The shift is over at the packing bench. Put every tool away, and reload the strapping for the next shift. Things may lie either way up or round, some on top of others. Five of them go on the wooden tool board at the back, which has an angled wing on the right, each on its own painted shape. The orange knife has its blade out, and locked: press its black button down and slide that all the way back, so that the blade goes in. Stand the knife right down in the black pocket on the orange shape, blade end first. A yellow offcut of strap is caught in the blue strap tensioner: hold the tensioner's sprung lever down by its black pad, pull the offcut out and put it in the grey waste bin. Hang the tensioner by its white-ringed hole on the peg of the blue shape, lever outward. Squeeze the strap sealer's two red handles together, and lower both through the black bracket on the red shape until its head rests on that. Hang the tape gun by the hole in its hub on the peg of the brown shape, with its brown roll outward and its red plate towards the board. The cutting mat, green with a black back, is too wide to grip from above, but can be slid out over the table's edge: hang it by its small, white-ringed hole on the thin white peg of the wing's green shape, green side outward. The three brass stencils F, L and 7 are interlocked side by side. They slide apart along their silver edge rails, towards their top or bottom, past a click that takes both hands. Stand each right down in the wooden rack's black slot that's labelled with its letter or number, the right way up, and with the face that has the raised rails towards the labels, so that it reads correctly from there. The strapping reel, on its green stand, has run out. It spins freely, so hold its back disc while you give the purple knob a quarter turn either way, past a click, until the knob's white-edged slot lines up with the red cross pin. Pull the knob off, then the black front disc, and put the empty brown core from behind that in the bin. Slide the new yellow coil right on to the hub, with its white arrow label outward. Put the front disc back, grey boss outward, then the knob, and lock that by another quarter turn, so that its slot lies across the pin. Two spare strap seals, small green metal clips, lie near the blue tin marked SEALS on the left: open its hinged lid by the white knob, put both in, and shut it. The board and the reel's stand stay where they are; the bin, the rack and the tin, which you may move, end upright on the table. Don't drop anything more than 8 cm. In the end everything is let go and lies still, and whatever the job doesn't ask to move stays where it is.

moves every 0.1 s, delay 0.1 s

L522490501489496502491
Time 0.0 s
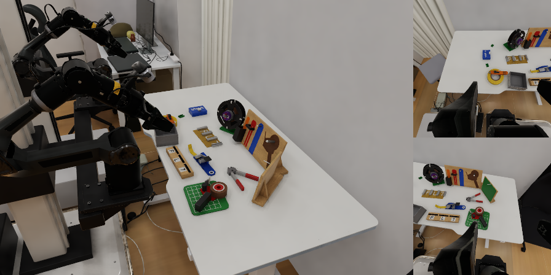C533 R471603426569565532548492413100 L415602571568566533540505408100

L545480503478492504491
L565478507471488503488
L575480510470485501492
L575491515471483500488
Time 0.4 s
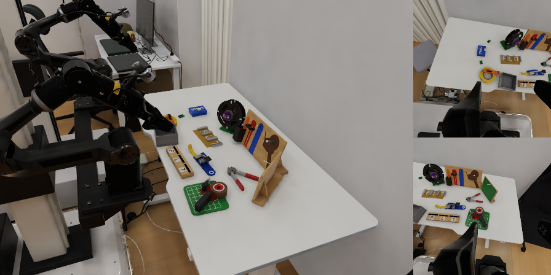C533 R471603426569565532548492413100 L431598573559578521549486414085

L574498519472481500492
L572510523474481501490
L570517524475480502493
L566527526477479503490
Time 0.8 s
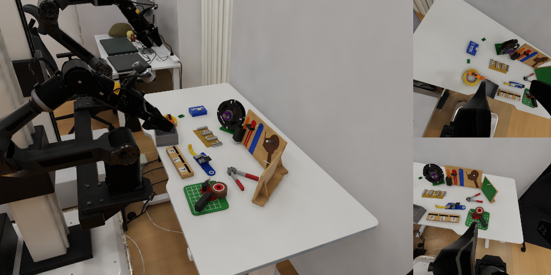C533 R471603426569565532548492413100 L454601580552585508566466433072

L563533527478478504493
L557540527480478504491
L554544527481478504494
L548550527482478504492
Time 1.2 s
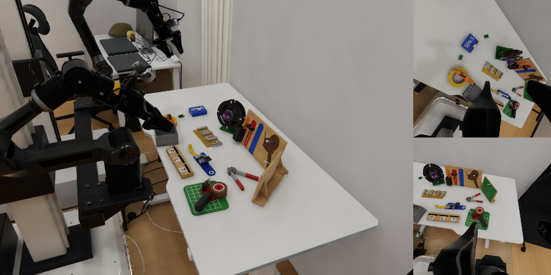C533 R471603426569565532548492413100 L472615588543590498582460460061

L544555526483478504494
L538559525484478505492
L533562524485477505494
L527564523486477506486
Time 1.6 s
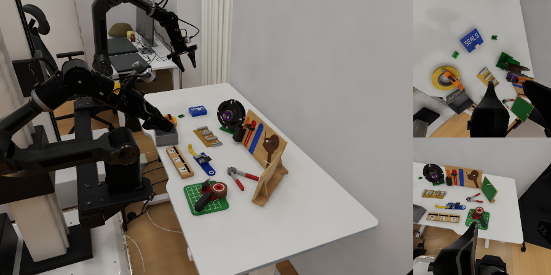C533 R471603426569565532548492413100 L484635595537593491592462487051

L523566521487477506488
L518568519489478506492
L514570517489478506500
L508572515490478507500
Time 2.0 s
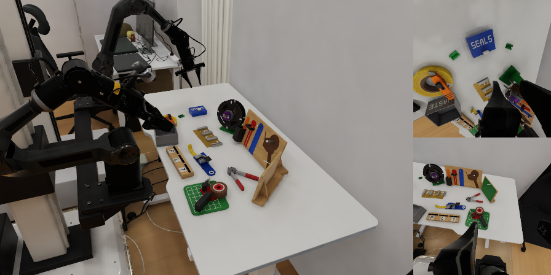C533 R471603426569565532548492413100 L489658600531594486595471514038

L504572514490478508500
L502547509494485505500
L502522506497491502500
L504504504500496499500
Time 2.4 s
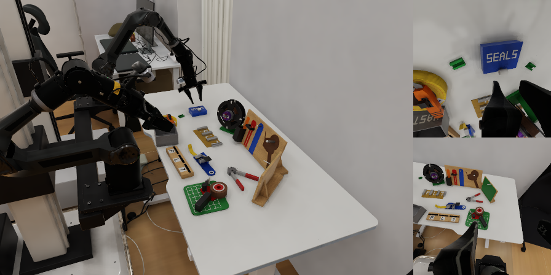C533 R471603426569565532548492413100 L489677602525595483593481531038

L505499504500497498500
L503500503
L502500503
L502500503
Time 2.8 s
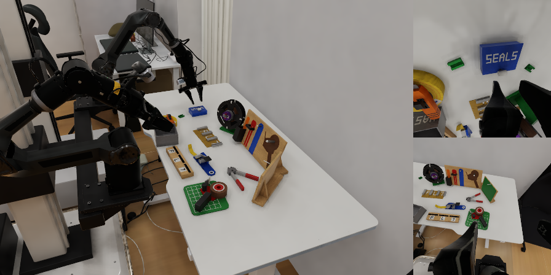C533 R471603426569565532548492413100 L490676603527595484592480534038

L501500502
hold
hold
hold
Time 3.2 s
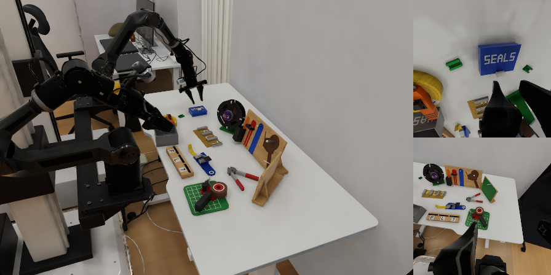C533 R471603426569565532548492413100 L490676603527595484592479534038

L502509497
L504516496
L505519495501501500500
L506517495
L506513495
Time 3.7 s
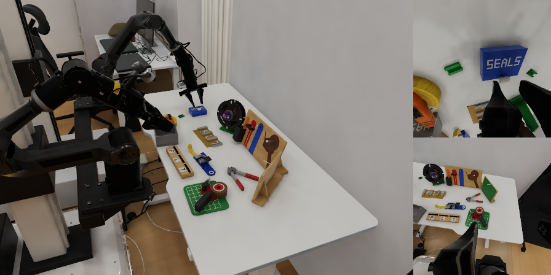C533 R471603426569565532548492413100 L491682603527595484591480535038

L506510496
L505508496
L505507496
L504507495
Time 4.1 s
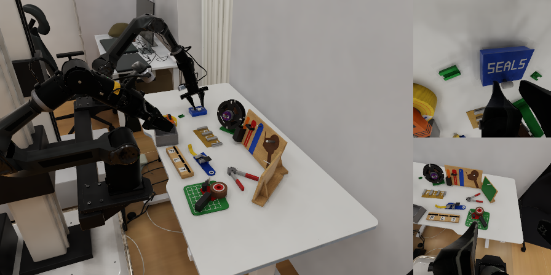C533 R471603426569565532548492413100 L492685602527595485591479535038

L504507495
L504507496
L504504496
L503502497
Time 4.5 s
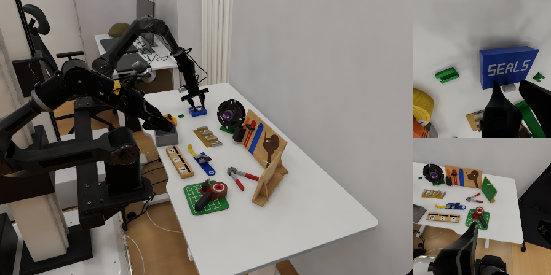C533 R471603426569565532548492413100 L493687602528595485591479535038

L501502496
L500502496
L500502496500501500494
L500502496500501500494
L500502496500501501488
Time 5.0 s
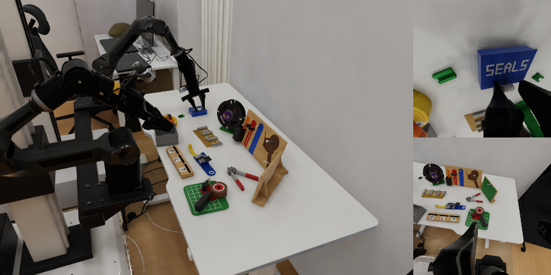C533 R471603426569565532548492413100 L493687602528595485591478535033

L499502497500501501488
L499501498500500501488
L499501499500500500488
L499500500500500500489
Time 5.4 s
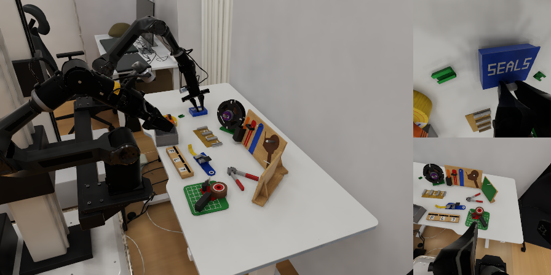C533 R471603426569565532548492413100 L493687601528595485592479534020

L499500500500500500494
L499500500500500500494
L499500500500500500494
L499500500500500500504
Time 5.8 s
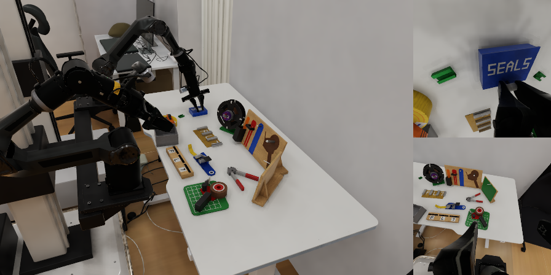C533 R471603426569565532548492413100 L493687601528595485592478534019

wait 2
L497493504497500499500
L496485507494501498500
L495479510491502497500
L495473514490502496500
L496472518489502495500
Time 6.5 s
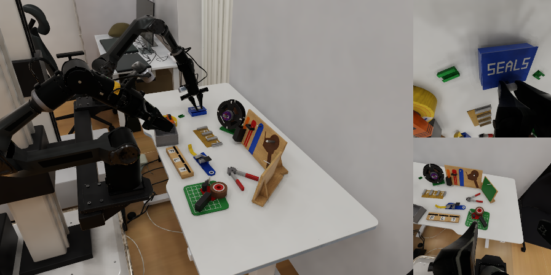C533 R471603426569565532548492413100 L491684603529593478592480534019

L496473521490502495500
L495477523490502495500
L494481526490502495500
L494487526490503495500
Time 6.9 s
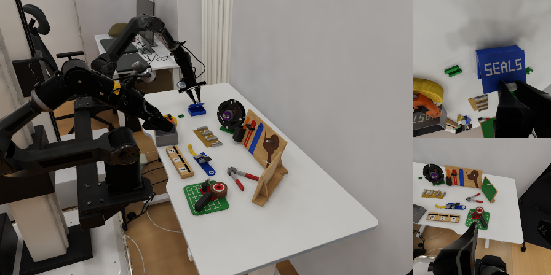C533 R471603426569565532548492413100 L489678609532589466592480534019

L494492524491503495500
L496495519494502496500
L496499517495501497500
L497501514496501497500
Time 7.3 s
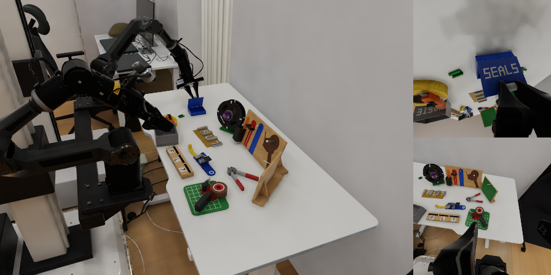C533 R471603426569565532548492413100 L487677615534584458592479534019

L498502513496501497500
L498502511497500498500
L499504510497500498500
L499505510497501498500
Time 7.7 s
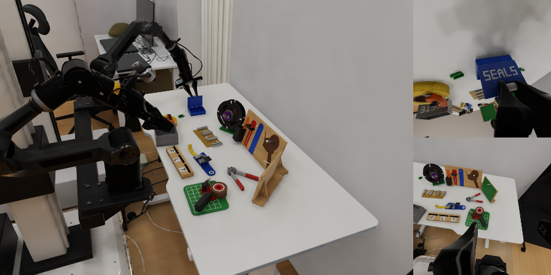C533 R471603426569565532548492413100 L486677617536581454592479534019

L499506510497501498500
L499506508
L500504505499501499527
L502503501500501499527
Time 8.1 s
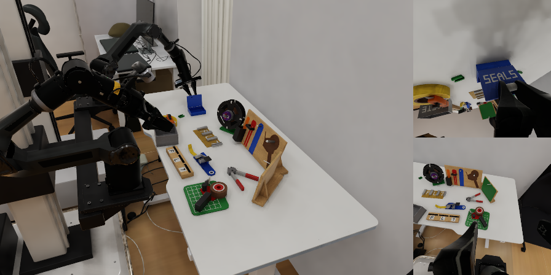C533 R471603426569565532548492413100 L485679621537580452591479536029

L502501500500501499516
L503497501
L503496501
L503496501
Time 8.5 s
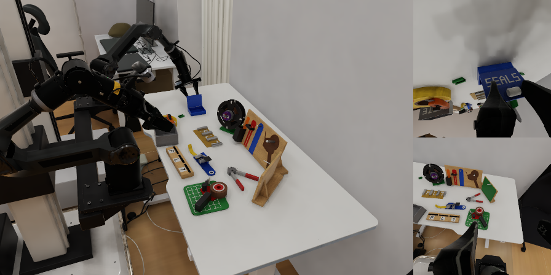C533 R471603426569565532548492413100 L485680620536580452591480535045

L502496501
L502497501
L501497500
L500498499
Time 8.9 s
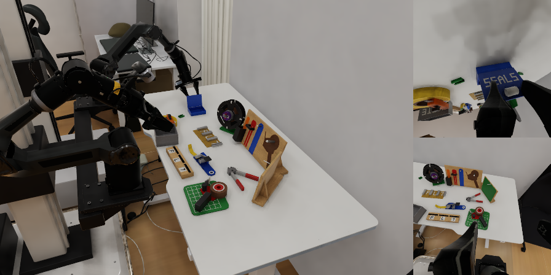C533 R471603426569565532548492413100 L486679621537580452591479535045

hold
hold
L495488505
L491478510499501500500
L486476498506510504500
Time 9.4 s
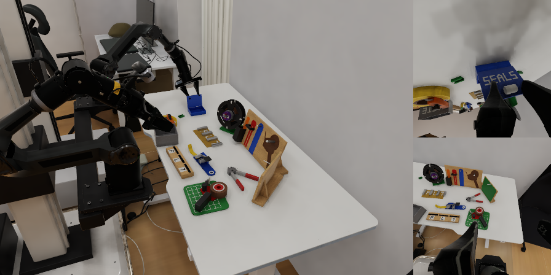C533 R471603426569565532548492413100 L485677620537579451592478534045

L481479488514518508500
L477486478520525510494
L478493471523530510494
L478502474525533508493
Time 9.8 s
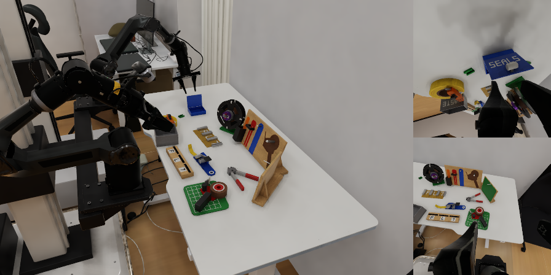C533 R471603426569565532548492413100 L480669615520589458598482508040

L479507478525534507500
L481515483525534504500
L483520485524535502500
L486526484522536500500
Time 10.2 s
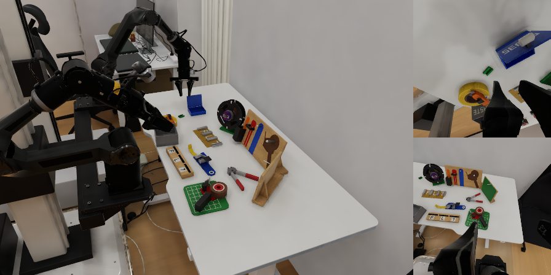C533 R471603426569565532548492413100 L473672606502597477594491466036

L489528484520537498500
L493527482518539496500
L496524480516540495500
L499515488511527496500
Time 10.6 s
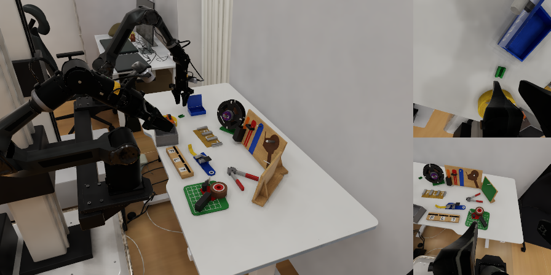C533 R471603426569565532548492413100 L470680599498600496571498430036

L501507496506515497500
L502502502503505498500
L500501503502502498500
L500501503
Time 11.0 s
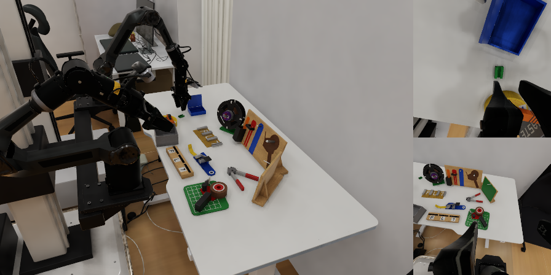C533 R471603426569565532548492413100 L470682597500600500562500422036

L499501503
L499500502
hold
hold
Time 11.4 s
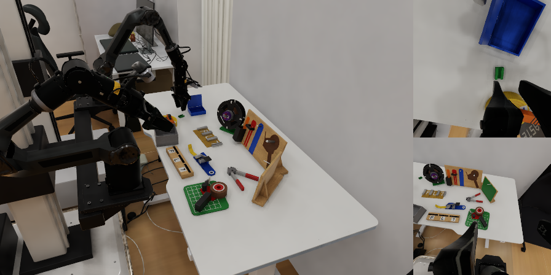C533 R471603426569565532548492413100 L470682597501600501561500421036

hold
hold
L499510502
L499518502
L499523502499499501500
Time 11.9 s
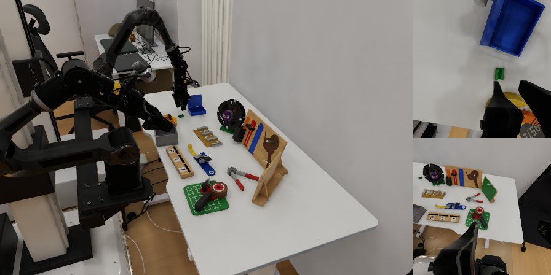C533 R471603426569565532548492413100 L470684598502600502561500421036

L499523501
L501519502
L503515502
L503512502
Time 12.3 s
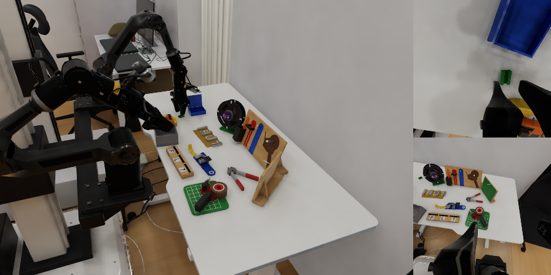C533 R471603426569565532548492413100 L469690598500600501562501421036

L503511502
L503511501
L503511501
L503511501
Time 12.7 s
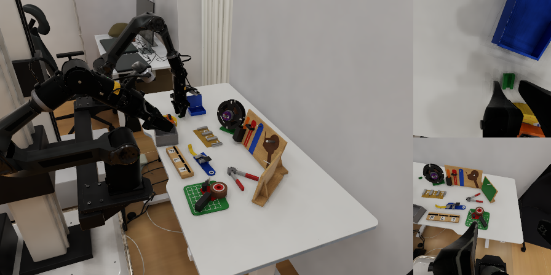C533 R471603426569565532548492413100 L469692598500600501562500421036

L503509501
L503506501
L503504501
L503503501
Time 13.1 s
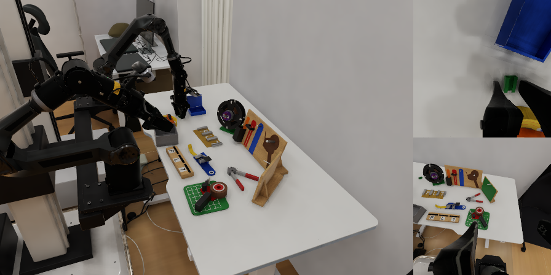C533 R471603426569565532548492413100 L469694598500600501562500421036

L503503501
L502502501
L501501500500500500495
L500501500500499500495
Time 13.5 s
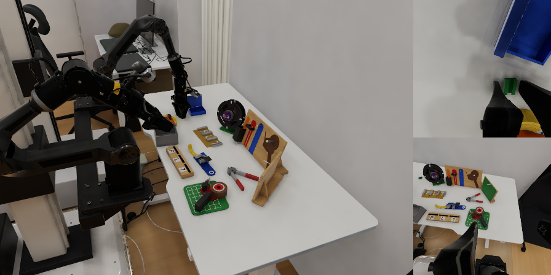C533 R471603426569565532548492413100 L470694598501600501561500421034

L500501499500499500490
L499501499500500500490
L499501499500500500490
L499501499500500500490
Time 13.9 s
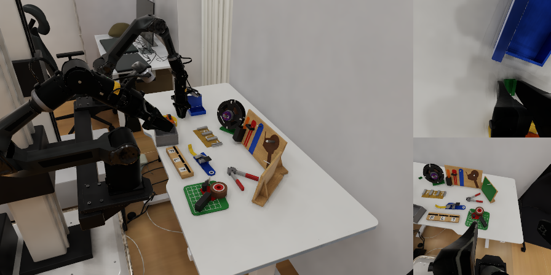C533 R471603426569565532548492413100 L470694599501600501561500421021

L499501499500500500490
L498501499500500501491
L498501499500500501495
L498501499500499501495
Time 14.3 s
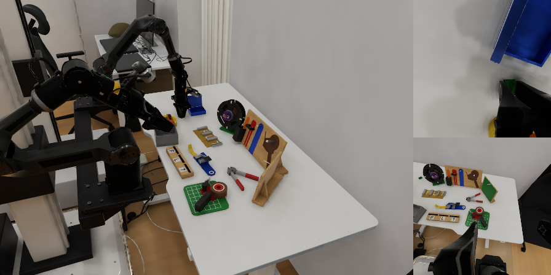C533 R471603426569565532548492413100 L470694599502600501562500421018

L498501500500500500495
L498501500500500500505
hold
hold
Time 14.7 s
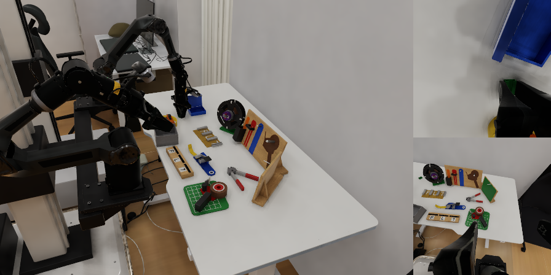C533 R471603426569565532548492413100 L470694599502600502562500422018

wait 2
L509484505500506501500
L519467511500512501500
L540462523500526500500
L559462533500536499500
L547474526500527498500
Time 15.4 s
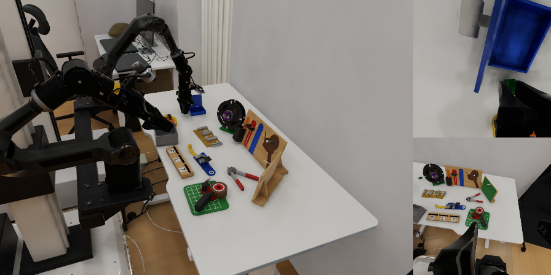C533 R471603426569565532548492413100 L481687604501600502543501410018

L523486512499514499500
L503494501498504501500
L500496500
L503494501
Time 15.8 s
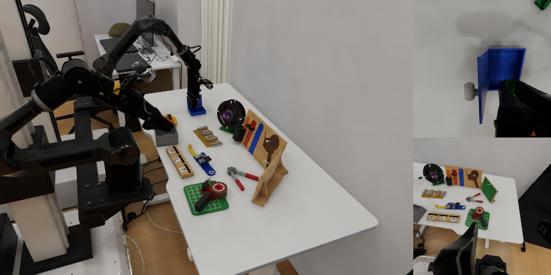C533 R471603426569565532548492413100 L485685607501600501531500405018

L504494501
L504494501
L503495501
L503496501
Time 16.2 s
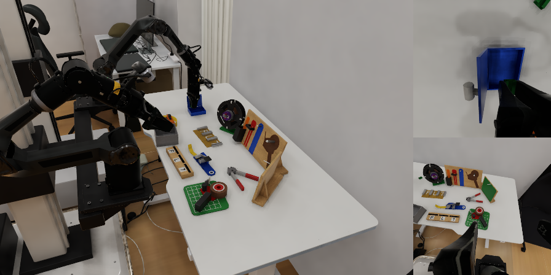C533 R471603426569565532548492413100 L486685607501600500531500405018

L503496501
L502497501
L501498501
hold
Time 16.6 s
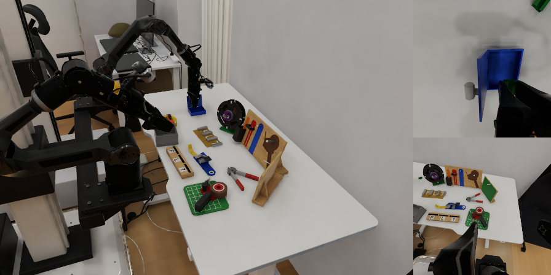C533 R471603426569565532548492413100 L486684607501600500531500405018

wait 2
L500507498
L500514497
L500516496
L500518497
L500517498
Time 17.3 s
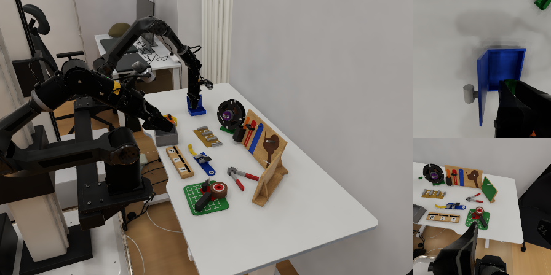C533 R471603426569565532548492413100 L486686607501600500531499405018

L501516498
L501515498
L501514499
L501514498
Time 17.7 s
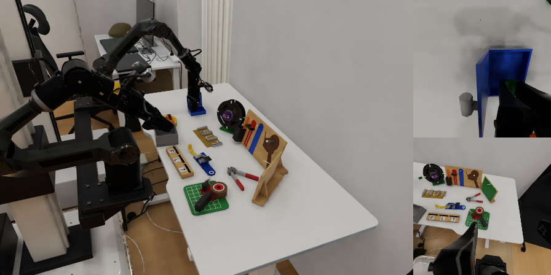C533 R471603426569565532548492413100 L486690607501600500531499405018

L501513499
L501510498501500500514
L501507498501500500510
L501506498501500500505
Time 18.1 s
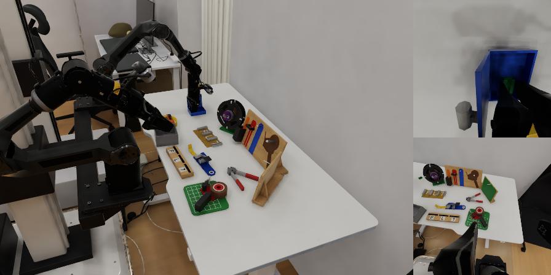C533 R471603426569565532548492413100 L486692607501600500531500405028

L501506498
L500506498
L500505498
L500503499
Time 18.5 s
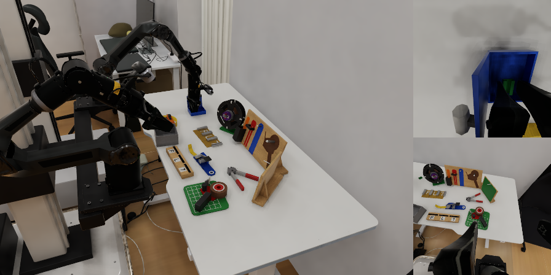C533 R471603426569565532548492413100 L486692607501600500531500405028

L499502499
L499502499
L499502499
L499502499
L499502499
L499502499
L499501499
L498501499
L498501499
L499501499
L499501499
L499501499
L501483499499502500500
L504466499500503499500
L524465499501513495500
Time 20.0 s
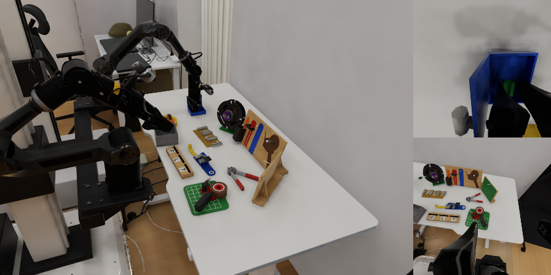C533 R471603426569565532548492413100 L486691607501600501530500405028

L546468501503522491500
L561477501505529488504
L565483499506532487500
L563486495507532487500
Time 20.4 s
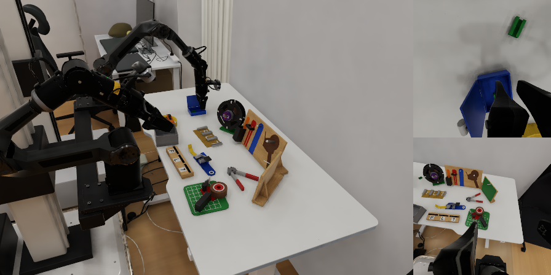C533 R471603426569565532548492413100 L503685606512599503502503400031

L561486493507532488500
L541487496505521491500
L522488499503511495500
L508489503501503497500
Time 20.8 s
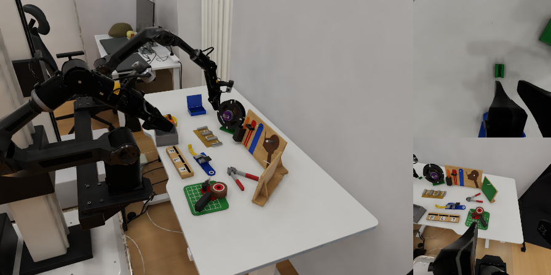C533 R471603426569565532548492413100 L517684603522598503474509404031

L505490504
L505489504
L505489505
L505490505
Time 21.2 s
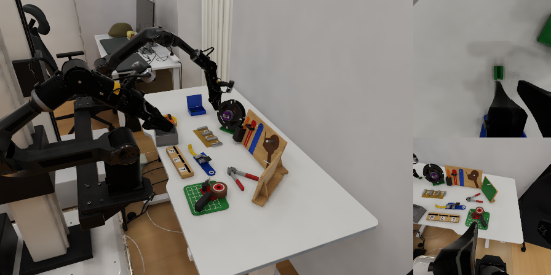C533 R471603426569565532548492413100 L517684603522598503474508404031

L504491504
L503492503
L502495502
L500498501
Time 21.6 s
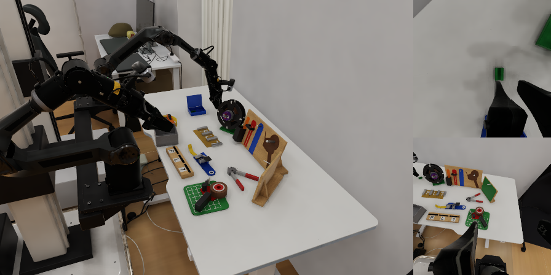C533 R471603426569565532548492413100 L518682603524597503474509404031

hold
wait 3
L501510502
L502518503
L502522503
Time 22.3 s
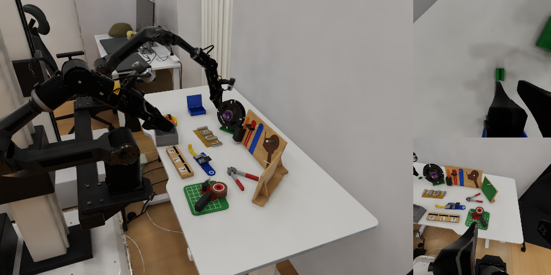C533 R471603426569565532548492413100 L519683604525597503474510404031

L501524502
L503521501
L504517501
L504513501
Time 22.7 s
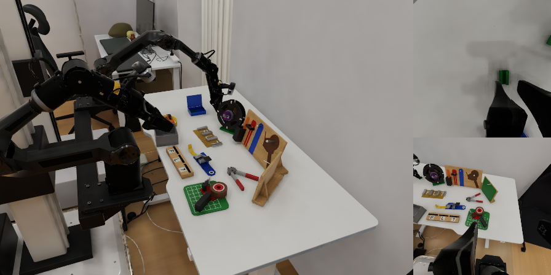C533 R471603426569565532548492413100 L519689604523597503474509404031

L504512501
L504512500
L504513499
L503513499
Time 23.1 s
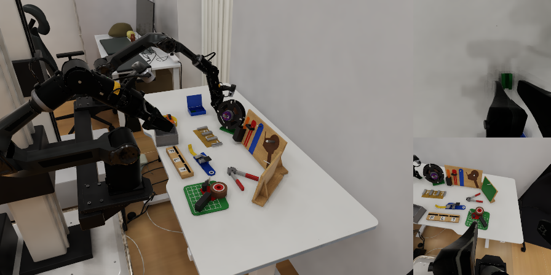C533 R471603426569565532548492413100 L520691604524597503474509404031

L502510499
L502507499
L502505500
L502505500
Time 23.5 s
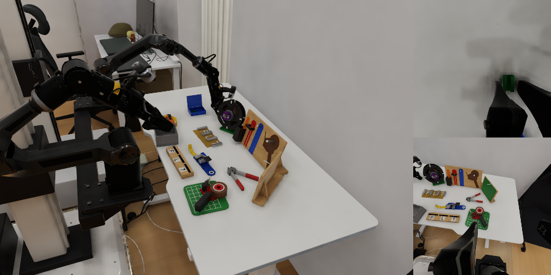C533 R471603426569565532548492413100 L520692605523597503474509404031

L501505500
L500506499
L500505499500500500495
L501503499500500500495
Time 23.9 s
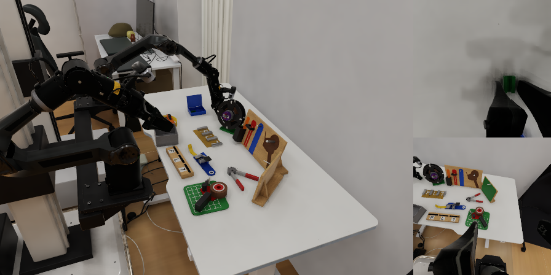C533 R471603426569565532548492413100 L520693605524597503474509404030

L501501499500500500490
L500500499500500500490
L499501499500500500490
L499500499500500500491
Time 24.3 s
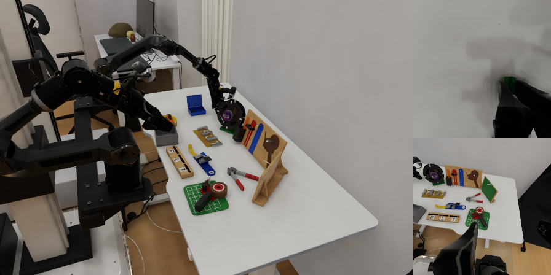C533 R471603426569565532548492413100 L521693605524597503474509404018

L499500499499500500491
L499501499499500501495
L499501499499500501495
L498501499500500501495
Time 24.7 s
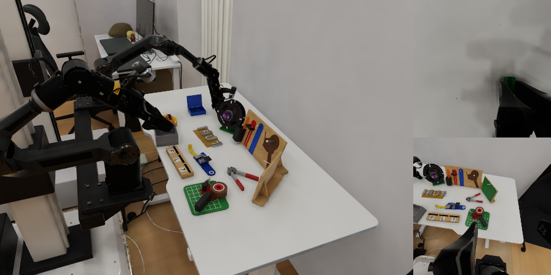C533 R471603426569565532548492413100 L521694605525597503475509404018

L499500500500500501505
L499500500
hold
hold
hold
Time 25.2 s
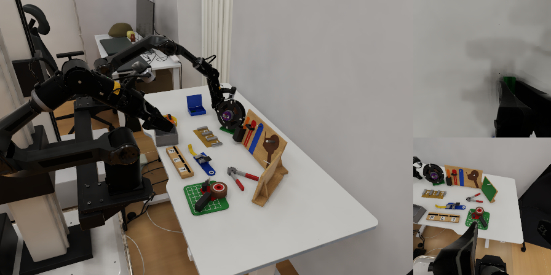C533 R471603426569565532548492413100 L521694604524597503475509404018

hold
L491485504500494500500
L482469509501488501500
L464469514501475500500
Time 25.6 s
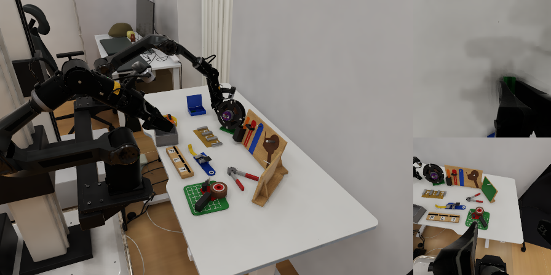C533 R471603426569565532548492413100 L517691604521598503479507403018

L454475519502466499500
L442483516501460497500
L434488511500459496500
L456490506500472495500
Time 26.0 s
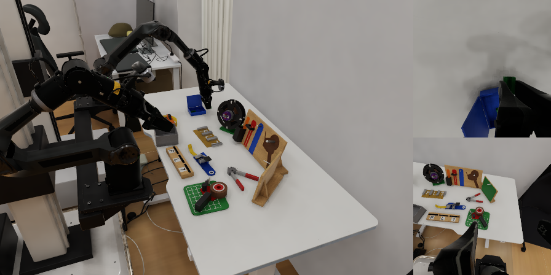C533 R471603426569565532548492413100 L498685608516598512518509402018

L481492505500485495500
L499493505501496496500
L503493503501499497500
L502494503
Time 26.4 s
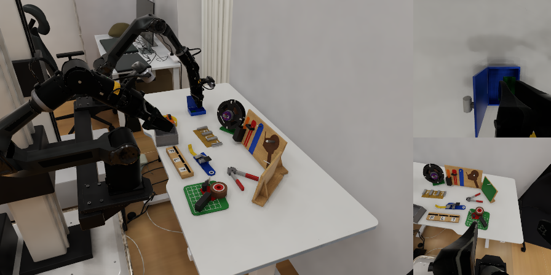C533 R471603426569565532548492413100 L493684609516598514531509405018

L502495502
L502496502
L501498501
hold
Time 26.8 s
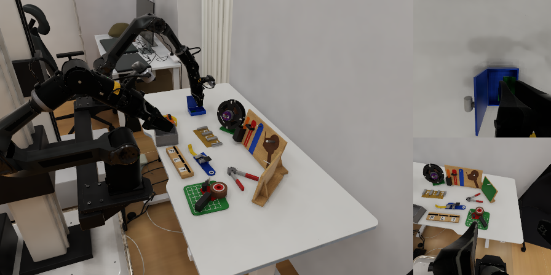C533 R471603426569565532548492413100 L494683609518597515531509405018

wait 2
L500508500
L499514500
L499516500
L498518499
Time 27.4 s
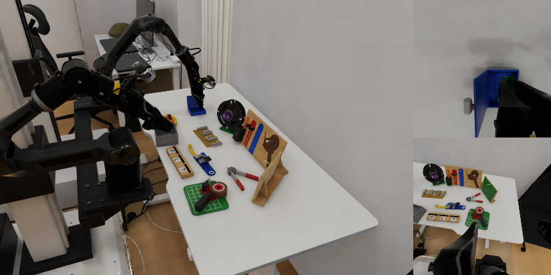C533 R471603426569565532548492413100 L494685609519597515531509405018

L498516500
L499515500
L500510500
L501510501
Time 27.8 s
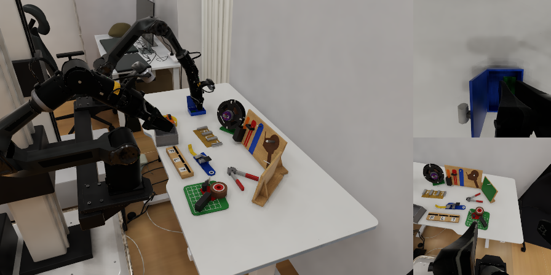C533 R471603426569565532548492413100 L493688609518597515532508405018

L502510501
L502512501
L502511502
L502507502501501500514
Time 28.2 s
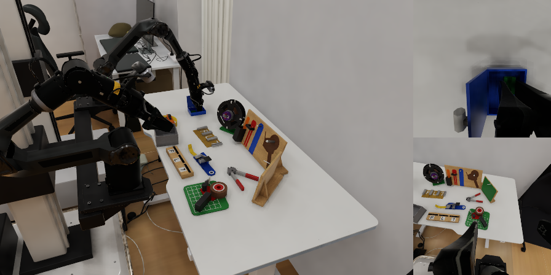C533 R471603426569565532548492413100 L493691609518597515532508405018

L503504502501501499510
L503503502500500499505
L502503501
L501503501
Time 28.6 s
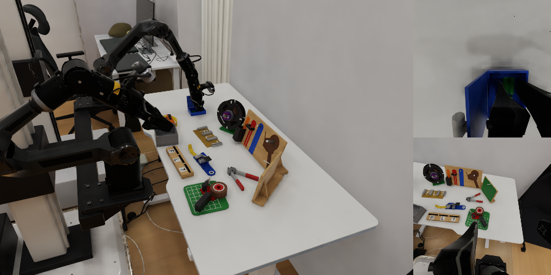C533 R471603426569565532548492413100 L493691609519597515531509405028

L501503501
L501502501
hold
hold
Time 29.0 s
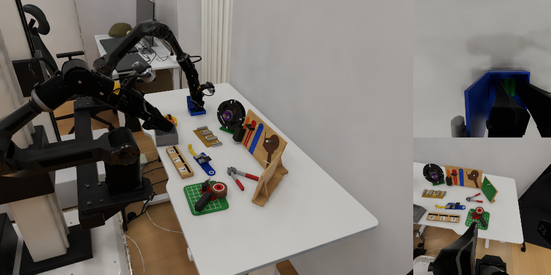C533 R471603426569565532548492413100 L494692609519597515531509405028

hold
L499476501500498501500
L498452503500497501500
L495430509497488502500
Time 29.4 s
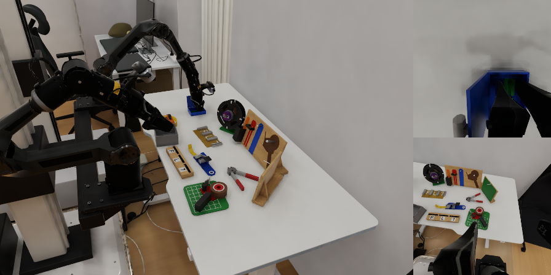C533 R471603426569565532548492413100 L494687610518597515533509406028

L490421513494480503500
L485433515489469504500
L483444515486462504500
L483462514484458503505
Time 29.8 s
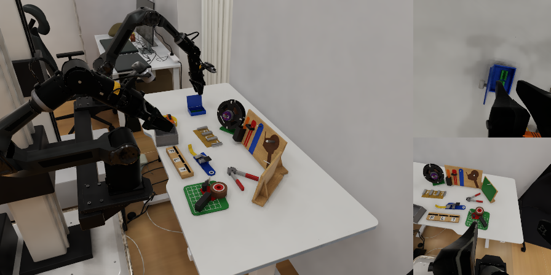C533 R471603426569565532548492413100 L492664616512599512557503418028

L483473512483456503505
L485480511482456504507
L487484510481456504505
L488488507480457505500
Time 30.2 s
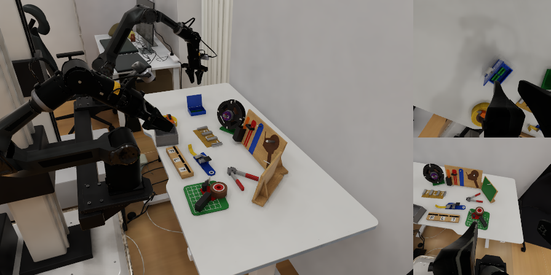C533 R471603426569565532548492413100 L488656621508600499589493455036

L487489505479458506500
L489497505477459506500
L491504505477459506500
L492531504478463505500
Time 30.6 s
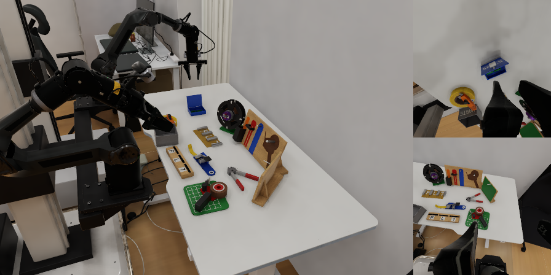C533 R471603426569565532548492413100 L485655625508598480600492502036

L494554502479467505500
L496545499486479503500
L499525497493489502500
L502504499498496500500
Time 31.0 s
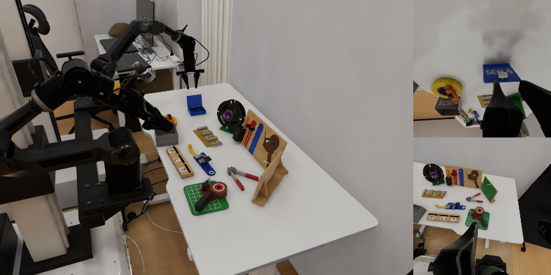C533 R471603426569565532548492413100 L482669625511593466595500530036

L502497499
L502497498
L501497498
L501498498
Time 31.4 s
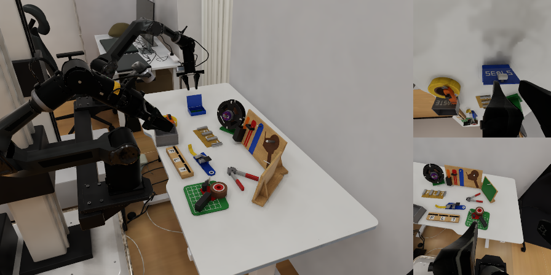C533 R471603426569565532548492413100 L483669625511593465595500531036

L501498499
L500498499
L500498499
hold
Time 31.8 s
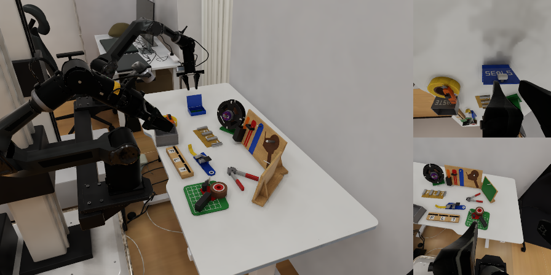C533 R471603426569565532548492413100 L483669625512593466595500531036

hold
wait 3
L501508496
L503514493
L504518491
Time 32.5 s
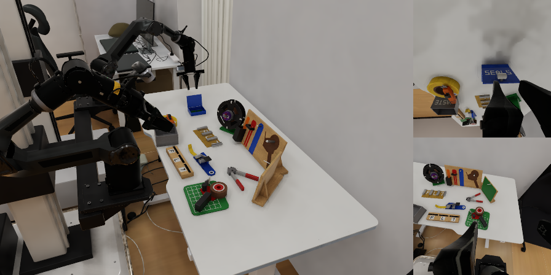C533 R471603426569565532548492413100 L483669625512593466595499531036

L503520491
L502520492
L501519494
L500516496
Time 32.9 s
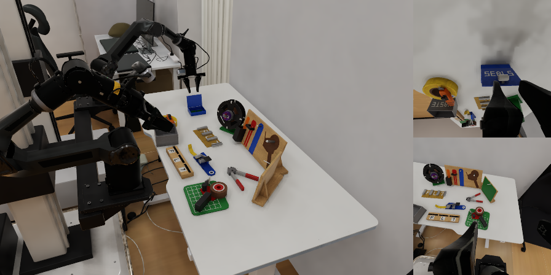C533 R471603426569565532548492413100 L485673623512593466595499532036

L500515496
L500515495
L500516495
L499515495
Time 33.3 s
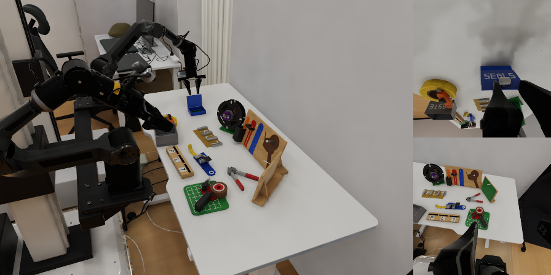C533 R471603426569565532548492413100 L485675622512593466595499532036

L499513496
L499510497
L499509498
L498508498
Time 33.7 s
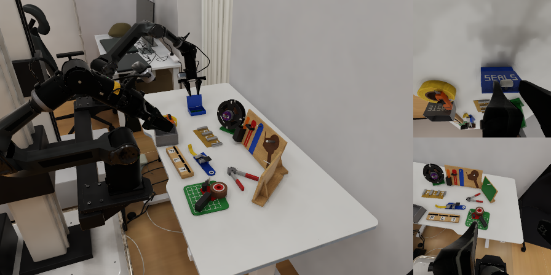C533 R471603426569565532548492413100 L485676622512593466595499532036

L499508498500502501494
L499506498500501501494
L499504499500501500488
L500501501501501500488
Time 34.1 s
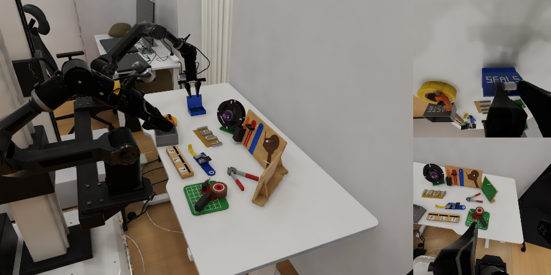C533 R471603426569565532548492413100 L485678621511593465595500532027

L499500501501501500488
L499500500500500500488
L499500500500500500490
L499500501501500500494
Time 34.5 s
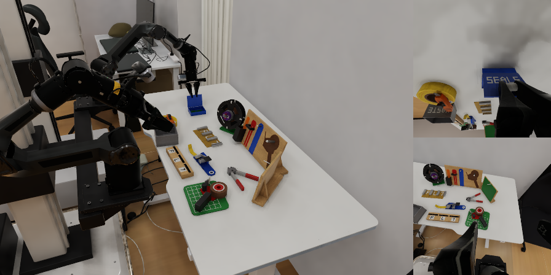C533 R471603426569565532548492413100 L485678621512593465595500531018

L499500500500500500494
L499500500500500500494
L499500500500500500504
hold
hold
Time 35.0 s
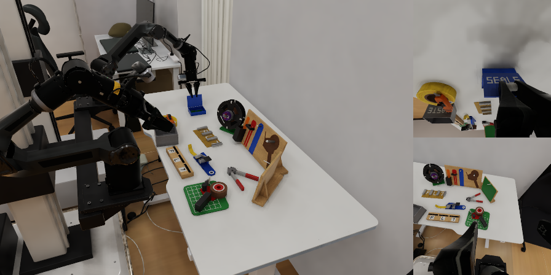C533 R471603426569565532548492413100 L485678621512593466595500531018

L502496493505500502500
L504492487511500504500
L507493481515500506500
L509494478517500506500
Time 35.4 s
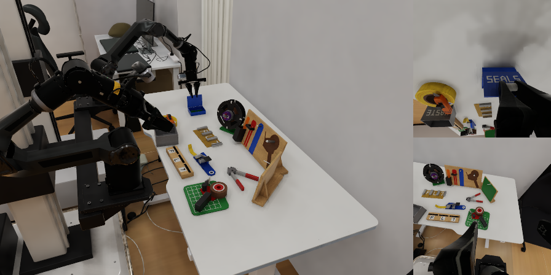C533 R471603426569565532548492413100 L486677618509596474595499531018

L509498478518499506500
L508501480518499506500
L508506482518498506500
L508509483518498506500
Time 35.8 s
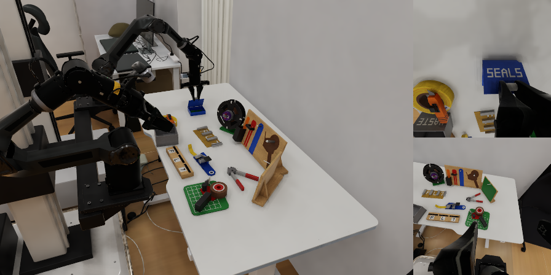C533 R471603426569565532548492413100 L488678610502600494596500529018

L507512485517498506500
L506513489516498505500
L505510492512498503500
L504510494510498502500
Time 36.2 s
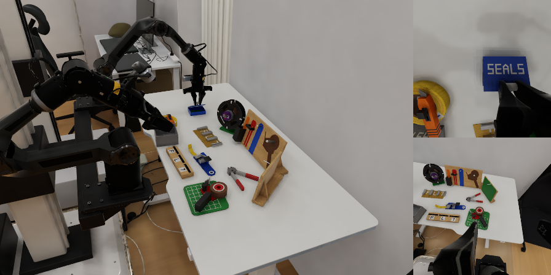C533 R471603426569565532548492413100 L490682606496599512596501530018

L503510496509498502500
L503510497508498502500
L503509498507499502500
L503508499506499502500
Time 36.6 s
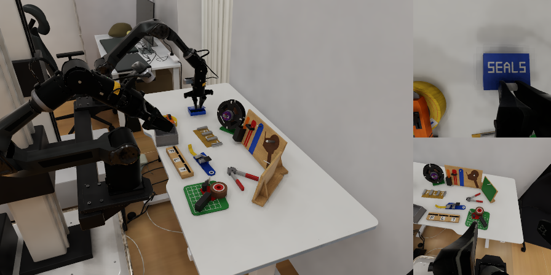C533 R471603426569565532548492413100 L490685604493598520595500530018

L503508500507499502500
L502508500507498502500
L502506501506498502500
L502502502504498501523
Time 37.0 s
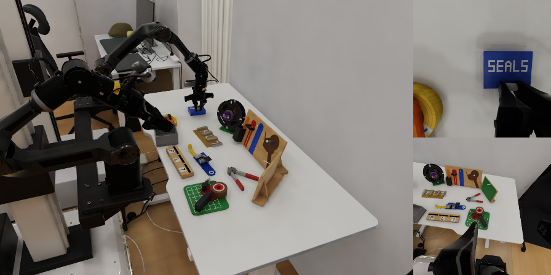C533 R471603426569565532548492413100 L490687603491596526595500530018

L502501502502499500523
L502500502502499500514
L503499502
L503499502
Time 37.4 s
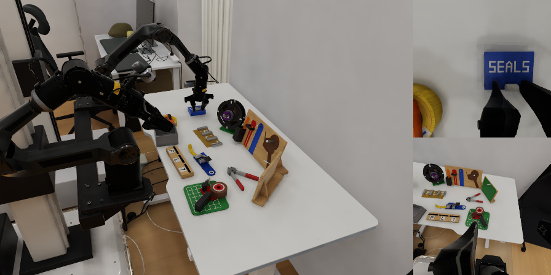C533 R471603426569565532548492413100 L490688603491596527595501530040

L503499501
hold
hold
hold
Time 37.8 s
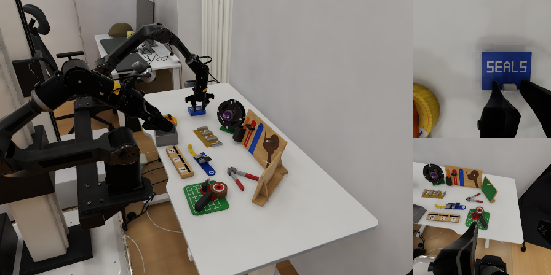C533 R471603426569565532548492413100 L491688604491596528595500531040

hold
hold
R520511505496503510500 L501487497
R540522509492506520500 L501475493
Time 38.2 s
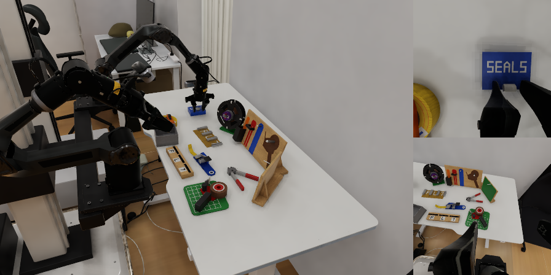C533 R472604426567567531548493413100 L491687604490595528595501531040

R551536509490508525500 L497472489497512503500
R552544506491508524500 L492476486494523506500
R544552501492508523500 L485487486491534509495
R538558497493508523500 L482494488490538510495
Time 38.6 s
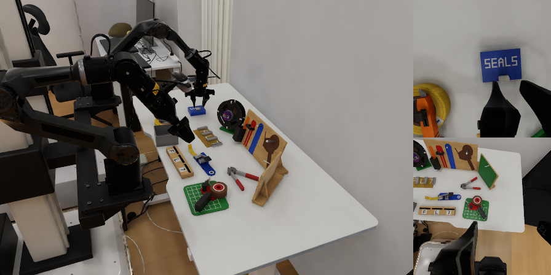C533 R487617428545588517542496409100 L489680601491596527599506512038

R527563494494507523500 L483497488490541509494
R520566491494507523500 L485497489490542507500
R510545493496505514500 L485496490491542506495
R505523496498503506500 L486496490491542505500
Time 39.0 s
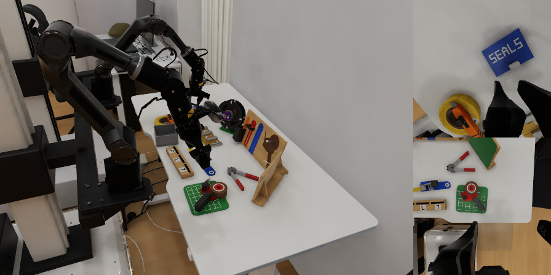C533 R494637426521597508535500406100 L484679597490597520592516464031

R501507498 L486496490491542504495
R500503499 L486496490491542504500
R499503499 L486496491492542503494
R499503499 L485496491492542502500
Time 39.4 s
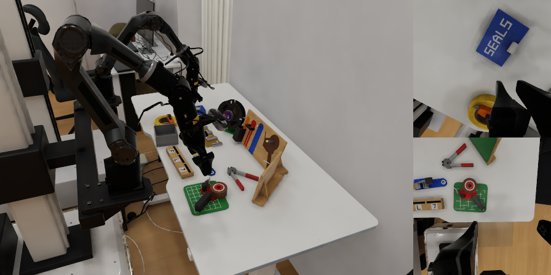C533 R495638426521597507535500406100 L479678593491599514564517425025

R499502499 L486496491492542501495
L486496491493542501500
L486496490493542500495
L486495490494542500500
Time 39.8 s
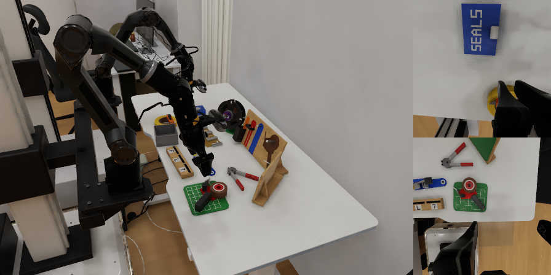C533 R495638425521598507534500406100 L474678590492599509521511403019

L486495491494543499494
L485495491494543499500
L485495491495543498495
L485495491495542498500
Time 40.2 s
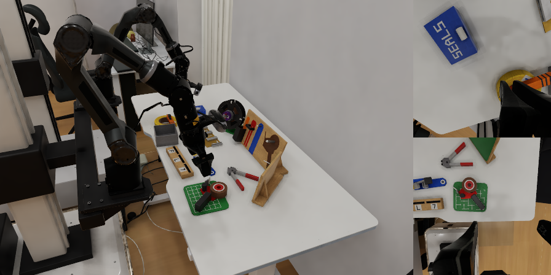C533 R495638425521598507534500406100 L468676586494600504473503404013

L485495491496542497493
L485496492496542497493
L484496492497543497495
L484495492498543497500
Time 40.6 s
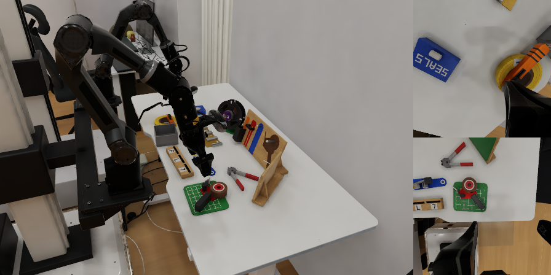C533 R495638425521598507534500406100 L463675583496600501431498427000

L483495491498543496500
L483495492498542496500
L488497495499528497504
L494498498500514498500
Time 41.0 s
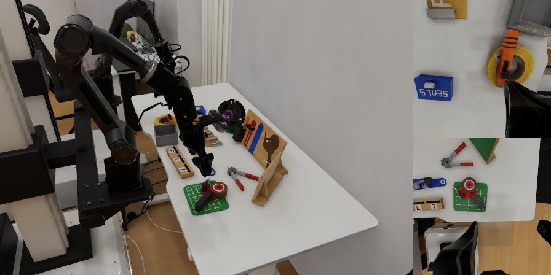C533 R495638425521598507534500406100 L458674580498600498406498466000

L499498500500503498500
L500498501
L499498501
hold
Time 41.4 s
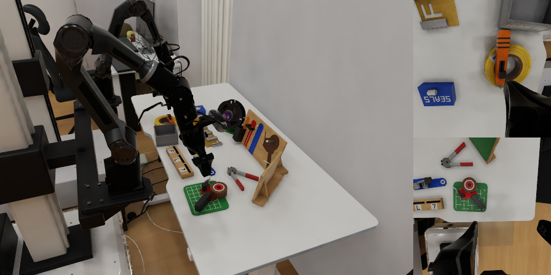C533 R495638425521598507534500406100 L458674580499600498405498469000

hold
hold
hold
hold
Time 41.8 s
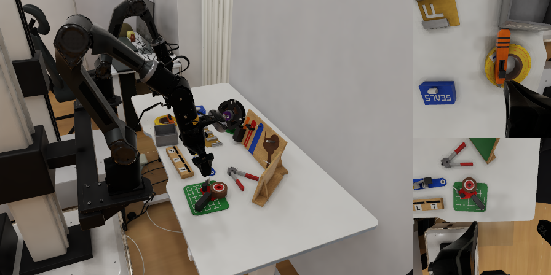C533 R495638425521598507534500406100 L457673580500600498405499469000

hold
L499511500
L499523500500501500500
L498526500
L498524499
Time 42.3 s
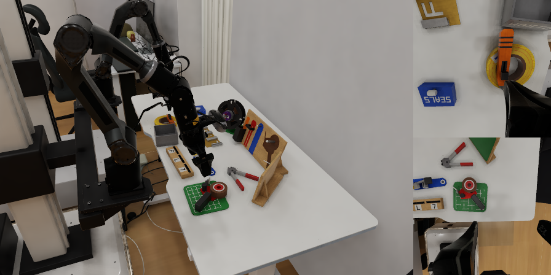C533 R495638425521598507534500406100 L458678580501600499405501469000

L498518499
L499516499
L499511500
L500507500
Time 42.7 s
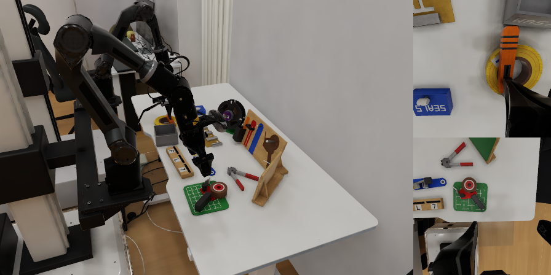C533 R495638425521598507534500406100 L457682580501600499405500469000

L500505500
L500504500
L501504496
L502504492
L503504489
L504504486
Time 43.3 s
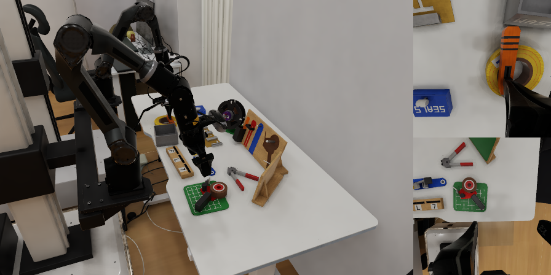C533 R495638425521598507534500406100 L457682579501600498405500468000

L504504486
L504504486
L504504486
L504504486
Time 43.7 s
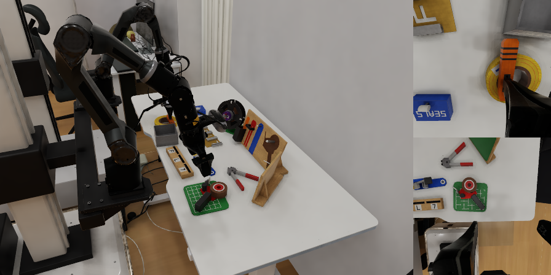C533 R495638425521598507534500406100 L459682575501600499405501468000

L503504490
L502504494
L502496493502501502500
L502489490504501503500
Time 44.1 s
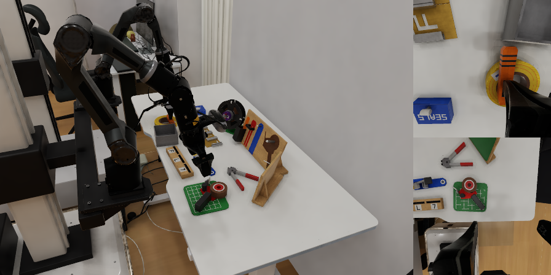C533 R495638425521598507534500406100 L459682573501600499405501468000

L504487487506501503500
L505488488508501503500
L506490490508500503500
L506491492507500502500
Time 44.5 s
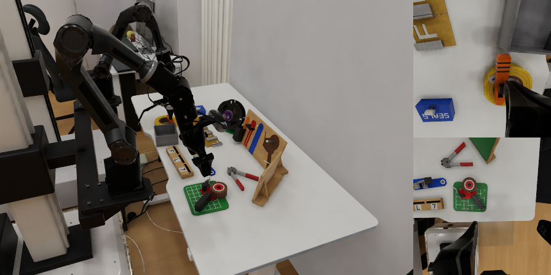C533 R495638425521598507534500406100 L460680569497600506405499470000

L506492493506500502500
L506492494506500501500
L507493494506500501500
L506493494506500501500
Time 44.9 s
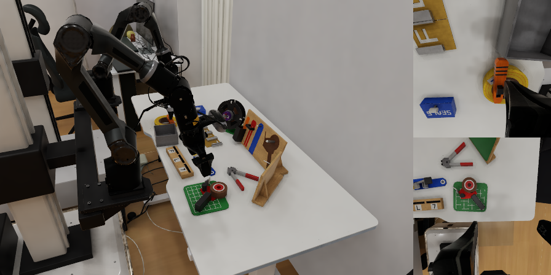C533 R495638425521598507534500406100 L460678566495599511405499469000

L506494496504500500500
L505495498
L504496500
L504496501
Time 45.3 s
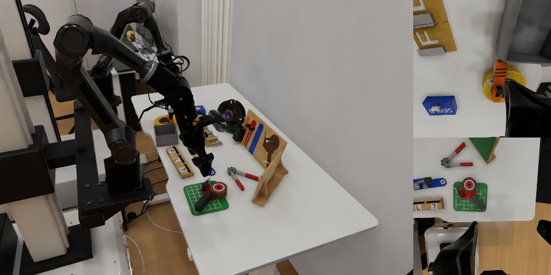C533 R495638425521598507534500406100 L461678565494599514405498469000

L505496501
L504497501
L504497500
L502498500
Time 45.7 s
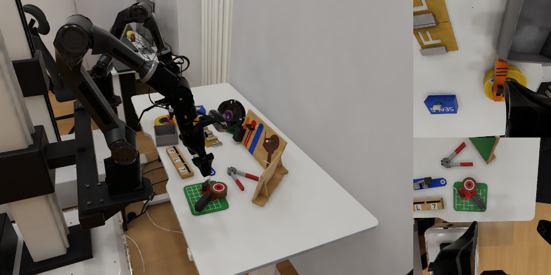C533 R495638425521598507534500406100 L461677565495599515405499469000

hold
hold
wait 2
L500506501500500500531
L499512502500499500531
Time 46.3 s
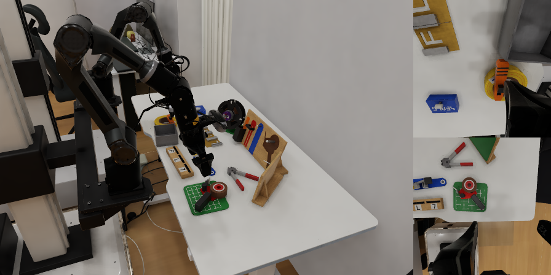C533 R495638425521598507534500406100 L462677565495599515405500469011

L499517502500499500529
L498520502499499500512
L499515502499499500505
L500514502
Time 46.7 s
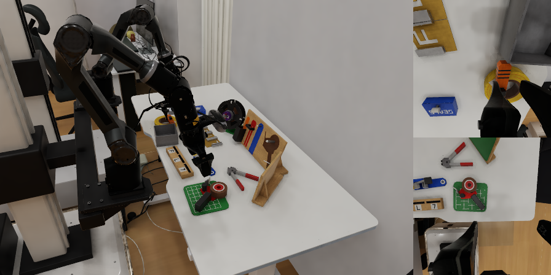C533 R495638425521598507534500406100 L461681566494599516405499469039

L500513502
L499514502
L499510501
L499510501
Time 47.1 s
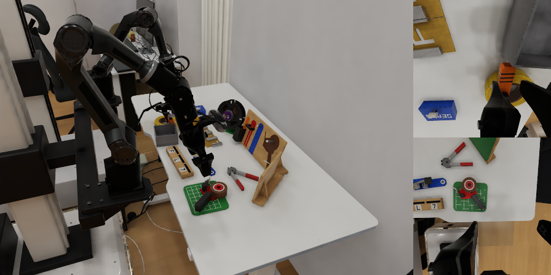C533 R495638425521598507534500406100 L461684566494599516405499469039

L499511501
L498513501
L498512501
L499509501
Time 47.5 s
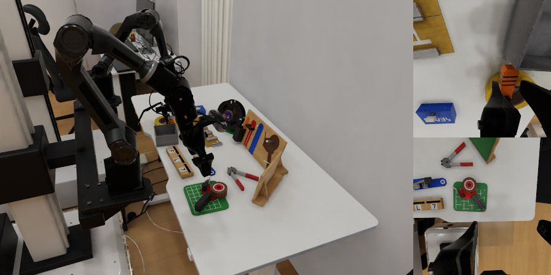C533 R495638425521598507534500406100 L461686567494599516405499469039

L499506500
L499504500
L499504500
L498504500499500500461
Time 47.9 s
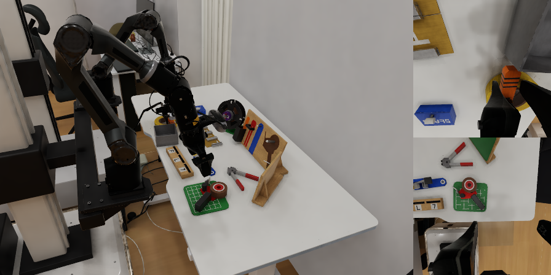C533 R495638425521598507534500406100 L461687567494599516405500469039

L498504500499500500461
L498503500499500500476
L498503500499500500480
L498503500499500501480
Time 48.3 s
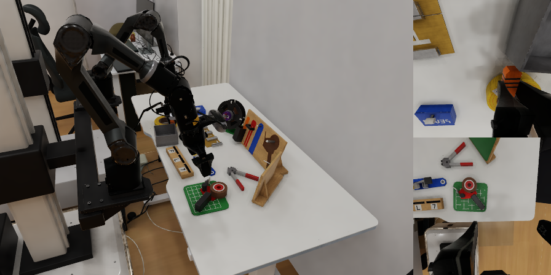C533 R495638425521598507534500406100 L462687567495599516405500469022

L498503499499500500480
L498503500
L498503500
L498503500
L498503499
L498503499
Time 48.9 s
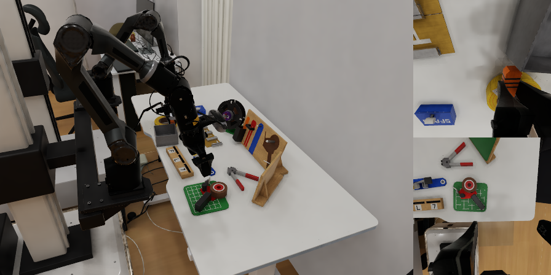C533 R495638425521598507534500406100 L462687567495599516405500469022

L498503499
L498503499
L498503499
L498503499
L498503499
L498503500
L498503499
L498503499
L503481497499499499490
L508459495498498497490
L524444486495494492490
L535440479493490489490
L545445468489488486490
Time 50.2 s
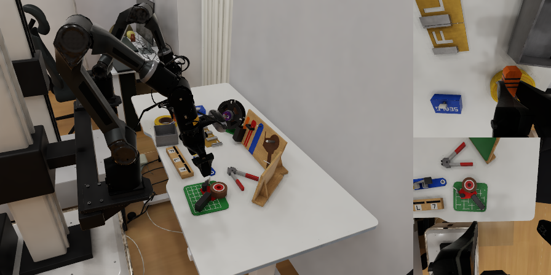C533 R495638425521598507534500406100 L468674564502599511408506462022

L551449461486488483490
L556456457483488481490
L559461456482488479490
L563465456481487478490
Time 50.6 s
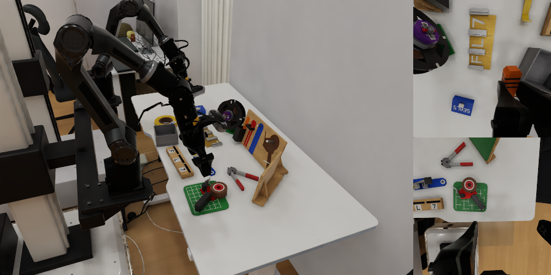C533 R495638425521598507534500406100 L486661552520598497417515447022

L568466456481487475490
L571466460481485474490
L571467464482483474490
L572464471483479473490
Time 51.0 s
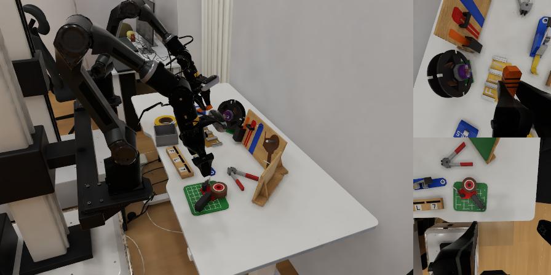C533 R495638425521598507534500406100 L507652540546587484432523430022

L574459477483477472490
L571456486484472473490
L568455494483469473490
L556462504485465477490
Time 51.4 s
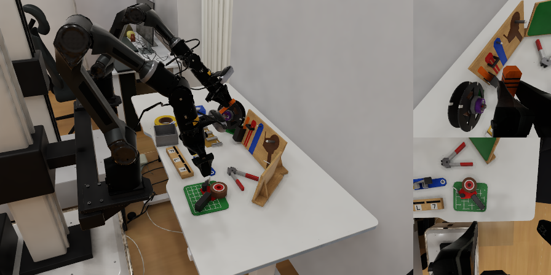C533 R495638425521598507534500406100 L530642535573567487462524410022

L547469511487462480490
L535489516487460484490
L527506517487460487490
L518532514487464487490
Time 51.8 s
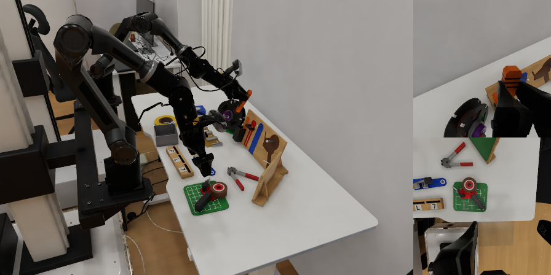C533 R495638425521598507534500406100 L544640540584553515508514401022

L512550510487467486490
L506535504490479489490
L504511499495490492490
L506488496498497494490
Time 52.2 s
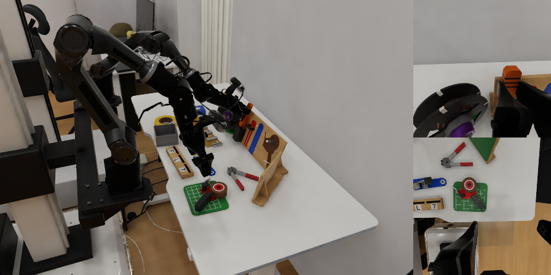C533 R495638425521598507534500406100 L545656544581548534537503407022

L505486495499500496490
L505486494499501496490
L504487494499501497490
L504488495
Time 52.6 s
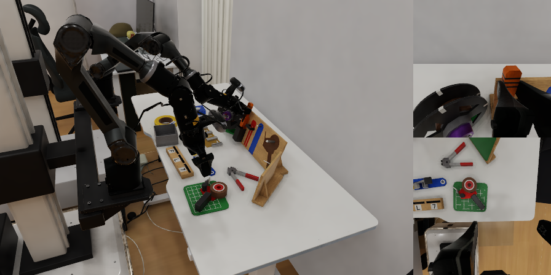C533 R495638425521598507534500406100 L546656544581547534537502407022

L503489497
L503491498
L502494500
L501497500
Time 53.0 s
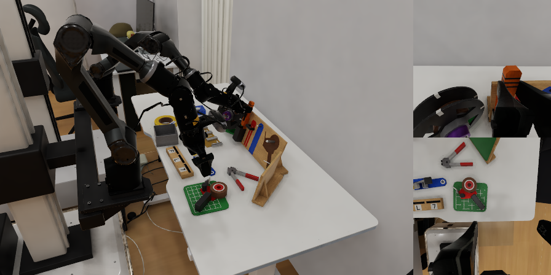C533 R495638425521598507534500406100 L547653543582546533537500407022

hold
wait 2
L501505503
L502510505501500501490
L500516502
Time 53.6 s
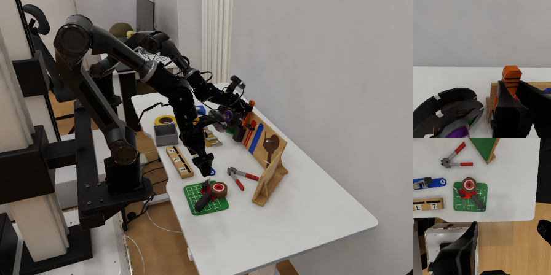C533 R495638425521598507534500406100 L547653542583545533537500407022

L497523501
L494528500
L493529499
L492529498
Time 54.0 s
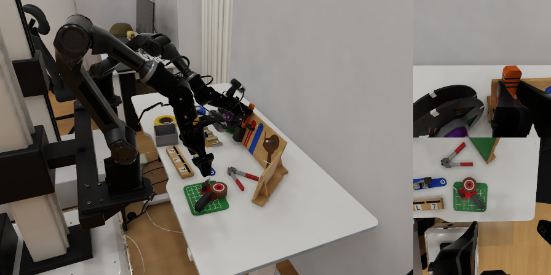C533 R495638425521598507534500406100 L547658543583545533537501407022

L491528498
L491525498
L491527497
L491531497499501503490
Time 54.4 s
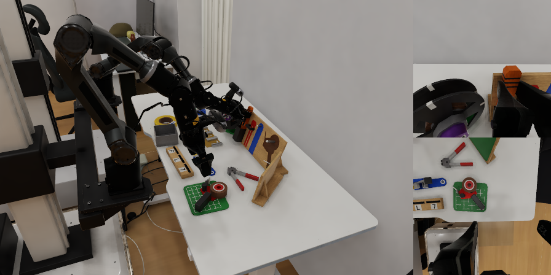C533 R495638425521598507534500406100 L546660542584542535538501407022

L491533497499501504490
L490534497498501505490
L491530497498501504490
L493522497
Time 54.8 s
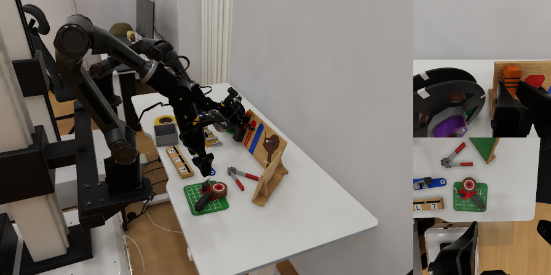C533 R495638425521598507534500406100 L544666542583544534537502407022

L493518497
L494516498
L494514498
L494512498
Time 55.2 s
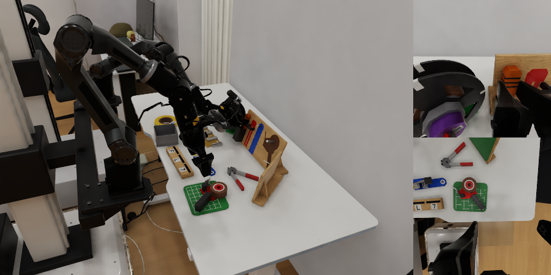C533 R495638425521598507534500406100 L544668542583544534537501407022

L495511498
L495511499
L495510499
L495509499
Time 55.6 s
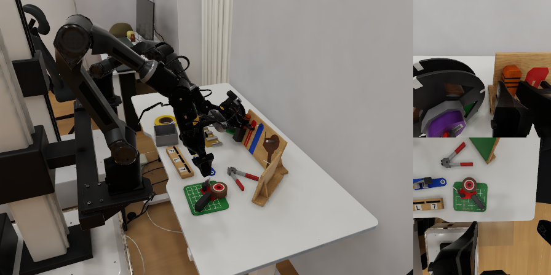C533 R495638425521598507534500406100 L543669542583545534537501407022

L496507499
L498504500
hold
hold
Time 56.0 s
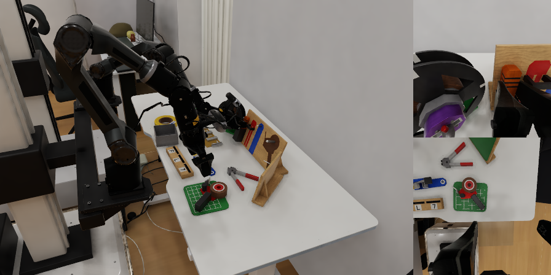C533 R495638425521598507534500406100 L542671541582546533537501407022

hold
L500500501500500500514
L500500501500500500512
L500500500500500500510
hold
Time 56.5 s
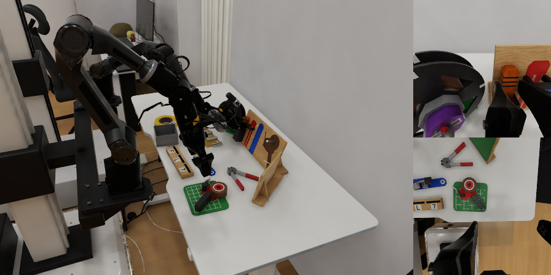C533 R495638425521598507534500406100 L543671541583545533536501407033

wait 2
L493496498
L488494496
L486491494
L488489494
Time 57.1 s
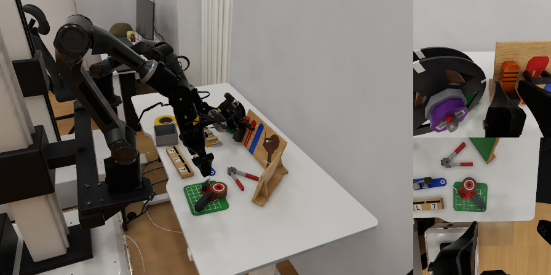C533 R495638425521598507534500406100 L539671540582546533537502407033

L491489494
L493491496
L494492496
L493493497
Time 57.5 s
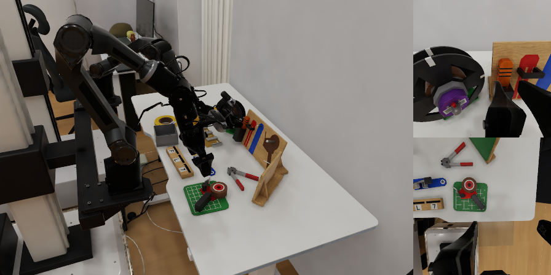C533 R495638425521598507534500406100 L536668539582546533536502407033

L493492497
L495493497
L498494498
L500496499
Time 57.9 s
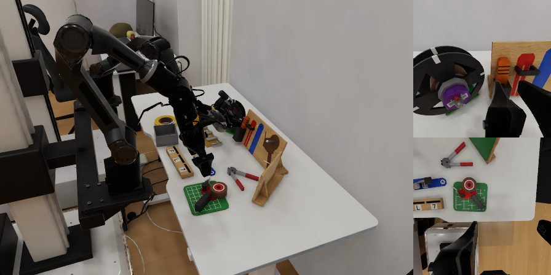C533 R495638425521598507534500406100 L534667538582546533536502407033

L500497500
L500497500
L500497500
L500497500
hold
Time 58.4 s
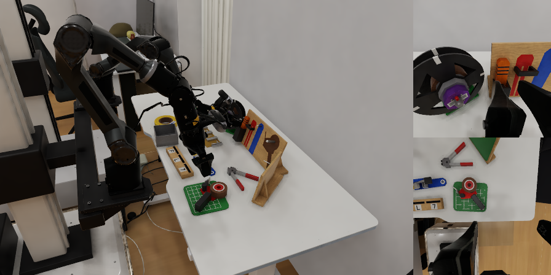C533 R495638425521598507534500406100 L534666538583546533537502407033

hold
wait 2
R515500508496486501500 L500483519496503504500
R530500516492472502500 L500467538492507507500
R543501525490461501500 L493457551489509509500
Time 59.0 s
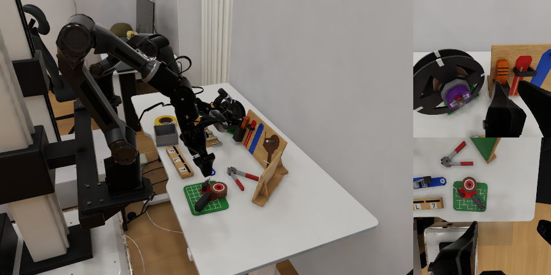C533 R498639427518598506543498410100 L534662541582549529533500406033

R546504529489457501500 L485455558489508510500
R544509532489457501495 L470463553491508512500
R542513535489457501495 L459470546492509514500
R539519538489457501490 L449477540493508515500
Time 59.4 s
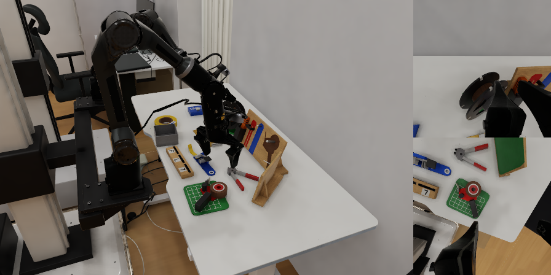C533 R514642436513599502579491440096 L527646561578560517527492404033

R537523540489456501492 L443482538494507516500
R533527542489456501500 L437486534495505517500
R531530543490456501500 L433490531496504517500
R527535545490456502500 L429493526497503517500
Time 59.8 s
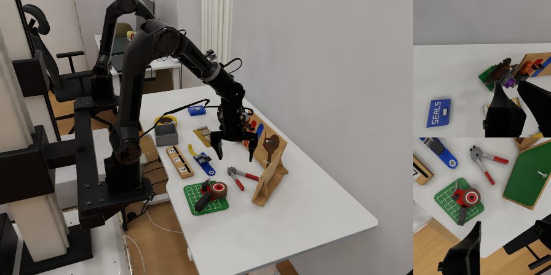C533 R526652449512599497598488485088 L507639573568573509525489404033

R523538546490457502500 L427496523498503517500
R517542546490457502500 L425499519498502518500
R513545546490457502500 L424502517498500518500
R508549545490456503500 L422504514498498519500
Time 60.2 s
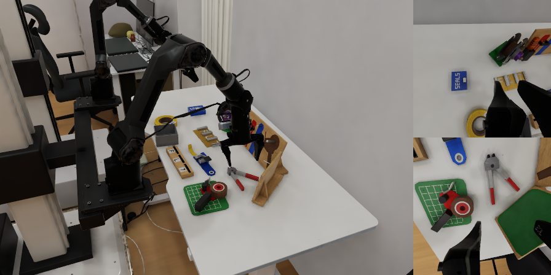C533 R533667464511599492594493533088 L484636581555583507524492403033

R504551545490456503500 L421506511498498519500
R501533530493470502500 L420507507498497519500
R501514516496484500500 L419508505498496519500
R502499506499494499500 L419509501498495520500
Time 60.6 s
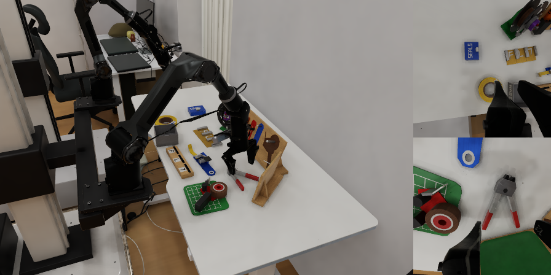C533 R533681475511599488576500565088 L459637584539592508529496404033

R504495503 L419509499498495520500
R503495503 L445507498499496515500
R503495503 L470505498499498509500
R503495503 L489503499499499504500
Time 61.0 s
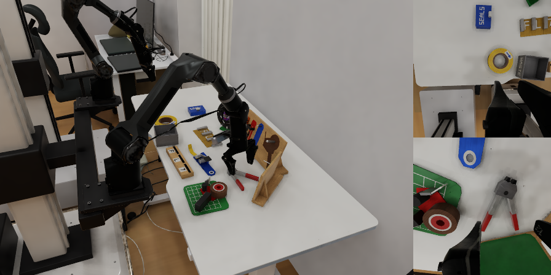C533 R534681475511599488575500566088 L440638584523597509533501406033

R502496502 L495502500
R501497501 L496502499
R501498501 L496502499
R501498501 L496502499
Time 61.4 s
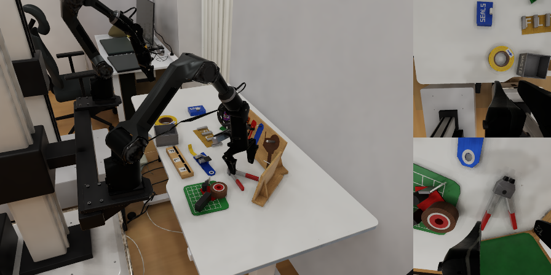C533 R534680476512599488575499566088 L439638584523597509534501406033

L497501499
hold
hold
hold
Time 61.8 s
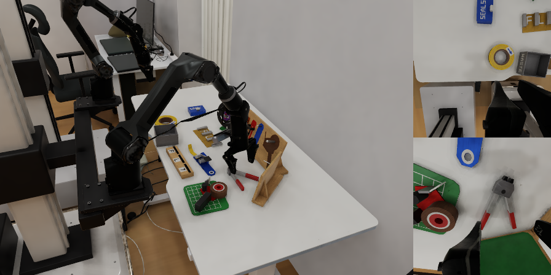C533 R534680476512599488575499566088 L438639584522597509534501406033

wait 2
R501510497500501501500
R502519495
R501524495
R501525494
R502522496
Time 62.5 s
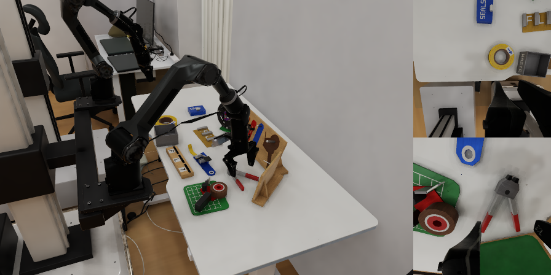C533 R534685474510599487575501566088 L438639584522597509534501406033

R502518498
R502515499
R502514499
R502514499
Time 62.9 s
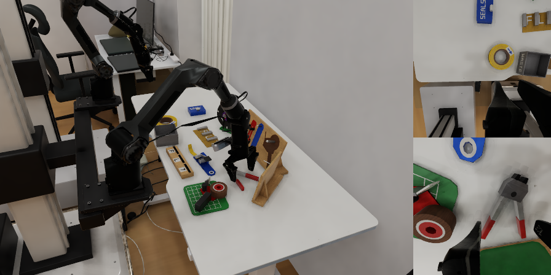C533 R535689474510599487575501566088 L438639584522597509534501406033

R501514498
R501514498
R501512498
R501509499
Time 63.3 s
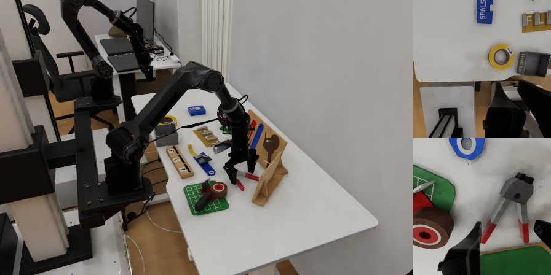C533 R535691474511599487574501567088 L438639584522597509534501406033

R500507499
R500505499
R500505499
R500506499500502500494
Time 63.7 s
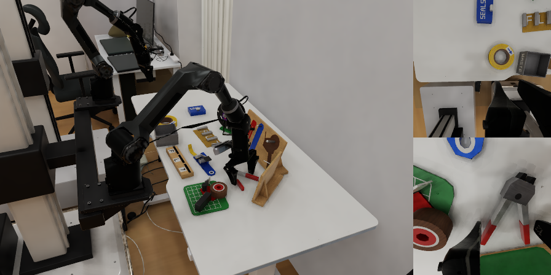C533 R535692474511599487575501567088 L438639584522597508534501406033

R500505499500501500494
R500503499500501500488
R500501500500500500488
R500500500500500500488
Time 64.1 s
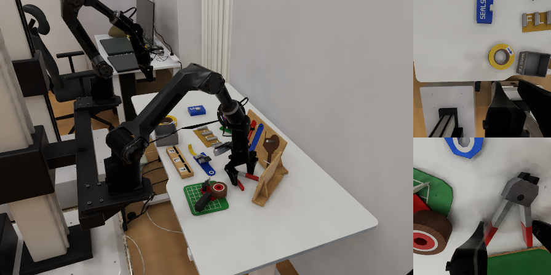C533 R535693473511599487575501566074 L438639584522597508534501406033

R500500500500500500488
R500500500500500500488
R500500500500500500488
R499500500500500500488
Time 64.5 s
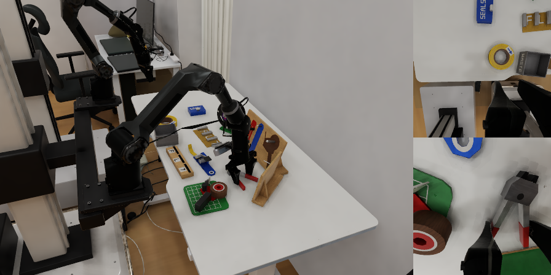C533 R535693473511599487575501566057 L438639584522597508534501406033

R499500500500500500488
R499500500500500500488
R499500500500500500488
R499500500500500500488
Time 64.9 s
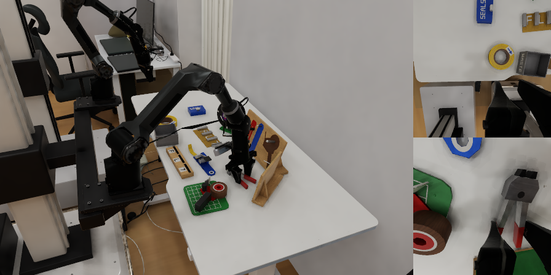C533 R535693473511599487575500566040 L438639584522597508534501406033

R499500500500500500488
R499501500500500500488
R499500499499500500488
R499500499499500501488
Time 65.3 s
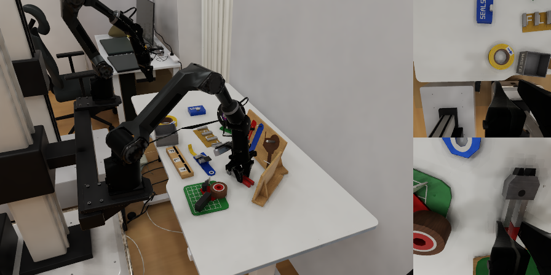C533 R536693473511599487576500565024 L438639584522597508534501406033

R499501499499500501488
R500500500500500500494
R500500500500500500494
R500500500500500500494
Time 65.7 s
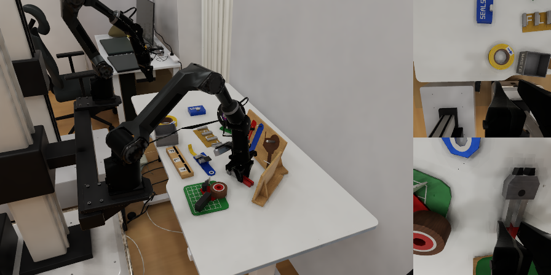C533 R536693473511599487576500565024 L438639584522597508534501406033

R500500500500500500504
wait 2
R500500500500500500527
R500500500500500500527
R500500500500500500517
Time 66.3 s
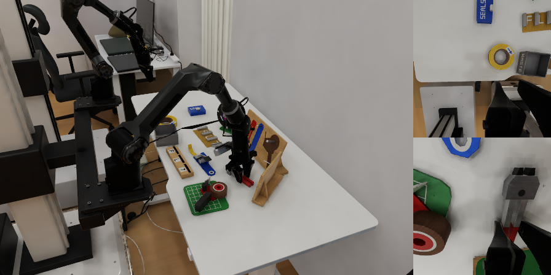C533 R536693473511599487576500565047 L438639584522597508534501406033

hold
hold
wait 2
R491497510
R483493518500499500500
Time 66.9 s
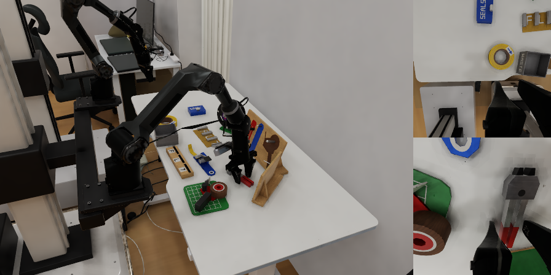C533 R535693474511599487576500565049 L438639584522597508534501406033

R484494517
R483491517
R485490514
R485489513
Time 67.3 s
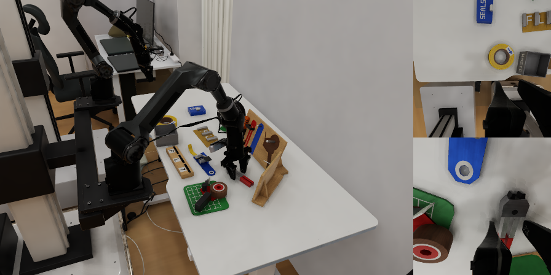C533 R531692480512599488575500566049 L438639584522597508534501406033

R489491509
R490492508
R491493506
R491492507
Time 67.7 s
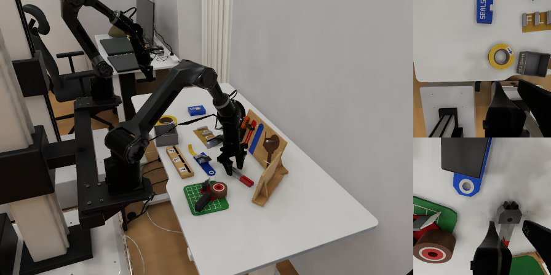C533 R528690483512598487575500567049 L438639584522597508534501406033

R491492507
R491492507
R492493507
R492493507
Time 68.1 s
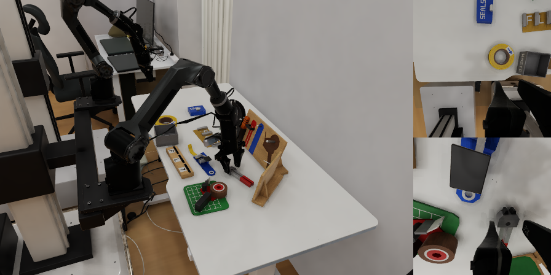C533 R526689485512598487574500567049 L438639584522597508534501406033

R494494505
R496494504
R498494503
R499494502
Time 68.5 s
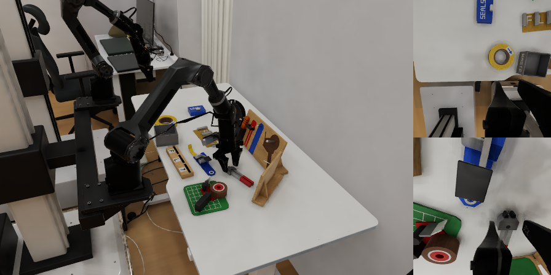C533 R524689486512598486574500567049 L438639584522597508534501406033

R499495502
R499497501
hold
hold
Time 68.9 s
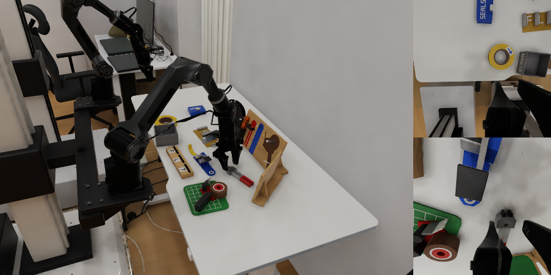C533 R524687486512598487575500566049 L438639584522597508534501406033

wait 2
R501505499500501501500
R502509498
R504511498
R504510498
R504510498500501500500
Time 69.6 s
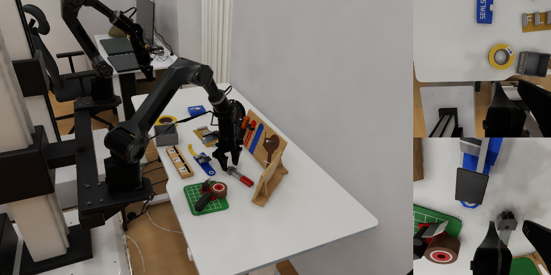C533 R524689486511598486575501566049 L438639584522597508534501406033

R505511499
R506512499
R506513499501502500500
R506509500
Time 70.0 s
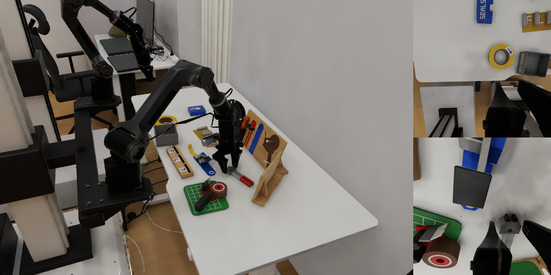C533 R524691485510598486576502565049 L438639584522597508534501406033

R505507501
R505505501
R504504501
R504504501501500499460
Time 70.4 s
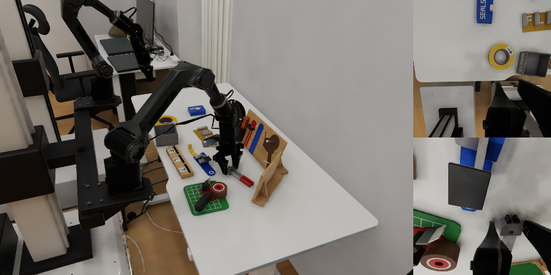C533 R524692485510598485576502565049 L438639584522597508534501406033

R504504501501500499460
R503503501501500499464
R503503500501500500467
R502503500500500500467
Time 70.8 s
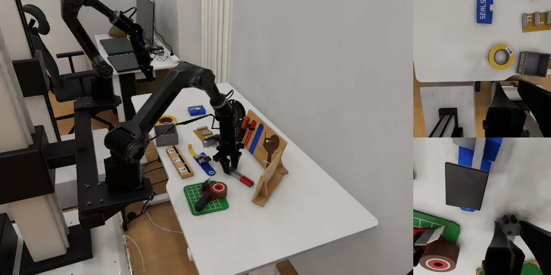C533 R525692485510598486577502564034 L438639584522597508534501406033

R502503500500500500467
R500503500
R499503499
R499503499
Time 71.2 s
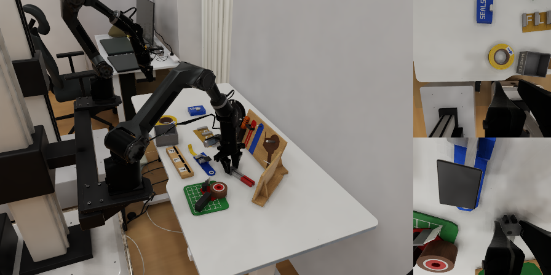C533 R526692486510599486577501564034 L438639584522597508534501406033

R499502499
R499502499
R499502499
R499502499
R499502499
R499502499
R499502499
R499502499
R499502499
R499502499
R495481507503501500490
R490460514506502500490
R481449533516508499490
R476443551525513498490
R477444565533517498490
R480445569536520499490
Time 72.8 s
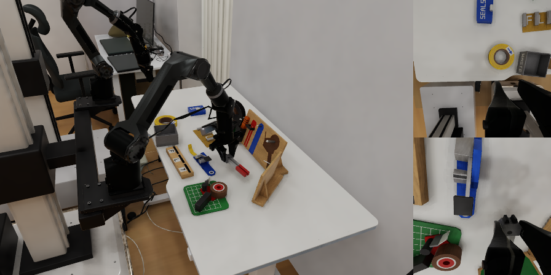C533 R520679498511599507584487552034 L438639584522597508534501406033

R489444569536523499490
R497444568536524499490
R506443565536526498490
R512442562536527498490
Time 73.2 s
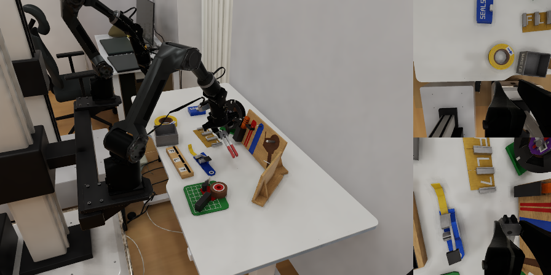C533 R519666519520590540593471520034 L438639584522597508534501406033

R520440553535528498490
R526436547535529498490
R532433536533532497490
R535432526532534497490
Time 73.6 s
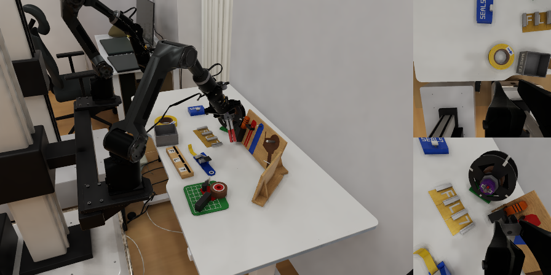C533 R526654533538572558592469477034 L438639584522597508534501406033

R537438514529535497490
R538442506528536498490
R541451501526536498490
R544462497525537500490
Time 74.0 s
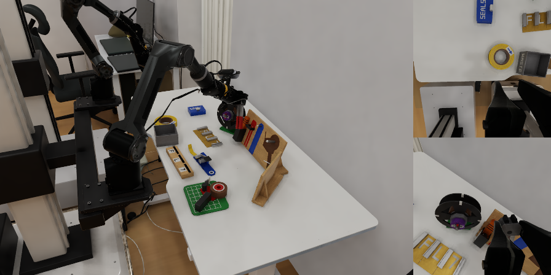C533 R539641535564554554573479435034 L438639584522597508534501406033

R548481489523538502490
R551495483522538503490
R534495488516525502490
R517490494510513501490
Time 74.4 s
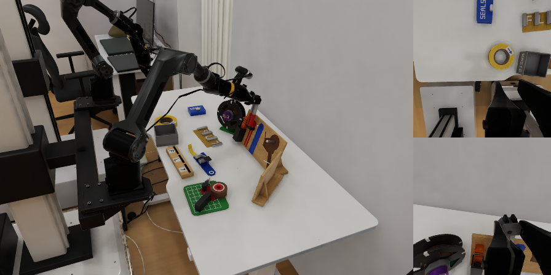C533 R554643531582546534540496408034 L438639584522597508534501406033

R505483501505504499490
R501483505504500499490
R499482507503499498490
R499482508503498498490
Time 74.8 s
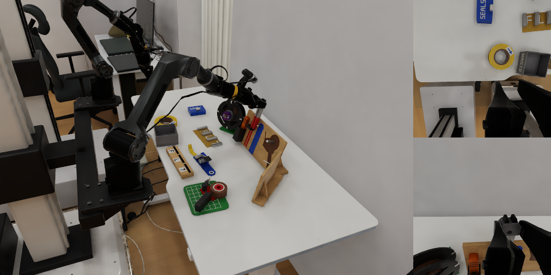C533 R556643529583546530535499406034 L438639584522597508534501406033

R499483507503498498490
R498486506
R498489505
R498494504
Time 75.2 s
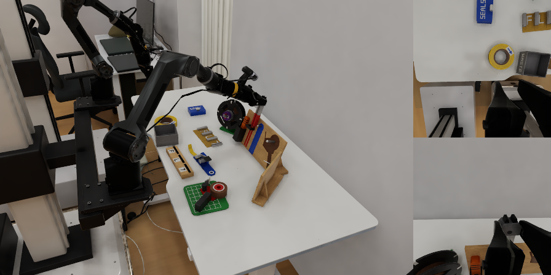C533 R556639530584544532535500406034 L438639584522597508534501406033

R499499503
hold
hold
hold
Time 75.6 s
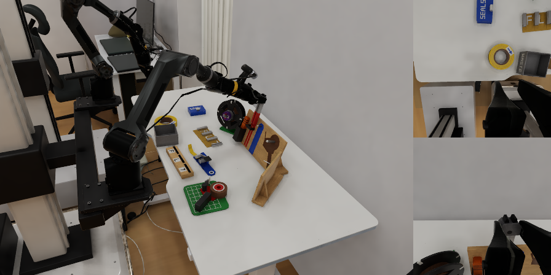C533 R556639531584544533536501407034 L438639584522597508534501406033

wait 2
R498504501
R497506503500500501490
R496508504
R496508503
R497510502500500502490
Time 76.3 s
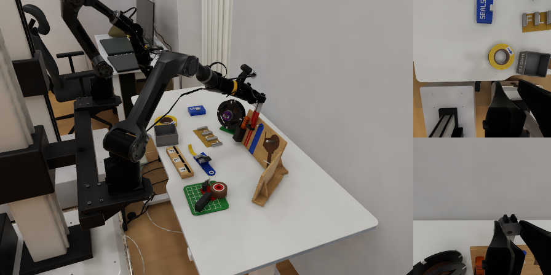C533 R555639532583544534537501407034 L438639584522597508534501406033

R497511501
R498511501501500502490
R498509501
R498507500
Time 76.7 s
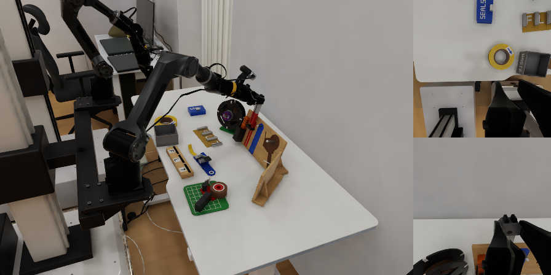C533 R554641533583544535537503407034 L438639584522597508534501406033

R499505500
R499505499
R499505499
R499506499
R499505499
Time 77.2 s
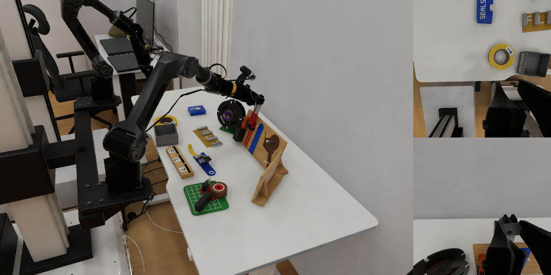C533 R554641533583544535537503407034 L438639584522597508534501406033

R499504499
R499502499
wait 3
R501502498
R501502498499501500490
R501501498
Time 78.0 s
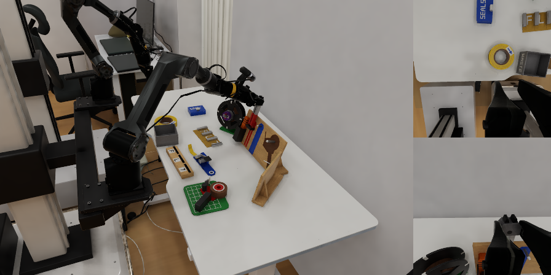C533 R554642533582545535537503407033 L438639584522597508534501406033

R501501498
R501500498
R501500498
R501500498
R501500498
R501500498
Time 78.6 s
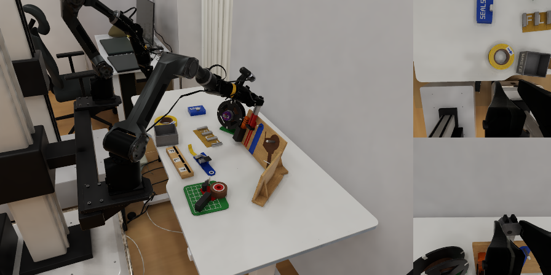C533 R554642533582545534537503407033 L438639584522597508534501406033

hold
hold
hold
hold
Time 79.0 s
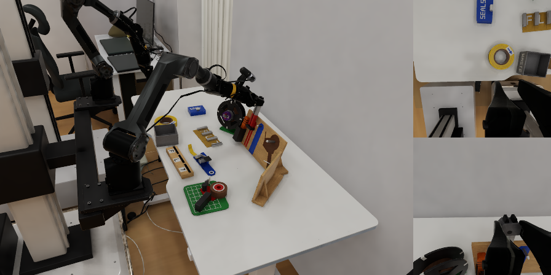C533 R554642532583545534536502407033 L438639584522597508534501406033

hold
R500502501
R499505501
R498507501499500501490
R498508502
R497509502
R495512501
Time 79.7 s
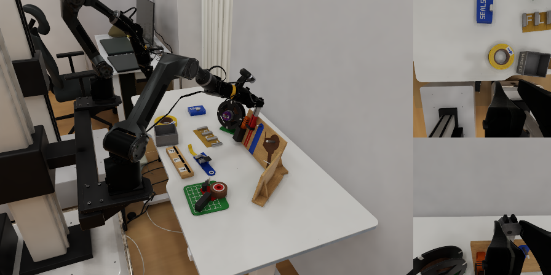C533 R554644532583545533536501407033 L438639584522597508534501406033

R494515500501499500490
R494515499
R493519499
R492522499
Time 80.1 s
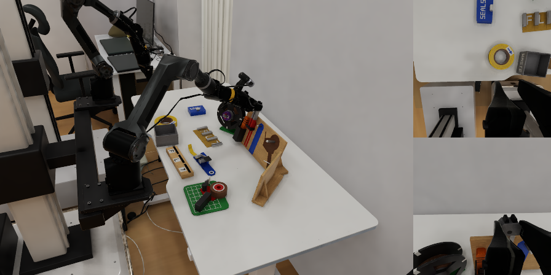C533 R553649532583546533536502407033 L438639584522597508534501406033

R491524498
R491525498
R492525498
R492523499500499501490
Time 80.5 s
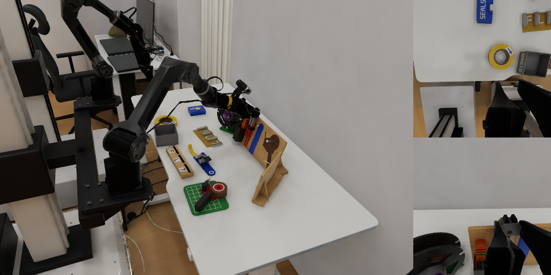C533 R550656531583546533536502407033 L438639584522597508534501406033

R494517499
R496513500
R497510500
R497510500
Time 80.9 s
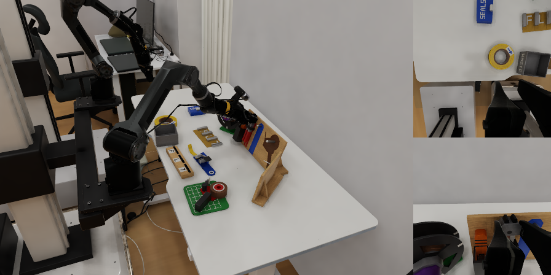C533 R549662530582547533536502407033 L438639584522597508534501406033

R497508500
R497508500500500500490
R497508500
R498508500
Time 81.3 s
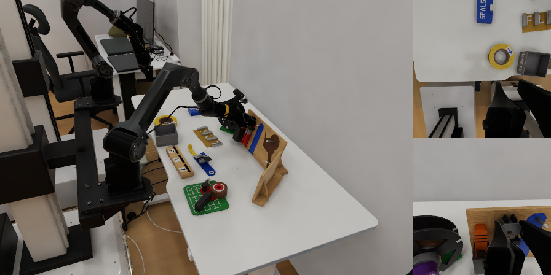C533 R548665530582547533536502407033 L438639584522597508534501406033

R499505500
hold
hold
hold
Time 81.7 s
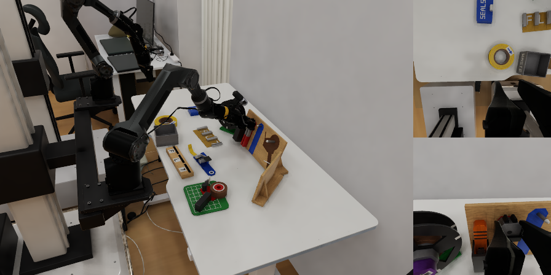C533 R547666530582548532536502407033 L438639584522597508534501406033

R500499501501499500514
R500499501501499500512
R500500500500499500510
hold
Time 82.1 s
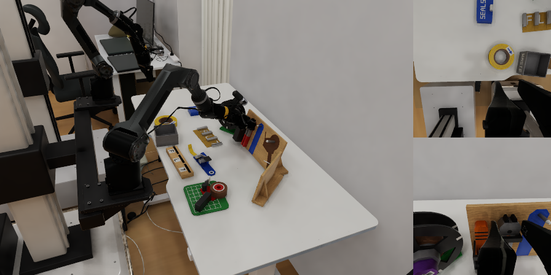C533 R547666530582547534537503407044 L438639584522597508534501406033

hold
hold
R493497495
R487493494
R484490494
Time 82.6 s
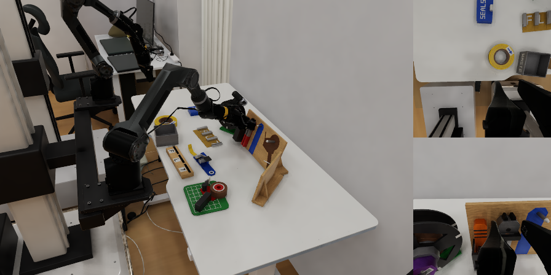C533 R546666528581548533537502407044 L438639584522597508534501406033

R484488497
R486489498
R489491498
R491493498
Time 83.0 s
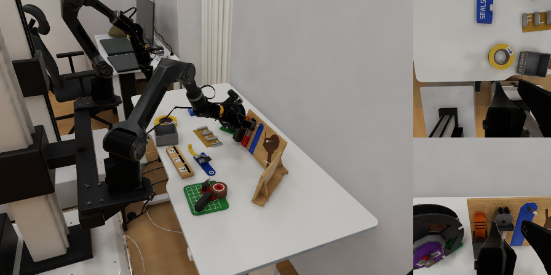C533 R541663527581548533537502407044 L438639584522597508534501406033

R492493498
R492493499
R492493499
R494494500
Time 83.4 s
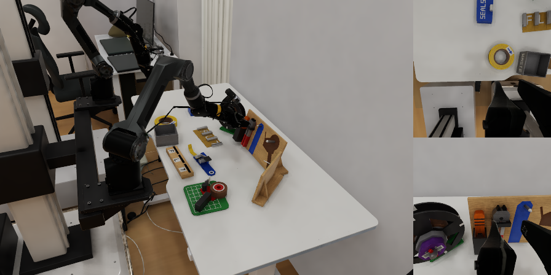C533 R539662526581548533537502407044 L438639584522597508534501406033

R496496500
R498497501
R498497501
R498497501
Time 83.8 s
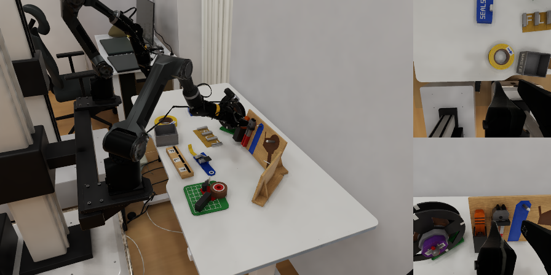C533 R539661526581548533537502407044 L438639584522597508534501406033

R498497501
R499498501
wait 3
R501478500502501502500 L523503495500513503500
R502457499504501503500 L546507489500526505500
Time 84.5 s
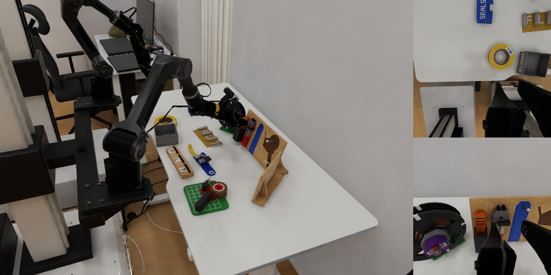C533 R538659526582547534537503407044 L439639584521598507532500405033

R502451501514502511492 L561511481501535506500
R502459503523503520492 L565515475502537505500
R499471501529504527487 L561520468503536504500
R498478498531506531490 L558523464503535503500
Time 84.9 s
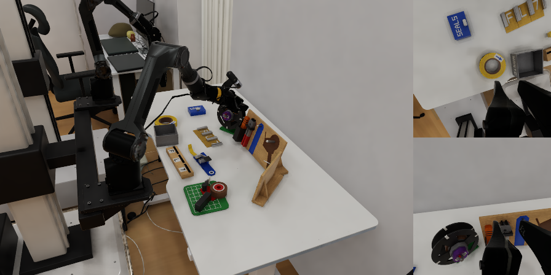C533 R538642528576550542532528410033 L459644575514599500492501400033

R494482495529507533487 L551527458503534503500
R490484494527506534491 L547529454502532503500
R485494490523507536486 L541531450502531502500
R481504486520508538489 L537533448502530502500
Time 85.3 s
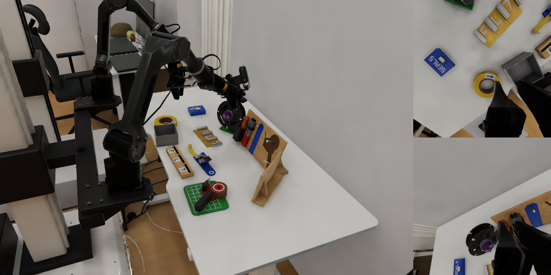C533 R536635527561559554507563423016 L474654560508600498457501410033

R476523481514509540493 L530535445502530501500
R473537477510511542500 L525536443502529501500
R469551472504513543490 L519537442502528501500
R466558469500513543491 L515538441502528501500
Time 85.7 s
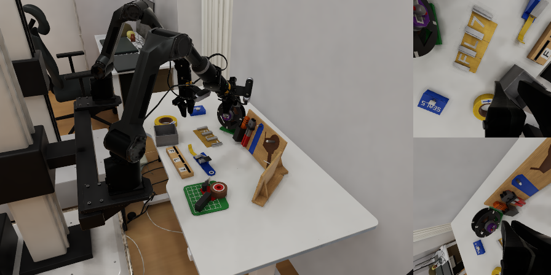C533 R528643520539572557470569434000 L482667542503600497430501429033

R461561464495514543500 L509538441502527501500
R456564459492514543500 L504539441501527501500
R453558456490516542500 L502526461501518500500
R451552456490517542500 L502512480500510499500
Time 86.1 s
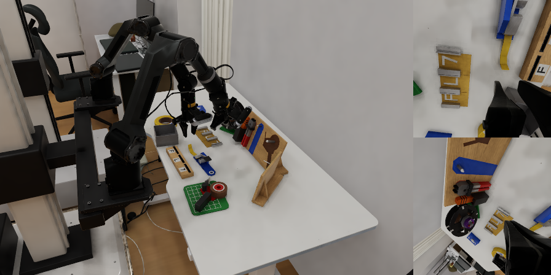C533 R515660509512587548433543439000 L483681524499600499413499452033

R449543455488518541500 L504501494500503498500
R448538454487519541500 L505497498
R462525468490513529500 L504498498
R477514482494507517500 L504498498
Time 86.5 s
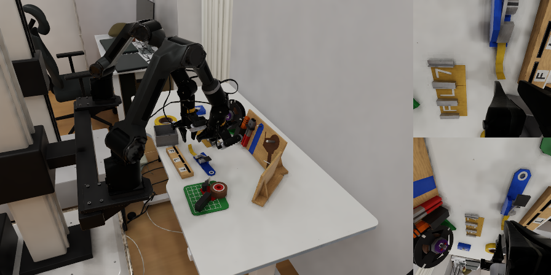C533 R502670496486592538412506453000 L483681523500600499411499454033

R489506493498502507500 L503498498
R493504496499500504500 L502498498
R493504496499500504500 L501498499
R494504497499500504500 L501498499
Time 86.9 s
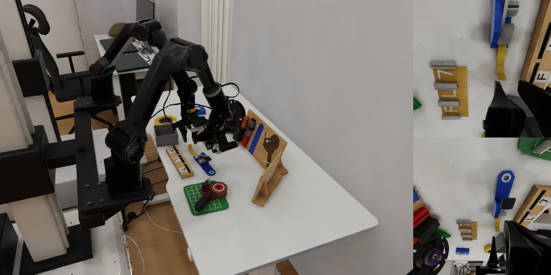C533 R500671495484592537411503454000 L483681523501600499411500454033

R495504497499500504500
R496503498
R499501499
hold
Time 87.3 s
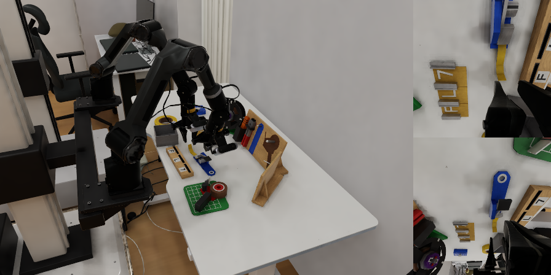C533 R499672494480591536411499454000 L484681523501600499411500454033

hold
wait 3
R501510501500499499504 L500511501
R501520500 L500521502
R501518500 L500520502
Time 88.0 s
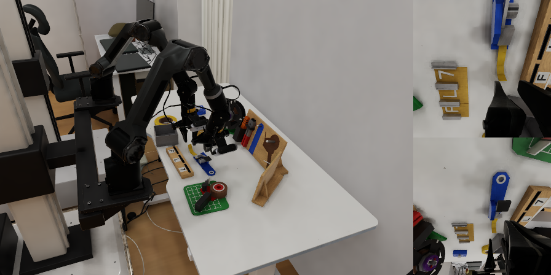C533 R498675493479591535412498453000 L484682522502600498411501454033

R504516500 L498522503500501502500
R506514500501500497500 L498522503
R507514499501501497500 L499523503
R507512499 L498522503
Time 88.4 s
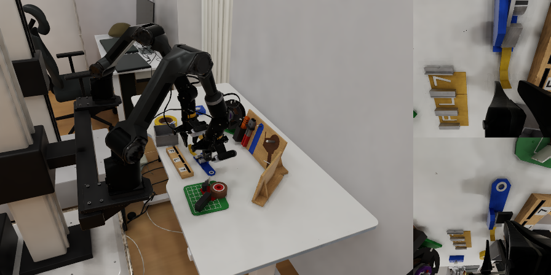C533 R498680493479591534412498452000 L484688522502600498411501455033

R506508500 L498516503
R505511499 L499510503
R505513498 L499506503
R504513498 L499505503
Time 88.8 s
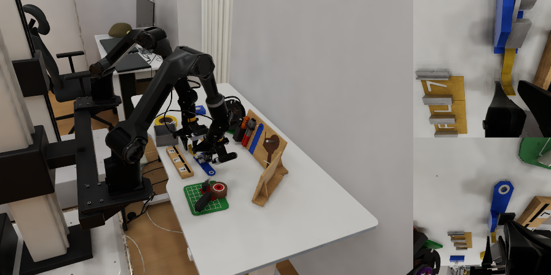C533 R499681492479591536412498452000 L484691522502600498411501455033

R504513497 L498505504
R504513498 L497505504
R504514498 L498505503
R504511499 L498503502
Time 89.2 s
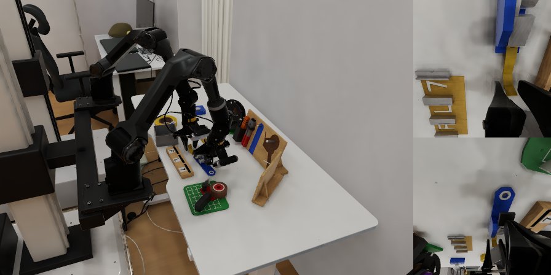C533 R500684491479591536412499452000 L484692523501600498411500455033

R503508499 L498502501
R503507499 L499500500500500500494
R503507499 L499500500500500500494
R502507499 L499500500500500500488
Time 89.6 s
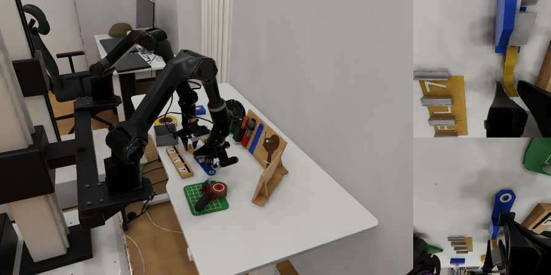C533 R500684491479591536412499452000 L484692523501600498411500455028

R502507499 L499500500501500500488
R502507499 L499500500501500500488
R502507499 L499500500500500500490
R502507498 L499500500500500500491
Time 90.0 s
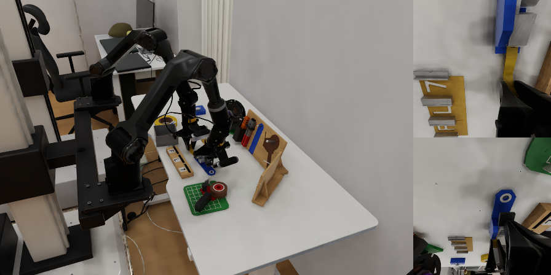C533 R500684492479591537412499452000 L484692523501600499411500455016

R502507498 L499500500500500500495
R502507498 L499500500500500500495
R502507498 L499500500500500500495
R502506498 L499500500500500500504
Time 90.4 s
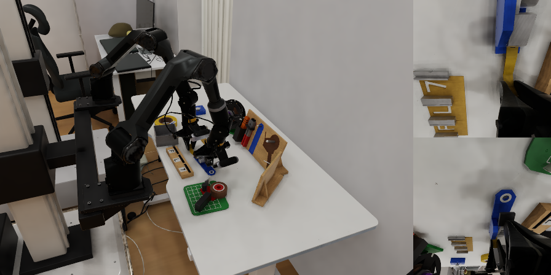C533 R500684492479591537412499452000 L484692523501600498411500455016

R502507498
R502507498
R502507498
R502507498
R502506498
R502507498
R502507498
R502507498
R502507498
R502507498
R502507498
R502507498 L497500504
R502507498 L494500509
R502507498 L496500508
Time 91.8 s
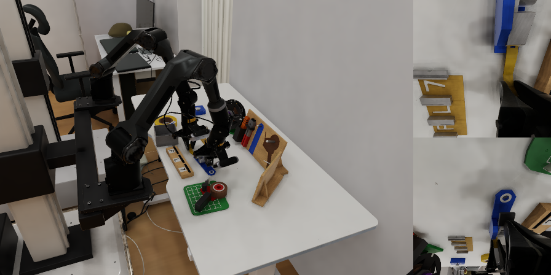C533 R500684492479591537412499452000 L483692523501600498411500455016

R502507498 L498500510
R502506498 L499501511
R502507498 L498501512
R502507498 L498500511
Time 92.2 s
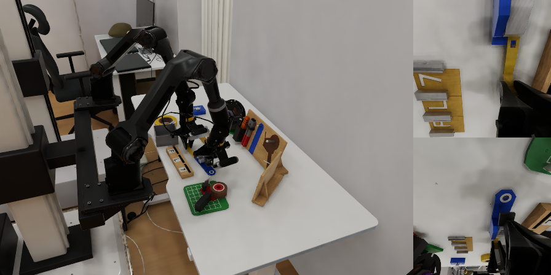C533 R500684492479591537412499452000 L481692526501600498411500454016

R502507498 L498500511
R502507498 L498500512
R502507498 L499500510
R502507498 L501501507
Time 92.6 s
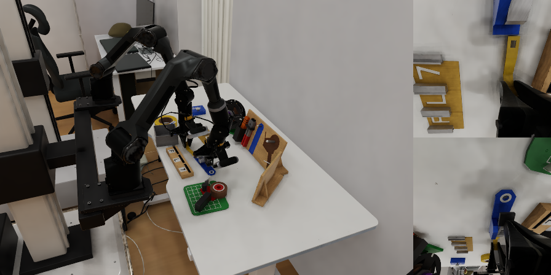C533 R500684492479591537412499452000 L480692528501600498411500454016

R502507498 L502500504
R502507498 L502500504
R502507498 L502500504
R502507498 L502500503
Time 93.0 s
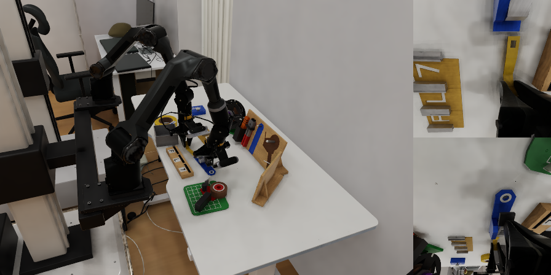C533 R500684492479591537412499452000 L480692529501600498411500454016

R502507498 L502500502
R502507498 L502500502
R502507498
R502507498
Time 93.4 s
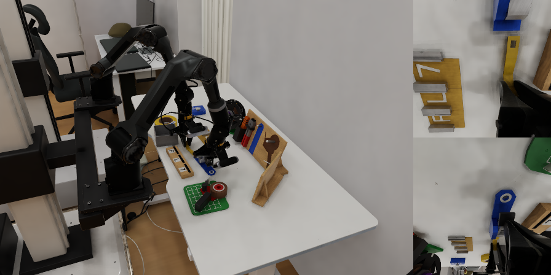C533 R500684492479591537412499452000 L480692529501600498411500455016

R502507498
R502507498
R502507498
R502507498
R501500501 L498477502501498501500
R500494504 L495454504501497502500
R499487506 L476443514504488506500
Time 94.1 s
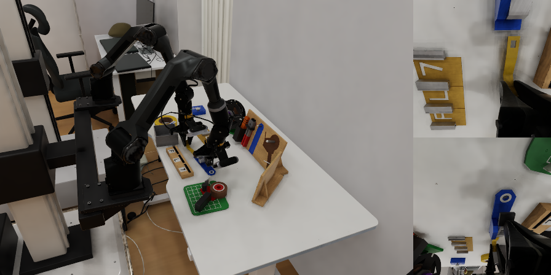C533 R500684492479591536411499454000 L480687530501600499411500455016

R497480509 L458445522507479511500
R498471508 L439463531511469514500
R499464505 L431477537514465515500
R500473501 L436501535515468513500
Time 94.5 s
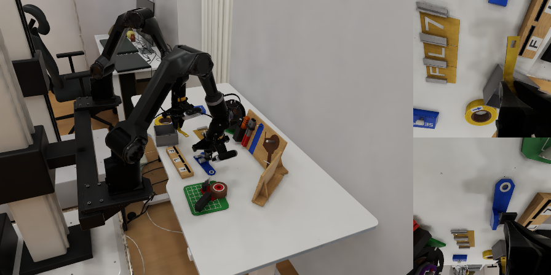C533 R500677494482592536411500454000 L465673539488599507427496432016

R498483499 L445519530514472510500
R496492499 L467518518509482506500
R496494499 L484511508505490502500
R496494499 L496503501501497500500
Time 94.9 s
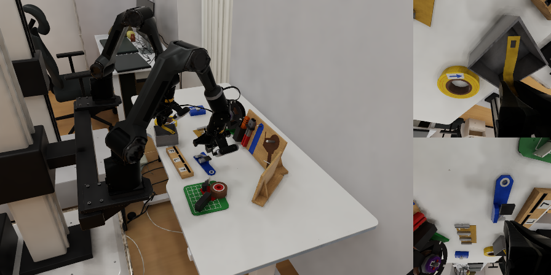C533 R500674495482592535411500454000 L452677547477596515444500417016

R496494499 L498501499
R496496499 L497501499
R497498499 L498501499
R498499500 L498501499
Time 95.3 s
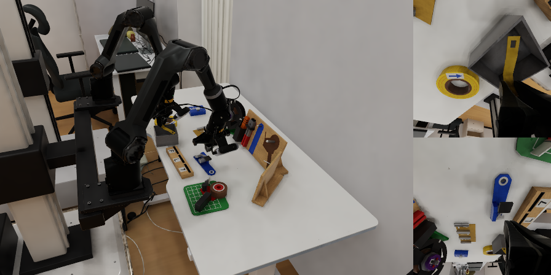C533 R500673494482592536411500454000 L452677547478596515445500416016

hold
hold
hold
hold
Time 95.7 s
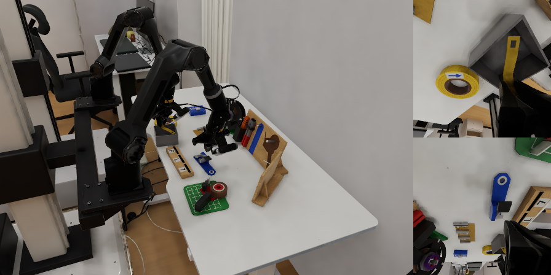C533 R499672494481592535411500454000 L452677547478596515445500416016

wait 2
L500507500
L499513499
L500515499
L501510499
L502508500500500499500
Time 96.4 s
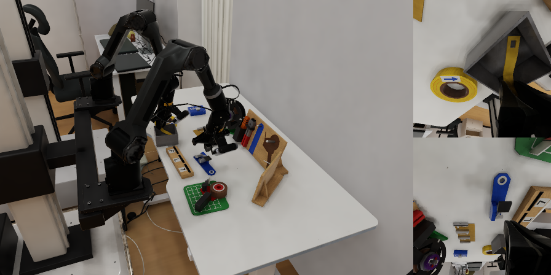C533 R499672494481592535411500454000 L450681547476596515446500416016

L503508500
L503509499
L503509499
L504509499499500498500
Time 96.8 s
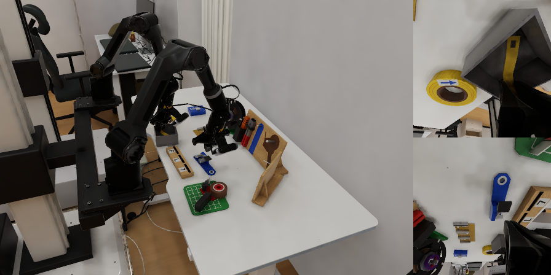C533 R499672494481592535411500454000 L450684547476596515446500416016

L505508499
L506505499499500498514
L504502500500500499512
L504500500500500499507
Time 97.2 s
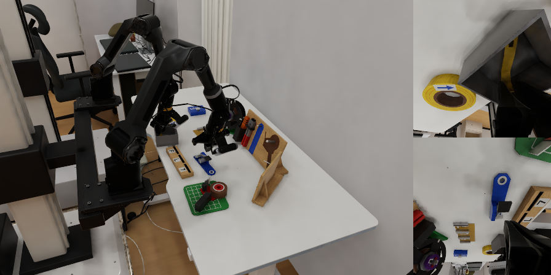C533 R499672494481592535411500454000 L450686546477596515446500416027

L505500500
L505500500
L504500500
L504500500
L504500500
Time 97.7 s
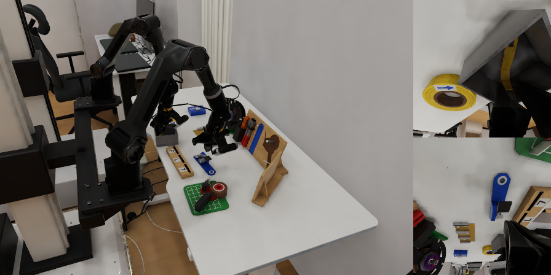C533 R499672494481592535411500454000 L450686546477596515446500416027

L503500500
hold
hold
hold
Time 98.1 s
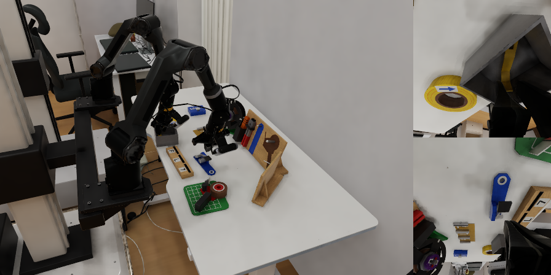C533 R499672494481592535411500454000 L451686546478596515446500416027

R498512505497500498540 L500479501
R495524510493500496540 L500458500
R497522509494501496540 L501443513498492497500
R501515505496501497520 L498441526496485496500
R505506502499501498507 L494446541495476492500
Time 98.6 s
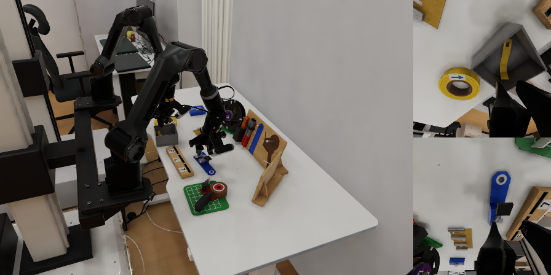C533 R496678496483594530412498453050 L454671549483598511452502412027

R506503502 L490450548495472490500
R506503502 L484453550495469487500
R506503501 L480455550496468485500
R505503501 L473457547497468484500
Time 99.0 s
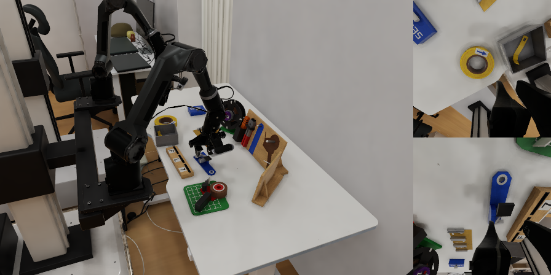C533 R497678497484594530412499453051 L452655567497600503486502401027

R503502500 L469459544499468483500
L464463539501468482500
L461466535502468481500
L472480519502479488500
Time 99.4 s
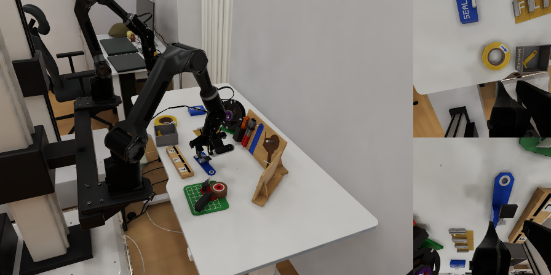C533 R498678497484594530412500453051 L442641583517598507526502403027

L485491505500490494500
L495499497
L497500496
L497501496
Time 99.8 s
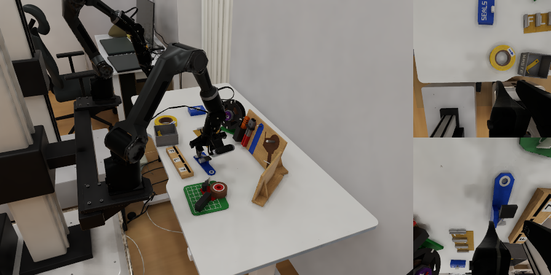C533 R498679497484594530411500454051 L439639585521597509534501406027

L497501496
L498501497
L499500498
hold
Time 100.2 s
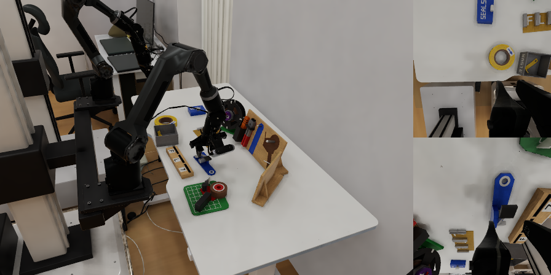C533 R498679497484594530411500454051 L439639584521597508534501406027

hold
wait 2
R499510504
R497519507
R496522508
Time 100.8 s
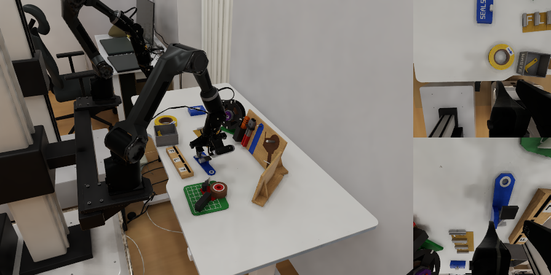C533 R498681497484594529411499454051 L439639584521597508534500406027

R496520508
R495515508
R495512508
R496508506
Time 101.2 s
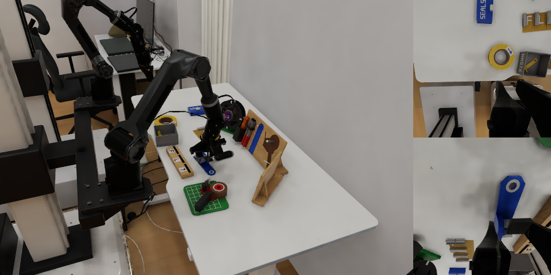C533 R497687498485594529411500454051 L439639584521597508534500406027

R497506506
R497506505
R496507506
R496508506
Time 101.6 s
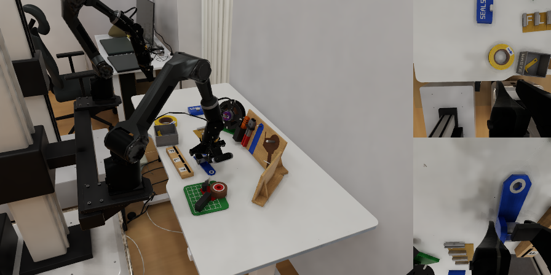C533 R497690499485594529411500454051 L439639584521597508534500406027

R496507505
R497503504
R497501503
R498499503
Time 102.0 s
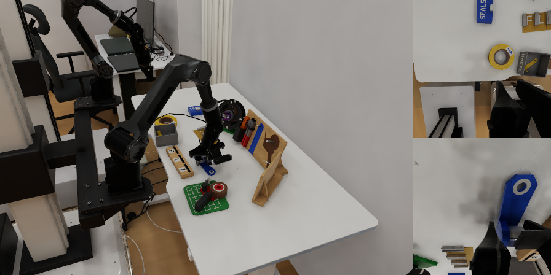C533 R497692500485594529411500454051 L439639584521597508534500406027

R498499503
R497499503501500500460
R497500503501499500460
R498500502500499500463
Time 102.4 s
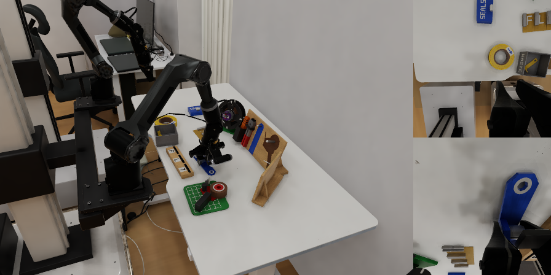C533 R497692501485594530411500454034 L439639584521597508534500406027

R498500501500500500467
R498500501500500500467
R498500500500500501467
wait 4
R503481503501497497490
R508463506503494493490
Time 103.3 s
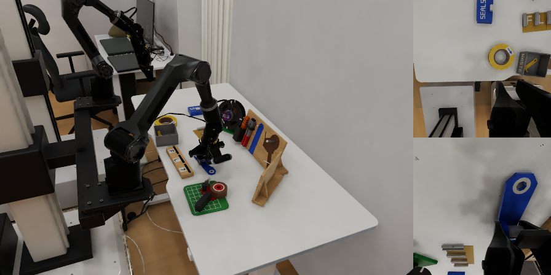C533 R496691501485594530411501454034 L439639584521597508534500406027

R522460514506487483490
R534465520508481474490
R542472523508477467490
R546472524507476464490
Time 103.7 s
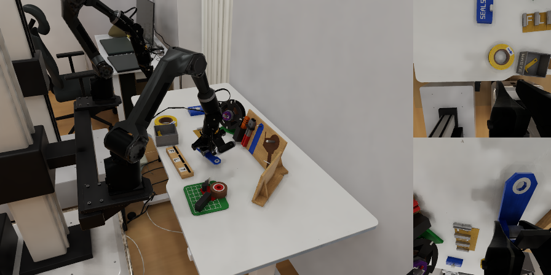C533 R503682506498594534423521440034 L439639584521597508534500406027

R546469524505476463490
R546465524503476462490
R547467523500477461490
R547469520497477460490
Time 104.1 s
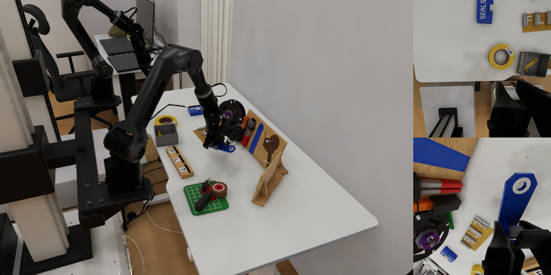C533 R514677511522589539454545423034 L439639584521597508534500406027

R546474517493477460490
R545479513490479461490
R542488508486481462490
R540494505484481463490
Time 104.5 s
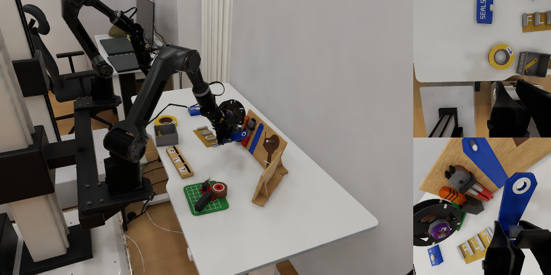C533 R526674515544580540494547412034 L439639584521597508534500406027

R536498502481482464490
R534498500479483464490
R532497498477483465490
R530495497475484465490
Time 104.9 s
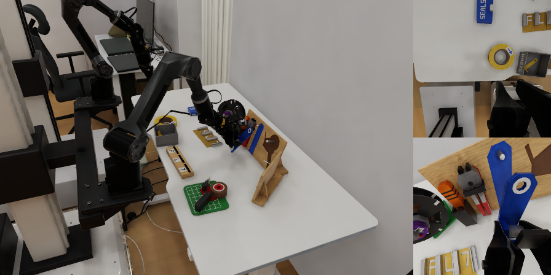C533 R534679513561571533527521406034 L439639584521597508534500406027

R524491498484490475490
R518486501492496484490
R513484502499500491490
R512483504501501493490
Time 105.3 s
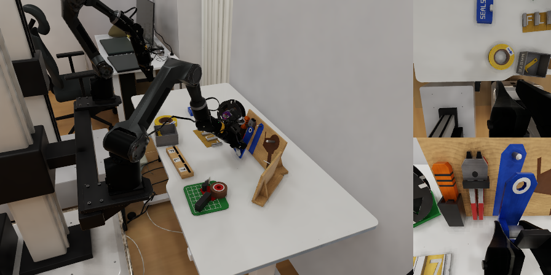C533 R537680512569566530538501408034 L439639584521597508534500406027

R511484503502501494490
R511485503502501495490
R509487502502501496490
R507490502501501497490
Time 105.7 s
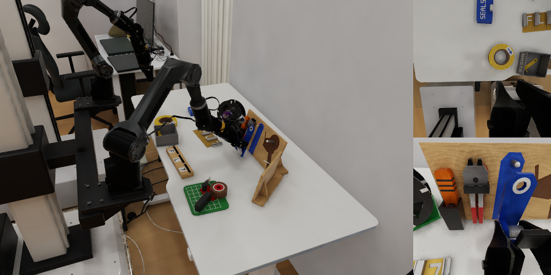C533 R539678512571563530538500407034 L439639584521597508534500406027

R505492501
R503494501
R502497500
hold
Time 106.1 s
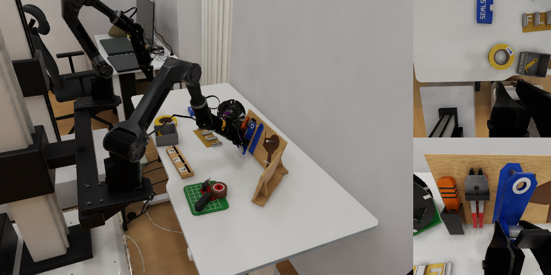C533 R540676513573562530538500407034 L439639584521597508534500406027

hold
hold
R503501500
R506500500500501499490
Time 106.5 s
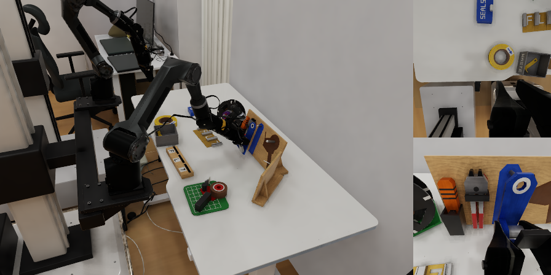C533 R540676513573562530538500407034 L439639584521597508534500406027

R507501501
R508503500
R508505500
R506507499499501500490
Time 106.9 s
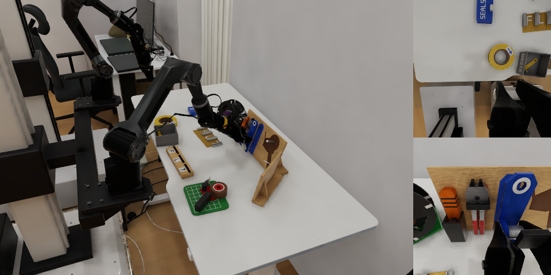C533 R543674514575559530537501407034 L439639584521597508534500406027

R502509498
R499509498
R498509498
R498508498
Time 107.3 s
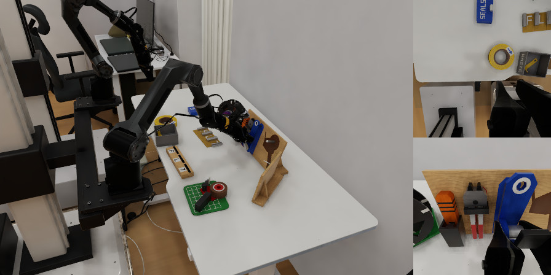C533 R544675515575559529536501407034 L439639584521597508534500406027

R498507498
R498506498
R499504499
R499502500
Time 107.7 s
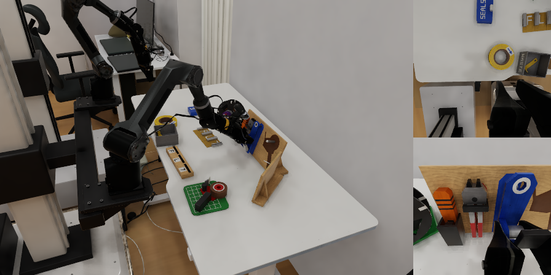C533 R544676514575560529536500407034 L439639584521597508534500406027

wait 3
R498501501
R497502502
R497501502
hold
hold
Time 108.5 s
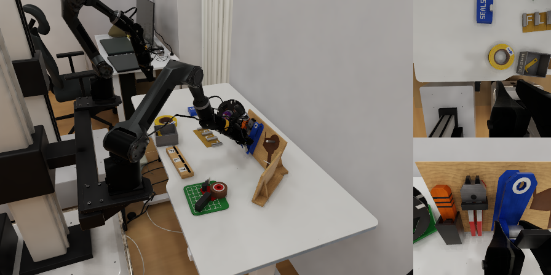C533 R544677514575560528536500407034 L439639584521597508534500406027

hold
hold
hold
hold
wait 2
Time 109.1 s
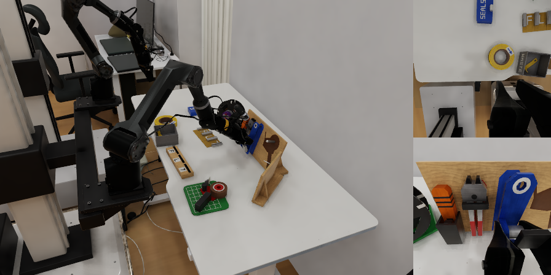C533 R543677514574560529536500407034 L439639584521597508534500406027

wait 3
R503501499
R506501499
R507502499
R507502499
R508503500
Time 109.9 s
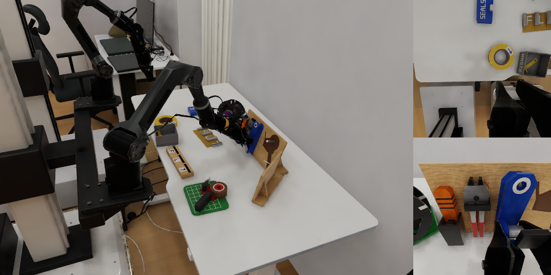C533 R544677515575560529536500407034 L439639584521597508534500406027

R509504500
R508504500
R508504500
R508505501
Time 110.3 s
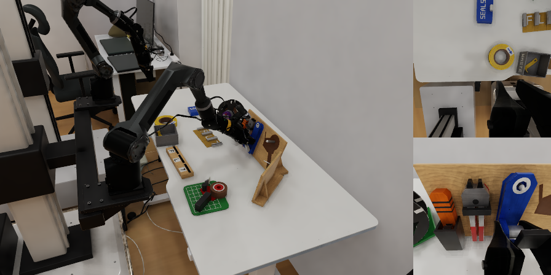C533 R546677516575560529536500407034 L439639584521597508534500406027

R507505501
R505504499
R503503498
R502502498
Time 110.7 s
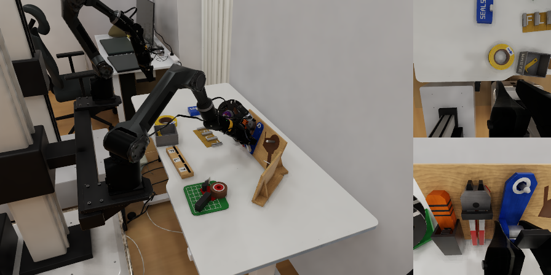C533 R548678516575560529536500407034 L439639584521597508534500406027

R502502498
R502502498
R501502498
hold
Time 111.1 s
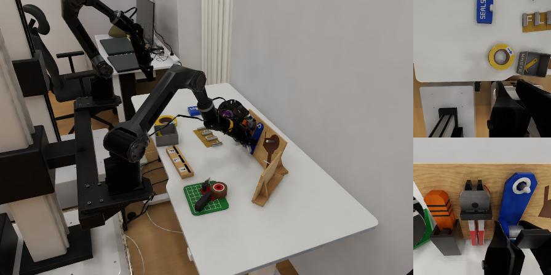C533 R548679516575560529536500407034 L439639584521597508534500406027

hold
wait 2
R500500500499500500514
R500500500499500500513
R500499500500500500511
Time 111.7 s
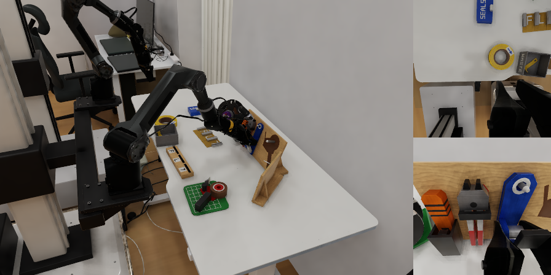C533 R549678516575560529536500407044 L439639584521597508534500406027

hold
R499501499
R499501499
R481488493
R463475487
R469477489
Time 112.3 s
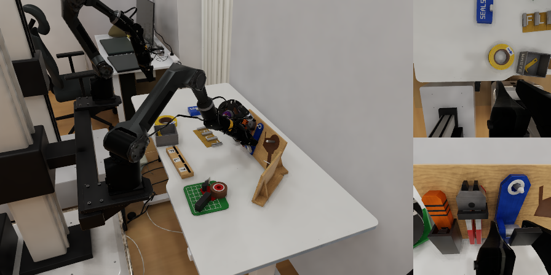C533 R545676513574561527535499406045 L439639584521597508534500406027

R481486498
R493496500
R497500499
R498501498
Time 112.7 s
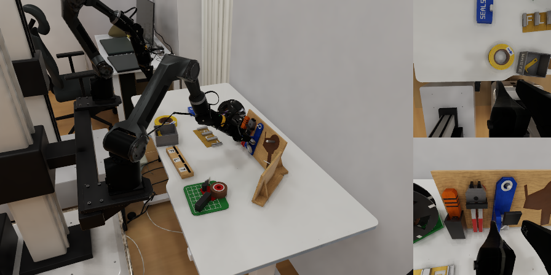C533 R540672513575560528536500407045 L439639584521597508534500406027

hold
hold
hold
hold
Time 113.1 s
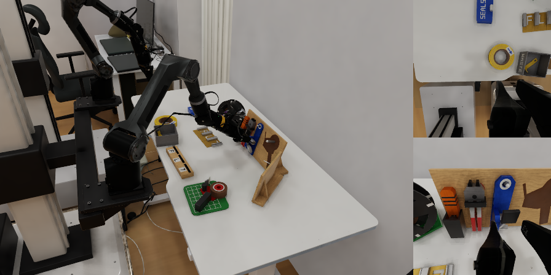C533 R540672512575560528536500407045 L439639584521597508534500406027

hold
hold
hold
R498489498502495512511
R495477496504491524511
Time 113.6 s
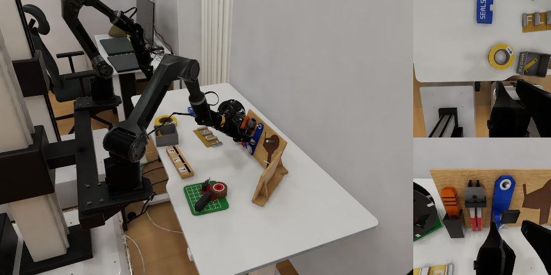C533 R539671512573562529537501407050 L439639584521597508534500406027

R487484490504487533511
R480496483503485537506
R469515468497488538509
R462523457492489538507
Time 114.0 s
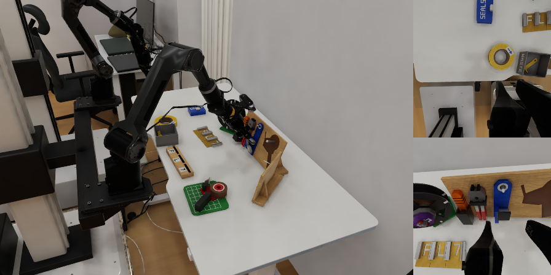C533 R535666508542581541544521413063 L439639584521597508534500406027

R463522444486494535513
R467518435481498531510
R471516430478500527505
R472515428478502525500
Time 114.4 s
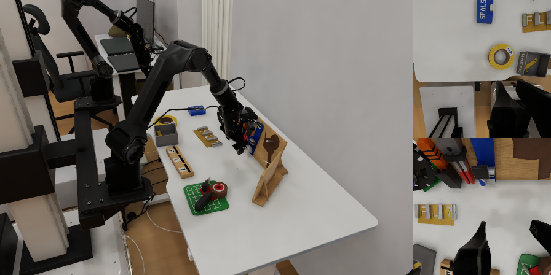C533 R525671489509596528540522411075 L439639584521597508534500406027

R473516428477503523500
R473517428477504522500
R473519429478504522500
R470523428478505522500
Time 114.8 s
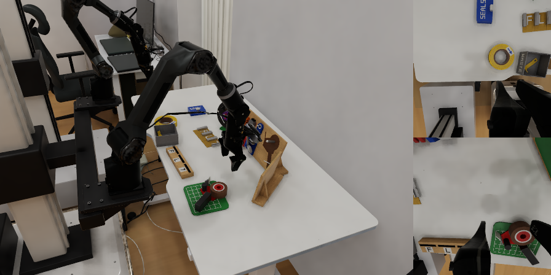C533 R519674468490599505533509406075 L439639584521597508534500406027

R475518449484503517500
R483510472491502511500
R490504489496501506500
R492503495498501504500
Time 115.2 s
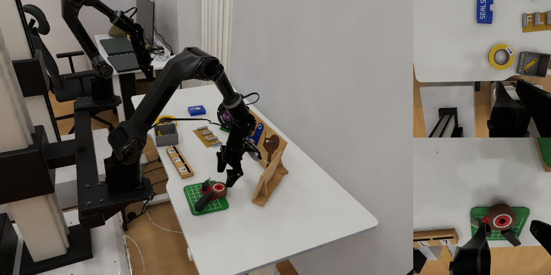C533 R515678456478597494530501405075 L439639584521597508534500406027

R492503496498500504500
R492503496498500504500
R493503497499500503500
R496502498
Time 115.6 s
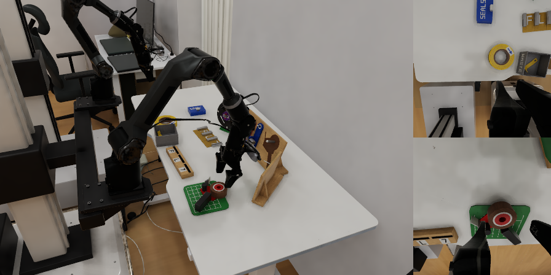C533 R513678455476597493530501405075 L439639584521597508534500406027

R498501499
hold
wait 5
R497510500
R495517499
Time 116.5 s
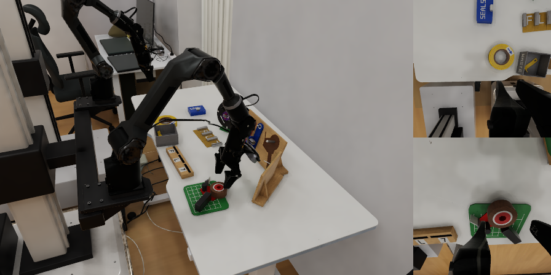C533 R512679455475597493530501405075 L439639584521597508534500406027

R495521499
R497519501
R499516502
R500513502
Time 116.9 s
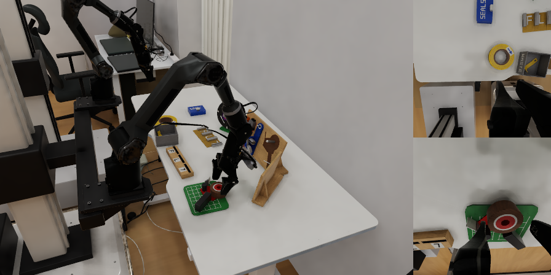C533 R510685453474596492530500405075 L439639584521597508534500406027

R501510503
R501508503
R501508503
R501509503
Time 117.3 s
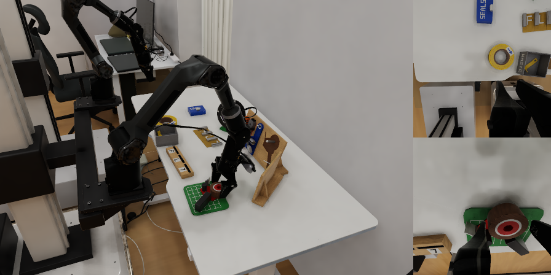C533 R509688453474596492530500405075 L439639584521597508534500406027

R500510503
R500507503
R501504503
R502501503
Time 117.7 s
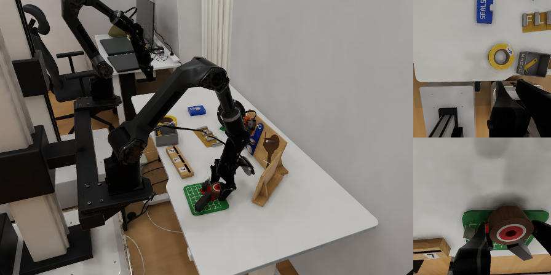C533 R509690453474596492530500405075 L439639584521597508534500406027

R503501503
R502501503
R502500503500500499460
R501500502500500499460
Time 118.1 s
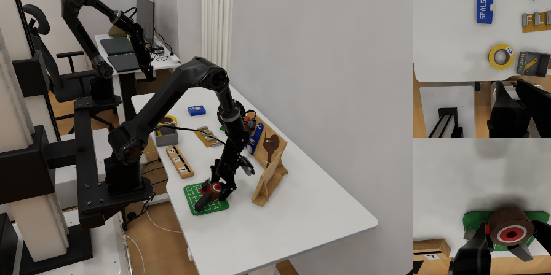C533 R509690453475597493530501405062 L439639584521597508534500406027

R501500501500500500460
R501500501500500500460
R501500501500500500460
R501500500500500500460
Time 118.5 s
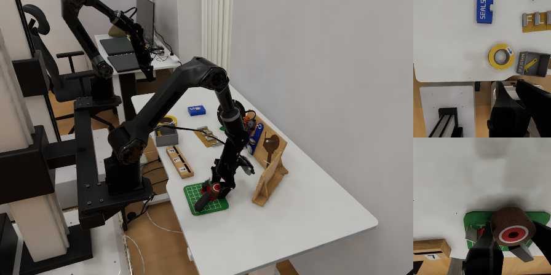C533 R509690453475597493530501405060 L439639584521597508534500406027

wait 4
R508481505501501495490
R515462510503501490490
R532456525509503479490
R547460537513504469490
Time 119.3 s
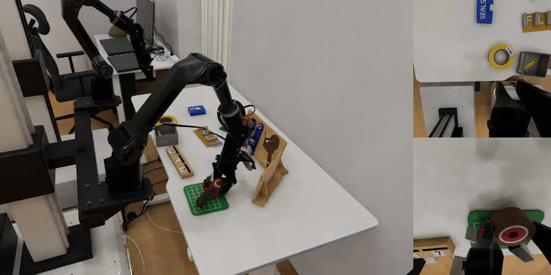C533 R513683457483598496529501404060 L439639584521597508534500406027

R552464547519504465490
R551462554523504464490
R547462556526503465490
R546463558527504465490
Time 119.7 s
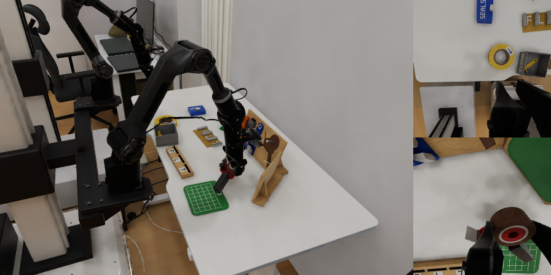C533 R529674473521596517526511404060 L439639584521597508534500406027

R545467552527505464490
R545469546526506463490
R543469528520508460490
R541468513516510459490
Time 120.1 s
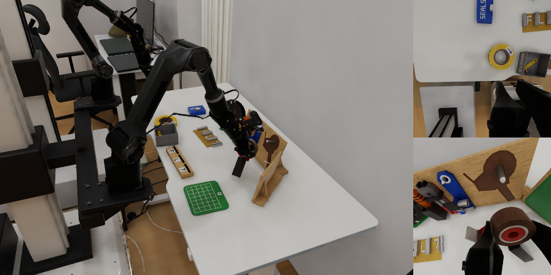C533 R542668488556574538529526408060 L439639584521597508534500406027

R529473503509508470490
R518479499505505482490
R508485499502502492490
R504489500501500495490
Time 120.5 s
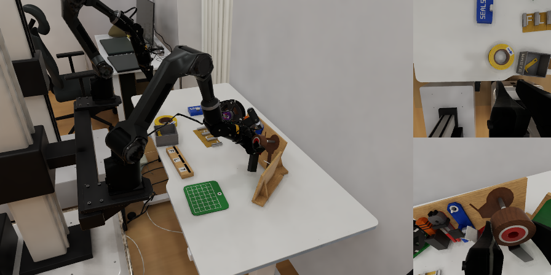C533 R549664489573556538528527408060 L439639584521597508534500406027

R503490500501500496490
R503490501501500496490
R503491501501500497490
R503493501
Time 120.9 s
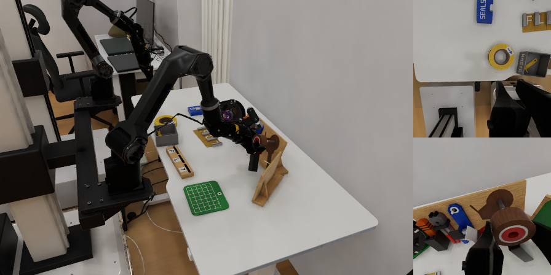C533 R549663489574555538528526408060 L439639584521597508534500406027

R502494501
R502495500
R501497500
hold
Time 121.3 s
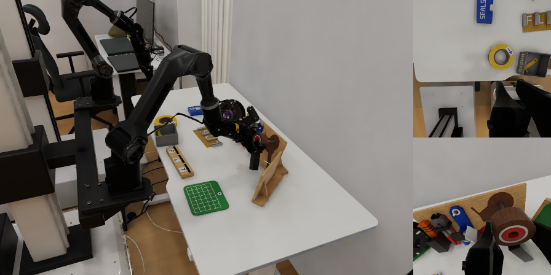C533 R550662489575554539529526408060 L439639584521597508534500406027

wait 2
R503501500
R506501500499500499490
R506501501
R508502503
R510503504499501499490
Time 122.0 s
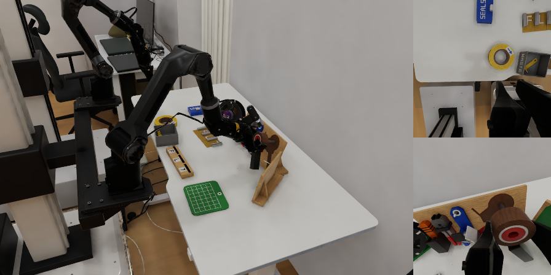C533 R551661490575553539530525408060 L439639584521597508534500406027

R508505503
R505506501
R502506500
R501506501
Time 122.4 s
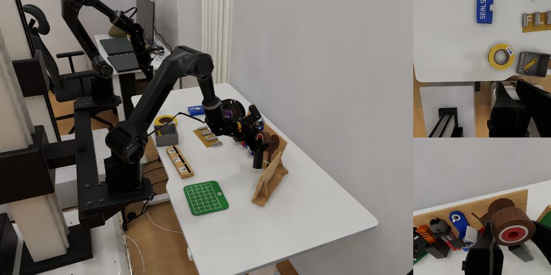C533 R553661490577552538529525408060 L439639584521597508534500406027

R501505501
R501505501
R500505501
R500503500
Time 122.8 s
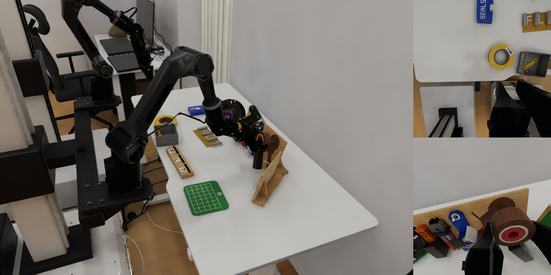C533 R553662491576553538529524407060 L439639584521597508534500406027

hold
hold
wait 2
R502501501
R504502501
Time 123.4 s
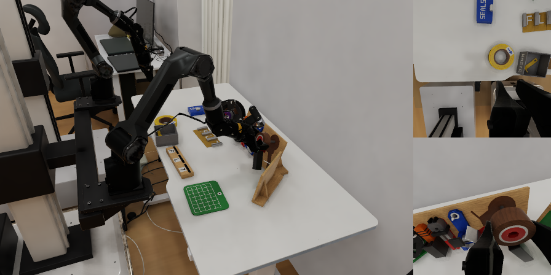C533 R553663491576553538529524407060 L439639584521597508534500406027

R506502501
R506503501
R509504503
R511505504
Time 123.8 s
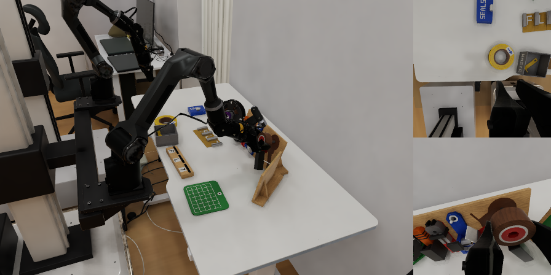C533 R555664491576553537528525407060 L439639584521597508534500406027

R508503503
R507503503
R507503503
R508503504
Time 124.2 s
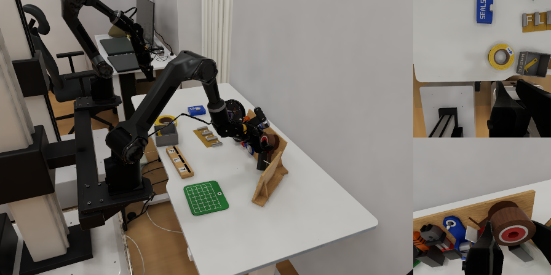C533 R558665492576553537528525407060 L439639584521597508534500406027

R506502503
R505502503
R505503503
R506504503
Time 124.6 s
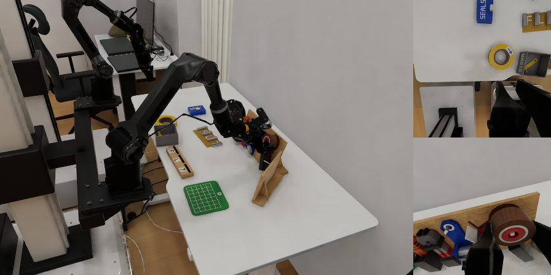C533 R560666493576553537528525407060 L439639584521597508534500406027

R504502502
R502501502
hold
hold
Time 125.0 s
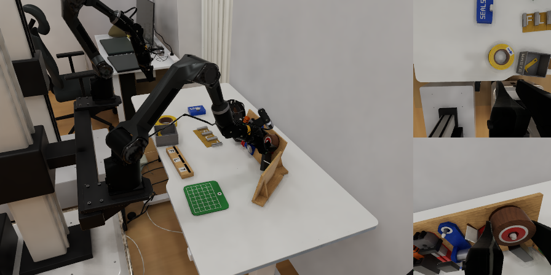C533 R561667493576553537528525407060 L439639584521597508534500406027

hold
hold
R500500501499499500515
R500500501499499500515
R500500500500499500513
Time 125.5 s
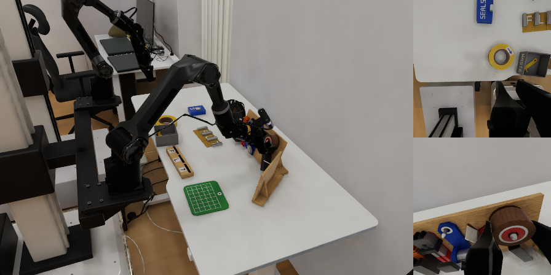C533 R561666494576553537528525407072 L439639584521597508534500406027

R498501499
R498502499
R498502499
R498502499
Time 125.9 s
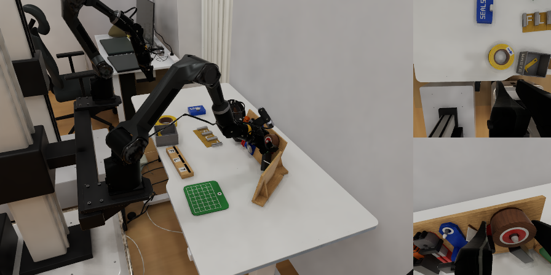C533 R561666494576553538529524408073 L439639584521597508534500406027

R480490491
R463479483
R469480486
R484486495
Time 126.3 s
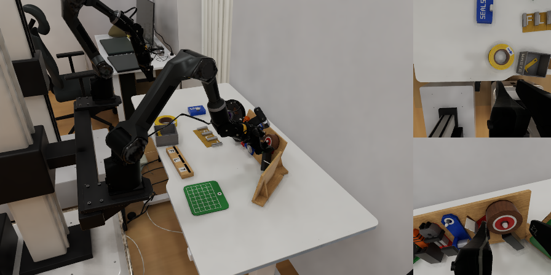C533 R553662489575554537529524407073 L439639584521597508534500406027

R496493500
R499497500
R499498500
R499498500
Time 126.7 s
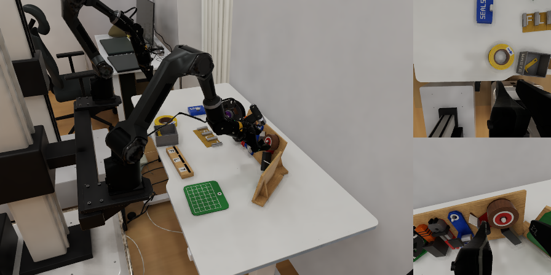C533 R553661489575554538529524407073 L439639584521597508534500406027

R499498500
hold
hold
hold
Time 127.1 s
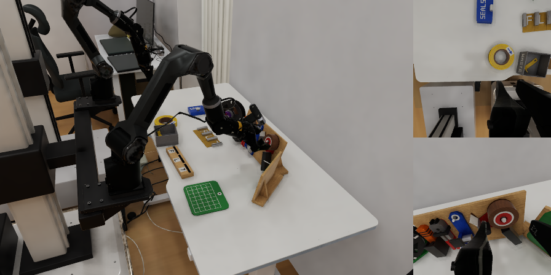C533 R553660490576553538529524407073 L439639584521597508534500406027

hold
R485505484494500506500
R470509468488501511500
R457514457484500515508
R452516454483500517508
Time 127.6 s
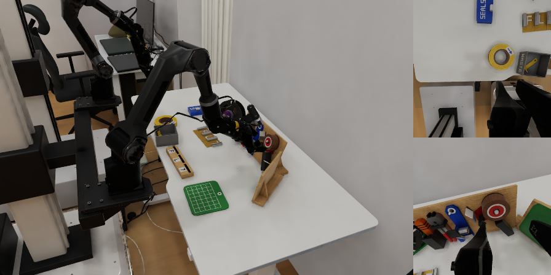C533 R545661482572562532526519405076 L439639584521597508534500406027

R452522454483499519505
R454526455483498520500
R458536457483497523500
R462544459483497525500
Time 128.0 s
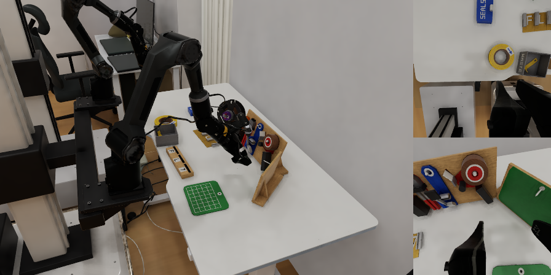C533 R530667468556580520525507403081 L439639584521597508534500406027

R465551463484496528500
R464556465486495530500
R475541478491496522500
R487522490496497512500
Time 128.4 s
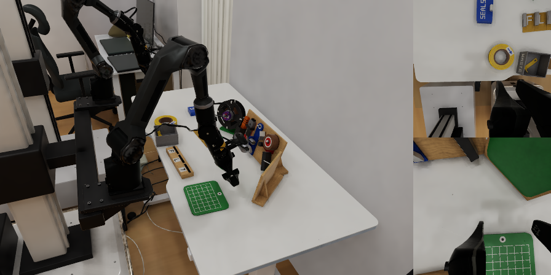C533 R519681456531595509527500404081 L439639584521597508534500406027

R496508498499498505500
R499505500
R499505499
R499505500
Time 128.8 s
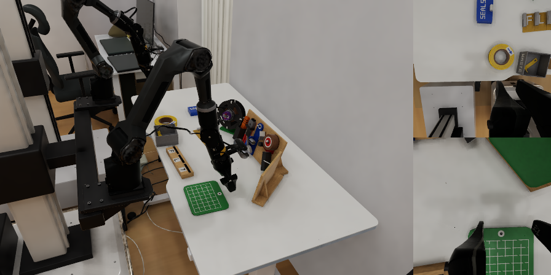C533 R518682456528596508527500404081 L439639584521597508534500406027

R498504500
R498502500
hold
hold
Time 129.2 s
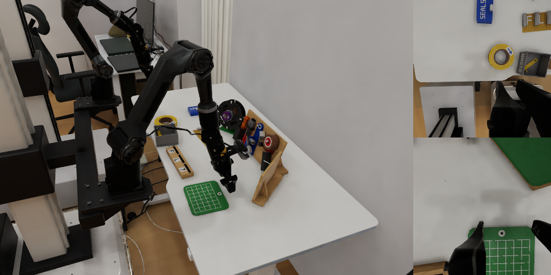C533 R518683456527596508528500404081 L439639584521597508534500406027

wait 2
R501514500
R502528500
R502530500
R504523501
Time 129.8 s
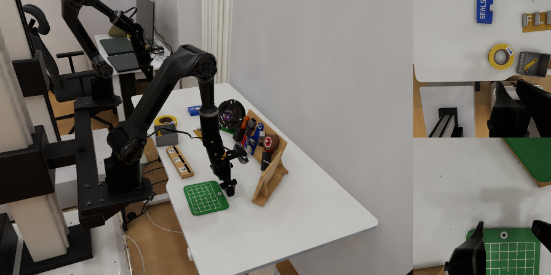C533 R517690456525597507528500404081 L439639584521597508534500406027

R505511501
R505503502
R497500500
R490499499
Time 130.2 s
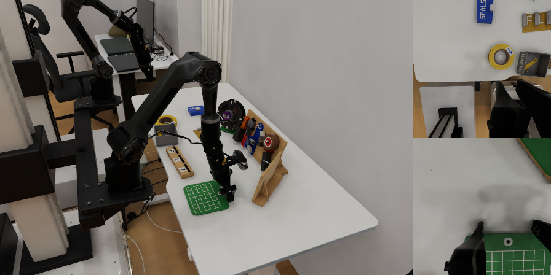C533 R518693456525596508528500404081 L439639584521597508534500406027

R480500495
R472500492
R470499492
R469499491
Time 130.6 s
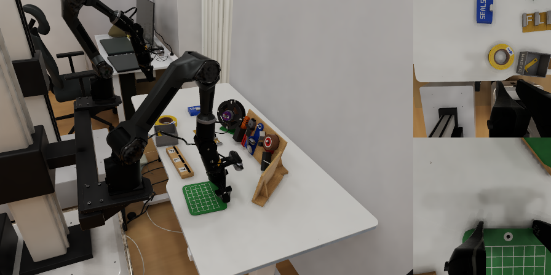C533 R512694454527596508527500404081 L439639584521597508534500406027

R467499490
R469499491
R476500493
R479500493
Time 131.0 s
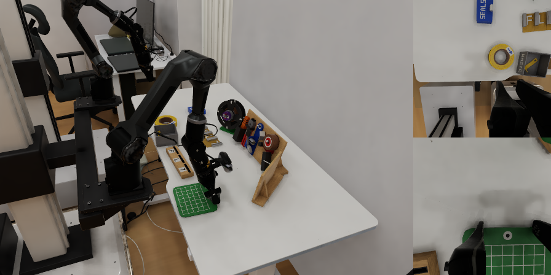C533 R504693452528596509527501404081 L439639584521597508534500406027

R480501492
R480501492
R484501494
R485501494
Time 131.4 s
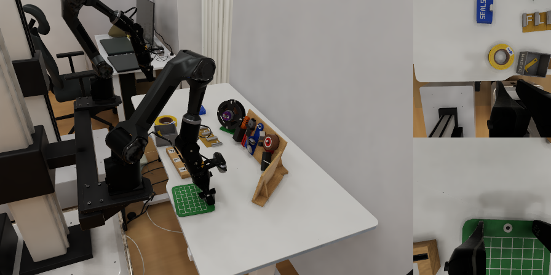C533 R500693451529595509527501404081 L439639584521597508534500406027

R485501493
R484501493
R484501493
R485501493
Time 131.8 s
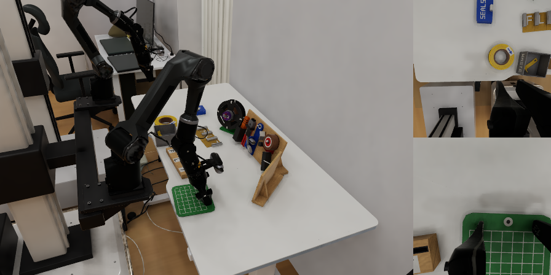C533 R498693451529595509527501404081 L439639584521597508534500406027

R487501493
R490501494
R492501494
R492501495
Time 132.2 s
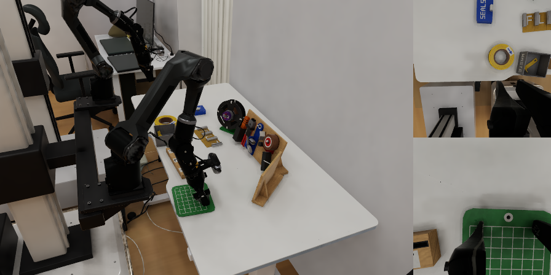C533 R496693450529595509527501404081 L439639584521597508534500406027

R492501495
R492501495
R493501495
R496501496
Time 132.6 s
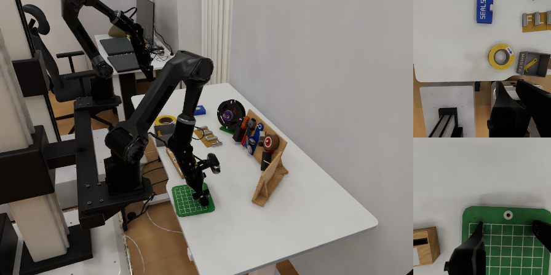C533 R495693450528595509528501404081 L439639584521597508534500406027

R497501498
R498501499
R498501499
R499501499
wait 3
R501487499
R504473500
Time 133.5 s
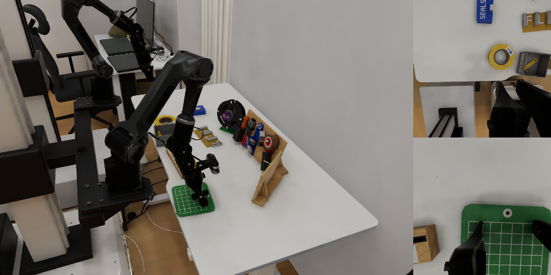C533 R494693449528596508528500404081 L439639584521597508534500406027

R513473511500501509500
R523478524500502517500
R540483519495504525500
R550483509491503529500
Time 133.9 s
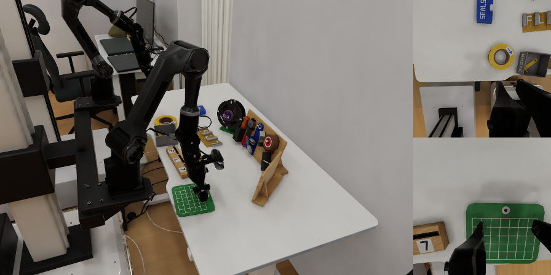C533 R497687453508600506524503403081 L439639584521597508534500406027

R540485498491501519500
R522489496495499509500
R509494500
R508496502
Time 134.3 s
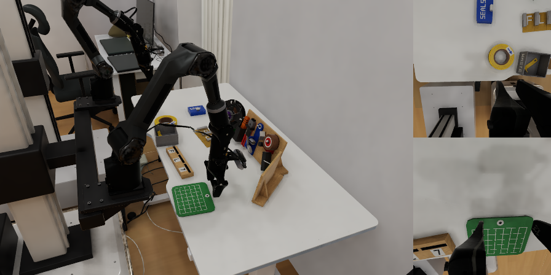C533 R504684451489599497520499402081 L439639584521597508534500406027

R511495505502498497500
R512495506502498496500
R510495505502498497500
R508496504502499497500
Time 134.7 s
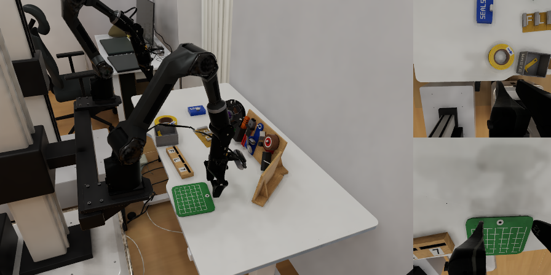C533 R505684452490599497522499402081 L439639584521597508534500406027

R506497503
R504498502
R503499501
R502499501
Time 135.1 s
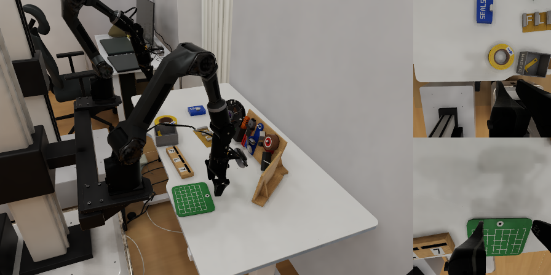C533 R506684452491600498523500403081 L439639584521597508534500406027

hold
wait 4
R501514501
R502528502
R501532501
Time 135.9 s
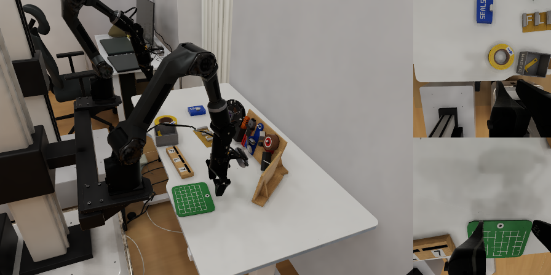C533 R508686453492600498523500403081 L439639584521597508534500406027

R498529499
R497517498
R497509499
R492505498
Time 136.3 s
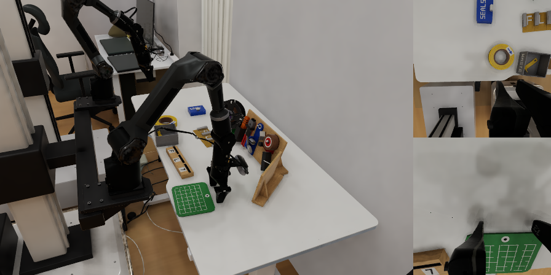C533 R508692453492600498523500403081 L439639584521597508534500406027

R486505497499499501500
R477505495
R471504492
R474503493
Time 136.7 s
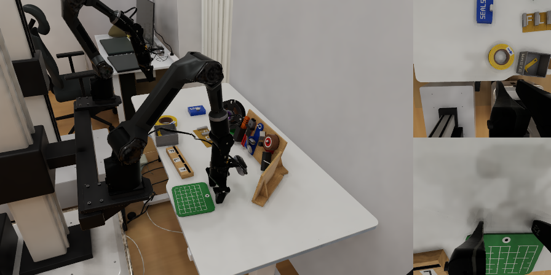C533 R505693453493600499524500403081 L439639584521597508534500406027

R478502494
R480501495
R480501495
R480501494
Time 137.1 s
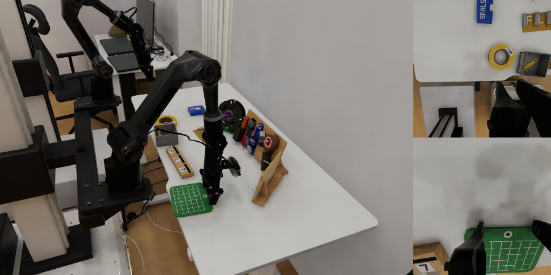C533 R501693452494600499523500403081 L439639584521597508534500406027

R481501494
R482501494
R482501494
R482501494
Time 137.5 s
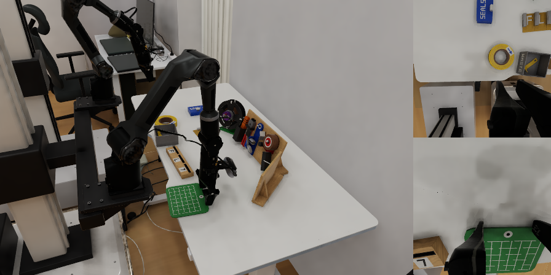C533 R498693451494600499522501403081 L439639584521597508534500406027

R484501495
R487501496
R489501496
R490501496
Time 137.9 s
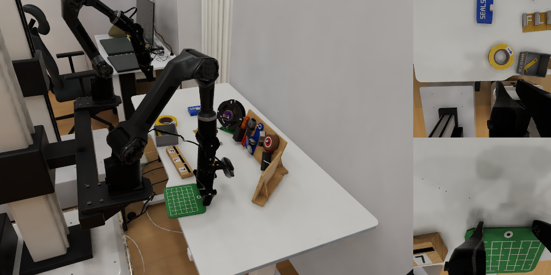C533 R496693451494600499522501403081 L439639584521597508534500406027

R491501496
R492501496
R495501497
R497500498
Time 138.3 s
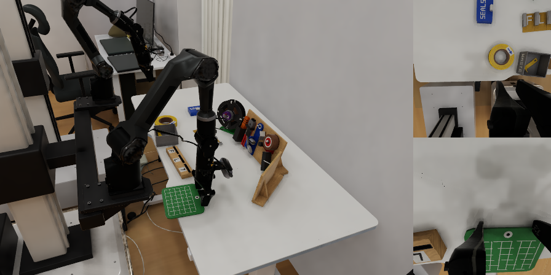C533 R495693450493600498523500403081 L439639584521597508534500406027

R498500499
hold
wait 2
R498500499
R495500498
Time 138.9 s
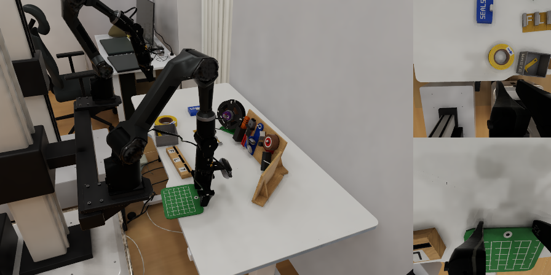C533 R494693450492600498523500403081 L439639584521597508534500406027

R493500498
R493500498
R496500499
hold
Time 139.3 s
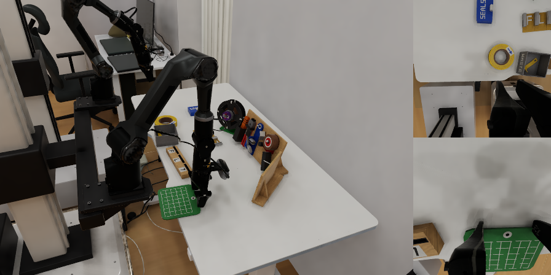C533 R491694449492600498523500403081 L439639584521597508534500406027

hold
hold
hold
hold
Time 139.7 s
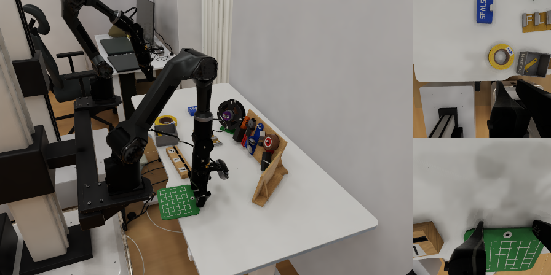C533 R491694449492600498523500403081 L439639584521597508534500406027

hold
hold
hold
hold
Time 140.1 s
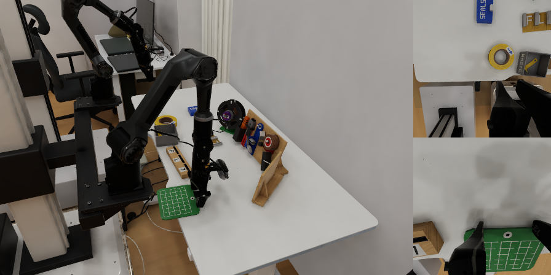C533 R491694449492600498523500403081 L439639584521597508534500406027

R503486501 L501474496505512499500
R506472501 L503448491509524497500
R509455497501500499500 L515445489513535496500
R510446490501499499500 L526456490516541496500
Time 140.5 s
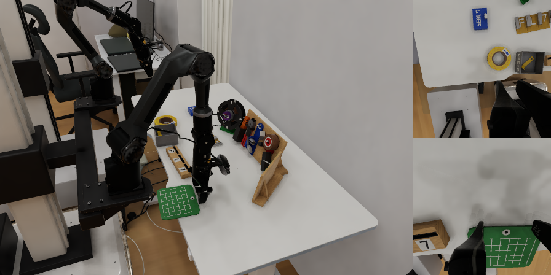C533 R494686451495600500523501403081 L440627582527596510515506401027

R512442481502498497500 L543481490517543495500
R513441476503497495500 L555496490517543494500
R511441470503495493500 L565510483517543493500
R507441467503494492500 L570516476516543492500
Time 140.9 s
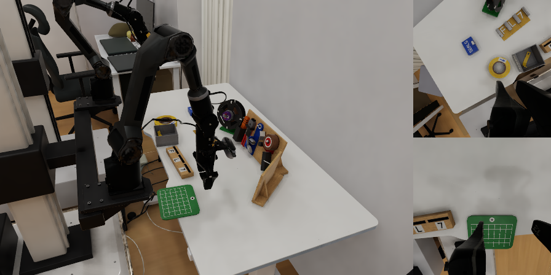C533 R498666445501600505524504403081 L455625577536593510469522408027

R501443464502493491500 L568519465515544490500
R495445461501493490500 L566520457514544488500
R487448458499493489500 L559521446512543487500
R481450457497493488500 L553522440511542487500
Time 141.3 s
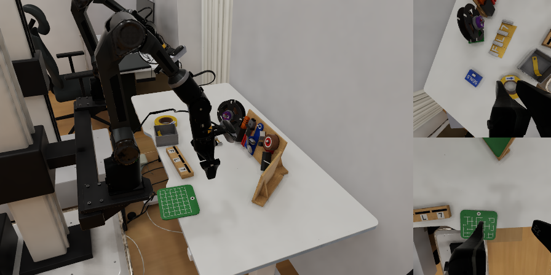C533 R499646433515598509530504405081 L474633563548588502433538437027

R485469470497495493500 L544522433510541487500
R491486484497497498500 L537522429509540487500
R497497493 L528522425507539486500
R500499496 L521522422505539486500
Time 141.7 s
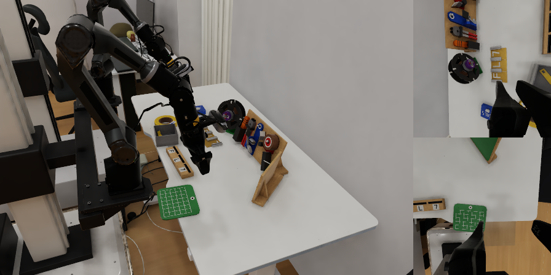C533 R494639426520598508533501406081 L485642541555582486418551476027

R500500496 L512522421504538485500
R500500497 L505521420503536486500
R500500498 L495520420502536485500
L489520421501535486500
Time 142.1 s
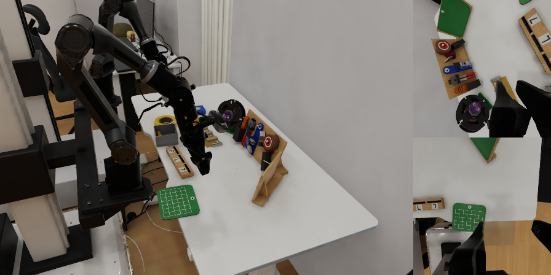C533 R494639426520598507534500406081 L486651516555576466423562513027

L480520423499534486500
L474520424498533486500
L466520427496533486500
L461521430495532486500
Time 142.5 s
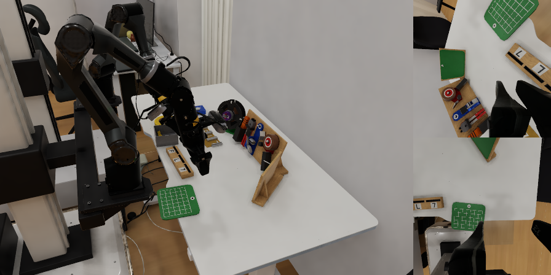C533 R494639425520598507534500406081 L476659492548569446441571538027

L460526434494532486500
L460532436494532486500
L468544445493531487500
L475553453493529488500
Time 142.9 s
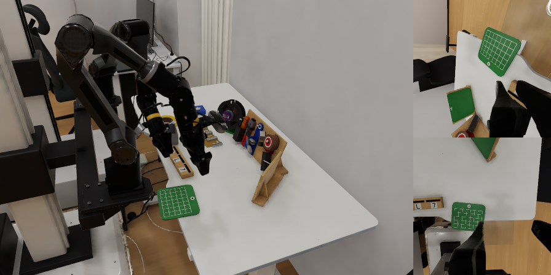C533 R494639425520598507534500406081 L463672473534561428466579551027

L479562468491525489500
L480567478491523491500
L486544488493515494500
L493520494495508497500
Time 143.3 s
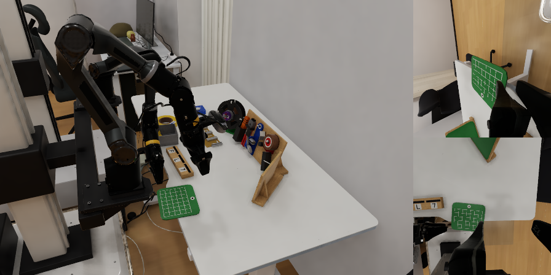C533 R494639425520598507534500406081 L456694465518553417486585551027

L499501495496503498500
L502496496497501498500
L501497497
L500498498
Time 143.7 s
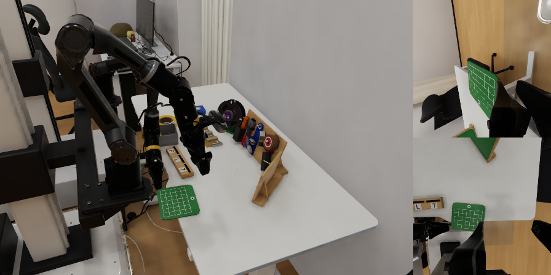C533 R494639425520598507534500406081 L456694465518551416489586550027

L500498498
hold
hold
hold
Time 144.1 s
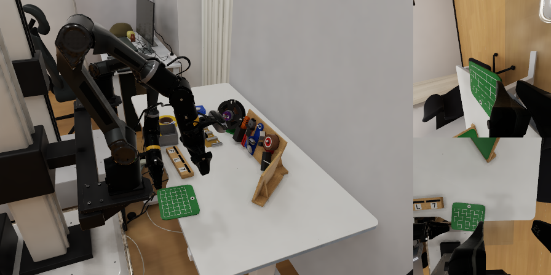C533 R494639425520598507534500406081 L456694464518550415489587549027

hold
L502501494
L504502488
L503503485
L502504487
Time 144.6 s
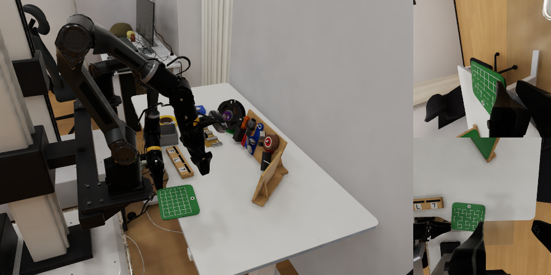C533 R494639425520598507534500406081 L457693461518548414491587548027

L500505493
L501504495502499502500
L501504494
L502504492
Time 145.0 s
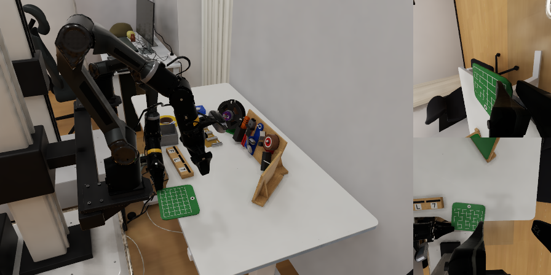C533 R494639425520598507534500406081 L458694458517549414492587548027

L502504492
L502504493501498502500
L501503496501498502500
L501503499501498502500
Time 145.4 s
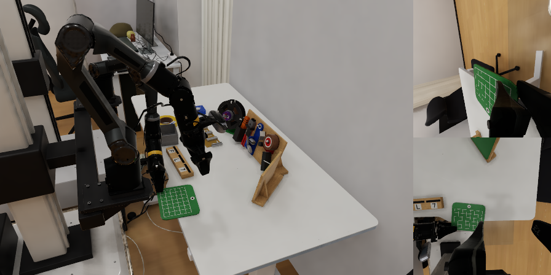C533 R494639425520598507534500406081 L458694456517549414492587548027

L500503500502498502500
L500503500502498502500
L500503500501499502474
L500502500501499502474
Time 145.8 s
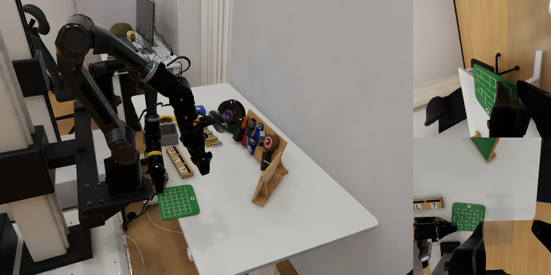C533 R494639425520598507534500406081 L458694456517549415491587548014

L500501500501499502488
L499505503503499502489
L498506504503499502490
L498506504503499502490
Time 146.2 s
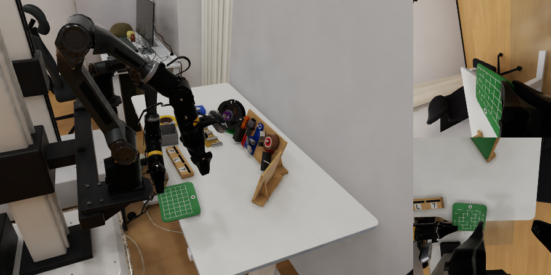C533 R494639425520598507534500406081 L459693455518547414492588546011

L499506504503499502490
L499506504
L499506504
L499506504
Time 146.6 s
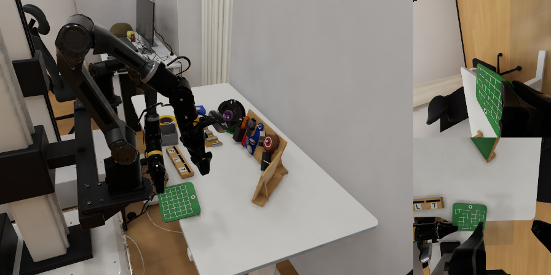C533 R494639425520598507534500406081 L459693454518547414492588547011

L499505504
L500504503
L500504503
L500504503
L500504502
L500504502
L500504502
L500503502
L500503502
L500503502
L500503502
L499503502
L499503501
L499502501
L499502501
L500502502
L500502502
L499502501
L499502501
L499502501
L499502501
L499496501
L499490501
L499480500
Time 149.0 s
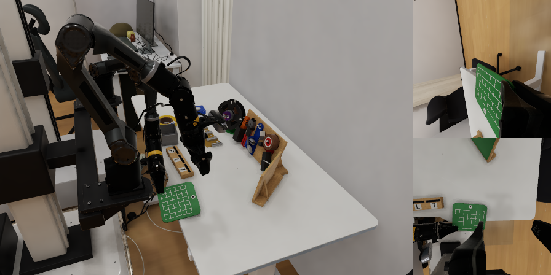C533 R494639425520598507534500406081 L459692454518549415491587548011

L499471499
L499464497
L501458494496501498490
L502453491494502496491
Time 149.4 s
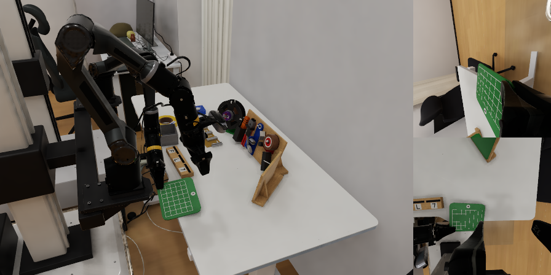C533 R494639425520598507534500406081 L459688457518555418486583553010

L502448487492503495491
L502445485492504494492
L501444484491504494493
L500455485491505494495
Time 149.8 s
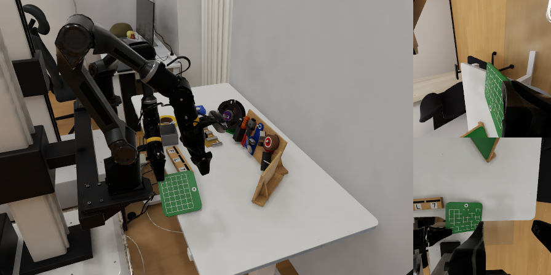C533 R494639425520598507534500406081 L460678457519556420483583554006

L498466486491505494500
L496473487492506494500
L496474486491506494500
L496475486491506494500
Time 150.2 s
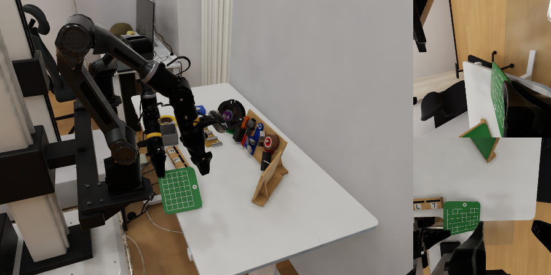C533 R494639425520598507534500406081 L461676457519557420483582555004

L497475486491506494497
L497476486491505494497
L498478487491504494497
L500481488492503495497
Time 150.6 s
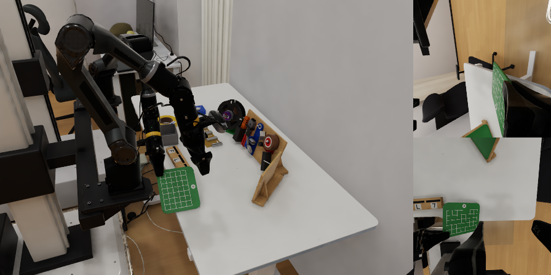C533 R494639425520598507534500406081 L459675457517556419485583554004

L502483489493502495497
L504486492495501496497
L504490495496500497497
L504494497
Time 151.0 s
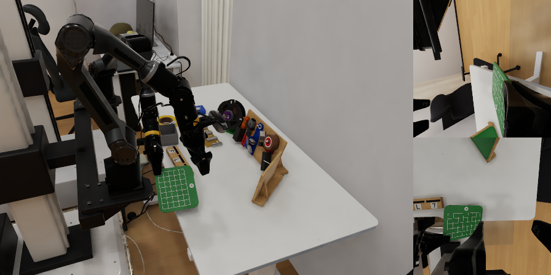C533 R494639425520598507534500406081 L458671454517551416489586550004

L503497498
L503499499
L503499499
L503499500
L502500500
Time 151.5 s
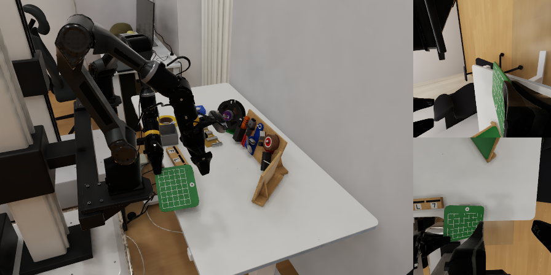C533 R494639425520598507534500406081 L459671454517550415490587549004

hold
hold
hold
hold
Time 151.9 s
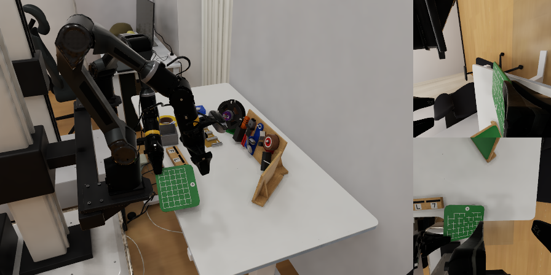C533 R494639425520598507534500406081 L459671454518550415490587549004

hold
R506496513500487502494 L507476502501497503497
R512492526500474504494 L514451505502494507497
R515490537501464505489 L521435513502489510497
R514491542503461506491 L523435522503485511497
R510492544504460506487 L530454537504476515497
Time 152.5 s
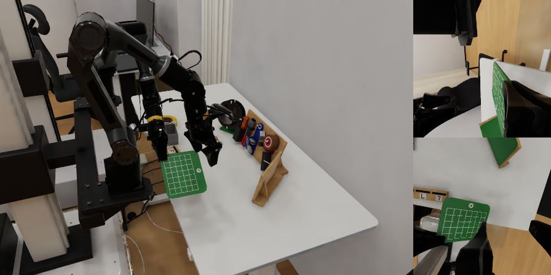C533 R500636434512598512562502422069 L467649455524550417480586546004

R508492545505460506491 L538469549504469518497
R505493546507461505488 L542485557502464521497
R503493547508461505491 L543494561500461522497
R500494549509461505488 L541502562499460523497
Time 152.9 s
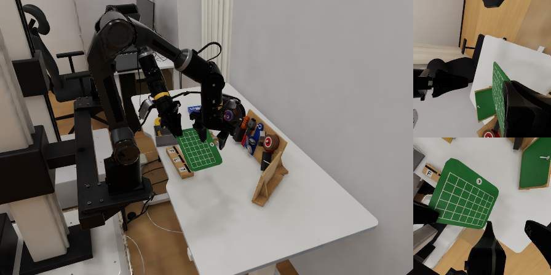C533 R505634448500598521589509456053 L481639470542557429450580534004

R499494550510461504492 L538506562497460523497
R497494550511461503483 L534509562496460523497
R495493550512461503486 L533510561495460523497
R492493550514462502491 L527510559493460522497
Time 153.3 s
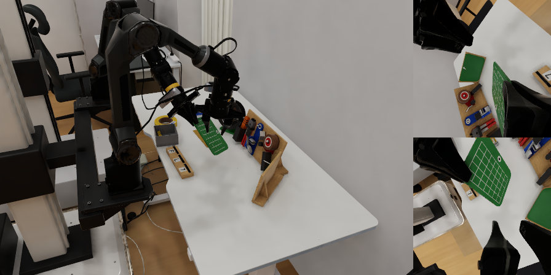C533 R507633464487595528599514499033 L494640489555567449424565504004

R490493549515462502500 L521510559492460522497
R491495533511474502500 L513510558491461522497
R493496518507486502500 L508510556489461522497
R494497507503495502500 L503510553488461521497
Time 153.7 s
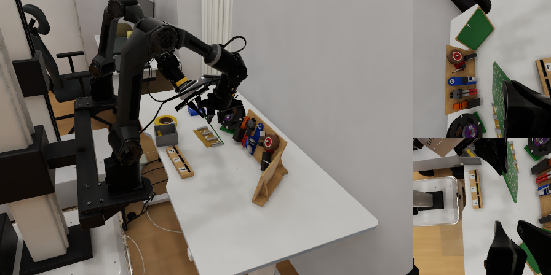C533 R507632476476591533594513532031 L500643508557576468419545463004

R496497503 L500510551487461521497
R496497503 L496509548486462521497
R496497503 L492509545485462521497
R497498502 L488508540484462520497
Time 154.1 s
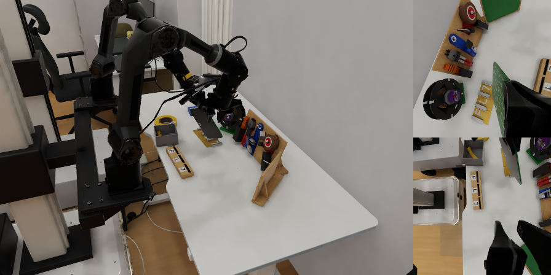C533 R506632476475591533593514533031 L500645524551584480436521426004

R498498502 L486507536484462520497
R499499501 L484505531483463520497
L483503528481463520497
L482501523480464520497
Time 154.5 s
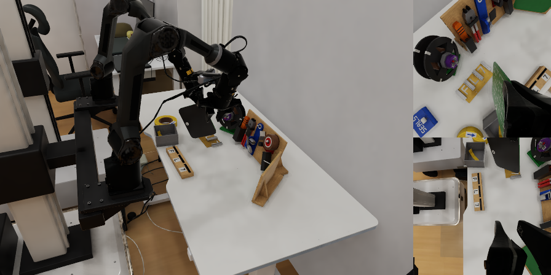C533 R506632477474591534593514533031 L496647535541590483470496405004

L482499519479464520497
L482497514478465520497
L482495511477465520497
L483492507476466520497
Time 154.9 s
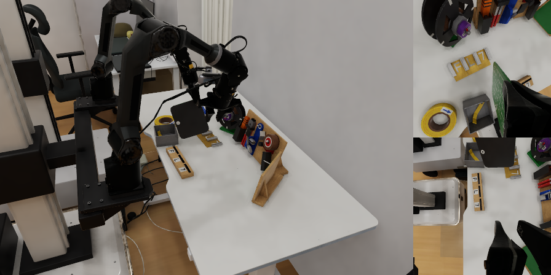C533 R506632477474591534593514533031 L492646541531592477512472405004

L484489504475466519497
L486484501473467519497
L488481498472468518497
L492476496470469518497
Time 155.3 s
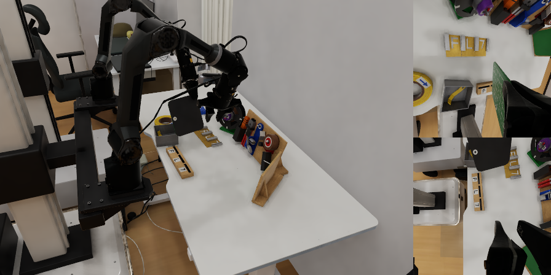C533 R506632477474591534593514533031 L489641543526589463551455427004

L494472495469470517497
L497469496468471517497
L498467496466473517497
L499469496465474518497
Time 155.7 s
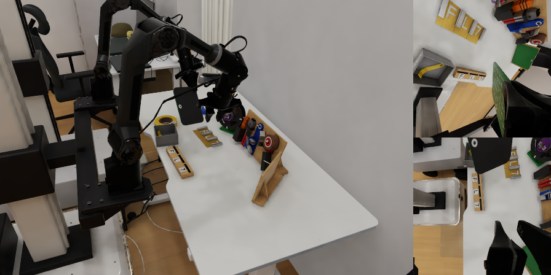C533 R506632477474591534593514533031 L489632543528579445578448466004

L499470496465475518497
L498479496465477520497
L496488496464479522497
L488511494465482528497
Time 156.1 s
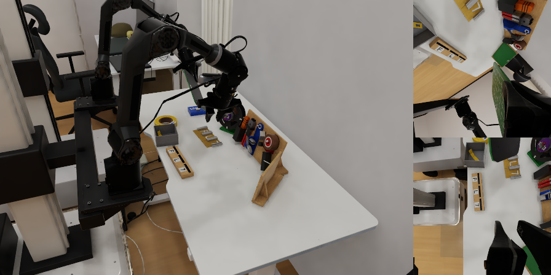C533 R506632477474591534593514533031 L491624544535562430591458508004

L481530491466485533497
L472546487468489536497
L467552485469491538497
L474535487478495527497
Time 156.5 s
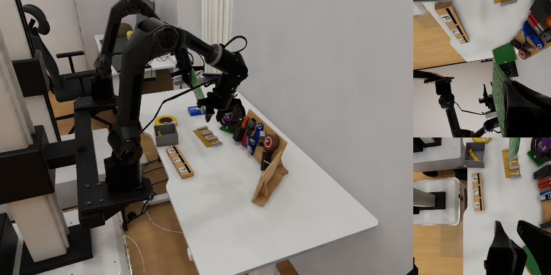C533 R506632477474591534593514533031 L485638542528550418595498531004

L483515491486497515497
L491500493491499506497
L492496494492500504497
L492496493493501504497
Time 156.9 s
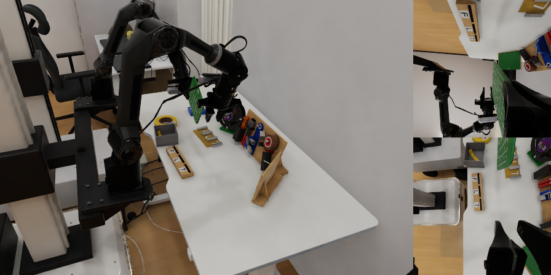C533 R506632477474591534593514533031 L483642541526547416594509534004

L491497493493501504497
L493498494494501503497
L495499497496501502497
L498499499
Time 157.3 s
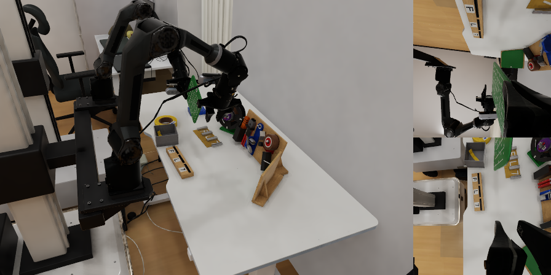C533 R506632477474591534593514533031 L481641539524543413594514532004

hold
hold
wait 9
L503506487
L507511475
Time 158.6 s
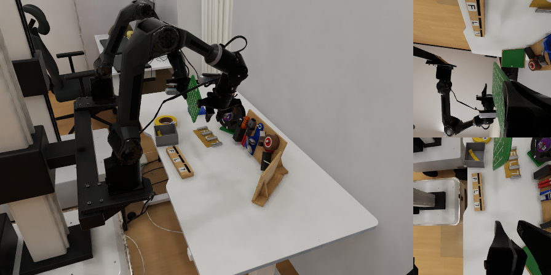C533 R506632477474591534593514533031 L481641539523542413593515532004

L510516466
L511518463
L512519463
L512519464
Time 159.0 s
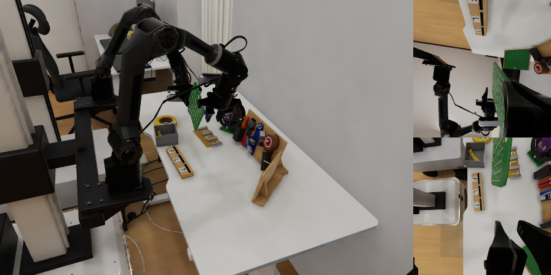C533 R506632477474591534593514533031 L483646527523542412593517532004

L512518464
L514518464
L512511476502499497497
L509505489502499497497
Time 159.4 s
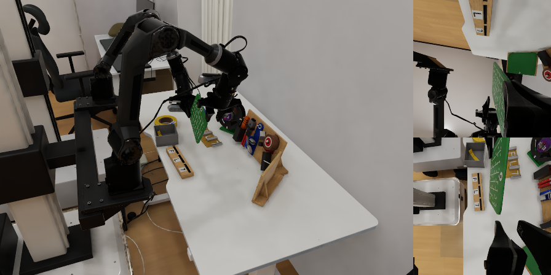C533 R506632477474591534593514533031 L485652516522542412593518532004

L507501498502500497497
L505500500502500497497
L505500500502500497497
L504500500
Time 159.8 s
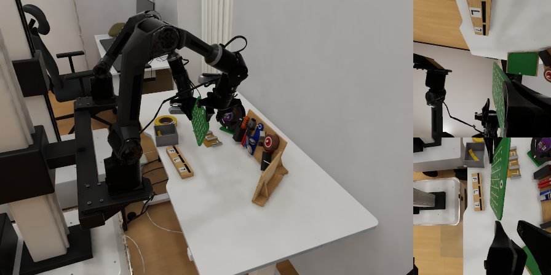C533 R506632477474591534593514533031 L486652516523542412593517533004

L504500499
L503499499
hold
hold
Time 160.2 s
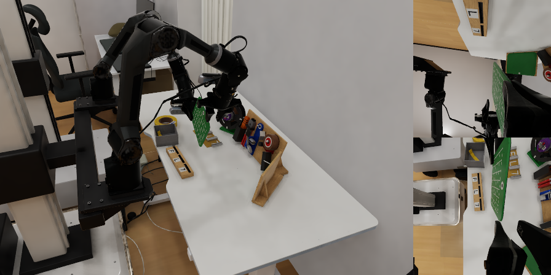C533 R506632477474591534593514533031 L487653515524543413593515533004

hold
R497509503
R494516505
R493520506500500501500
R494520505
R495517504
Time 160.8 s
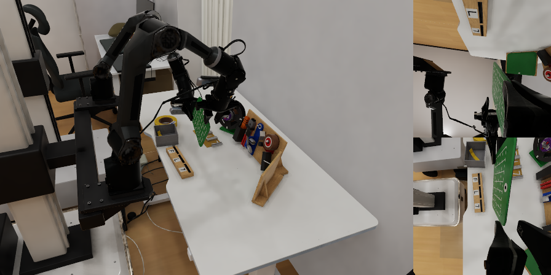C533 R504636479473590534593515534031 L487653515524543413593515533004

R496515503
R497512502
R498511502
R498511502
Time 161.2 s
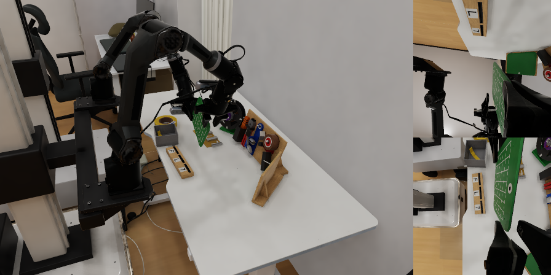C533 R503639480474590534593515534031 L487653515524543413593515533004

R497512503
R497512502
R497509501
R498506500
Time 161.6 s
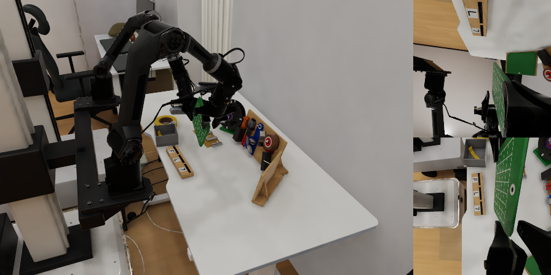C533 R502641481474590534593515534031 L487653515524543413593515533004

R499505499
R499504499
R499504499500501501469
R499504499500501501469
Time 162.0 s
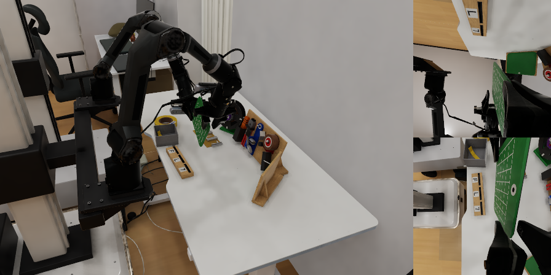C533 R502641481473590534593515534017 L487653515524543413593515533004

R499504499500500500484
R500503499
R500502499
hold
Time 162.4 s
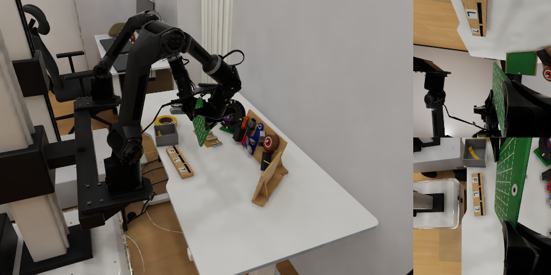C533 R502642481474590535593514533004 L487653516524544413593514533004

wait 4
L499499500499500500527
L499499500499500500527
L499500500500500500519
R501497501 L500503501
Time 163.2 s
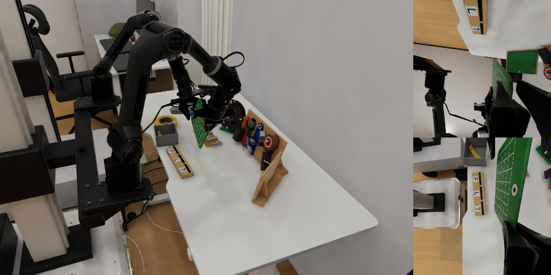C533 R501643481473590534593516533004 L487652515524542412594514532030

R502496501 L500504501
R502496501 L499504501
R502497501 L499503501
R501497501 L497500509
R501497501 L496497516
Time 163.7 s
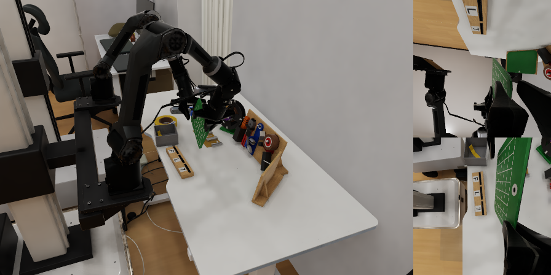C533 R501643481473590534593516533004 L487652515524542413594514533030

R501497501 L494494519
R501497501 L493496515
R501498501 L491495511
L491495508498501503500
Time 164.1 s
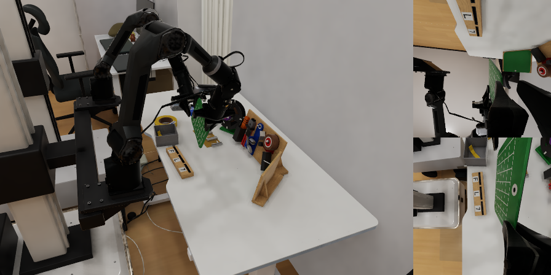C533 R502643481473590534593515533004 L487650521526544414593512534030

L491495508498501503500
L492495508498501503500
L492496508
L492496508
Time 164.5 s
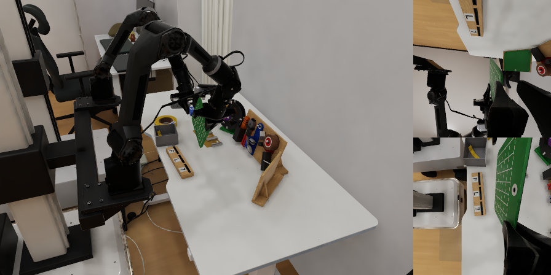C533 R502643481473590534593515533004 L486649523525543413594513533030

L492496507
L493497504
L493498502
L494499501
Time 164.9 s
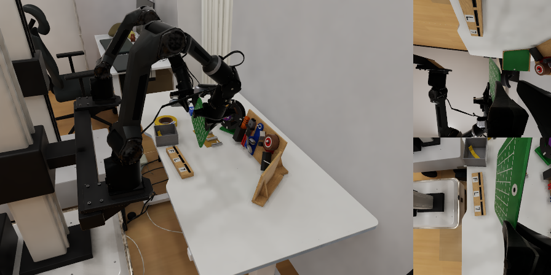C533 R502643481473590534593515533004 L486648525525543413593513533030

L494499500
L494499500
L495499500
L496500500
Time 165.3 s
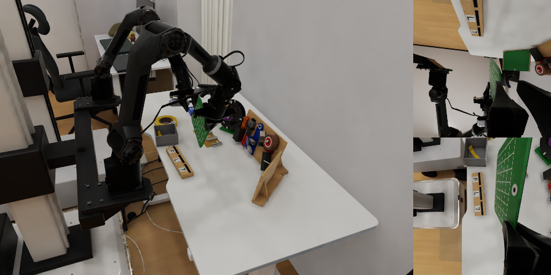C533 R502643481473590534593515533004 L485648525524543413594514533030

L497500500
hold
hold
hold
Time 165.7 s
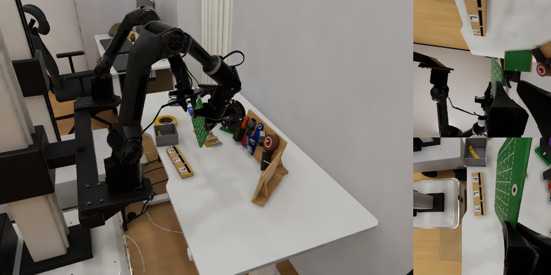C533 R502642481473590534593515533004 L484648525523543413593515532030

hold
R521510488493513502497
R543521476486525504497
R557531465482535505497
R559536458480538505497
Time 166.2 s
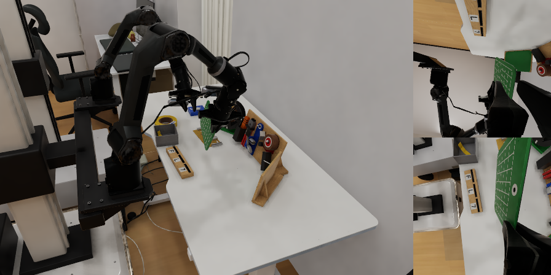C533 R512646476477593529597520513004 L484648525523543413593515532030

R556537454481538504497
R555536453481538502497
R553535450482537501497
R552535448482537500497
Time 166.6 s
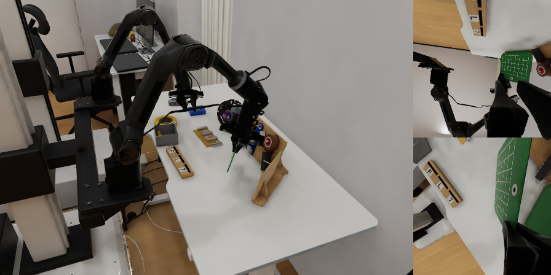C533 R529657460483597517592522467004 L484648525523543413593515532030

R535525464488525500497
R518515480493513499497
R506507494498504499497
R502504500
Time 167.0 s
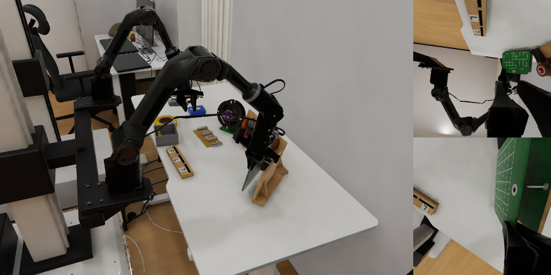C533 R537662450485598510582518446004 L484648525523543413593515532030

R502504501
R502504501
R501504500
R501503500
R500502500
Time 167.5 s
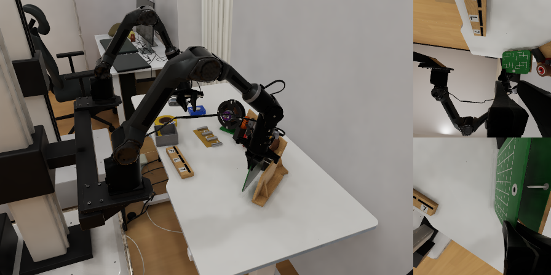C533 R537663450486598510582517446004 L484648525523543413593515532030

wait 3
R502502499
R504503498
R507503498
R507500499
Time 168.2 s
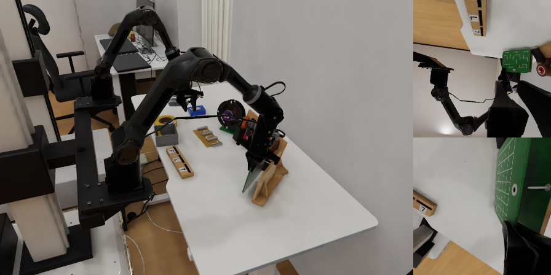C533 R537664451485598510582518446004 L484648525523543413593515532030

R506499499
R503498499
R503498499
R503498499
R503498499
R502498499
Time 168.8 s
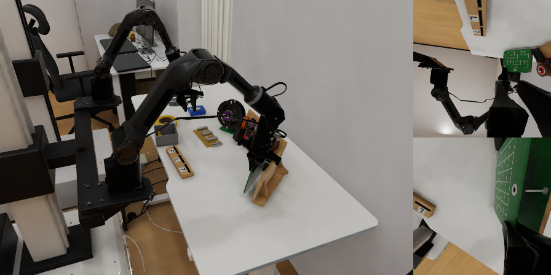C533 R538664451486598510582517446004 L484648525523543413593515532030

R502498499
R502499499
R502499499
R501499500
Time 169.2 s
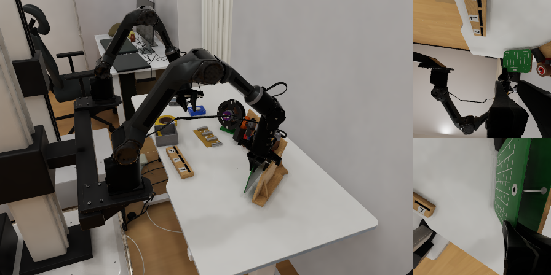C533 R538664451486598510582518446004 L484648525523543413593515532030

hold
hold
R501499499
R501499498
R501499498
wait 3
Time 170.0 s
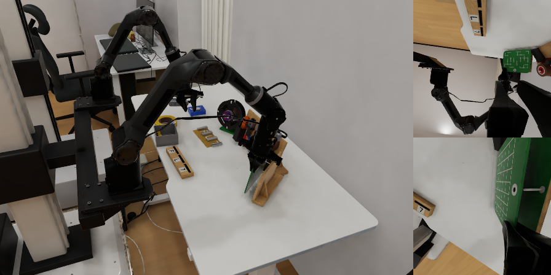C533 R539664450486598510582518446004 L484648525523543413593515532030

hold
R502500499
R503500498
R505500497
R505501497
R504502497
R505503497
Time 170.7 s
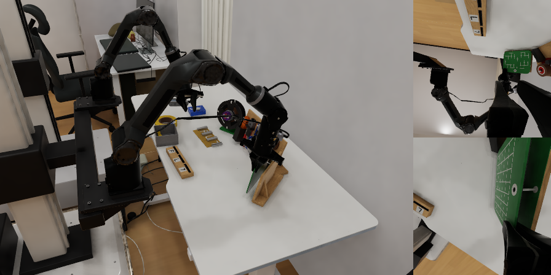C533 R540663449486598510582517446004 L484648525523543413593515532030

R507504495
R508504493
R509504493
R508505494
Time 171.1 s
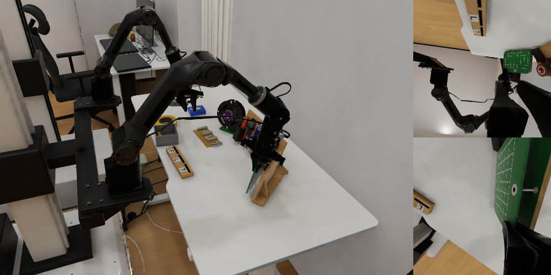C533 R540663449484598510584519448004 L484648525523543413593515532030

R507505494500502498497
R507505494500503498497
R507505494500503498497
R507505494499503498497
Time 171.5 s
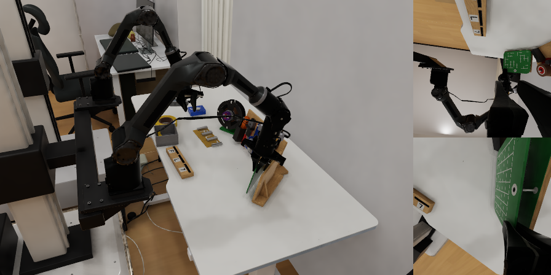C533 R541663449483598510584520449004 L484648525523543413593515532030

R507504495499503498497
R507504495499503498497
R506502496500502498497
R495498504
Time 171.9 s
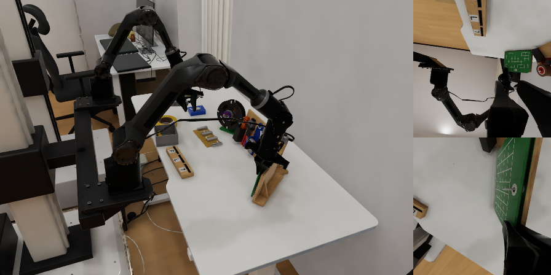C533 R544665447487599511581516444004 L484648525523543413593515532030

R494498504500497502497
R494499504500497502497
R494499504500497502497
R495499504
R496499503
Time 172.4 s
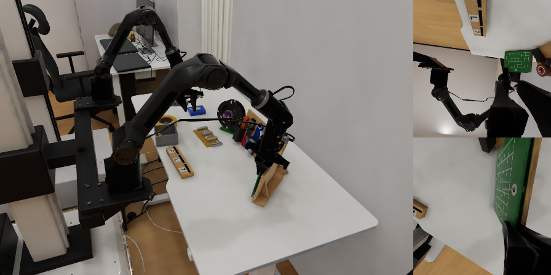C533 R544665446487599510582516445004 L484648525523543413593515532030

R497499502
R497499501
R498499501
hold
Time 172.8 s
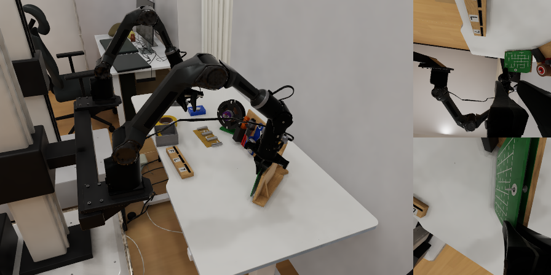C533 R543665447486599510582517446004 L484648525523543413593515532030

hold
hold
hold
R499499501500500499514
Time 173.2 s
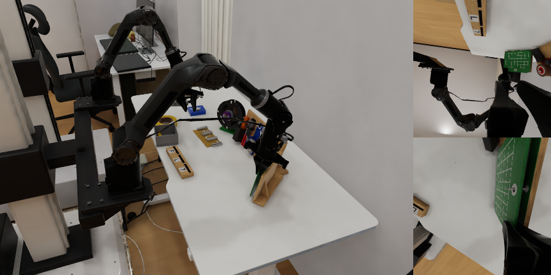C533 R543665447486598510582517446004 L484648525523543413593515532030

R498499503500500499507
R498500502
R497502501
R499493497
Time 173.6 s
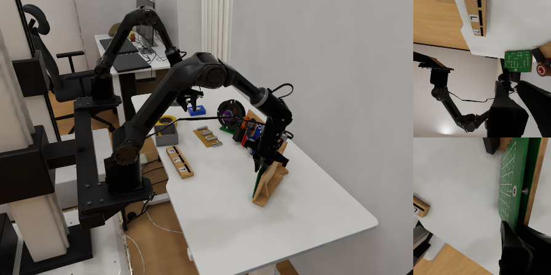C533 R543664448487599510583517447011 L484648525523543413593515532030

R501483495
R502475494
R502471495
R506480491499501501535
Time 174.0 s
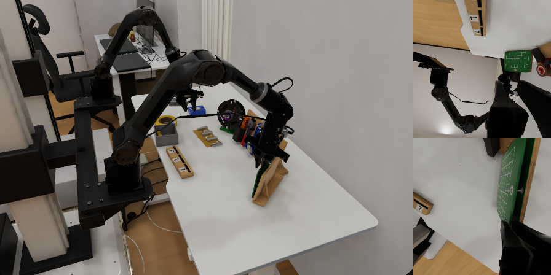C533 R544657448487599511584517448011 L484648525523543413593515532030

R510490488499501502535
R508498489499502502522
R503504492
R497515496
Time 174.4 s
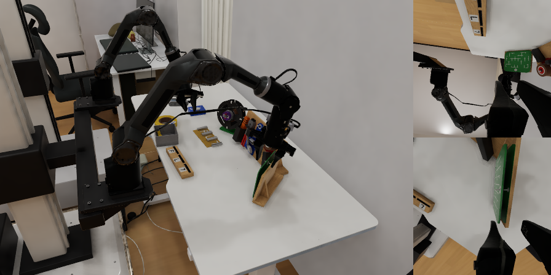C533 R547653446487599511583516447045 L484648525523543413593515532030

R495522499499500501500
R496522499
R496523499
R495522499
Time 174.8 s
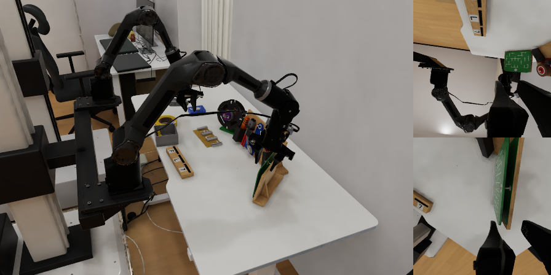C533 R546657446487599510583517447045 L484648525523543413593515532030

R495521500
R495520500
R495517500
R497516498
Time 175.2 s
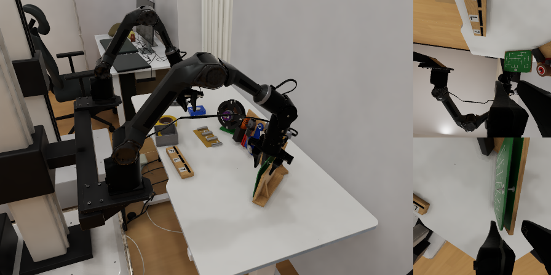C533 R546661446487599510583516447045 L484648525523543413593515532030

R499515496
R500515495
R500512496500501501464
R500508498500501501464
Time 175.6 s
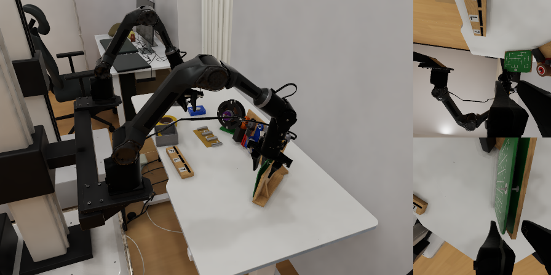C533 R545664446485598509583517448032 L484648525523543413593515532030

R501506498500501500477
R499505499501501501495
R498505499
R498505500
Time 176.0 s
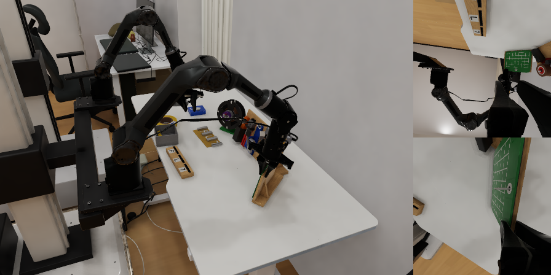C533 R546664445487599509583516447012 L484648525523543413593515532030

R498504501
R498504501
R498504501
R498504501
R498504500
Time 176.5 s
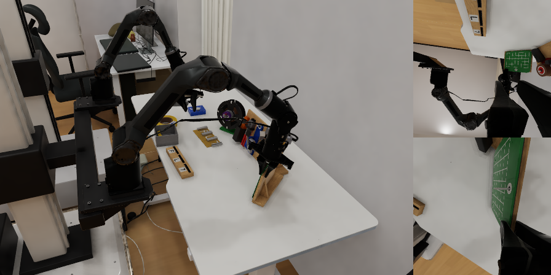C533 R546664445487599510583517447012 L484648525523543413593515532030

R499503499
R498503499
R498503499
R498503499
R498503499
R498502499
R498502499
R498502500
R498502500
R499502499
R499502499
R499502500
R499502500
R499502500
R499502499499500500518
R499502499499500500518
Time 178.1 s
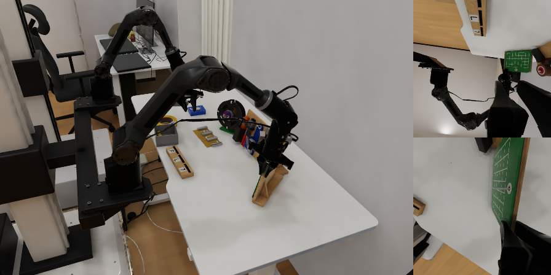C533 R546665445485598510583518447019 L484648525523543413593515532030

R500498500500501500511
R506490501
R508489502500500496500
R507490502500500497500
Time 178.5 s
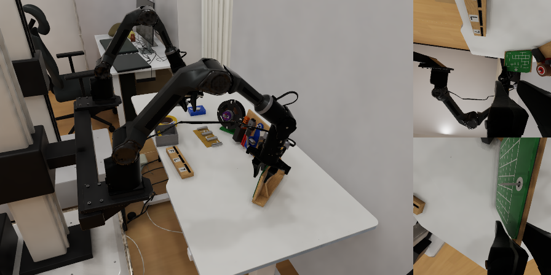C533 R544667444483598509582519447029 L484648525523543413593515532030

R506492501
R506482500
R505472498
R504464496
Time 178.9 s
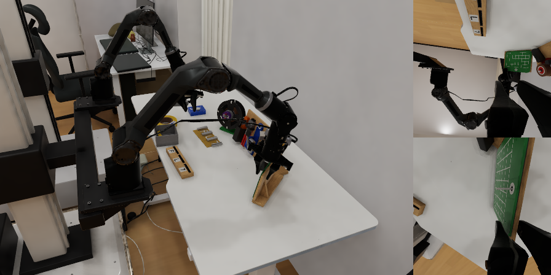C533 R546662445486599510583517447029 L484648525523543413593515532030

R503462495
R500475495
R499488494
R498498494
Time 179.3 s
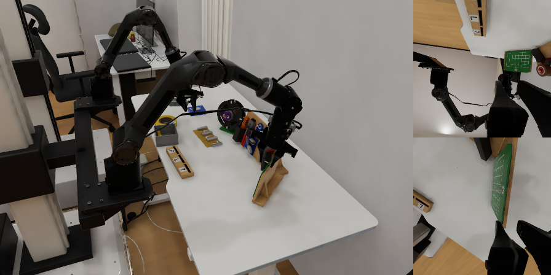C533 R548653446487599511584517448029 L484648525523543413593515532030

R498501495
R499501495
R499501495
R499500496
R499501497
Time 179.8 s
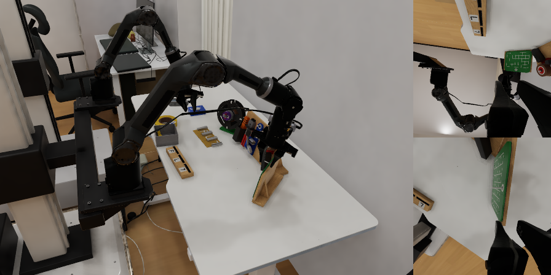C533 R547653445486599510583517447029 L484648525523543413593515532030

hold
hold
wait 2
R490479511502495493500 L515487514501495500500
R481456522504489487500 L530473527501490501500
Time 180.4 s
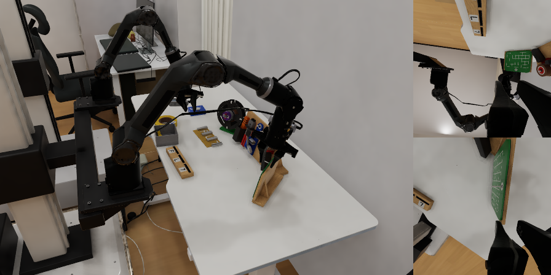C533 R546652444486599510583517447029 L485647526524543413593515533030

R485459546507481478507 L543474543502486502496
R494472567510474472507 L548482551502483503500
R503497578511473471506 L546496556502482504492
R508512581511474473500 L543506558502482505494
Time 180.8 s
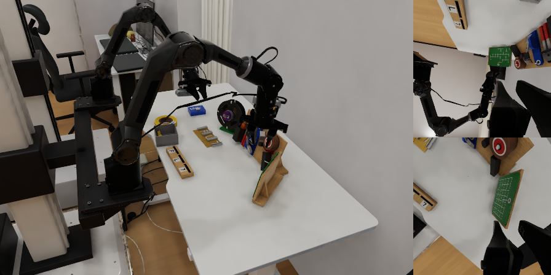C533 R544641461508598516595497470036 L499639541538544419586515548024

R507518582511476473500 L539516561502482506500
R504520583510477474500 L536521563501481506500
R497520582509478473506 L532527563501482505500
R491517582509478473506 L530531562501482505500
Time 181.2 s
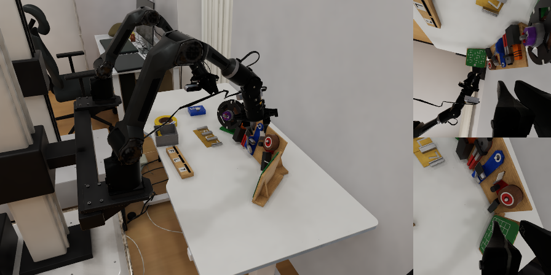C533 R546647487529590532595471495040 L511645560551547428574518564022

R484513580509479471507 L525540558501483504500
R478510578509480470500 L522548554500484504500
R469505575510480467511 L514535536500489503500
R463502571509480465509 L509519519500493502500
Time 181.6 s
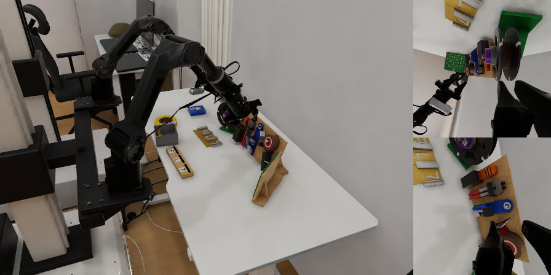C533 R540652514546574549580442514051 L518658577559550437563520575022

R455497564509482463505 L506505508500497500500
R449494558509483462500 L506501503
R453504555510485461500 L505501502
R461515553510486461500 L504502502
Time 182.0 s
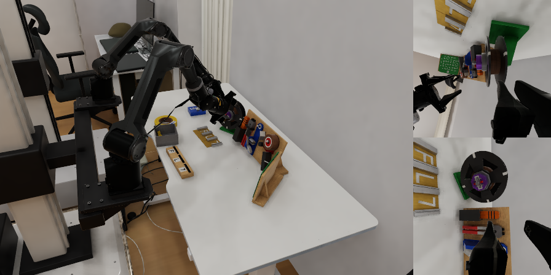C533 R524652536557548567545414523055 L518659579560551438561520576022

R481536544510490468500 L503501501
R498549536510492474500 L502501501
R504533522507495484500
R504513509504498491500
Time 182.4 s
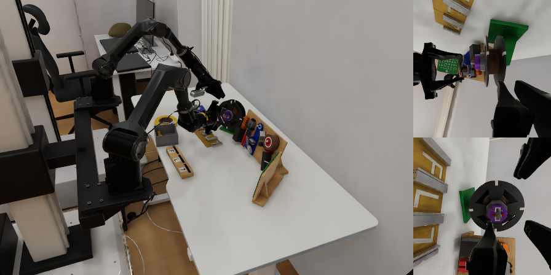C533 R519670548559526576517404520055 L519659579561550439561520577022

R503494504504500495500
R503487504504500496500
R502490503503500497500
R501493501503500497500
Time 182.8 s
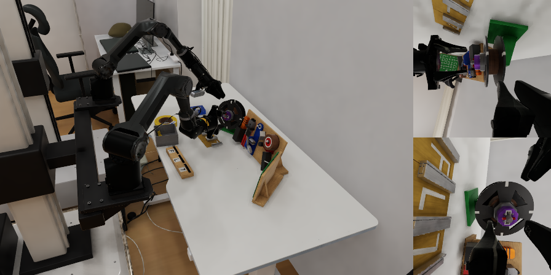C533 R520670549559524577515403519055 L519659579561550439561520577022

R501493501502500498500
R500495501
hold
hold
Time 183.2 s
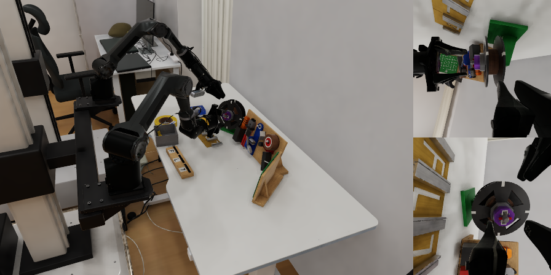C533 R520668549560522577513402517055 L519659579561550439561520577022

R503500505 L505503495
R506501509 L509506490
R505502508 L508506491
R504507507 L507506492
R504510506 L507505494
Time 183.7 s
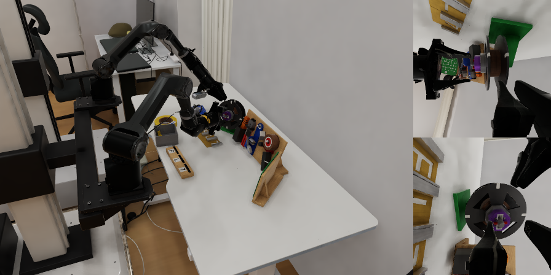C533 R522666552560519578511402515055 L521661576561551439561520577022

R504510506 L507505494
R504509505 L507505494
R503509502 L504503496
R503509502 L504503497
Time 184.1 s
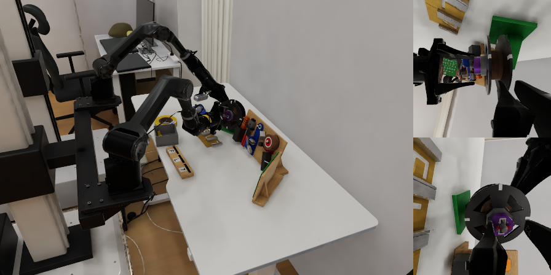C533 R523667554560519578511402516055 L523663574561551439561520577022

R504508503 L505503497
R504508503 L504502497
R504509503 L502501497
R505509503 L501500499
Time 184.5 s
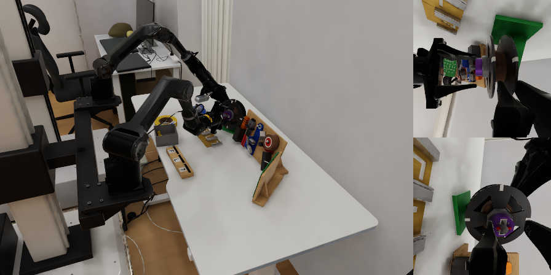C533 R524667556559519578511402515055 L524664573561551439561520577022

R505509502 L501500500500500500495
R503507500 L500500500500500500495
R501507499 L500500500500500500492
R500507499 L500500500500500500493
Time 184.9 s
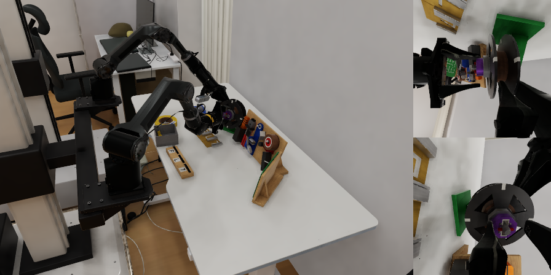C533 R525668557560519578511402516055 L525664574561551439560520577015

R500507499 L499500499500500500494
R500507498 L498500498499501500495
R500506498 L498500498499501500495
R500504499 L498500497499501500495
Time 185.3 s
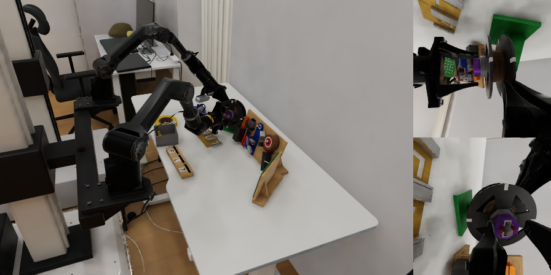C533 R525669557559521578512402517055 L525664574562551440559520578004

R500503499 L498500497
L498499497
L498499497
R500499500500500499495 L498500497500501499506
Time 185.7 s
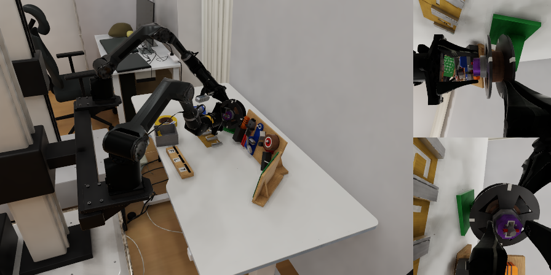C533 R525670556559522578512402518055 L525664574562551440559520578004

R500499500500500499495 L498499497
R500499500501500499492 L499500498
R500499500501500500492 L499500498
R500499500501500500492 L499499498
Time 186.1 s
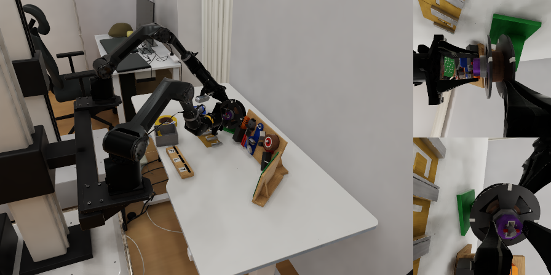C533 R525670556559522578512402518045 L525664574562550440559520578004

R501498500501500500492 L499499498
R501498500501500500492
R500498500501500500492
R500499500500500500492
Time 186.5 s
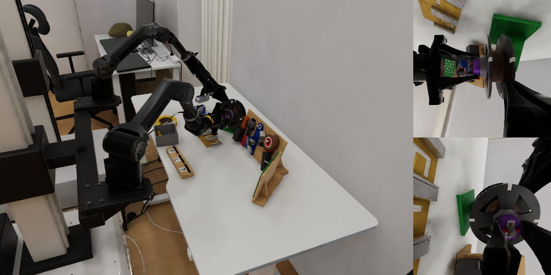C533 R525670556559521578512402517038 L525664574562550440559520578004

R500500500500500500495
R500500500500500500495
R500499500500500500506
hold
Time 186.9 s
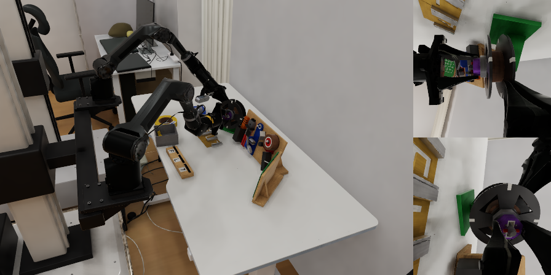C533 R525670556559521578512402517038 L525664574562550440559520578004

hold
hold
R500500500508502510500
R500500500515504520500
R499499501521506528500
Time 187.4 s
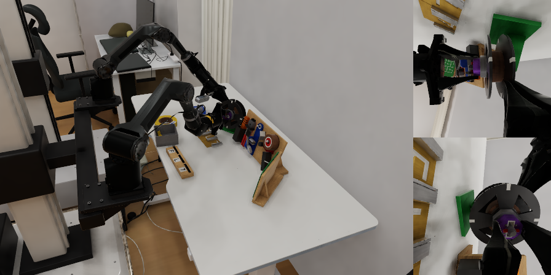C533 R525670556559521578521403510038 L525664574562551440559520578004

R498499501523506531500
R498500501524507531500
R499500501524507532500
R499500501524507531500
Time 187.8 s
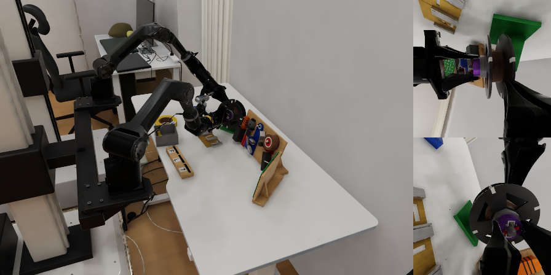C533 R525670556559521578552416483038 L525664574562551440559520578004

R500500501524507532500
R500500501524507532500
R500500501524507532500
R500500501524507532500
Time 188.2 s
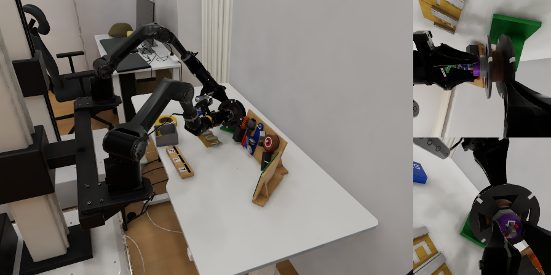C533 R525671556559521578574447458038 L525664574562551440559520578004

R500500501523507531500
R500500501523507531500
R500500501523507532500
R500500501516505522500
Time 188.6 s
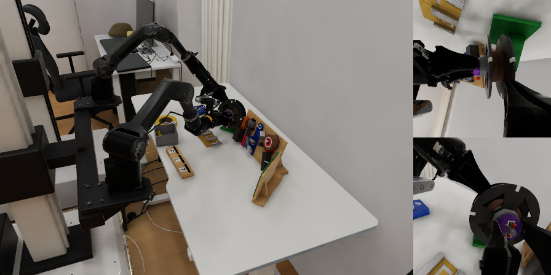C533 R525671556559521578581487442038 L525664574562551440559520578004

R499500501509503511500
R499500501503501503500
hold
hold
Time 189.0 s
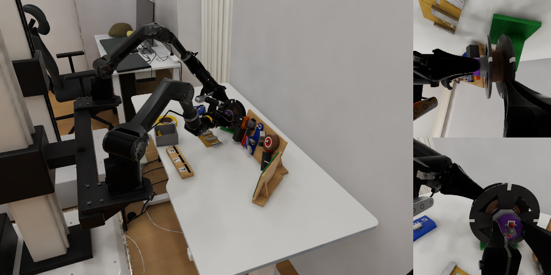C533 R524671556559521578580500440038 L525664574562551440559520578004

hold
hold
hold
hold
hold
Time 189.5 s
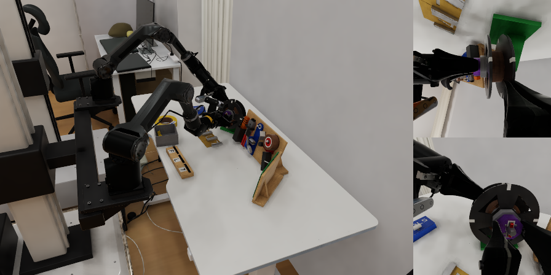C533 R524671556560520578579500439038 L525664574562551440559520578004

R498500499
R496499496
R494499494
R493498491
R493497490
R493497490 L502500503
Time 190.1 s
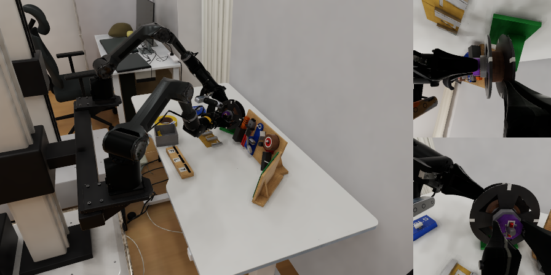C533 R523671554560520578579500439038 L524664573561550439561520577004

R494497493 L502500504
R494497493 L502500504
R494497492 L502500504
R493496491 L502500504
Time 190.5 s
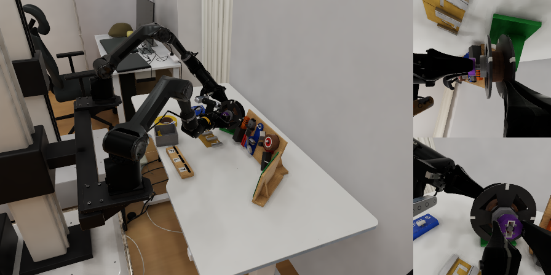C533 R521671552560520578579500439038 L524664573561550439561520577004

R494496492 L502500503
R496497494 L502500503
R497497496 L502500503
R498497497 L502500503
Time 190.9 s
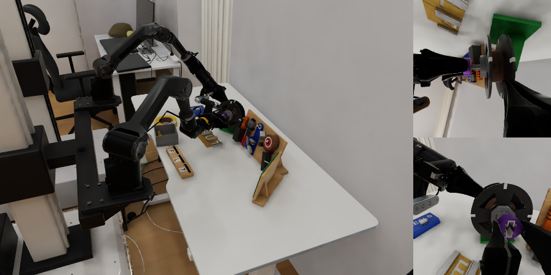C533 R520670551560520578579500439038 L524664573561550439561520577004

R498497498 L502500503
R498497498 L502500503
R499497498 L501500503
R499497499 L501500502
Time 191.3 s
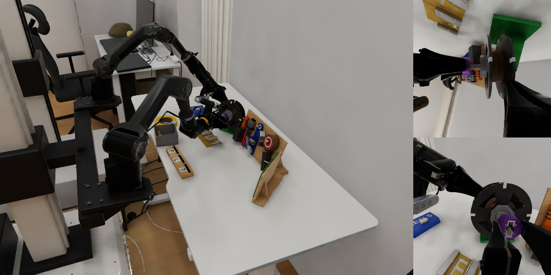C533 R520670550560521578579500439038 L524664573561550439560521577004

R499498500 L501500502
L501500502
L501500502
L501500502
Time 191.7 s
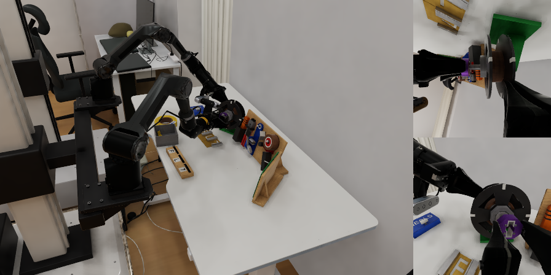C533 R520670550560520578579500439038 L524664573561550439560521577004

L501500502
L501500502
L501500502
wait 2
R501507488490499508500
R502515475481498515500
R503523460472497522500
R504528451467497525500
R499531438464497527500
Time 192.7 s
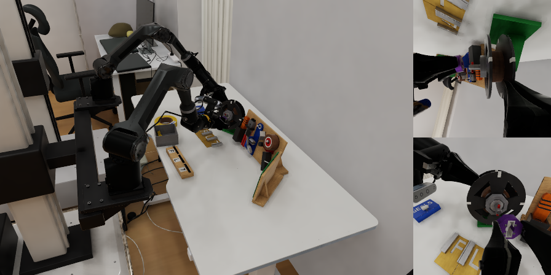C533 R519673540551549571580502441038 L524664573561550439560521577004

R492532430462497527500
R486532423463497527500
R483531420463498526500
R481526416465499524500
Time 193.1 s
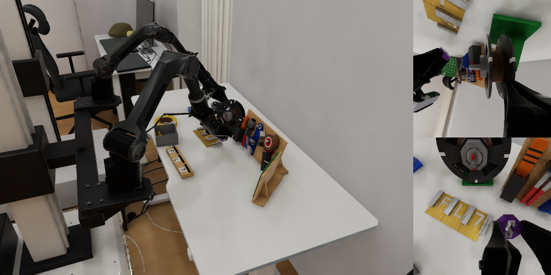C533 R516681518530584546581503441038 L524664573561550439560521577004

R480522414466500522500
R479515413467501521500
R479509412468502520500
R483515432475501515500
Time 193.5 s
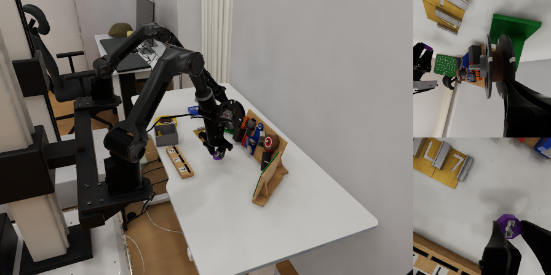C533 R510684492508599514580502440038 L524664573561550439560521577004

R488523452482501511500
R493520473490500506500
R495515483494500504500
R497513490496500502500
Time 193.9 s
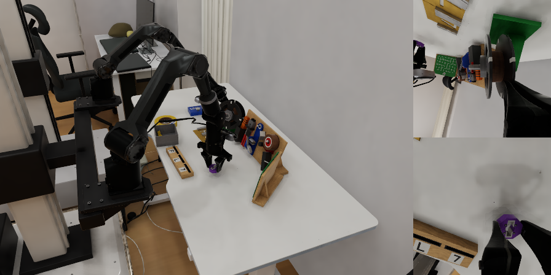C533 R507688482501600502579500439038 L524664573561550439560520577004

R497517492496499502500
R498515492497499502500
R500511494
R501506496498500501518
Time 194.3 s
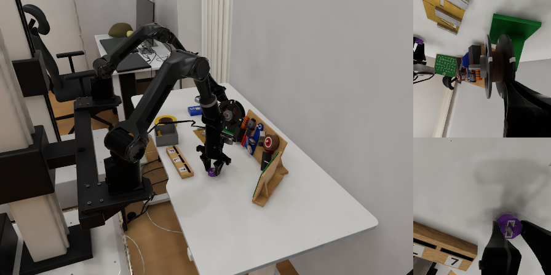C533 R506691481500600500579500439038 L524664573561550439560520577004

R501505496498500501518
R500505496498500501511
R500505495
R500504495
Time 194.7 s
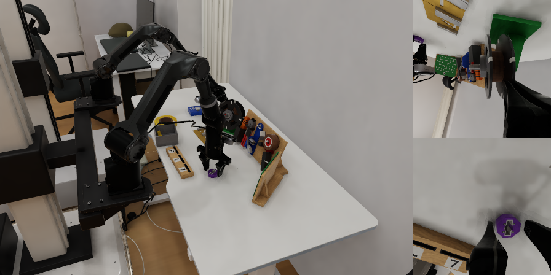C533 R507692481500600500579500439055 L524664573561550439560520577004

R500502496
R500501497
R499500498
R499500498
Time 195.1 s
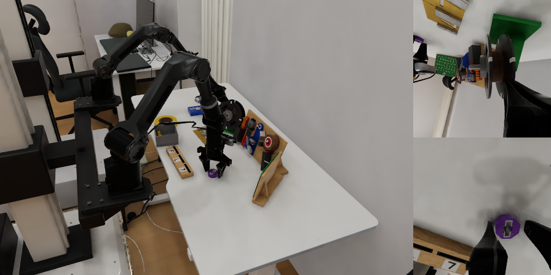C533 R507692481500600500579500439055 L524664573561550439560520577004

R499500499
hold
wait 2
R502483510503499498500
R504466520506499496500
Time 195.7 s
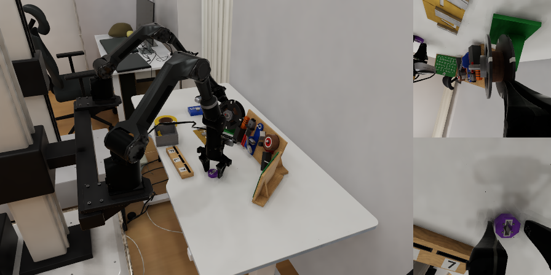C533 R507692480500600500579500439055 L524664573561550439560520577004

R511472543515499491500
R514487562522499487500
R516499576527498484505
R519501584530499482505
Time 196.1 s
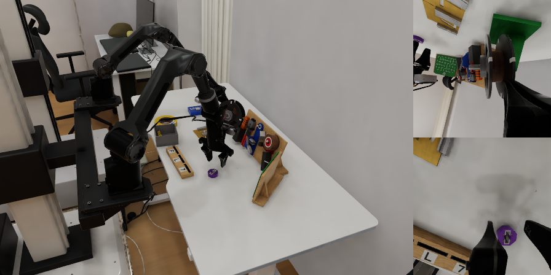C533 R512687495511598517580501440057 L524664573561550439560520577004

R519496584531499481511
R518490584532500480509
R516481582534501477505
R514474581536502476500
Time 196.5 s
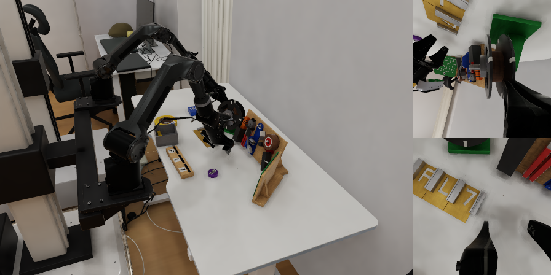C533 R517688521530583547582503442067 L524664573561550439560520577004

R510465573537503474500
R507459566538504473500
R501452553538505473500
R497448542538506472500
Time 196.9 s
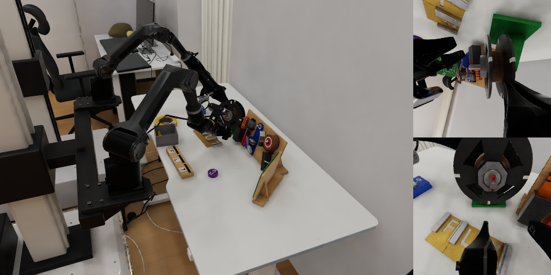C533 R520680544550548572581503442067 L524664573561550439560520577004

R498460525526505481500
R500473512515504489500
R502485503507503495500
R503490501504502497500
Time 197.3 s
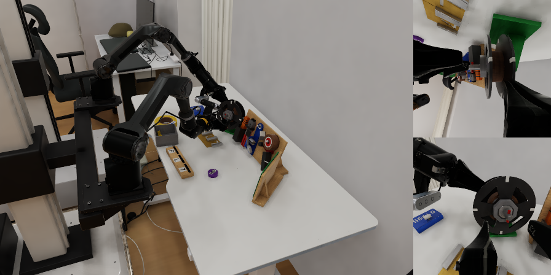C533 R519672551558524578580503440067 L524664573561550439560520577004

R503492500503502498500
R503492501502502498500
R502493501502501498500
R501495501
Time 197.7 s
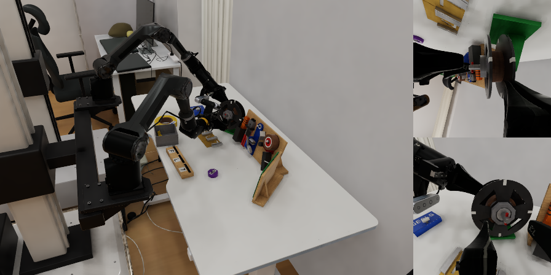C533 R520671550559522577579503439067 L524664573561550439560520577004

R499497501
R499498501
hold
hold
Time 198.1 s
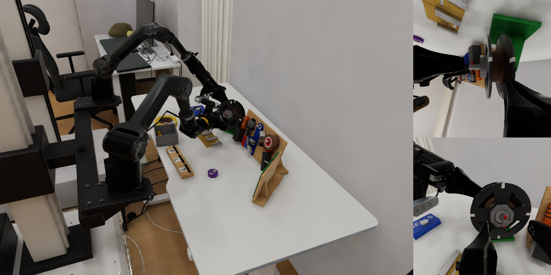C533 R520670550560521577579503438067 L524664573561550439560520577004

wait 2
R504501505
R509502509
R511504511
R511508510
R507510505
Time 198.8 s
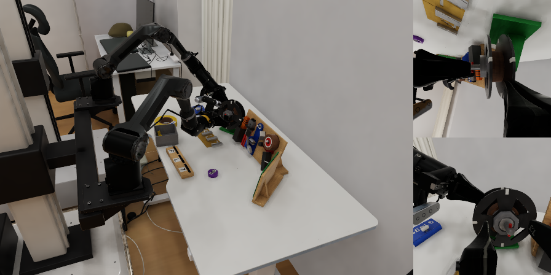C533 R522669555560518578579504439067 L524664573561550439560520577004

R507510503
R507509503
R507508504
R507508504
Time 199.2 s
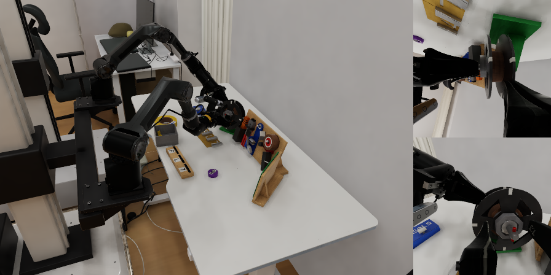C533 R523670557559519578579504439067 L524664573561550439560520577004

R506508502
R506508502
R507509502
R506508501
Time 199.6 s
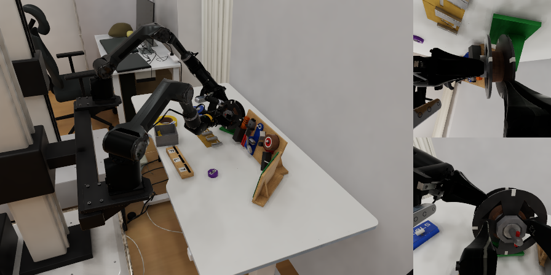C533 R525670559559519578579503439067 L524664573561550439560520577004

R505507499
R504507498
R503507497498501501495
R503507497498501501495
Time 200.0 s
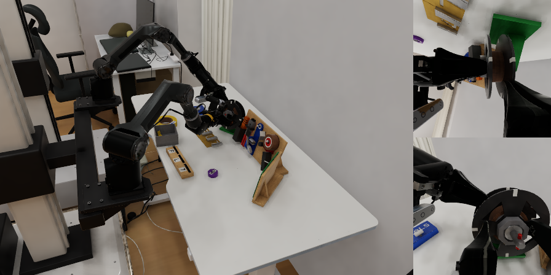C533 R525671559559519578579503439066 L524664573561550439560520577004

R503506497498501501493
R503504498499501501493
R502501499500501500493
R501500500500501500493
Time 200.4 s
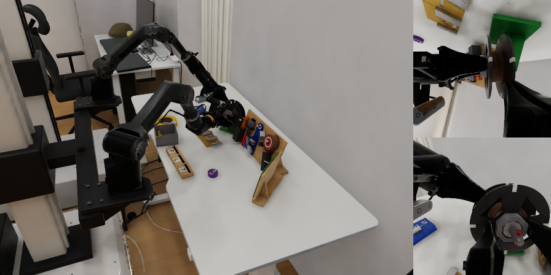C533 R526672558559521578579503439056 L524664573561550439560520577004

R500500500500501500493
R500499500500500500493
R500500500501500500493
R500500500500500500493
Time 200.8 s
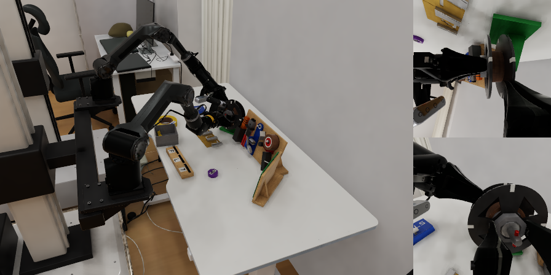C533 R526672558560521577579503438046 L524664573561550439560520577004

R499499500500500500493
R499499500500500500495
R500500500500500500495
R500500500500500500506
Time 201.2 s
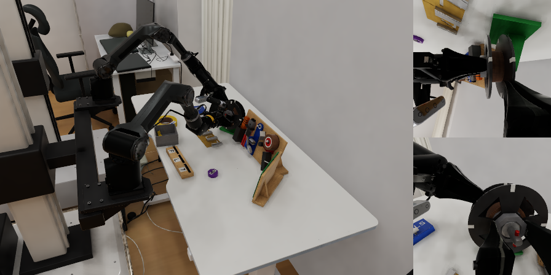C533 R526672558560521577579503438046 L524664573561550439560520577004

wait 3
R497499497
R494498495
R493498492
R492498491
R492498491
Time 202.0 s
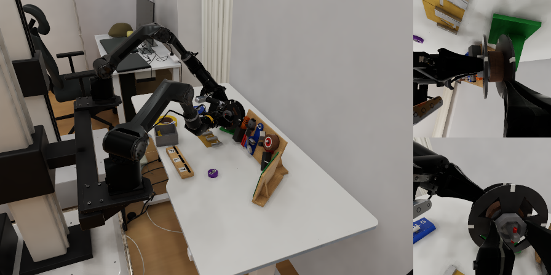C533 R525672556560521577579502438046 L524664573561550439560520577004

R491497491
R491497490
R491496490
R490494492
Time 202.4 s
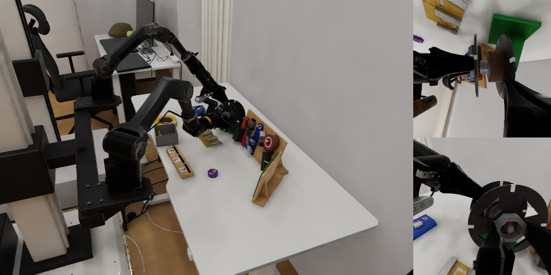C533 R523672553561522577578501438046 L524664573561550439560520577004

R490494493
R490494495
R491495495
R491495495
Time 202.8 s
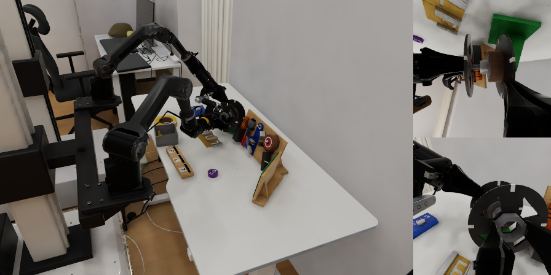C533 R521672550560523576578501438046 L524664573561550439560520577004

R491492496
R493489500503499499500
R496488502503499499500
R497489503503499499500
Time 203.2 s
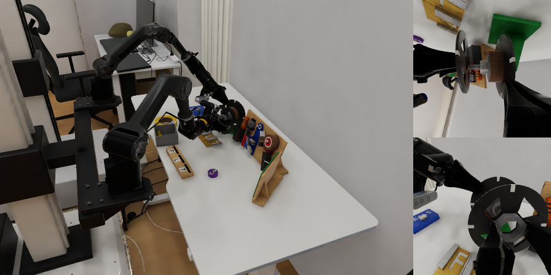C533 R519672548560523576578501438046 L524664573561550439560520577004

R497491503503499499500
R497491503503499499500
R497491503
R497493503
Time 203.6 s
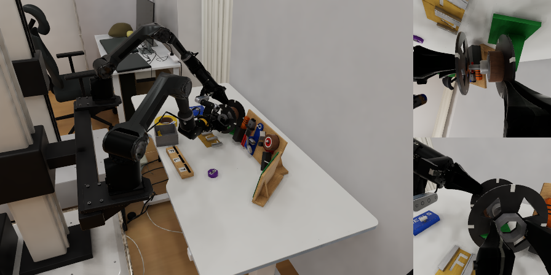C533 R519671548560522576578502438046 L524664573561550439560520577004

R497495503
R498497502
hold
hold
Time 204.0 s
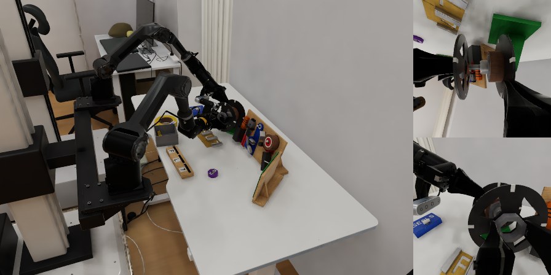C533 R519670549560521577579502438046 L524664573561550439560520577004

hold
hold
R498497475493502507500
R495493451487504513500
R501498433481507518500
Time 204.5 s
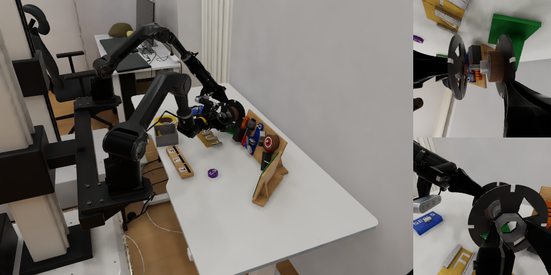C533 R516668543558528576579503438046 L524664573561550439560520577004

R510505426479510520500
R520516422477513520500
R523523420476515520500
R520526420477514520500
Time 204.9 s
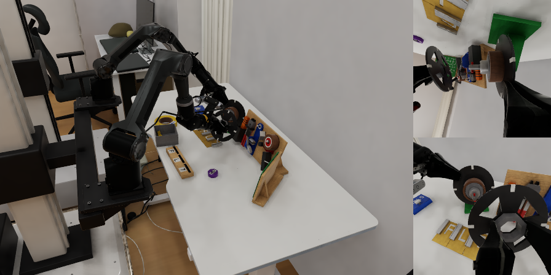C533 R520668520557556560571503429046 L524664573561550439560520577004

R515527420477513521500
R505525419478513523500
R496523418479512524500
R484520418482512527500
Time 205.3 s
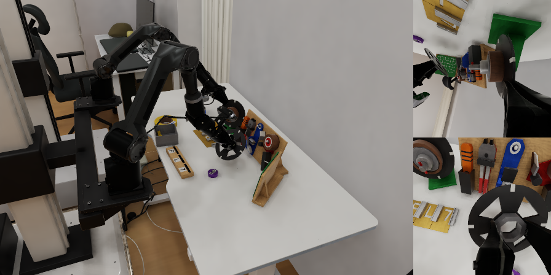C533 R523674494549579537560501420046 L524664573561550439560520577004

R476517420484511529500
R471518422486512532500
R468520424486511534500
R474525430486512531500
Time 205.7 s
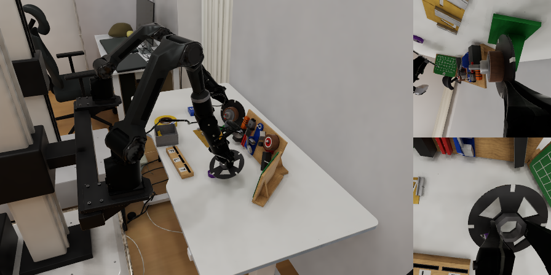C533 R516677469525595518547505412046 L524664573561550439560520577004

R482521448488509522500
R488524446485509520500
R493530459488507514500
R495535469490506511500
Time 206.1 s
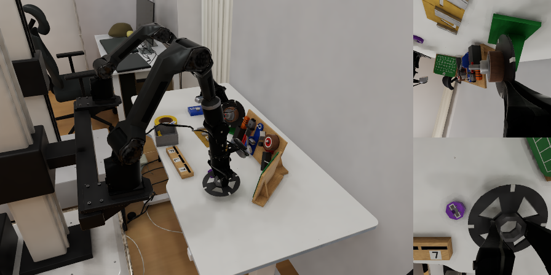C533 R512683453506600505537502407046 L524664573561550439560520577004

R494526482494503507500
R496515491497502504500
R497512495498501503500
R498516496
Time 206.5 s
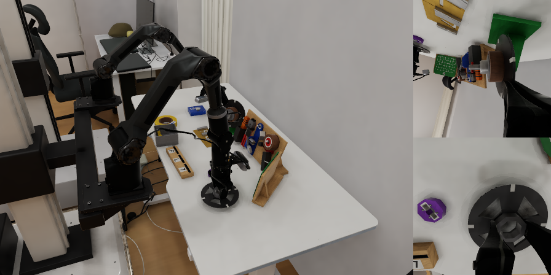C533 R511689450502600501536500407046 L524664573561550439560520577004

R498515496
R498510496
R498506496499501502522
R498505496499501502522
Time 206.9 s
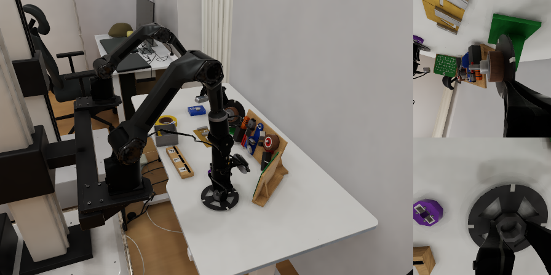C533 R511692450502600500536500407054 L524664573561550439560520577004

R498505496499501502513
R497505496499501502500
R497504496
R497503497
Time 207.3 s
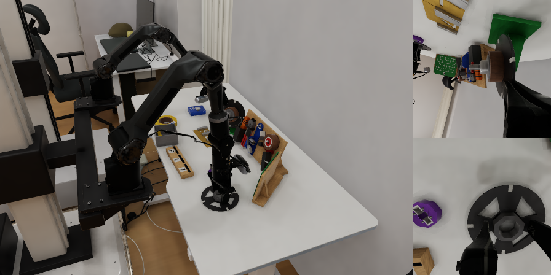C533 R511692449501600500536500407067 L524664573561550439560520577004

R498501498
hold
hold
hold
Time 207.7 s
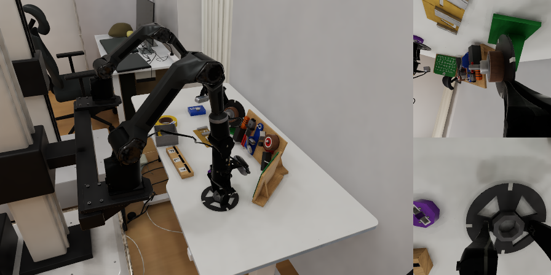C533 R511693449501600500535500407067 L524664573561550439560520577004

hold
R501479508501497498500
R501457514503493496500
R504453537507483489507
R503461556511474483507
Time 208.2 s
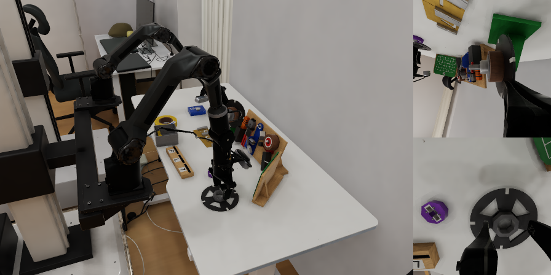C533 R513683453506600504541501409070 L524664573561550439560520577004

R506475569513470479506
R512480576514469476500
R517484578514472475500
R521487581514474473500
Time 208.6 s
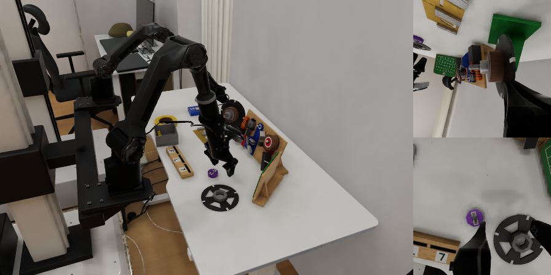C533 R517677476524594523569500428075 L524664573561550439560520577004

R520489582514477473513
R517488582513478472513
R511484582513478471507
R507481582513479470500
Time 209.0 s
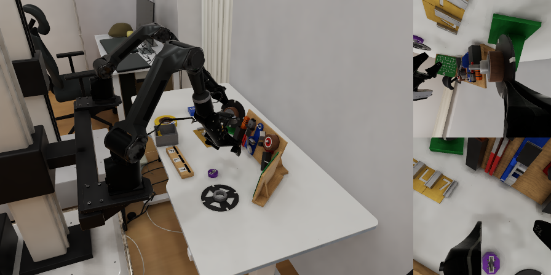C533 R523676502541580543584486447087 L524664573561550439560520577004

R501478581513481468500
R495476581513482466500
R493477581513484464500
R493480581513485463500
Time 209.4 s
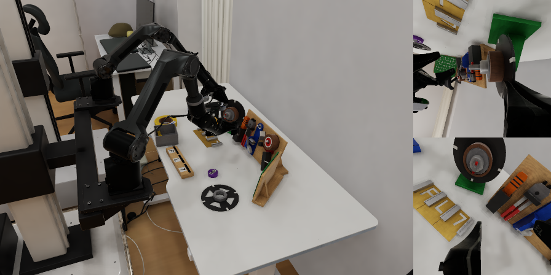C533 R524671528553557563584462463087 L524664573561550439560520577004

R496489579514487462500
R498496577514488461500
R498497550510492473500
R497495525506496485500
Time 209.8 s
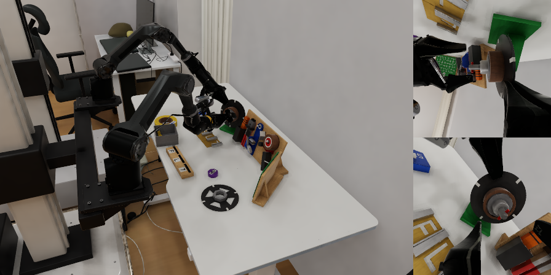C533 R524673552560526576569435468087 L524664573561550439560520577004

R498491509504498495500
R499488506503499497500
R498489505503499498500
R498489505503499498500
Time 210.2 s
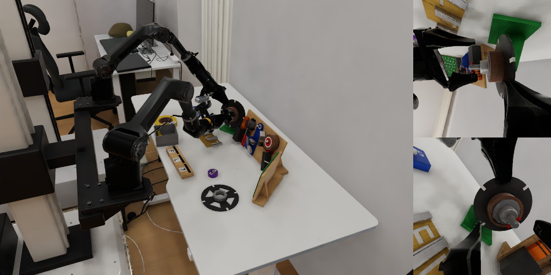C533 R524673553560524576567433468087 L524664573561550439560520577004

R498490505503499498500
R498492504
R497494504
R498497502
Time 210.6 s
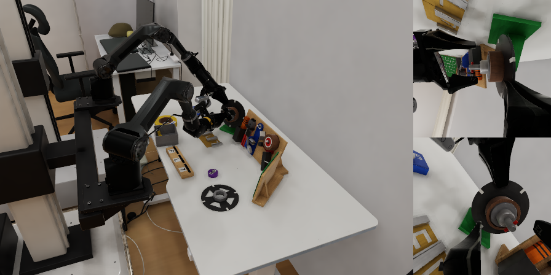C533 R524671554560521577566433467087 L524664573561550439560520577004

R499498501
R500498501
hold
hold
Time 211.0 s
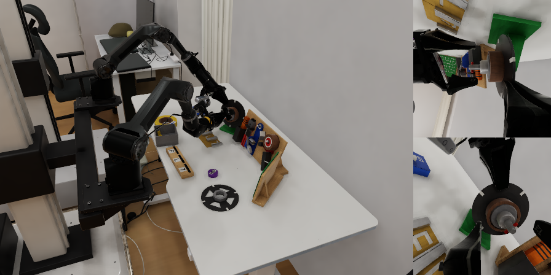C533 R524671554560521577566433467087 L524664573561550439560520577004

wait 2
R505501504
R510502508
R511505510
R511513507497500501500
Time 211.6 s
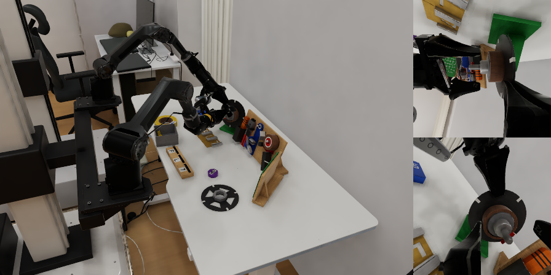C533 R525667558560517578566433465087 L524664573561550439560520577004

R507517502496500501500
R507517500496500501500
R507515500496500501500
R507514502496500501500
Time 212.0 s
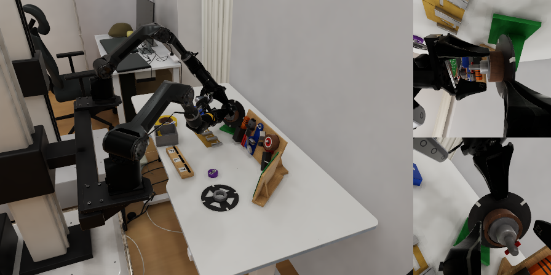C533 R527669560559518579566434465087 L524664573561550439560520577004

R508513502496500500500
R508514502496501500500
R508514501496501501500
R506514499496501501500
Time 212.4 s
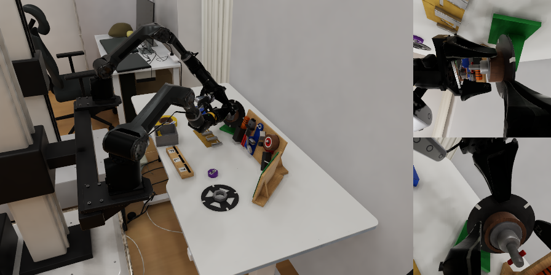C533 R528669563559518579566433466087 L524664573561550439560520577004

R505514496497501501500
R505513494497501501495
R505513494497502501495
R504512494497502501490
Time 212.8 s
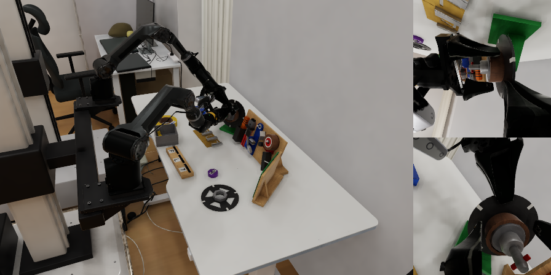C533 R529669563559518579566433466083 L524664573561550439560520577004

R504512494497501501490
R503511495497501502490
R502508496498501502490
R501505497499501501490
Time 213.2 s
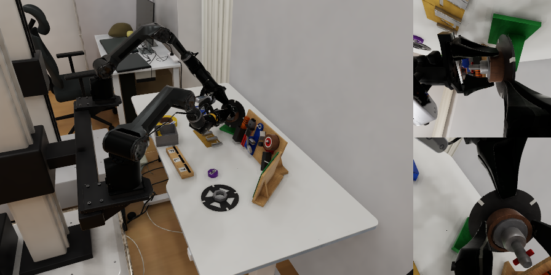C533 R529672562559521578566433468069 L524664573561550439560520577004

R501502499500500500490
R500501499500500500490
R500501500500500500495
R500501500500500500495
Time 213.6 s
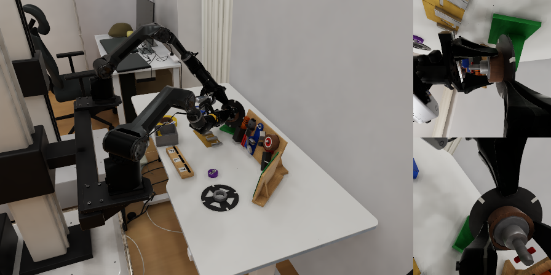C533 R529672562559521578567433468067 L524664573561550439560520577004

R500501500500500500495
R500500500500500500505
R500500500
hold
R496500497
R493499495
R492499492
R492498491
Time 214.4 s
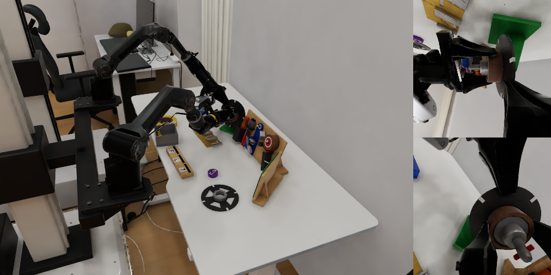C533 R528672561559520578566432467067 L524664573561550439560520577004

R491498488
R489497486
R487496483
R486496482
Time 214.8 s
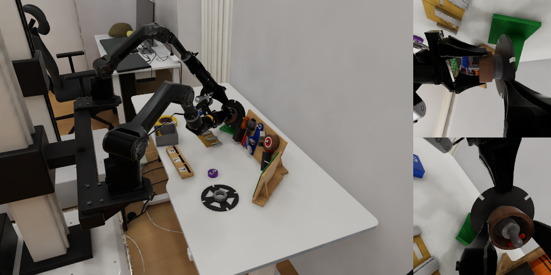C533 R525671557560520578566432467067 L524664573561550439560520577004

R490497487
R491490491
R490488492
R489487492
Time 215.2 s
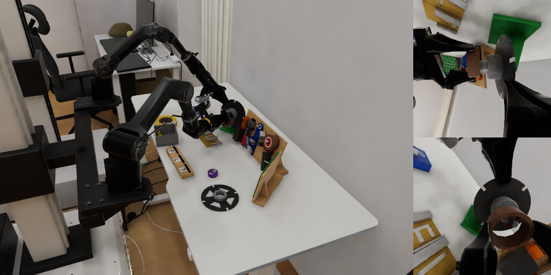C533 R523673551560523576567432468067 L524664573561550439560520577004

R491486498503499500500
R492487499503499500500
R492487499503499499500
R491486498503499499500
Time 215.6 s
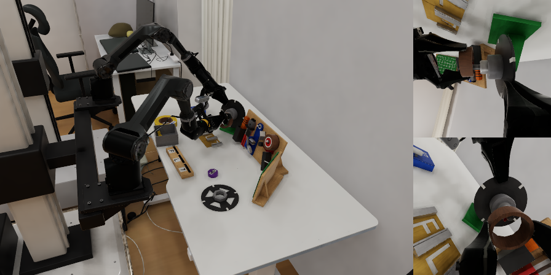C533 R521672549560523576567433468067 L524664573561550439560520577004

R491486498503498499500
R491486498503499500500
R492487499
R493487502503498499500
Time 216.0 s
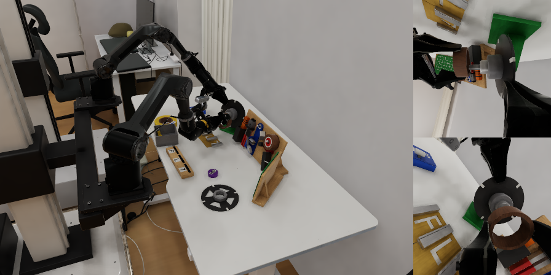C533 R520671547560523576567433468067 L524664573561550439560520577004

R495488503502498499500
R496489504
R496489505
R496489505
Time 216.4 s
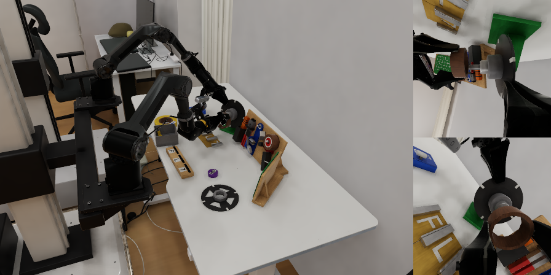C533 R519671546560523576567433468067 L524664573561550439560520577004

R496491504
R497494503
R498498502
hold
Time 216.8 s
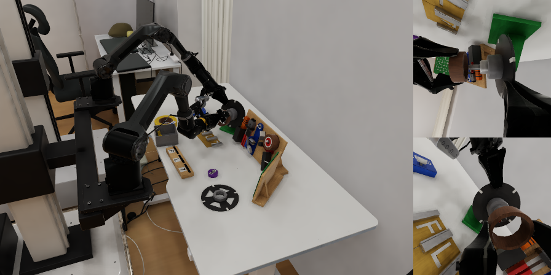C533 R519668547559521578567433468067 L524664573561550439560520577004

hold
hold
R488485506496497503500
R477471512491494506500
R460467524484487510500
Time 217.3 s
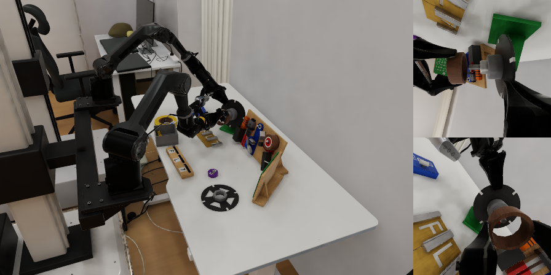C533 R516664549556525579569434471067 L524664573561550439560520577004

R451472532479482511500
R441491531474478512500
R435506530470476512500
R432515524468475510500
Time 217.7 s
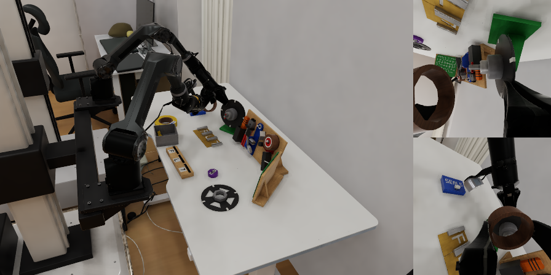C533 R499657560534550580581441502067 L524664573561550439560520577004

R431518518467474509500
R434515504466474507500
R440514491465476505500
R447514475463478501500
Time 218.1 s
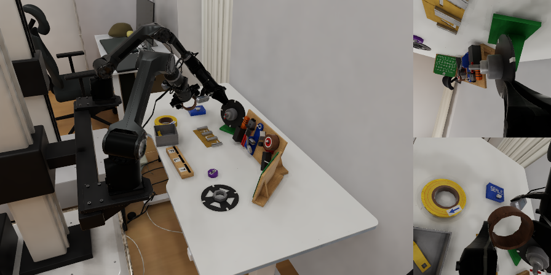C533 R477659565507577563578456544067 L524664573561550439560520577004

R452512465462479499500
R459515456461480497500
R464520451460481496500
R471538450463483496500
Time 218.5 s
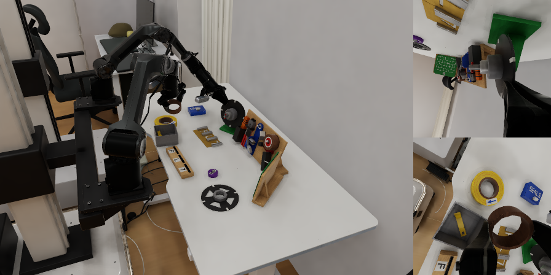C533 R462661556498596529565479573067 L524664573561550439560520577004

R477554451466485496500
R487544465477490497500
R495526479487494499500
R500507491494497500500
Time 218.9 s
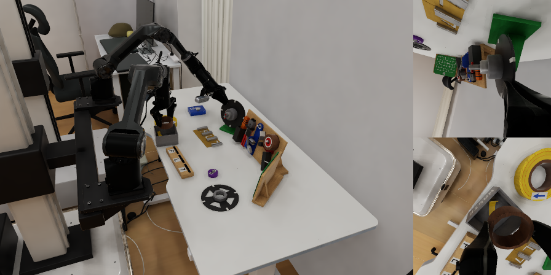C533 R456675544499600501555499584067 L524664573561550439560520577004

R501499498
R501500497
R501503495
R501504495
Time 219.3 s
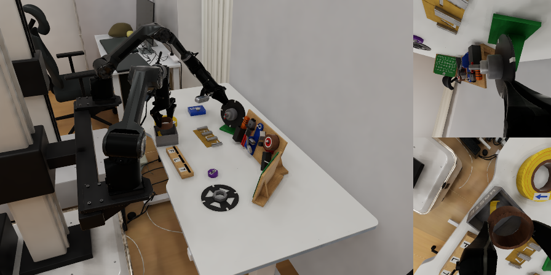C533 R456674545499600502554499584067 L524664573561550439560520577004

R501502496
hold
hold
hold
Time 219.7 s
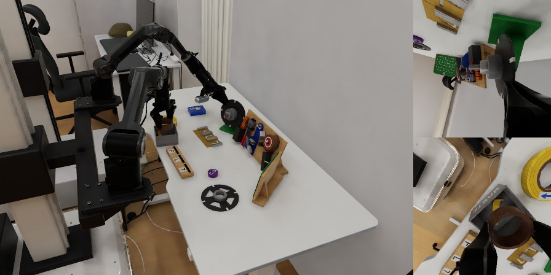C533 R457674544499600500553501585067 L524664573561550439560520577004

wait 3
R500509500
R501516500
R501518500
R501519500
R500517502
R500515502
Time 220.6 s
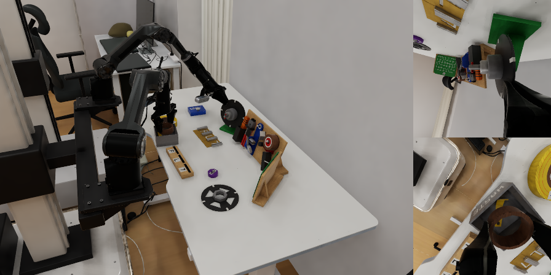C533 R457680543499600498553502584067 L524664573561550439560520577004

R500514502
R500512503
R500511503
R500511504
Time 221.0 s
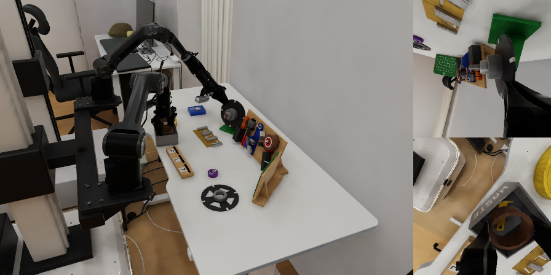C533 R457683542499600498553503584067 L524664573561550439560520577004

R500509505
R500506505502500500514
R500503504502500500508
R500501504
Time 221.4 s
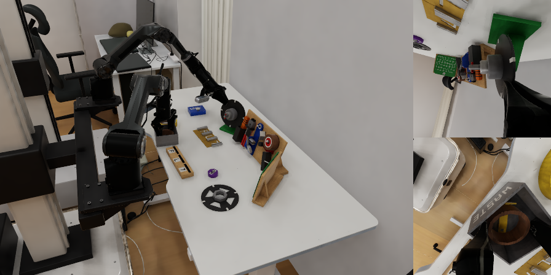C533 R457685542499600498553503585077 L524664573561550439560520577004

R501501504
R500501503
R500501503
R500501503
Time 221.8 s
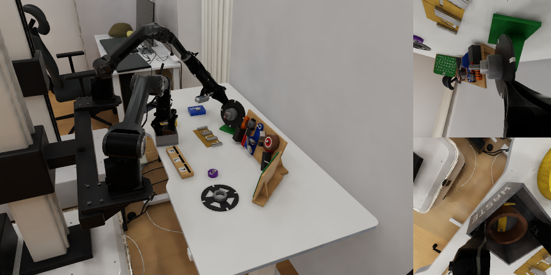C533 R457685543499600499553502585076 L524664573561550439560520577004

hold
hold
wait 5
R506478500501503500500 L500500500500500500514
R511456500502505499500 L500500500500500500513
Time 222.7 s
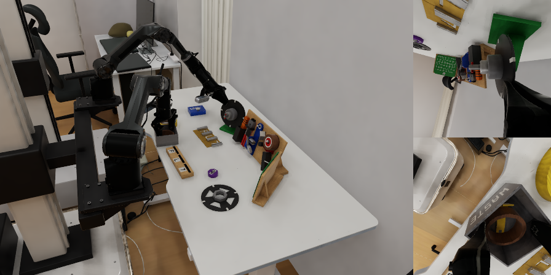C533 R457685543499600499553501585076 L525664573561550439560520577009

R537456500507517498500 L499501499500501501508
R561466500512528497500 L497502498
R579481493515536497500 L487496507
R585489487517538497500 L477490516
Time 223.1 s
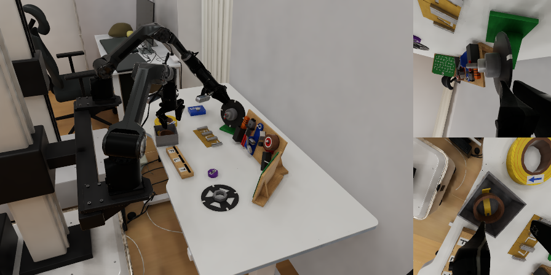C533 R471673543502599510572492569076 L525663574562551440560519578016

R581487478519538497500 L463499506506512502500
R577483473521537498500 L453512492513522502500
R571482466522537499500 L447524479519532502508
R568483460523537500500 L444530473520537503508
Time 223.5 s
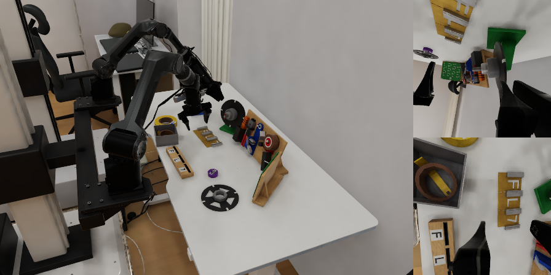C533 R498670533513595527593479530076 L514664577552558438572510569020

R562485451525537501500 L443529475520539502509
R557487446526537502500 L442528478519540502505
R546486440528536504500 L441526484517540501507
R536484437529536505500 L441524489516540501505
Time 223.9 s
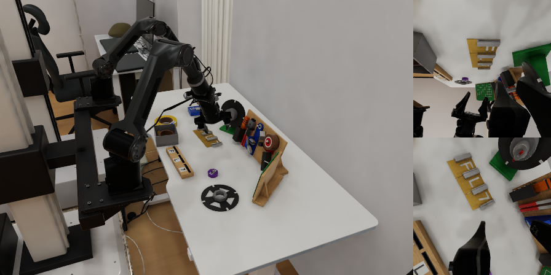C533 R516667514528586543596478483076 L497672571524572435594499534030

R520478437532534508500 L442522495515541501514
R510474437533531509500 L443520499515541501512
R503478460524521506500 L444517504513542501507
R500485482514510503500 L445514507512543501500
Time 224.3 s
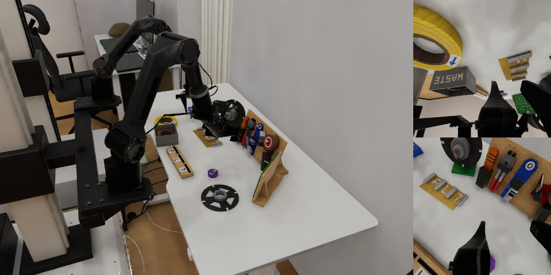C533 R522662493540573555583498444076 L480677571498582443599496491044

R498492498505502500500 L447512512510543501500
R497495501 L449510514509543501500
R496497500 L465507510506530501500
R496497499 L479504505503517501500
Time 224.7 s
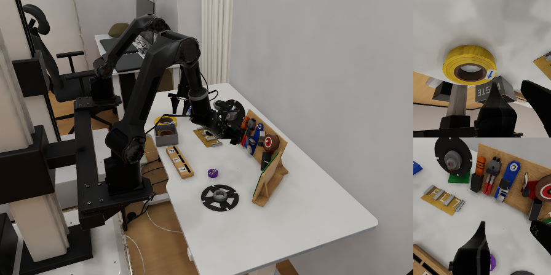C533 R522660493541571557582499442076 L466680576476587458586499449044

R497498500 L490502501501507501500
R498499500 L493502498500503502500
L493502498500503502500
L493502498500503502500
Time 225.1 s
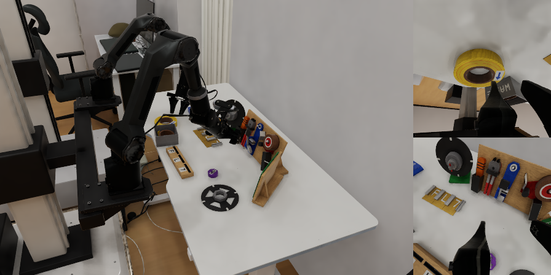C533 R521660492541571558582500442076 L465680576475588459584499446044

L494502498
L495502498
L497501498
L498501499
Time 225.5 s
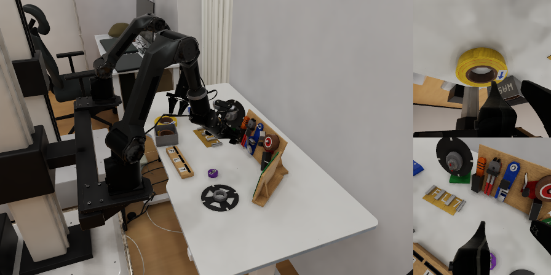C533 R521660492541571558582500442076 L464680576473588460583500444044

hold
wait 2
L497509496
L495516492
L494520490501499500500
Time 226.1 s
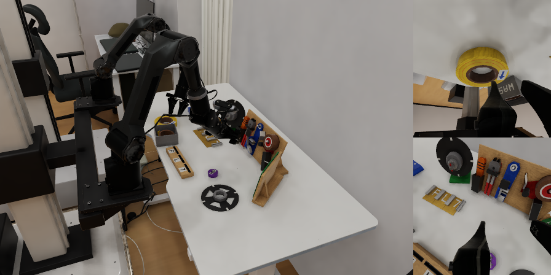C533 R521660492541571558582500442076 L463682575472588460582500443044

L495519490
L497515492
L498512493
L499509495
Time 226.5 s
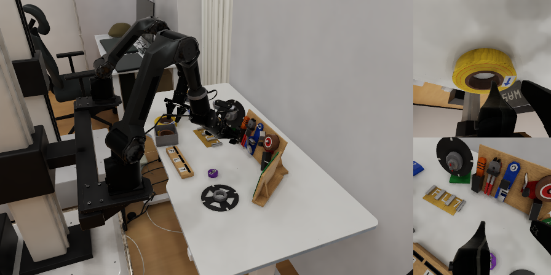C533 R521660492541571558582500442076 L461687573472588461582501443044

L499508495
L499508495
L499509494
L499509494
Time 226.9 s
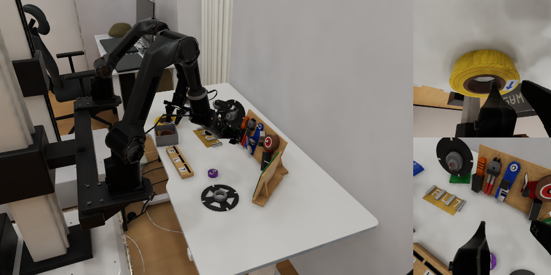C533 R521660492541571558582500442076 L460689572473588461582501443044

L499506495
L500504497
L500502498
L501501498
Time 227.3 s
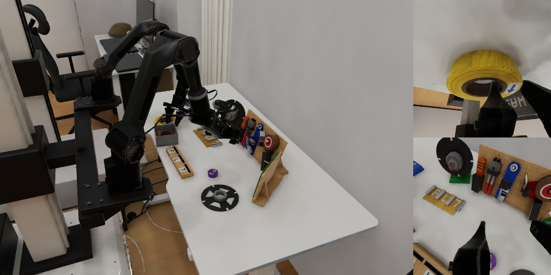C533 R521660492541571558582500442076 L460690571473588461582501443044

L501501498
L501501498499498500460
L500501499499499500460
L500501499500499500471
L500501500500499500473
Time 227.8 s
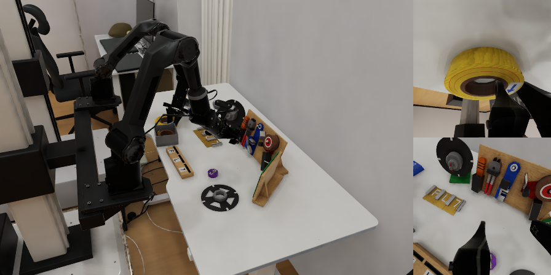C533 R521660492541571558582500442076 L460690571473588461583500444028

L500501500500499500473
L500501500500500500473
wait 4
L500477498501500499490
L501453495501499497490
L507435484503499489490
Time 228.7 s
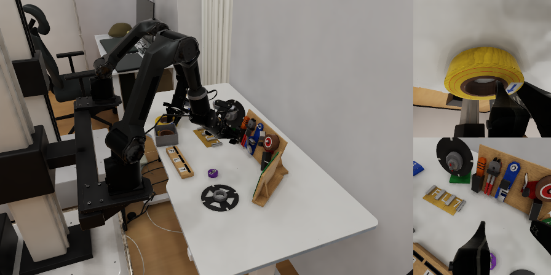C533 R521660492541571558582500442076 L460686570474588461583499444028

L510427473505498484490
L533441466507497475490
L554457465508496469490
L571472469509495466490
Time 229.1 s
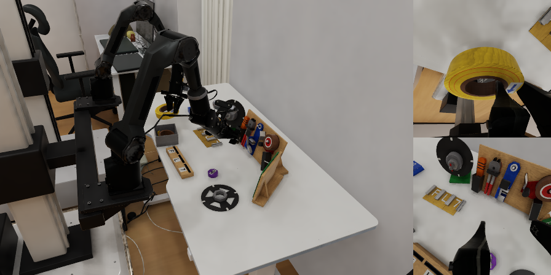C533 R521660492541571558582500442076 L467668560495594466582484445028

L579478474509495465490
L581479477511494465490
L583476478512493465490
L584468478515490465490
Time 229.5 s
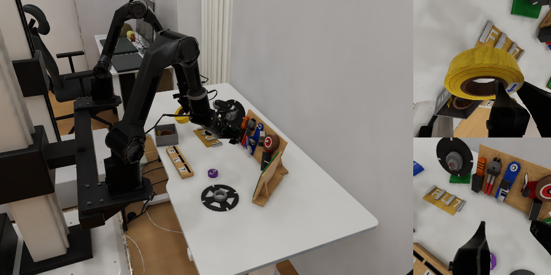C533 R521660492541571558582500442076 L491664551531592477576461447028

L582462478518487465490
L566457478522482468490
L551454480525477471490
L534471486528473479490
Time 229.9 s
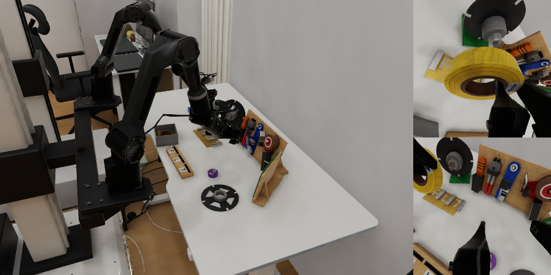C533 R521660492541571558582500442076 L512655542563578505569448449028

L525487491529471484490
L528516501523477489490
L533536510516484492490
L527526510508492494490
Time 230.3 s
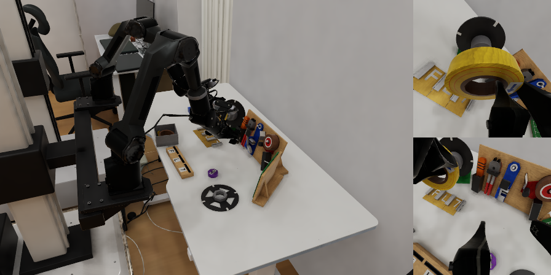C533 R521660492541571558582500442076 L520662540565564541575454453028

L518507507503496495490
L514487504501498494490
L514480499501500493490
L513481499501500494490
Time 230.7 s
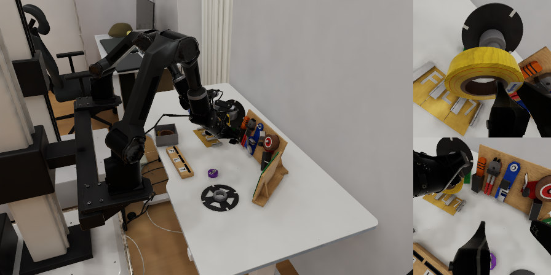C533 R521660492541571558582500443076 L521668543563562546577455456028

L511483498500500495490
L510485498500501496490
L506489498500501497490
L504492499
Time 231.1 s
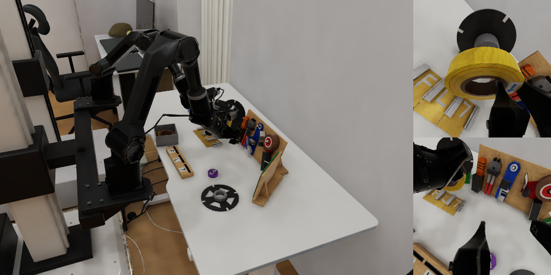C533 R521660492541571558582500443076 L524665543565560546576452455028

L502495500
L501498500
hold
hold
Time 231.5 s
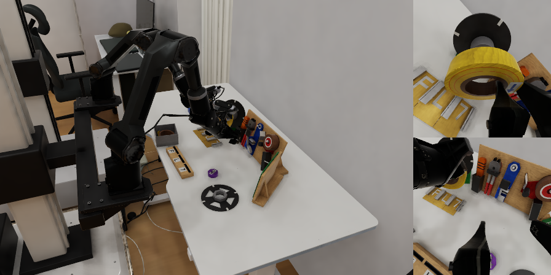C533 R521660492541571558582500443076 L524664542566559546575451455028

hold
L503502504
L507503509499500499490
L510504513
L511507515499500499490
L507508510
L505510508
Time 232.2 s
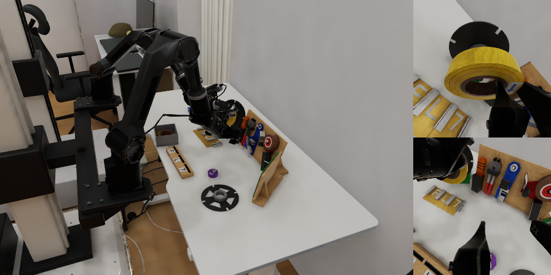C533 R521660492541571558582500443076 L528663547567557547574449456028

L504511506498501501490
L505511506
L503510505
L503510505
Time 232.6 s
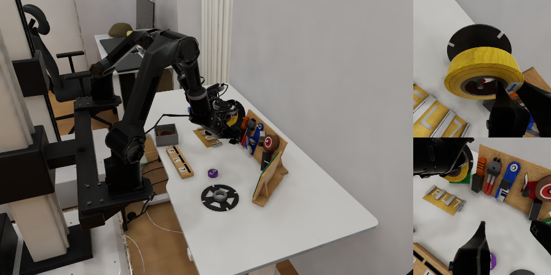C533 R521660492541571558582500443076 L530664549568557546573448457028

L503510504499501501490
L504510505
L504510506
L502509504
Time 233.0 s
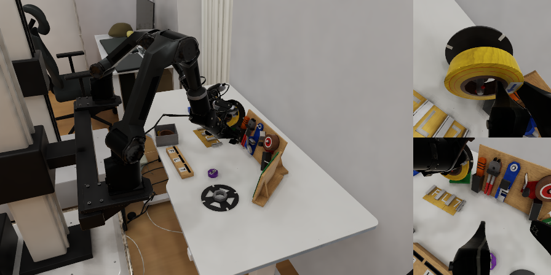C533 R521660492541571558582500443076 L532664551568557546573447457028

L500509502
L499508500
L499508499
L498508499
L498508499
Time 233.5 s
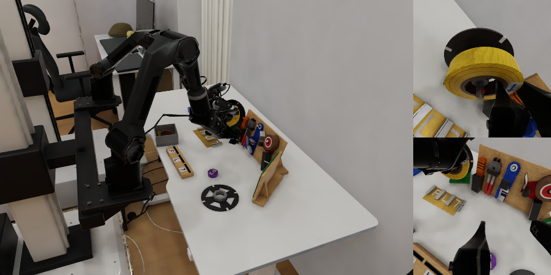C533 R521660492541571558582500443076 L532665552568557546573447457028

L498507500
L499505500
L499503500
hold
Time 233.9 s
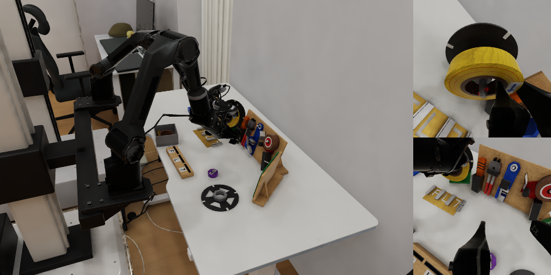C533 R521660492541571558582500443076 L532666552568558545574448457028

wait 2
L501500502500499499490
L502501503
L503501505
L504501506500498499490
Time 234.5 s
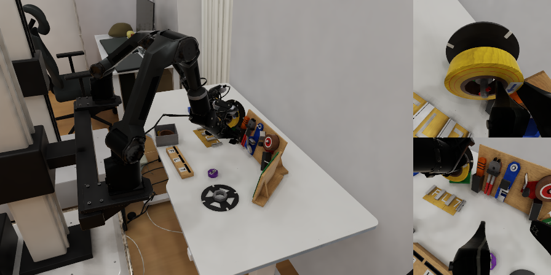C533 R521660492541571558582500443076 L532667552568558545574448457028

L505500506
L505500505499498498490
L505502507499497499490
L506502507499497498490
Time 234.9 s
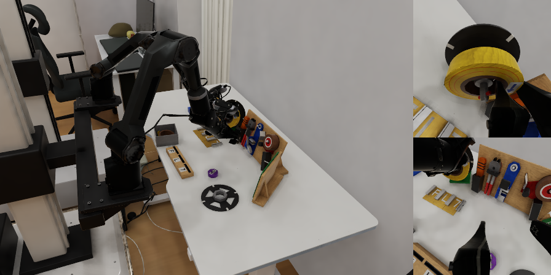C533 R521660492541571558582500443076 L533667553568557546574447457028

L505502506
L502502503
hold
hold
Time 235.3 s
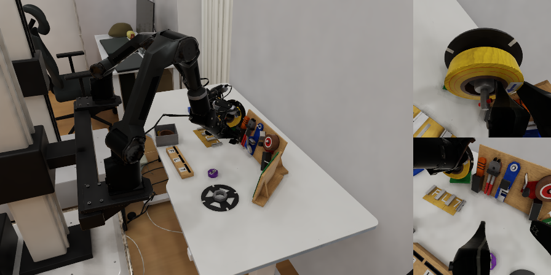C533 R521660492541571558582500443076 L534667555568557547574446459028

hold
L500501500499500500514
L500501500499500500507
hold
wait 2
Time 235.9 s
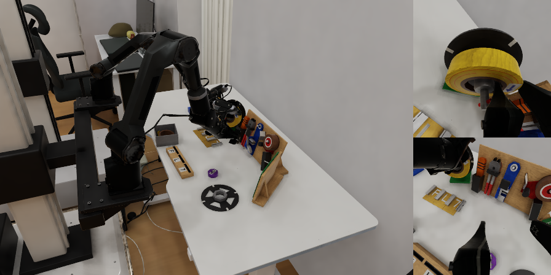C533 R521660492541571558582500443076 L534667555568557547574446459035

hold
hold
hold
hold
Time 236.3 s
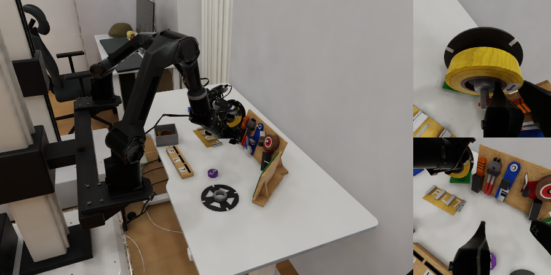C533 R521660492541571558582500443075 L534667555568557547574446460035

L497500497
L495499493
L493498490
L491497488
L489495487
L488494487
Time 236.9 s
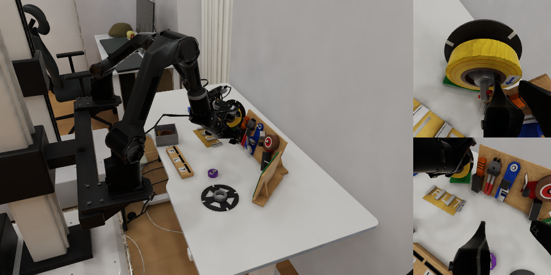C533 R521660492541571558582500443075 L533668551568557545573446459035

L487493486
L486493485
R504501522510507506500 L492490488495498498500
R508501544520515512500 L499487491490497496500
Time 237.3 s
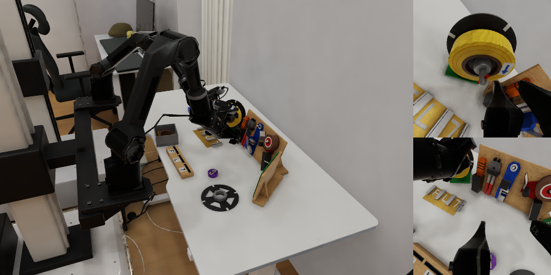C533 R521660493541570559581502442075 L530666547568557545573445459035

R511501560528521516500 L515478500478495491500
R513501563531524518500 L528471506468495488500
R511502559532524520506 L535462514461494486490
R510504556532524521506 L539454518459495485490
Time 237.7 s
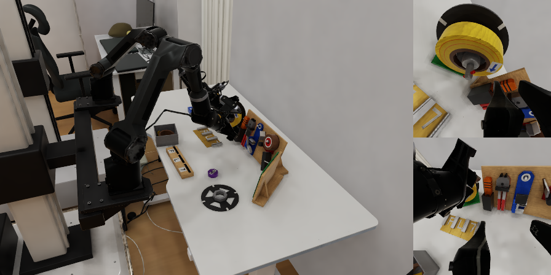C533 R523661514544557569563535431077 L536659548572562531568429483030

R506505553532523522500 L534446520458496487494
R504506551532522522500 L528443522457497488500
R500507547532520522500 L516452524457497493500
R498507544533519523500 L508463526456497498500
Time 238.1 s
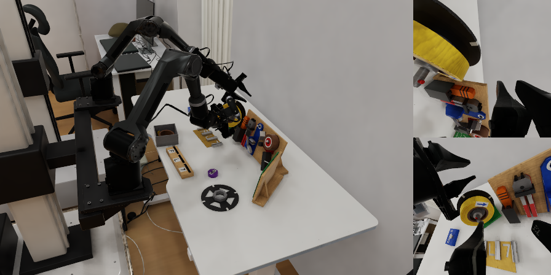C533 R523664532549543576534570438081 L547643556579561507558422525025

R494509540533518523500 L496486527457497505500
R492509537533517524500 L488503526457497511500
R489511532533516524500 L476520525459497517500
R488512529533516524500 L469532523461497521500
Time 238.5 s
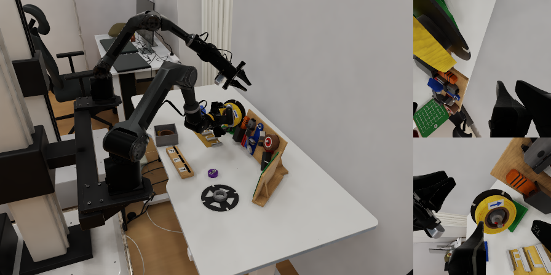C533 R519667546555529579503593464081 L544642567574565482561448560025

R493508518523511516500 L460538522463496524500
R498504507512507509500 L455537521464495526500
R503501501505503502500 L450530519465494527500
R506499500502502500500 L448525518465493528500
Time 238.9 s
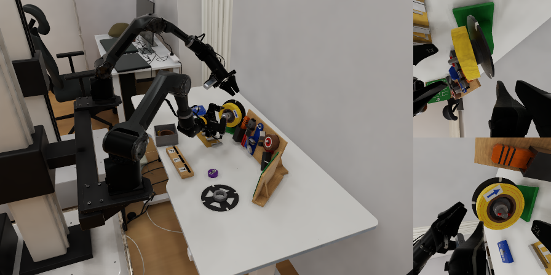C533 R516669551558522578487598482081 L530654575556572458565494576025

R507499499 L464514510476495519500
R506500499 L481506503487498510500
R504501499 L495500497495500503500
R503501499 L500498494
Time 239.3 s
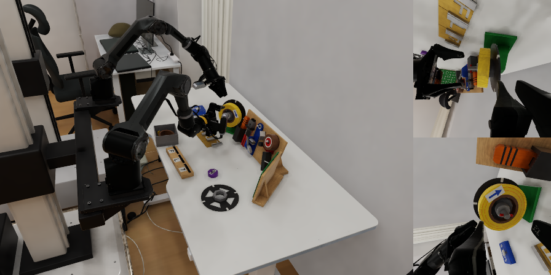C533 R517669551559521578487598483081 L520658580547571447559519578025

R502501499 L501498495
L501499495
L501499495
L500500496
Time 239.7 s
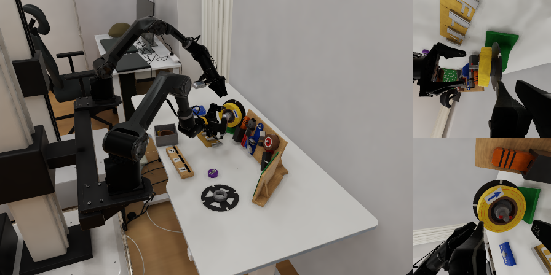C533 R517669551559521578487598483081 L520657579546571446560520578025

L501500498
hold
hold
hold
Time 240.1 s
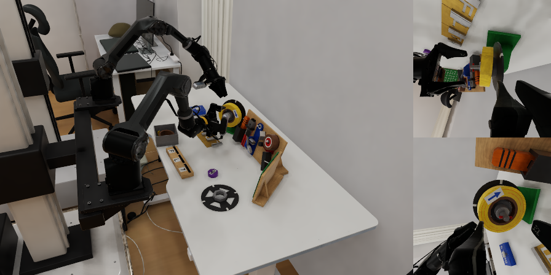C533 R517669551559521578487598483081 L520658579546571446560521577025

hold
L503504495
L506508492
L506508492
L507508494501500499500
L507507497
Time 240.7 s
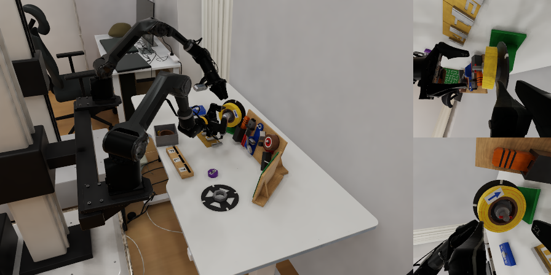C533 R517669551559521578487598483081 L521660575545570444560522576025

L506506499
L506506499
L506506499
L506505500
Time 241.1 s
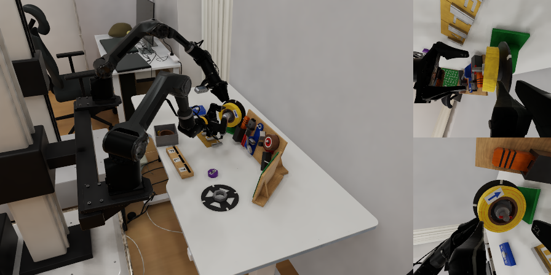C533 R517669551559521578487598483081 L523661574545570444560522577025

L505505499
L506506499
L505505499
L504504501
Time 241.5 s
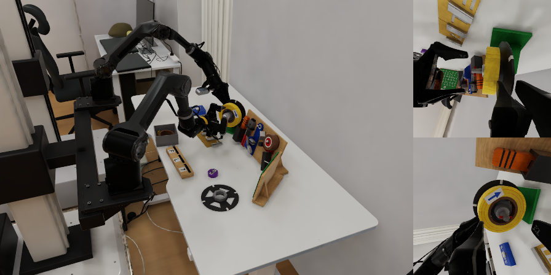C533 R517669551559521578487598483081 L524663572545570444560522577025

L503502502
L502501503502500499495
L502501503502500499495
L502501503502500499490
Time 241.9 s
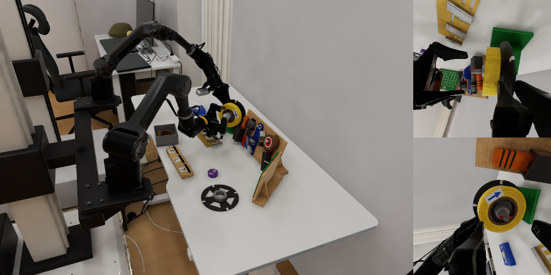C533 R517669551559521578487598483081 L524663572545570445560522577021

L501501503501500499490
L501501502501500500492
L500500501501500500494
L500500501500500500495
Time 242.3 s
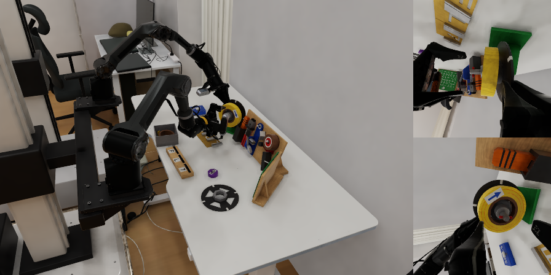C533 R517669551559521578487598483081 L525664573546570445560521577006

L499500500500500500495
hold
hold
hold
L499500500500500500505
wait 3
R506502503
R510503506500501500500
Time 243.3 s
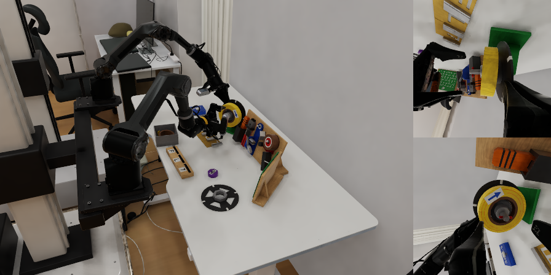C533 R517669551559520578488598484081 L525664573546570445560521577004

R512505507
R508506505499501500500
R505507505
R504506505
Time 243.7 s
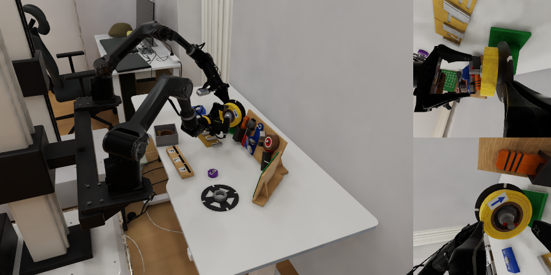C533 R521669553561519577489598485081 L525664573546570445560521577004

R505506506
R505505507
R505506507
R504506505
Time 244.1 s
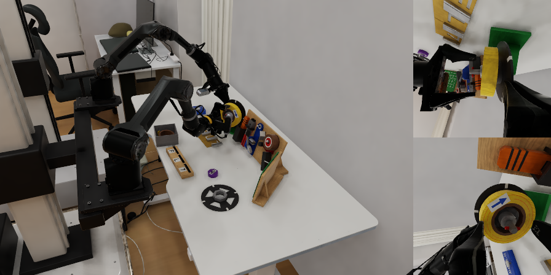C533 R523670556561518577489598485081 L525664573546570445560521577004

R502505502
R500505500
R500504500
R499504500
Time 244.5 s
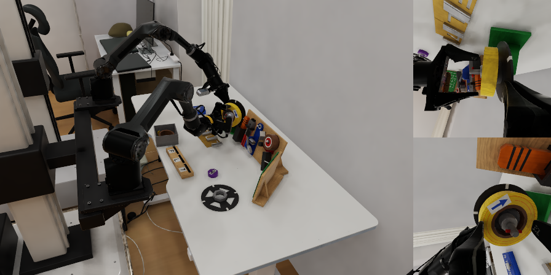C533 R523670556561519577489598485081 L525664573546570445560521577004

R499504500
R500503500
hold
hold
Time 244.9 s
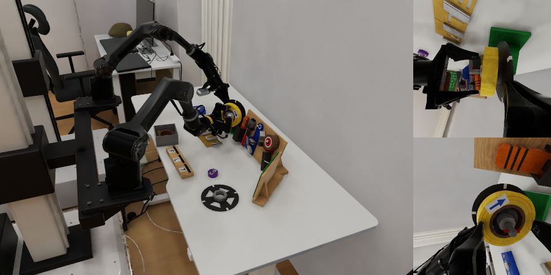C533 R523671556560520577488598484081 L525664573546570445560521577004

hold
hold
R499500503
R498501505
R498501505
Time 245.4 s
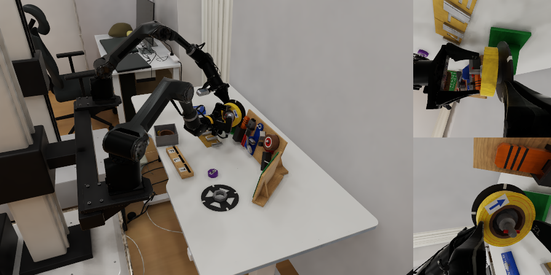C533 R524671557561520577488598484081 L525664573546570445560521577004

R499501503
R500501502
R501500501
R501500501
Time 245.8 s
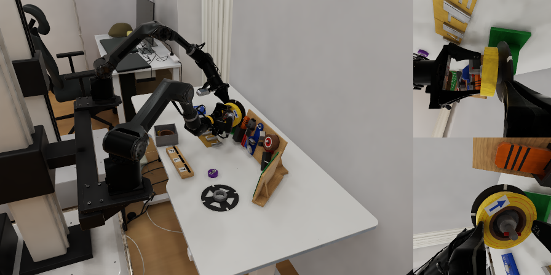C533 R524671557561520577488598484081 L525664573546570445560521577004

R500500502
R500500503
R500500502
R500501502
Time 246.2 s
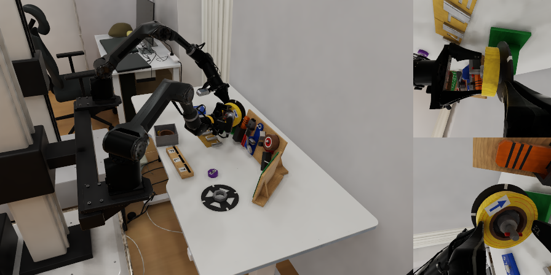C533 R524671558561520577488598484081 L525664573546570445560521577004

R500501502
R500501502
R500501502
R500501502
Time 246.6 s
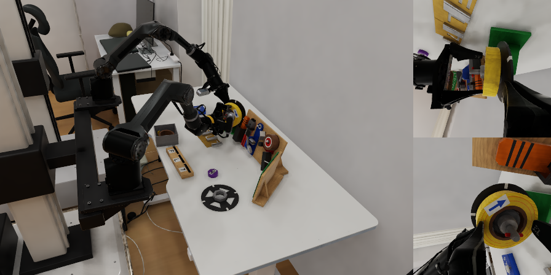C533 R524672558561520577488598484081 L525664573546570445560521577004

R501500503
R501501503
R503501504
R503501504
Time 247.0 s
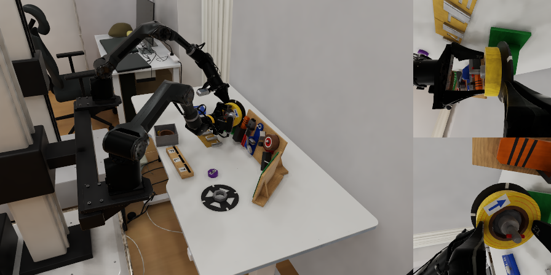C533 R525672559561520577488598484081 L525664573546570445560521577004

R503502505
R503502505
R503501505
R502501503
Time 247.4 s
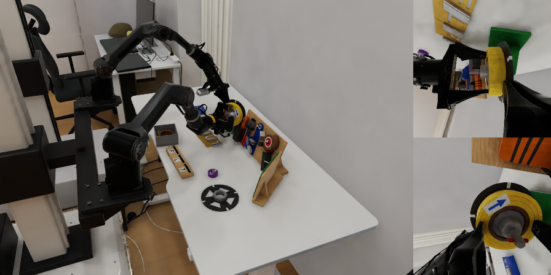C533 R526672561560520577488598484081 L525664573546570445560521577004

hold
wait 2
R497499496
R492498493
R488497486
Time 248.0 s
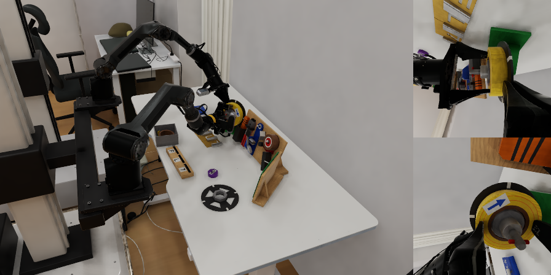C533 R526673560560521577487598483081 L525664573546570445560521577004

R487493483
R486489485
R488488492
R488489495
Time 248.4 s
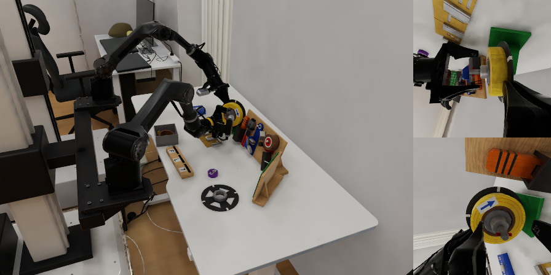C533 R523673554561522576487597482081 L525664573546570445560521577004

R489489495
R489490495
R490490495
R490491495
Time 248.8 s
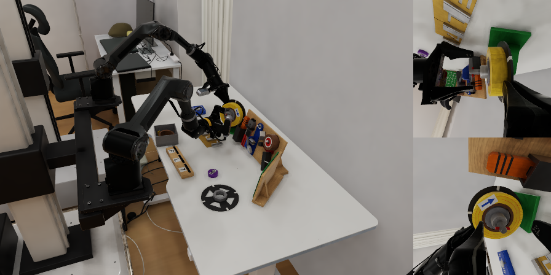C533 R521672552562522576487598482081 L525664573546570445560521577004

R489491495
R490491496
R491491498
R493492500
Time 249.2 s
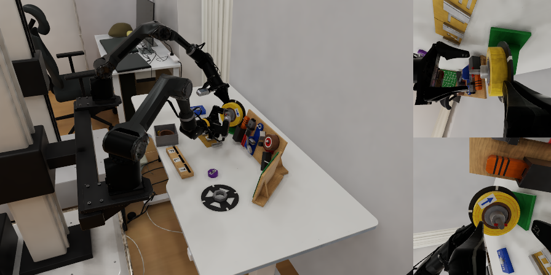C533 R520672550562522576487598482081 L525664573546570445560521577004

R494493501
R494493502
R494493502
R494493502
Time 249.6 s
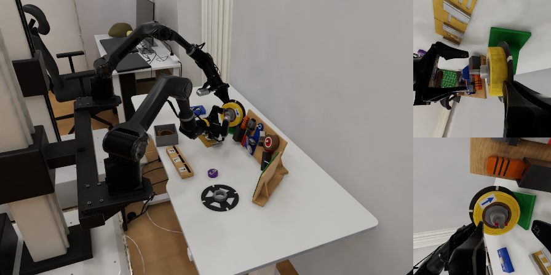C533 R520671550562522576487598483081 L525664573546570445560521577004

R495494501
R497496501
R498498501
hold
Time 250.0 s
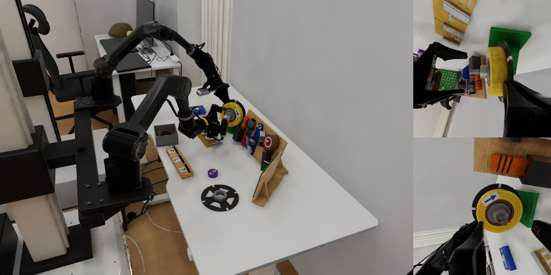C533 R519670550561520576487598484081 L525664573546570445560521577004

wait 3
R516511479487500504500
R531522458475500508500
R538530438467500511500
R539534427464500512500
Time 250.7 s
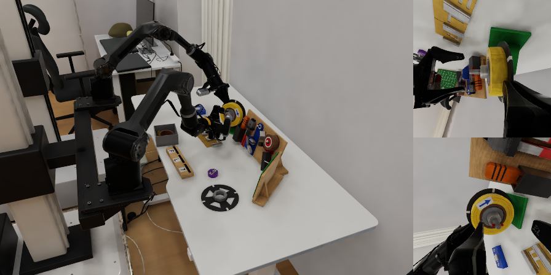C533 R524673541558538572481592466081 L525664573546570445560521577004

R526532422465499513495
R517529420467498514495
R506524419469497515490
R500521418470497516491
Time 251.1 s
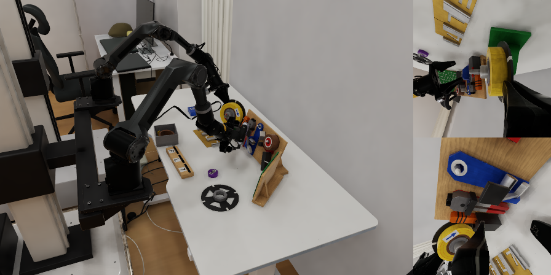C533 R531681515550569553469571437073 L525664573546570445560521577004

R493517416472497517495
R488514415473497517500
R480511415475496518500
R475508416476496519500
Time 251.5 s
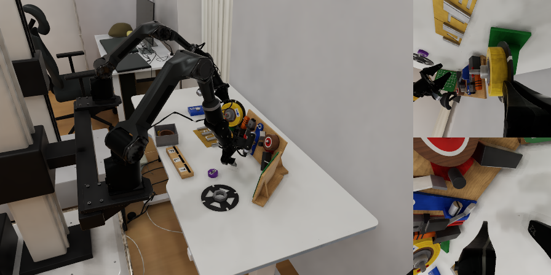C533 R528684489534589532461544419069 L525664573546570445560521577004

R469504417477496520500
R466500418478497521500
R460496420479497522500
R456493422481499522500
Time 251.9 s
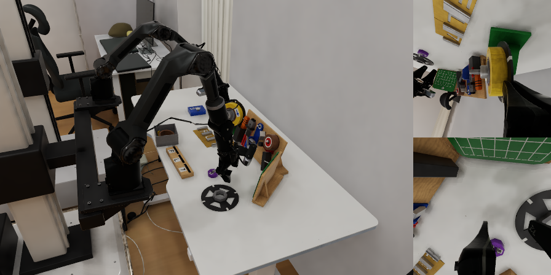C533 R519682463514598511459516410069 L525664573546570445560521577004

R467495447487500516500
R480498471492499510500
R491500489497499505500
R495501494498500503500
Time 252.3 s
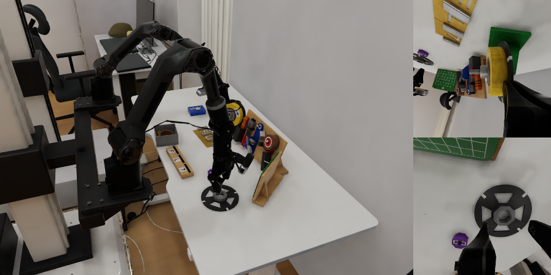C533 R512680452503600501458502409069 L525664573546570445560521577004

R495501496498500503500
R495501496498501503500
R496501496
R498501498
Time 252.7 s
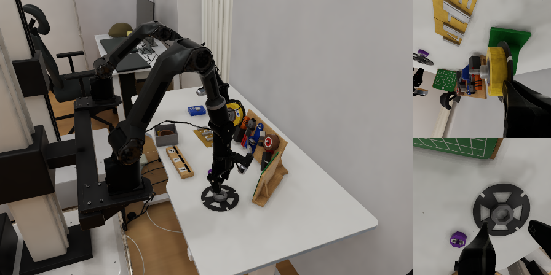C533 R511680451501600500459501409069 L525664573546570445560521577004

hold
hold
hold
hold
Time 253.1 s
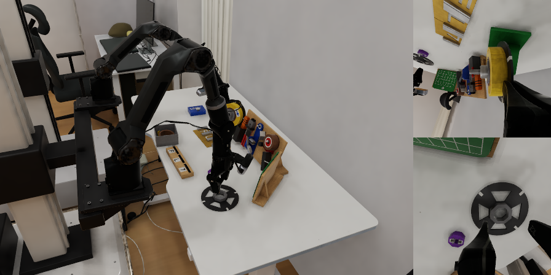C533 R510680451500600500458500409069 L525664573546570445560521577004

hold
R501511501
R500519501500499500500
R500522501
R502519503501498498500
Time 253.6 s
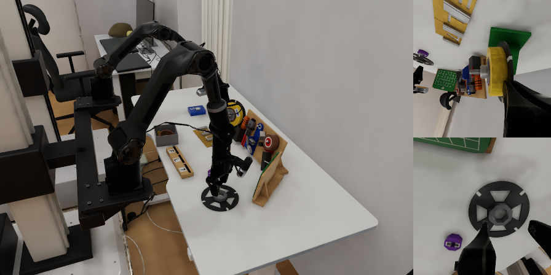C533 R509685450498600498459498409069 L525664573546570445560521577004

R503515504502498498500
R504513503
R503509503
R503508503
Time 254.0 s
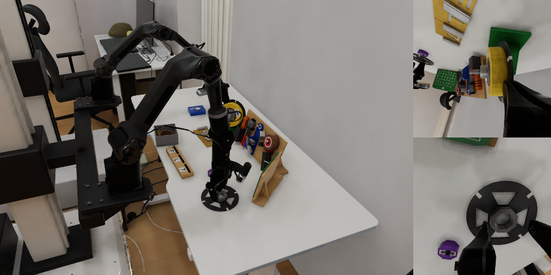C533 R509689450499600499461498408069 L525664573546570445560521577004

R503508503
R503509503
R503510503
R503507503
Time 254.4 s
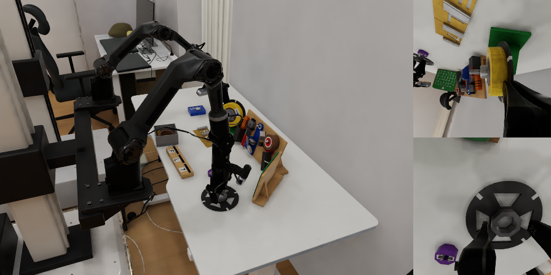C533 R509692450498600499461498408069 L525664573546570445560521577004

R503503502
R503501502
R503501502
R503500502501501498495
R503500502501501498495
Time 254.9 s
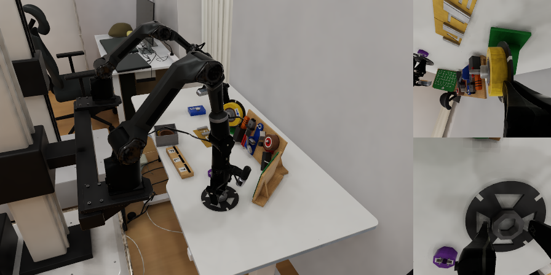C533 R510693450499600499461499408067 L525664573546570445560521577004

R502500502500501499493
R500500501500500500493
R499500500500500500493
R499501500500499500493
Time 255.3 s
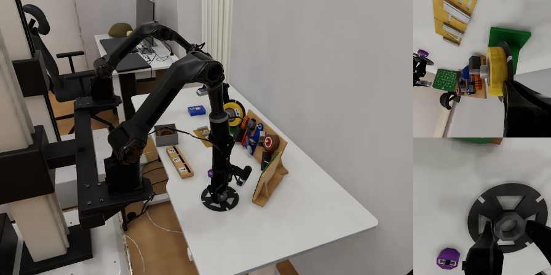C533 R510693451500600500459500409057 L525664573546570445560521577004

R499501500500500500493
R499500500500500500493
R499500500500500500493
R499500500500500500493
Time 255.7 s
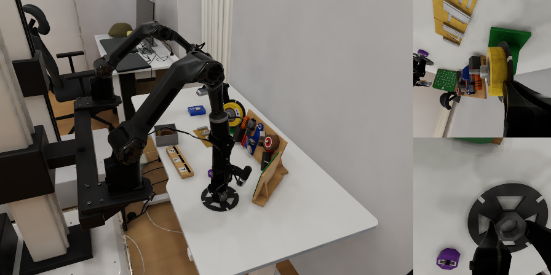C533 R510693451500600500459500409048 L525664573546570445560521577004

R499500499500500500493
R499500499500500500493
R499500499500500500495
R499500500500500500495
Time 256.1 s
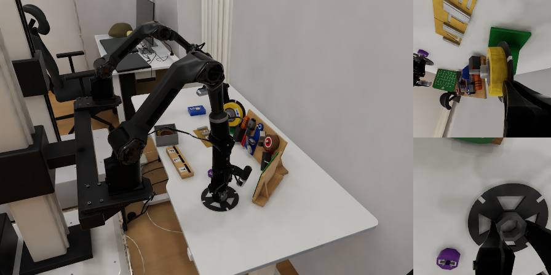C533 R510693451500600500459500409046 L525664573546570445560521577004

R499500500500500500506
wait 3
R500481508502499499500
R500462516505498497500
R501456537511495490500
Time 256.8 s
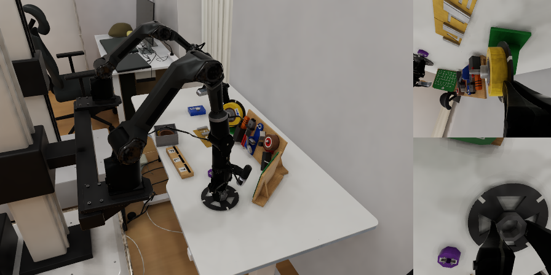C533 R511689452503600502461503408046 L525664573546570445560521577004

R501461555515494485500
R511472565515494477500
R524477569514495472500
R532482569513496470500
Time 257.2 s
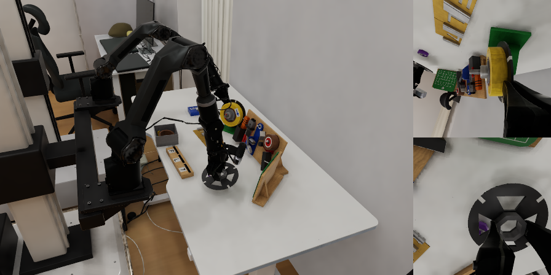C533 R512679471522596519471525408046 L525664573546570445560521577004

R534485570512497471500
R527485574515496474500
R520483577518495476500
R509480577521495479500
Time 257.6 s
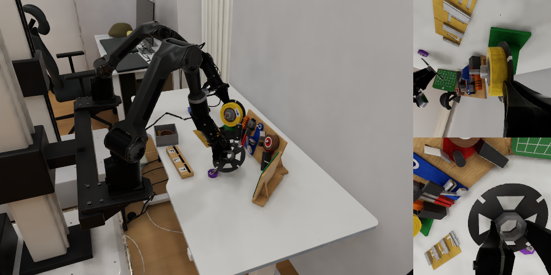C533 R521677493547582533486544411046 L525664573546570445560521577004

R502478578523493481500
R493475578525492484500
R488474577526491485500
R486475578527491486500
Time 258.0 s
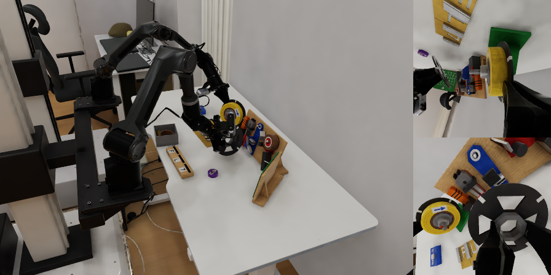C533 R520672517557562554502565424046 L525664573546570445560521577004

R486477578527491485500
R492485578528492483500
R498492578529494481500
R501494552521496486500
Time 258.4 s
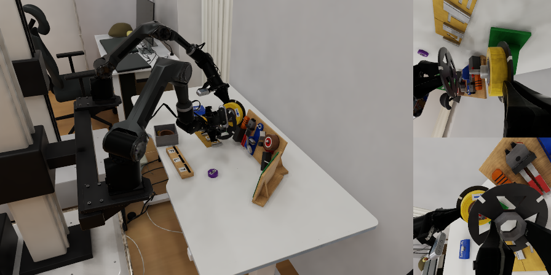C533 R517671542559533573521582446046 L525664573546570445560521577004

R501492527512498492500
R502489511506500496500
R504487507504500497500
R503487506503500497500
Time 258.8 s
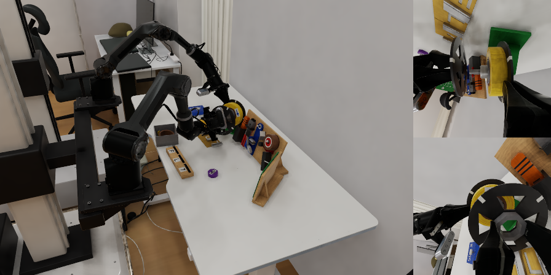C533 R517672547559524577526584453046 L525664573546570445560521577004

R503489506503500498500
R503490505502500498500
R502492504
R501495502
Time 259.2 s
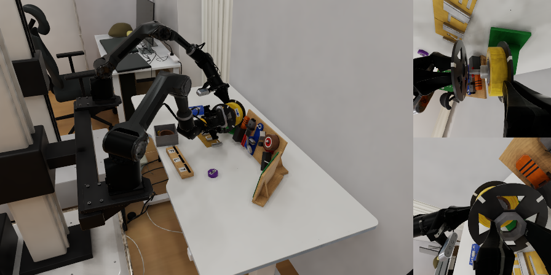C533 R517671548560522577527585455046 L525664573546570445560521577004

R501496501
R500497501
R500497501
R500498501
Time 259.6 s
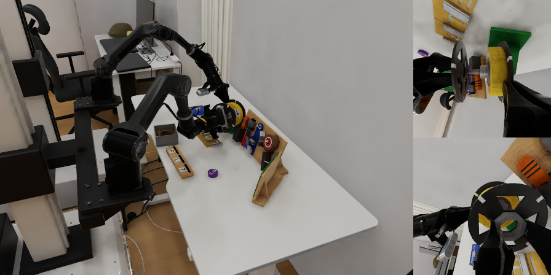C533 R517670548560522577528585455046 L525664573546570445560521577004

hold
hold
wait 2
R502500502
R505501504
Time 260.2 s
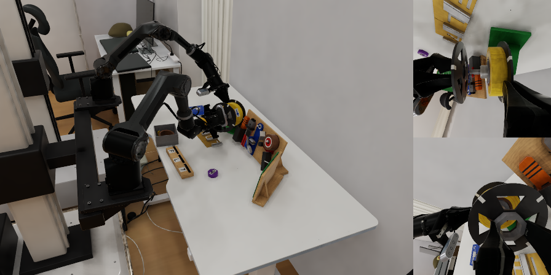C533 R517670549560521577528585455046 L525664573546570445560521577004

R505501504
R506505503499501500500
R506509503
R506511501
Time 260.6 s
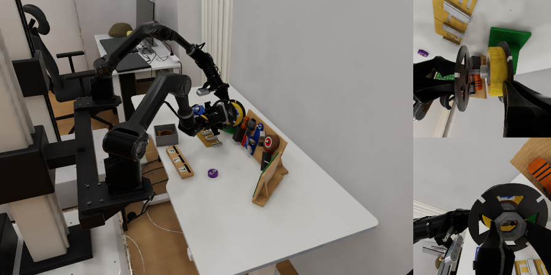C533 R519667552560518578530585457046 L525664573546570445560521577004

R505513498497501502500
R504513496497501502500
R503513497497501502500
R503513497497501502500
R503513497497501502500
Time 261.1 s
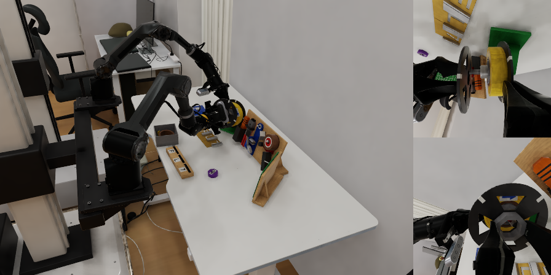C533 R519667553560517578531585457046 L525664573546570446560521577004

R502512496497501502500
R502511496498501502500
R502512496498501503500
R502510497498501502500
R502507497
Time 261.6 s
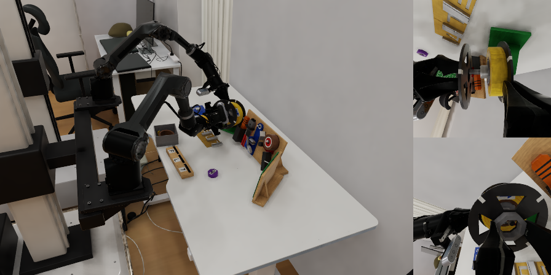C533 R519670552560521577529584455046 L525664574546570446560521578004

R501499498
R500495500
R500495500
R500495500
R500495500
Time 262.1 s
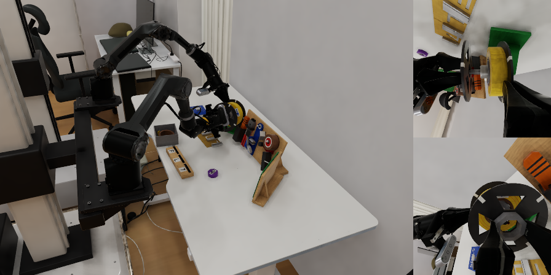C533 R519671552560521577529584454046 L525664574546570446560521578004

R500497500
R500498500
hold
hold
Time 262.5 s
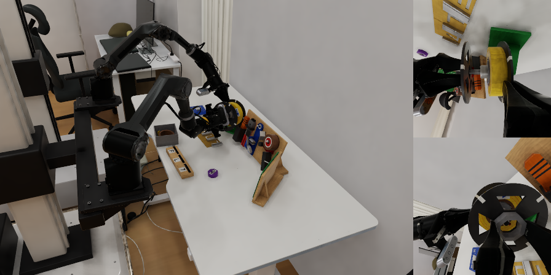C533 R519670552560520577529584455046 L525664574546570446560521578004

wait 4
R501501502
R503501504
R504502506
R505503508
R505506508
R505509507
R506509508
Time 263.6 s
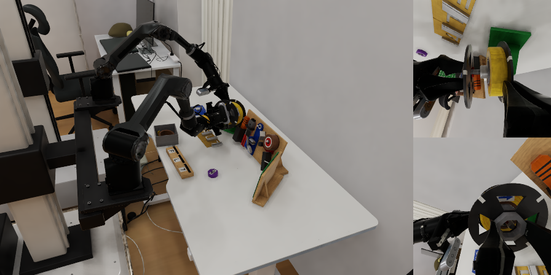C533 R521669554561518577530585457046 L525664574547570447559520578004

R506509509497499501500 L500500497
R506509507497499501500 L499500496
R505508505497499501500 L499500494
R504508503 L498501493499503501500
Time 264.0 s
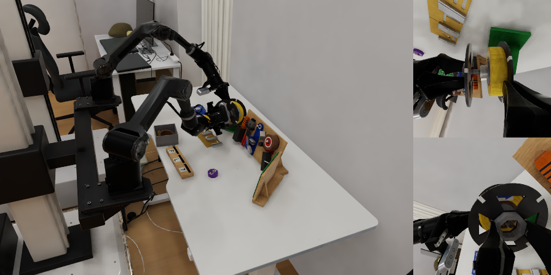C533 R521669555561519577529585456046 L526663576548571448558519579004

R504508503 L498500492499503501500
R504508503 L498500493499503501500
R504507502 L498501493499503500500
R503507502 L498501493
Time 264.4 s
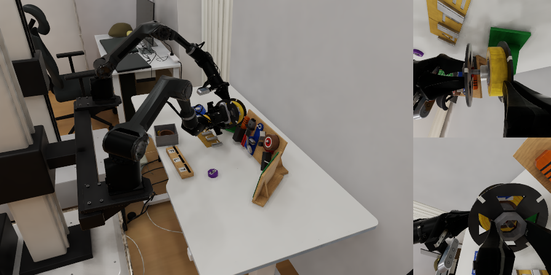C533 R521669555560519577529585456046 L526663576548571448558519579004

R503507502 L497501493
R504507502 L497501494
R504507502 L498501494
R503507502 L498501494
R503507502 L497501494
R504507502 L498501494
R500505499 L498501494
R497503497499499500500 L497501494
R495503495 L497501494
R495501496 L498501496
R495497497 L501500504499496502500
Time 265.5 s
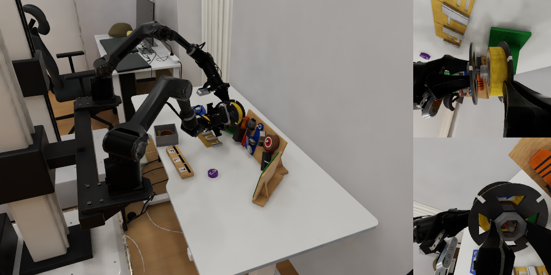C533 R521671553561520577528585455046 L524664570543570443565520573004

R494495497 L504500513500493501500
R494494496 L505499515501493500500
R494493496502500499500 L505499515501493500500
R494494498 L505499514501493500500
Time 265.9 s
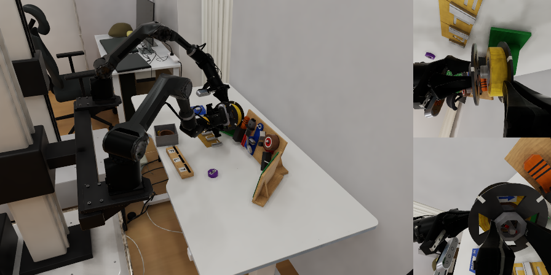C533 R520670551561521577528585455046 L524664570543570442565521573004

R495494501 L504499514501494500500
R496494503 L504500513501494500500
R497495503 L504500511501494500500
R497495503 L504500510501495500500
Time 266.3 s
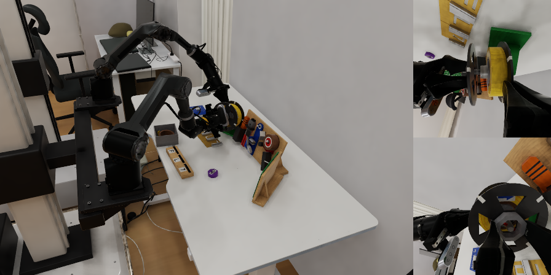C533 R519670551561520577528585455046 L524664570543570443564521574004

R497496503 L503500509501496500500
R497497503 L502500508
R498498502 L502500507
R498498502 L502500507
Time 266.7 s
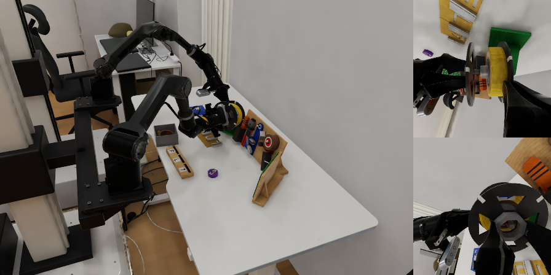C533 R519669551561519577529585456046 L524664570544570443562523575004

R498498502 L501500507
R498498502 L501500506
R499499502 L501500505
R500498501 L501500504
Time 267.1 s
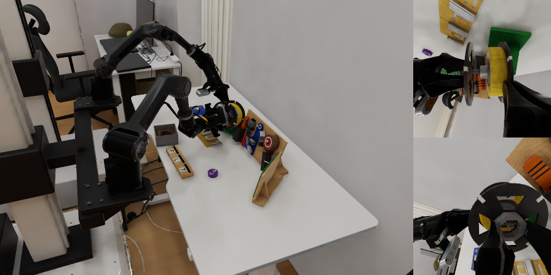C533 R519669551561519577529585456046 L524663571544570444561523576004

L501500503
L501500502
hold
hold
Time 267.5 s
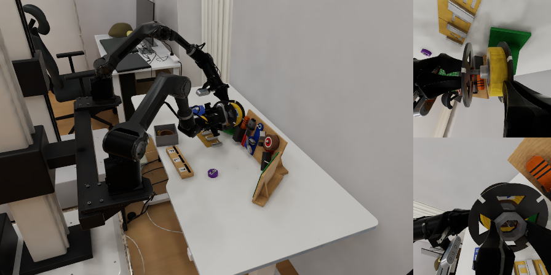C533 R519668552561518577529585457046 L524663572545570444561523576004

R501502499
R501502499
R501505497498500501500
R500507496497501501500
R500508495497501501500
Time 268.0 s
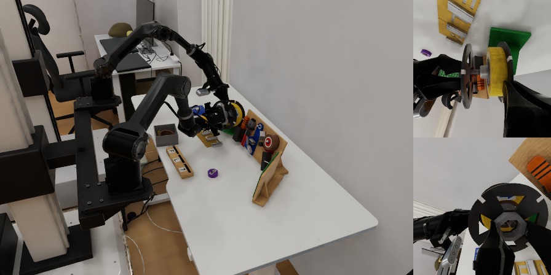C533 R519668552561518577529585457046 L524664572545570444561522576004

R500508495497501501500
R500508495497501501500
R500508495497501501500
R500508495497501501500
R500507496497501501500
R500506496
R500505498
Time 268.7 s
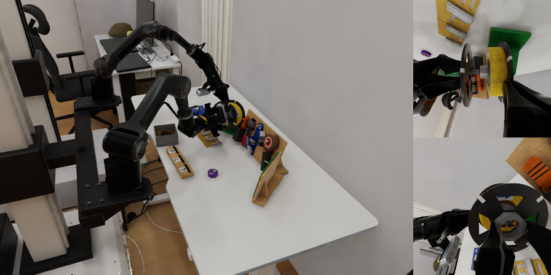C533 R519669550562520576528585455046 L524664572545570444561521576004

R499503499
hold
hold
hold
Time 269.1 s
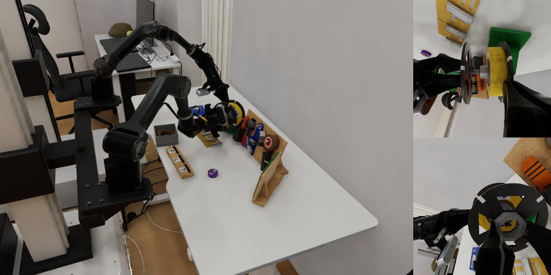C533 R518670550561521576528584454046 L524664572545570444561521576004

hold
R502501502
R505501503
R507501505
R508501506
R508502507
R508504506
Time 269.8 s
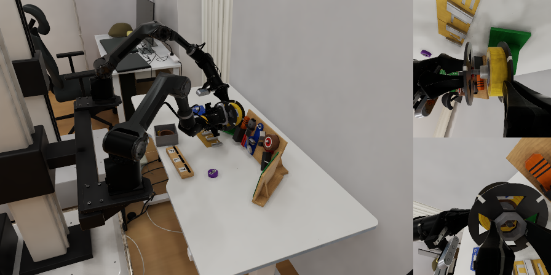C533 R519670552561521576528585454046 L524664572545570444561521576004

R508505506
R509504505
R507503503
R506503501
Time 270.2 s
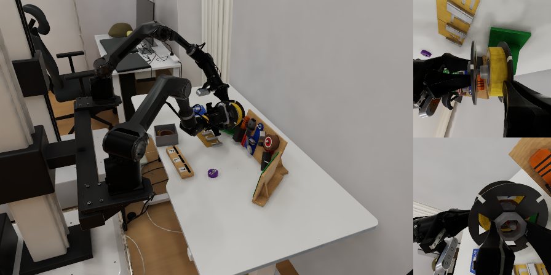C533 R520670554561521576528584454046 L524664572545570444561521576004

R505502500
R504502500
R504502500
R504502500
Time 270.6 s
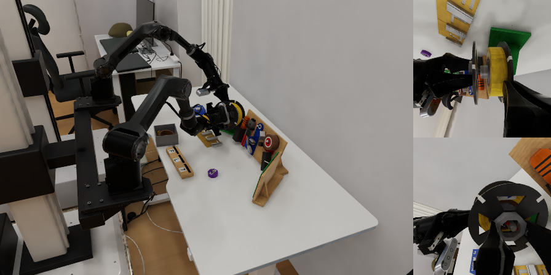C533 R520671554561521576528584454046 L524664572545570444561521576004

R504502500
R502501500
hold
hold
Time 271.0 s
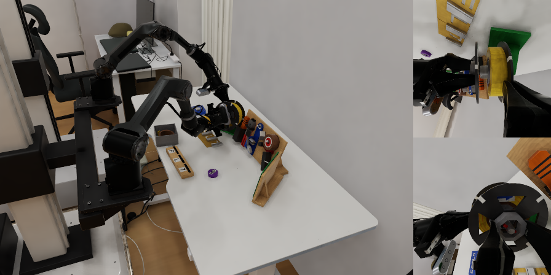C533 R522671554561521576528584454046 L524664572545570444561521576004

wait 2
R501500502
R502501503501500499500
R502501504
R502502504502500499500
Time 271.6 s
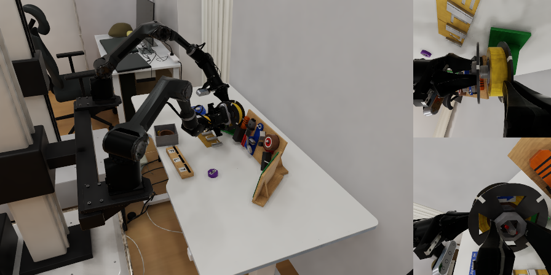C533 R522671555561520576528585455046 L524664572545570444561521576004

R503502503
R503501503
R501501502
hold
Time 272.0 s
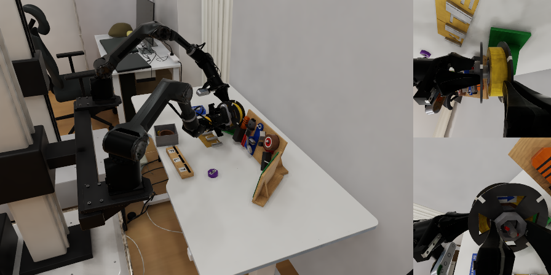C533 R523672556562519576529585456046 L524664572545570445561521576004

R502501503
R503502505499500501500
R505502506498500501500
R505502506497500501500
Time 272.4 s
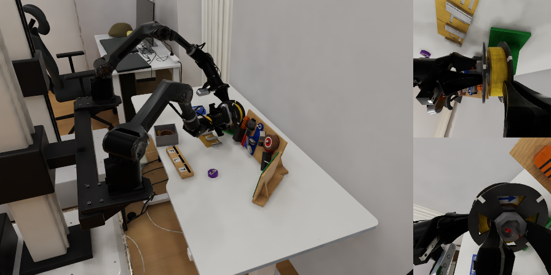C533 R524672557562519576529585456046 L524664572545570445561521576004

R503502504
R502502502
R502501499
R502501499
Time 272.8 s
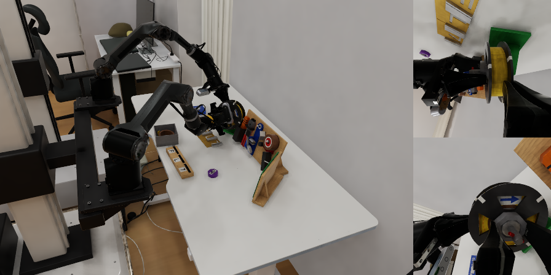C533 R525672558561521576529584454046 L525664572545570445561521576004

hold
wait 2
R501501499500501501514
R500501499500500501513
R500501499500500501508
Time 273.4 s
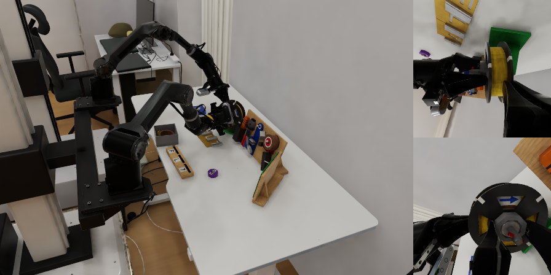C533 R525672558562521576528584454057 L525664572545570445561521576004

hold
hold
hold
hold
hold
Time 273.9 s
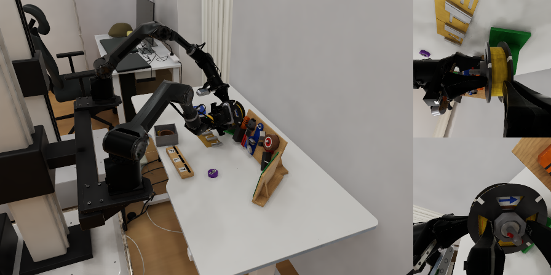C533 R525673558562521576527585454058 L525664572545570445561521576004

R495500497
R491499494
R488496489
R486492486
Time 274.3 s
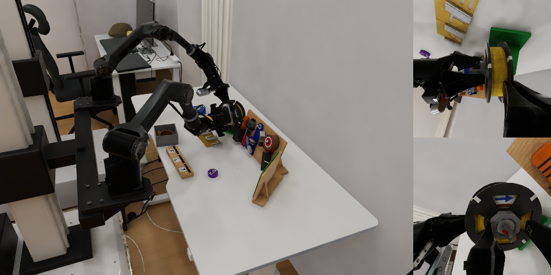C533 R524673556562523575526584453058 L525664572545570445561521576004

R485492480496498499500
R486492476492497499500
R494494476480494499500
R502496477471491499500
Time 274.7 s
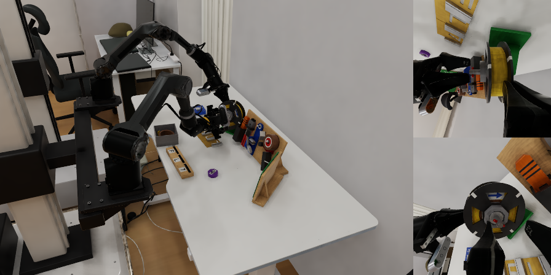C533 R519672548560531574526580446058 L525664572545570445561521576004

R502500471464486500500
R501502463462483501500
R494506454461480502500
R489509450462478503500
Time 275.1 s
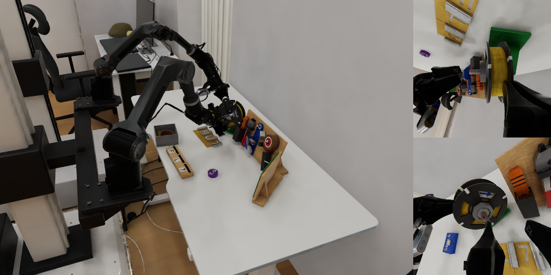C533 R520671536547560565535554424058 L525664572545570445561521576004

R484514444463477505500
R482518440464476506500
R481523435464476507500
R480526431465475508500
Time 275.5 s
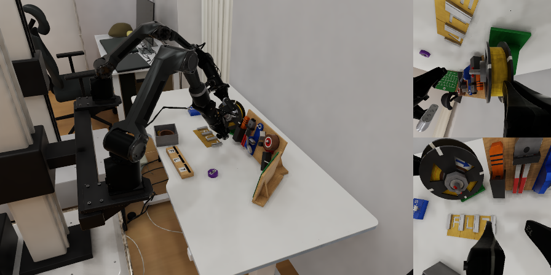C533 R515675517528585545552526419058 L525664572545570445561521576004

R480524427467476509500
R480521425468477511500
R480515424470479512500
R481510423470479512500
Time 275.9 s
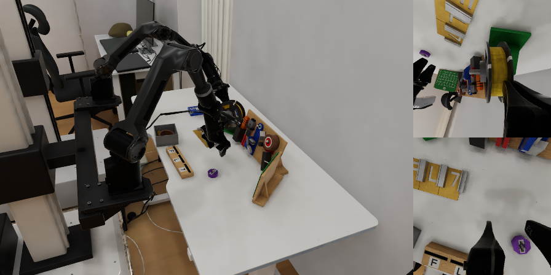C533 R509681494508598517569506428058 L525664572545570445561521576004

R487505447480485508500
R492502471489491505500
R497500490496496502500
R498499497
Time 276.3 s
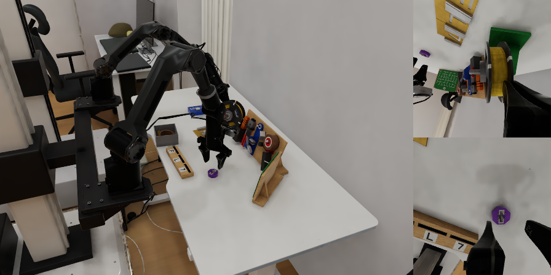C533 R507682481500600501577500436058 L525664572545570445561521576004

R498499498
R499499499
hold
hold
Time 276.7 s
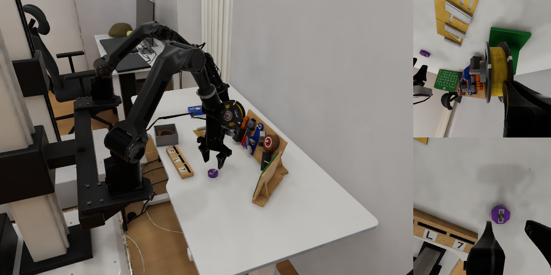C533 R507681481500600500578500437058 L525664572545570445561521576004

hold
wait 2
R499510501
R499518501
R499523501
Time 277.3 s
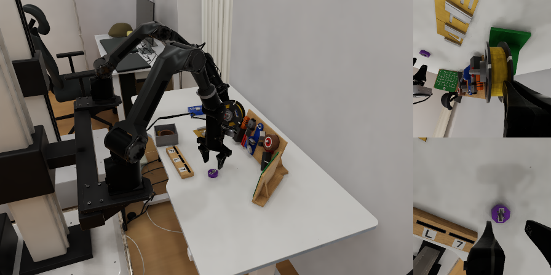C533 R506683480499600499578500437058 L525664572545570445561521576004

R499523502
R501519504
R502516505
R502512505
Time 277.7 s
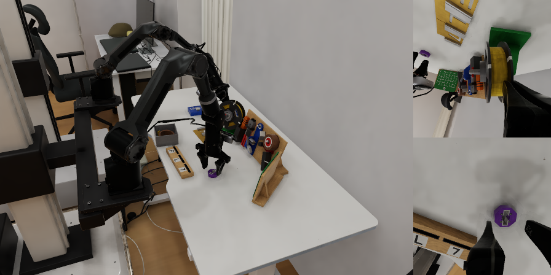C533 R505689479499600499578500438058 L525664572545570445561521576004

R502511505
R502511504
R501512504
R501512504
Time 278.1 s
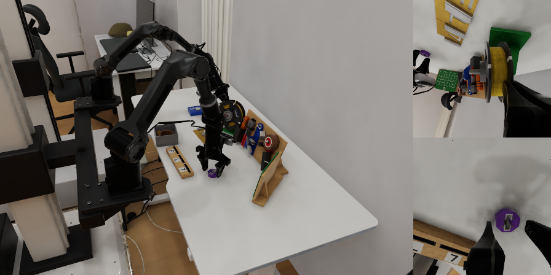C533 R506691479499600499579500438058 L525664572545570445561521576004

R501509504
R502506504
R502504504
R502504504
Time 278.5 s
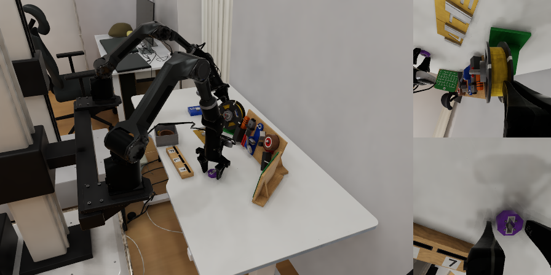C533 R506693479499600499578500438058 L525664572545570445561521576004

R501504503
R501504503501500499495
R501503503501500499495
R500502502501500500492
R500501501500500500492
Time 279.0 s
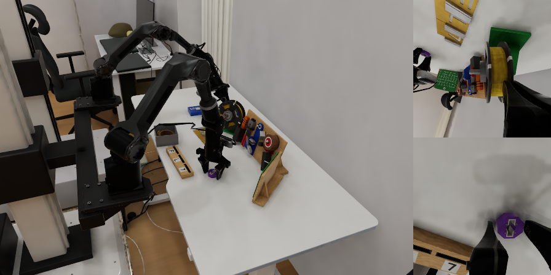C533 R506694480500600500578500438051 L525664572545570445561521576004

R499500501500500500492
R499500501500500500492
R499500500500500500492
R500500499500500500492
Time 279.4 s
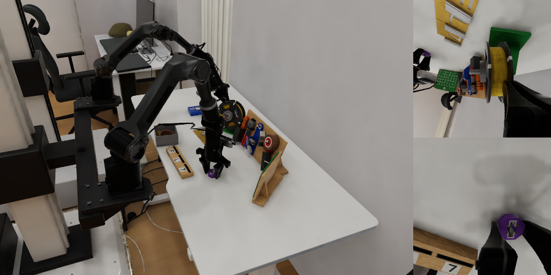C533 R506694480500600500579500438040 L525664572545570445561521576004

R500500499500500500492
R500500499500500500492
R500500499500500500495
R500500499500500500495
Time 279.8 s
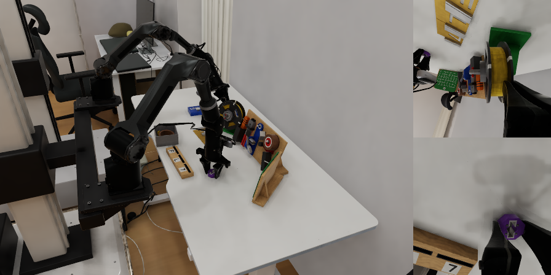C533 R506694480500600500579500438038 L525664572545570445561521576004

R500500499500500500506
hold
hold
hold
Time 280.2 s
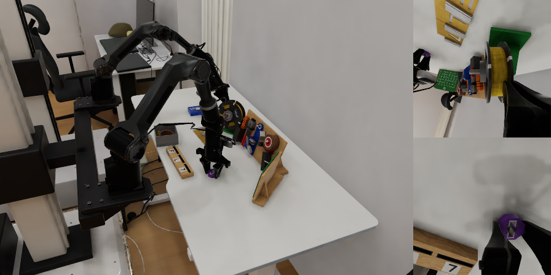C533 R506694480500600500579500438038 L525664572545570445561521576004

R502485510504500498500
R505470520507500496500
R511475543515499491500
R515487563522499487500
R517496575527499484500
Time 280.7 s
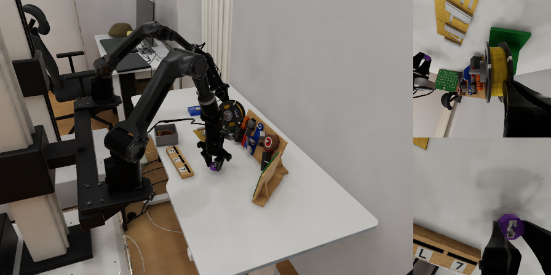C533 R509689490508599512579501439038 L525664572545570445561521576004

R519497580529500482500
R518492580530500481500
R518487580531501479500
R516478578533502478500
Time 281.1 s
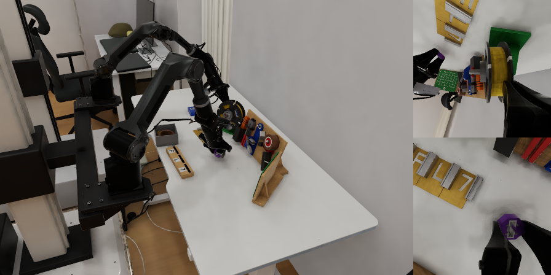C533 R514690515527587542581504441038 L525664572545570445561521576004

R515470576535503477500
R511462568536504475500
R508456561536505474500
R503450548536506473500
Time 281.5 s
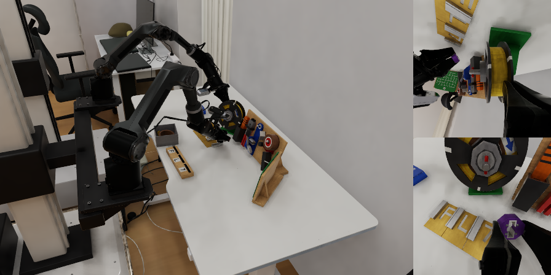C533 R518683537548556568580505440038 L525664572545570445561521576004

R499447539535507473500
R499460524524505481500
R501474512513503490500
R503486505505502496500
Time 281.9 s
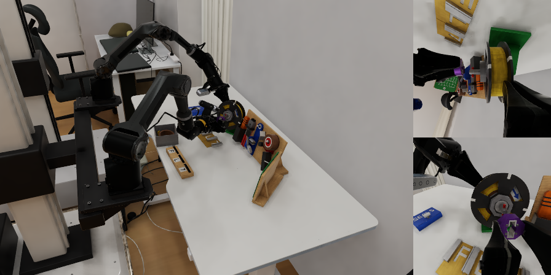C533 R517672547560524577578505438038 L525664572545570445561521576004

R504491503503501498500
R505492502502501498500
R504492503502501498500
R503494502
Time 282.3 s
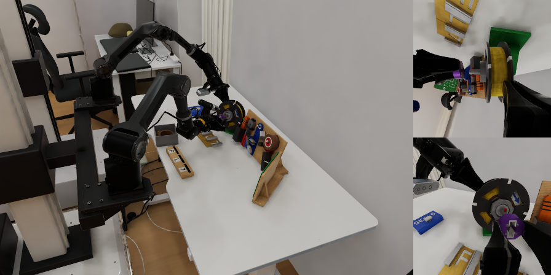C533 R517671547560522577578505438038 L525664572545570445561521576004

R503496501
R502498500
hold
hold
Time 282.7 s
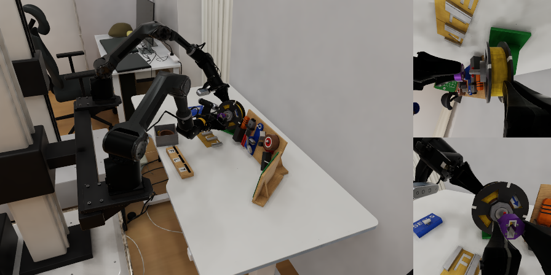C533 R518670548561521576578505437038 L525664572545570445561521576004

hold
R503500501
R505501503
R505502505500501501500
R504505505
R502507502
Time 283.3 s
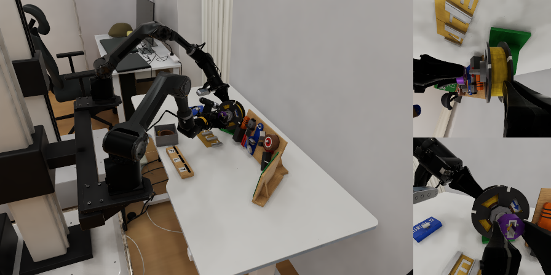C533 R520669550561519577577505437038 L525664572545570445561521576004

R501507500497500502500
R499507499497500501500
R499506500
R499504500
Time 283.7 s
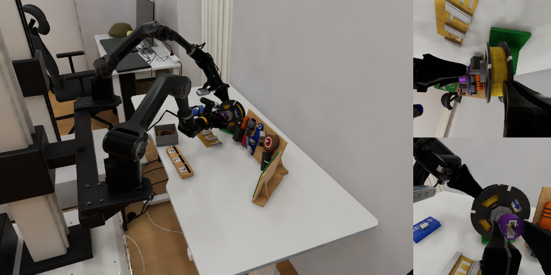C533 R520669550562520576577505436038 L525664572545570445561521576004

R499505499
R499505499
R499503499
R499502500
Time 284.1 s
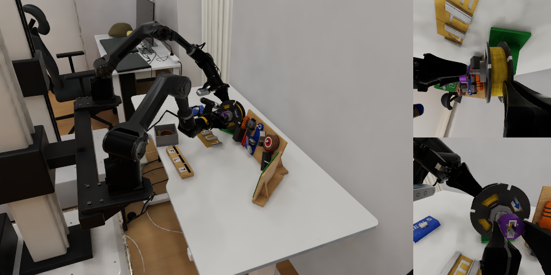C533 R520670549562521576577505436038 L525664572545570445561521576004

hold
hold
hold
hold
R498500500
R497501501500499501500
R497501501
R498501500
R498500500
R498500500
R498500500
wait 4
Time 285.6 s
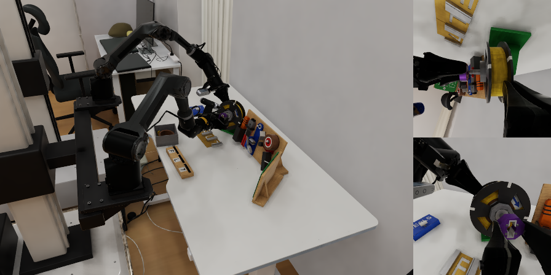C533 R520671549561523576577505436038 L525664572545570445561521576004

R499499501
R499498501
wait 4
R502499502
R504500502501501499500
R504500503
R505500504502501499500
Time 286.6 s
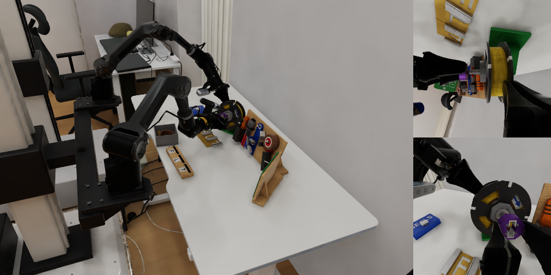C533 R520670550561522576577505436038 L525664572545570445561521576004

R505502503
R505503503502501499500
R504503502
R503503501
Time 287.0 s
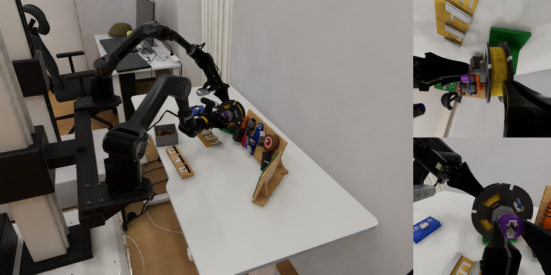C533 R520670551561521576577506437038 L525664572545570445561521576004

R503502500
R503501500
R503501500
hold
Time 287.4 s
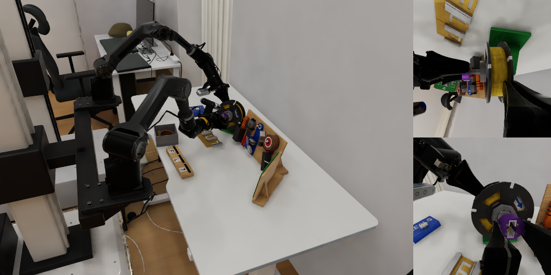C533 R520671551561520576577506436038 L525664572545570445561521576004

hold
hold
hold
hold
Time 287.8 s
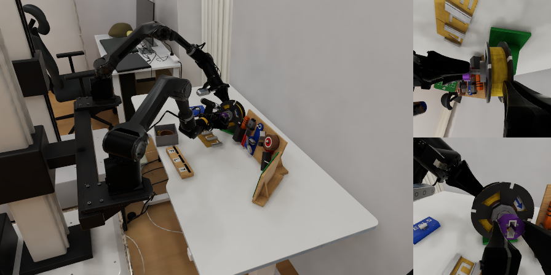C533 R521671551562520576577506436038 L525664572545570445561521576004

hold
R501501502
R502502503501500500500
R504502505
R505502506
R505502507499499501500
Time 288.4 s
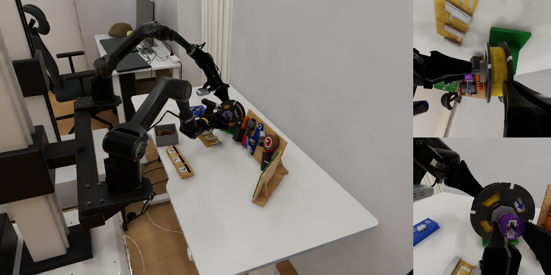C533 R522671552562518576577506436038 L525664572545570445561521576004

R504503507497499502500
R503503505497499502500
R503503505496499502500
R504503506496499502500
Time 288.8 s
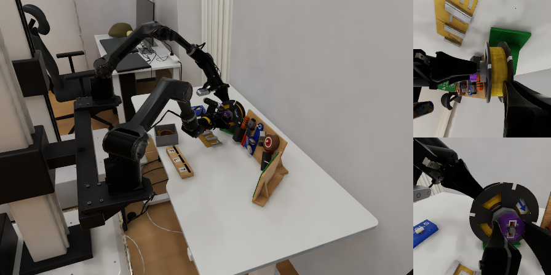C533 R523672554561520576577507436038 L525664572545570445561521576004

R503502505496499501500
R501502503497499501500
hold
hold
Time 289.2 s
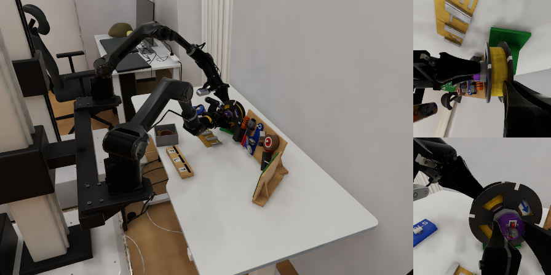C533 R524672555561522576577507437038 L525664572545570445561521576004

hold
hold
hold
hold
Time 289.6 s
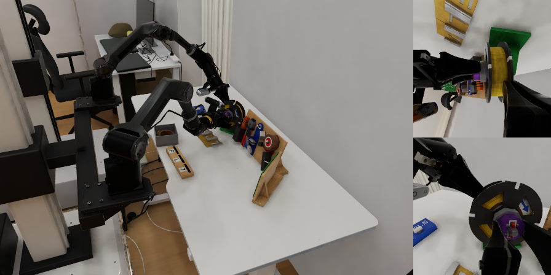C533 R524672555561523576577506437038 L525664572545570445561521576004

R499500501506501508500
R499500500512503516500
R499500500517505522500
R499500500519505524500
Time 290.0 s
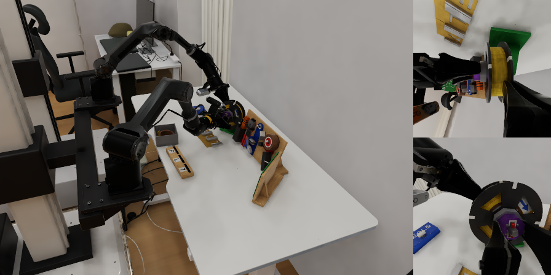C533 R524672555560523576573521436038 L525664572545570445561521577004

R499500500513503517500
R499500500507502510500
R499500500502500503500
hold
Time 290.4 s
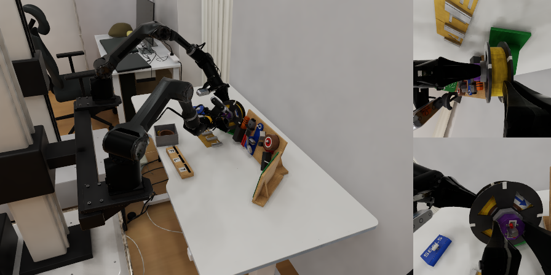C533 R524672556560523577567538436038 L525664572545570445561521577004

hold
R499500500508502510500
R499500500515504519500
R499500500520506526500
R499500500521506528500
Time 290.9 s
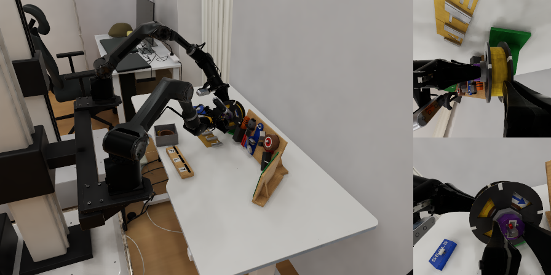C533 R523672556560523577557556439038 L525664572545570445561521577004

R499500500522506528500
R499499500522506528500
R498499500522507528500
R498499500522507528500
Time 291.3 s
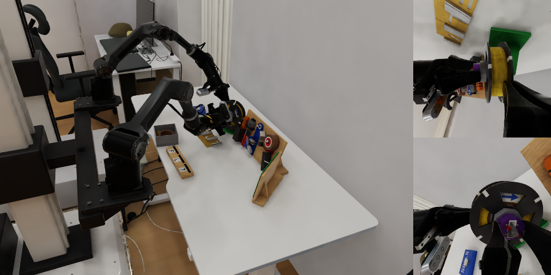C533 R523672556559522577530583453038 L525664572545570445561521577004

R499499500522507528500
R501499499522507528500
R501499499522507528500
R501498499522507528500
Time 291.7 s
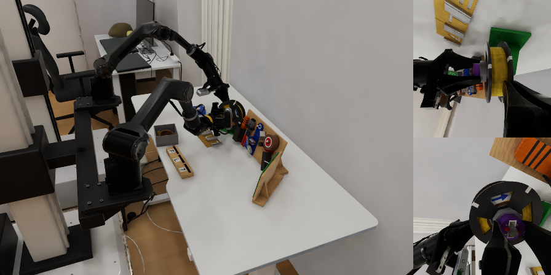C533 R523672557559522577498597474038 L525664572545570445561521577004

R500499499515505519500
R500499499508502510500
R500499499503501503500
hold
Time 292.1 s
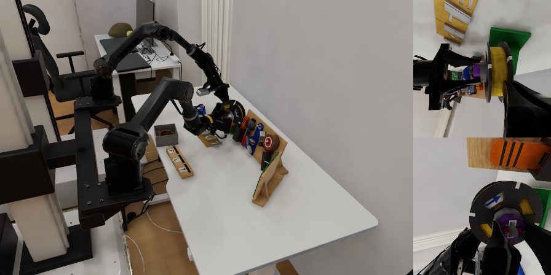C533 R522671557559522577481597487038 L525664572545570445561521577004

hold
hold
R500499499500500500514 L500500499500500500514
R500499499500500500513 L500500499500500500513
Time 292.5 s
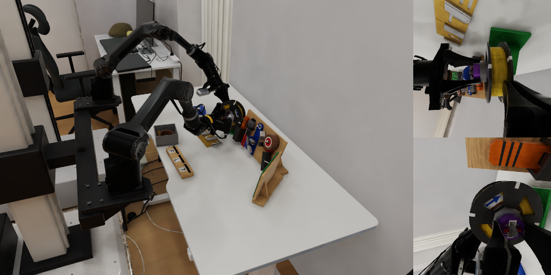C533 R522671557559522577481597487042 L525664573545570445560521577009

R500499500501500499508 L500500499500501500508
L500500497
L500499497
R500502499 L500499497
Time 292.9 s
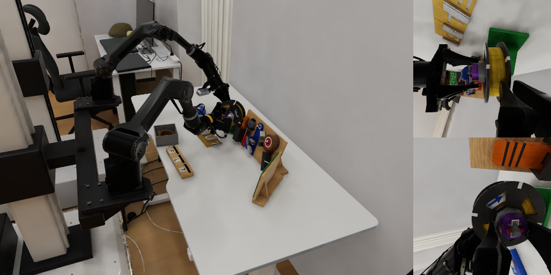C533 R523670557560520578482598488050 L525664573546570446560521578016

R500503499 L499500497
R499503499 L499501498
R495502496 L492492506
R492501493 L486482514
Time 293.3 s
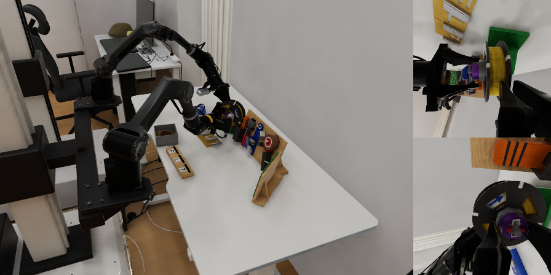C533 R522670557560520578482598489050 L525663573545570445560521577016

R488499486 L472477504503503502512
R484494484 L460475491506505503512
R493484477496500499500 L452487473511510505527
R503479470491501497500 L451500461515513506521
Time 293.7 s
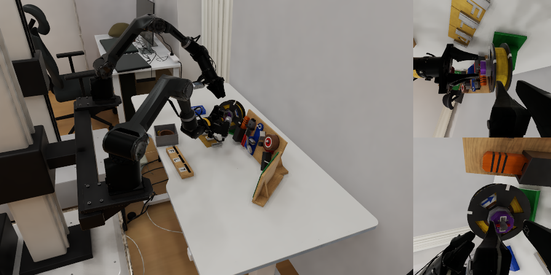C533 R519671550560523577481597486050 L514655573541574446562521576038

R524472462482501494500 L455519456519518506532
R542469455475501492500 L458531456521521506522
R548470446470500492500 L467543462524524505532
R545473440468499493500 L475551467525527503522
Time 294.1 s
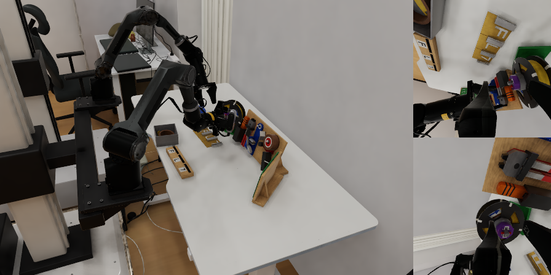C533 R529661536563535570487593465050 L500663558524586456577512563079

R534476435468496495500 L495557480522524501511
R526479432468495497500 L508564490517521500500
R516481429469493499500 L510545498511512500500
R510482426469493499500 L508523501506506498500
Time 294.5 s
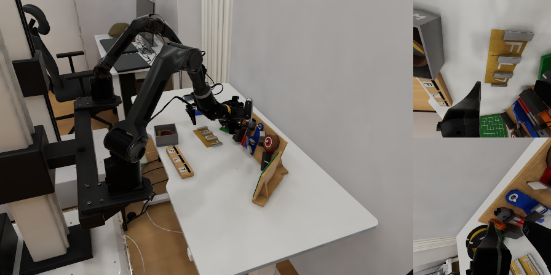C533 R540652514562554557493577436050 L499681553513594468590503544089

R502483424470492500500 L504506501503502498500
R496484424471491501500 L504501501
R487486423473490503500 L503501500
R482488424474489505500 L502502500
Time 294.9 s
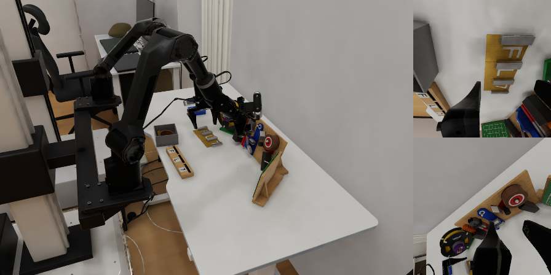C533 R540645488558569543499554416050 L500682553513594470590501543089

R474491425475488506500 L502502500
R469492426475488507500
R462494428477487508500
R457495429478487509500
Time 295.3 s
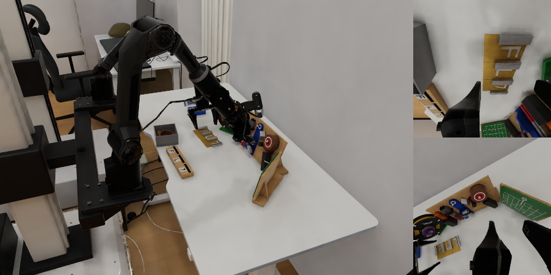C533 R532641463549582529508529405050 L500682553514595471590500543089

R451497434480486510500
R446498437482487511500
R442500441482486512500
R438502444483485513500
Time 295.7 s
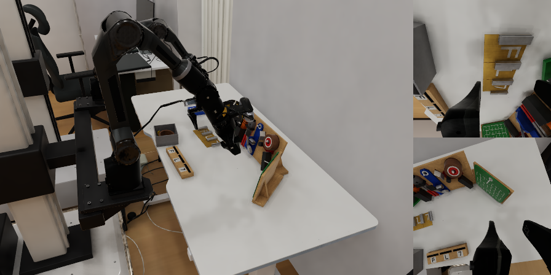C533 R517638442538591518519512403050 L500683553514595471590500543089

R434504448485485514500
R430505451486485515500
R450504469491490511500
R472503485495494508500
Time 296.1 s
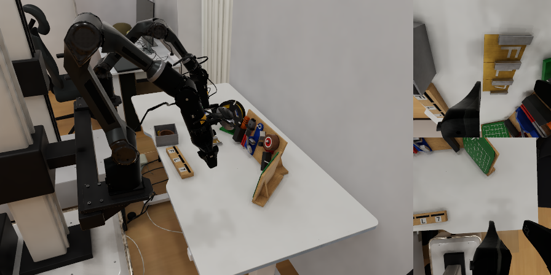C533 R497638426523597509533501405050 L500683553514595471590500543089

R489502496498497504500
R494501499
R495500499
R495500499
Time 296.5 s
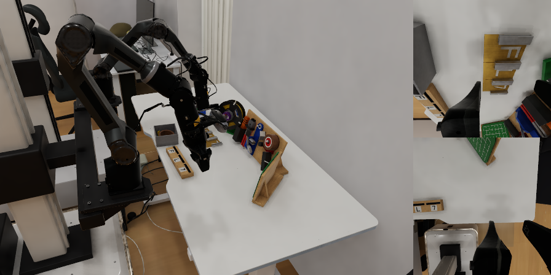C533 R496639425522597508534500406050 L500683553514595471590500543089

R496501499
R497501500
hold
hold
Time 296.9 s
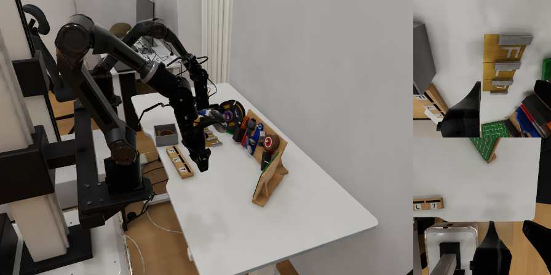C533 R495639425520598508535500406050 L500683553514595471590500543090

L501509497
L502517494
L502520492
L502518492
L503514494
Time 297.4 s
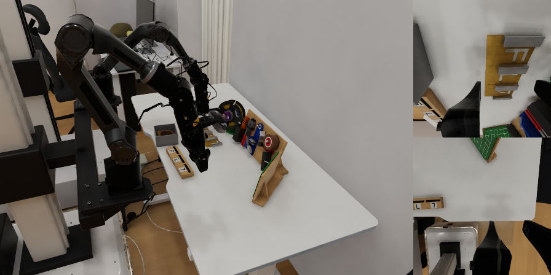C533 R494639425520598507535500406050 L500689551513595471591500542090

L504511495500500500500
L503507496
L503506497
L502506498
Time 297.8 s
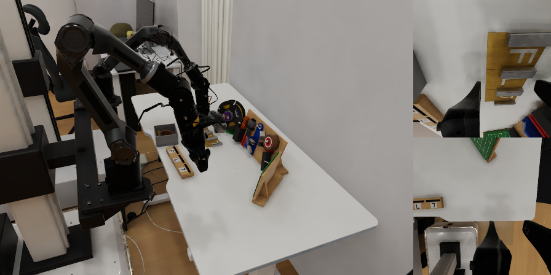C533 R494639425520598507535500406050 L501692550513595471591500541090

L502508498
L502508497
L501505497
L501502498
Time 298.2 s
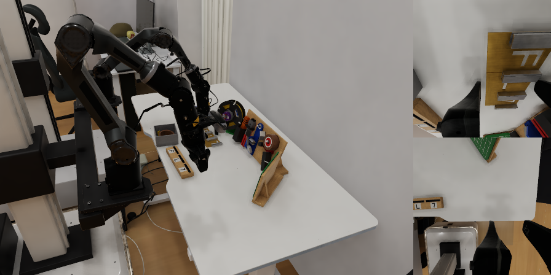C533 R494639425520598507535500406050 L501694549513595471591500541090

L500502499
L499502499
L499502499
L499502499499499500460
L499502499499499500460
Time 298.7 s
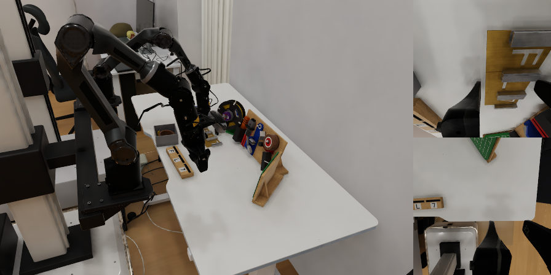C533 R494639425520598507535500406050 L502694549513595471591500542076

L499502499499500500460
L498502500500500501460
L498502500500500501460
L498502500500499501460
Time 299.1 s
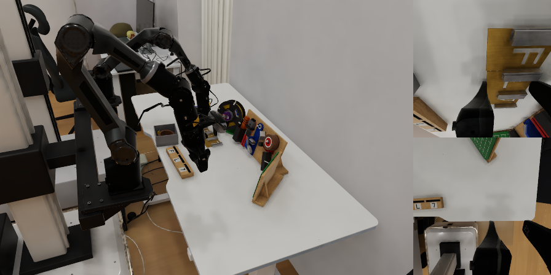C533 R494639425520598507535500406050 L502694549514595470591500541071

L498502501
L498502501
L498501500
L498501500
L498501500
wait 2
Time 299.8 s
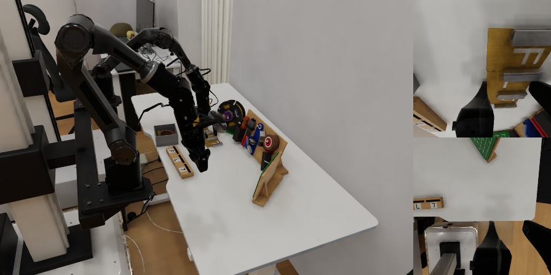C533 R494639425520598507535500406050 L502694549514595470591500542071

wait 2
R509496524506494502500 L500478499501503499490
R518491548512489505500 L501456499501505497490
R525487567518484506495 L505434496504516491490
R527486574520483506495 L514418492506526484490
R523486576520483505494 L519417489509533479490
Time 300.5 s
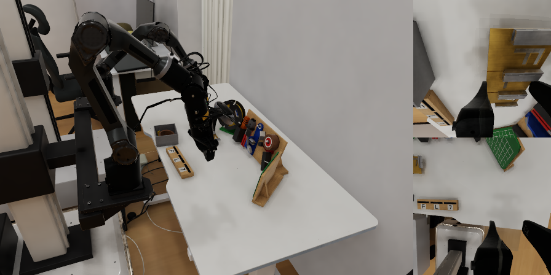C533 R501636442512596525547516413046 L501682549514595473595495531071

R521486576520483504500 L517423488511537477490
R518486577521483503495 L513432489512538477490
R517485577522483503500 L511438489513538478490
R514484578522484502494 L511441489513537477490
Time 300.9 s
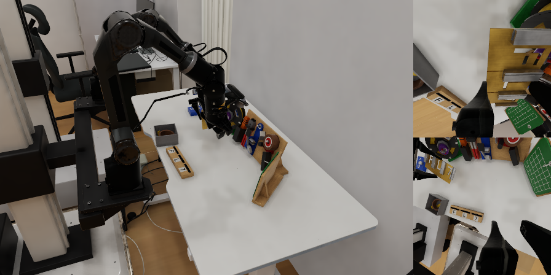C533 R508632466503588547560536429040 L504663545524594476596473490071

R513482578523484501495 L511442488514537477490
R511481578524485499492 L510443488515537477490
R510480578524485499492 L511443488516537475490
R508479579525486498494 L511445489516536474490
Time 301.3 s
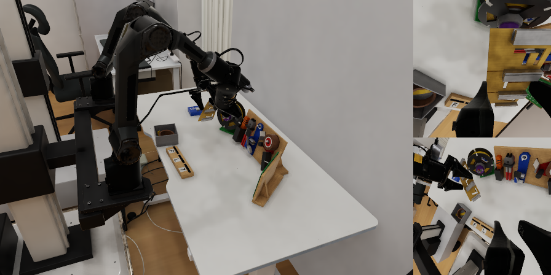C533 R513628491493574567570551451030 L505650542532592477577460450071

R506478579526487497500 L510447488517536474490
R504477578528488496500 L509452488518535474490
R503476578529489495500 L508456487518535474490
R502482553520493497500 L507466489519534474490
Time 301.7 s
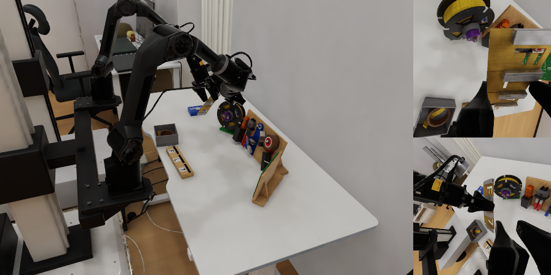C533 R516623516486553583577559476028 L505641538542588477541459419071

R500488528512496498500 L506474490520533473490
R500493510505498499500 L507477493513522479490
R501495504503498499500 L509477496507512486490
R501495503 L510476498502503490490
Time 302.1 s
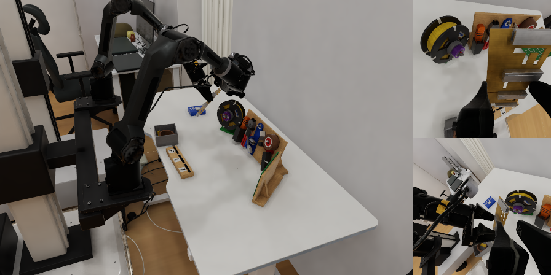C533 R515621523484546587579559483028 L504640535549584476509468406071

R501496503 L510475499500501492490
R501497502 L510476499500500492490
R501498501 L510476500500500492490
L509480500500500493490
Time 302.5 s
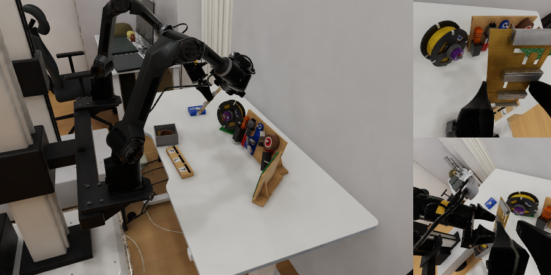C533 R515621523483545588579559485028 L505637535552582476507468406071

L507487500500500496490
L505493499
L503496499
hold
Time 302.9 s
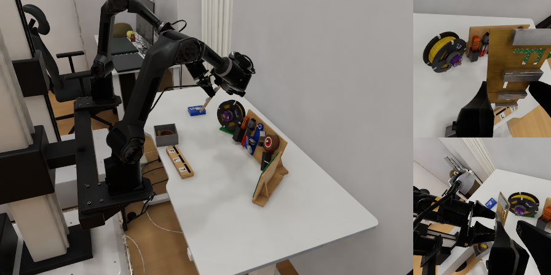C533 R515620523483545588579559485028 L507634535555580476506468406071

hold
hold
hold
R500504508500502502500
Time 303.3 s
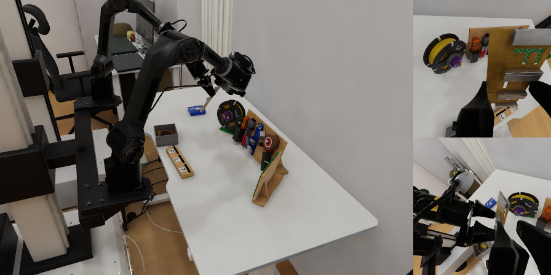C533 R515620523483545588579559485028 L507634535555580476506468405071

R500507514499503503500
R501509517499504504500
R500507513499503503500
R499506511499502502500
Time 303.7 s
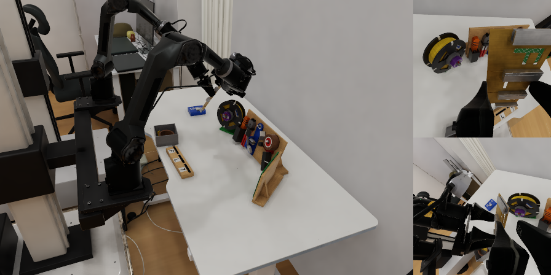C533 R516622527483544588577562483028 L507634535555580476506468406071

R499505510
R499505511499502501500
R499504509
R499505508
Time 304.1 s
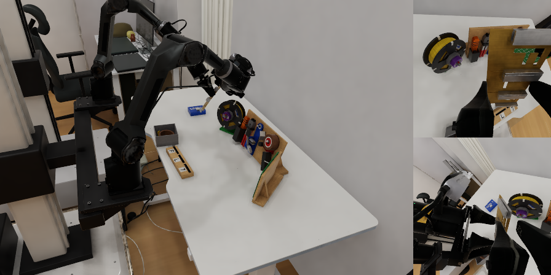C533 R516624530484544588576562483028 L507634535555580476506468406071

R499505508
R498505509
R498504508
R499503506
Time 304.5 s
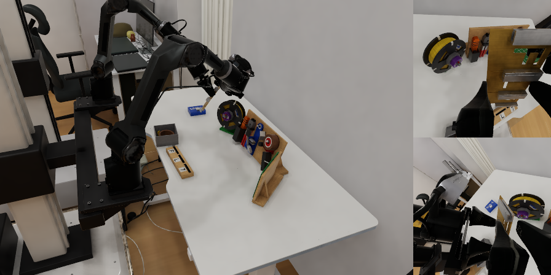C533 R515625532484544588576563483028 L507634535555580476506468406071

R500502503
R500501502
R500501502
R500501502499501501472
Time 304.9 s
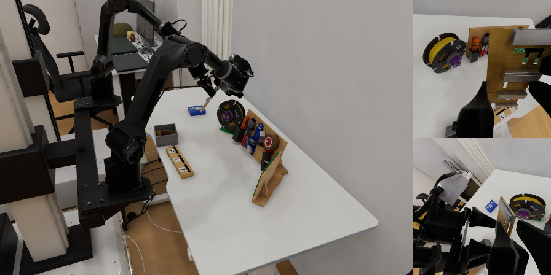C533 R515625532484544588576563482028 L507634535555580476506468406071

R500501501499501501472
R499500501499501500486
hold
hold
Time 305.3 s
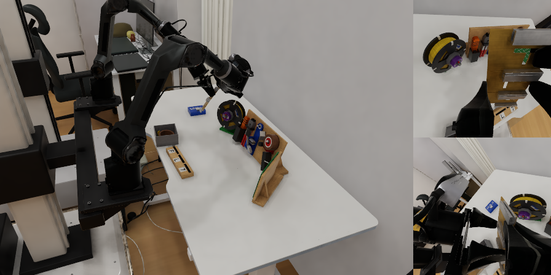C533 R515625533484544588576563482002 L507634535555580476506468406071

hold
hold
hold
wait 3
L500500500500500499514
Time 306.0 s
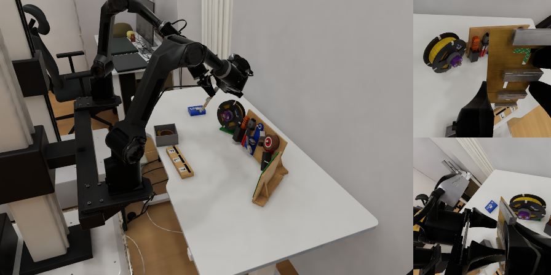C533 R515625533485545588576562482002 L507634535555580476506468406071

L500500500500500499514
L500500500500500500512
R498497499502498501499 L498504501
R498495500502497501499 L497506501
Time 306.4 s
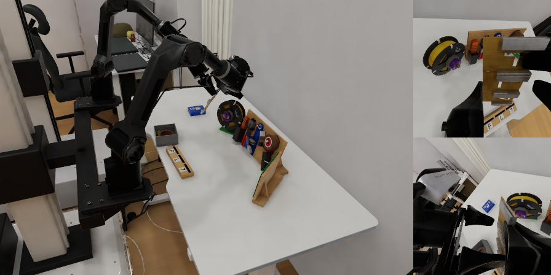C533 R516627533487547587576562478002 L508632535557579476506467406084

R498495500502498501499 L497506501
R499496500 L497506501
R501496501 L499508500
R502497501 L502510500500501501500
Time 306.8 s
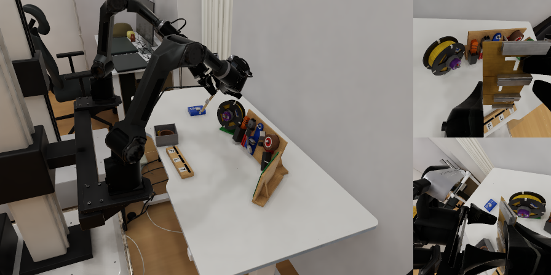C533 R514626533484546587575563481002 L508633535556579476506467406084

R502497501 L504510499
R502498501 L506508499
R502499500 L507505500
L506502501
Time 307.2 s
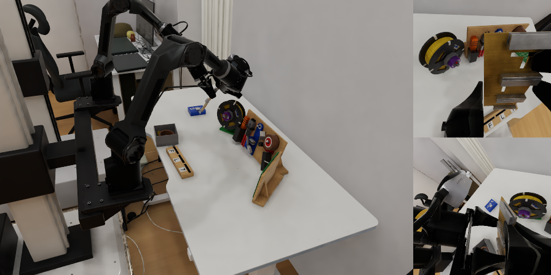C533 R514626533484545588576563481002 L508636534554580475505467406084

L504500501
L504499502
L504500502
L503500501499500499460
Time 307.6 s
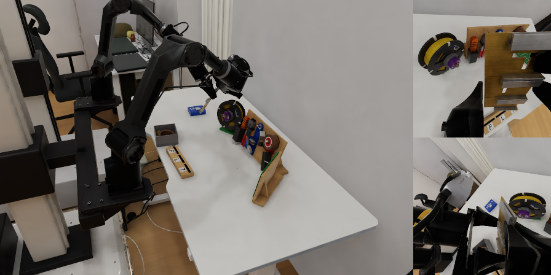C533 R515626533484545588576563481002 L509636534555580475505467406084

L501500501499500499460
L500499499499500500460
L500499499500500500460
L499499500500500500460
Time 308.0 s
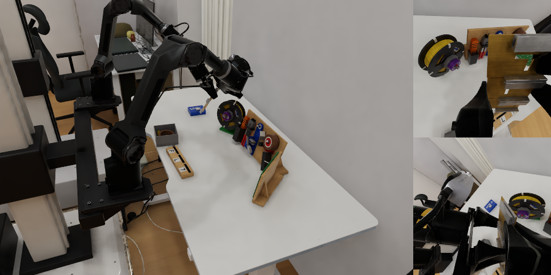C533 R515626533485545588576563481002 L510636534556579475505467406072

L499499499
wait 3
R499499500500499497499
R499498500501497493499
R499499500501498494499
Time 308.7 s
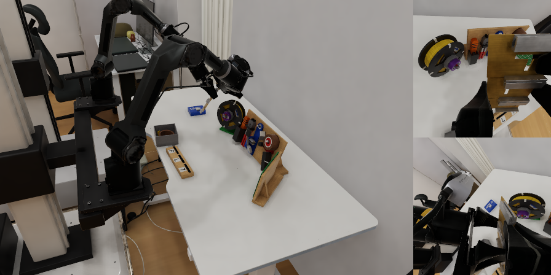C533 R515626533485545588577562482002 L510636534556579475505467406072

R500499500500498495499
hold
hold
hold
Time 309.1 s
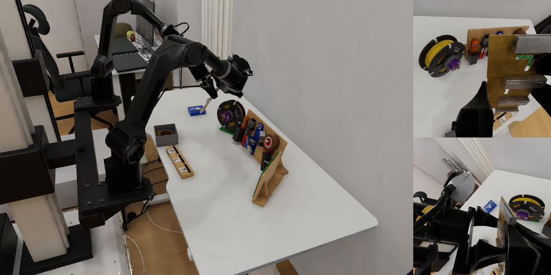C533 R515625533485545588578560483002 L510636534556579475505467406072

R500499500498501497499
R500499500496502497499
R497497495496502498499 L495500500
R494496490496502500499 L490500500
R492495487497502501499 L487500500500501502490
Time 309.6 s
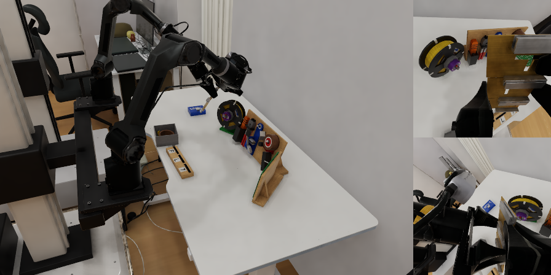C533 R514624532486547587580557481002 L509634534556579474504466406072

R491494486498502501499 L486502502
R491493486 L486502505
R490493486 L485503507
R490492487 L486503510
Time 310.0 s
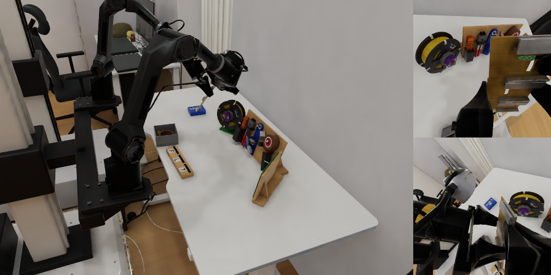C533 R510621529486549586579558480002 L504632531556578473503466406072

R490492488499500501499 L486504513502499502490
R491491489 L487503513
R491491489 L487503513
R490492488 L487504513
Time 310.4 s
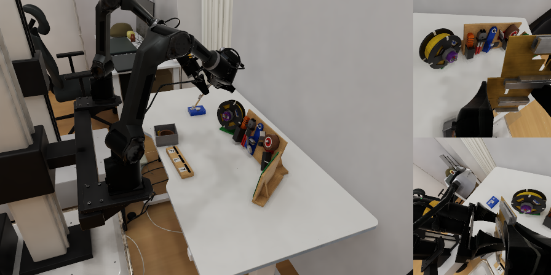C533 R506618526486549586579558481002 L501631533556578473503466406072

R490492488 L486504513502499502490
R490493488 L486504511
R490493488 L487503509
R492493486 L488504506
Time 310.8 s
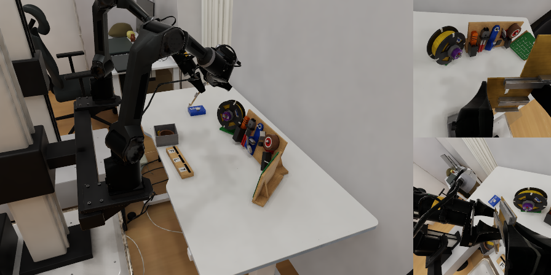C533 R503615523486549586579558481002 L497630536556579474504466406072

R495494486500502500499 L490505504
R497495487 L491505502502501502490
R498501489 L496501502
R497503491 L497499503
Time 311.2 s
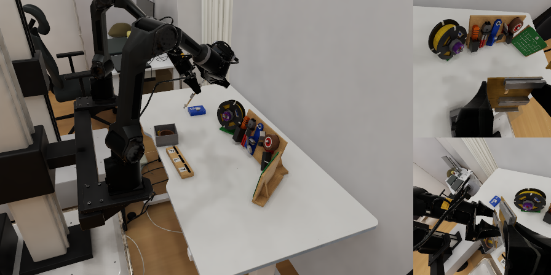C533 R501611520487548587580557480002 L493632536554580475503468405072

R495503492 L497499504
R493502492 L496499504
R492502492 L496498504
R493504494 L497498504
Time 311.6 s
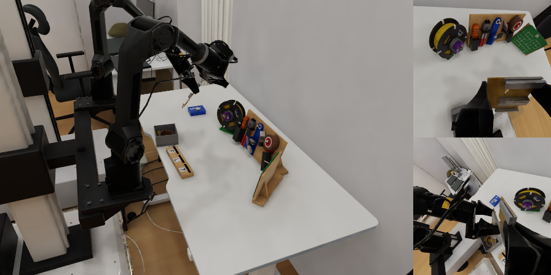C533 R500610519488548587580557480002 L492631536554580475503468405072

R495505495 L499499504
R498506496 L501500504
R499506497 L501500504
R499506497 L502500504
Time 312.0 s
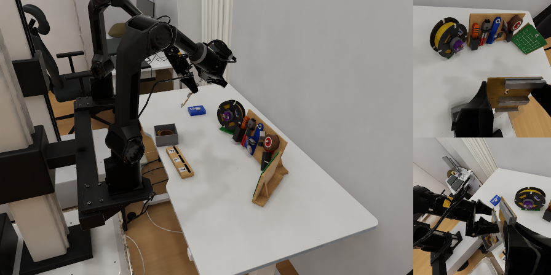C533 R499610518488548587580557480002 L491631536554580475503468405072

R499506497 L502500504
R499505498 L502499503
R500503499 L502499502
R500502499 L501500502
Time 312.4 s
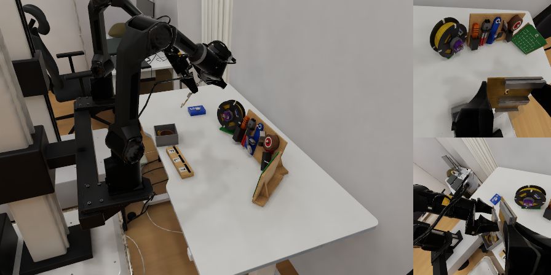C533 R499611517487548587579557480002 L491631536554580475503468405072

hold
hold
hold
hold
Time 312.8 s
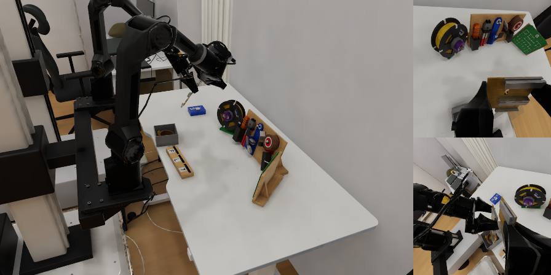C533 R499611517487549586579557480002 L491631537554580475504468405072

R480513501493493500499 L504498513500496499490
R460526502487486500499 L507497527500492499490
R444536499481480498499 L509496538501489498490
R439542496478476496499 L509495541501488498490
R443545491475476492499 L506495527501492498490
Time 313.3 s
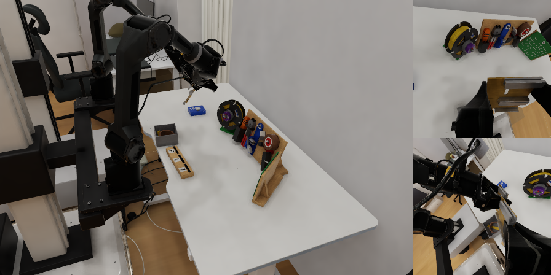C533 R484619517473561574583554485002 L493631547556580481513469406072

R447547487475475489499 L505495514500496498490
R459550487475475484499 L504495504
R469553487476475481499 L503496501
R484558491477475478499 L503496500
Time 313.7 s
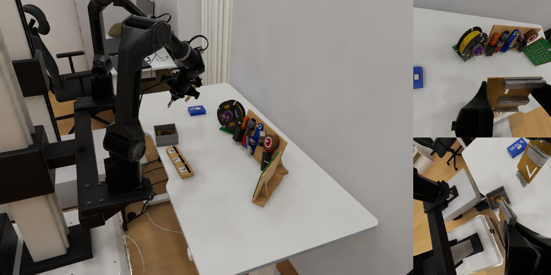C533 R467634512464582544591541497002 L493631551557580483517469406072

R494561493478475476499 L503496500
R506564499480475474499 L503496501
R512566502482474474499 L502497501
R517566507485473473499 L502498501
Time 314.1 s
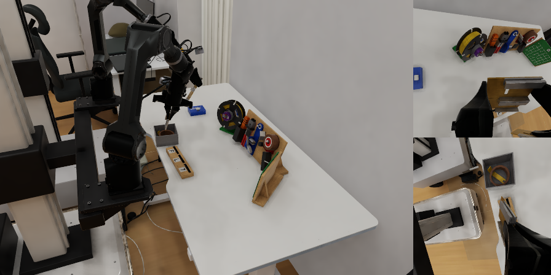C533 R466654510478597513597520517002 L494630551558580483516468407072

R519564510487472473499
R515542509492480480499
R510521506497489489499
R507505505500496495499
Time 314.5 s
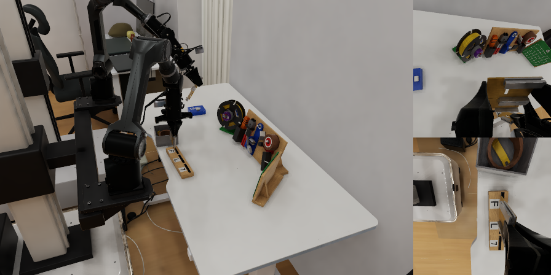C533 R470670511498600497592503539002 L494630551558579483516468406072

R505500506502499497499
R504500506502499498499
R503501505
R503501504
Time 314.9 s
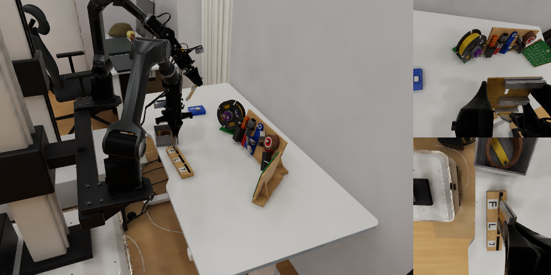C533 R470670512499600499592502539002 L494630551559579483516468406072

R502501502
hold
hold
hold
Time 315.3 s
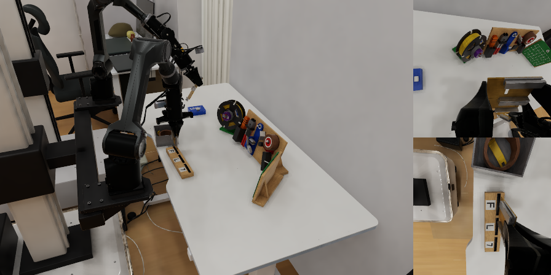C533 R471670513500600499592501539002 L494630551559579483516468406072

hold
R500503500
R500505501
R500506501
R500506500
R500504500
hold
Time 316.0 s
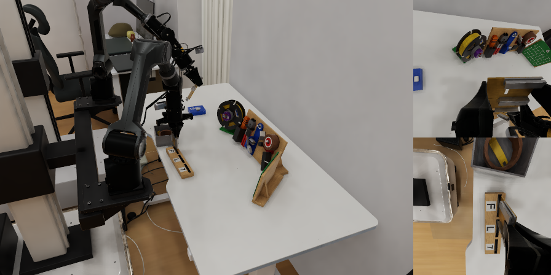C533 R471672513500600499592501539002 L494630551559579483516468406072

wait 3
R500502499499500500499
R499504499
R499506499498500500499
R499506500
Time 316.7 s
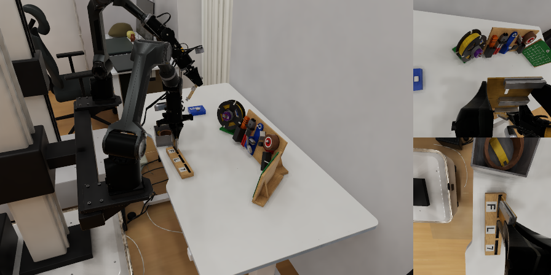C533 R471674513500600498592501539002 L494630551559579483516468406072

R501505499
R502504497498501500499
R503503496
R503503494
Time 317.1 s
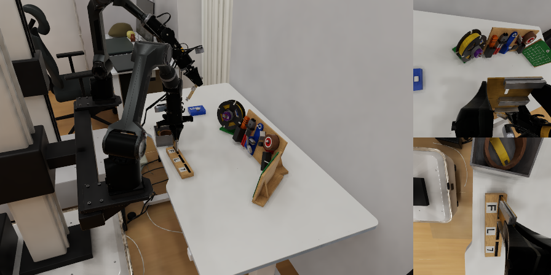C533 R471675513500600498592501540002 L494630551559579483516468406072

R503501494
R503501495
R502503495498501501499
R501505496
R500506497497501500499
R499506499496501499499
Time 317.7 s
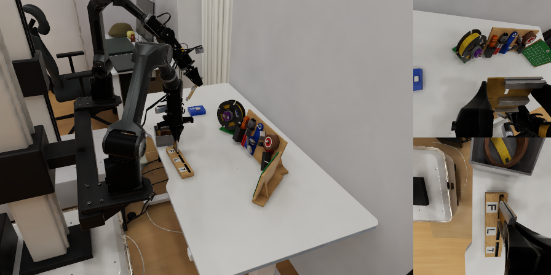C533 R471676512500600497592502539002 L494630551559579483516468406072

R499505500494501498499
R498503501493500497499
R498502502492500496499
R498501502492500496499
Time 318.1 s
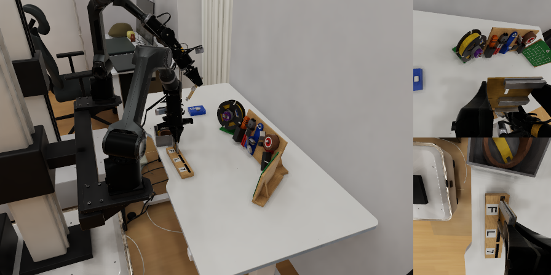C533 R471678514503600491592501539002 L494630551559579483516468406072

R498503502493500497499
R498504501494500497499
R498503500496500498499
R499502499
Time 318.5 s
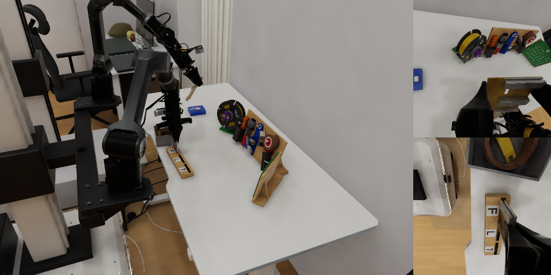C533 R471678515506599485592500539002 L494630551559579483516468406072

R499502498
R499502498
R499502499
R499502499
R499502499
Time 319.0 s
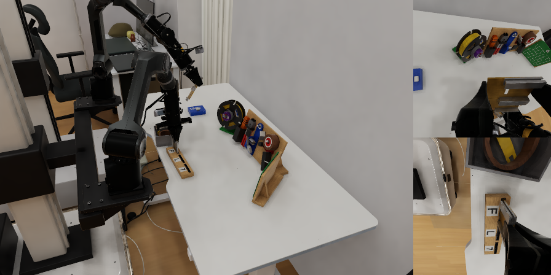C533 R471678515506599484592500539002 L494630551559579483516468406072

R499502499
R499502499
R499502499
R499502498
R500501498
R500501498
R500501498500500500514
R500501498500500500512
R500501498500500500508
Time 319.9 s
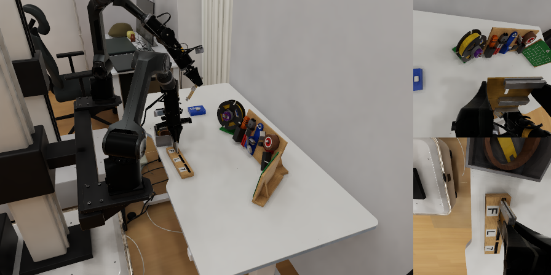C533 R470679514506598483592501539012 L494630551559579483516468406072

hold
R500497501
R501497501
R501496502
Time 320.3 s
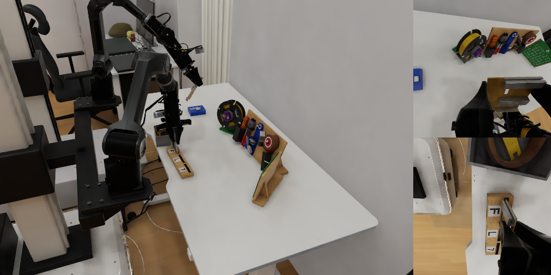C533 R470680514506598483592501539012 L494630551559579483516468406072

R501496502
R499482503
R498468505501500501500
R488461493501503513500
R478460480500507525500
R469460476504510535512
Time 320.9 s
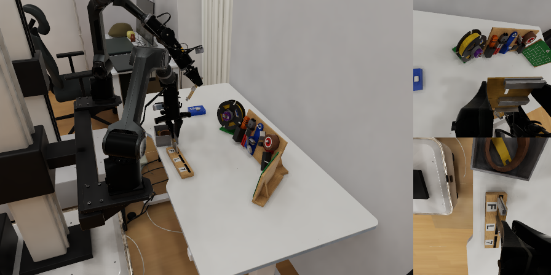C533 R467669513497599486592508538012 L494630551559579483516468406072

R468460478508512539512
R477459490515513538507
R486458502520514536500
R505461515525516532500
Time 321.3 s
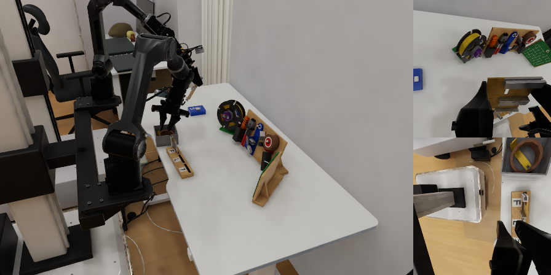C533 R460657508457590503587540527024 L494630551559579483516468406072

R519463523529518529500
R538467528532519523500
R552469530533520517500
R562470527533521510500
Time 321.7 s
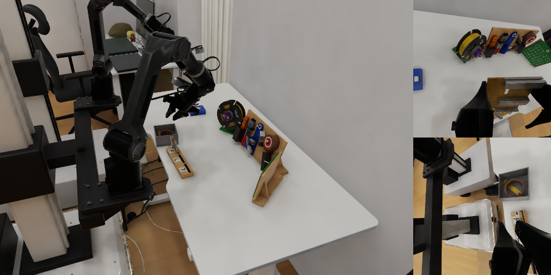C533 R471647516442570541581553524024 L494630551559579483516468406072

R567473522531521507500
R545483513521514504500
R521491507512507503500
R504495504506501502500 L498506488495491498490
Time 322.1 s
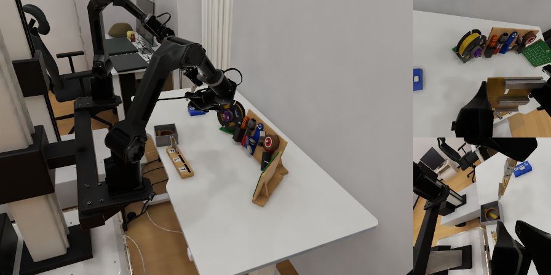C533 R489642521451555567584550520024 L494630551559579483516468406072

R497497502503499502500 L496512476489483496490
R496499501502499503500 L488519473486476496490
R497499501502499503500 L481524477486473497490
R497499501 L474525489489470497490
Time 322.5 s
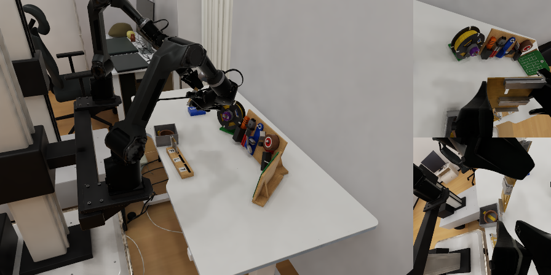C533 R488641521450553568583551522024 L492634543566574487533457416072

L470524498491469497490
L478517503495478498490
L487510504497488499490
L494504502499496500490
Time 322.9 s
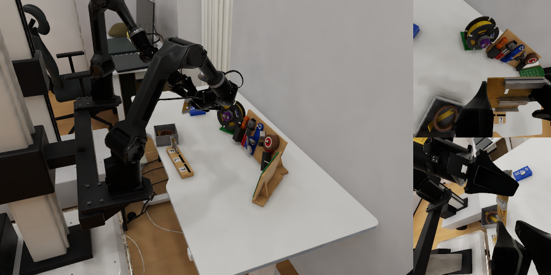C533 R487641521449552568583552523024 L486639543570571501552450431072

L496503500
L495504499
L495504498
L496504499
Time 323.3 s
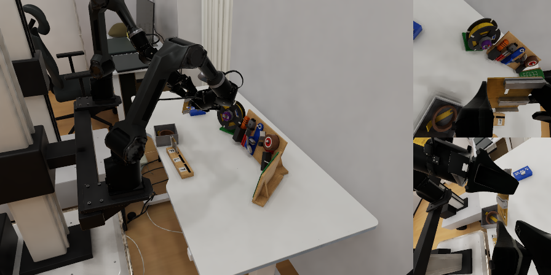C533 R487641521449552568583552523024 L485639543570571501552450431072

L497502500
hold
hold
hold
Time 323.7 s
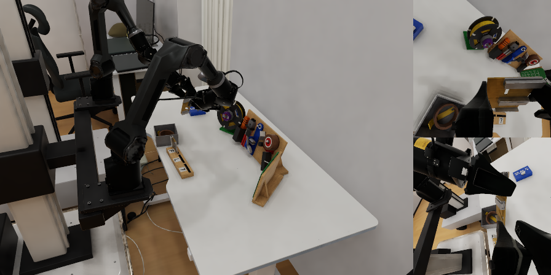C533 R487641521449552568583552523024 L485639543570572501553450431072

hold
R496504506
R491508511501500500500
R490510513
R493507511
R495506510
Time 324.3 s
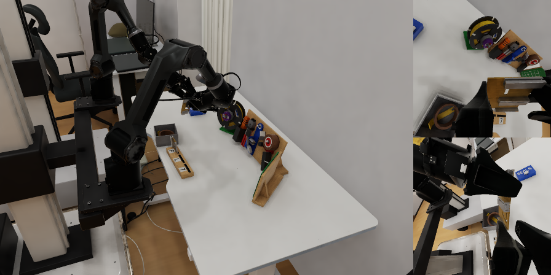C533 R484643524447551568582553524024 L484639543570572501553450431072

R497505509501501498500
R497506509
R498505508
R498504508
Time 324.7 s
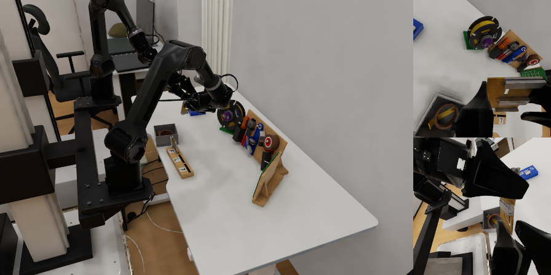C533 R483645526448550569582553524024 L484639543570572501553450431072

R498504508
R498504509
R499504508
R500502506
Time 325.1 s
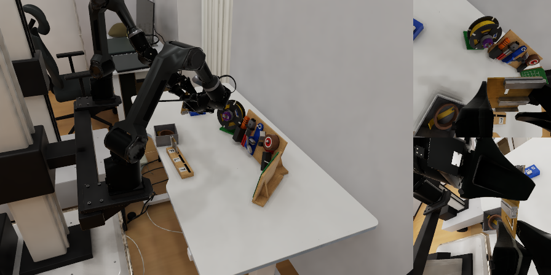C533 R481646527448550569582553524024 L484639543570572501553450431072

R502501504
R502500503
R502500503
R502500503500501498475
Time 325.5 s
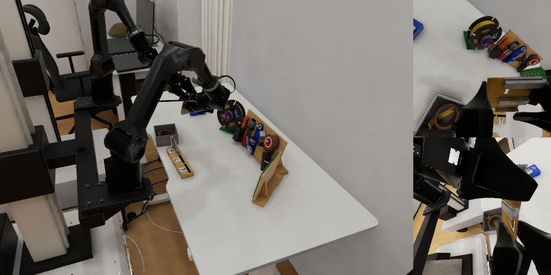C533 R481647528448551569582552523024 L484639543570572501553450431072

R502499503501501498476
R501499502501500499489
hold
hold
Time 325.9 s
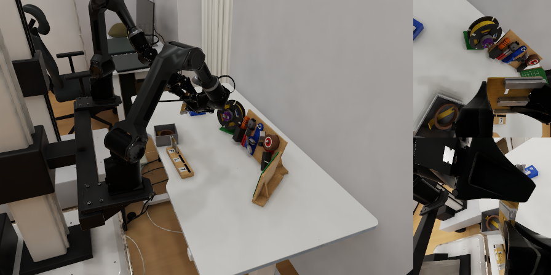C533 R482647528449551569583551523002 L484639543570572501553450431072

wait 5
R500499500499501499499
R500499500498502497499
R499495498498502497499 L497499501
R497492496499502497499 L493497503
R497491495499501497499 L490498505
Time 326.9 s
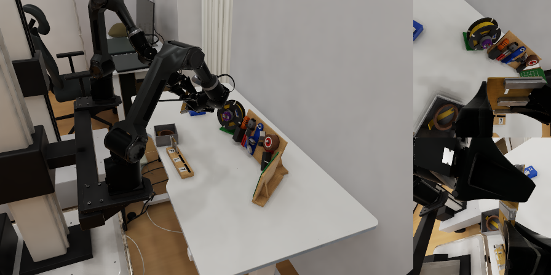C533 R482646528451552570584550522002 L484638543571571501551449431072

R497491493 L488499507500499500490
R498490491 L487501507
R499490490 L486503507
R499491489499501499499 L486504507
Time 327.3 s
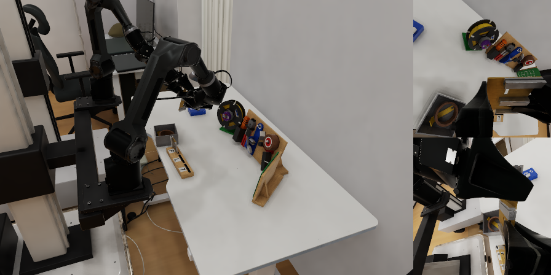C533 R480643528451553570584549522002 L482636544572570499551447432072

R498491488 L485505508
R498491487 L485506507
R499491487 L485506507
R499491487 L486506507
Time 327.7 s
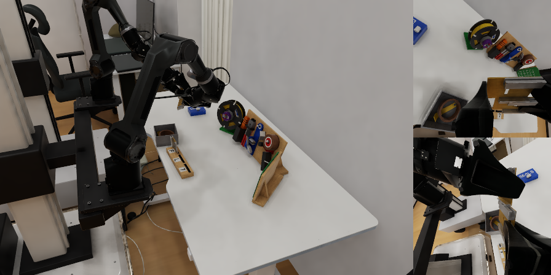C533 R478640526452553570585549521002 L478635545572570499551447432072

R499491486500501499499 L486506507502500502490
R499491486 L486505506
R498491486 L486505506
R496494489 L486505508
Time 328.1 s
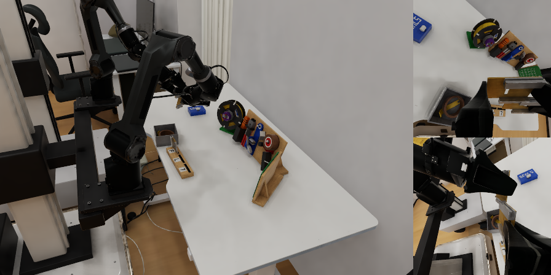C533 R478637523453553570585548521002 L475636546571570500552448432072

R495496492 L488503508
R494498494499499500499 L489502508
R495499495 L491501507
R496500495 L494501504501500500490
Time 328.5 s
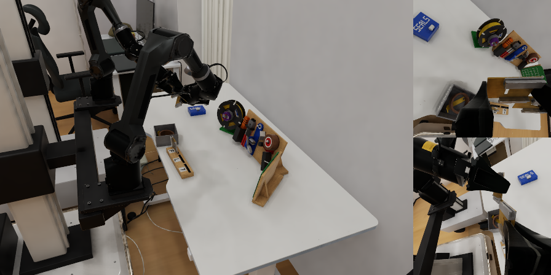C533 R477636522453553571585547521002 L471636549571571501553448432072

R495499492 L493502503
R495498490 L492502502
R496498489 L492501503
R497499491 L495501502
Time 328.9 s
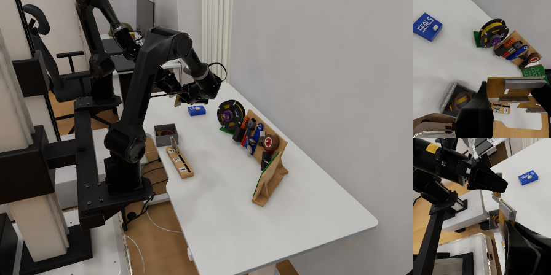C533 R476635521453553571585547522002 L469637549570571501553449433072

R498501493 L498500501
R499502493
R499502493
R499502493
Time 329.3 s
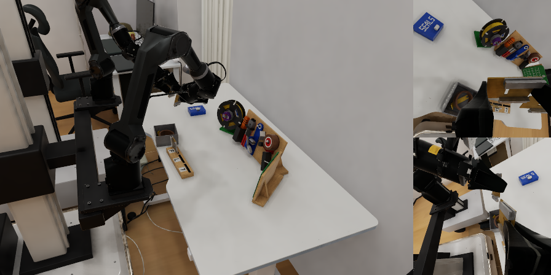C533 R476634521453553570585547522002 L468637550570571501553448433072

R498502495
R499501497
R500501498
hold
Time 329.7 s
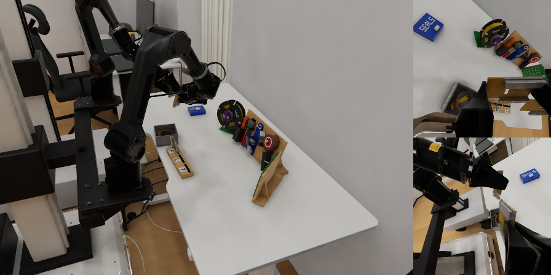C533 R475635520452554570585548521002 L468637550571571501553449432072

hold
hold
hold
R489517487490495499499
R479535474480489497499
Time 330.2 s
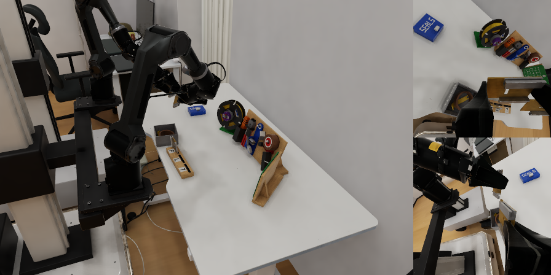C533 R475635519452555569585548521002 L468637550571571502553449432072

R476549460472486493499
R478556454468485490499
R488557451467486485499
R496555449467486482499
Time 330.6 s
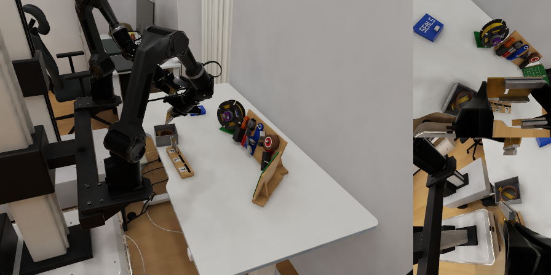C533 R467649505448576538585548521002 L468637550571571502553449432072

R508550451470486477499
R516546454472486474499
R526540463477486471499
R532535470481485468499
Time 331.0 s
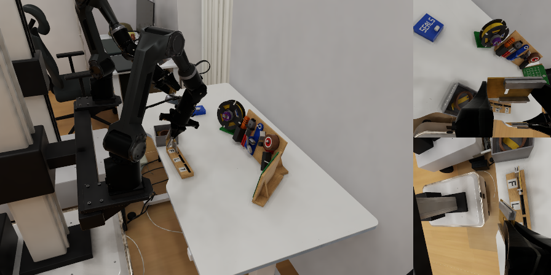C533 R470662489466594502592532522002 L468637550571571502553449432072

R538529483488483466499
R540524494492482465499
R528516501497487477499
R514509504500493488499
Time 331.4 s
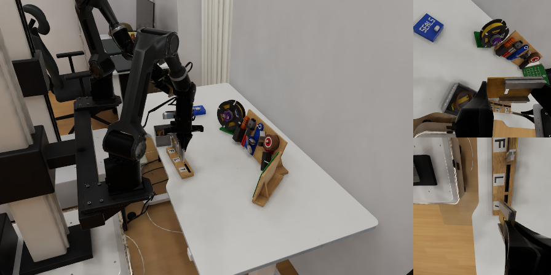C533 R483668484502599486593503537002 L468637550571571502553449432072

R503506504501497496499
R499505504
R499505504
R499506504
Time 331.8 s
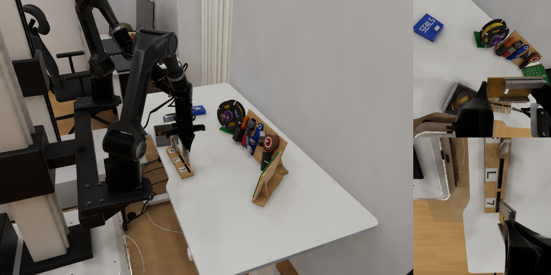C533 R483669484505599485593501538002 L468637550571571502553449432072

R499505503
R499503503
hold
hold
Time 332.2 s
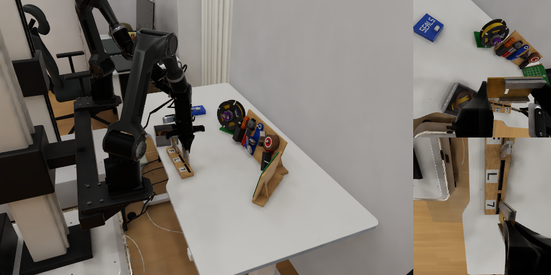C533 R483670485506599486592500539002 L468637550571571502553449432072

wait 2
R501502500
R502504500501500501499
R502505500
R501506500
R500504499
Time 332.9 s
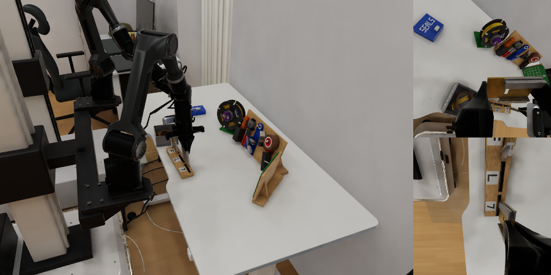C533 R483671485505599487592500539002 L468637550571571502553449432072

R501503499
R501501499
hold
hold
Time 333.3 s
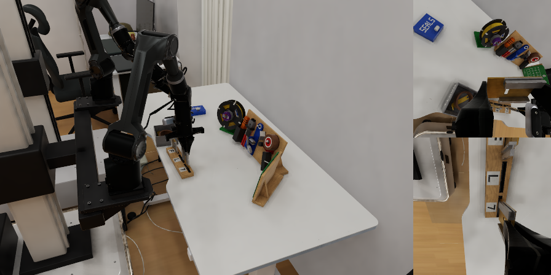C533 R483672485505599487592500539002 L468637550571571502553449432072

hold
R500502499
R499504500
R498506500499500501499
R498507500
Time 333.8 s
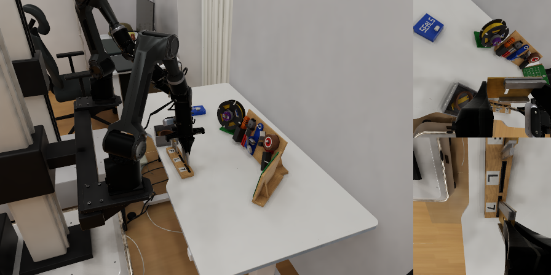C533 R483673485505599487592501539002 L468637550571571502553449432072

R499505502
R499504505
R498504507500499500499
R498504508
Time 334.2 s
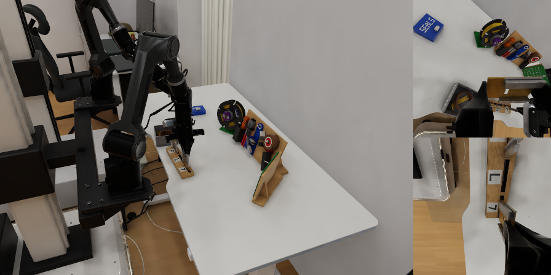C533 R483674484505599486592501540002 L468637550571571502553449432072

R498504508
R498504507
R499506507
R500509507
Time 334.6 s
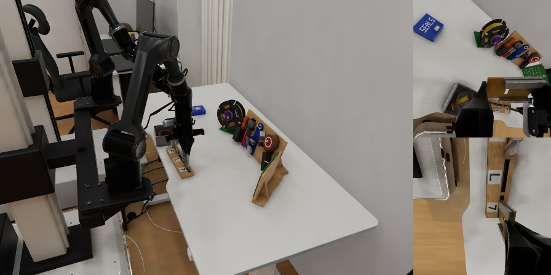C533 R483674485505599485592502540002 L468637550571571502553449432072

R500511506502500501499
R501512504504500502499
R501513503507501502499
R501514501510502503499
R501515500512502503499
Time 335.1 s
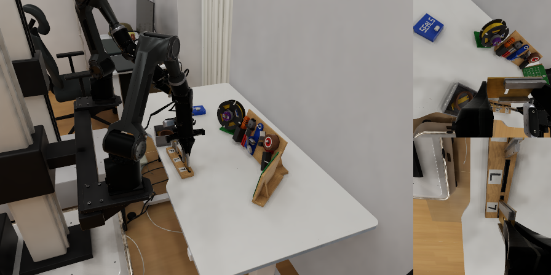C533 R483674484503599488591502541002 L468637550571571502553449432072

R502515500512502503499
R502517501511502503499
R502518501509502502499
R501517502507502501499
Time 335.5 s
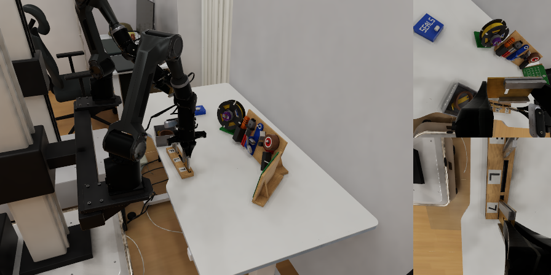C533 R484675483499600498591502541002 L468637550571571502553449432072

R500516504505502500499
R500516504503502499499
R500516504502502499499
R500516504503502499499
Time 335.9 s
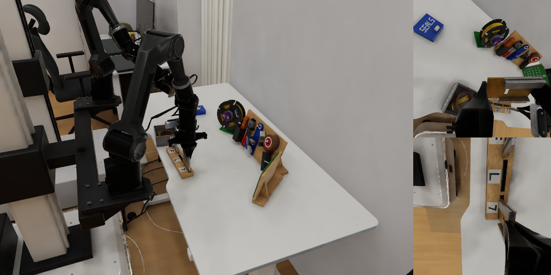C533 R484675482498600500591502540002 L468637550571571502553449432072

R500516505503503499499
R500516504503503499499
R500516504503502499499
R500516504503503499499
R500516505502502499499
R500516504502502499499
R500516504
R500515504
R500515503
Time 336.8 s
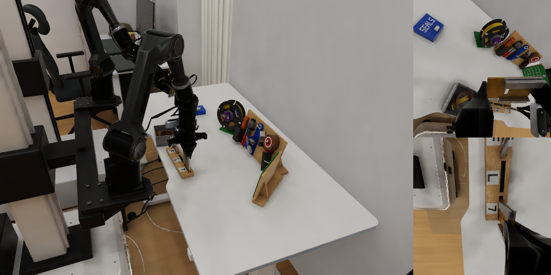C533 R484675483499600500592501538002 L468637550571571502553449432072

R500515503
R500515503
R500515503
R500509502
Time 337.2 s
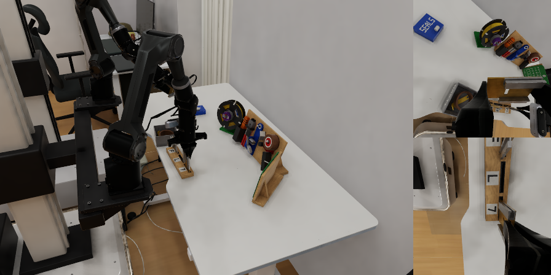C533 R484675483499600500593501538002 L468637550571571502553449432072

R499502501501499500499
R499497501499499500499
R499492500498499499499
R497487503492499497499
R496483507488499494499
R498485507490499495499
R500490505495500496499
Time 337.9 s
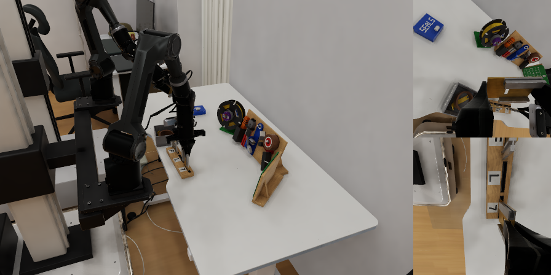C533 R483672484503600491592501539002 L468637550571571502553449432072

R501495502
R501497502
R501497502
R501497503
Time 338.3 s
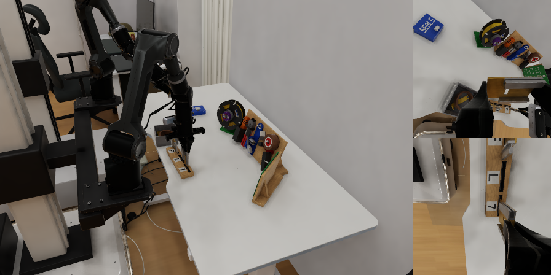C533 R483671484503599490592501539002 L468637550571571502553449432072

R501497503
R501498502
hold
hold
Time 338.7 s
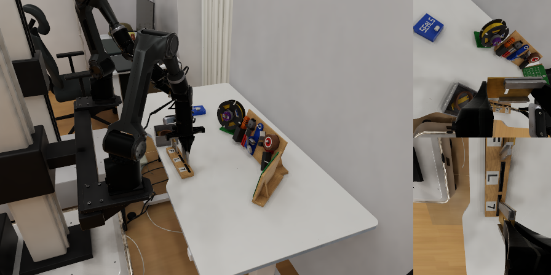C533 R483671484504599489592500539002 L468637550571571502553449432072

hold
R501500500
R501501500
R501503500
R501505500
R501505500
R501505500
R501504500
R501504500
R501503500
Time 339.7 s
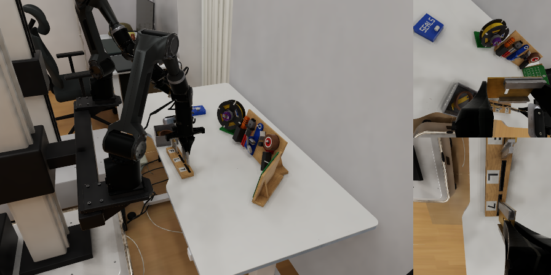C533 R483672484504599489592501539002 L468637550571571502553449432072

hold
hold
hold
hold
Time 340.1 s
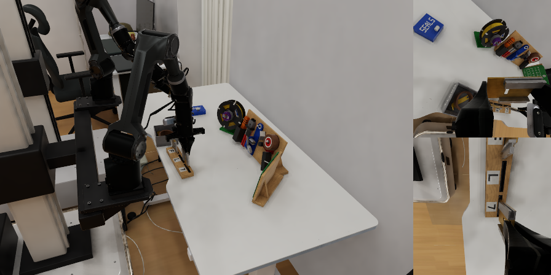C533 R483672484504599489592501539002 L468637550571571502553449432072

R499501501
R498502502
R499504502
R500505502499500500499
R500506502
R500506502499500501499
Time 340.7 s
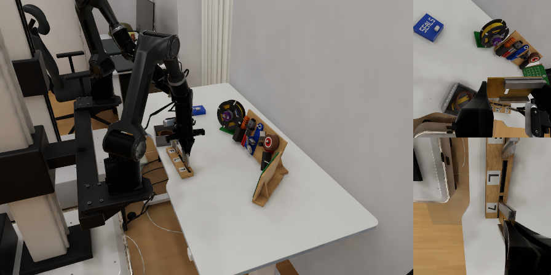C533 R483674485504599488592501539002 L468637550571571502553449432072

R500503501
R499502500
hold
hold
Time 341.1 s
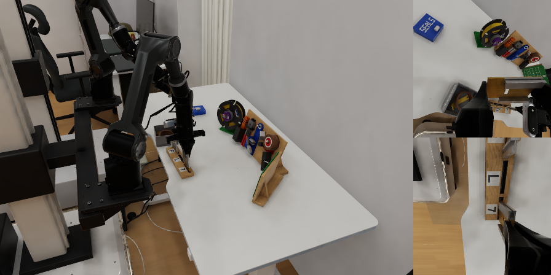C533 R483675485504599488592501539002 L468637550571571502553449432072

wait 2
R499500502
R498500504
R497500505500499500499
R497500506
R497499504
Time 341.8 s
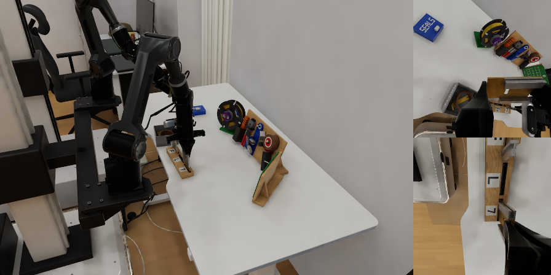C533 R483675486504599488592501539002 L468637550571571502553449432072

R498499503
R499501503
R499503503
R499505502
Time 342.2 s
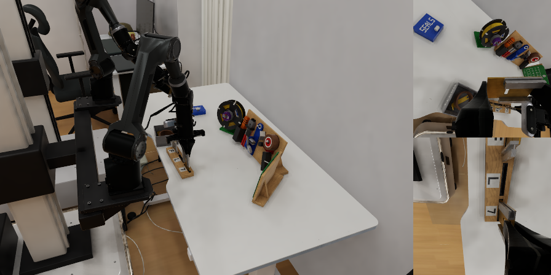C533 R483676486503599487592502539002 L468637550571571502553449432072

R500505501502500501499
R500505499504500502499
R501504498507500502499
R500504497508501502499
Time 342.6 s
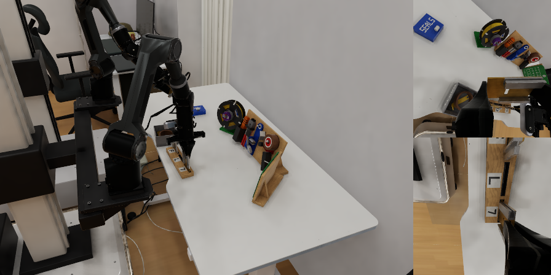C533 R483677485502599490591502540002 L468637550571571502553449432072

R500503497509501502499
R501501497509501502499
R501501496509501503499
R501503496507501502499
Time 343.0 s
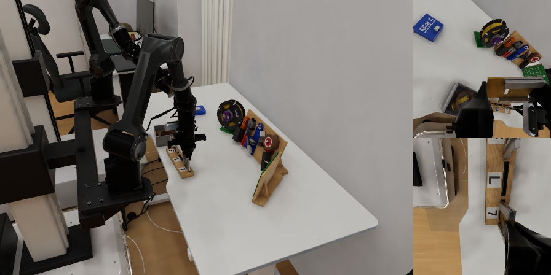C533 R484679484499600498592501540002 L468637550571571502553449432072

R501504497506501502499
R500504498504501501499
R500503499
R500503499
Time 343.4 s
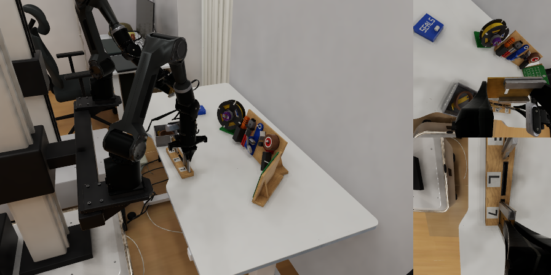C533 R484679484497600503592502540002 L468637550571571502553449432072

R500503499
R499502499
R499502500
R499503499
R500502499
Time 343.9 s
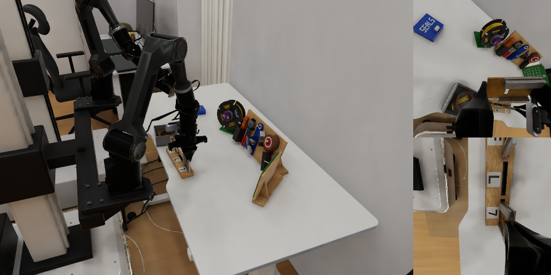C533 R484679483497600503592501540002 L468637550571571502553449432072

R500502499
R499502500
R499502500
R499502500
R500502499
R500502499501501499514
R500502499501501499512
R499502499500501500508
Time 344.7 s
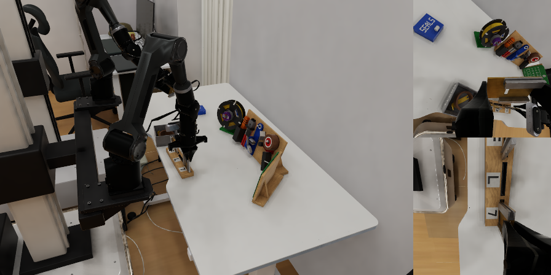C533 R485679484498600506592499539012 L468637550571571502553449432072

R498502496
R498501495
R498500497
R498500498
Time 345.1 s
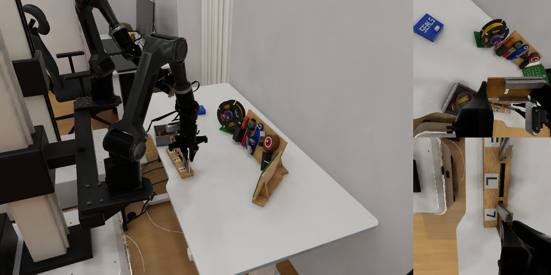C533 R484680484498600505592499539012 L468637550571571502553449432072

R498500498
R499485498
R500471497
R501459493502511503500
R501454489504522505500
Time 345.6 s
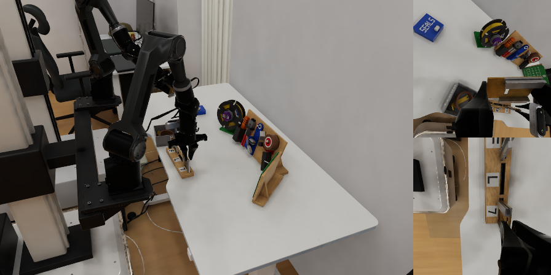C533 R484673483497600505593501537012 L468637550571571502553449432072

R499455486506532509500
R497457486507537511500
R494458487509538513507
R492459489510538514507
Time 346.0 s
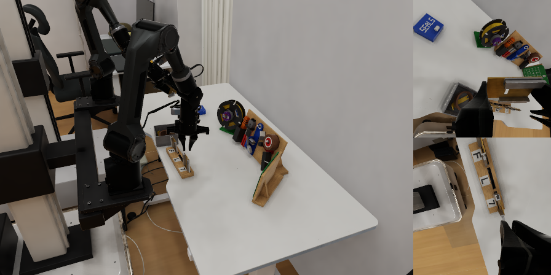C533 R483659477490599514600510500015 L468637550571571502553449432072

R491459492511537514512 L505510477494506509490
R490458494512537515509 L510519454488512518490
R490458497514536515505 L513521433482518523490
R490457499516536516500 L513518425479520523490
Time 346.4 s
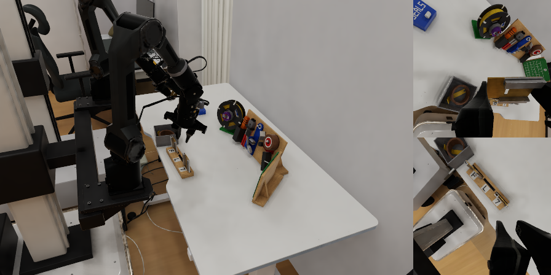C533 R479646474484594531588528461027 L471641539560579488554450432072

R490456502518535516500 L511511422477521520490
R491455504519534516500 L510505421475521517490
R493454505521532515500 L511497420473522514490
R495453506522531515500 L511490419471523511490
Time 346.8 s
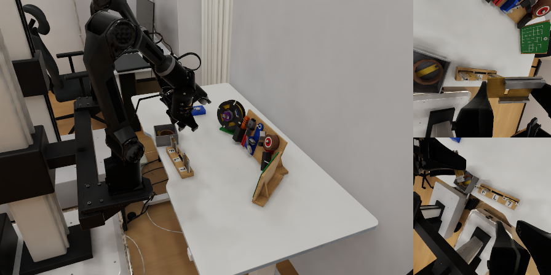C533 R475633474486582555561551439027 L475644515537582457550443435072

R497467505516521510500 L512481421468523508490
R499482504509510505500 L511475422466523505490
R500492503504503501500 L507480447476516503490
R501496502 L502487471486509501490
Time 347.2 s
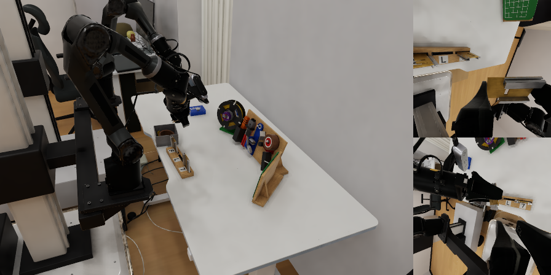C533 R474626476491573567544564437027 L480639492519566427542427445072

R501496501 L499493489494504500490
R501496501 L499496494496503500490
R500497501 L499496494497502500490
R500498501 L499496495497502501490
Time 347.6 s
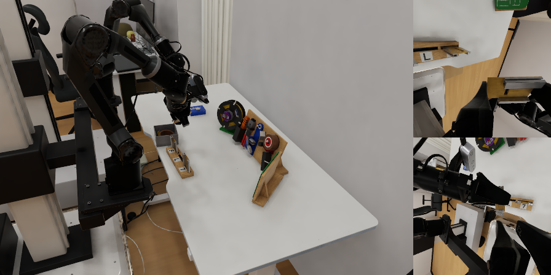C533 R474625476491573568544564437027 L479639490517563425540426447072

L500497496
L500498497
hold
hold
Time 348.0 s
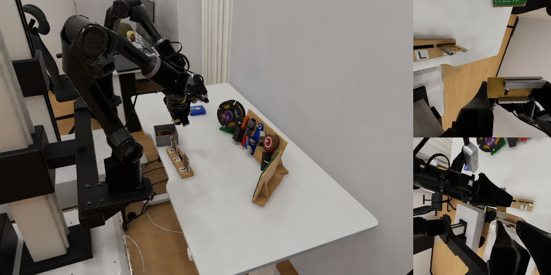C533 R474625476491573568545564438027 L479638489516562423540425448072

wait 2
R499506506500499501500
R498511510
R499515512
R501513508
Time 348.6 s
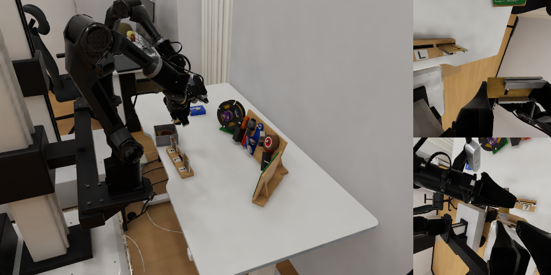C533 R474626479490572569545565439027 L479638489516562423540425448072

R501512506
R500512506499500500500
R500512506
R500510504
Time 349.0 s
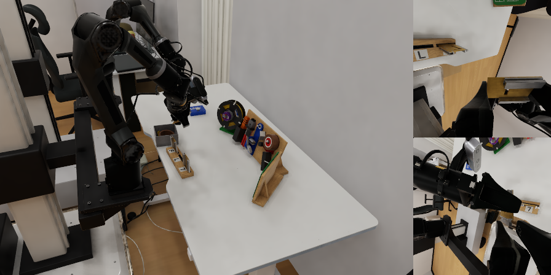C533 R474629481490571570545566439027 L479638489516562423540425448072

R500510503
R500511503
R499512504
R499510503
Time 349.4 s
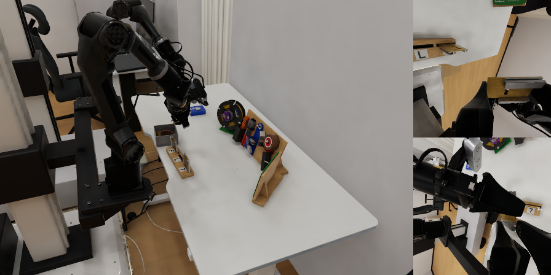C533 R474631483490571570545566440027 L479638489516562423540425448072

R500508501
R500507499
R500506499
R500506498
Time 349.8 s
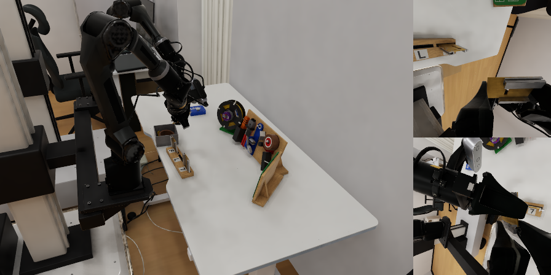C533 R474631483490571570545566440027 L479638489516562423540425448072

R500506498498500501473
R500505499498500501473
R500503499499500500486
R499501500499499500491
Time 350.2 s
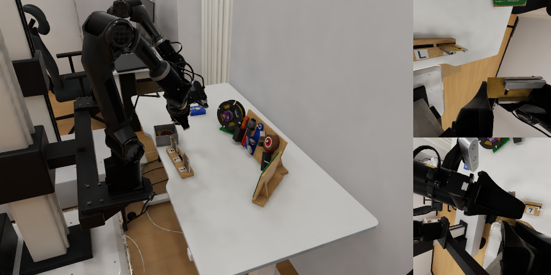C533 R474632483490572569544565438010 L479638489515562423540425448072

R499501500499499500491
R499500500500499500491
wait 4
L500499500500500499514
L500499500500500499514
L500499500500500499512
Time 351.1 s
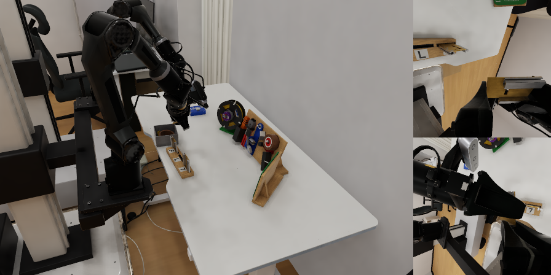C533 R474633483489572568544565438009 L479638489516562423541425448083

R501498501
R501498501
R501498501
R501498501 L503501503
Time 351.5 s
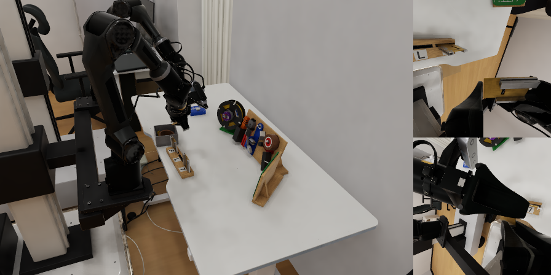C533 R473633483489572568545565438010 L480638489516561423540424448084

R501498501 L506502505
L508502506
L507502505
L507503505
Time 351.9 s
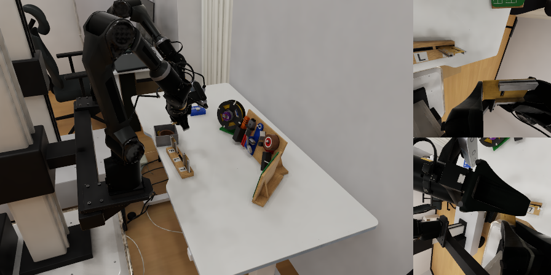C533 R473633483489572568545565439010 L481638490517562423539424448084

L507503505
L508503506499500501500
L507503505
L504503504
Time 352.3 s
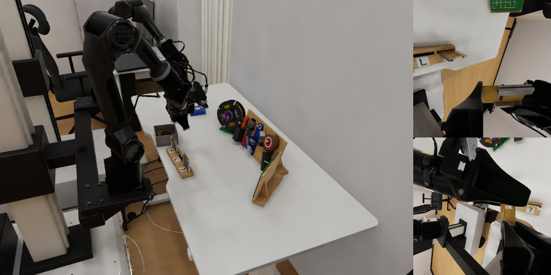C533 R474633483489572568545565439010 L484638491518561423539424448084

L502503502
L500503501
L500503501
L500503501499500502460
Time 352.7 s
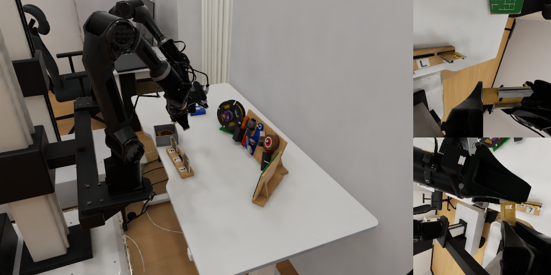C533 R474633483489572568545565439010 L484638491518561423539424449084

L500503501499500502460
L500499499499500501460
L500499499499500501460
L500499499499500501460
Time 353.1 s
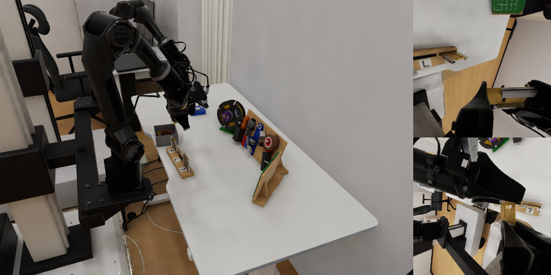C533 R474633483490572568545565438010 L484639492517562423540424448072

hold
hold
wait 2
R499500500500500500514
R499500500500500500513
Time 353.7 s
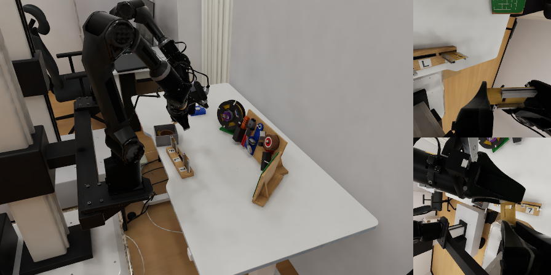C533 R474633483490572568545565438011 L484639492516561423540424448072

R499501500500500500510
R502501499
R503501498 L500502501
R503502498 L500502501
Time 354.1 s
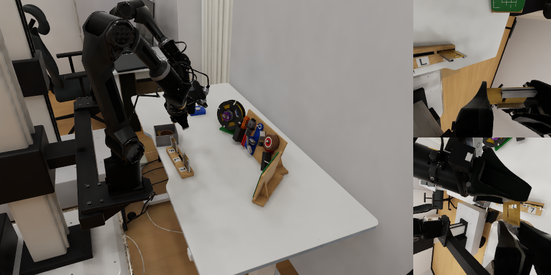C533 R473632483489572569545565440021 L484638491516560422541424449072

R504502498495497505500 L500502501
R504502499492492509500 L500502501
R503502499489487513500 L500502501
R500503498488485514500
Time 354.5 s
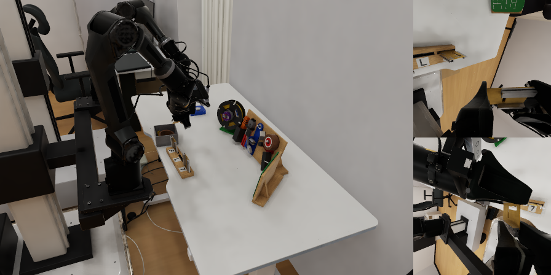C533 R474632484479574564544566439021 L484638492517561422540424449072

R499503498488484514500
R499502497488485515500
R500502497488484515500
R500501497488484515500
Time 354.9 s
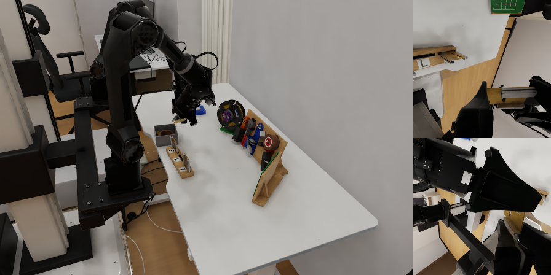C533 R474632484457575550545566439021 L484638492517561422540424449072

R500502496491489510500
R499501496494495505500
R499502496497498502500
R501502498
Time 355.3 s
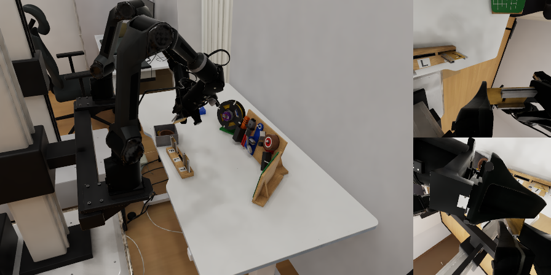C533 R474632484447574541544565439021 L484638492517561422540424449072

R501502498499499500479
R501502498499499500479
R500500500499500500491
R500499501500500500491
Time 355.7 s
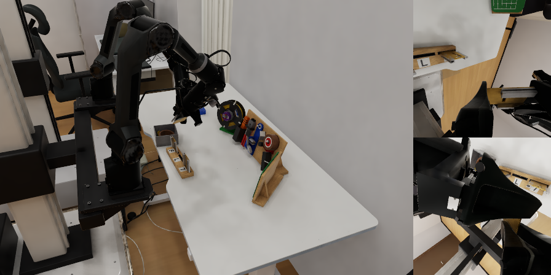C533 R475632483447575540544565438010 L484638492517561422540424449072

R500499501500500500491
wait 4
L500500500500500500517
L500500500500500500517
L500500500500500500515
hold
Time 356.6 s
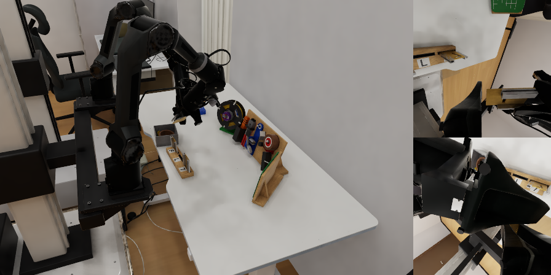C533 R474632484447575540545565438010 L484638492517561422540424449088

hold
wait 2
L497489516
L493477532
L493479528
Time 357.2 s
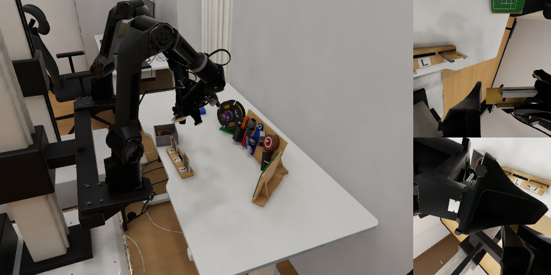C533 R474632484447575540545565438010 L483636495517561423540424449088

L496486517
L497495505
L496498502
L497498502
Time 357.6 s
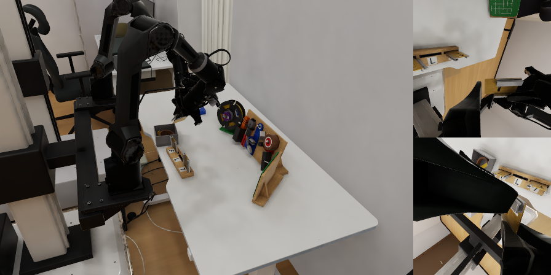C533 R474632484447575540545565438010 L483633499517561423540424449088

L498498502
L499498501
L499499501
hold
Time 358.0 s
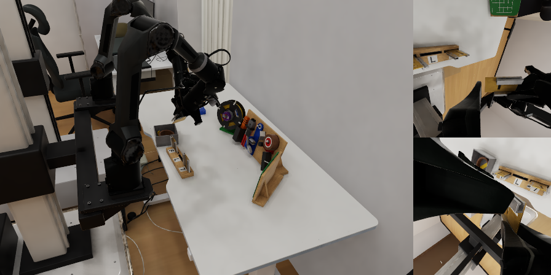C533 R474632483447575540545565438010 L483632499517561422540424449088

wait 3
L497485518
L493470535501501499500
L490452545505501498500
L489443545509501497500
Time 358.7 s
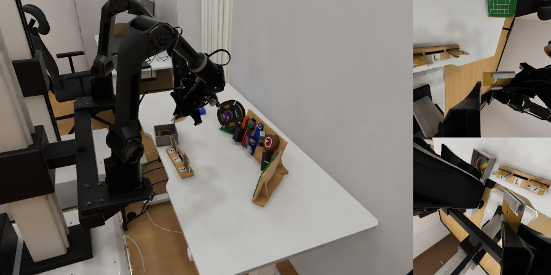C533 R474632483447575539545565438010 L481624508517561423539424448088

L485450552516499496500
L483459561520498495500
R495505496495487494491 L479480570524497494500
R491509493491474488491 L478495575526497494500
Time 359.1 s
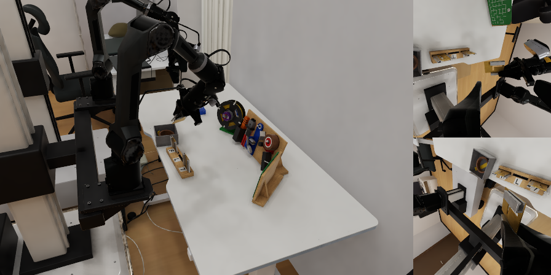C533 R474632483446575538546564439010 L475609527521574436536433435088

R494511492487465482491 L474507574527498494500
R500512492486463478491 L468514573528499496500
R509516497487464475491 L463515571528500498500
R514520502488464474491 L460514569528501499500
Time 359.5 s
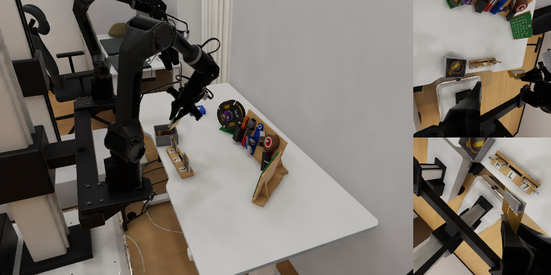C533 R472636481455589506580544458010 L465612552527588462535454418088

R518529508490464473491 L457517566528501501500
R521535514492464472491 L455521564527501503500
R521542523495463472491 L458535558525501504500
R520546530498462473491 L465545553524500503500
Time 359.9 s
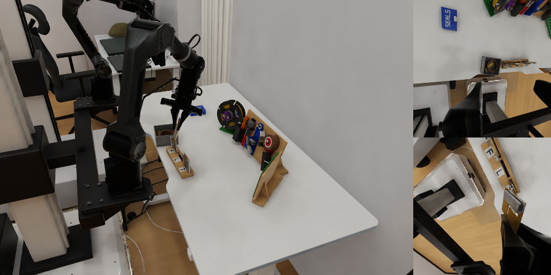C533 R476647483482597481598517494010 L449619572523597488536480409088

R513547538502460475491 L470557542521502502500
R507546544504459478491 L473562534518503501500
R505529535505472485491 L485542522512503499500
R505513524504485491491 L496520513507503498500
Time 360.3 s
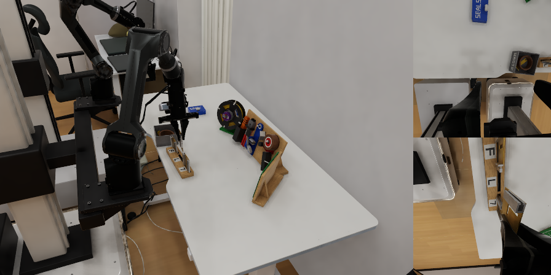C533 R477662492513597478593496537010 L438637582519598506535499406088

R506501515504495496491 L504505508504502498500
R507498511504499497491 L505501505
R506498509503500498491 L504502504
R506499509503500498491 L504502503
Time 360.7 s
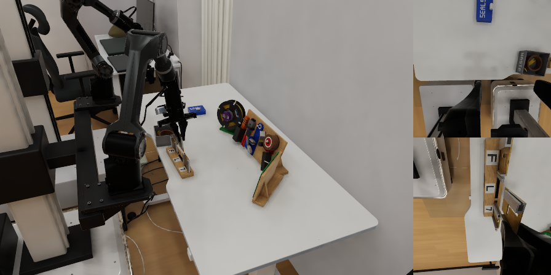C533 R478662494515597480592494540010 L438638584521597508534500406088

R505499508503500498491 L503501502
R503500505 L502501501
R501500502
hold
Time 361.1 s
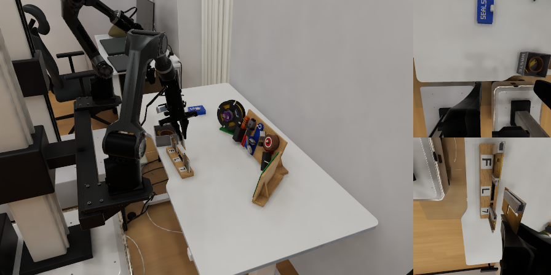C533 R479662496517597482591491540010 L439639585521597509534501406088

hold
hold
R501510499
R501517499
R501518499
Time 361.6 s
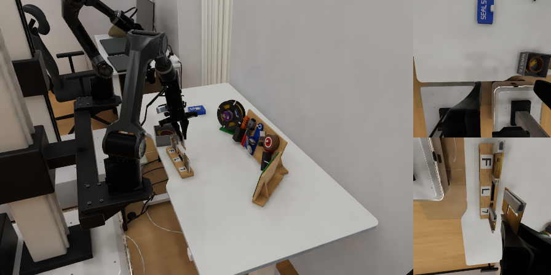C533 R479664496517597482591491540010 L439639585521597509534501406088

R499517497
R497515496
R495514494
R494511493
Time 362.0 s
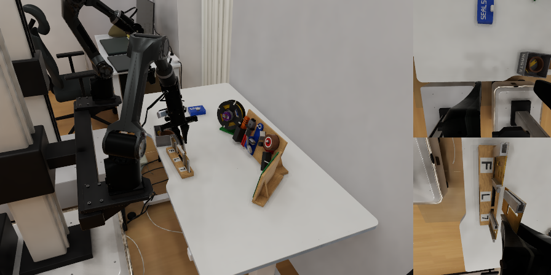C533 R479669497517597484591490539010 L439639585521597509534501406088

R493508492
R492506492
R492507493
R494509494
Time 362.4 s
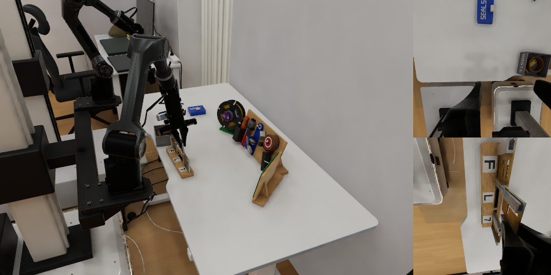C533 R478671496517597484592490539010 L439639585521597509534501406088

R496508495
R497505495
R497503495
R497502495
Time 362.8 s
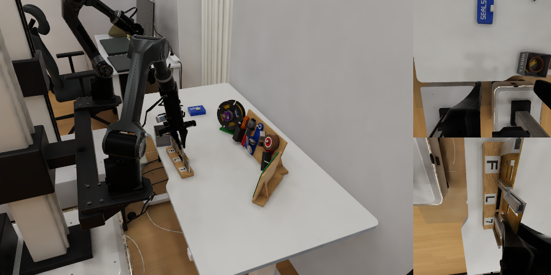C533 R478673496517597483592490539010 L439639584521597509534501406088

R497502495
R497502495
R497502496
R498501497
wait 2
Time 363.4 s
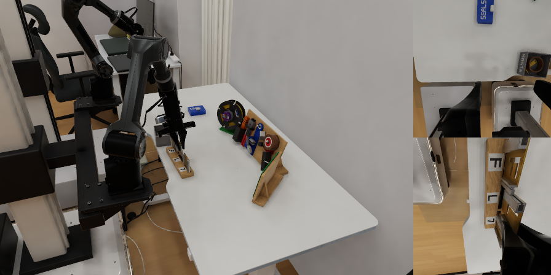C533 R477673495517597482592491539010 L439639584521597509534501406088

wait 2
R499501500
R498502500499500500491
R498505500
R499506501
R499505503
R499503506
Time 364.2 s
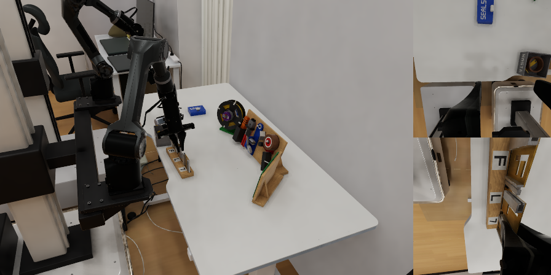C533 R476674494517597481591492540010 L439639584521597509534501406088

R499503506
R500503506
R501505504
R502507503501500501491
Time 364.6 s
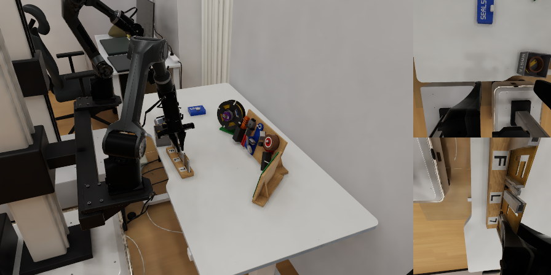C533 R476674494517597480591492540010 L439639585521597509534501406088

R502509502503500502491
R503510501505500503491
R502512501507500503491
R503513500508500503491
R502515501506500503491
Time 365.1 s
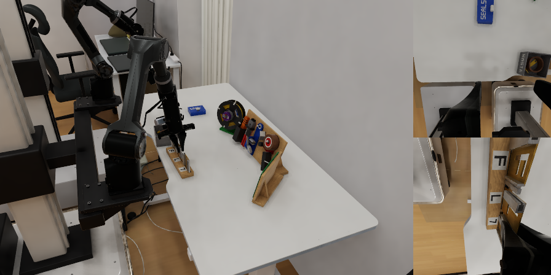C533 R476675493516598484591492540010 L439639584521597509534501406088

R502517502504500503491
R502517502502500503491
R501517503502501503491
R500512500
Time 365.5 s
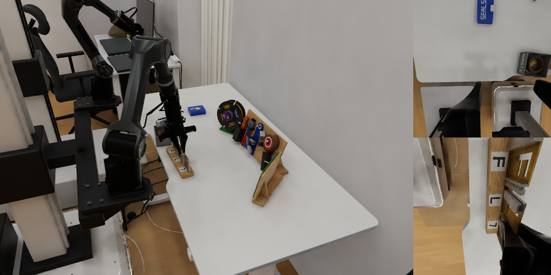C533 R477679494514598488591492540010 L439639585521597509534501406088

R500503501
hold
hold
hold
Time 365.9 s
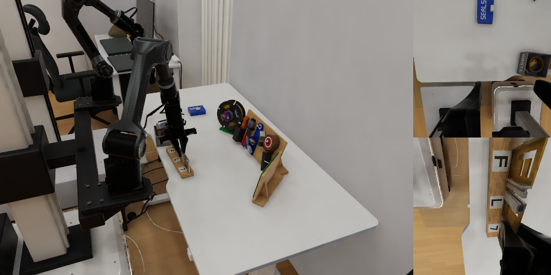C533 R477679494513598488591492540010 L439639585521597509534501406088

hold
hold
hold
hold
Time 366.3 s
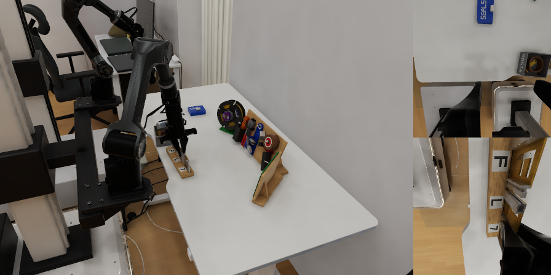C533 R477679494513598488592493539010 L439639584521597509534501406088

hold
R500501500500500500514
R500501500500500500512
R500501500500500500509
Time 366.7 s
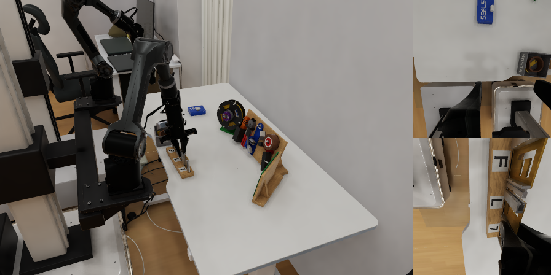C533 R477680493512598487592494539020 L439639584521597509534501406088

R501497502
R501496502
R501496502
R501497502
R501497502
R499483503
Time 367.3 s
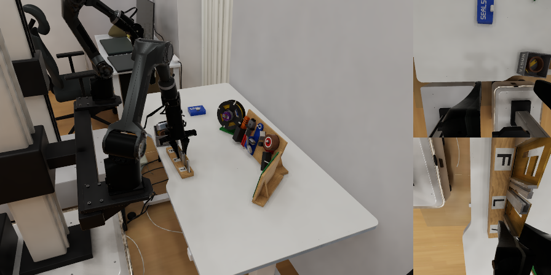C533 R477680493512598487592494539020 L439639585521597509534501406088

R496469504
R502453503506510497500
R507444498509519495500
R512441491514529494500
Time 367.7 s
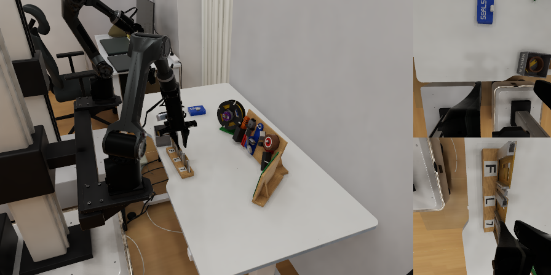C533 R478667497514599495594488531020 L439639585521597509534501406088

R515442485516533494500
R517445480518535494500
R517446478519536495500
R515449475520536496500
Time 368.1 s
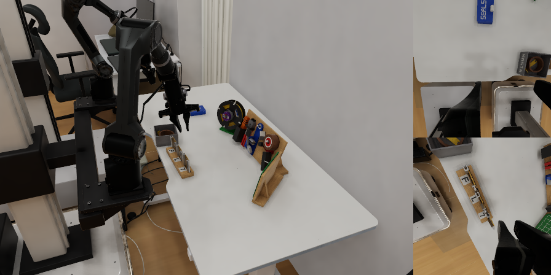C533 R482647492521597508597480489020 L439639585521597509534501406088

R514452474522535497500
R512456472523534498500
R511459472523534499500
R509463471524534501500
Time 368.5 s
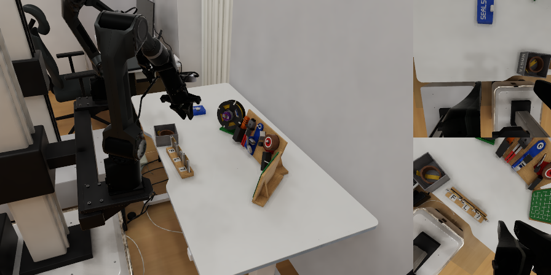C533 R485631483531592523584486447020 L439639585521597509534501406088

R508465469525533502500
R506479478517522501500
R504491489508511500500
R502500497
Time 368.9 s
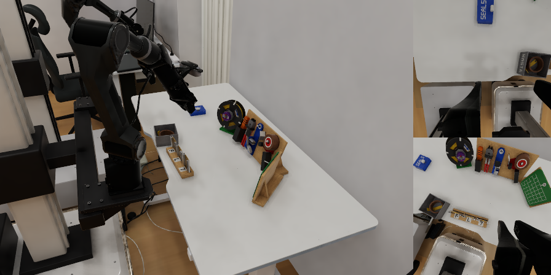C533 R486622476538587533564501423020 L439639585521597509534501406088

R501502498
R501502498
R501502498
hold
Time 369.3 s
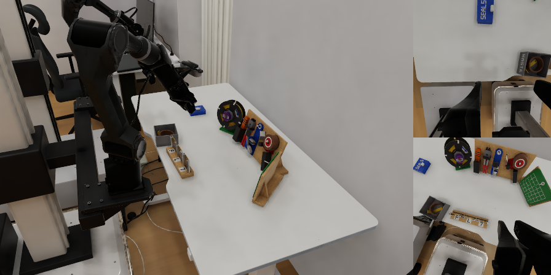C533 R487622476538587533564501423020 L439639585521597509534501406088

hold
hold
hold
hold
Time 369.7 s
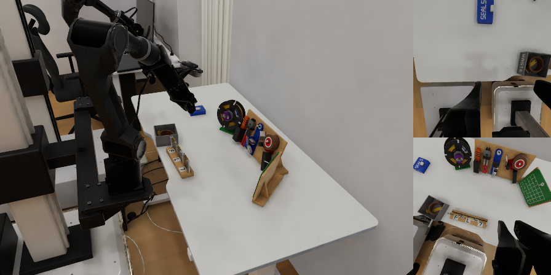C533 R487622476538586533565500424020 L439639585521597509534501406088

hold
hold
hold
hold
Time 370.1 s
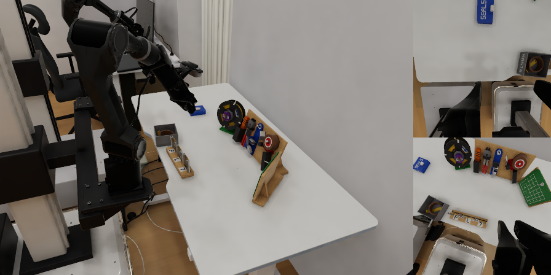C533 R487622476538586533565500424020 L439639585521597509534501406088

hold
hold
hold
hold
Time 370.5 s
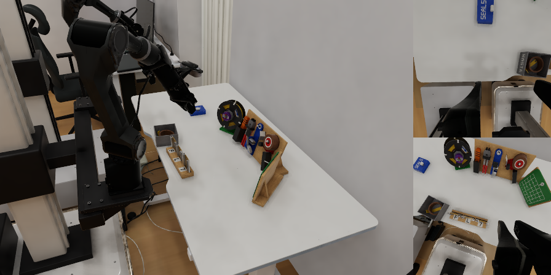C533 R487622476538586533565500424020 L439639585521597509534501406088

hold
hold
hold
hold
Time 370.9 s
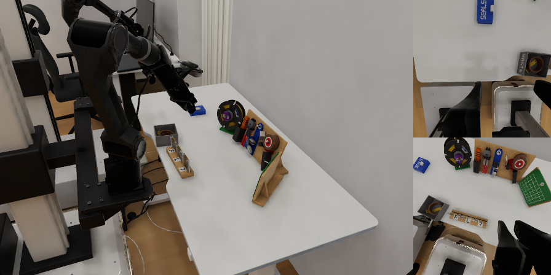C533 R487622476538586533565500424020 L439639585521597509534501406088

done
